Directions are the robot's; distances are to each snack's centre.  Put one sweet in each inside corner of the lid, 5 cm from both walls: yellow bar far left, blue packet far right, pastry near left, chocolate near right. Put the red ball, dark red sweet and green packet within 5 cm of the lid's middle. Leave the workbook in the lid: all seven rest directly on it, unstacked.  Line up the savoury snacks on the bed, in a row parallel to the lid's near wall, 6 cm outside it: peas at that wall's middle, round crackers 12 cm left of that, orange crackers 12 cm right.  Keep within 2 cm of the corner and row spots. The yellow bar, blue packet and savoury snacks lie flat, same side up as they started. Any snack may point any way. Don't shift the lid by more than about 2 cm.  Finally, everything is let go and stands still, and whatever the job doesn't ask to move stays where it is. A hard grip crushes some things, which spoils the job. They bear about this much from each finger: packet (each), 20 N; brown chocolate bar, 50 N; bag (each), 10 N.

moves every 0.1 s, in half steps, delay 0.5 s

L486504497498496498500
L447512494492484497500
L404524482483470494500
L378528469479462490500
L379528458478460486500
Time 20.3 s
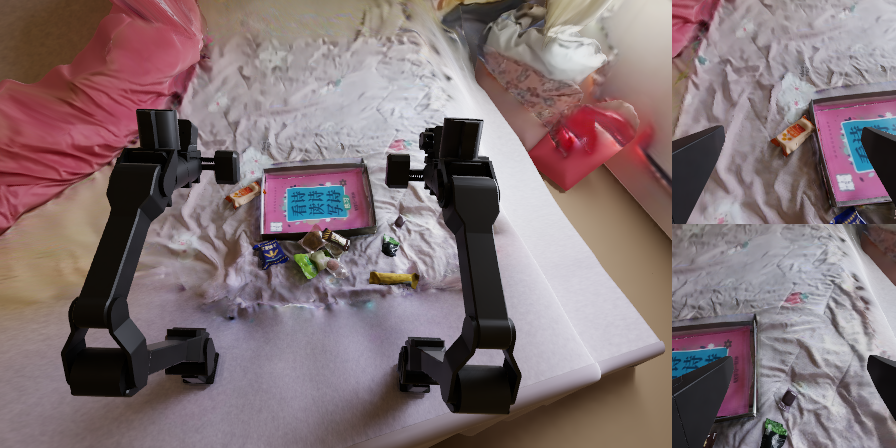C558 R550643382503562578600504494087 L435643379500565576600504497087

L399524456483464488500
L436514469489476491500
L474506487495490494500
L496500498
hold
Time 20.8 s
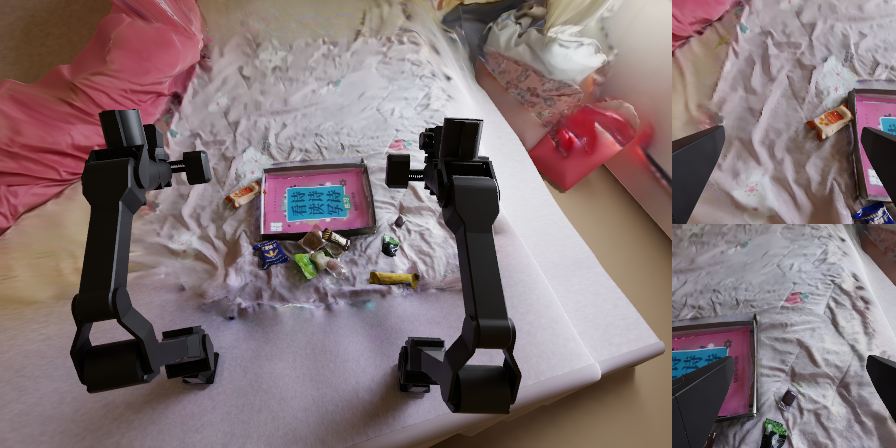C558 R550643382503562578600504494086 L413648373486575565597499523087

hold
hold
hold
R494508503498496498500
R477528508489484489500
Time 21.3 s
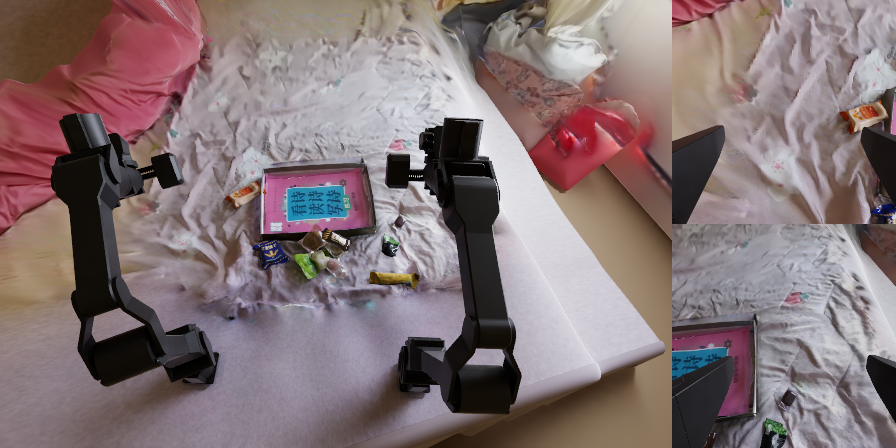C558 R550643382503562578600504494086 L405650369482579559594496533087

R453558513476470480500
R433584515465454470500
R416602509458440464500
R403616500456428460500
R400620484454420461500
R403618472456418462500
R409610459458418466500
R421600452461424470500
R439584452465434476500
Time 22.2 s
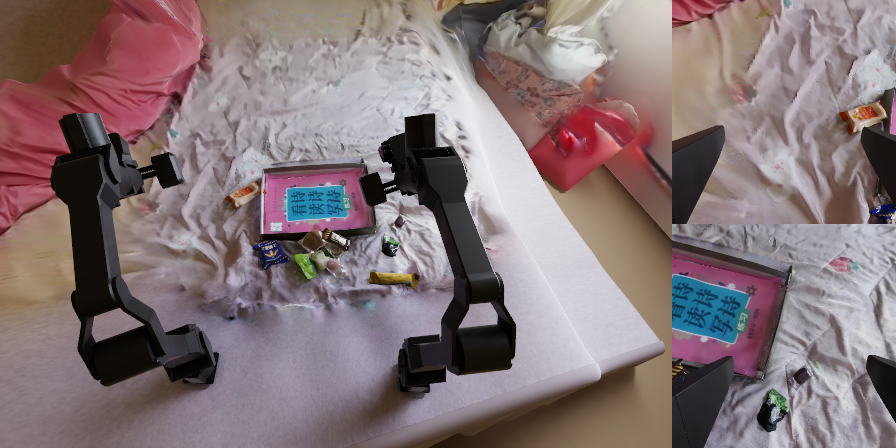C558 R535662383493581558594485532086 L405650369483579559594496533087

R454562461474450483500
R475536476485470490500
R491514489494488497500
hold
hold
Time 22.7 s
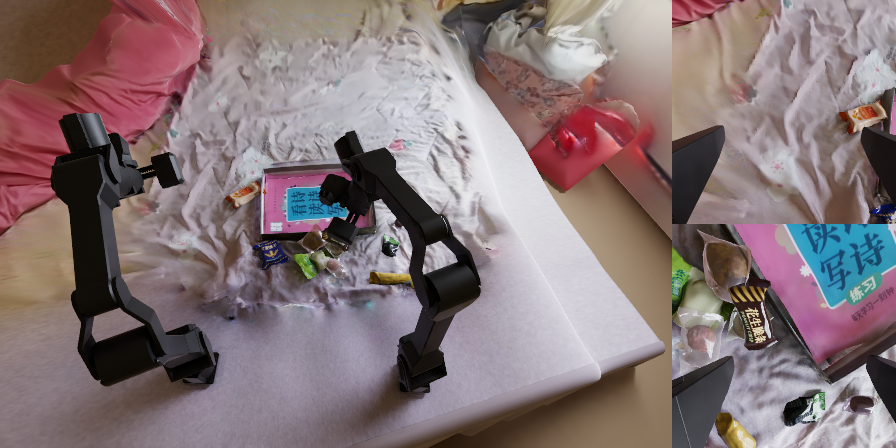C558 R511693370494599515540489591086 L405650369483579559594496533087

hold
hold
hold
hold
hold
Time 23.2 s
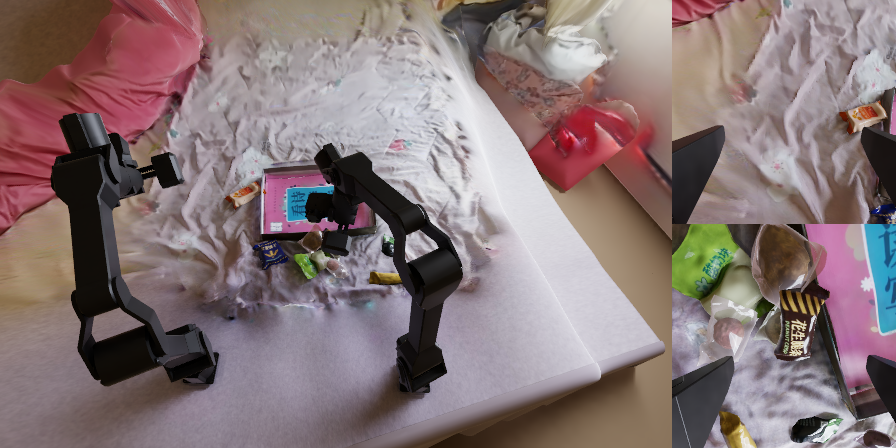C558 R508697367497600507528494596086 L405650369483579559594496533087

R498504502502500500463
R498508502502500500463
R498508502502500500477
R498508500
R498508500500500500507
R500510500
R500508500
R500510500
R500510500
R498508502
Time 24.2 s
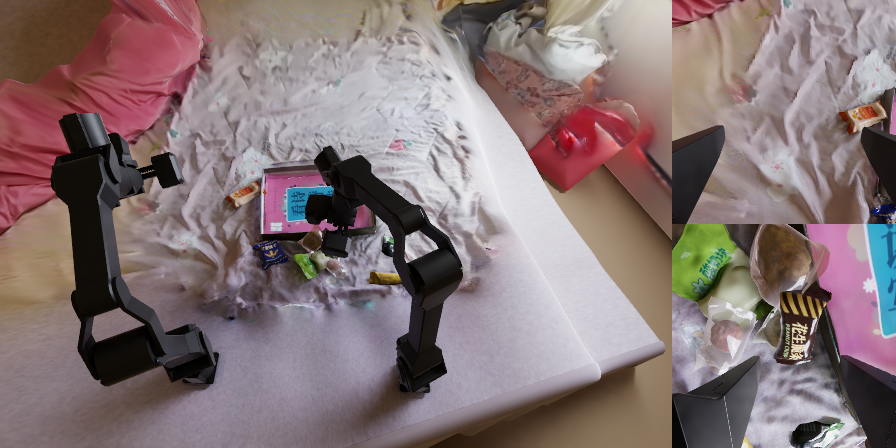C558 R508699367497600508528493596048 L405650369483579559594496533087

R498508502
R500508498
R500510498
R500508500
R500508502
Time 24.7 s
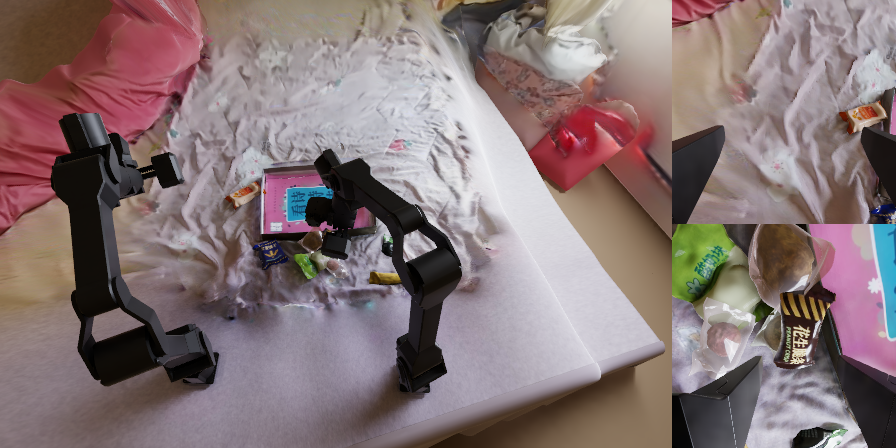C558 R508701367497600508528493596048 L405650369483579559594496533087

R500510500
R500510500
R500512500
R500510500
R500510500
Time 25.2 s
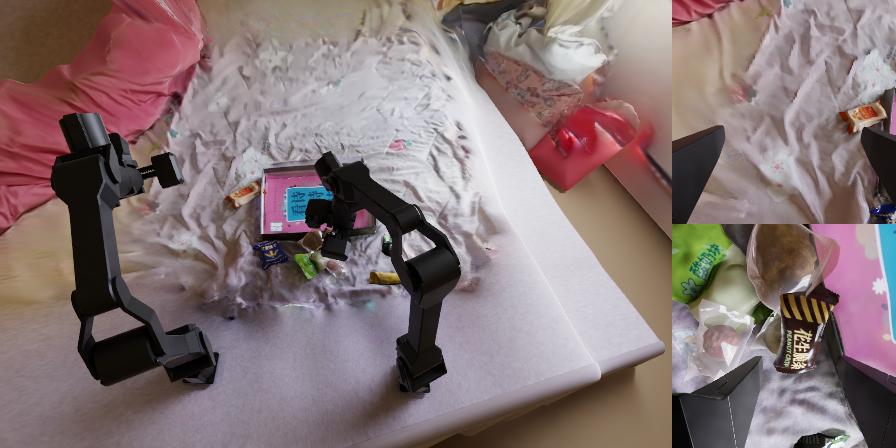C558 R508703367497600508528493596048 L405650369483579559594496533087

R500510500
R500510500
R500510500
R500510500
R500510500
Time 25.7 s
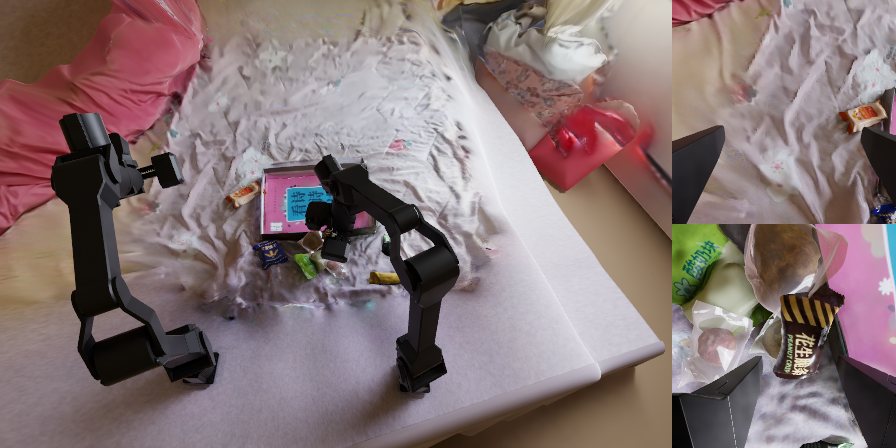C558 R508706367497600508528493596048 L405650369483579559594496533087

R500510502
R500510500
R500510500
R500508500
R500508500
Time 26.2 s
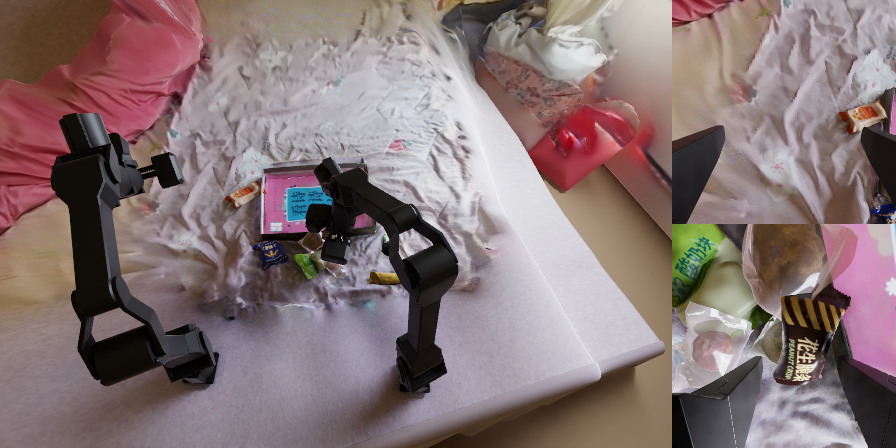C558 R508708367497600508528493596048 L405650369483579559594496533087

hold
hold
hold
hold
hold
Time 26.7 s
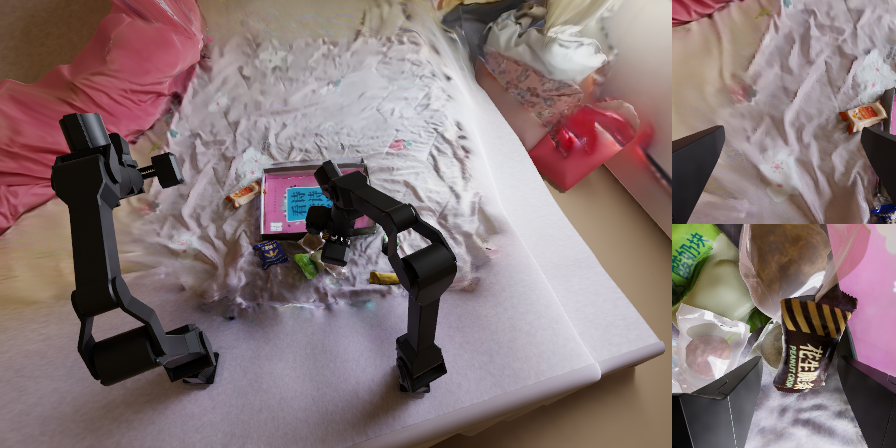C558 R508710367497600508528493596048 L405650369483579559594496533087

hold
R498498500502500500488
R500500498500500500488
hold
hold
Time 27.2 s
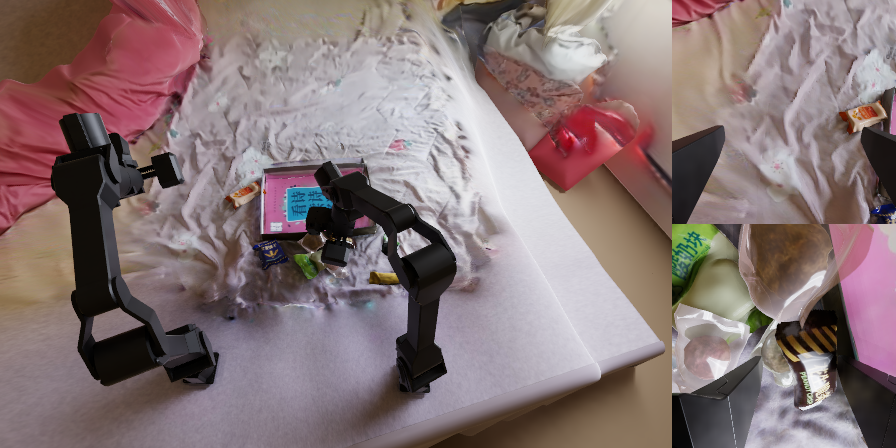C558 R508711367497600508528493596048 L405650369483579559594496533087

hold
hold
hold
hold
hold
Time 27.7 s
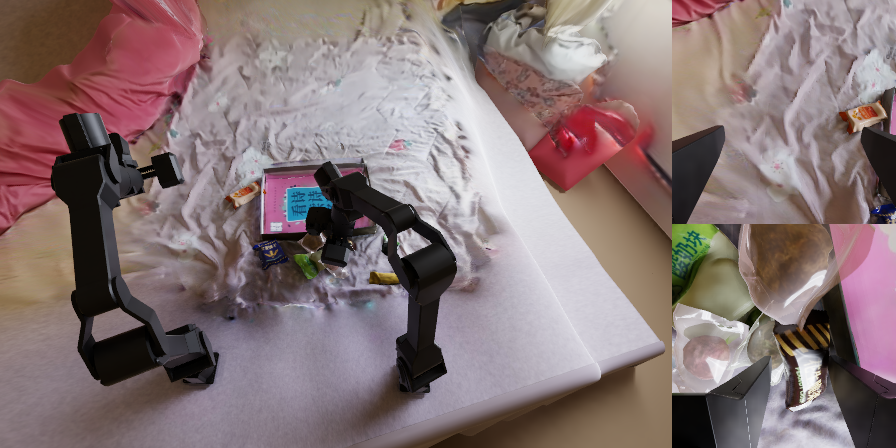C558 R508711367497600508528493596037 L405650369483579559594496533087

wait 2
R500482500
R500462502
R505470506508492497500
R511488507512486497500
R513500507514484495500
R511498505512486495500
R509498507510490497500
R509498507510490497500
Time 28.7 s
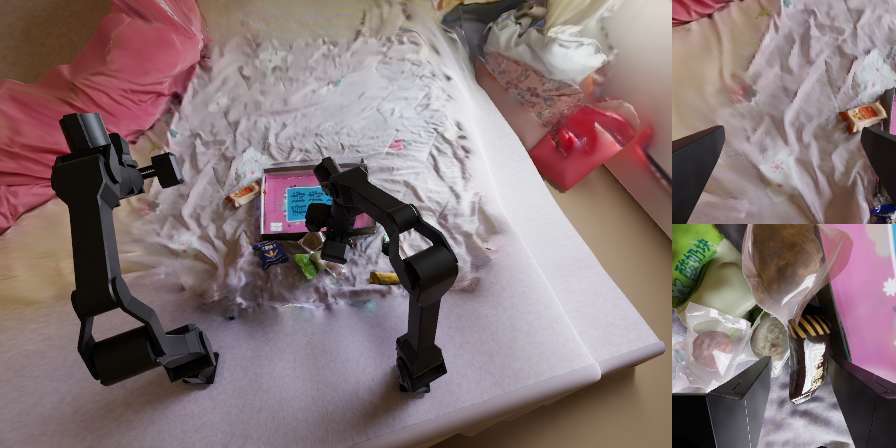C558 R508706367497600509527493596037 L405650369483579559594496533087

R509498505510488497500
R509498505510488495500
R509498505510488495500
R506500503508492497500
R506500503508492497500
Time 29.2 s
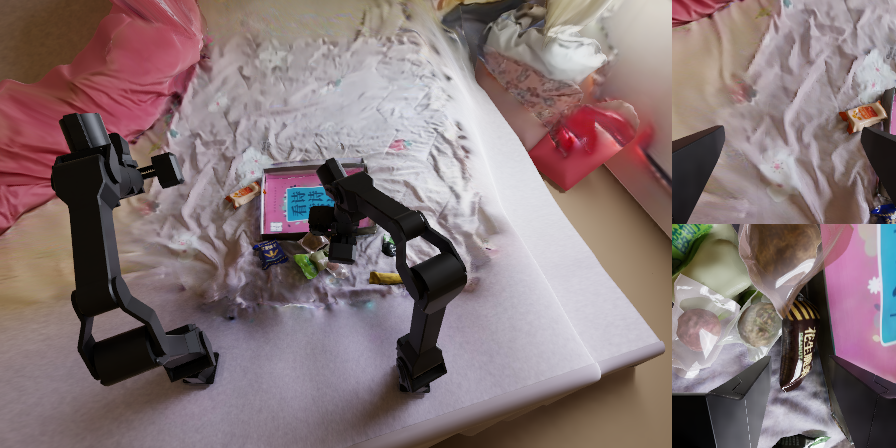C558 R511706369499598518516483597037 L405650369483579559594496533087

R509500505508492497500
R509496507510490497500
R509496507510488497500
R507498505510488497500
R506500503508492497500
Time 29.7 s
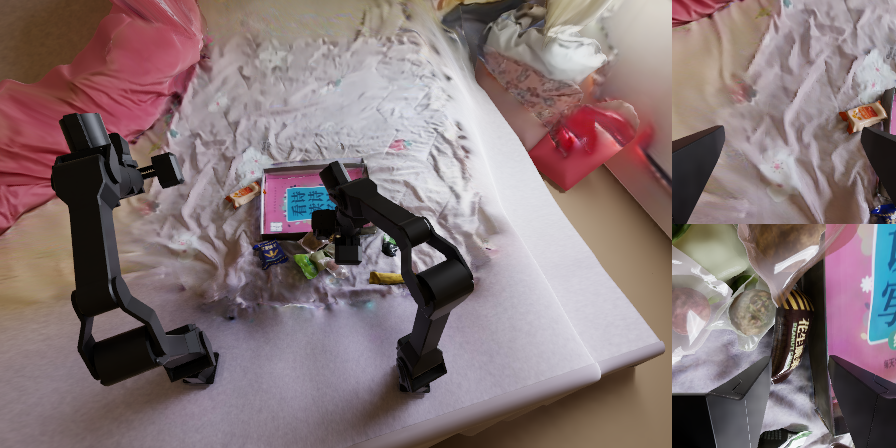C558 R513705370500597525506475597037 L405650369483579559594496533087

R502500502
hold
hold
hold
R500498502500500500469
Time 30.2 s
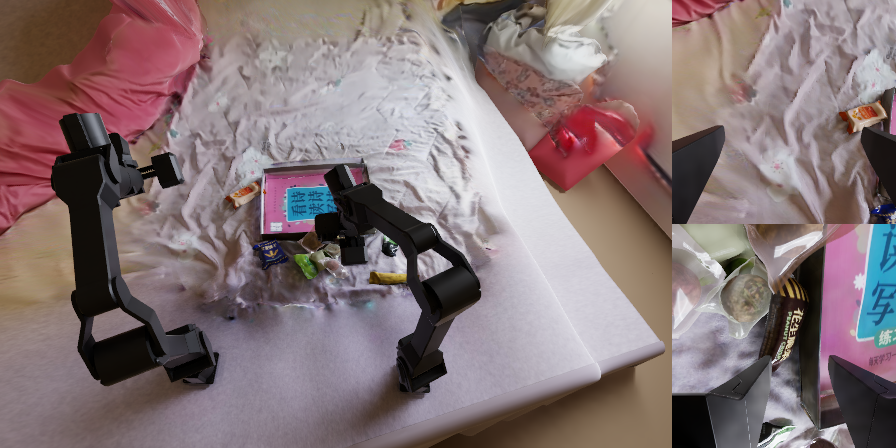C558 R515705372499595532497468595037 L405650369483579559594496533087

R500498502500500500469
R500500500500500500484
R500502500500500500506
R502502498498500498506
R502498500500500500505
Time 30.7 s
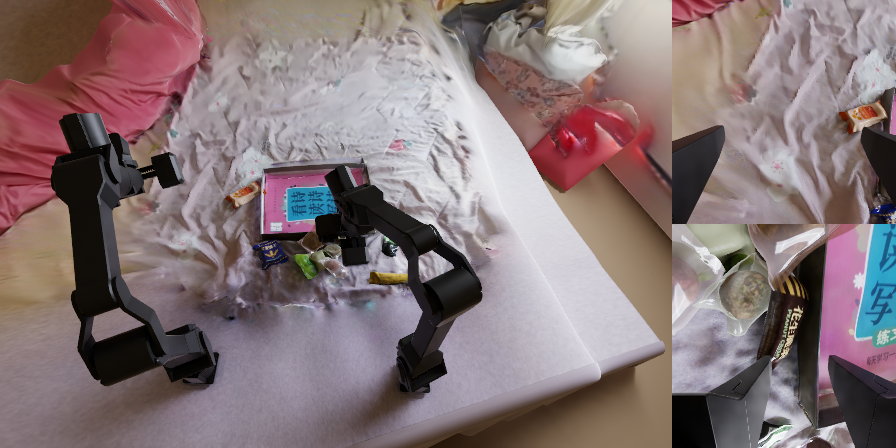C558 R515705372499594533496467594022 L405650369483579559594496533087

R496502502500500502505
R496506502498498504505
R494508503499498506505
R496510502499498506505
R496510500499496506505
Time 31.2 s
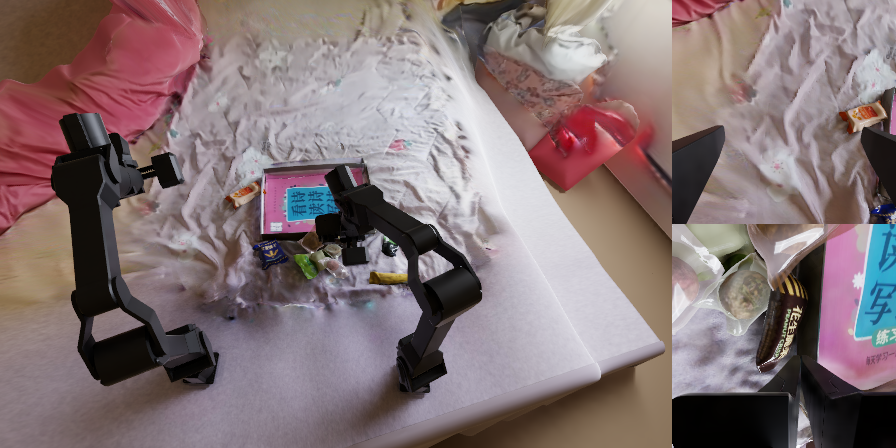C558 R515705372500594533496467594001 L405650369483579559594496533087

R496508502499496506505
R496510500499498506505
R494508503499498506505
R496508502499498506505
R496508502499496506505
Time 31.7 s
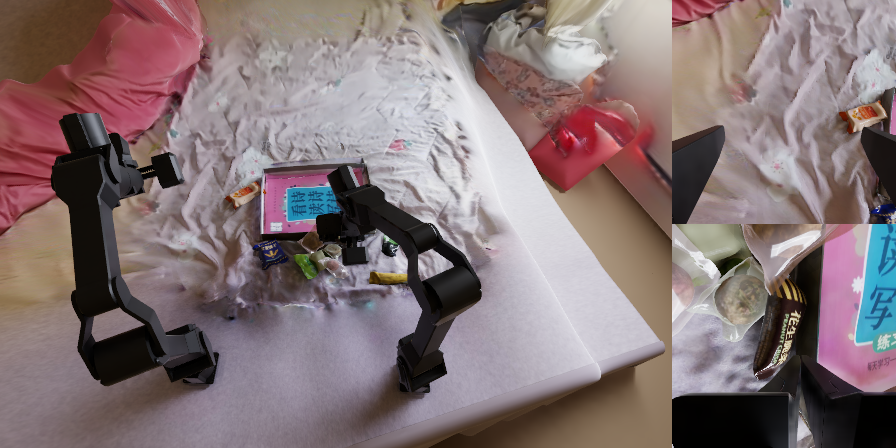C558 R514706373495594533496467594001 L405650369483579559594496533087

R496508500499496506505
R496508500499498506505
R498508500498500502505
R498510500500500500505
R500510500500500500505
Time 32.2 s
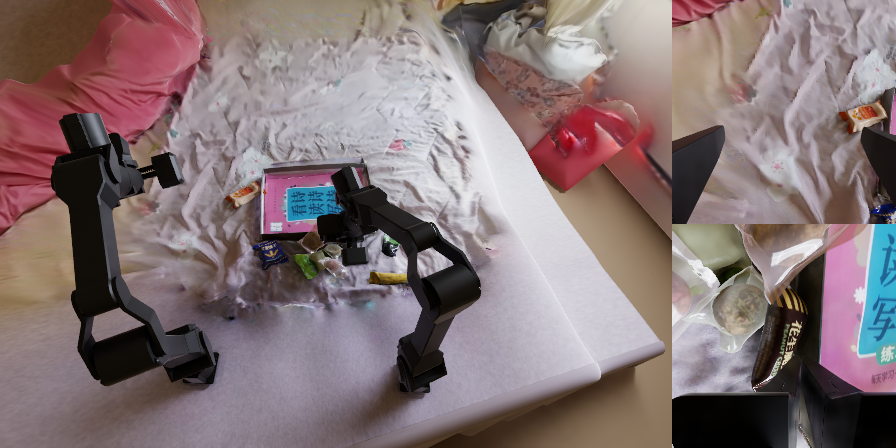C558 R513708373489594532496468595001 L405650369483579559594496533087

R500510500500498500505
R500506500500500500505
R500508498500500500505
R500508500500500500505
R500512500498500500505
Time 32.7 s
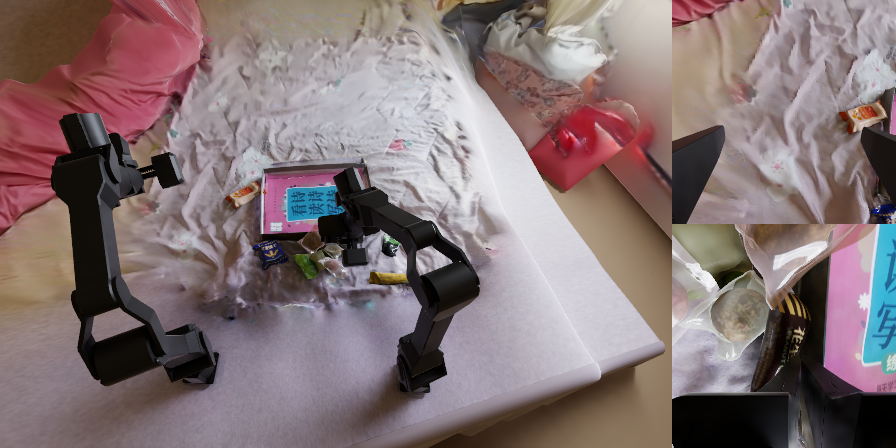C558 R512710373486594531495468595001 L405650369483579559594496533087

R500510500498500500505
R500500500500500500505
R500500500500500500505
R500502500500500500505
R500502500500500500505
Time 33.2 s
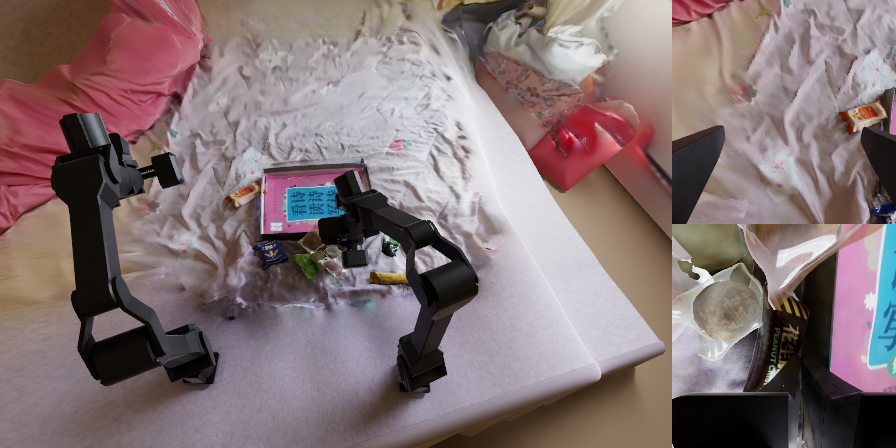C558 R512712374486594531495468595001 L405650369483579559594496533087

R502506496498500500505
R503508494498500500505
R510506485498506498505
R514506476498512498505
R512504479498514500505
R514504480500512500505
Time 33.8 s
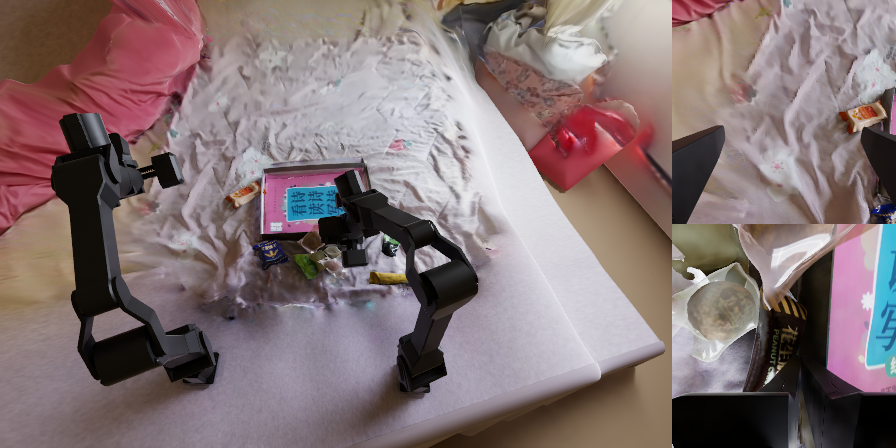C558 R512712374485594532496467594001 L405650369483579559594496533087

R514504478498512498505
R514504480498512498505
R510502485500508500505
R505488489500504500505
R504476496498500498505
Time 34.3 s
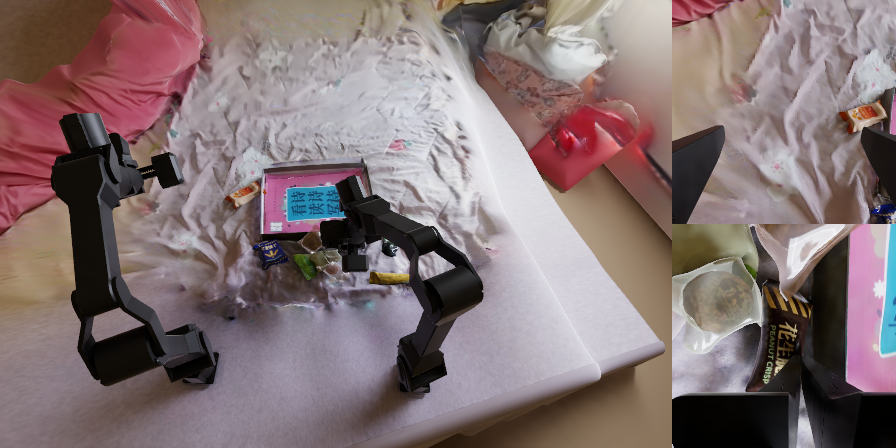C558 R514712370487593533503467594001 L405650369483579559594496533087

R500474498486500499505
R499480494472500501505
R497486490466500502540
R497484492466500502540
R497486490464500502539
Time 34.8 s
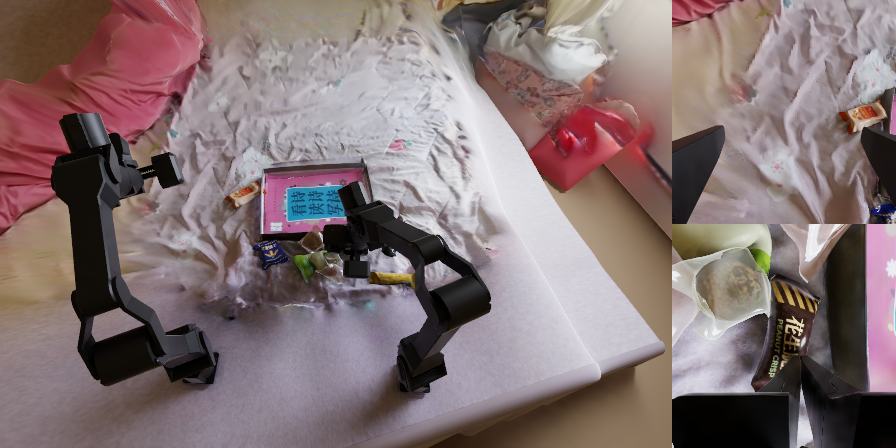C558 R516710367490594533509468594000 L405650369483579559594496533087

R495484490464500504518
R499490494478500502505
R500498500494500501500
hold
hold
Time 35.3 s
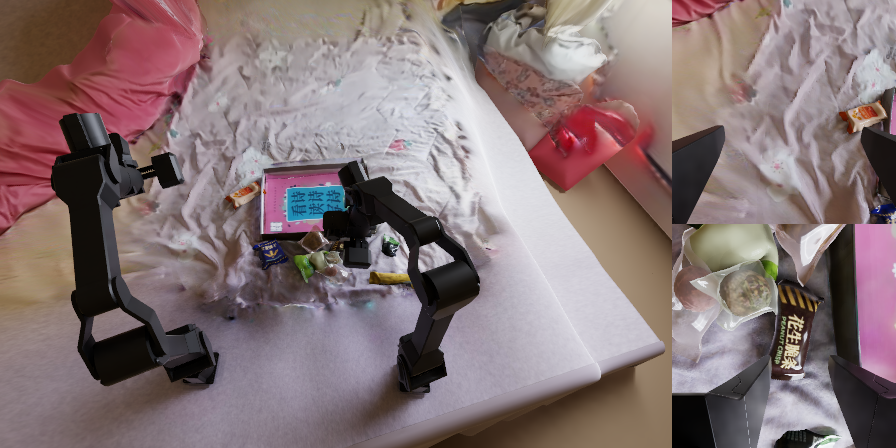C558 R515706365489599507509494599049 L405650369483579559594496533087

hold
hold
hold
hold
hold
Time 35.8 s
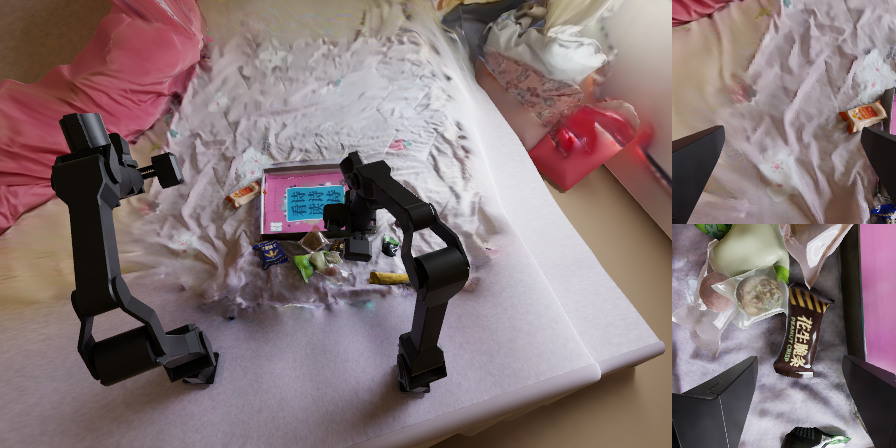C558 R515705364488599498510503599055 L405650369483579559594496533087

hold
R500504500500502500495
R502508500498506500495
R502508500500506500500
R500508500500506500500
R500508500500508500500
R500508500500508500500
R502510500500508500500
R502510500500506500500
R502510500500506502500
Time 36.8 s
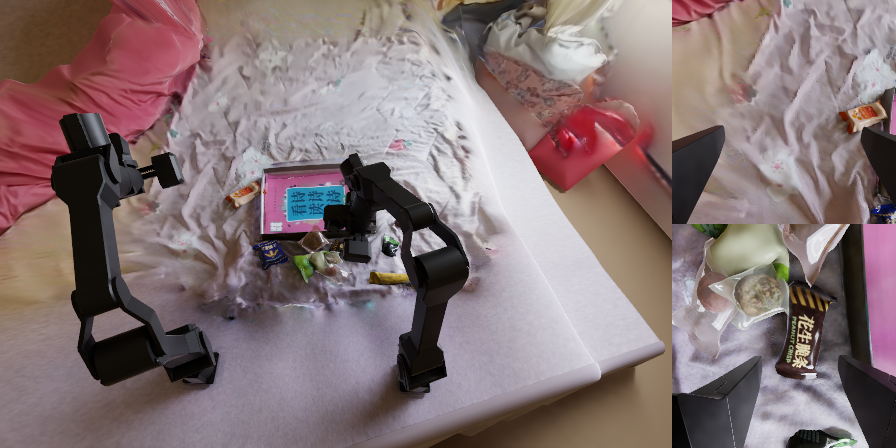C558 R515706363488599498512504599049 L405650369483579559594496533087

R500510500500506502500
R502510502500508500500
R500504502
R500504500
R500508500
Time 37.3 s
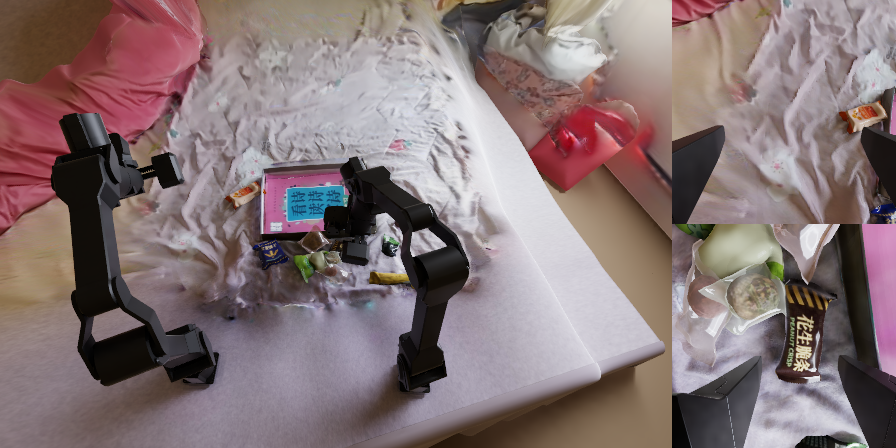C558 R516708363488599498518504598049 L405650369483579559594496533087

R500508500
R498508500
R500508500
R498510500
R500510500
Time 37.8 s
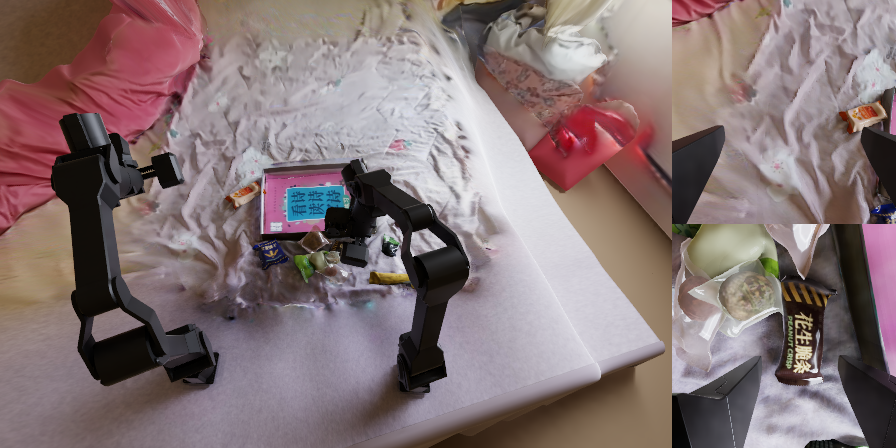C558 R516710363488599499523504597049 L405650369483579559594496533087

R500510500
R500508500
R498510500
R500510500
R500510500
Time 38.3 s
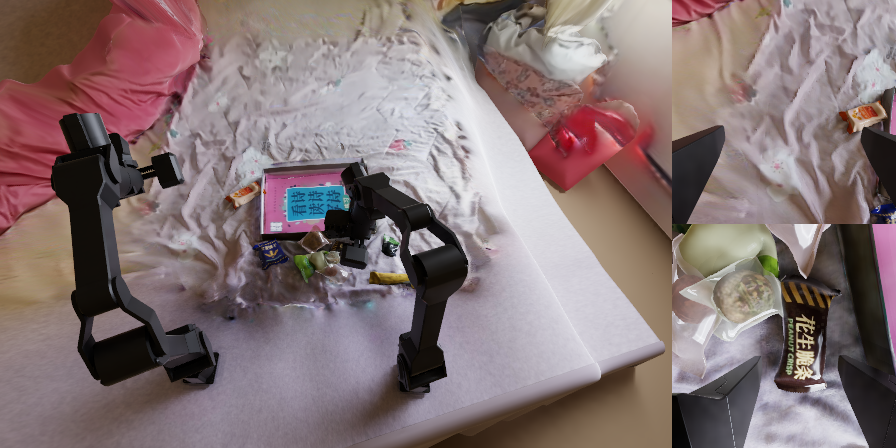C558 R516712363488599499522504597049 L405650369483579559594496533087

R500508500
R498506502
R500504500500500500487
R500500500500500500487
hold
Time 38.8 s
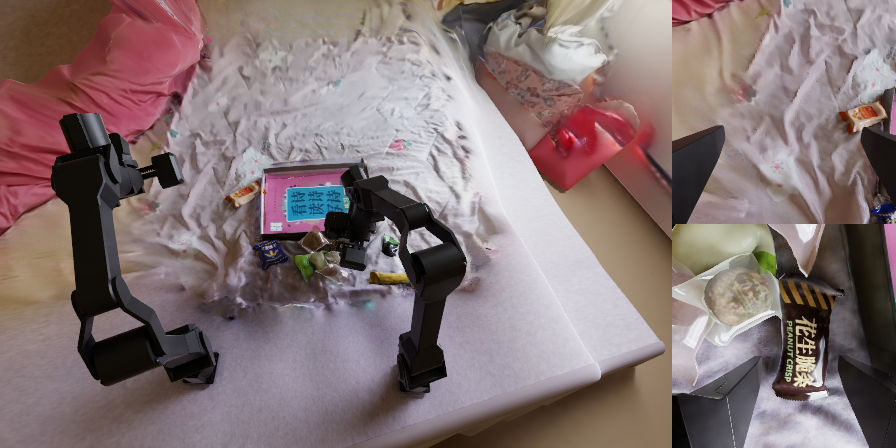C558 R516715363488599499522504597049 L405650369483579559594496533087

hold
hold
R500498502500500500507
R500498502
hold
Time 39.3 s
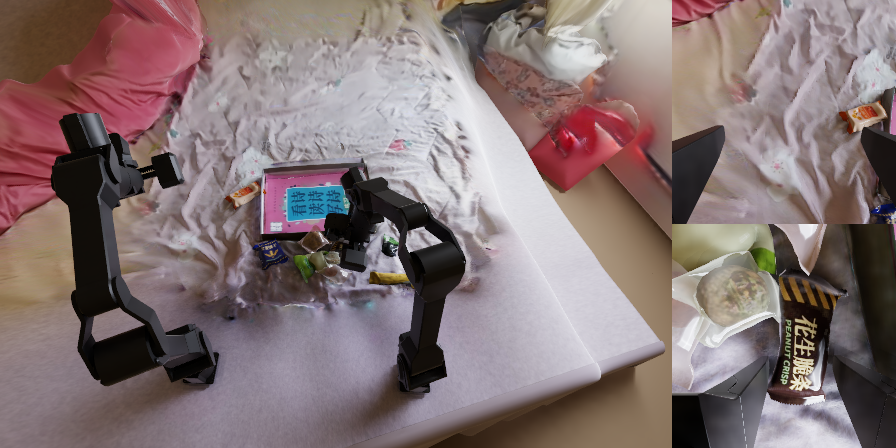C558 R516716363488599499522504597040 L405650369483579559594496533087

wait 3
R500454500500500502509
R500406500
R503410510500492500500
R505440524500484500500
R507456531500478500500
R510456533500476498500
R504476520500486498500
R503494506
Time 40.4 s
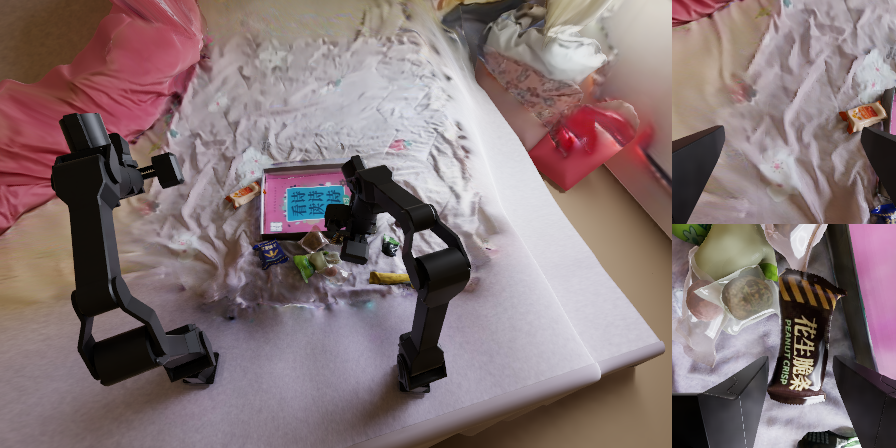C558 R516703364487599499521504598040 L405650369483579559594496533087

hold
hold
hold
hold
hold
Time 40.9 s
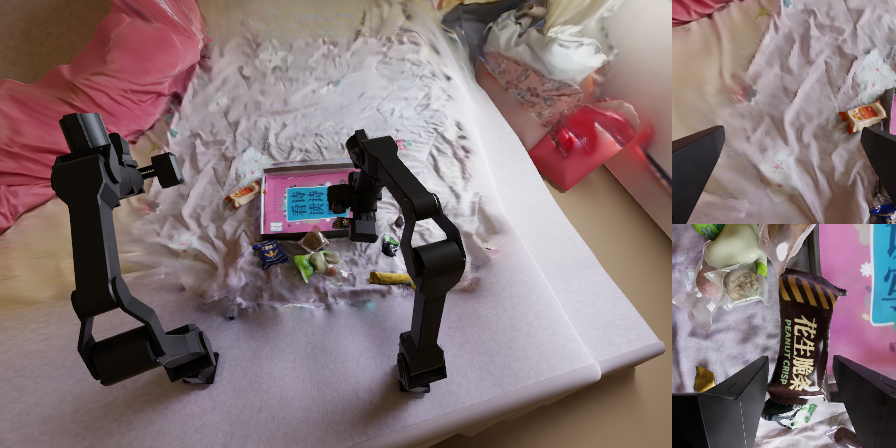C558 R517695370489599497507504600040 L405650369483579559594496533087

R501502510500494502500
R504506534500482500500
R508514559500468500500
R516522575500458500500
R520530576500456500500
R519530566500460500500
R514524541500474500500
R506510515500488500500
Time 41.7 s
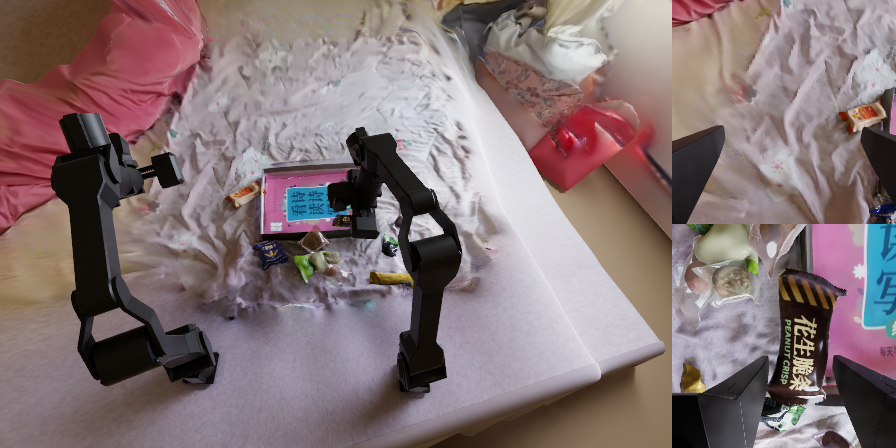C558 R518696374488599496500504600040 L405650369483579559594496533087

hold
hold
hold
hold
hold
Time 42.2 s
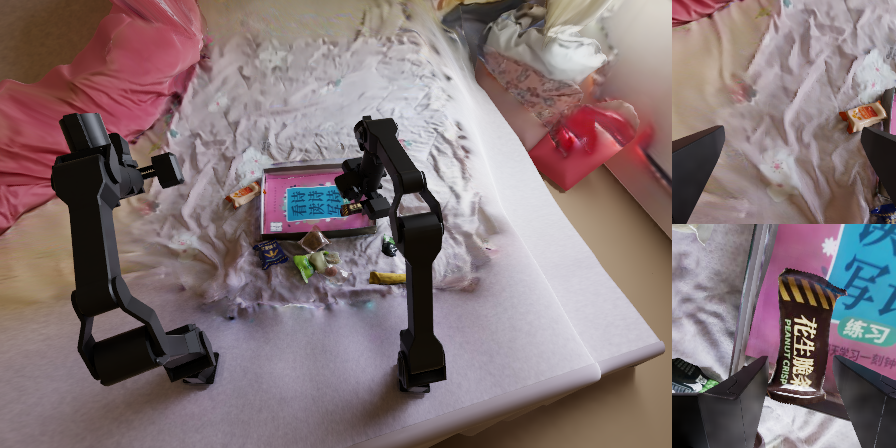C558 R523703389490599492470504595040 L405650369483579559594496533087

R500512500
R500524500
R500526500
R500526500
R500528500
R500530500
R500528500
R500522500
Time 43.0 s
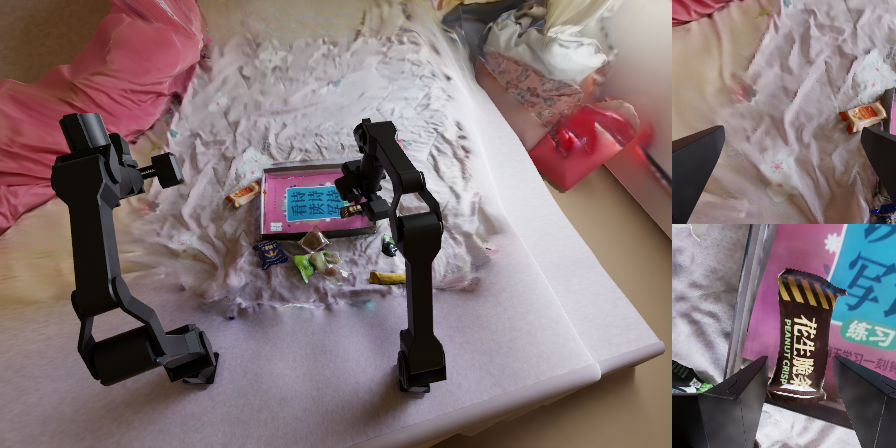C558 R523707389490599492469505595040 L405650369483579559594496533087

R500514500
R500508500500502500514
R500504500500502500510
R500500500
R500496500
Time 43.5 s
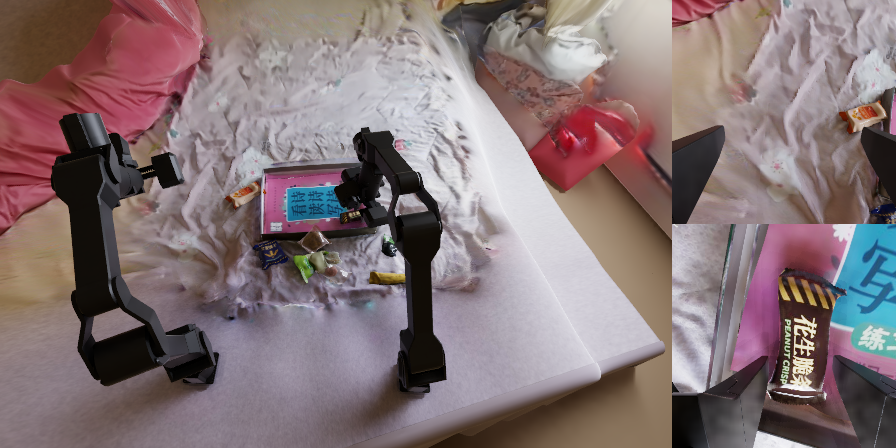C558 R523713389490599492469505595040 L405650369483579559594496533087

R500452500
R500406500
R491410491506486499532
R482440484510470499532
R474468483508468499518
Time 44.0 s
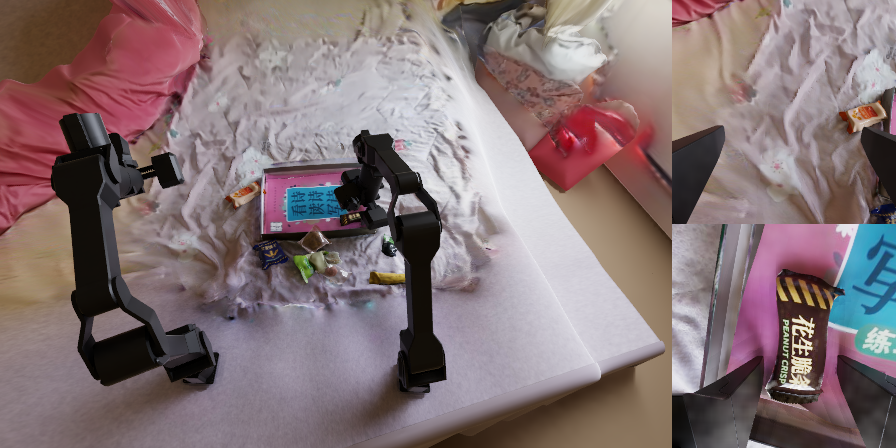C558 R523714389490599492470504595050 L405650369483579559594496533087

R476476482508474499500
R476478480506478497500
R476480480506478497500
R485486488504486500500
R496496496
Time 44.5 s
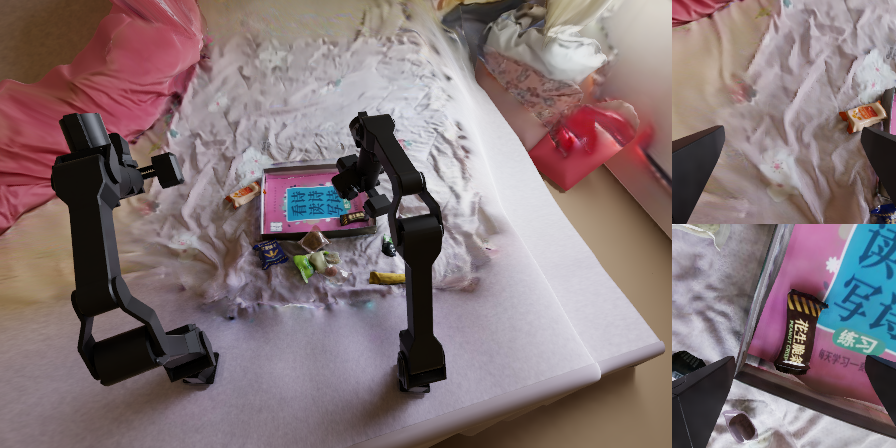C558 R520698387491599495458501591083 L405650369483579559594496533087

hold
hold
hold
hold
R496500496502496500500
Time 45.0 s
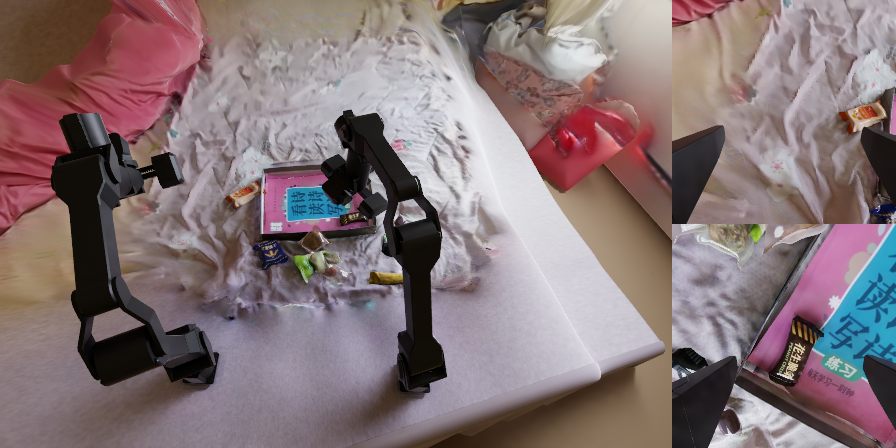C558 R515694384492600498444498582082 L405650369483579559594496533087

R485500492506482497500
R470504485510464497500
R456506481516448496500
R449510471517438494500
R444510466519430494500
R443510460521426492500
R447510459521428492500
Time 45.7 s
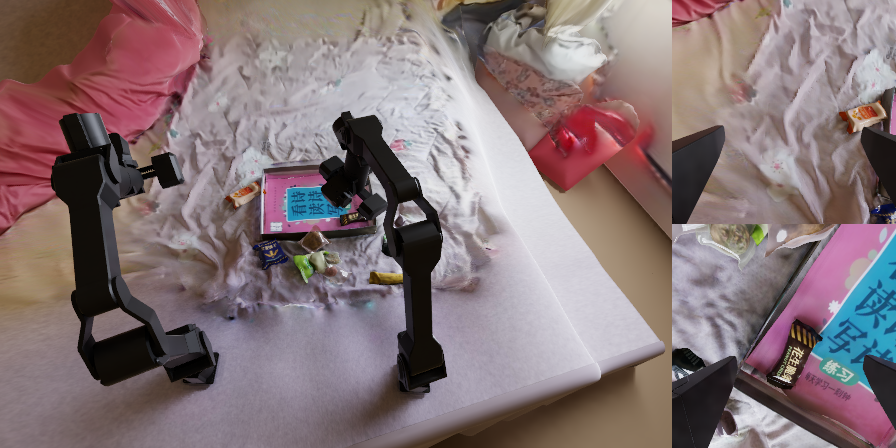C558 R513694382493600499438496578082 L405650369483579559594496533087

R454508461519434492500
R462508464517444494500
R473506471514458495500
R484504482510474495500
R493502493504490498500
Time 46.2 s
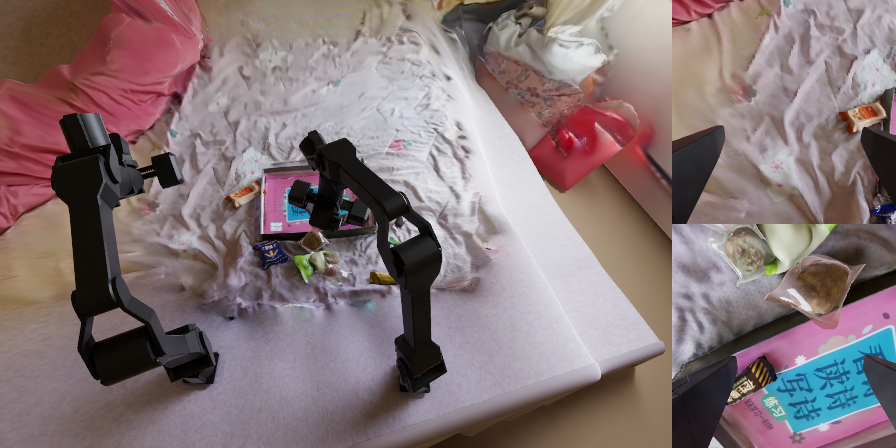C558 R499696374495599513403492524082 L405650369483579559594496533087

hold
hold
hold
hold
R502502502
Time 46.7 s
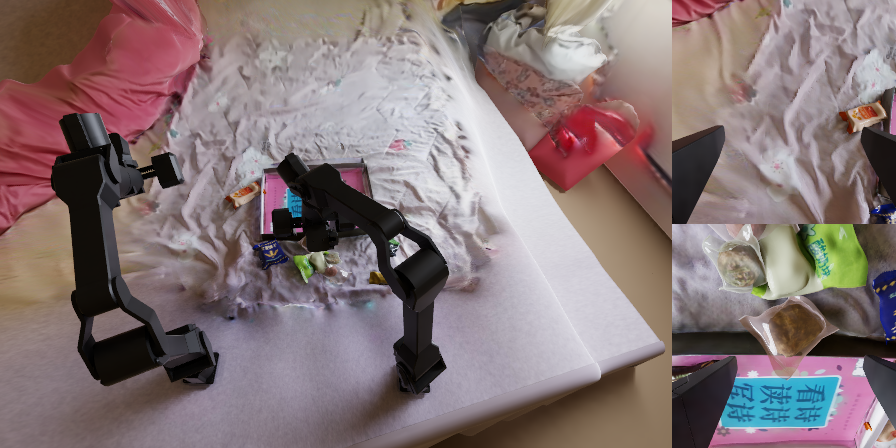C558 R493698369493598520401495491082 L405650369483579559594496533087

R502506502
R500510500
R500510500
R500510500
R500510502
R500510500500502500500
R502510500
R500510500
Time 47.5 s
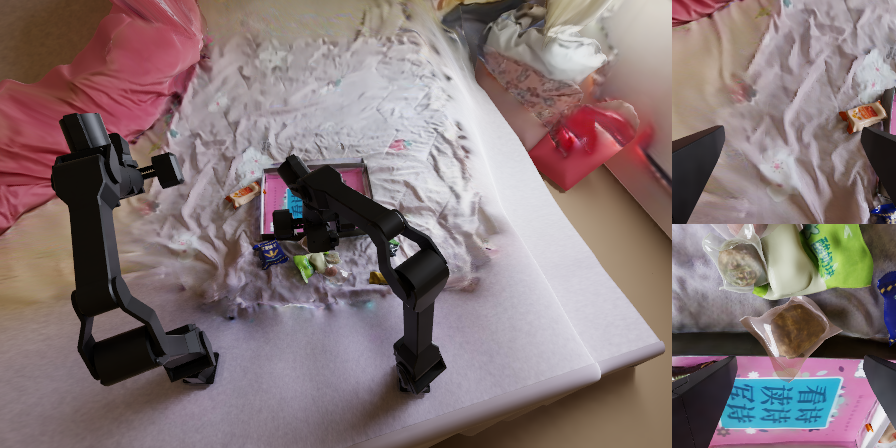C558 R494699369493598521401495491082 L405650369483579559594496533087

R500510500
R500510500
R500510500500502500500
R500510500
R502510500
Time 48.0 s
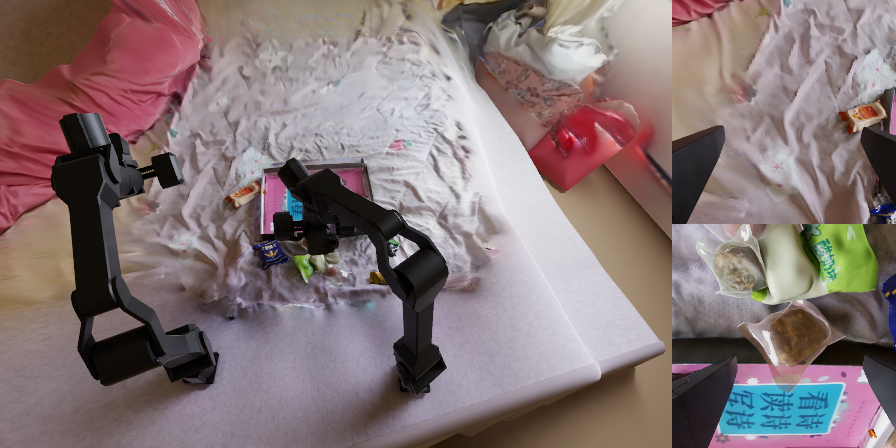C558 R494701369493598521400494492082 L405650369483579559594496533087

R502508500
R500510500
R500510500
R500512500
R500512500
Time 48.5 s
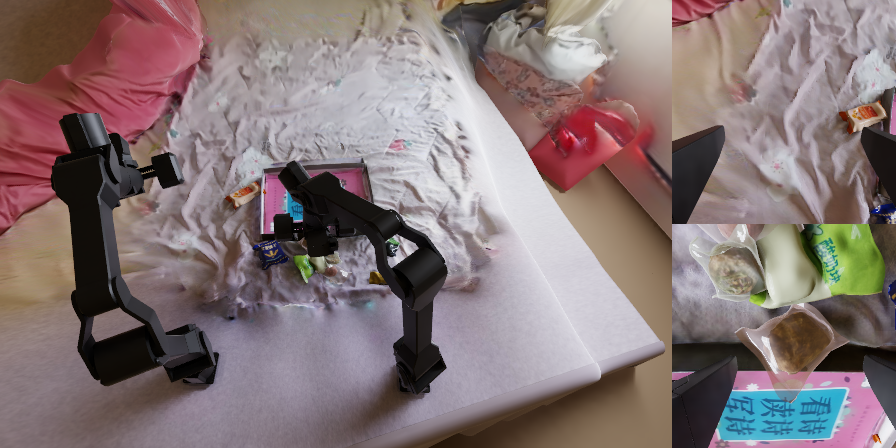C558 R494703369493598521400494493082 L405650369483579559594496533087

R500510500
R500510500
R502512500
R500510500
R500510500
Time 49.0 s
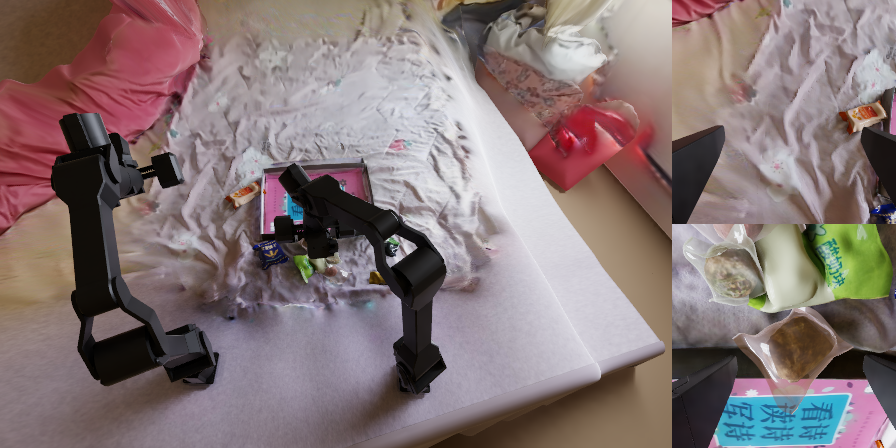C558 R494705369493598521400494493082 L405650369483579559594496533087

R500508500
R500510500
R500512500
R500512500
R502510500
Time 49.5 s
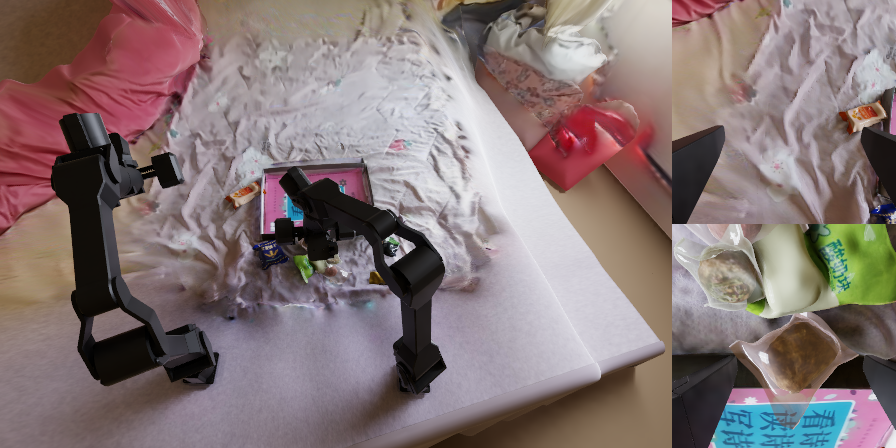C558 R494708369493598521400494493082 L405650369483579559594496533087

R502510500
R500510500
R500510500
R500512500
R500508500
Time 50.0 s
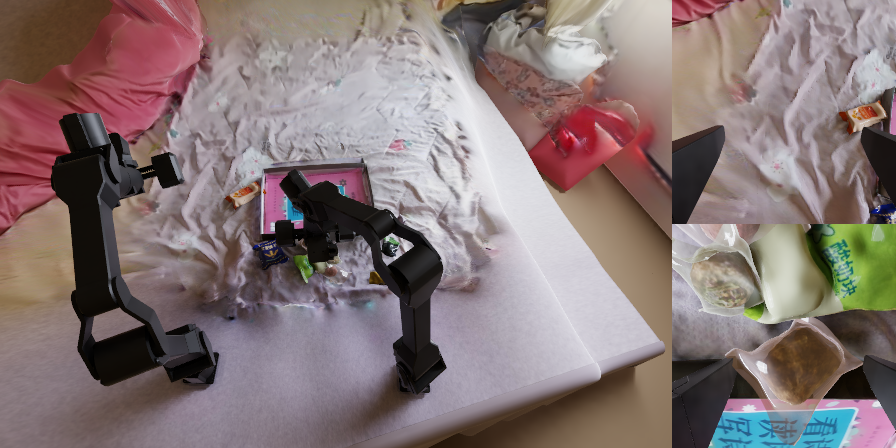C558 R494710369493598521400494493082 L405650369483579559594496533087

R500506500500500500481
R500500500500500500481
R500500500500500500494
hold
hold
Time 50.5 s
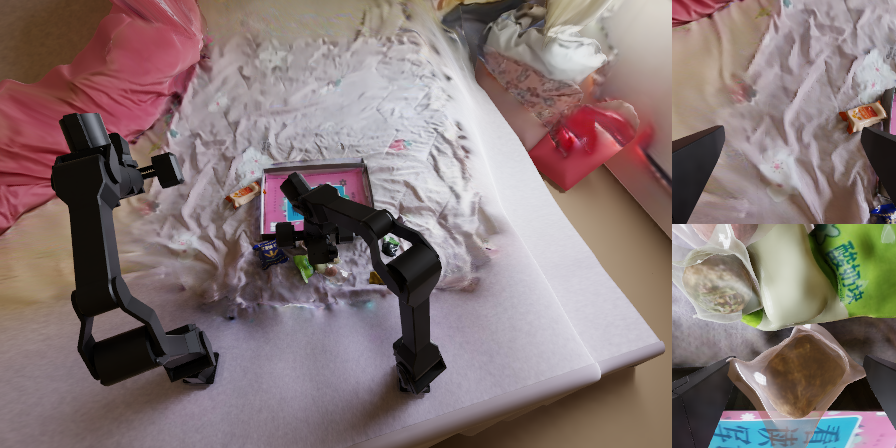C558 R494713369493598521400494493082 L405650369483579559594496533087

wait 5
R500472500500500500495
R500442500500500500495
R500424502500500502495
R502424500500500500509
R489436507498510504500
R481448514495520509500
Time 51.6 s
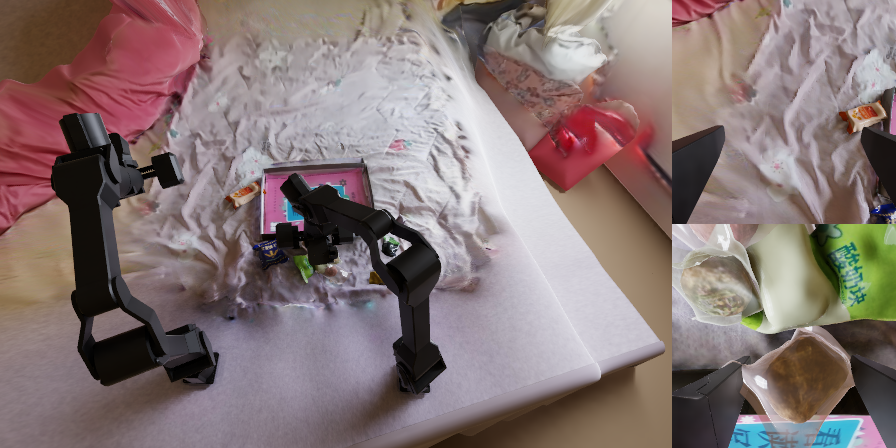C558 R494712369493598521400494493063 L405650369483579559594496533087

R472454523491528513500
R467456528489528513500
R478474516495516507500
R492492505498506502500
hold
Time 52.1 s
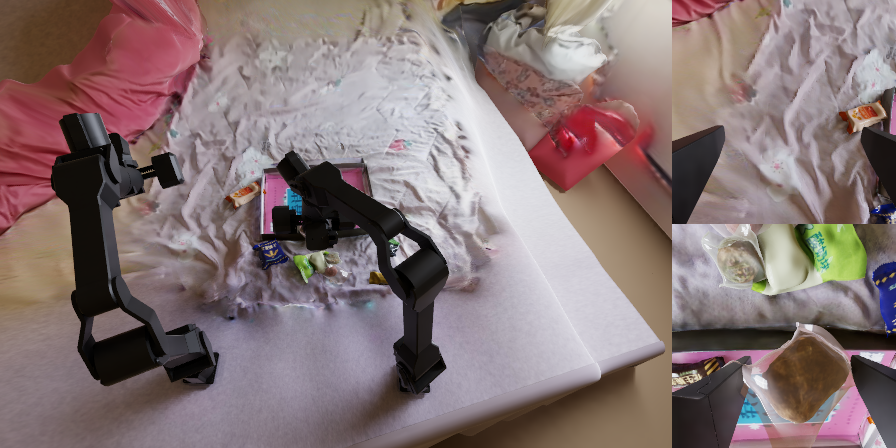C558 R492695371492598520400492500063 L405650369483579559594496533087

hold
hold
hold
R500500502500502500500
R494502505496508504500
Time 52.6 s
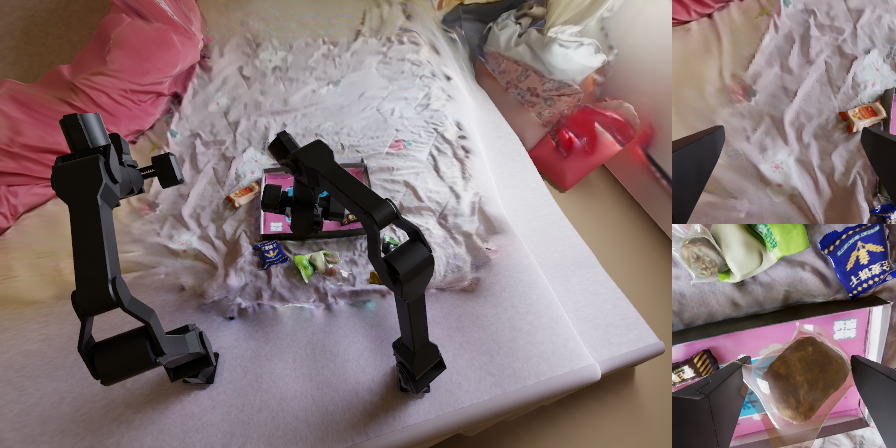C558 R487689373489598517402487513063 L405650369483579559594496533087

R489506509495518507500
R483508510491526509500
R479508514487532513500
R475512515486540516500
R472514519482546516500
R470516521480548516500
R470516521478550518500
R470518521476552517500
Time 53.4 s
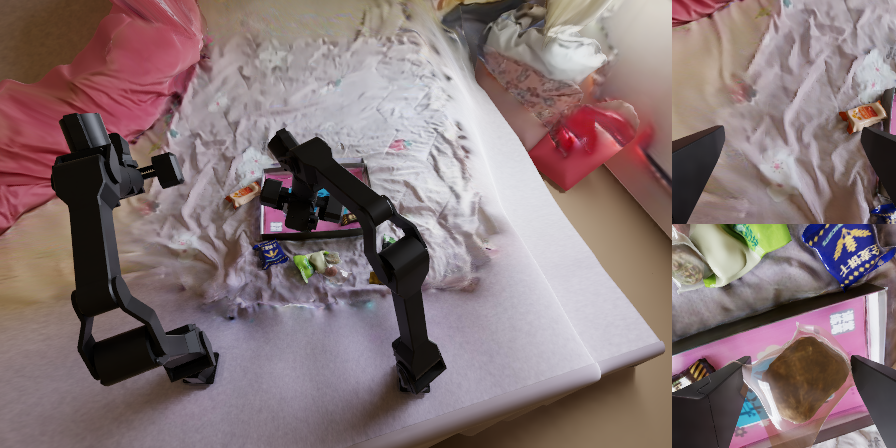C558 R485691375486598514405483526063 L405650369483579559594496533087

R470520519475554515500
R472518519475552515500
R474520519473548513500
R476516519475546513500
R480516516477542510500
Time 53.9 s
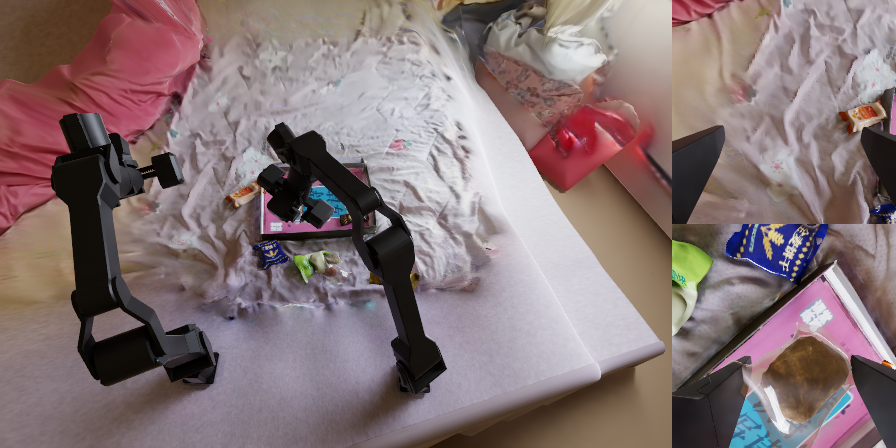C558 R477695379477597506427479565063 L405650369483579559594496533087

R483514512479536508500
R485512512483530506500
R491508507486522505500
R494504505492512503500
hold
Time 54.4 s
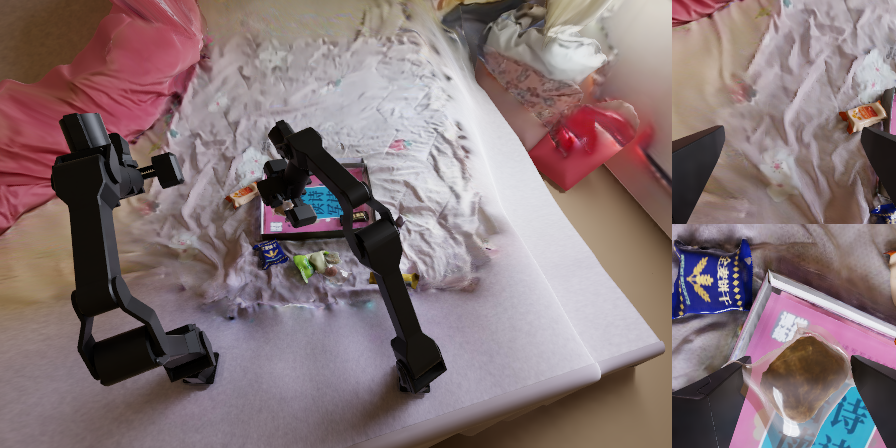C558 R469700384466594498468491594063 L405650369483579559594496533087

hold
hold
hold
hold
hold
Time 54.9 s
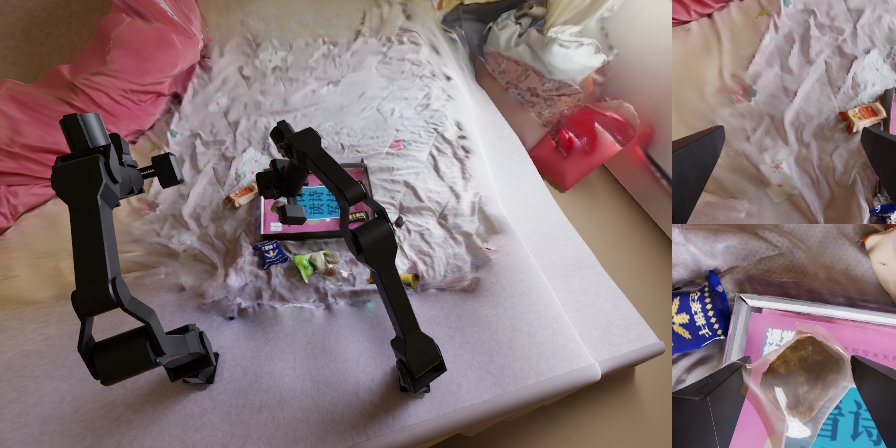C558 R467702385462593494483499599063 L405650369483579559594496533087

hold
R502512502
R502526502
R500526500
R500526500
R500526502
R500528500
R500528500
R500522500
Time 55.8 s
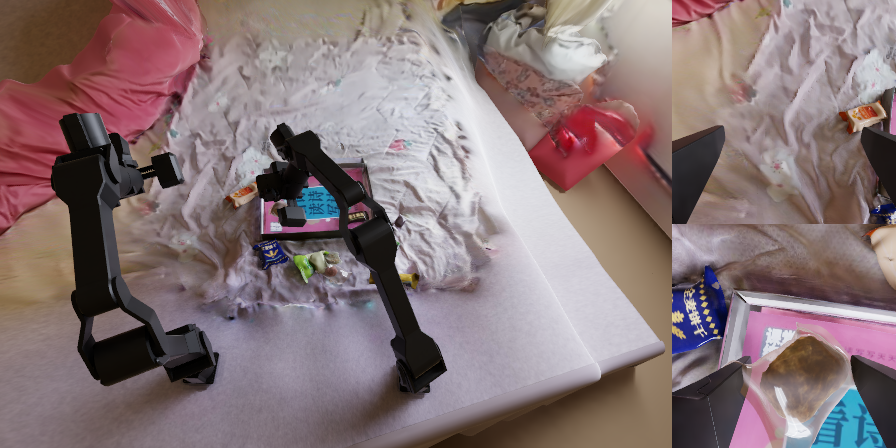C558 R467705385463593494483500599063 L405650369483579559594496533087

R500516502
R500508502498502500514
R500506498498500500510
R502502500
R502498500
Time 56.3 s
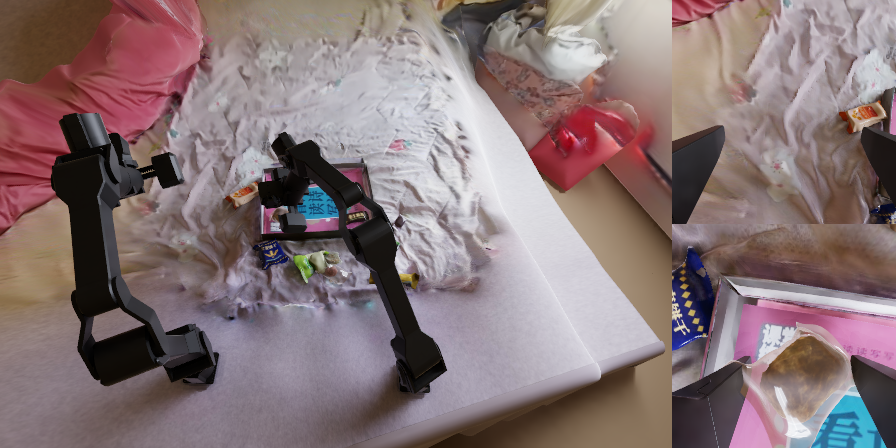C558 R467711385463593494483499599063 L405650369483579559594496533087

R500470500
R500442500
R500426500
R502424500502502502500
R507438489502500502500
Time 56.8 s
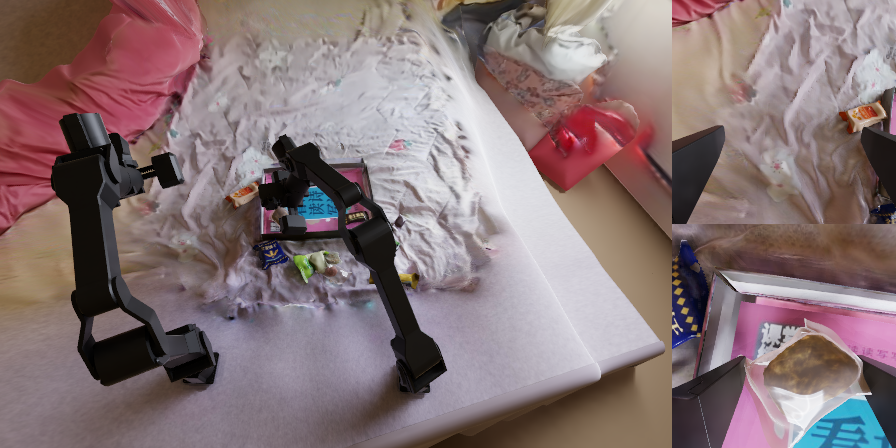C558 R467713385463593494483500599073 L405650369483579559594496533087

R514450480502498500500
R528458465498496496500
R537460452498496496500
R525476467
R507494489
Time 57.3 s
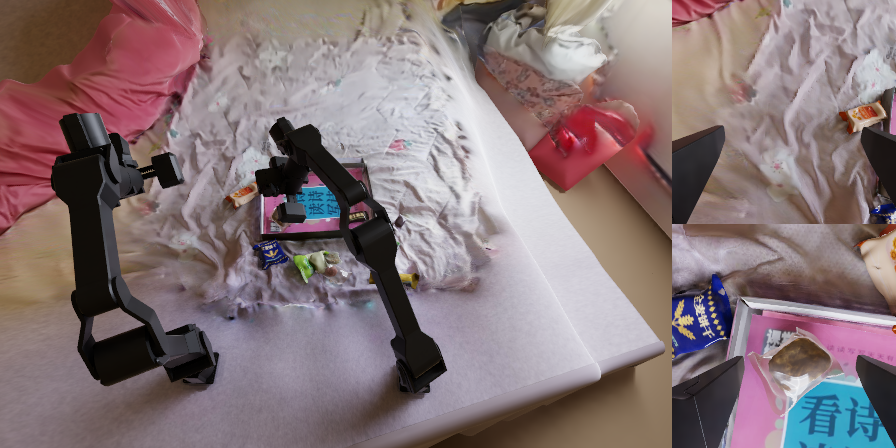C558 R467696385462592495483498599073 L405650369483579559594496533087

hold
hold
R502504498
R507508491498498498500
R514514484500496498500
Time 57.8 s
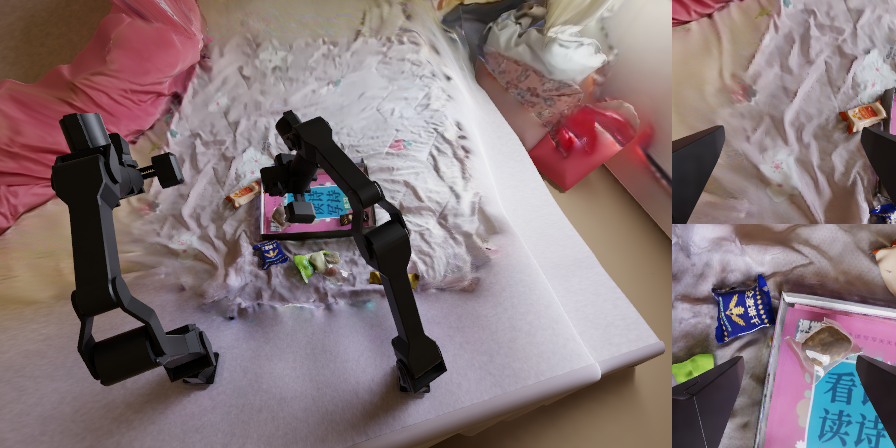C558 R472689378464593493481500598073 L405650369483579559594496533087

R522520476500496498500
R528530465500494498500
R536536456500494496500
R539538450502494496500
R542542445500494496500
R542542443500494498500
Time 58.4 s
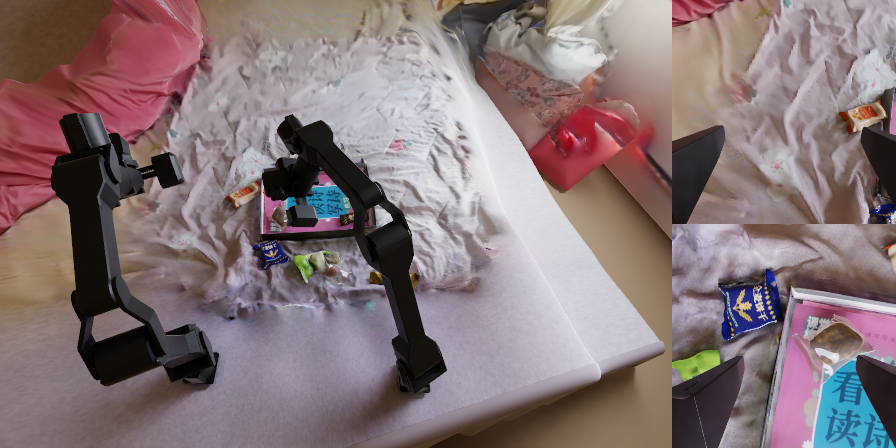C558 R474691375465593492480501598073 L405650369483579559594496533087

R540540443500494498500
R535534450
R526526461500496498500
R518516476
R507506491
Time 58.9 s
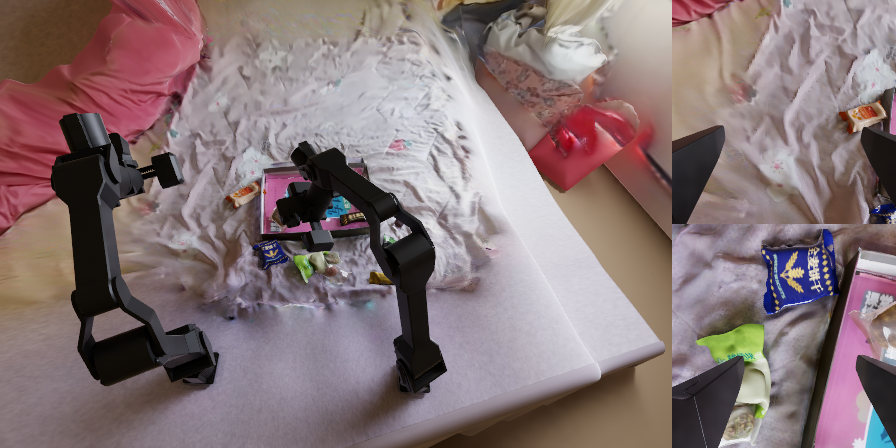C558 R485701361468594490474502597073 L405650369483579559594496533087

hold
hold
hold
hold
R500504500502500498500
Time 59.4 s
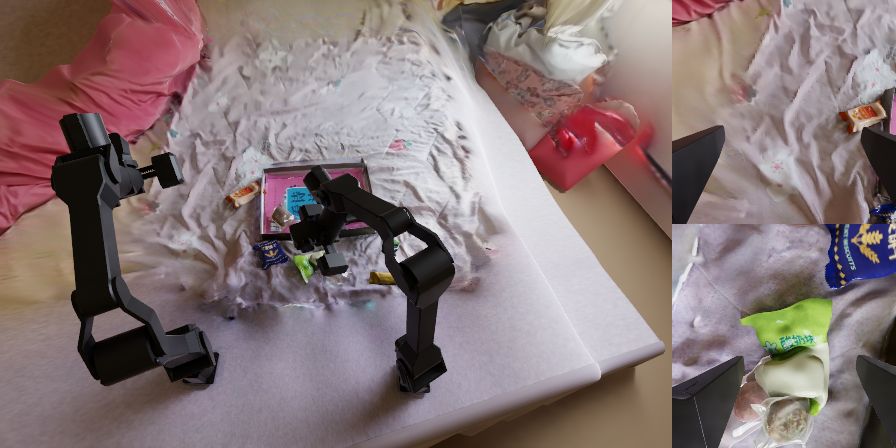C558 R491706353470595489471502596073 L405650369483579559594496533087

R502506500504500496500
R504510498
R504510498502500496500
R504510498501500494500
R506510499503500494500
R504508498
R502510500
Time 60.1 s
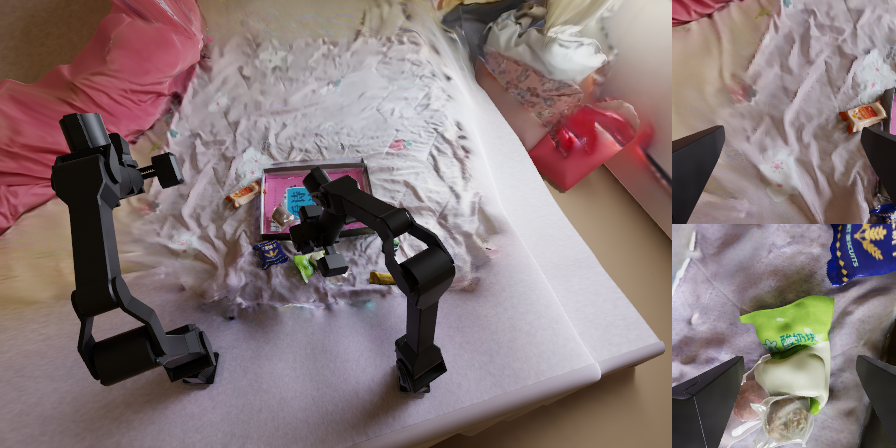C558 R491707353471595490471501596073 L405650369483579559594496533087

R500508500
R500510500
R500510498
R500510500
R500510500
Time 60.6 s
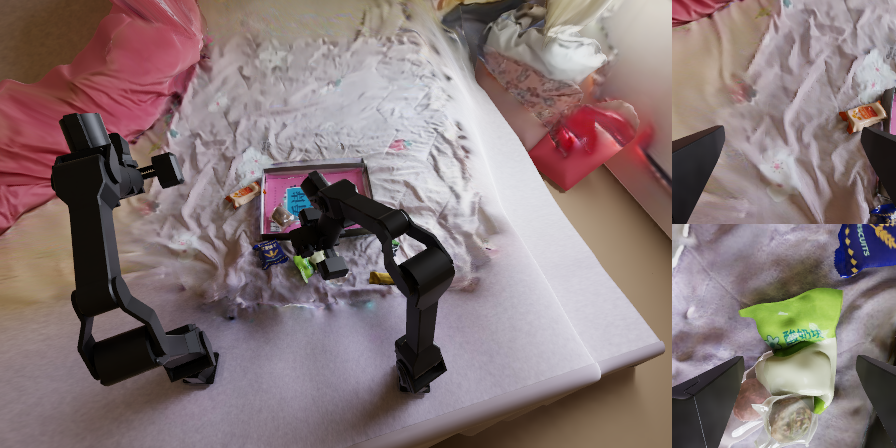C558 R492709353474596492471500596073 L405650369483579559594496533087

R502512498
R502510498
R500510500
R500510500
R500512500
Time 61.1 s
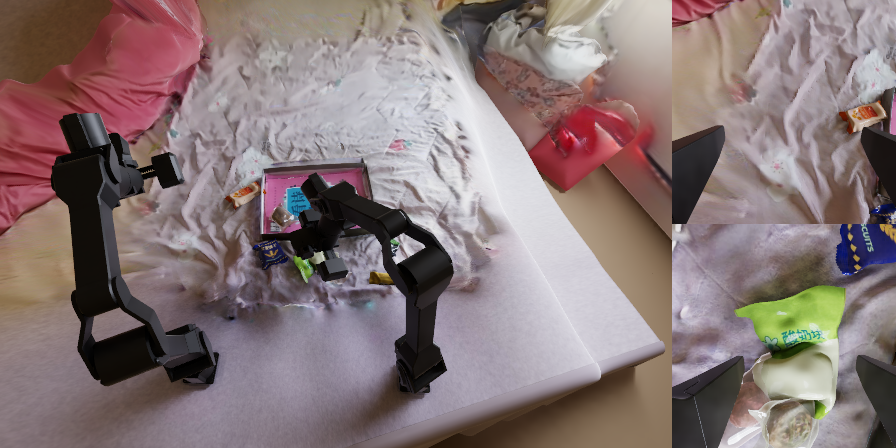C558 R492711353474596492471500596073 L405650369483579559594496533087

R500510500
R502510500
R502508498
R500504498500500498483
R500502500500500498483
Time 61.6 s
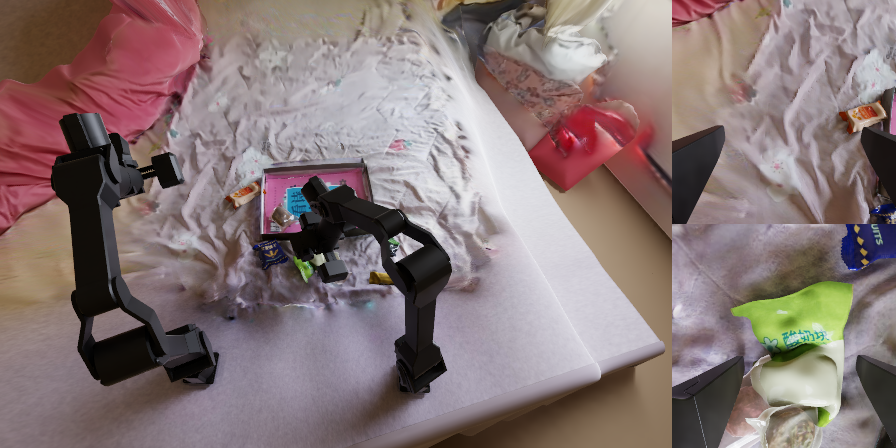C558 R492714353474596492471500596073 L405650369483579559594496533087

R500502500500500500495
hold
hold
hold
hold
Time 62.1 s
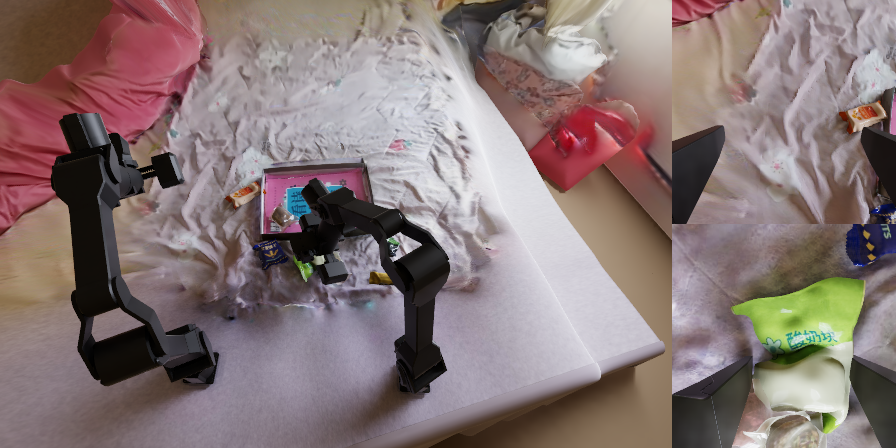C558 R492715353475596492471500596059 L405650369483579559594496533087

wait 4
R500500500
hold
hold
R502452500500500500495
R502404500500500500495
R501408512500512498495
R501440524500524496509
R499454544500532496500
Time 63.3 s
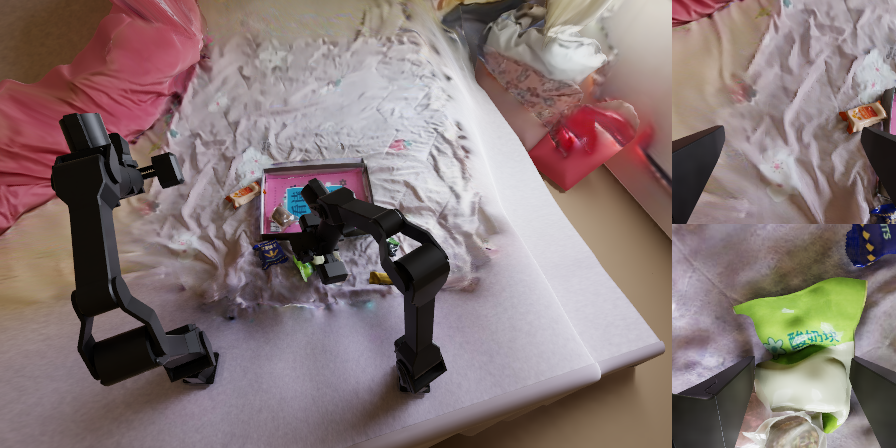C558 R492715353475596492471500596057 L405650369483579559594496533087

R500454558500532498500
R500474540500520498500
R499490514502506500500
hold
hold
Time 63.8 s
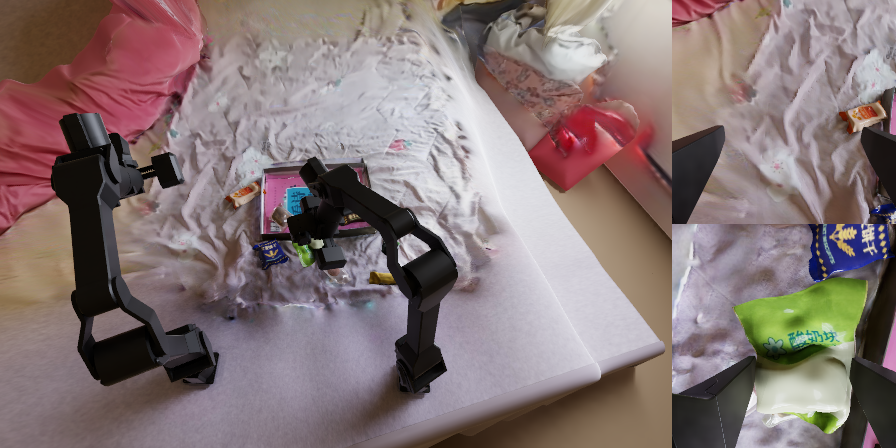C558 R492698358476597495484501599057 L405650369483579559594496533087

hold
hold
hold
hold
hold
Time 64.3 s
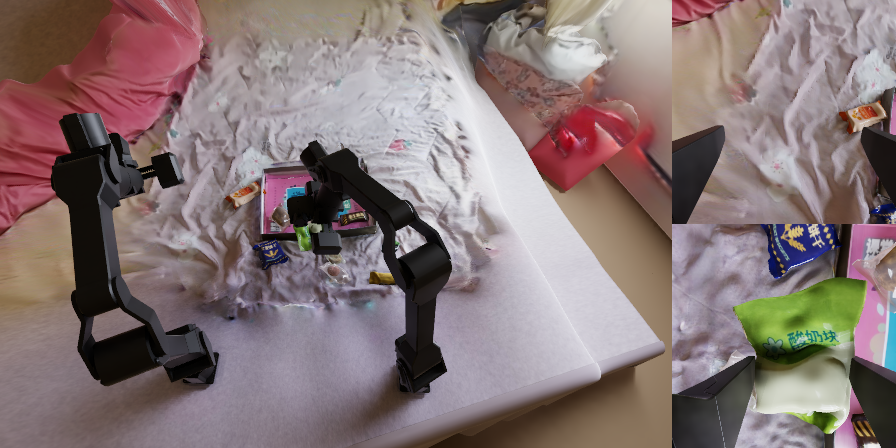C558 R492695363477597497493501600057 L405650369483579559594496533087

hold
R499500508500504500500
R497502526500516500500
R494504553500528498500
R492506577500542498500
R492510593500552498500
R495514605500560500500
R498520611500564502500
R501522608500564504500
R505526602500562504500
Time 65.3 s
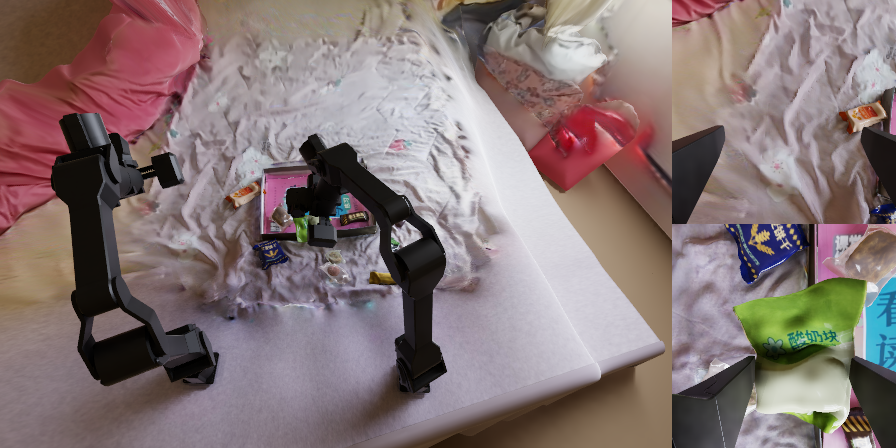C558 R491695370476597501506500600057 L405650369483579559594496533087

R510526591502558504500
R512524575502550504500
R510522555500536504500
R507514531500522504500
R505508512500510500500
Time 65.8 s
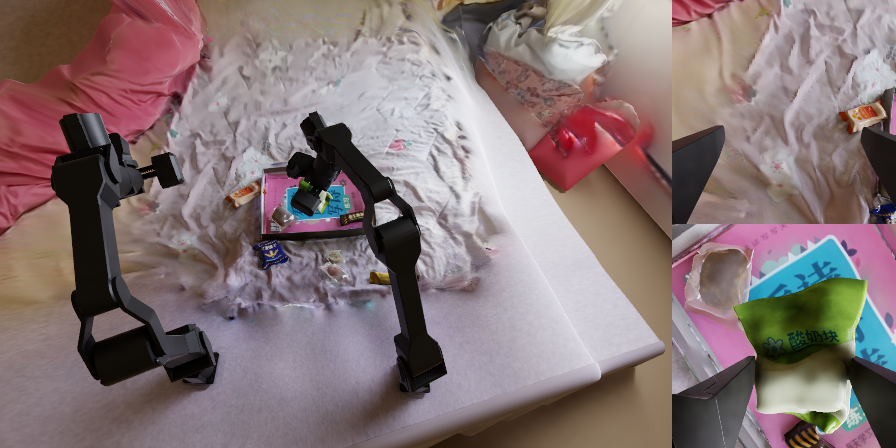C558 R490700398480597513555500583057 L405650369483579559594496533087

hold
hold
hold
hold
hold
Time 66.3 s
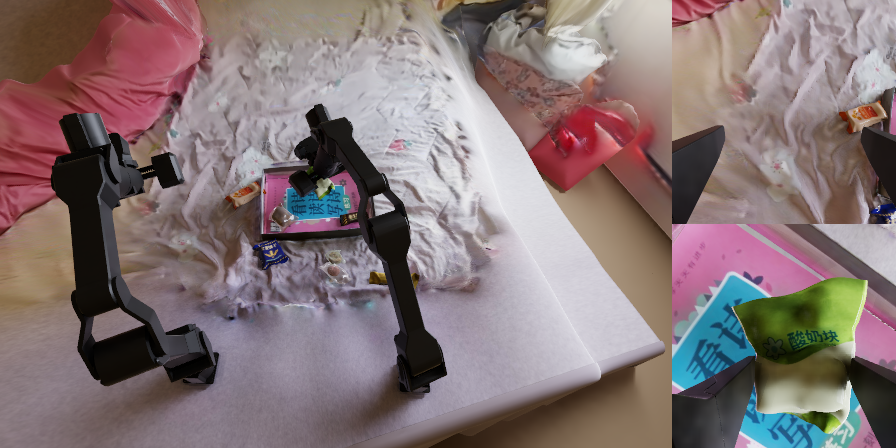C558 R492705413483596521580501561057 L405650369483579559594496533087

R500512500
R498524500498498500500
R500530500
R500530500
R498530500498500500500
R500520500
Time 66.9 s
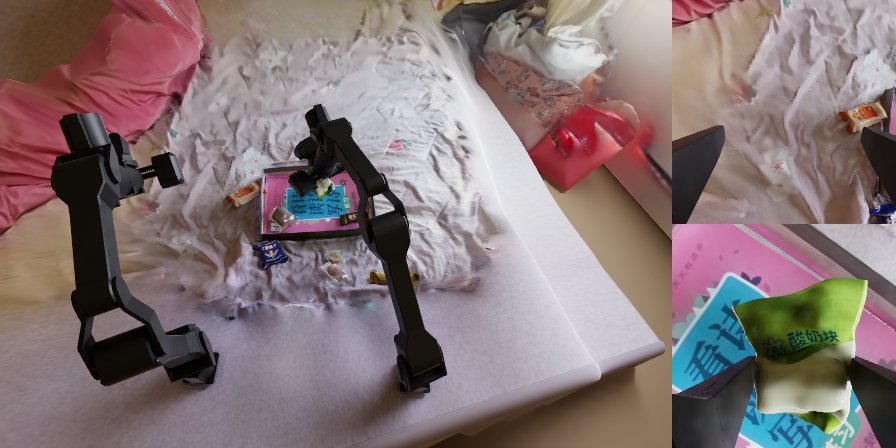C558 R492705413483596521580500561057 L405650369483579559594496533087

R500510500
R500510500
R498504502500500500514
R500502502500500500510
hold
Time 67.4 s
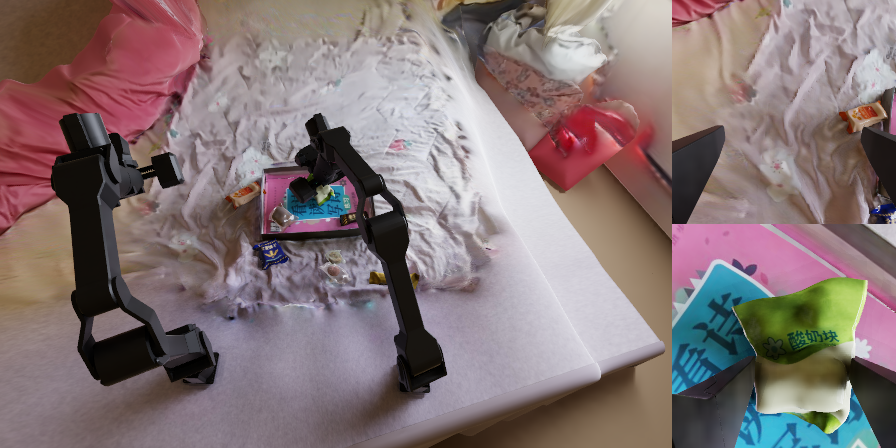C558 R492712413483597519580501561057 L405650369483579559594496533087

R502498500
R500452498502500502500
R500404500508500503500
R495408490508502501518
R488438479504504500518
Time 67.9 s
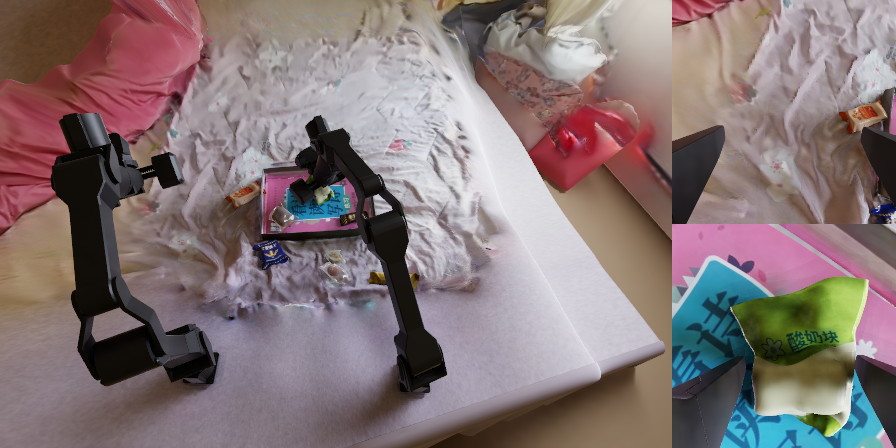C558 R492714413483597519580502561067 L405650369483579559594496533087

R478458462498506498507
R472460449496506496500
R482474466
R491492489
hold
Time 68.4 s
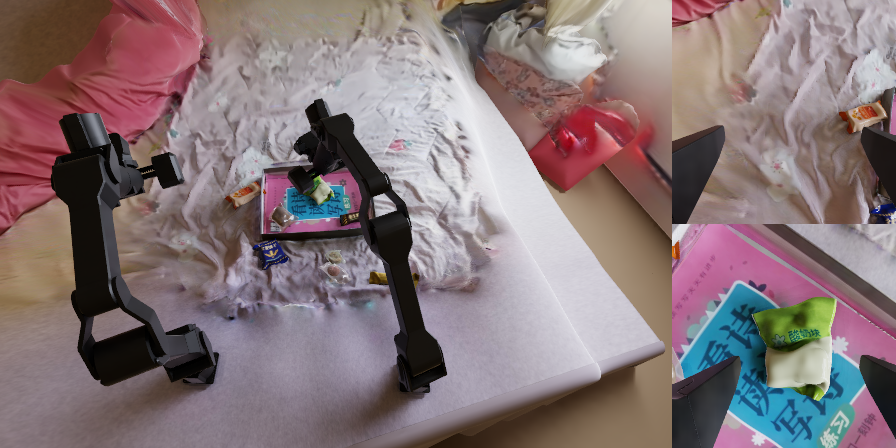C558 R491699412482596523580500560082 L405650369483579559594496533087

hold
hold
hold
hold
hold
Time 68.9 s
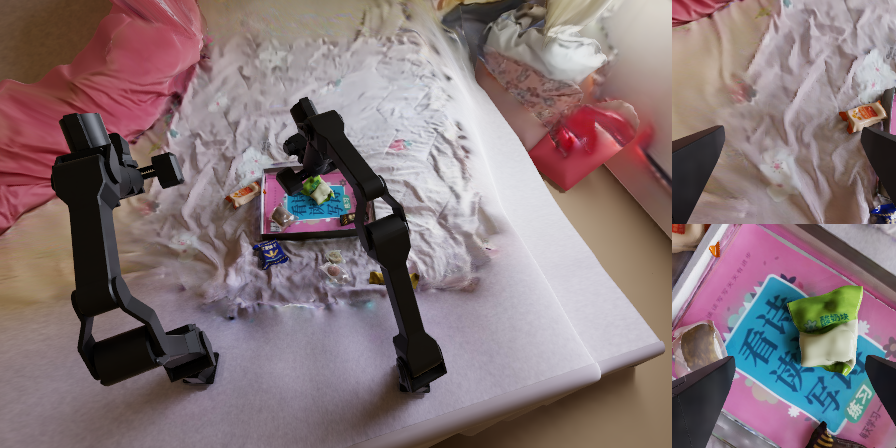C558 R487693405485596522582500557084 L405650369483579559594496533087

hold
R495500494
R476506478500504500500
R455512458502506500500
R439518438502508500500
R429522417502508500500
R429524403502510500500
R437528394504510502500
R449528395504510502500
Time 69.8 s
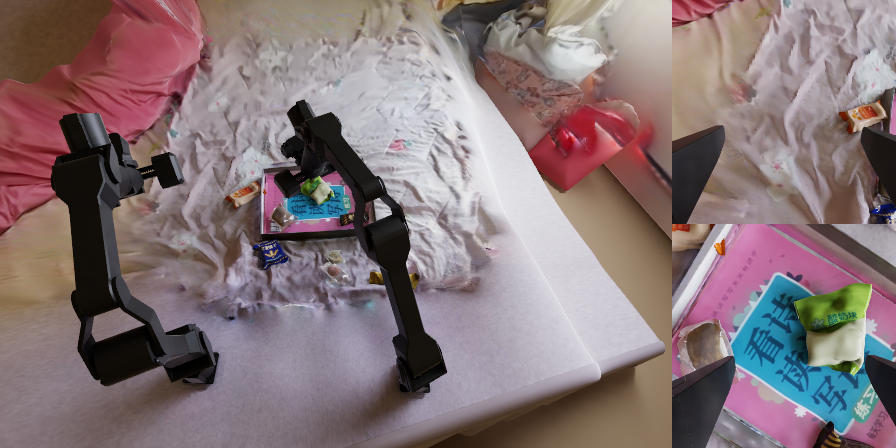C558 R484694402485596522582500557084 L405650369483579559594496533087

R461528400504510502500
R470522411504508504500
R483516431504506504500
R492510459
R496504484
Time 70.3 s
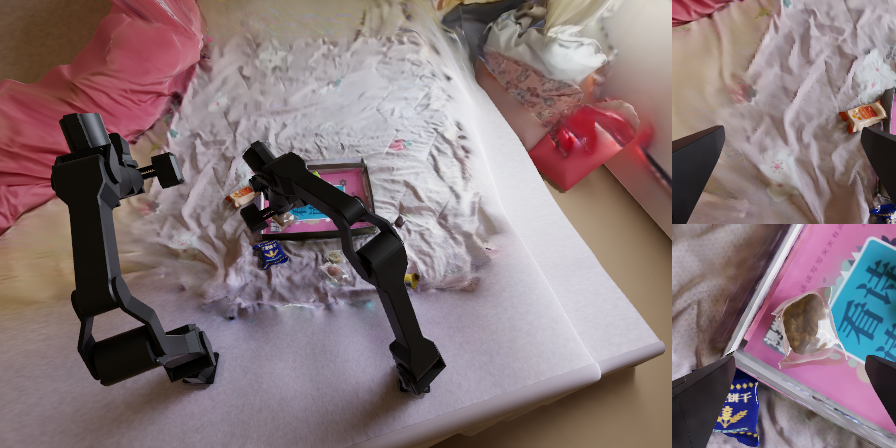C558 R468700380487596526586498551084 L405650369483579559594496533087

hold
hold
hold
hold
hold
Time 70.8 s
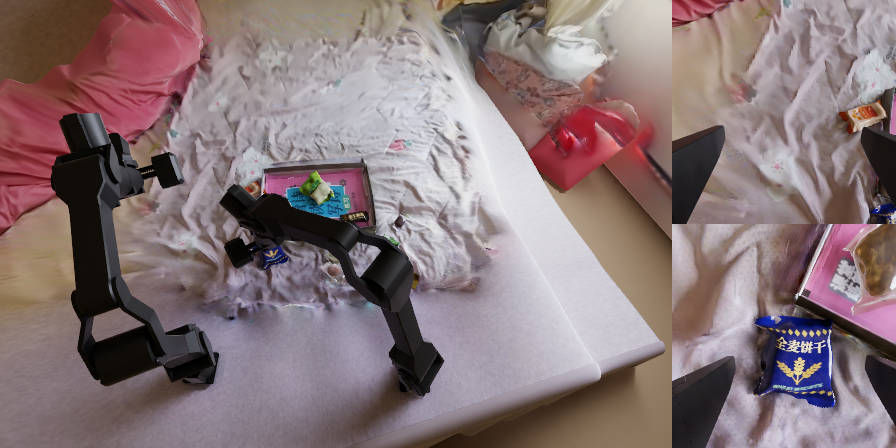C558 R462704363487595529589498546084 L405650369483579559594496533087

R502504500
R502508500502502500500
R500510498
R500510500
R500508498
R500510498
R500510496
R500510498
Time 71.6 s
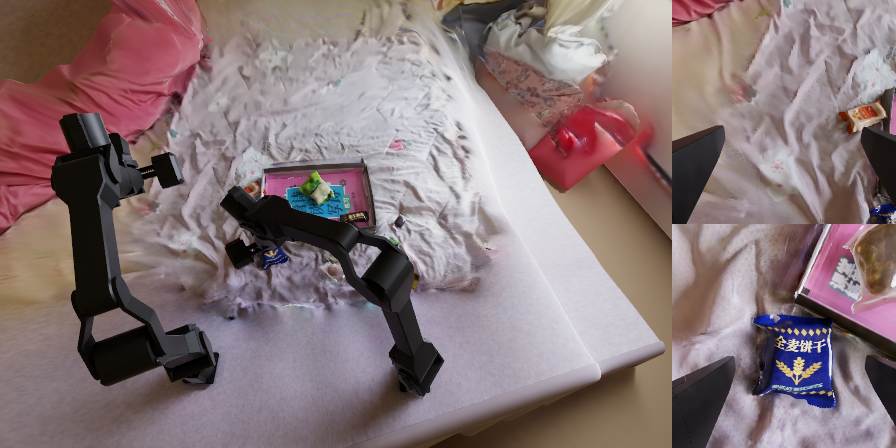C558 R463705363488594531589497545084 L405650369483579559594496533087

R500510500
R498510498
R500510498
R500512498
R500512500
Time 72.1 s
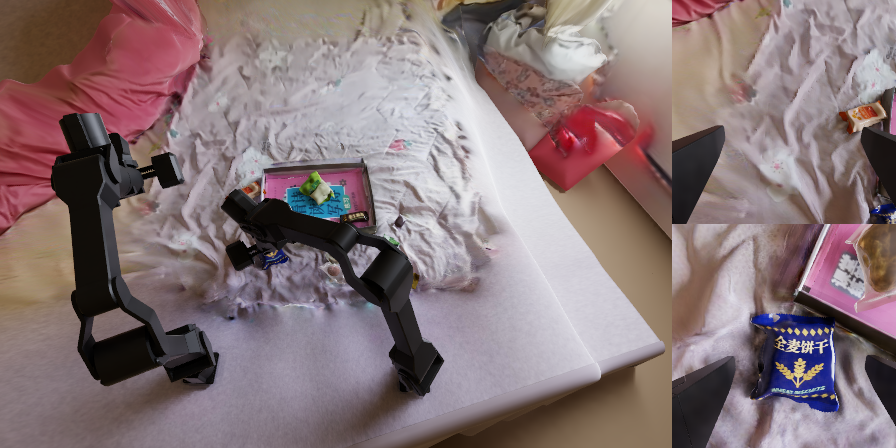C558 R463707363487594531589497545084 L405650369483579559594496533087

R498510498
R500510498
R500510500
R500510500
R500510500
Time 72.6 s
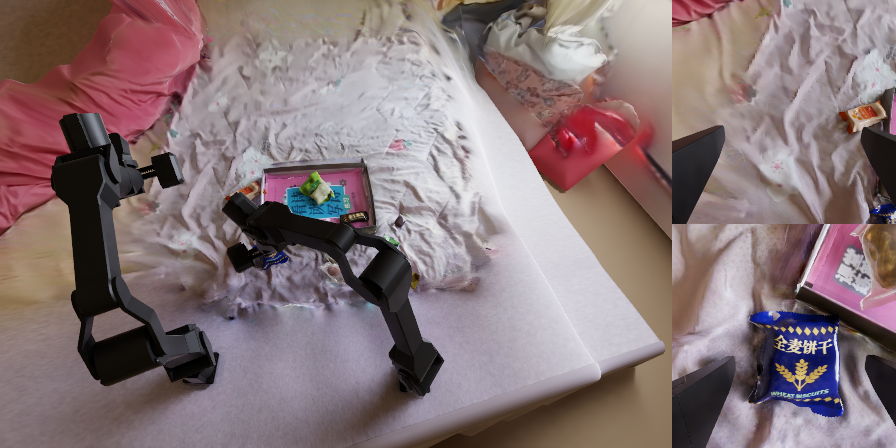C558 R463710363487594531589497545084 L405650369483579559594496533087

R498510498
R500510498
R500510498
R500512500
R498510500
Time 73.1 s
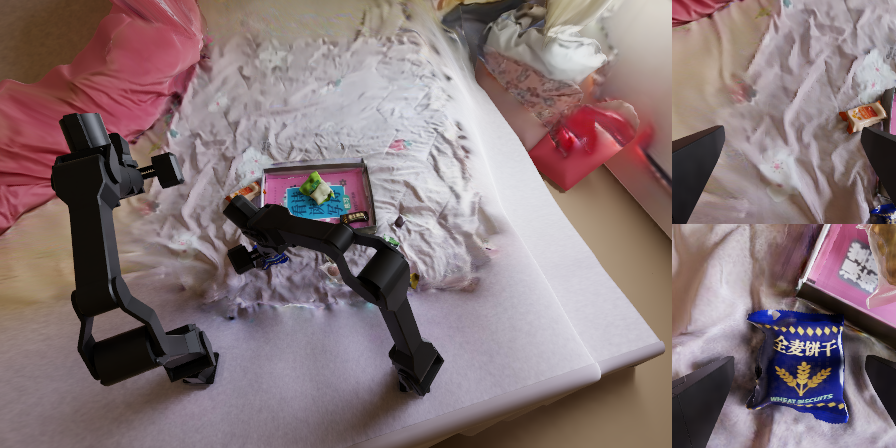C558 R463712363487594531589497545084 L405650369483579559594496533087

R502510498
R500504500
hold
hold
hold
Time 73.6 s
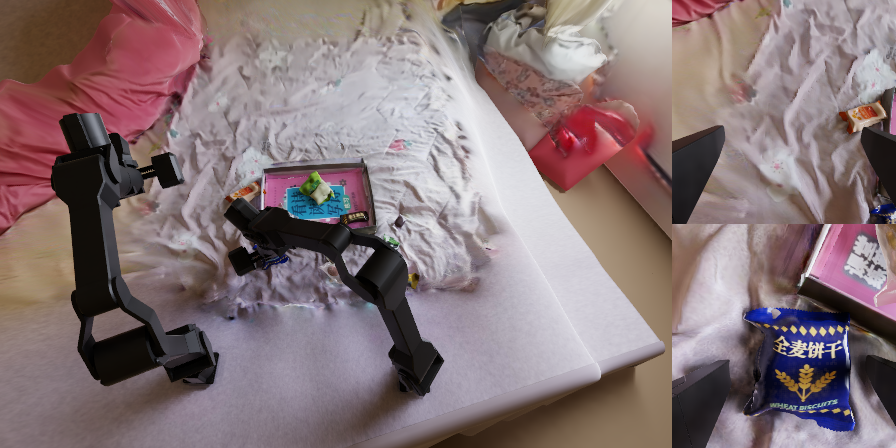C558 R462714363487594531589497545084 L405650369483579559594496533087

hold
R500500498500500502481
R500502500500500502481
R500500500500500500493
hold
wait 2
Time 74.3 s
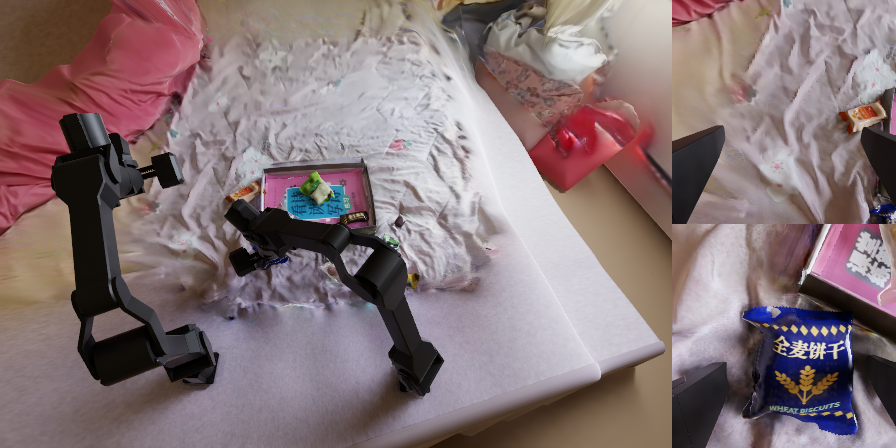C558 R462715363487594531589497545078 L405650369483579559594496533087

R500454498
R500406496
R507408507502510504500
R518440518504520504500
R532458535504526502500
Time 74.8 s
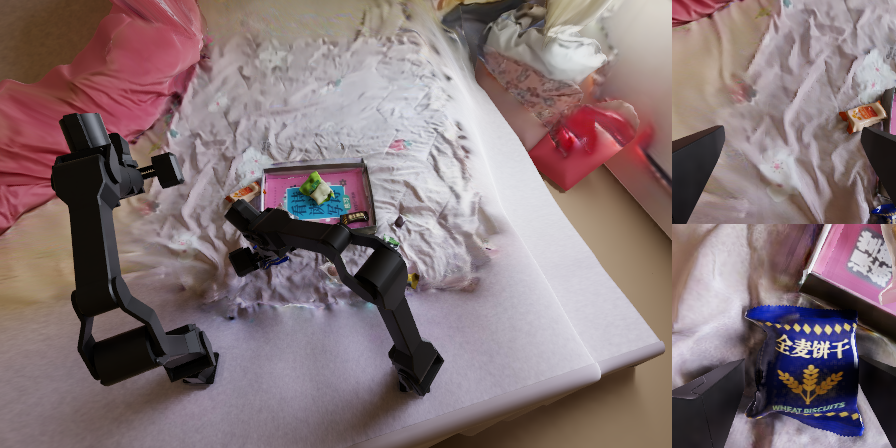C558 R462715363487594530589498545067 L405650369483579559594496533087

R541456544504528502500
R525472530502518502500
R509492509502506500500
hold
hold
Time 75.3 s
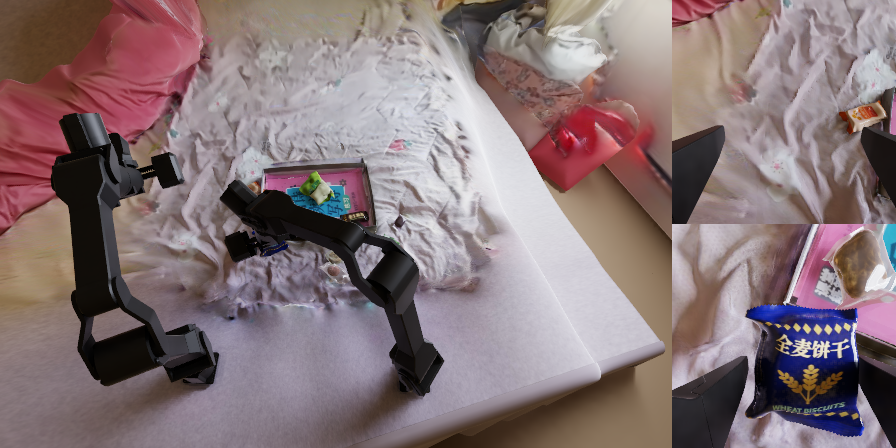C558 R465698366489594534594498535067 L405650369483579559594496533087

hold
hold
hold
hold
R508502517500504500500
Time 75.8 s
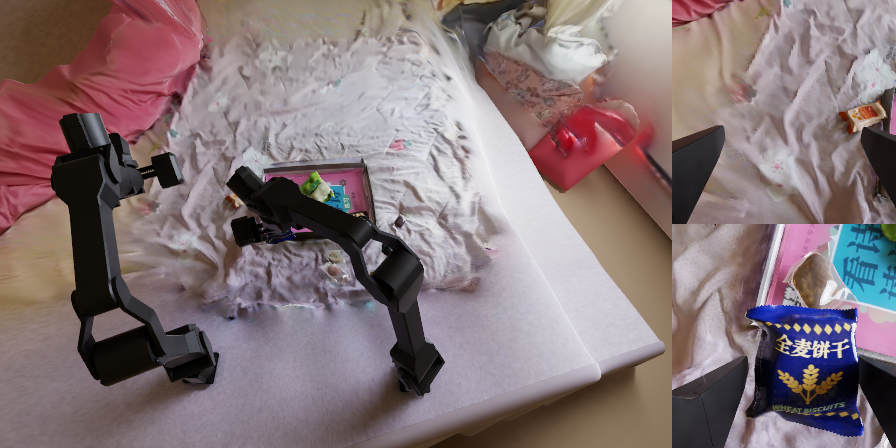C558 R469694370491593536596498527067 L405650369483579559594496533087

R527506562500514502500
R559510618504526502500
R595518661506534501500
R630522679508540501500
R653526673508542501500
R661526650506538499500
R643524612506530499500
R593516565504518500500
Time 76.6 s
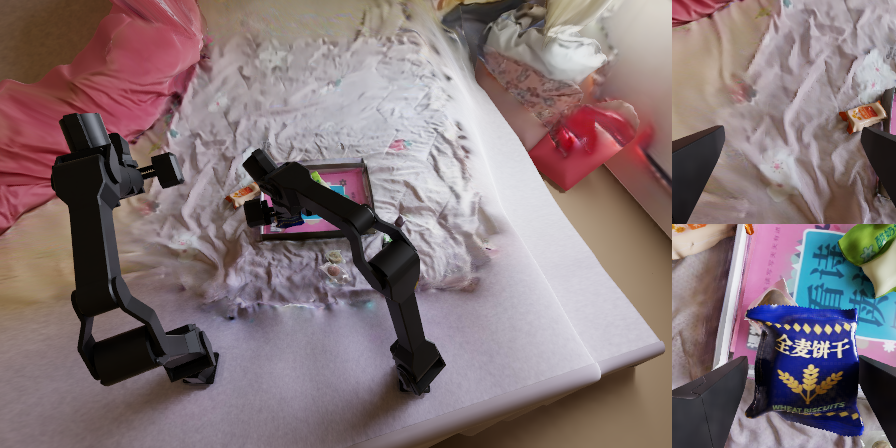C558 R477696386495592538599499515067 L405650369483579559594496533087

R539506526502508500500
R505500506
hold
hold
hold
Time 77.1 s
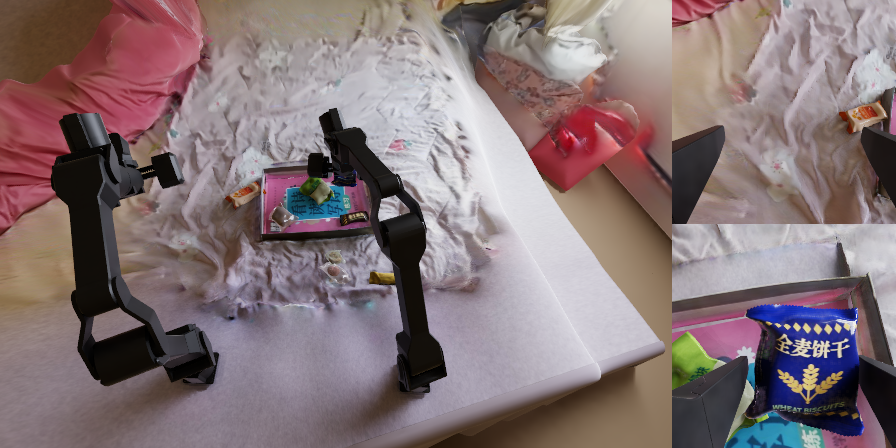C558 R514703423508590542599498484067 L405650369483579559594496533087

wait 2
R500512500
R500526500
R500534498
R500530500
R500530500
R498518498
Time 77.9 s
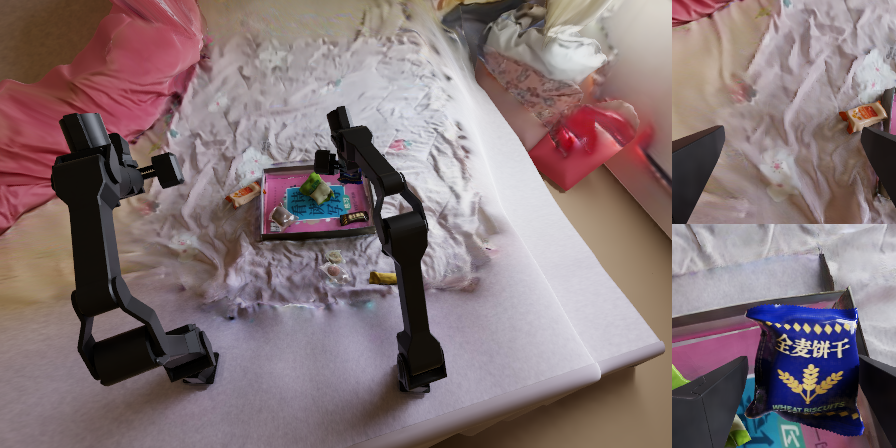C558 R516704424509590543598498483067 L405650369483579559594496533087

R500512500
R500512500
R500508500500502500510
R500506498500502500510
R500500500500500500506
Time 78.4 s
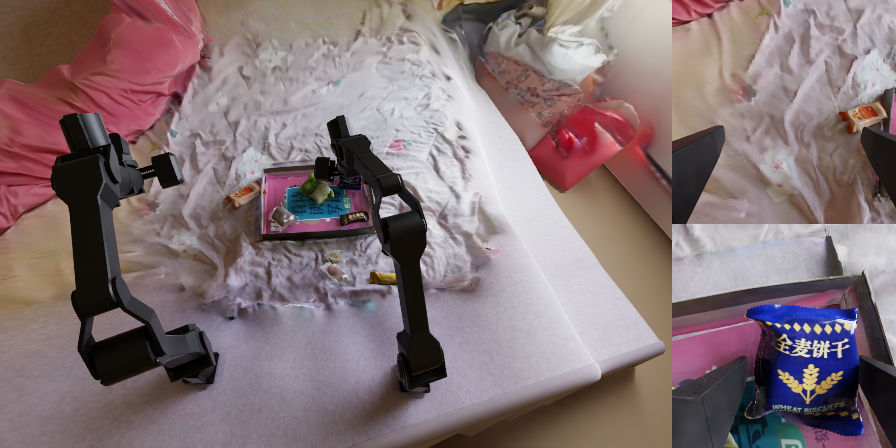C558 R516711424509590543598498483067 L405650369483579559594496533087

R498498498
R498468500
R498442498
R500424500
R500424500
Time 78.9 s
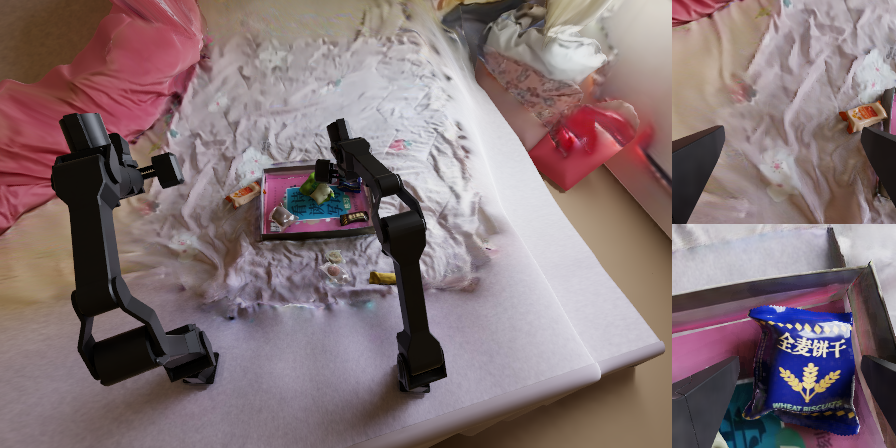C558 R517712424510590543598498482077 L405650369483579559594496533087

R509438489492508503465
R518450480486516505465
R531458467486516505479
R542460455488514505500
R529476471494508503500
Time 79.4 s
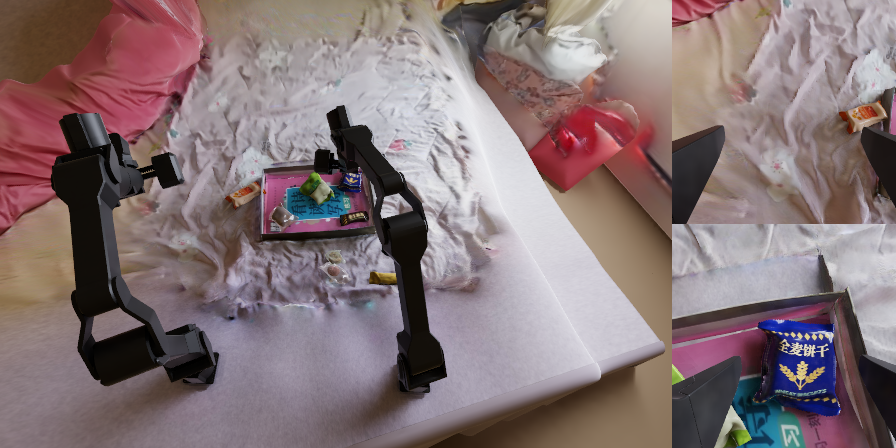C558 R516699425510590543598498482076 L405650369483579559594496533087

R509492491
hold
hold
hold
hold
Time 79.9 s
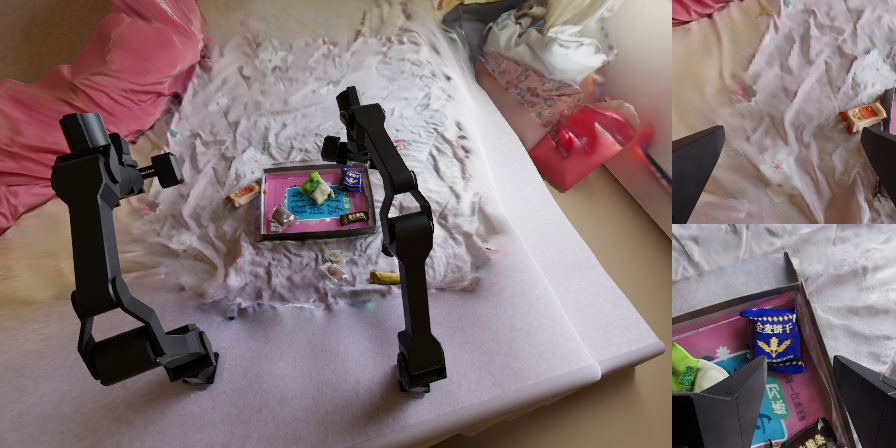C558 R524688417510594533596500471040 L405650369483579559594496533087

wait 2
R506502497
R521510488496504500500
R540520478492510503500
R553532466488514505500
R561540453486516505500
R569544444486518505500
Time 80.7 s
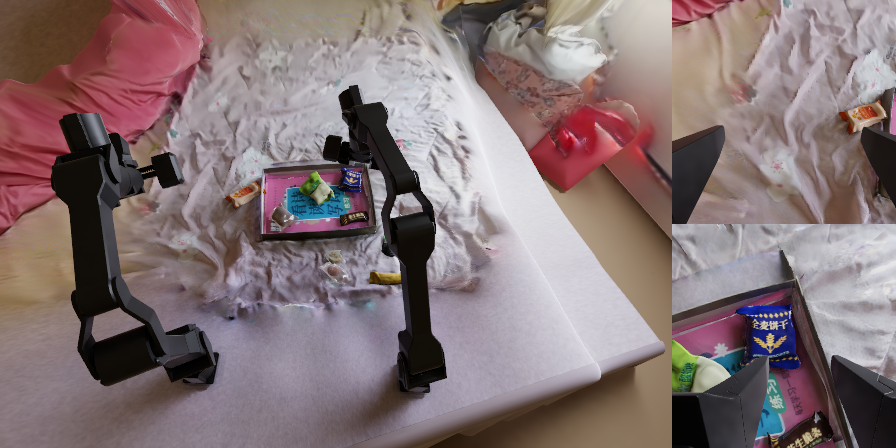C558 R523688417510594533596500471040 L405650369483579559594496533087

R568548435485520506500
R565548429485520508500
R557544430487518507500
R543538435489516507500
R531528448492512505500
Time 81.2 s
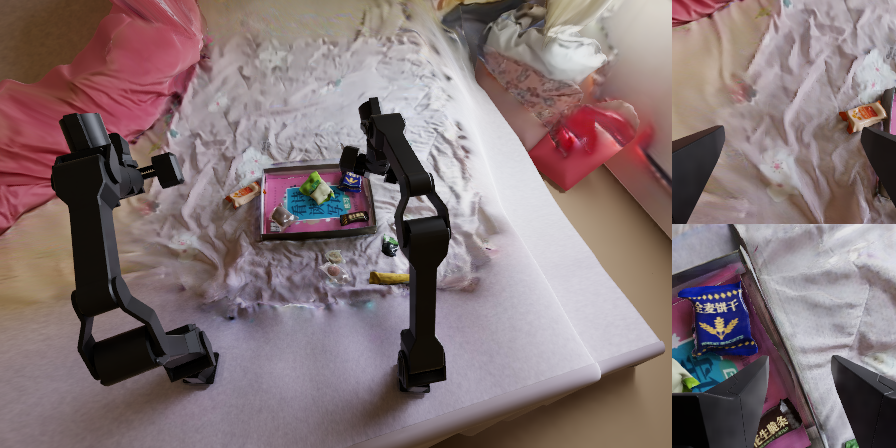C558 R535695409511596524592499462040 L405650369483579559594496533087

R517516468496508504500
R507506487
hold
hold
hold
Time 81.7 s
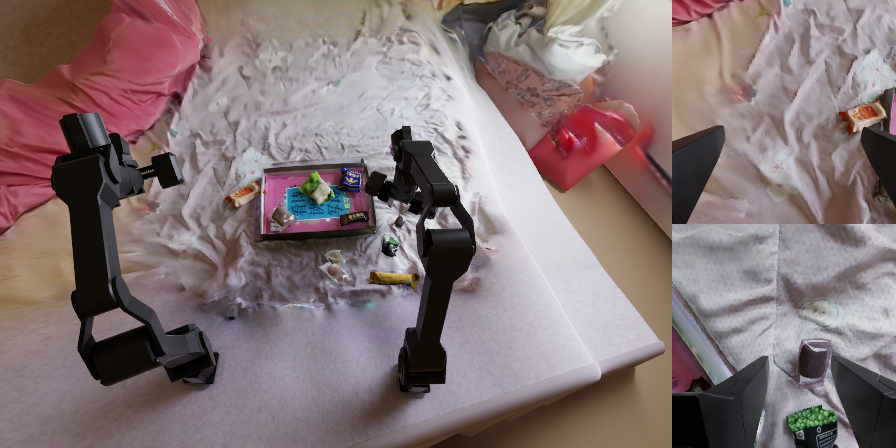C558 R549706391508599512585499448040 L405650369483579559594496533087

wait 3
R500504500
R500508500
R500510500
R500510498500502500500
R500510500
R500510498
R500510500
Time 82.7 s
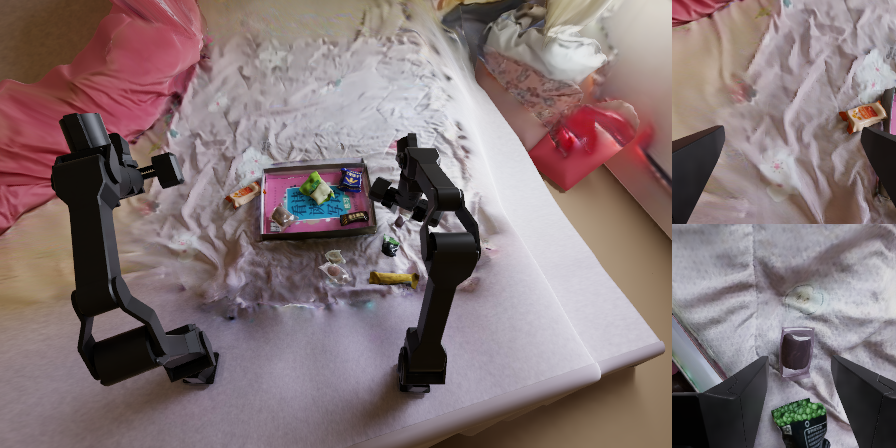C558 R551707389507599511584500446040 L405650369483579559594496533087

R500506500
R498506500
R500508500
R500512500
R502510502
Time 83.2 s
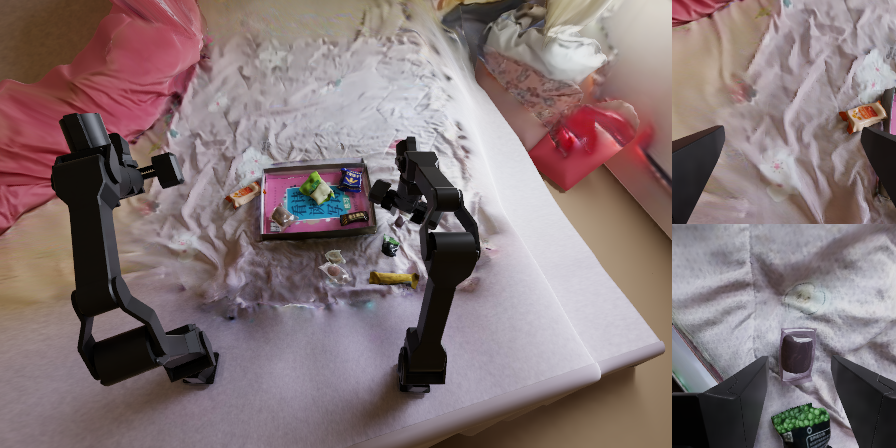C558 R551710388507599511583500445040 L405650369483579559594496533087

R500508502
R500510500
R498510500
R500512500
R502510500
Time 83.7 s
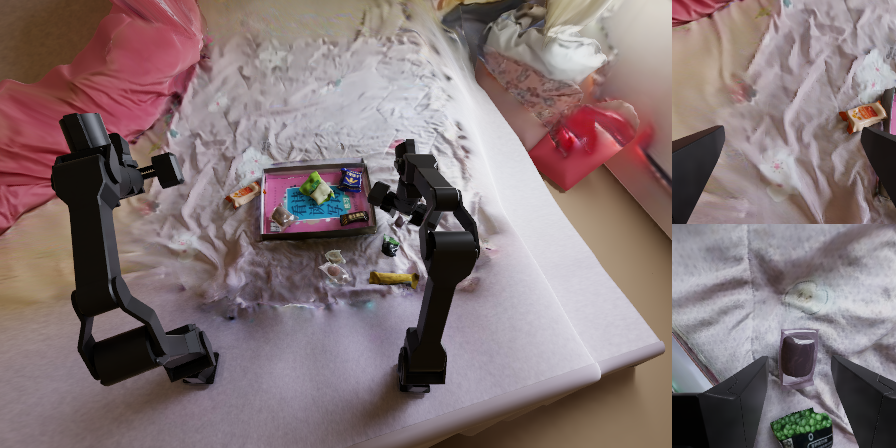C558 R550712388507599511583500445040 L405650369483579559594496533087

R500510500
R500510500
R500510500
R500508500
hold
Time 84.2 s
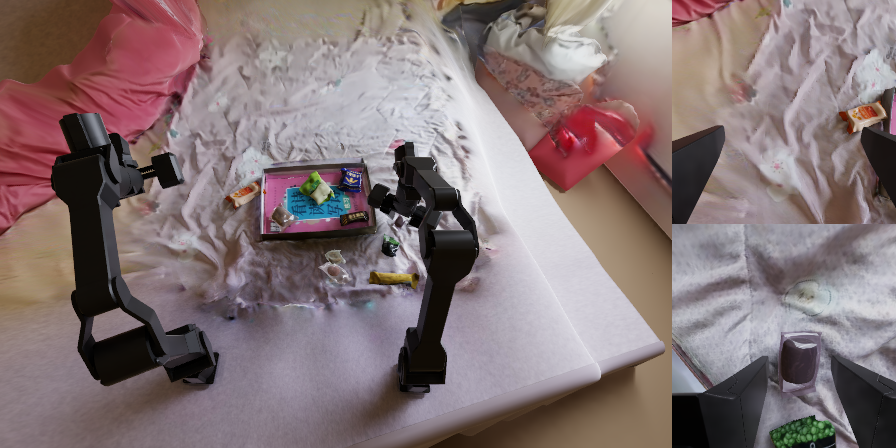C558 R550714388507599511583500445040 L405650369483579559594496533087

hold
hold
hold
hold
hold
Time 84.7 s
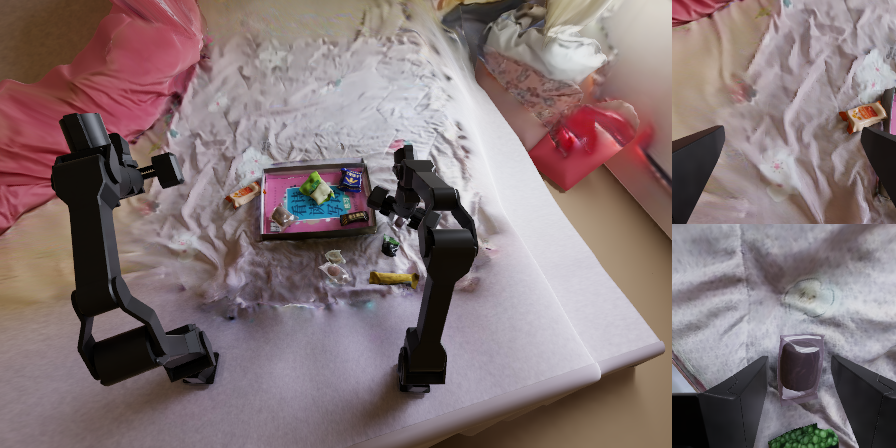C558 R550716388507599511583500445040 L405650369483579559594496533087

hold
hold
R500500498498502500481
R500500500500500500481
R500500500500500500492
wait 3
R500452498
R500404498500502498500
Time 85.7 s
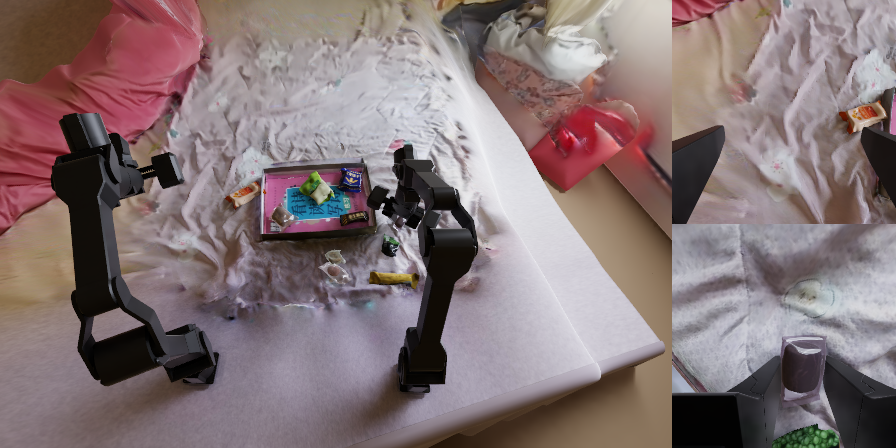C558 R551716388507599511583500444023 L405650369483579559594496533087

R488408501500496498500
R476438503500490500500
R456456507498486500500
R445458510498486500500
R460474506500492500500
R486492501
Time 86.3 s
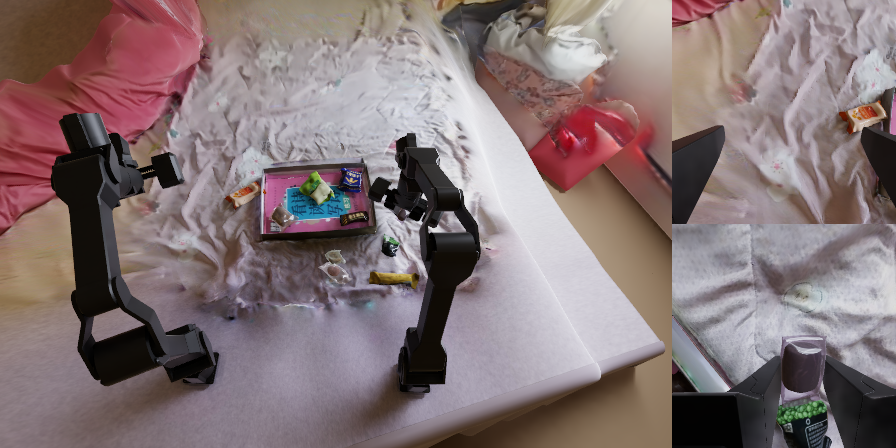C558 R550702388508599510583499444023 L405650369483579559594496533087

hold
hold
hold
hold
R483502508500496500500
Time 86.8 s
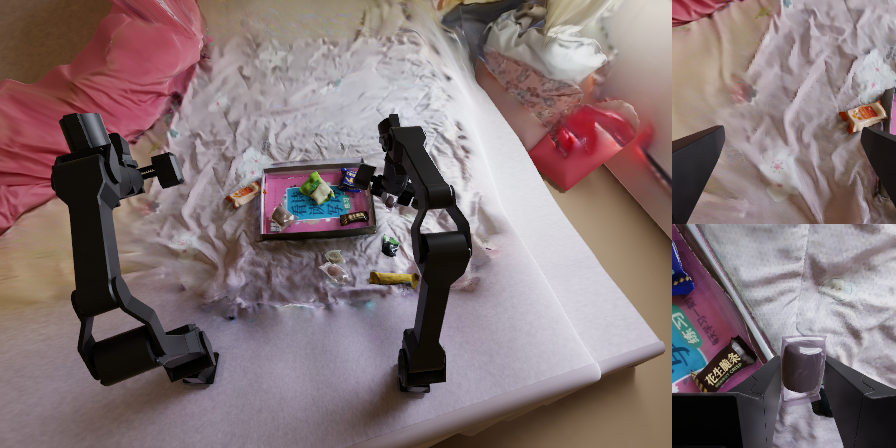C558 R541695390507599510588499452023 L405650369483579559594496533087

R439510529500490500500
R382520545500480502500
R338530545500474502500
R324538533500474502500
R342540513500478500500
R396526501502484500500
R458510498500492500500
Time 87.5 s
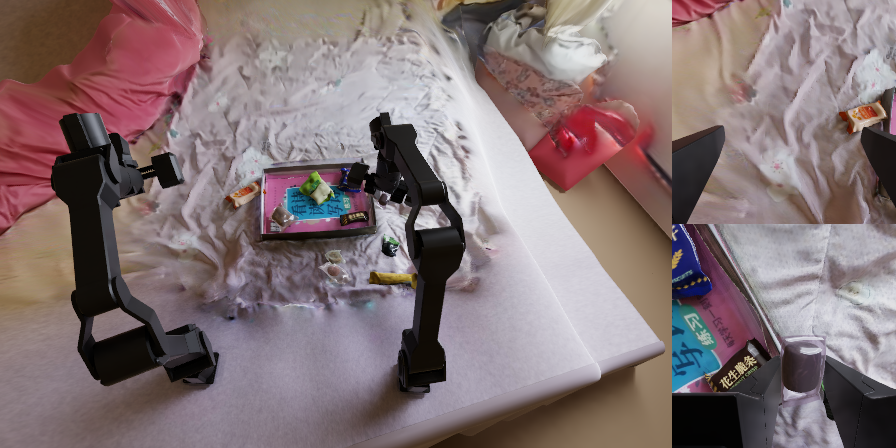C558 R530697395506599511591499458023 L405650369483579559594496533087

R494502501
hold
hold
hold
hold
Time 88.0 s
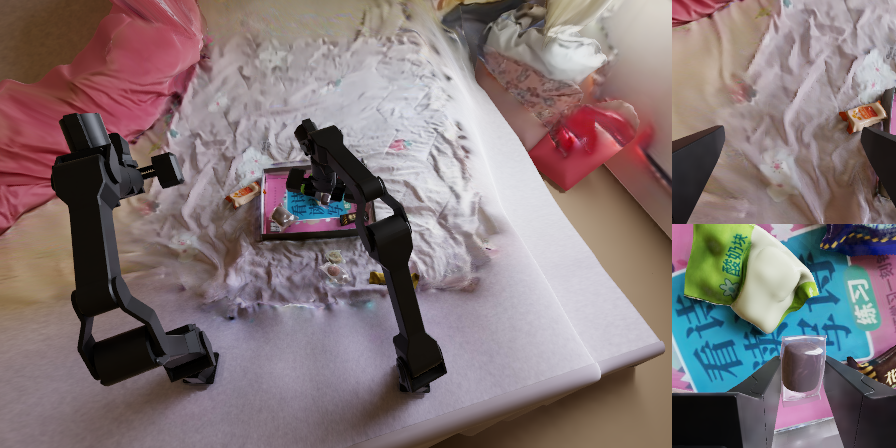C558 R498705398503599512596500473023 L405650369483579559594496533087

hold
R500512500
R498524502
R498530500
R500530500
R500528500500502500500
R500520500
R500514498
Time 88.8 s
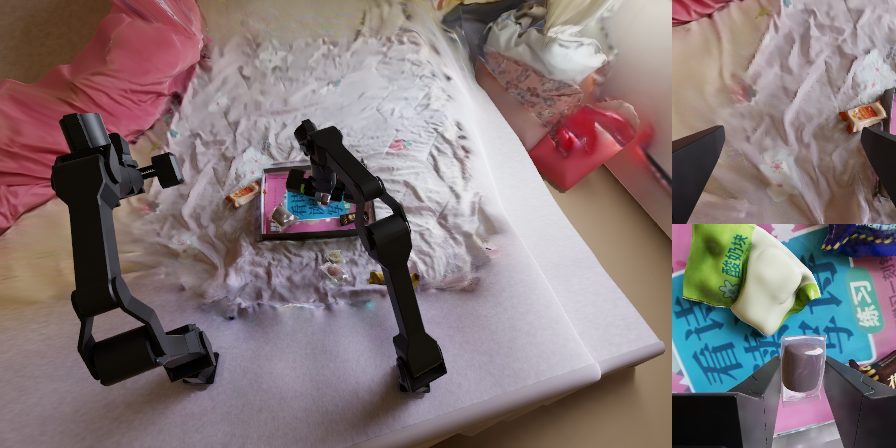C558 R498707399503599511596500473023 L405650369483579559594496533087

R498510500
R498508500502500500510
R500504500502500500510
R502500500500500500506
R500494502
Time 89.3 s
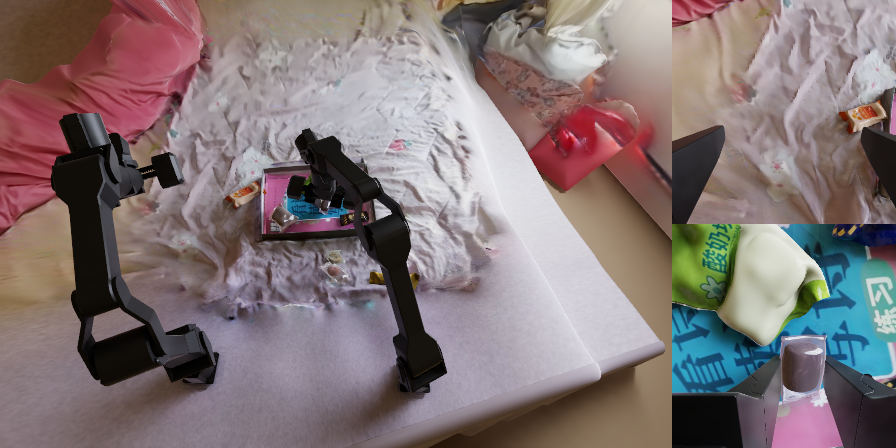C558 R498713399504599511596500473023 L405650369483579559594496533087

R500448500
R500404500
R503410488500508498525
R505440473500514498525
R507458455500518500513
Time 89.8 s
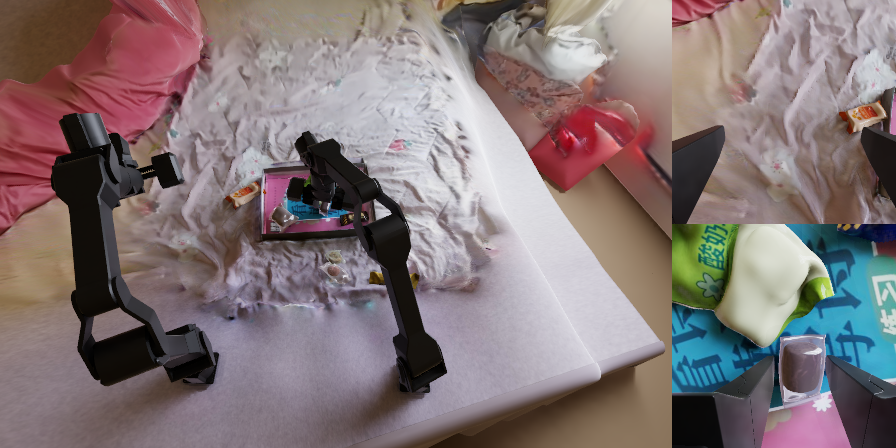C558 R498714399503599512596500473033 L405650369483579559594496533087

R510460441500520500500
R506474463500514500500
R503492488
hold
hold
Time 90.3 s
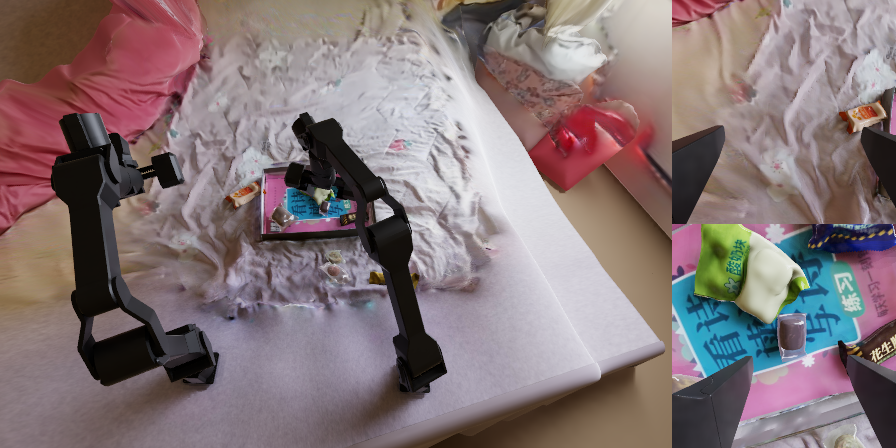C558 R499697394505599511594499466059 L405650369483579559594496533087

hold
hold
R497500494
R496502480500508498500
R496508460500516498500
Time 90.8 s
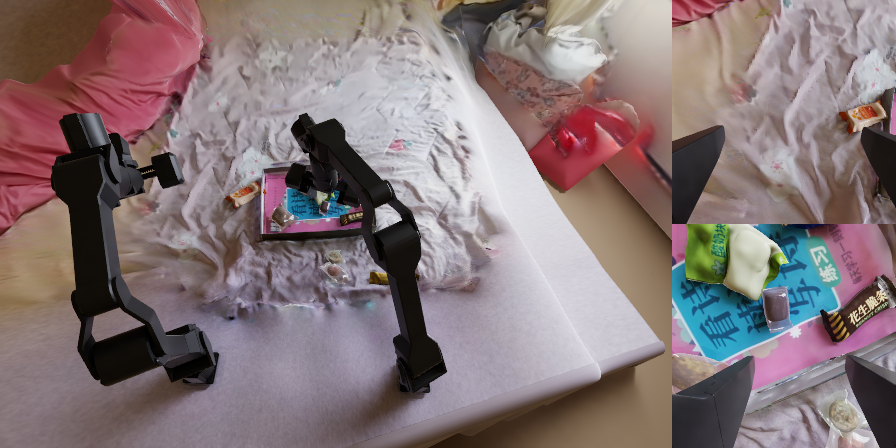C558 R500693390506599511591499460059 L405650369483579559594496533087

R494512442502524500500
R499516430502530500500
R501520417502532498500
R509526411502534498500
R516530408504534498500
R521530411506534497500
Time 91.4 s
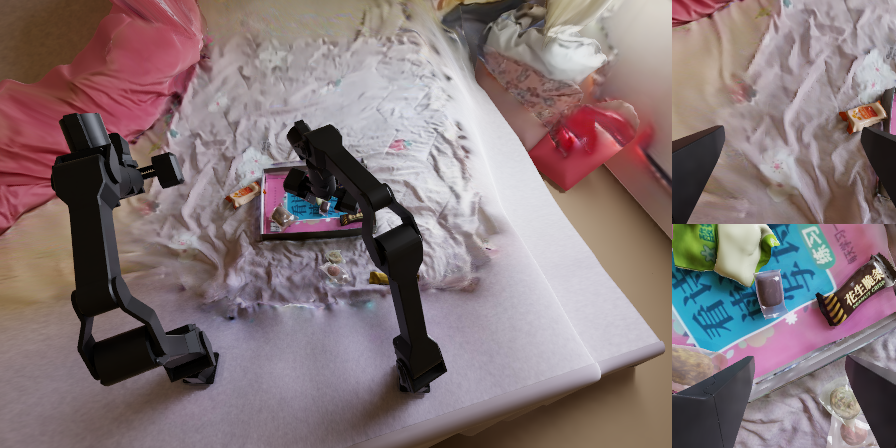C558 R499694384507599510589498454059 L405650369483579559594496533087

R524530419506532497500
R525528431504526500500
R523524447504520500500
R515514470504512500500
R507504487
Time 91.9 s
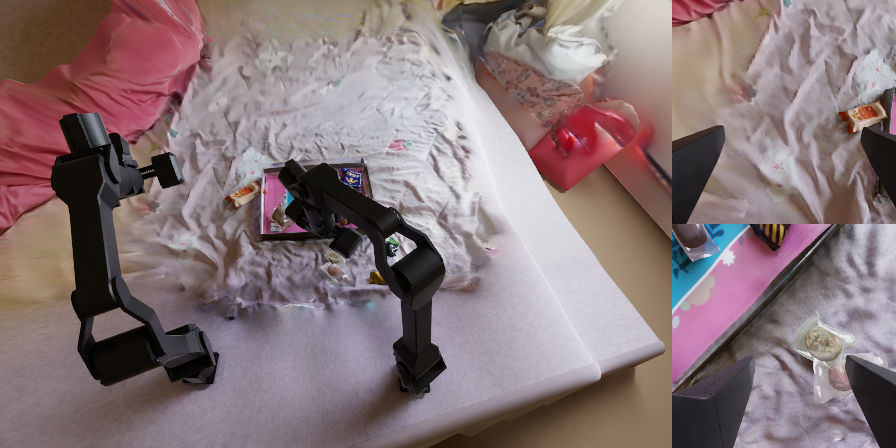C558 R502700363512599511572498431059 L405650369483579559594496533087

hold
hold
hold
hold
hold
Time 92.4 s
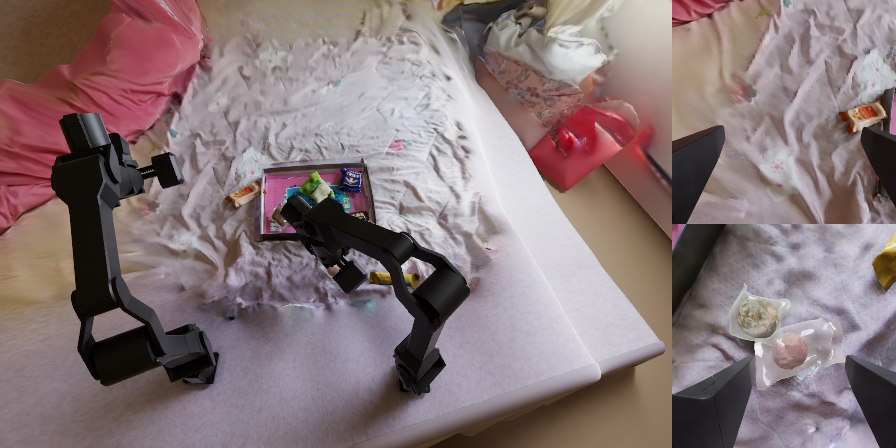C558 R507705349515598512559501419059 L405650369483579559594496533087

R500504500
R498508500
R498510500498498500500
R500510500
R500510500
R498510500
R500508500
R500508500
R500508500
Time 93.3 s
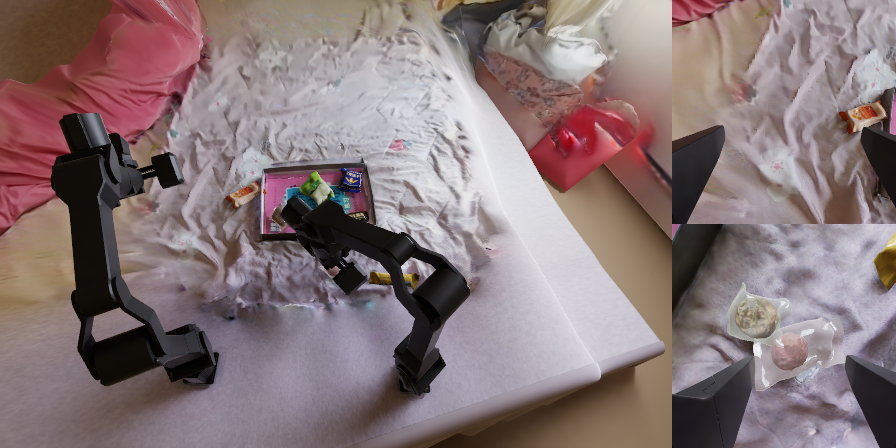C558 R506706350515598512559501419059 L405650369483579559594496533087

R500510500
R498510500
R500512498
R500510500
R500510500
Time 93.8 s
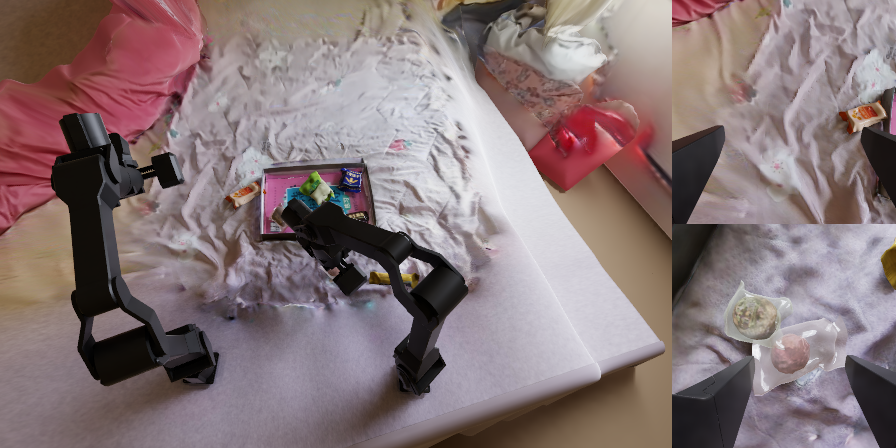C558 R506708350515598512559501419059 L405650369483579559594496533087

R500510500
R498510500
R498510500
R498510500
R500512500
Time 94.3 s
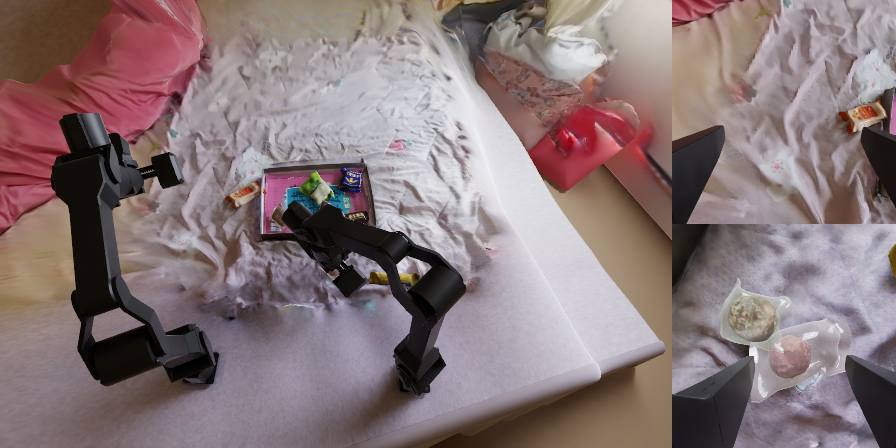C558 R506710350515598512559501419059 L405650369483579559594496533087

R500512498
R502510498
R500510498
R500510500
R498510500
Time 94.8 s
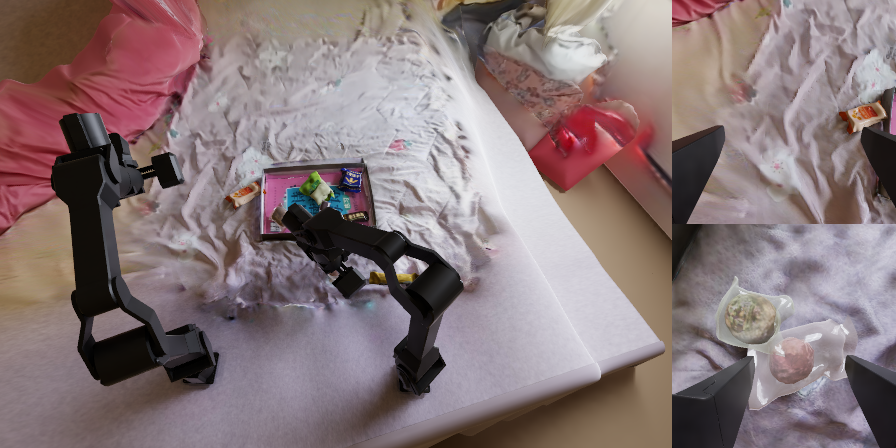C558 R506712350515598512559501419059 L405650369483579559594496533087

R500508500
R500506498500498500480
R500502500500498500480
R498502500498500500494
hold
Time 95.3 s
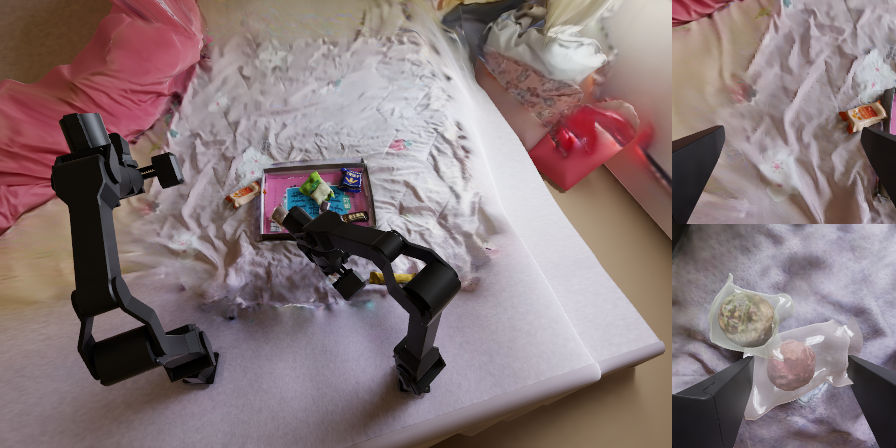C558 R506715350515598512559501419059 L405650369483579559594496533087

hold
hold
hold
hold
hold
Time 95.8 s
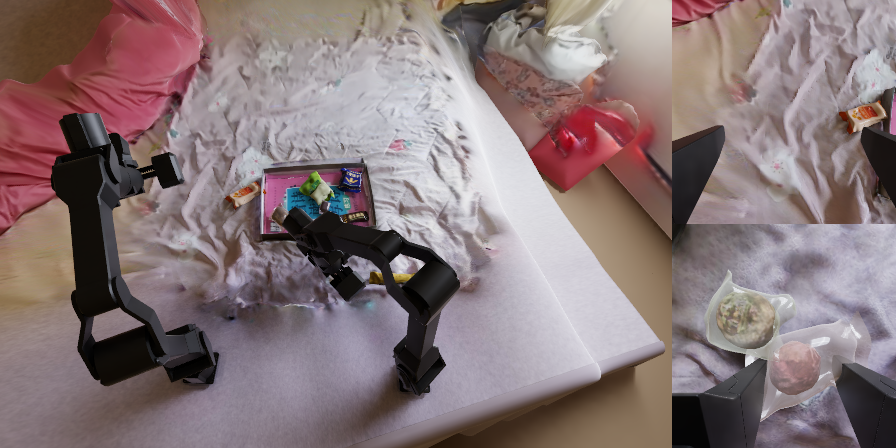C558 R506715350515598512560501420040 L405650369483579559594496533087

hold
R495494490502500500495
R490488483502500500495
R493450487500498500495
R500412496500498498509
R497416512502496500500
R492442523500494500500
R484456542500492500500
R479456552500492500500
R485474534
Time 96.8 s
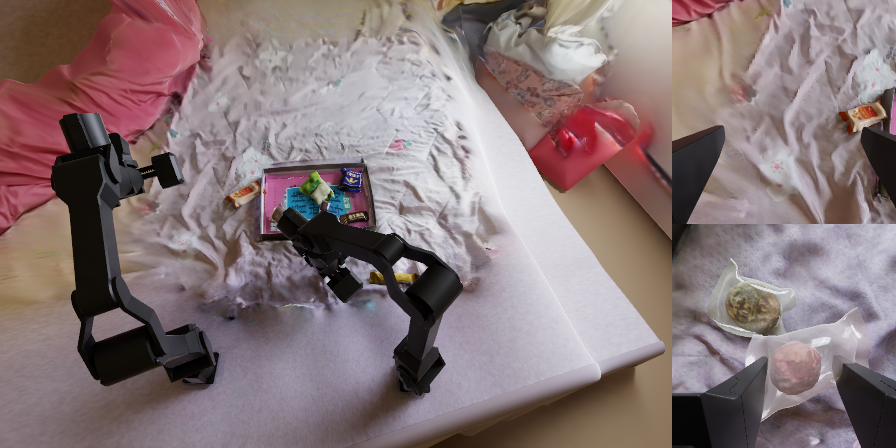C558 R505706348515598512560501420039 L405650369483579559594496533087

R495492513
hold
hold
hold
hold
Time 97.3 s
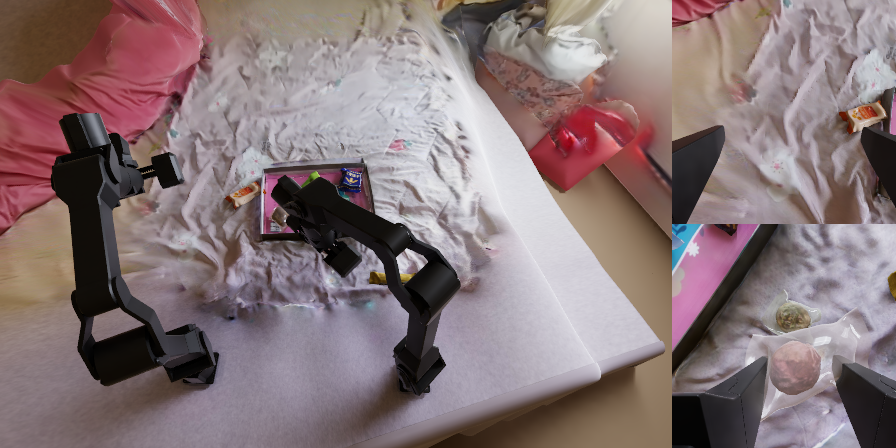C558 R502695356514598513564501423040 L405650369483579559594496533087

R497500506
R486498524500494500500
R475498547500490502500
R465498566502486502500
R460502583502484502500
R460506595502482502500
R462514599502480500500
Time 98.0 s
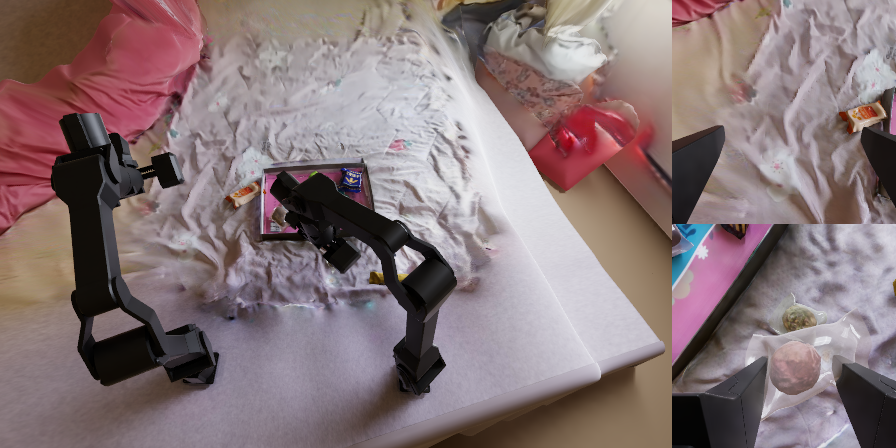C558 R500695358514598513565500424040 L405650369483579559594496533087

R466520600502480500500
R474524593502482500500
R481528582502484500500
R485528568504486500500
R489522551502488502500
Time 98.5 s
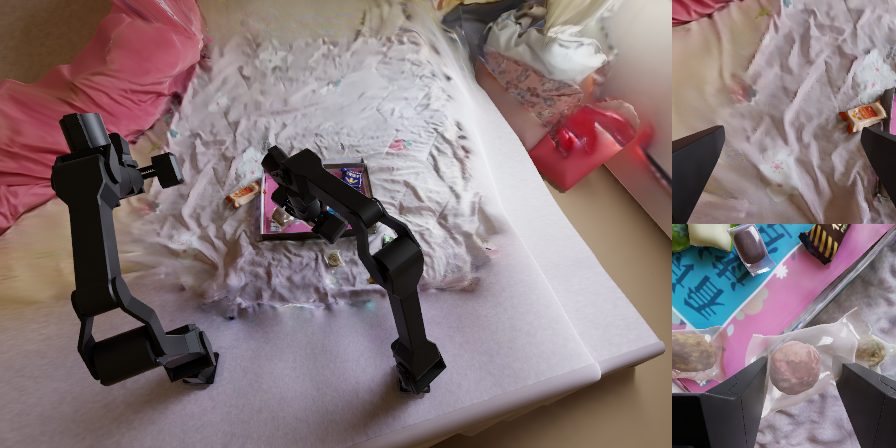C558 R491697379511598516575502434040 L405650369483579559594496533087

R495512531502492502500
R499504514
hold
hold
hold
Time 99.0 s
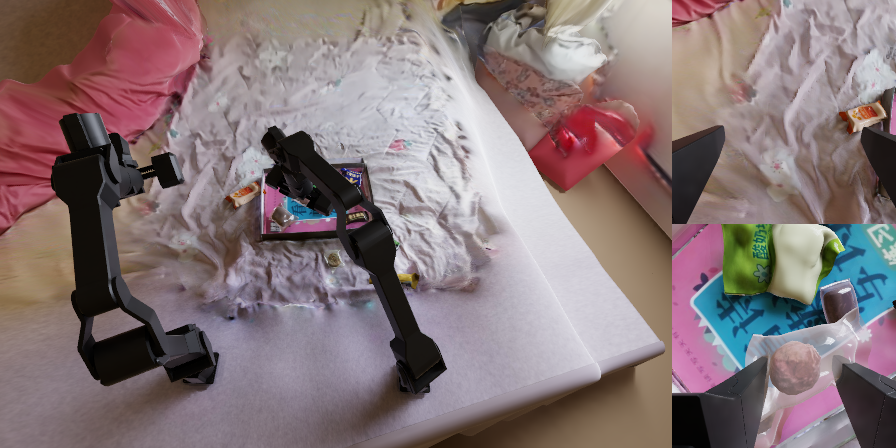C558 R486704398509598519584503445040 L405650369483579559594496533087

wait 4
R498512500498500498500
R498522500
R498530500496500496500
R500532500
R500530500496500498500
R500518500
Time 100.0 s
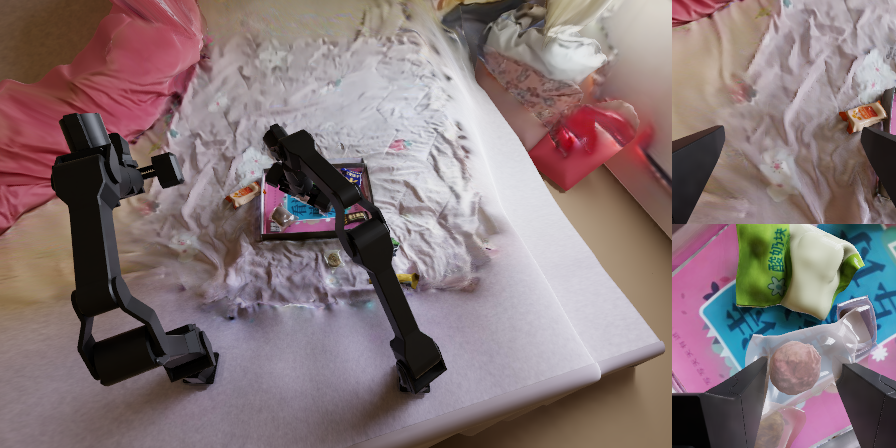C558 R486705400508598519584503447040 L405650369483579559594496533087

R502510500
R500508500
R500508500500500500514
R500502502500500500510
R500502498
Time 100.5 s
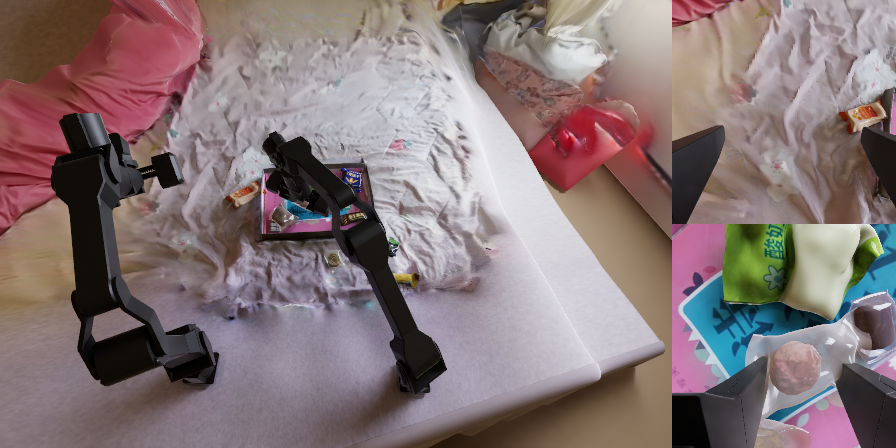C558 R486712400510598516585500447040 L405650369483579559594496533087

R500496500
R500468500504500502500
R502440500506500503500
R502426500509500505500
R500424500509500505500
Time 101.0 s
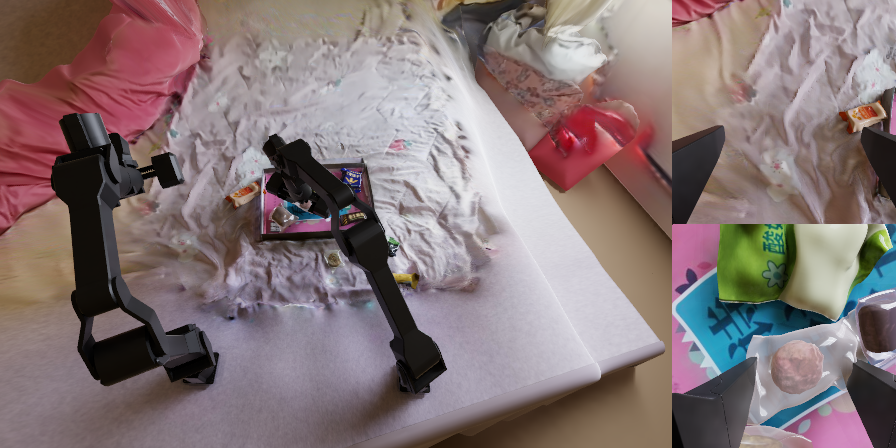C558 R486714400510598516585500447049 L405650369483579559594496533087

R507440487503506506505
R512450477495510509505
R522456459489514509500
R528460445483514506500
R518474464490508503500
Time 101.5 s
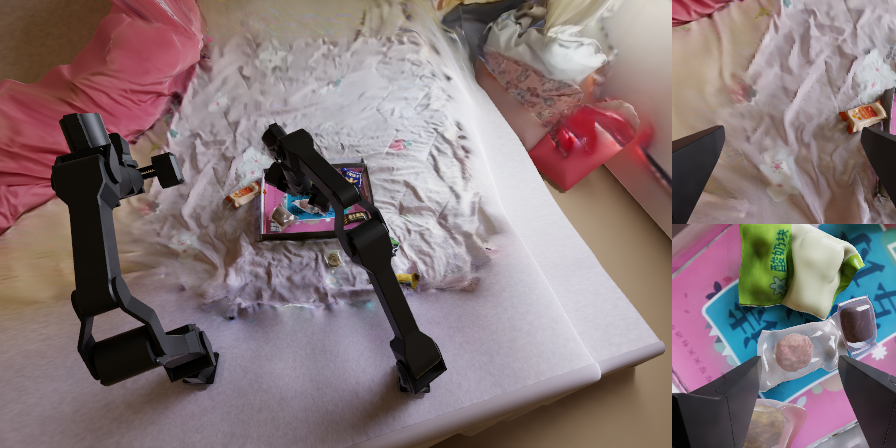C558 R485701400507598521585505447050 L405650369483579559594496533087

R507492489
hold
hold
hold
R502502496498502500500
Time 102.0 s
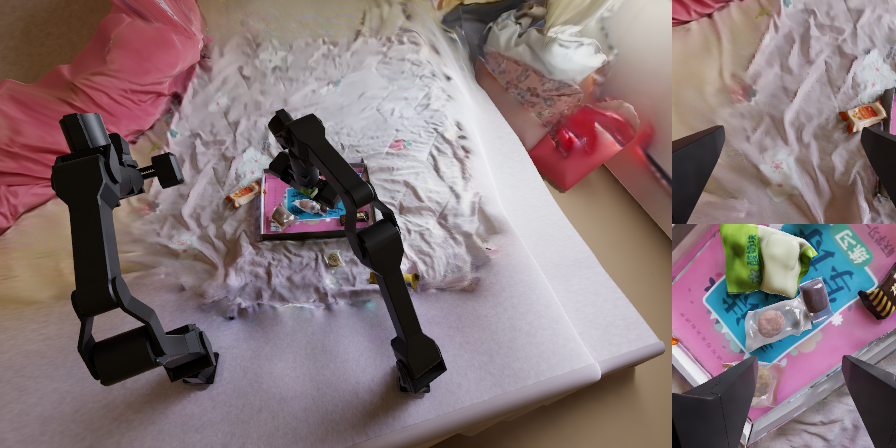C558 R490690391504599512578504438054 L405650369483579559594496533087

R505506491496504502500
R512512485493510507500
R520518476491514509500
R522522465489518509500
R524526457487520511500
R527530451485522514500
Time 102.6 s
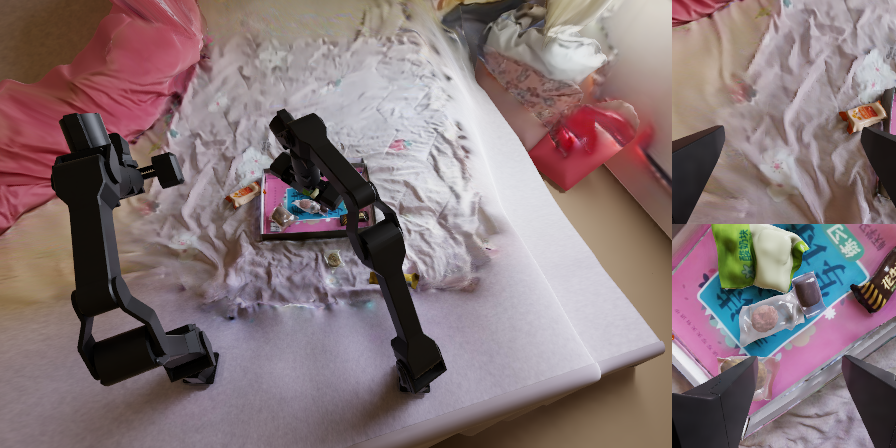C558 R490690390504599512578504438054 L405650369483579559594496533087

R530534445483524514500
R530536441483524514500
R530534437485524512500
R528532437485522512500
R524530439487520509500
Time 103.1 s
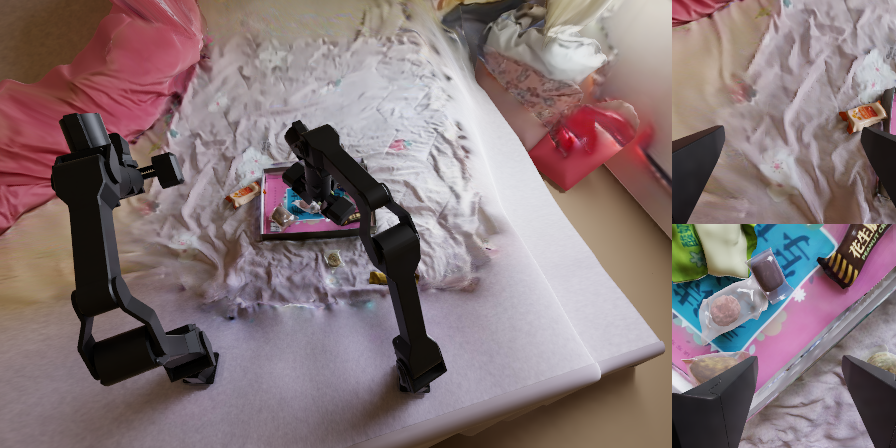C558 R495695382497600503569504427054 L405650369483579559594496533087

R521524450489518509500
R516518462493512507500
R508510479494508505500
R503504492
hold
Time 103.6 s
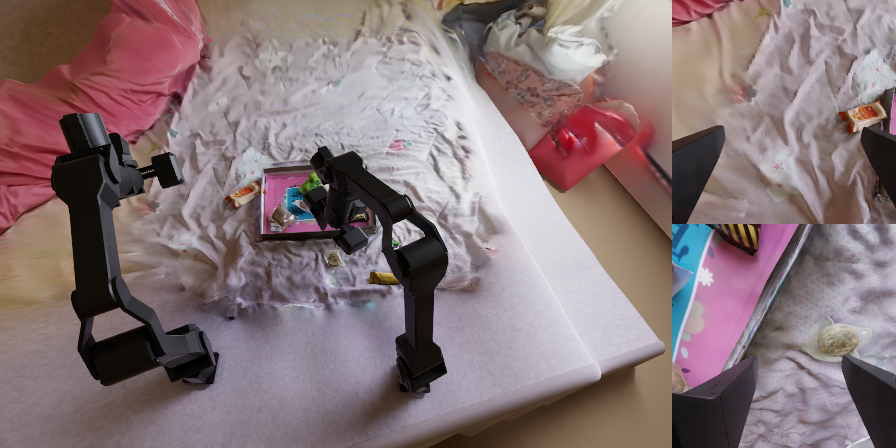C558 R503704365485598491550500414054 L405650369483579559594496533087

hold
hold
hold
hold
R498504500502504500500
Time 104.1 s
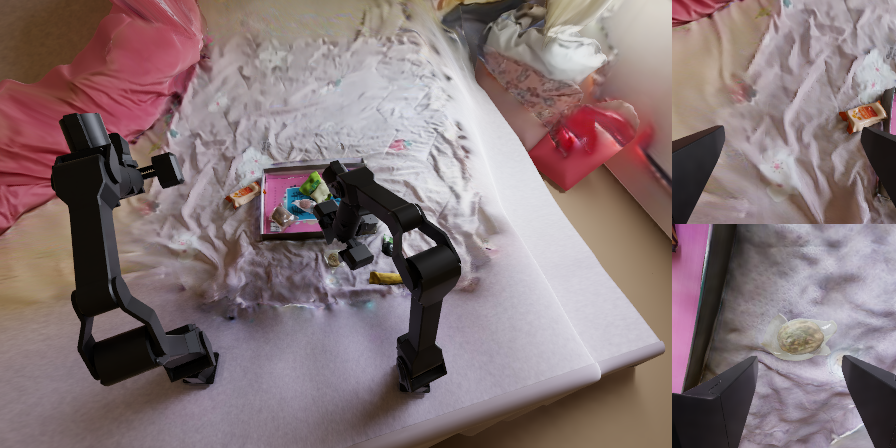C558 R505707359482598488545497411054 L405650369483579559594496533087

R498508498500508500500
R500508498500512500500
R500510498500512500500
R500508498500510500500
R500506498500510500500
R498508498500512500500
R498510498500512500500
R500508498500512500500
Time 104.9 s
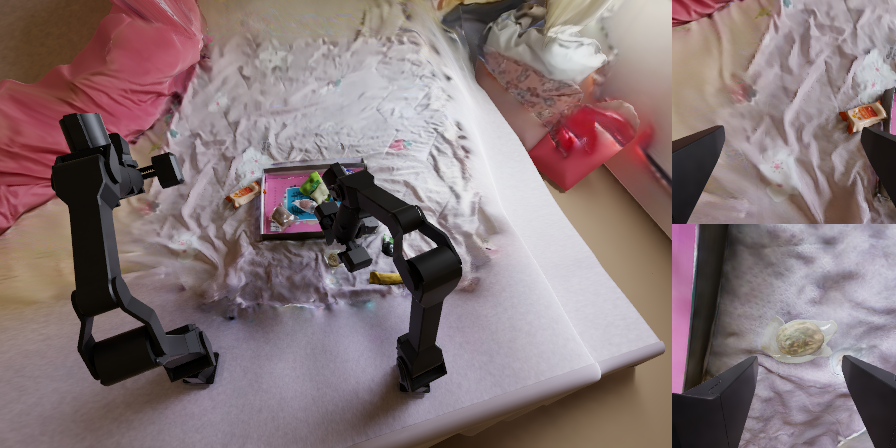C558 R505708359481598489540498408054 L405650369483579559594496533087

R500506498500510500500
R500506500
R500508500
R500508502
R502510500
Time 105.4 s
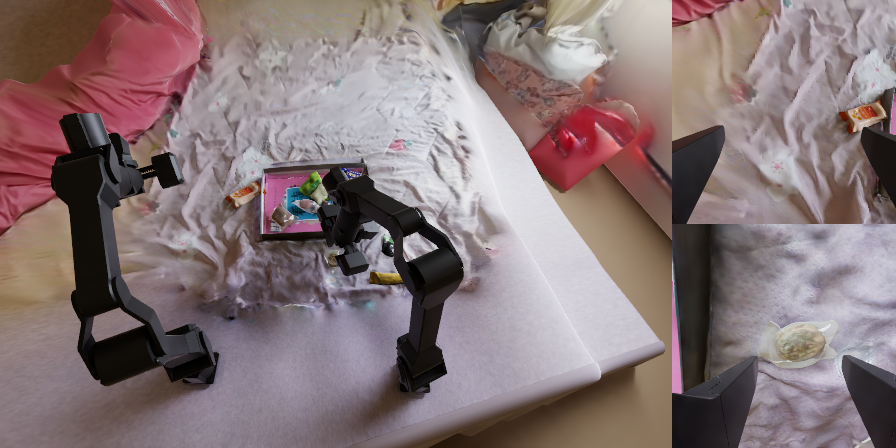C558 R505710359480598492530498405054 L405650369483579559594496533087

R500510500
R502510500
R500510500
R500512500
R502512500
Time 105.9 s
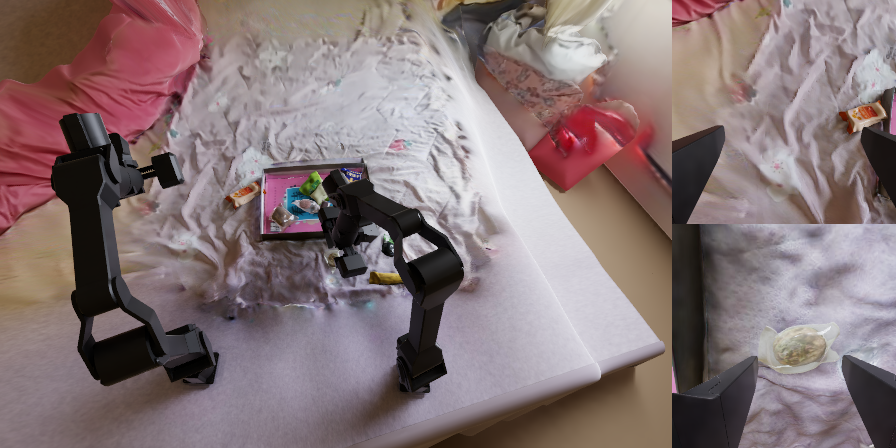C558 R504712359479598492527498404054 L405650369483579559594496533087

R500510500
R502510500
R502508500
R502504500500500498480
R500502500500500498480
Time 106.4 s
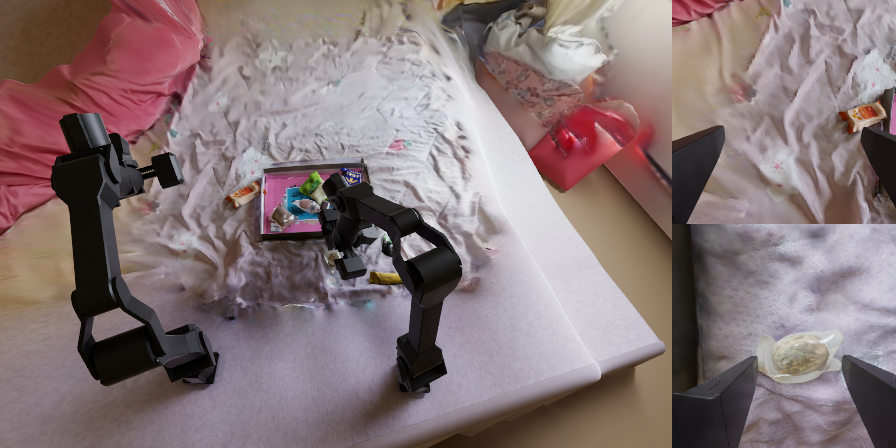C558 R504715359479598492527498404054 L405650369483579559594496533087

R500500500500500500493
hold
hold
hold
hold
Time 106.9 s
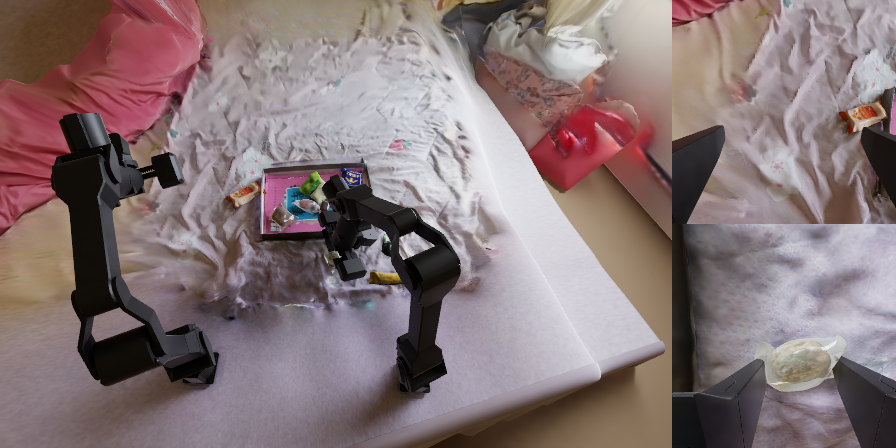C558 R504716359480598492527498404038 L405650369483579559594496533087

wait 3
R500452500500500500495
R502404500500500500495
R490408499500502500495
R477440496500504498509
R456458501
R444458500
R462476500
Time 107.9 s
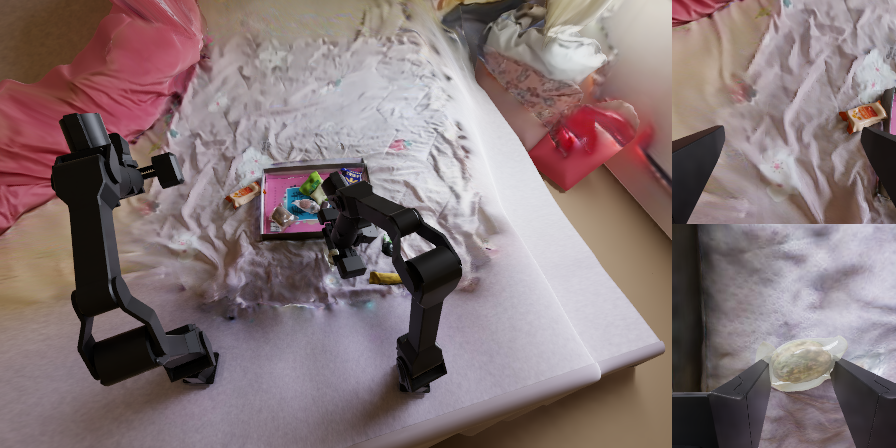C558 R505707359480598492527498404035 L405650369483579559594496533087

R488492499
hold
hold
hold
hold
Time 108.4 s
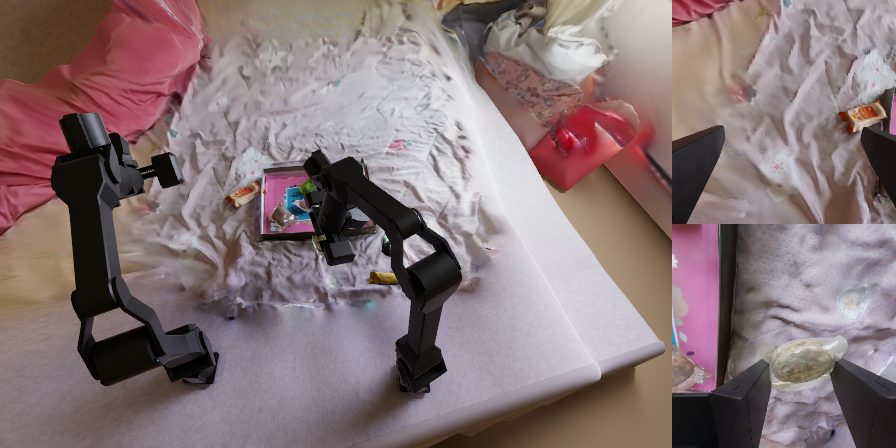C558 R496695359480598493526499403035 L405650369483579559594496533087

R482506504500502500500
R443520510498504500500
R392536509498506502500
R365548502500508502500
R370550492500508502500
R413538491500506500500
R461516496
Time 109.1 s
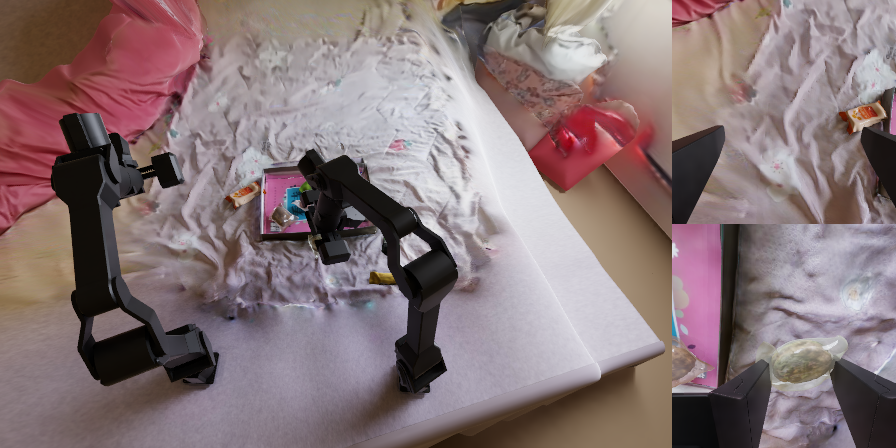C558 R493696359480598493525498403035 L405650369483579559594496533087

R492502501
hold
hold
hold
R500512500
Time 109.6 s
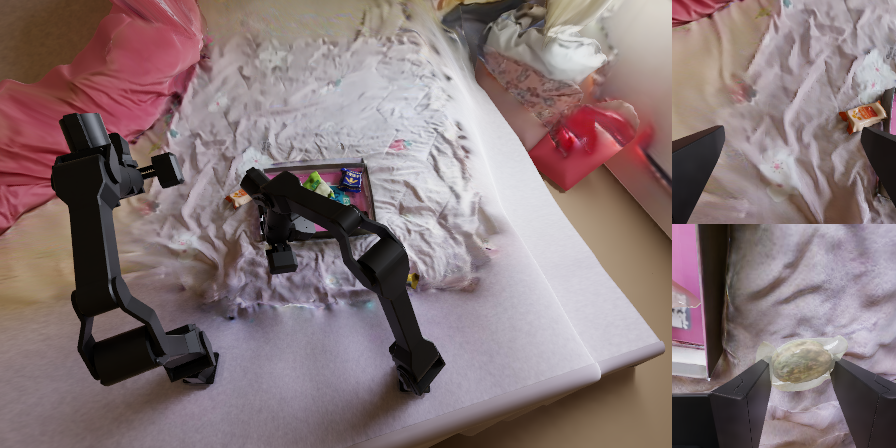C558 R466707358479598493520497402035 L405650369483579559594496533087

R500526500
R500530500
R500532500
R500530500498502500500
R498522500
R498514502
R498512500
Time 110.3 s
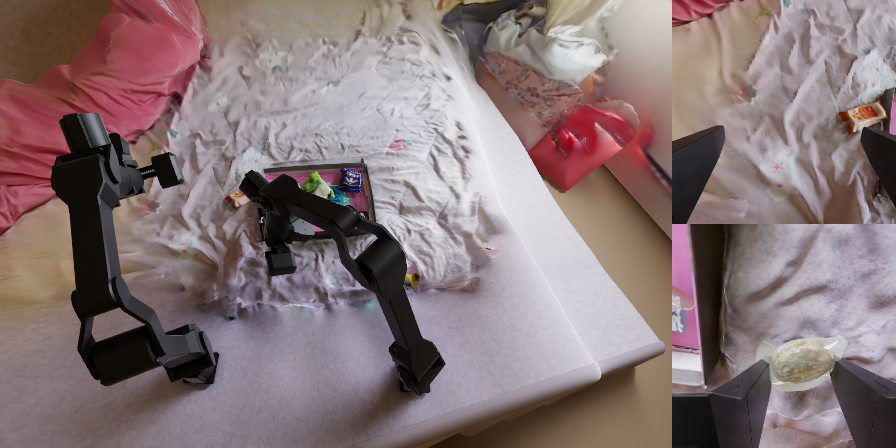C558 R466709358479598493520498402035 L405650369483579559594496533087

R500510498500498500514
R500506500500500500510
R500500500
R500498500
R500468500
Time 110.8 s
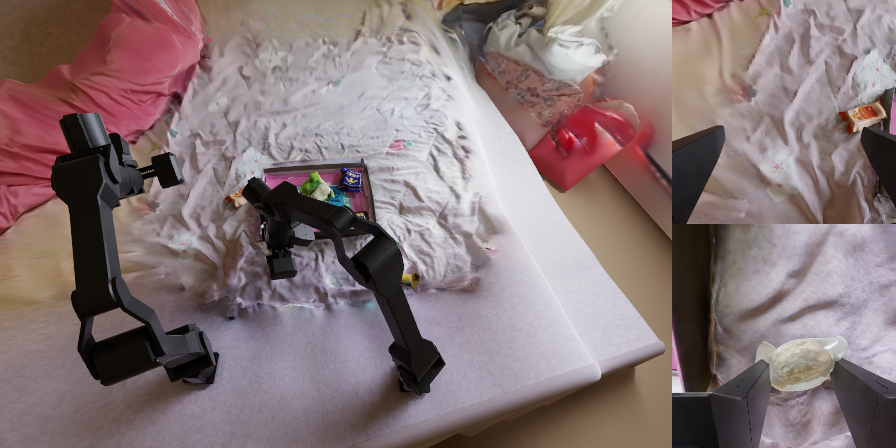C558 R466715359479598493519497402035 L405650369483579559594496533087

R500440500
R498422500
R502424500
R512436503502508498514
R524450501503514494514
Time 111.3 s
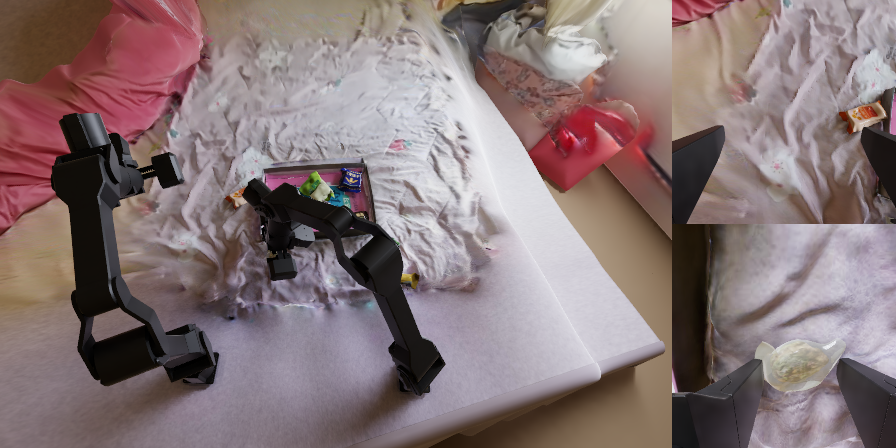C558 R466714359479598493519497402045 L405650369483579559594496533087

R545458503503520490506
R559458508505522487500
R541474504503512494500
R514494503
hold
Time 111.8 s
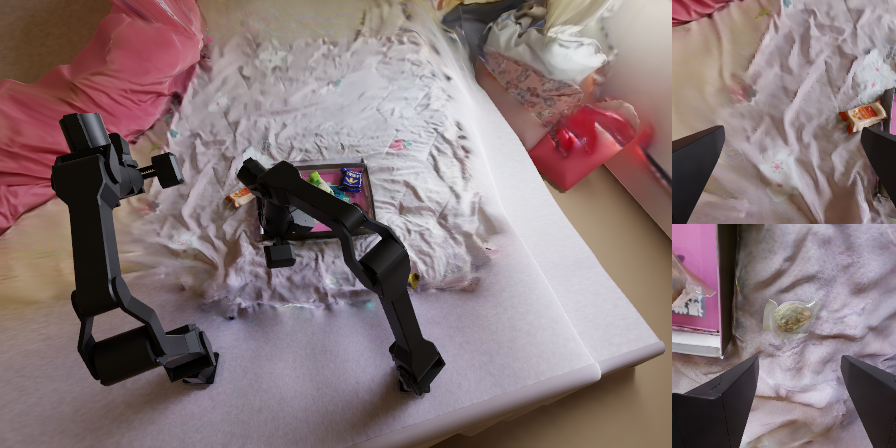C558 R468698359480598494516497401057 L405650369483579559594496533087

hold
hold
hold
R513502507500502498500
R553510529501508494500
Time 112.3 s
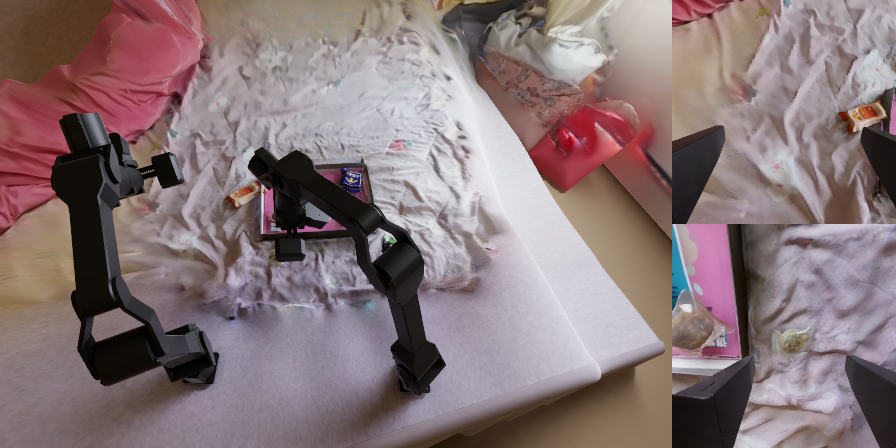C558 R477692360486599499505499400059 L405650369483579559594496533087

R608524551503516490500
R653532558503524488500
R684538549500526484500
R696540530500528482500
R693540504496526482500
R667534486497524486500
R626528477497518488500
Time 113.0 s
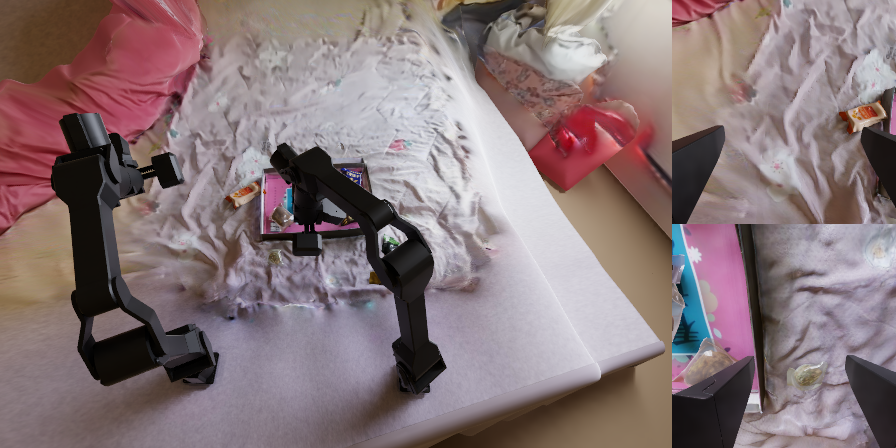C558 R496696368491600501495500400059 L405650369483579559594496533087

R576518480497512492500
R529506491
R506500497
hold
hold
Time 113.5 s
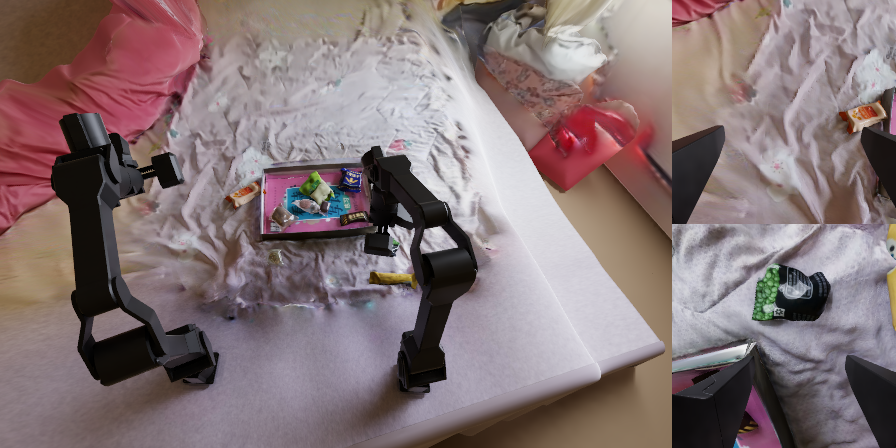C558 R540704369504600499474500403059 L405650369483579559594496533087

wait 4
R498504498
R498508500
R498510500500502502500
R500510500
R498510500500504500500
R500512498
R500512498
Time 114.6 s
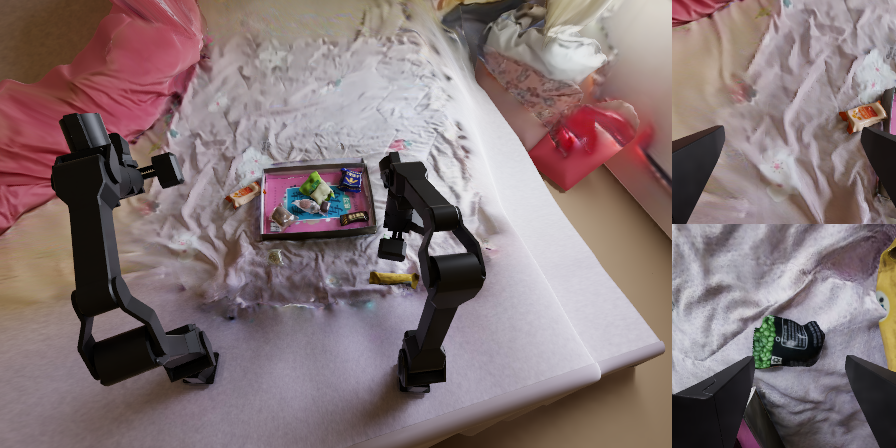C558 R544705367506600498472500404059 L405650369483579559594496533087

R500510498498502500500
R500510500
R500510500500504500500
R498512500
R498510500
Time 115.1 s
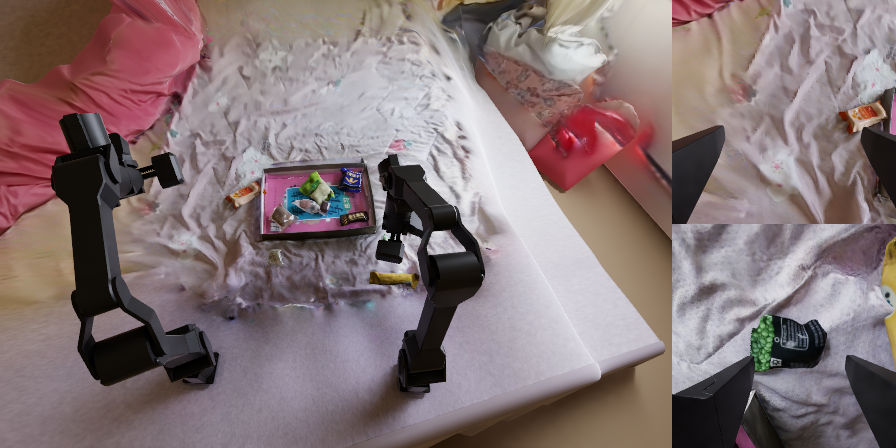C558 R543708367505600498470500405059 L405650369483579559594496533087

R498510500500502500500
R500510498
R500508498
R500508498
R500510500
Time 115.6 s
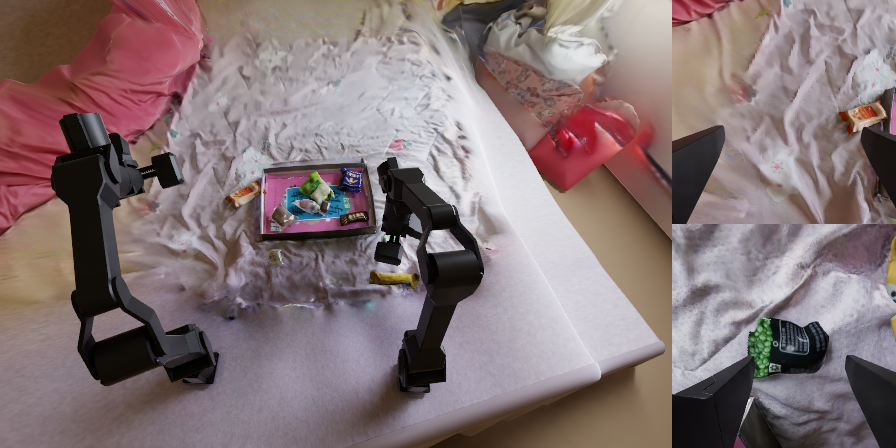C558 R543710368505600498468500405059 L405650369483579559594496533087

R500510500
R500510500
R500510500
R500510500
R500510500
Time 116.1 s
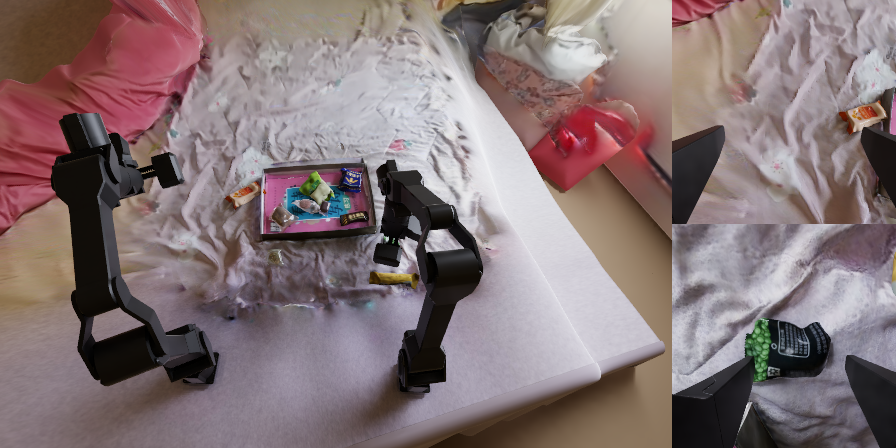C558 R543712367505600498468500405059 L405650369483579559594496533087

R502510500
R500510500
R500510500
R500506498498502500480
R502502500500502500480
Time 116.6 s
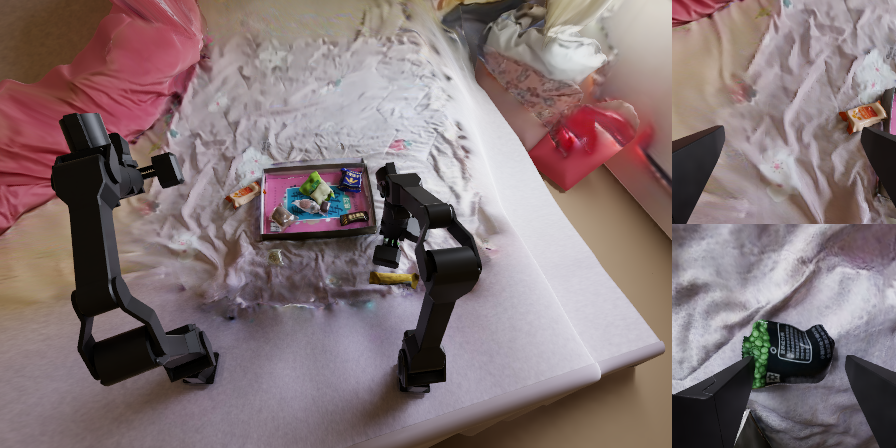C558 R543714367505600498468500405059 L405650369483579559594496533087

R502502498500502500493
hold
hold
hold
hold
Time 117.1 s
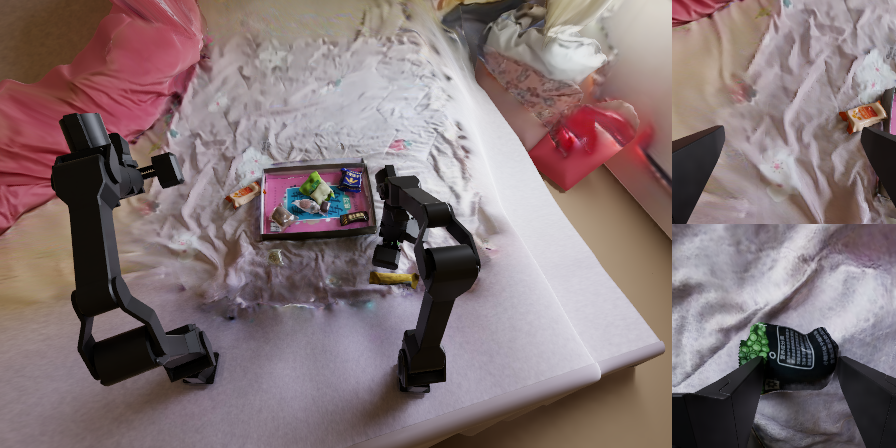C558 R543716367505600498467500406044 L405650369483579559594496533087

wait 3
R502452500498500500495
R502404500498498500495
R490406499500488500495
R477438496500480500509
R457456494500476500500
R443456490502478500500
R463472494502486500500
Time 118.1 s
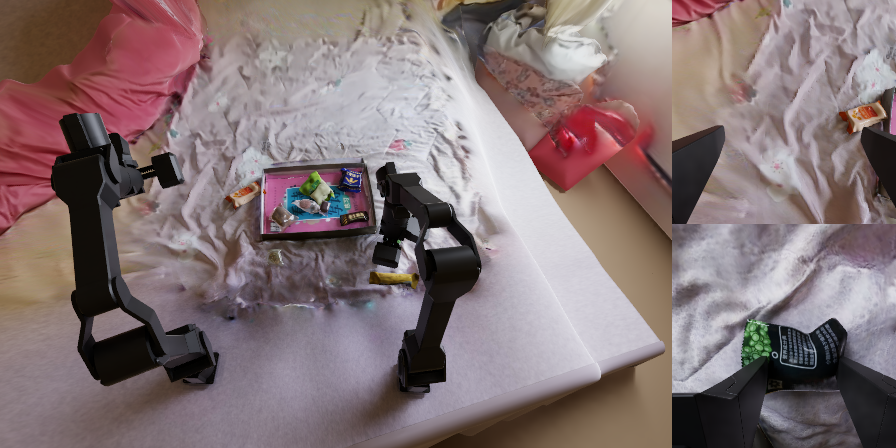C558 R543711367505600497466499406041 L405650369483579559594496533087

R488488499
R502498504
hold
hold
hold
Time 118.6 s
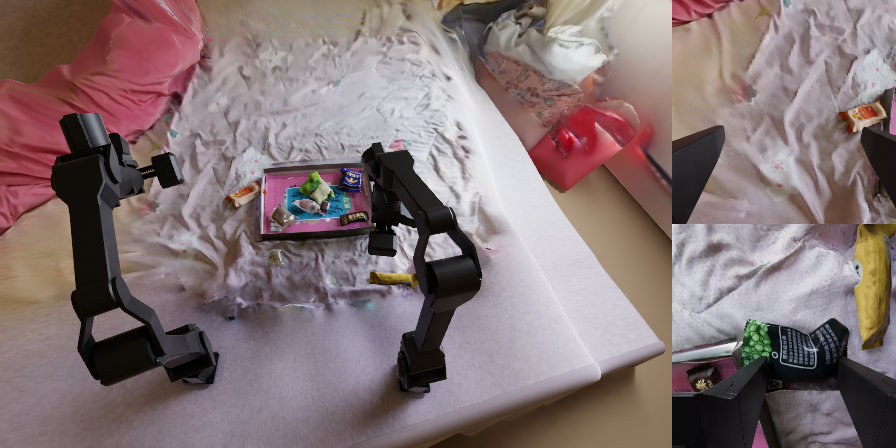C558 R533696365505600498483499401041 L405650369483579559594496533087

R484502502502496500500
R444514502500484500500
R395530499500470500500
R362542490502458500500
R354546473502456502500
R374540465502462502500
R417526473500476500500
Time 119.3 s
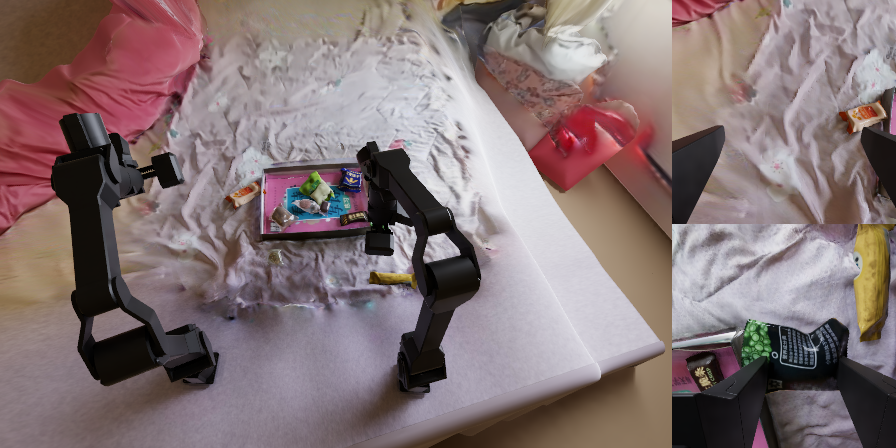C558 R531696366505600498486499401041 L405650369483579559594496533087

R466512487500492500500
R494502501
hold
hold
hold
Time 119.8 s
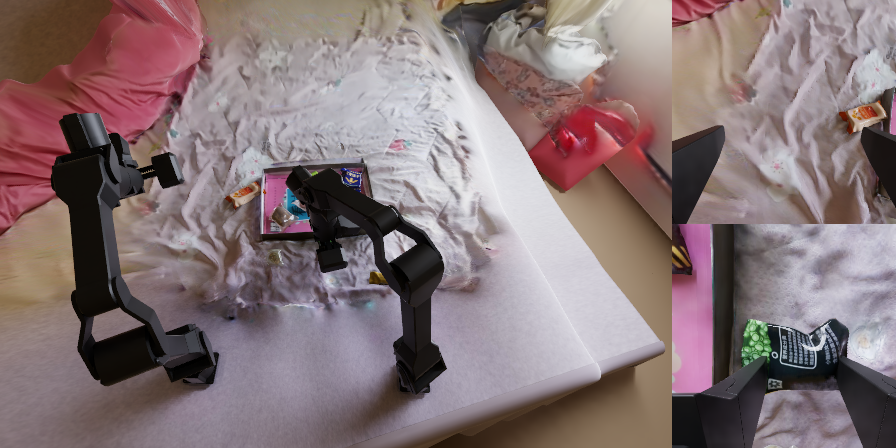C558 R498706360505600501520500402041 L405650369483579559594496533087

hold
R500512500
R498524500
R498530500
R500530500
R500530500
R500520500
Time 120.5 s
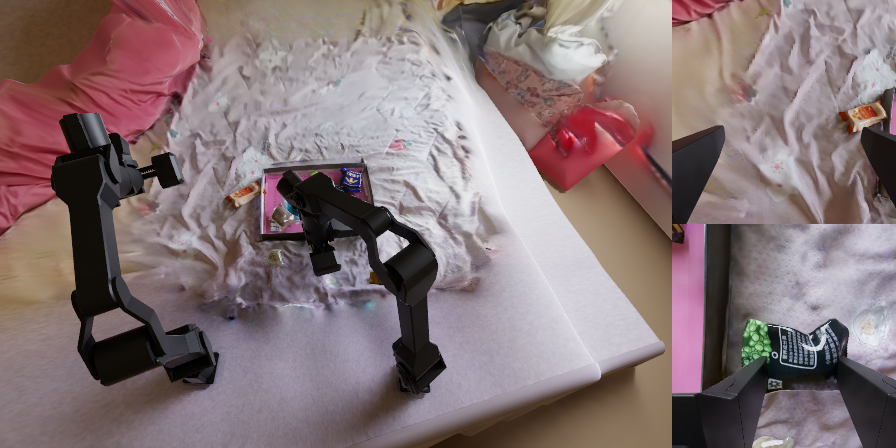C558 R497707360505600501520500402041 L405650369483579559594496533087

R500512500
R500510500
R500510500500498500514
R502506500500498500510
R500500500
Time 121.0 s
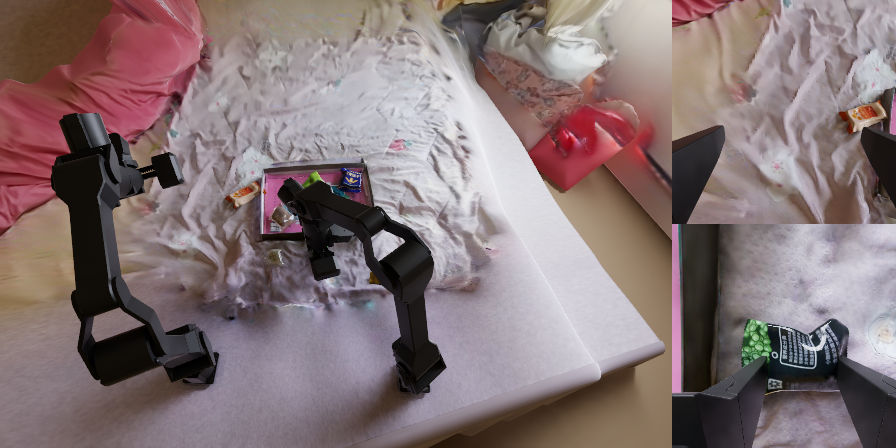C558 R497714360505600501520500402041 L405650369483579559594496533087

R500498500
R502450498
R502404498
R514408497501508492495
R527442491502514484495
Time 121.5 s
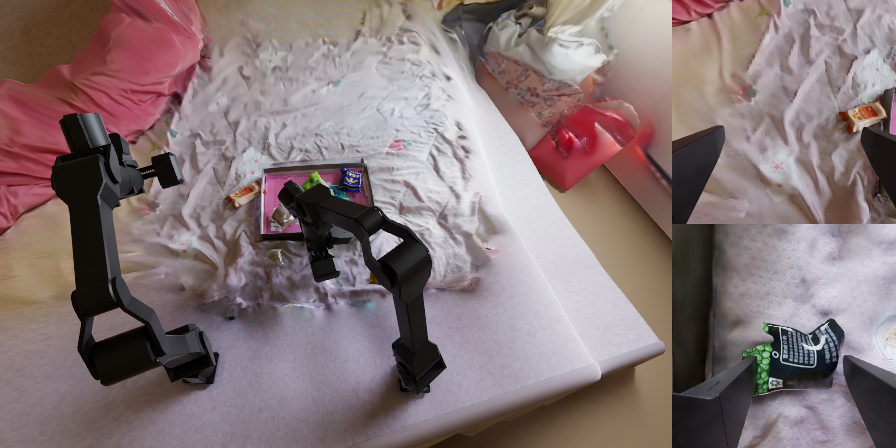C558 R497716360505600501520500402051 L405650369483579559594496533087

R545460487502514484500
R557458484503512488500
R539476488501506494500
R512492495
hold
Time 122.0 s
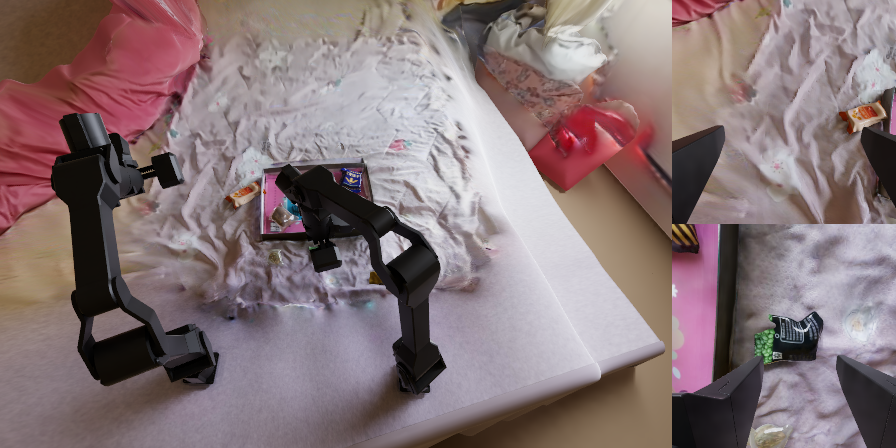C558 R500700360510599501516500401044 L405650369483579559594496533087

hold
hold
hold
hold
hold
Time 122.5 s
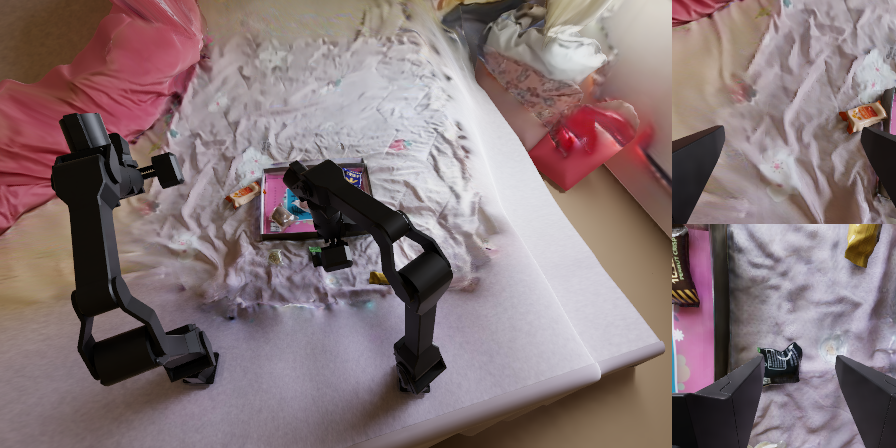C558 R507695358516599502512500401046 L405650369483579559594496533087

hold
R510504499500502498500
R538512498501506492500
R572526492501512486500
R599534484502516482500
R612538474504518479500
R615540464504518477500
R604536459502518478500
R583528463500514482500
R550518475501508490500
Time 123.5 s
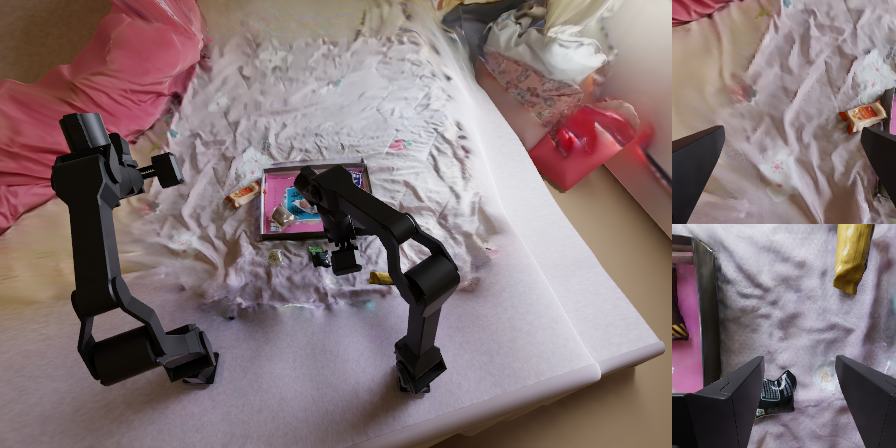C558 R520699355524597501504500400046 L405650369483579559594496533087

R521506488
R504502498
hold
hold
hold
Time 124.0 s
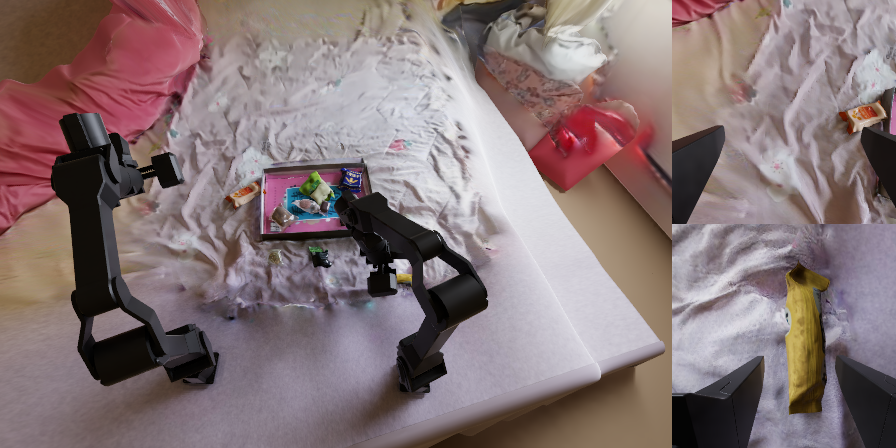C558 R543706347539592498491502400046 L405650369483579559594496533087

R500504500
R500508500
R500510498
R500510498
R500510498498500498500
R500510500
R498506500
R500506500
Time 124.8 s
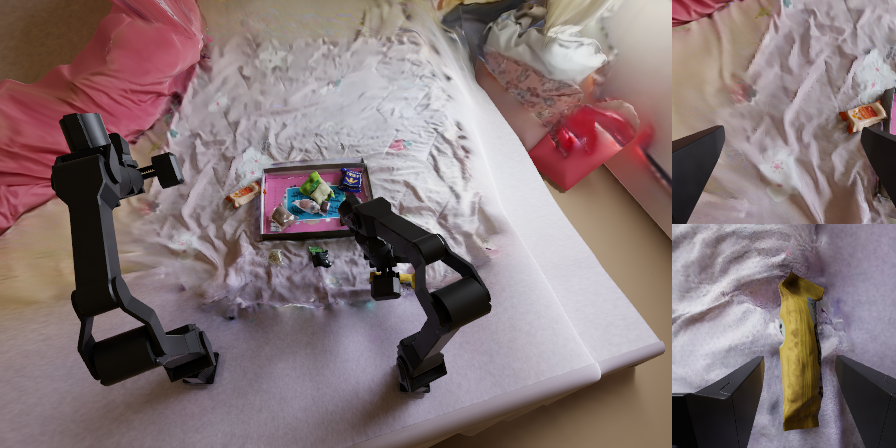C558 R544707346538592499491503400046 L405650369483579559594496533087

R500508500
R500510500
R500510500
R500510500
R500510500
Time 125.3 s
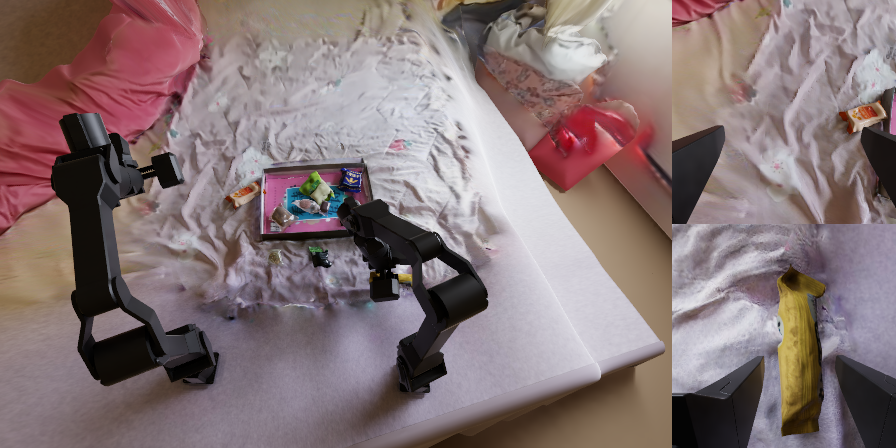C558 R544709346539592498491502400046 L405650369483579559594496533087

R500510500
R500510500
R500510500
R500510502
R500510500
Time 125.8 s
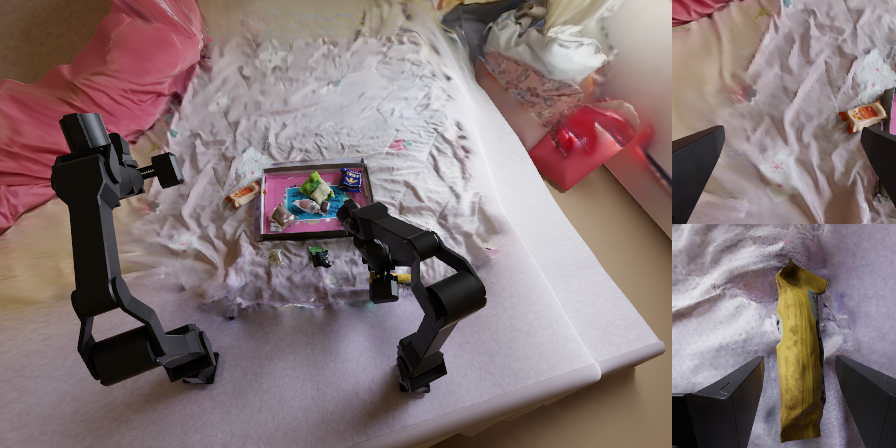C558 R544711346539592498491502400046 L405650369483579559594496533087

R500510500
R500510500
R500508500
hold
hold
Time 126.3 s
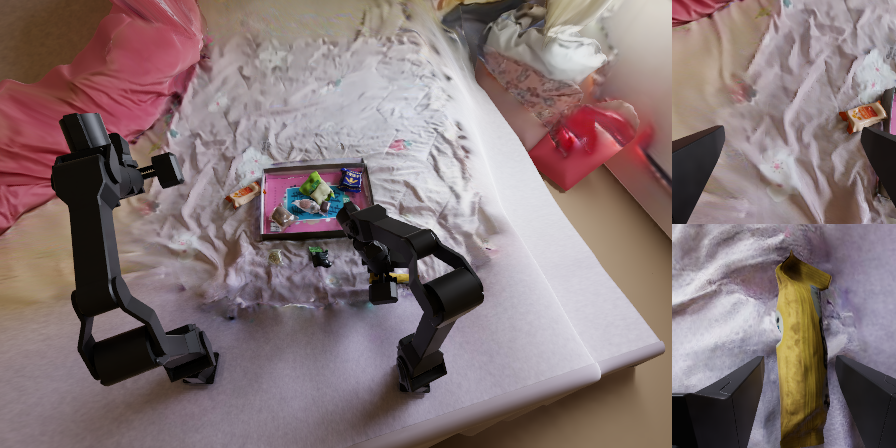C558 R543713346539592498491502400046 L405650369483579559594496533087

hold
hold
hold
R500500500500500500478
R502500498500500500478
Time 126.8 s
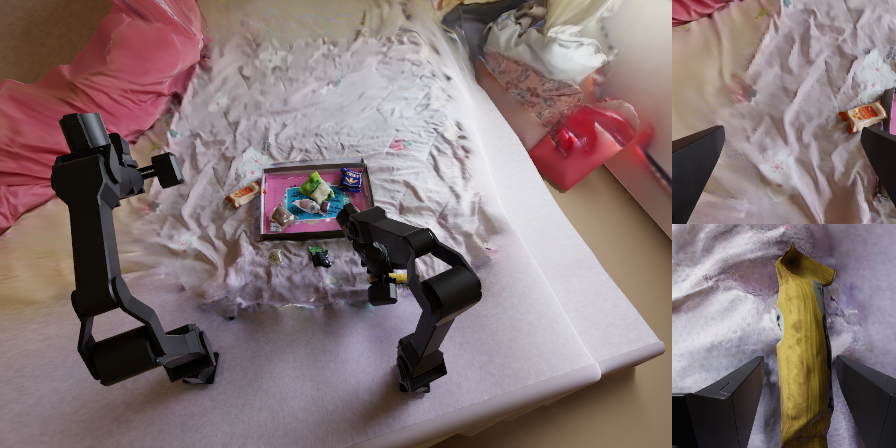C558 R543715346539592498491502400046 L405650369483579559594496533087

R500500500500500500491
hold
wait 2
R502452500
R502404498502500502500
R493408507501490506500
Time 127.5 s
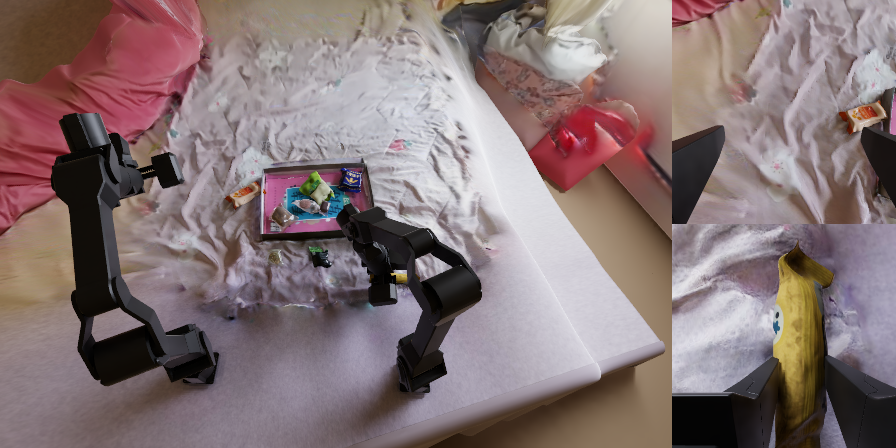C558 R544715346539592498491502400026 L405650369483579559594496533087

R484440516497482506500
R467458530493476509500
R458456541495474509500
R473474527497484506500
R491492507498494502500
hold
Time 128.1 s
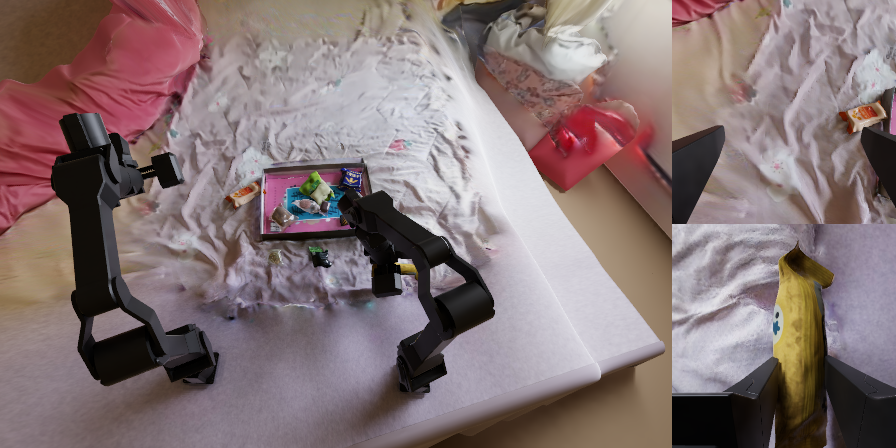C558 R542700348536593501497502400026 L405650369483579559594496533087

hold
hold
hold
R498500502
R495500507500494502500
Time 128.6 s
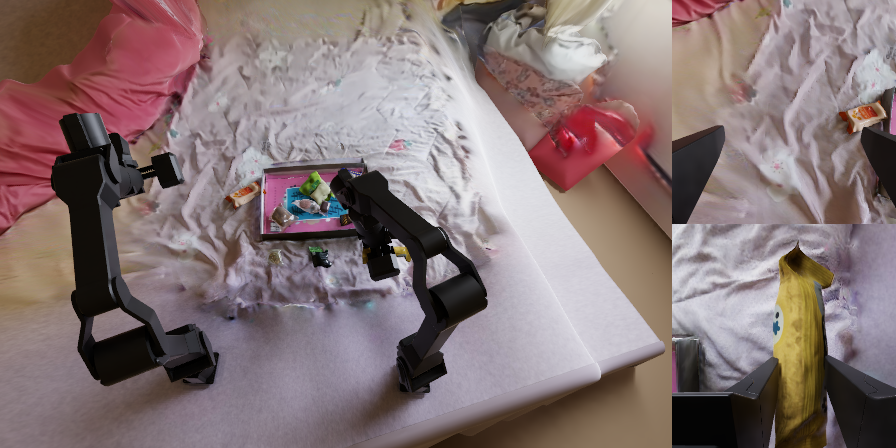C558 R536694353533594502509499400026 L405650369483579559594496533087

R487500513498488504500
R482500520496482504500
R475500529497478506500
R469500533497474508500
R464502538497468508500
R460502544497464508500
R457504549497460510500
R453506551497456510500
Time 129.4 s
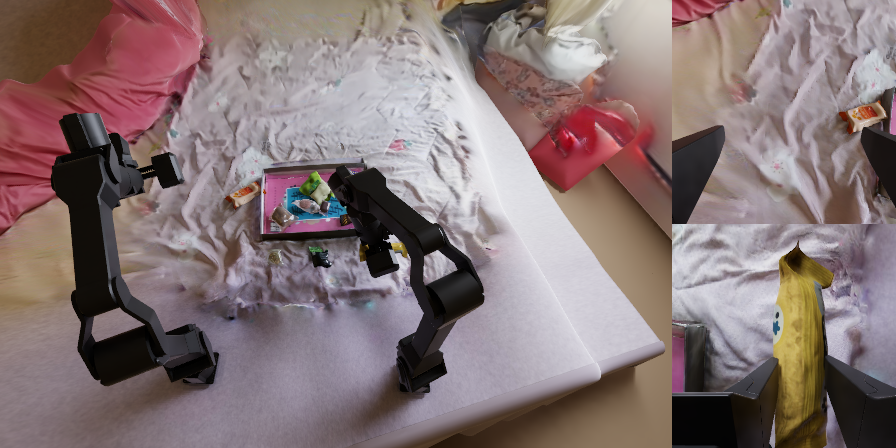C558 R533695357530595503519497402026 L405650369483579559594496533087

R450504556499454510500
R446504556499450510500
R444504558501448510500
R442504560503444510500
R440506563505444510500
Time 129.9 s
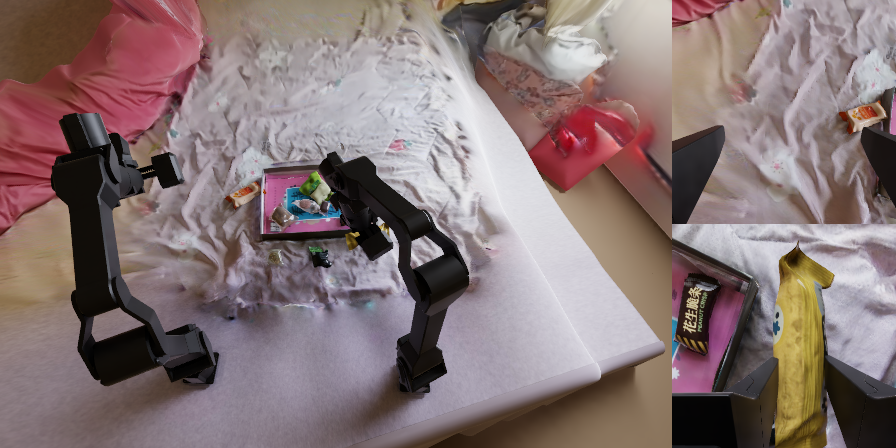C558 R524696367521597507546497411026 L405650369483579559594496533087

R438504563507442509500
R438506561509442507500
R438506559511440507500
R440508557513442507500
R439508555513442505500
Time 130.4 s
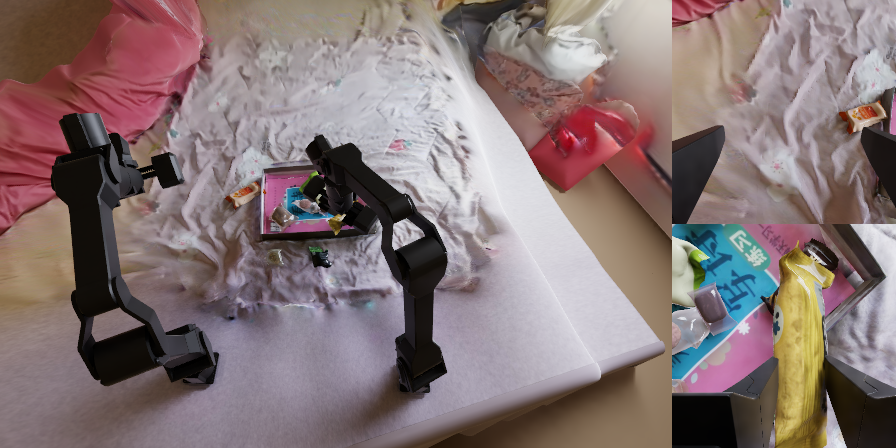C558 R509697381508599514580502440026 L405650369483579559594496533087

R441508552515442504500
R443506550517444504500
R447506546518448502500
R450506543518450500500
R452506539518452502500
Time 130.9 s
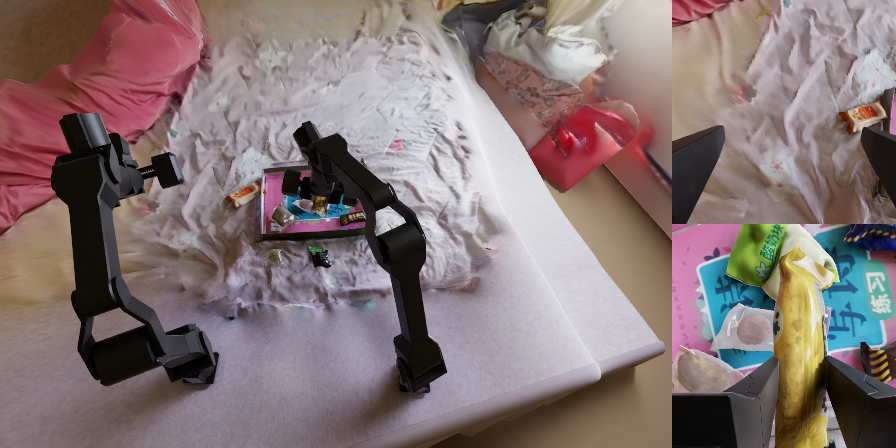C558 R491700397491597522599512491026 L405650369483579559594496533087

R457506535518456502500
R459506530518460500500
R465506526516466498500
R468504523514470501500
R474502519512474501500
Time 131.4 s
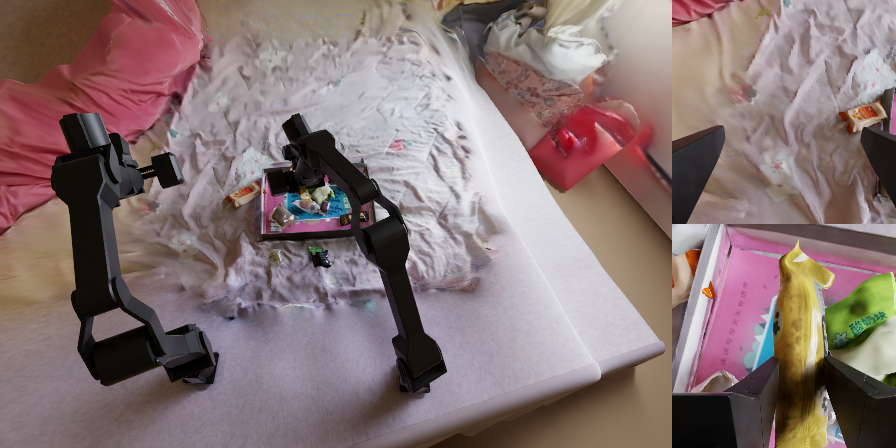C558 R477702408477593528592511538026 L405650369483579559594496533087

R479500514512478501500
R485500512508486499500
R491500507504492500500
R494500501
hold
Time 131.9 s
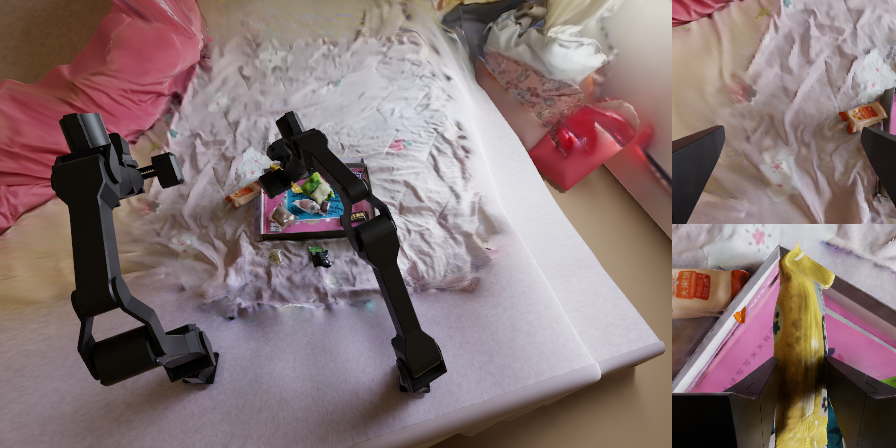C558 R469703414468589532578506562026 L405650369483579559594496533087

hold
hold
hold
hold
hold
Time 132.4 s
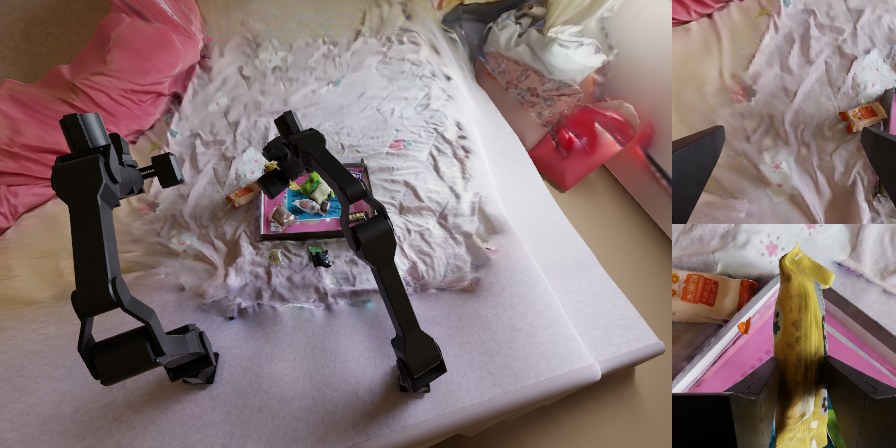C558 R467704416465588533572503569026 L405650369483579559594496533087

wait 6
R502512502
R500524502
R500530500
R500530500
R500532500
R500522502
R500516500
R500512500
R500508500502500500510
R500504500502500500510
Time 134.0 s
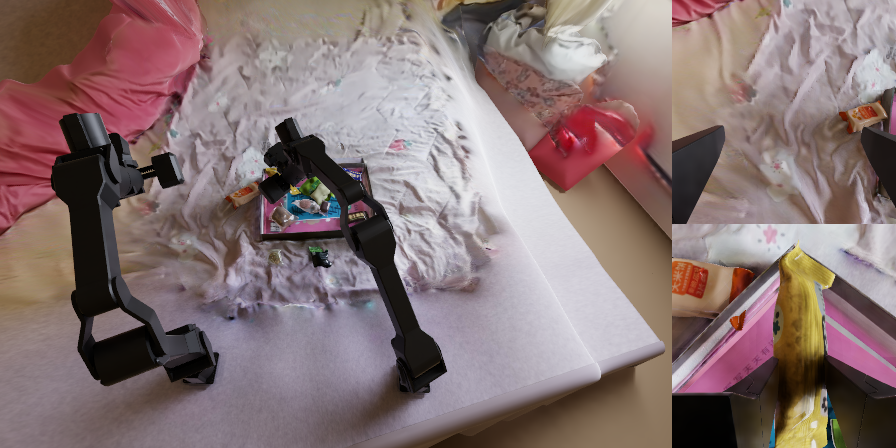C558 R467710416465588533572503569026 L405650369483579559594496533087

R502500500500500500506
R502496500
R500450500
R500404498
R512406495502506502540
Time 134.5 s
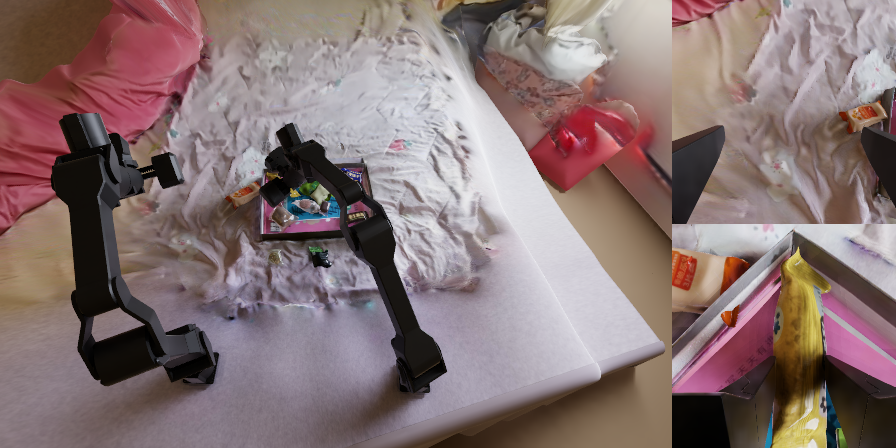C558 R467713416465588533572502569038 L405650369483579559594496533087

R523438488502512502540
R542462481502518502535
R556464476502522502514
R535476484502512502500
R512492495
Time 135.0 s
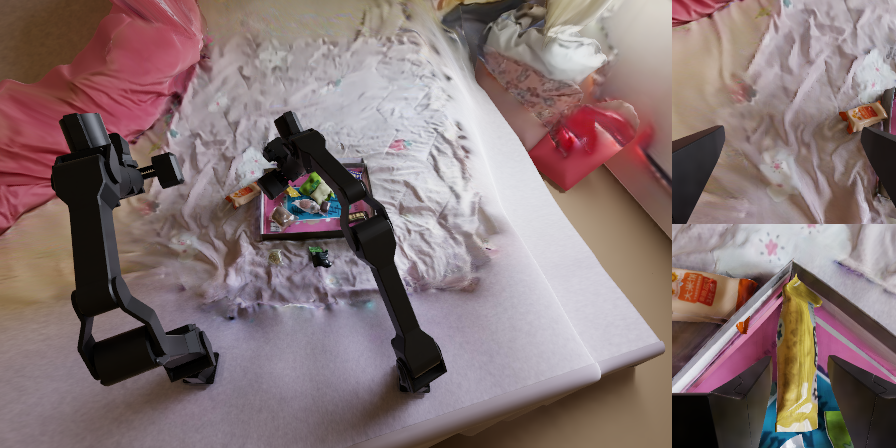C558 R467698415465587534572502569050 L405650369483579559594496533087

hold
hold
hold
hold
R514492503500504500500
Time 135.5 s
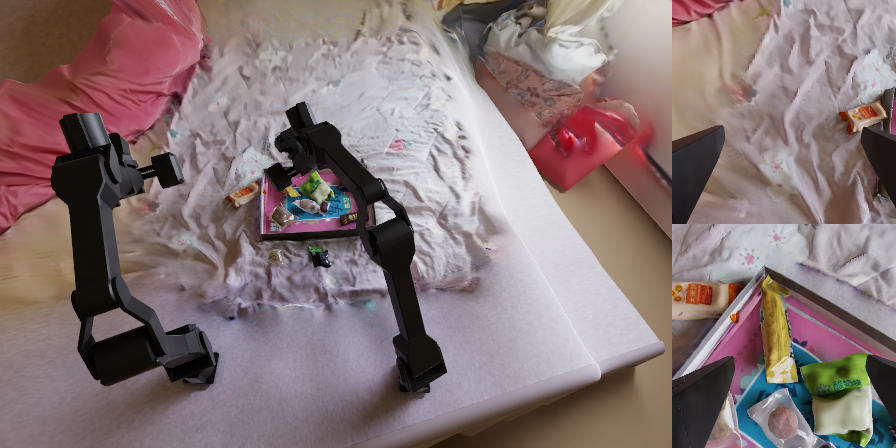C558 R476691413468586540580502559085 L405650369483579559594496533087

R555474510500514502500
R610452517502526504500
R662430515503538506500
R699418499503546506500
R723412475505554508500
R734416445507558507500
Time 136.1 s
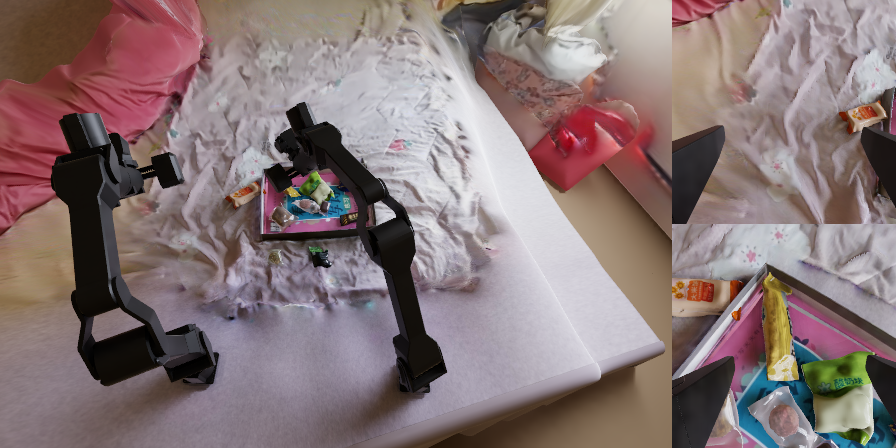C558 R478691413469586540581502559085 L405650369483579559594496533087

R730422415507562507500
R712434389507562505500
R682446372507560505500
R651458367507556505500
R617472373507550505500
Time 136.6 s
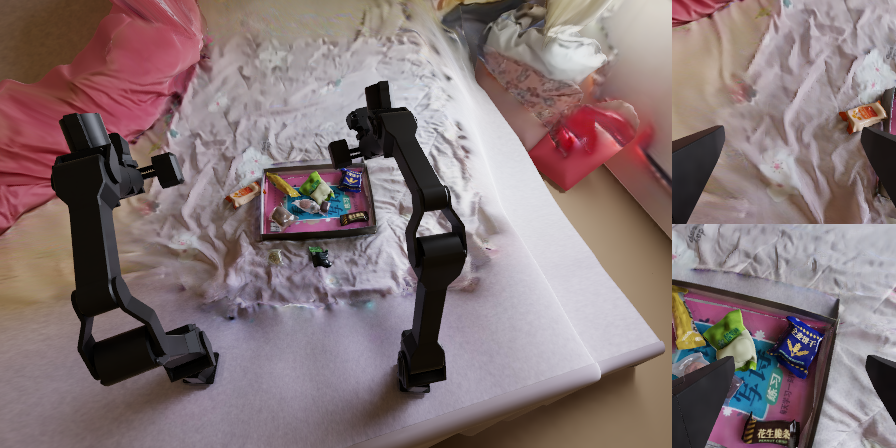C558 R530669411485583554598506519085 L405650369483579559594496533087

R585484390506542503500
R555492416506532501500
R529498449502518502500
R510500479500506500500
R502500496
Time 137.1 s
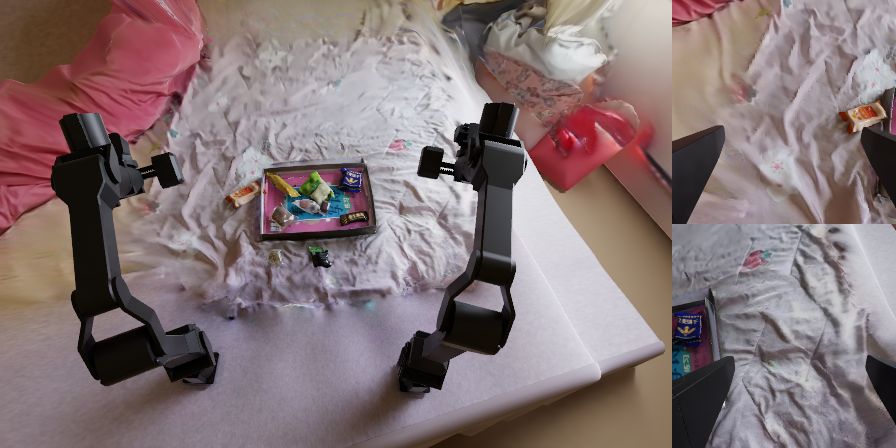C558 R576655381511579560595511469085 L405650369483579559594496533087

hold
hold
hold
hold
hold
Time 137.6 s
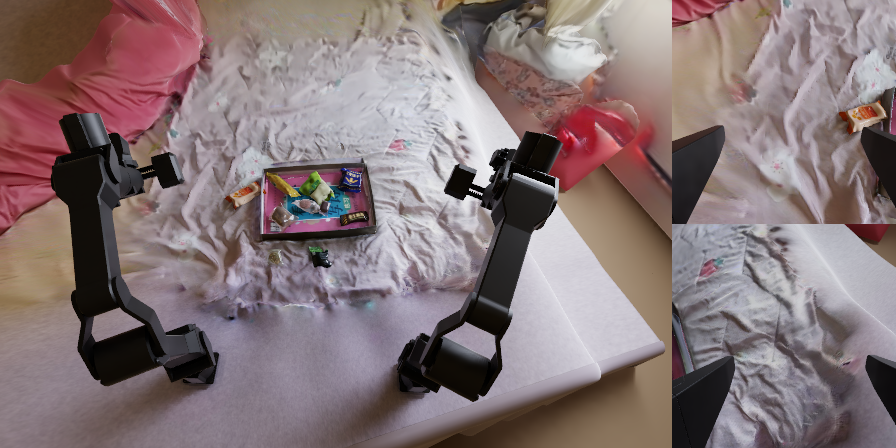C558 R584653370519578560589512456085 L405650369483579559594496533087

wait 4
L502504504498504502500
L508508519494514505500
L516520541487526507500
L528530559481538512500
L540542572477550514500
L551554583474560517500
L561568586472564517500
L573580585474568517500
L579588578475570515500
L584592570475570513500
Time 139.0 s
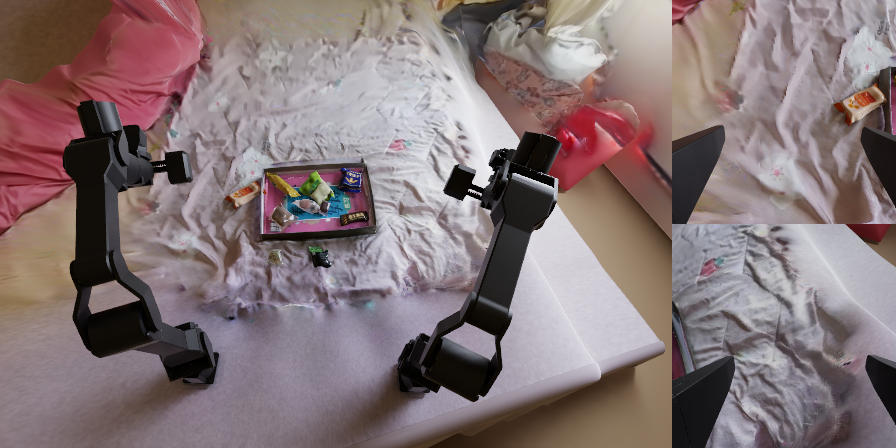C558 R583653370519578560589512456085 L410655380491585553600505508087

L583594558477566512500
L579590544481560510500
L568578531487550507500
L550560519490538505500
L529536509494522503500
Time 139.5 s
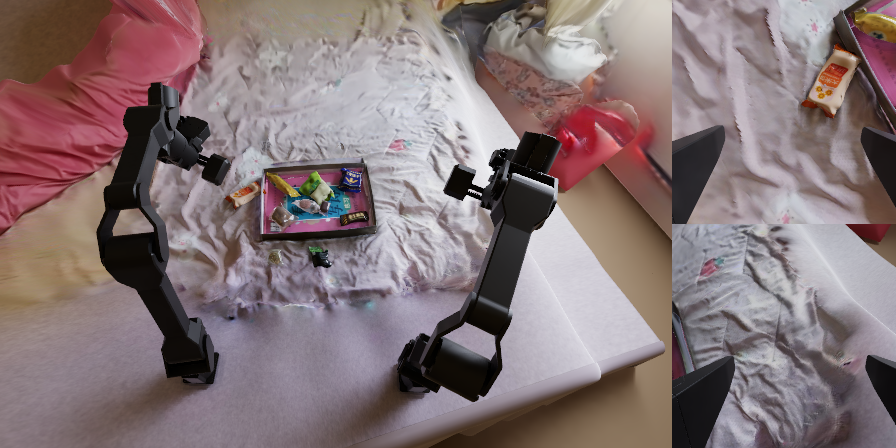C558 R583653370519578560589512456085 L427675402506595532585512449087

L513514505496510500500
hold
hold
hold
hold
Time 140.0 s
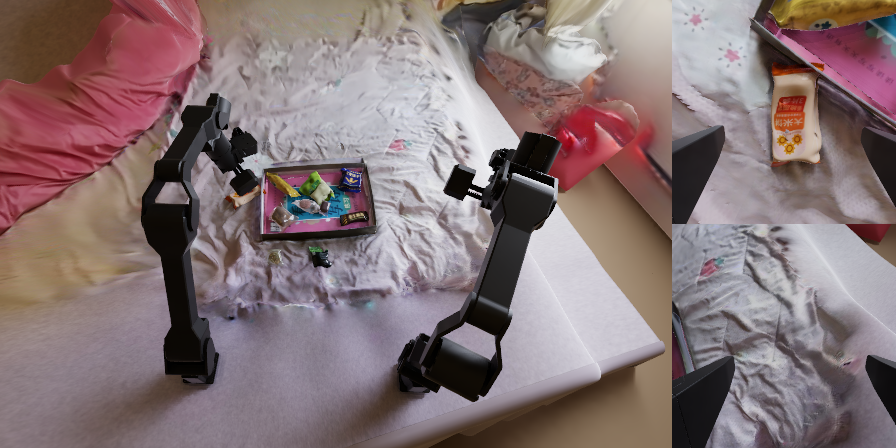C558 R583653370519578560589512456085 L442693409511598517557507418087

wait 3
L500502500500498500477
L500508500498498500477
L500510498498496500491
L500510498498496500510
L498510498496496500500
L498510500496496500500
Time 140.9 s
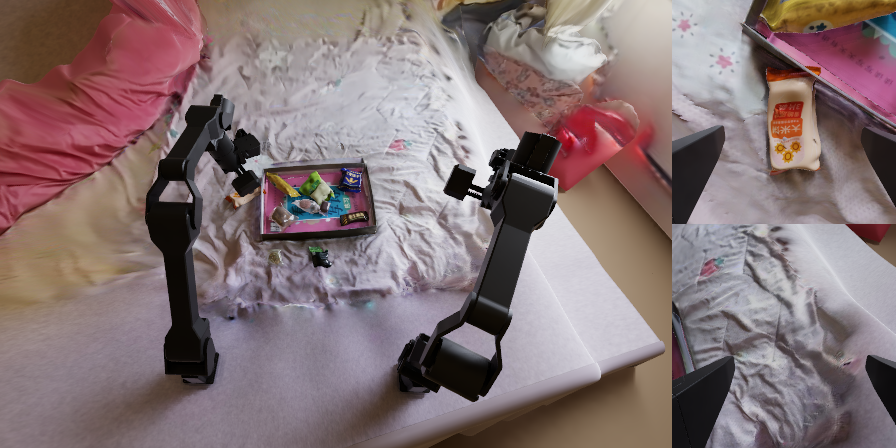C558 R583653370519577560589512456085 L442693410512598516557506418073

L498510500
L498508498498496500500
L500510498496496500500
L498508500
L498508500498496500500
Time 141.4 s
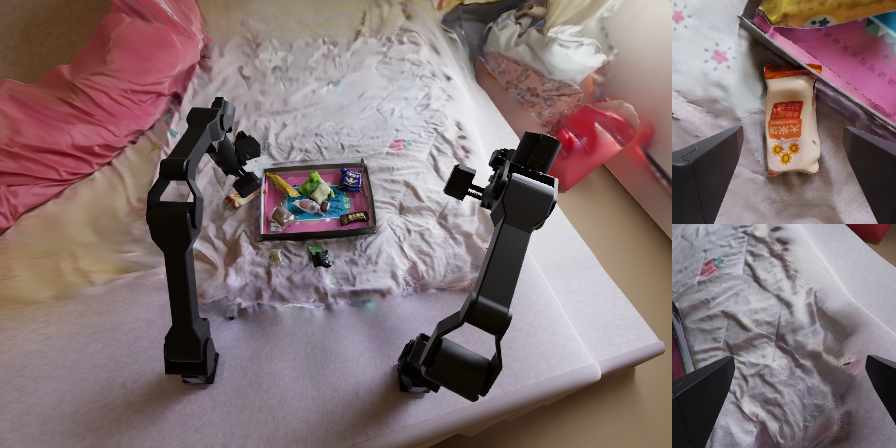C558 R583653370519577560589512456085 L442695409511598514559505419063

L498508500498496500500
L500510498496496500500
L498510498496494500500
L498510498
L498510500498496500500
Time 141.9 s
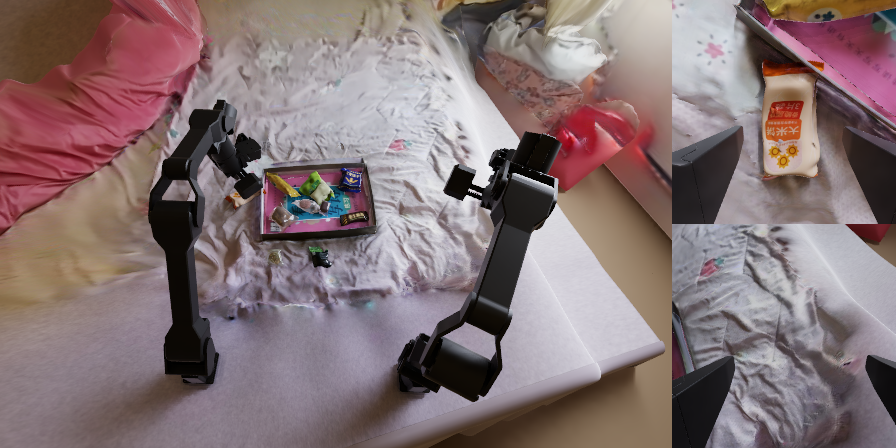C558 R583653370519577560589512456085 L442697409511599512561503421063

L500508498498496500500
L498508500498496500500
L500510498496496500500
L498508500
L498506500
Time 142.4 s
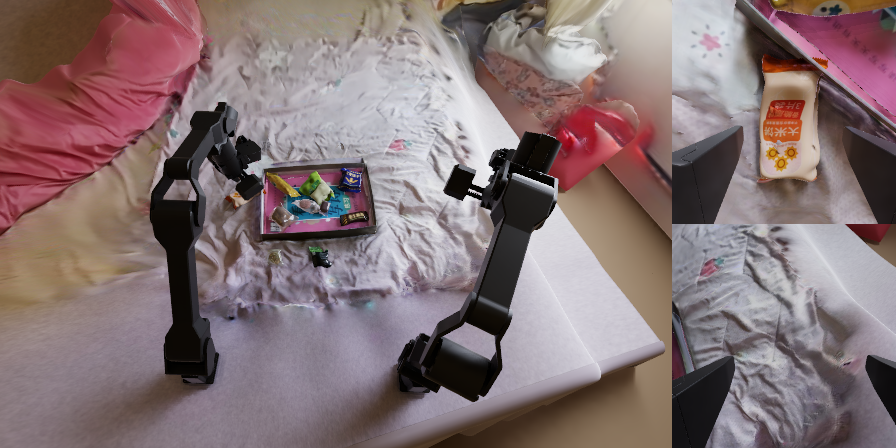C558 R583653370519577560589512456085 L442700409510599510564501423063

L498508500
L500510500
L500510500
L498510500
L498510500
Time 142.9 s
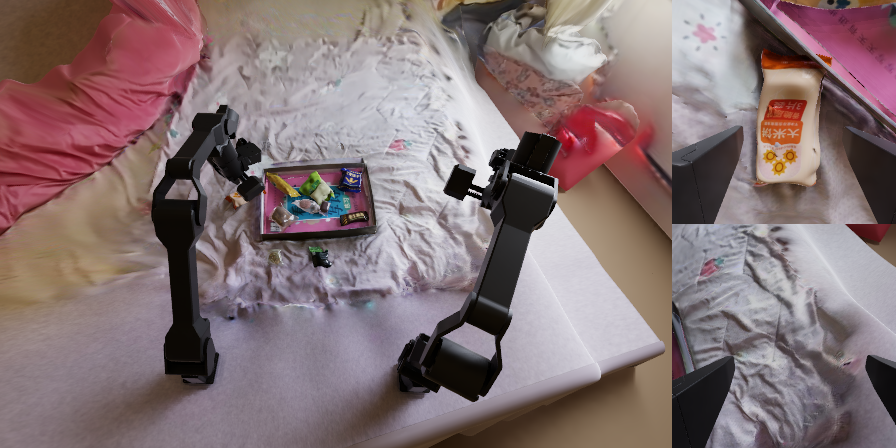C558 R583653370519577560589512456085 L441702409510599508566500425063

L500510500
L500510500
L500510500
L500508500
L500512500
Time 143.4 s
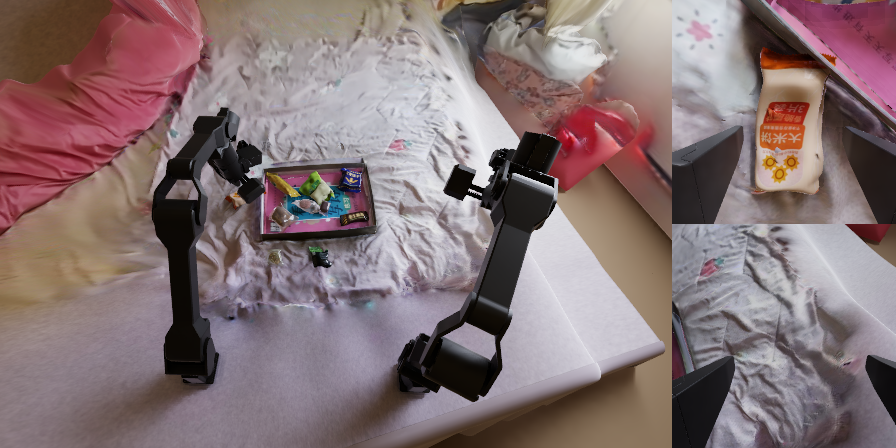C558 R583653370519577560589512456085 L441704409510599508566500425063

L500512500
L500510500
L500510500
L498506498
hold
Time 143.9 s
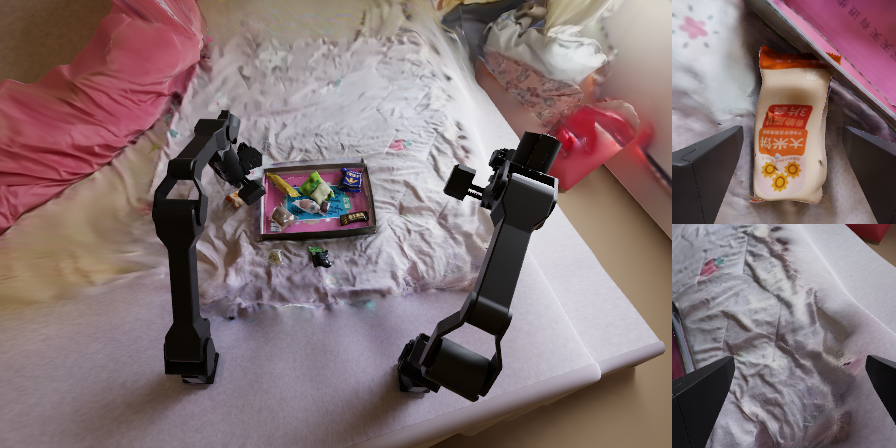C558 R583653370519577560589512456085 L441707409510599508566500425063

hold
hold
hold
L500498500500500500480
L500500500500500500480
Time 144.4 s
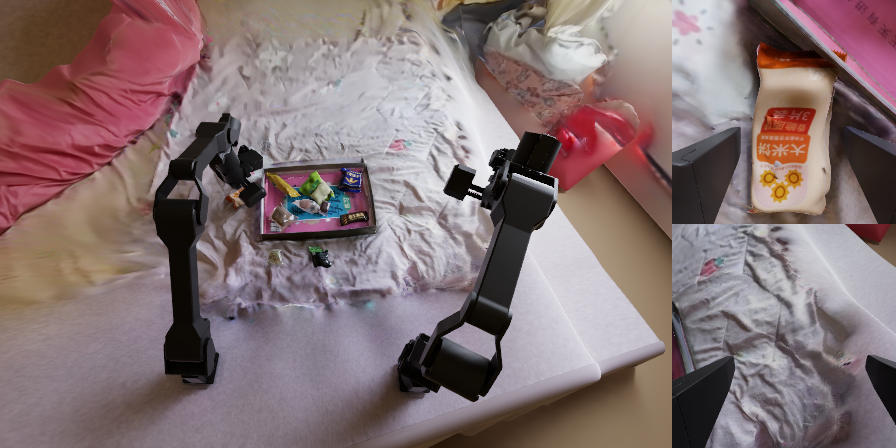C558 R583653370519577560589512456085 L441709409510599508566500425063

L500502500500500500493
hold
hold
hold
L500470500
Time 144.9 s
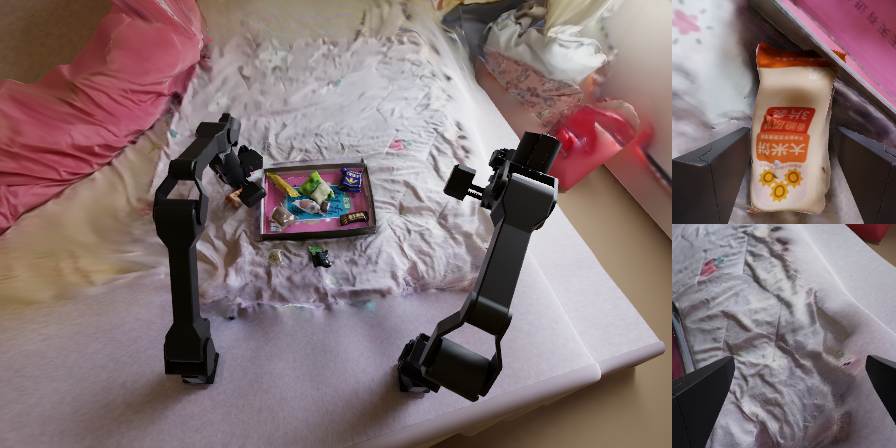C558 R583653370519577560589512456085 L441708409510599508566500425045

L500440500
L500422502
L500424498
L511438493500508500500
L521450486500518500500
L540458476500526500500
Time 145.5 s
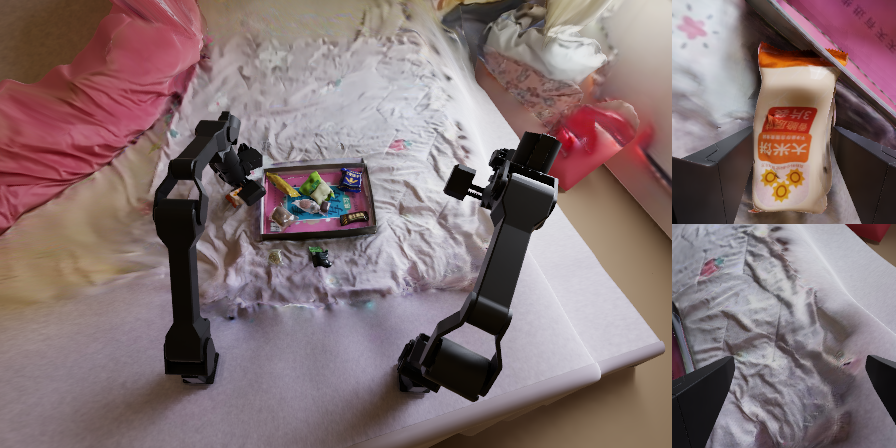C558 R583653370519577560589512456085 L441705409510599508566500425046

L551456468500530500500
L534474480500518500500
L511492493500506500500
hold
hold
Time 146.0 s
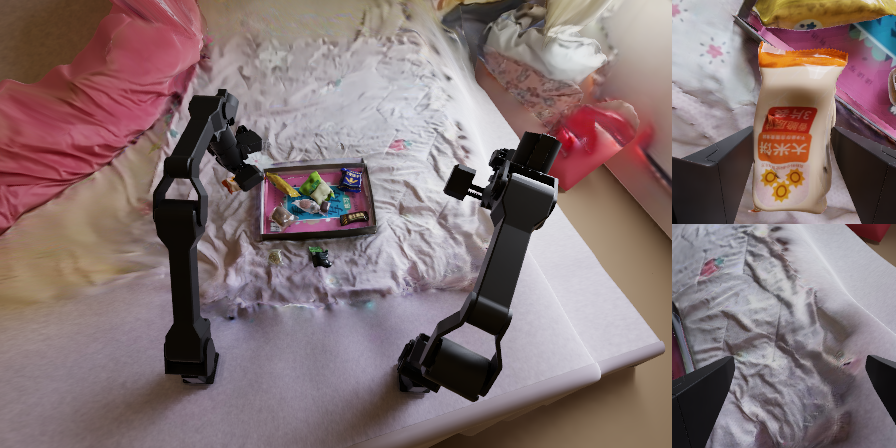C558 R583653370519577560589512456085 L444689407510599507560500420046

hold
hold
hold
L514502499500504500500
L552508493500512500500
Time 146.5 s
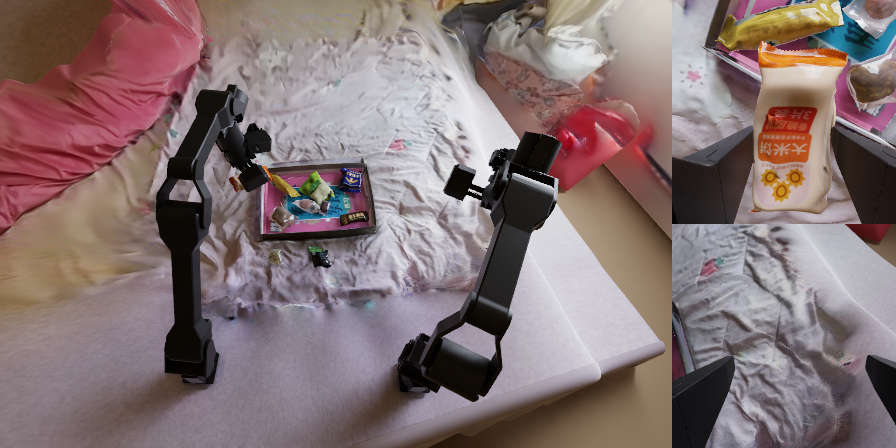C558 R583653370519577560589512456085 L450685405511599506551499414046

L603514483500522500500
L647522466500530500500
L675528445498538500500
L691532422498542500500
L690530399500544500500
L679532383500544500500
L656528377500542500500
L625524384500536500500
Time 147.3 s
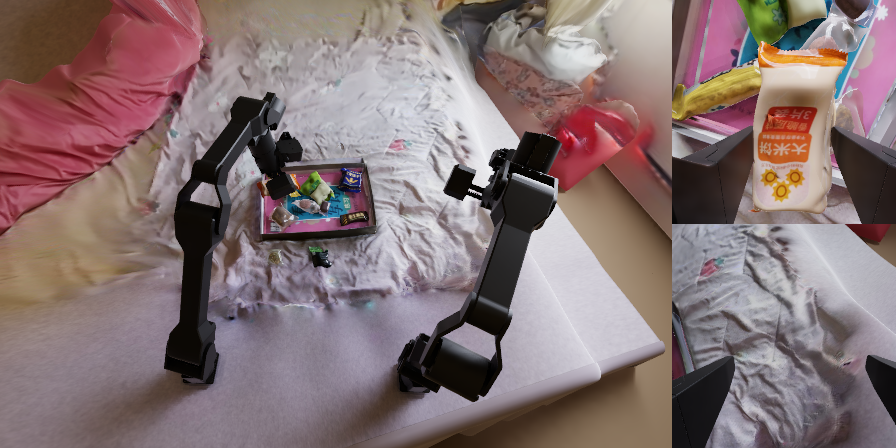C558 R583653370519577560589512456085 L477688398512599504533499406046

L588520404500526500500
L550514440500516500500
L518506476
hold
hold
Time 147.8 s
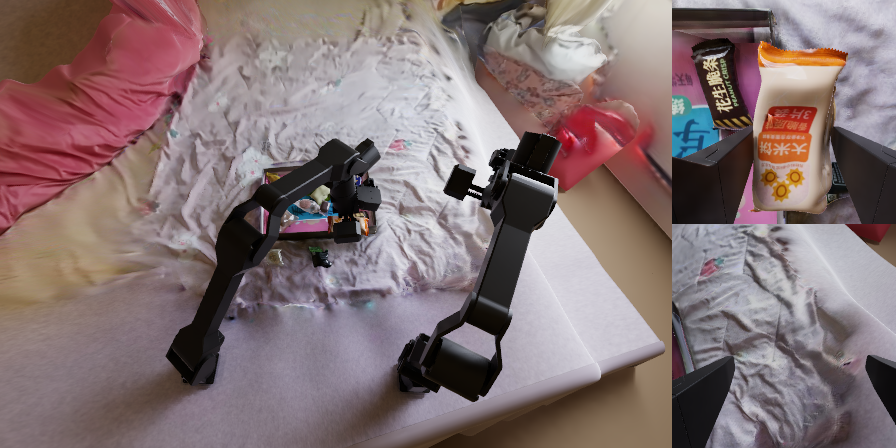C558 R583653370519577560589512456085 L516695374513599499499499400046

hold
hold
hold
L502512502
L502524504500498500500
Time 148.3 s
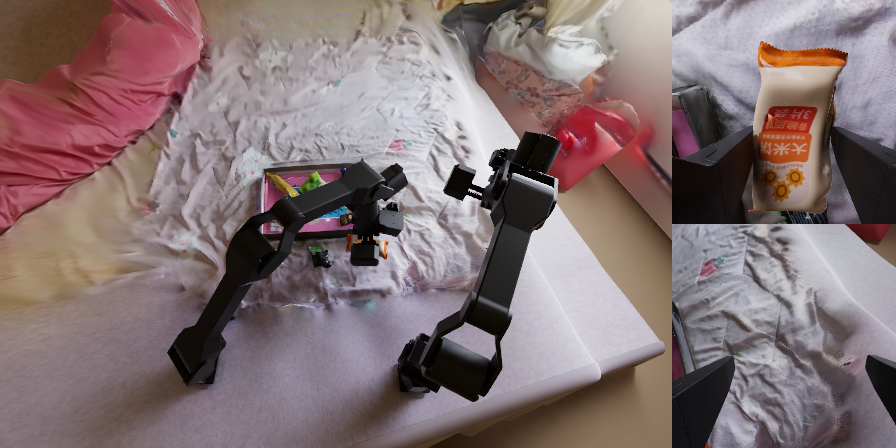C558 R583653370519577560589512456085 L525697363512599498489499401046

L500528502
L500526502
L500528500
L500530500
L500528500
L500522500
L502516500
L500510500500500500510
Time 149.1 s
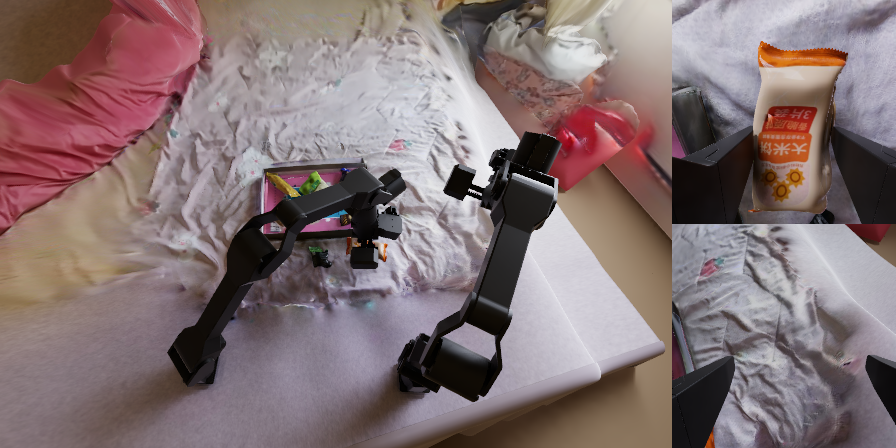C558 R583653370519577560589512456085 L526702364513599498490500401046

L500506500498500502510
L500500500498500502505
hold
L498452498
L496406496
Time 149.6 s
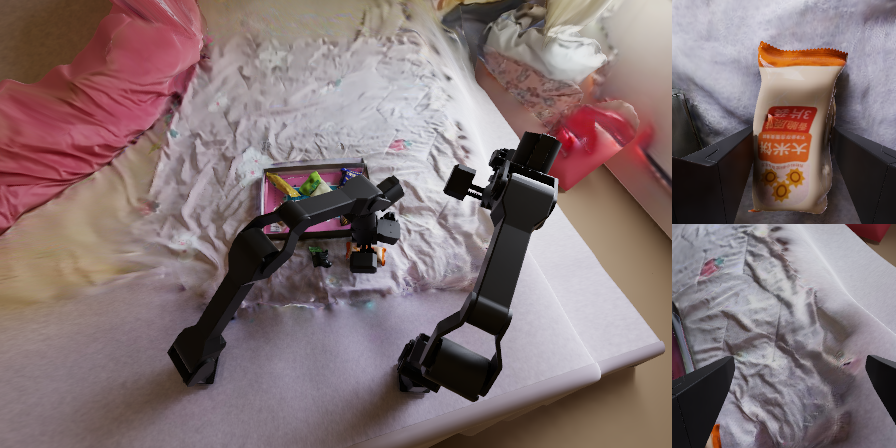C558 R583653370519577560589512456085 L526708364513599498490500400050

L486406499503486494532
L474438501505470491532
L470468505505468491518
L468474505505474493500
L468478505505478493500
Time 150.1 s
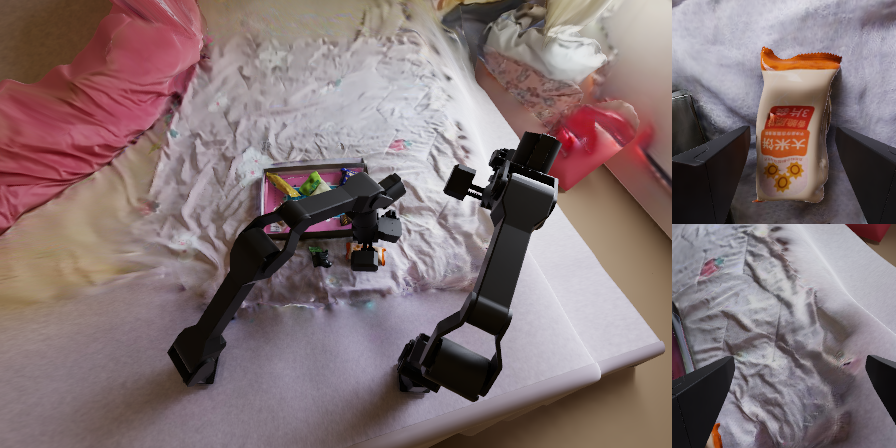C558 R583653370519577560589512456085 L525699364511599497490499401054

L468478505505478493500
L482486502502486496500
L494496501
hold
hold
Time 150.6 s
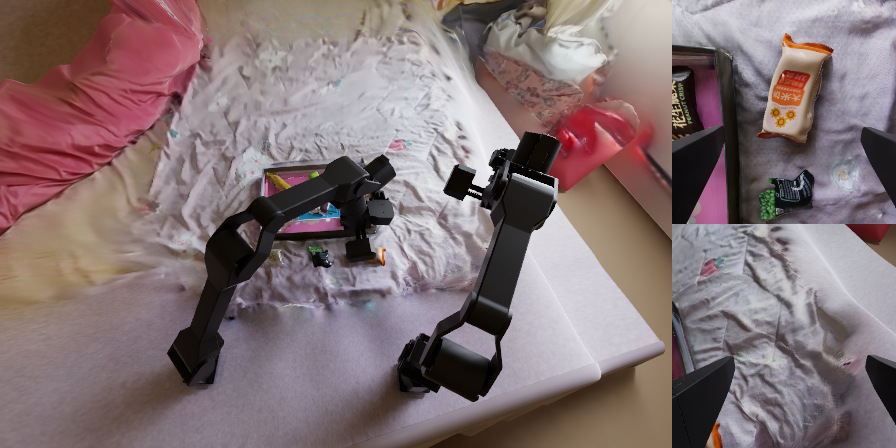C558 R583653370519577560589512456085 L519690364517598505511503401087

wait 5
L493494507500496500500
L467478526504484496500
L435460549505466489500
L399442569508450485500
L369428574510438483500
L342422569512430481500
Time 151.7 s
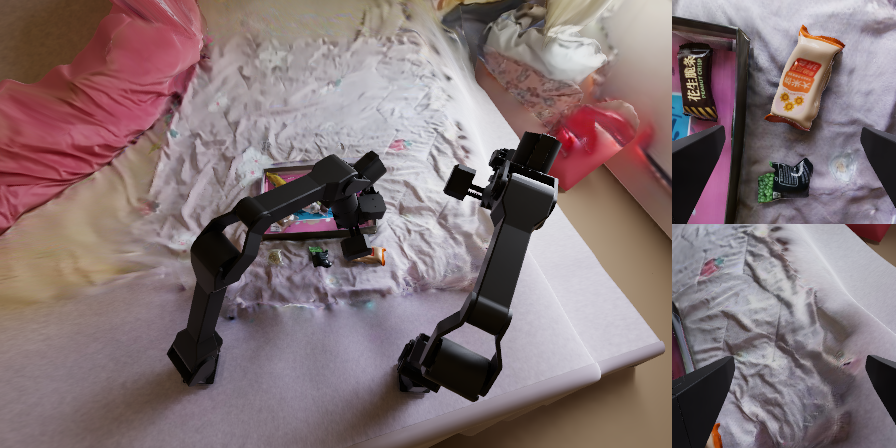C558 R583653370519577560589512456085 L515687365518598509520505402086

L323420557514424478500
L313420538518422478500
L313422516520420478500
L320430495520422480500
L337440477520428482500
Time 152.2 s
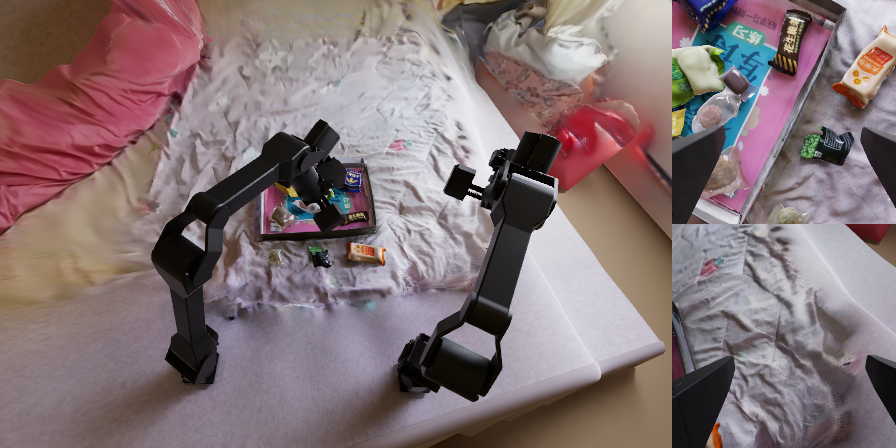C558 R583653370519577560589512456085 L492675378522595523555507417086

L362450466518438484500
L388460464517448488500
L418472468513460491500
L454484479510476495500
L483494490504490498500
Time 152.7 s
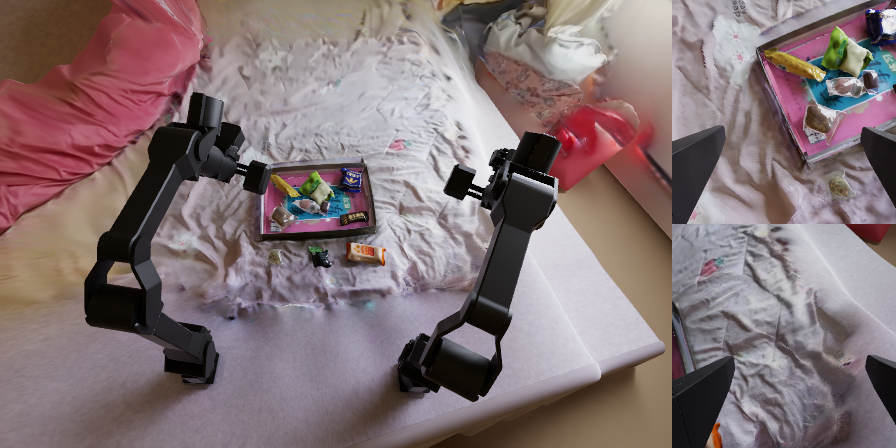C558 R583653370519577560589512456085 L447656382513585551596502472086

hold
hold
hold
hold
hold
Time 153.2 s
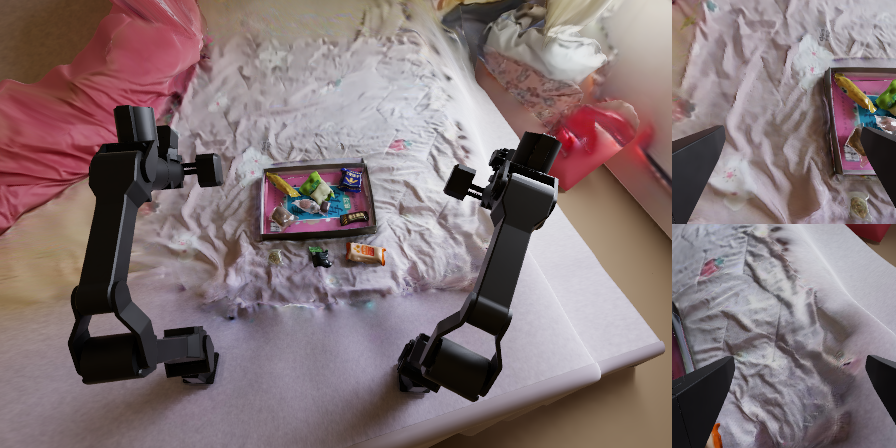C558 R583653370519577560589512456085 L426649374499578563600495507086

hold
hold
hold
hold
hold
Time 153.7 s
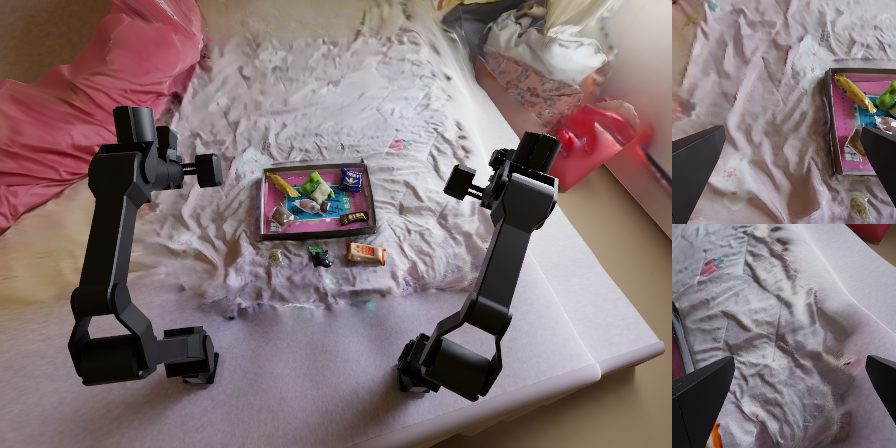C558 R583653370519577560589512456085 L426649374499578563600495507086

hold
hold
hold
hold
hold
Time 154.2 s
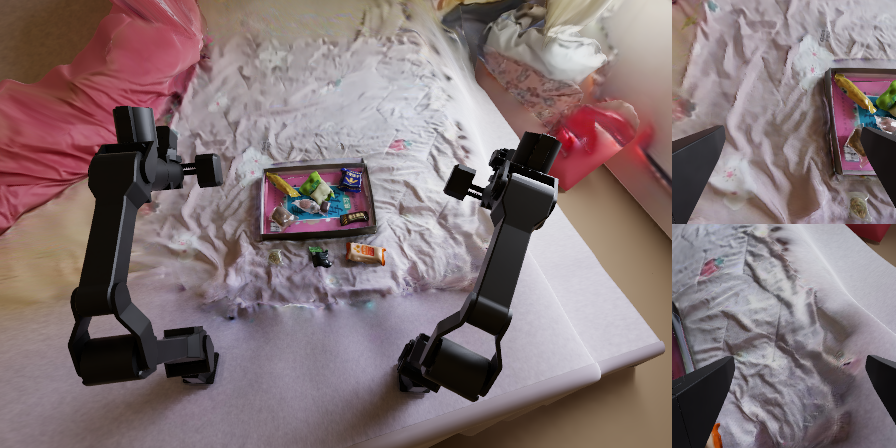C558 R583653370519577560589512456085 L426649374499578563600495507086

done
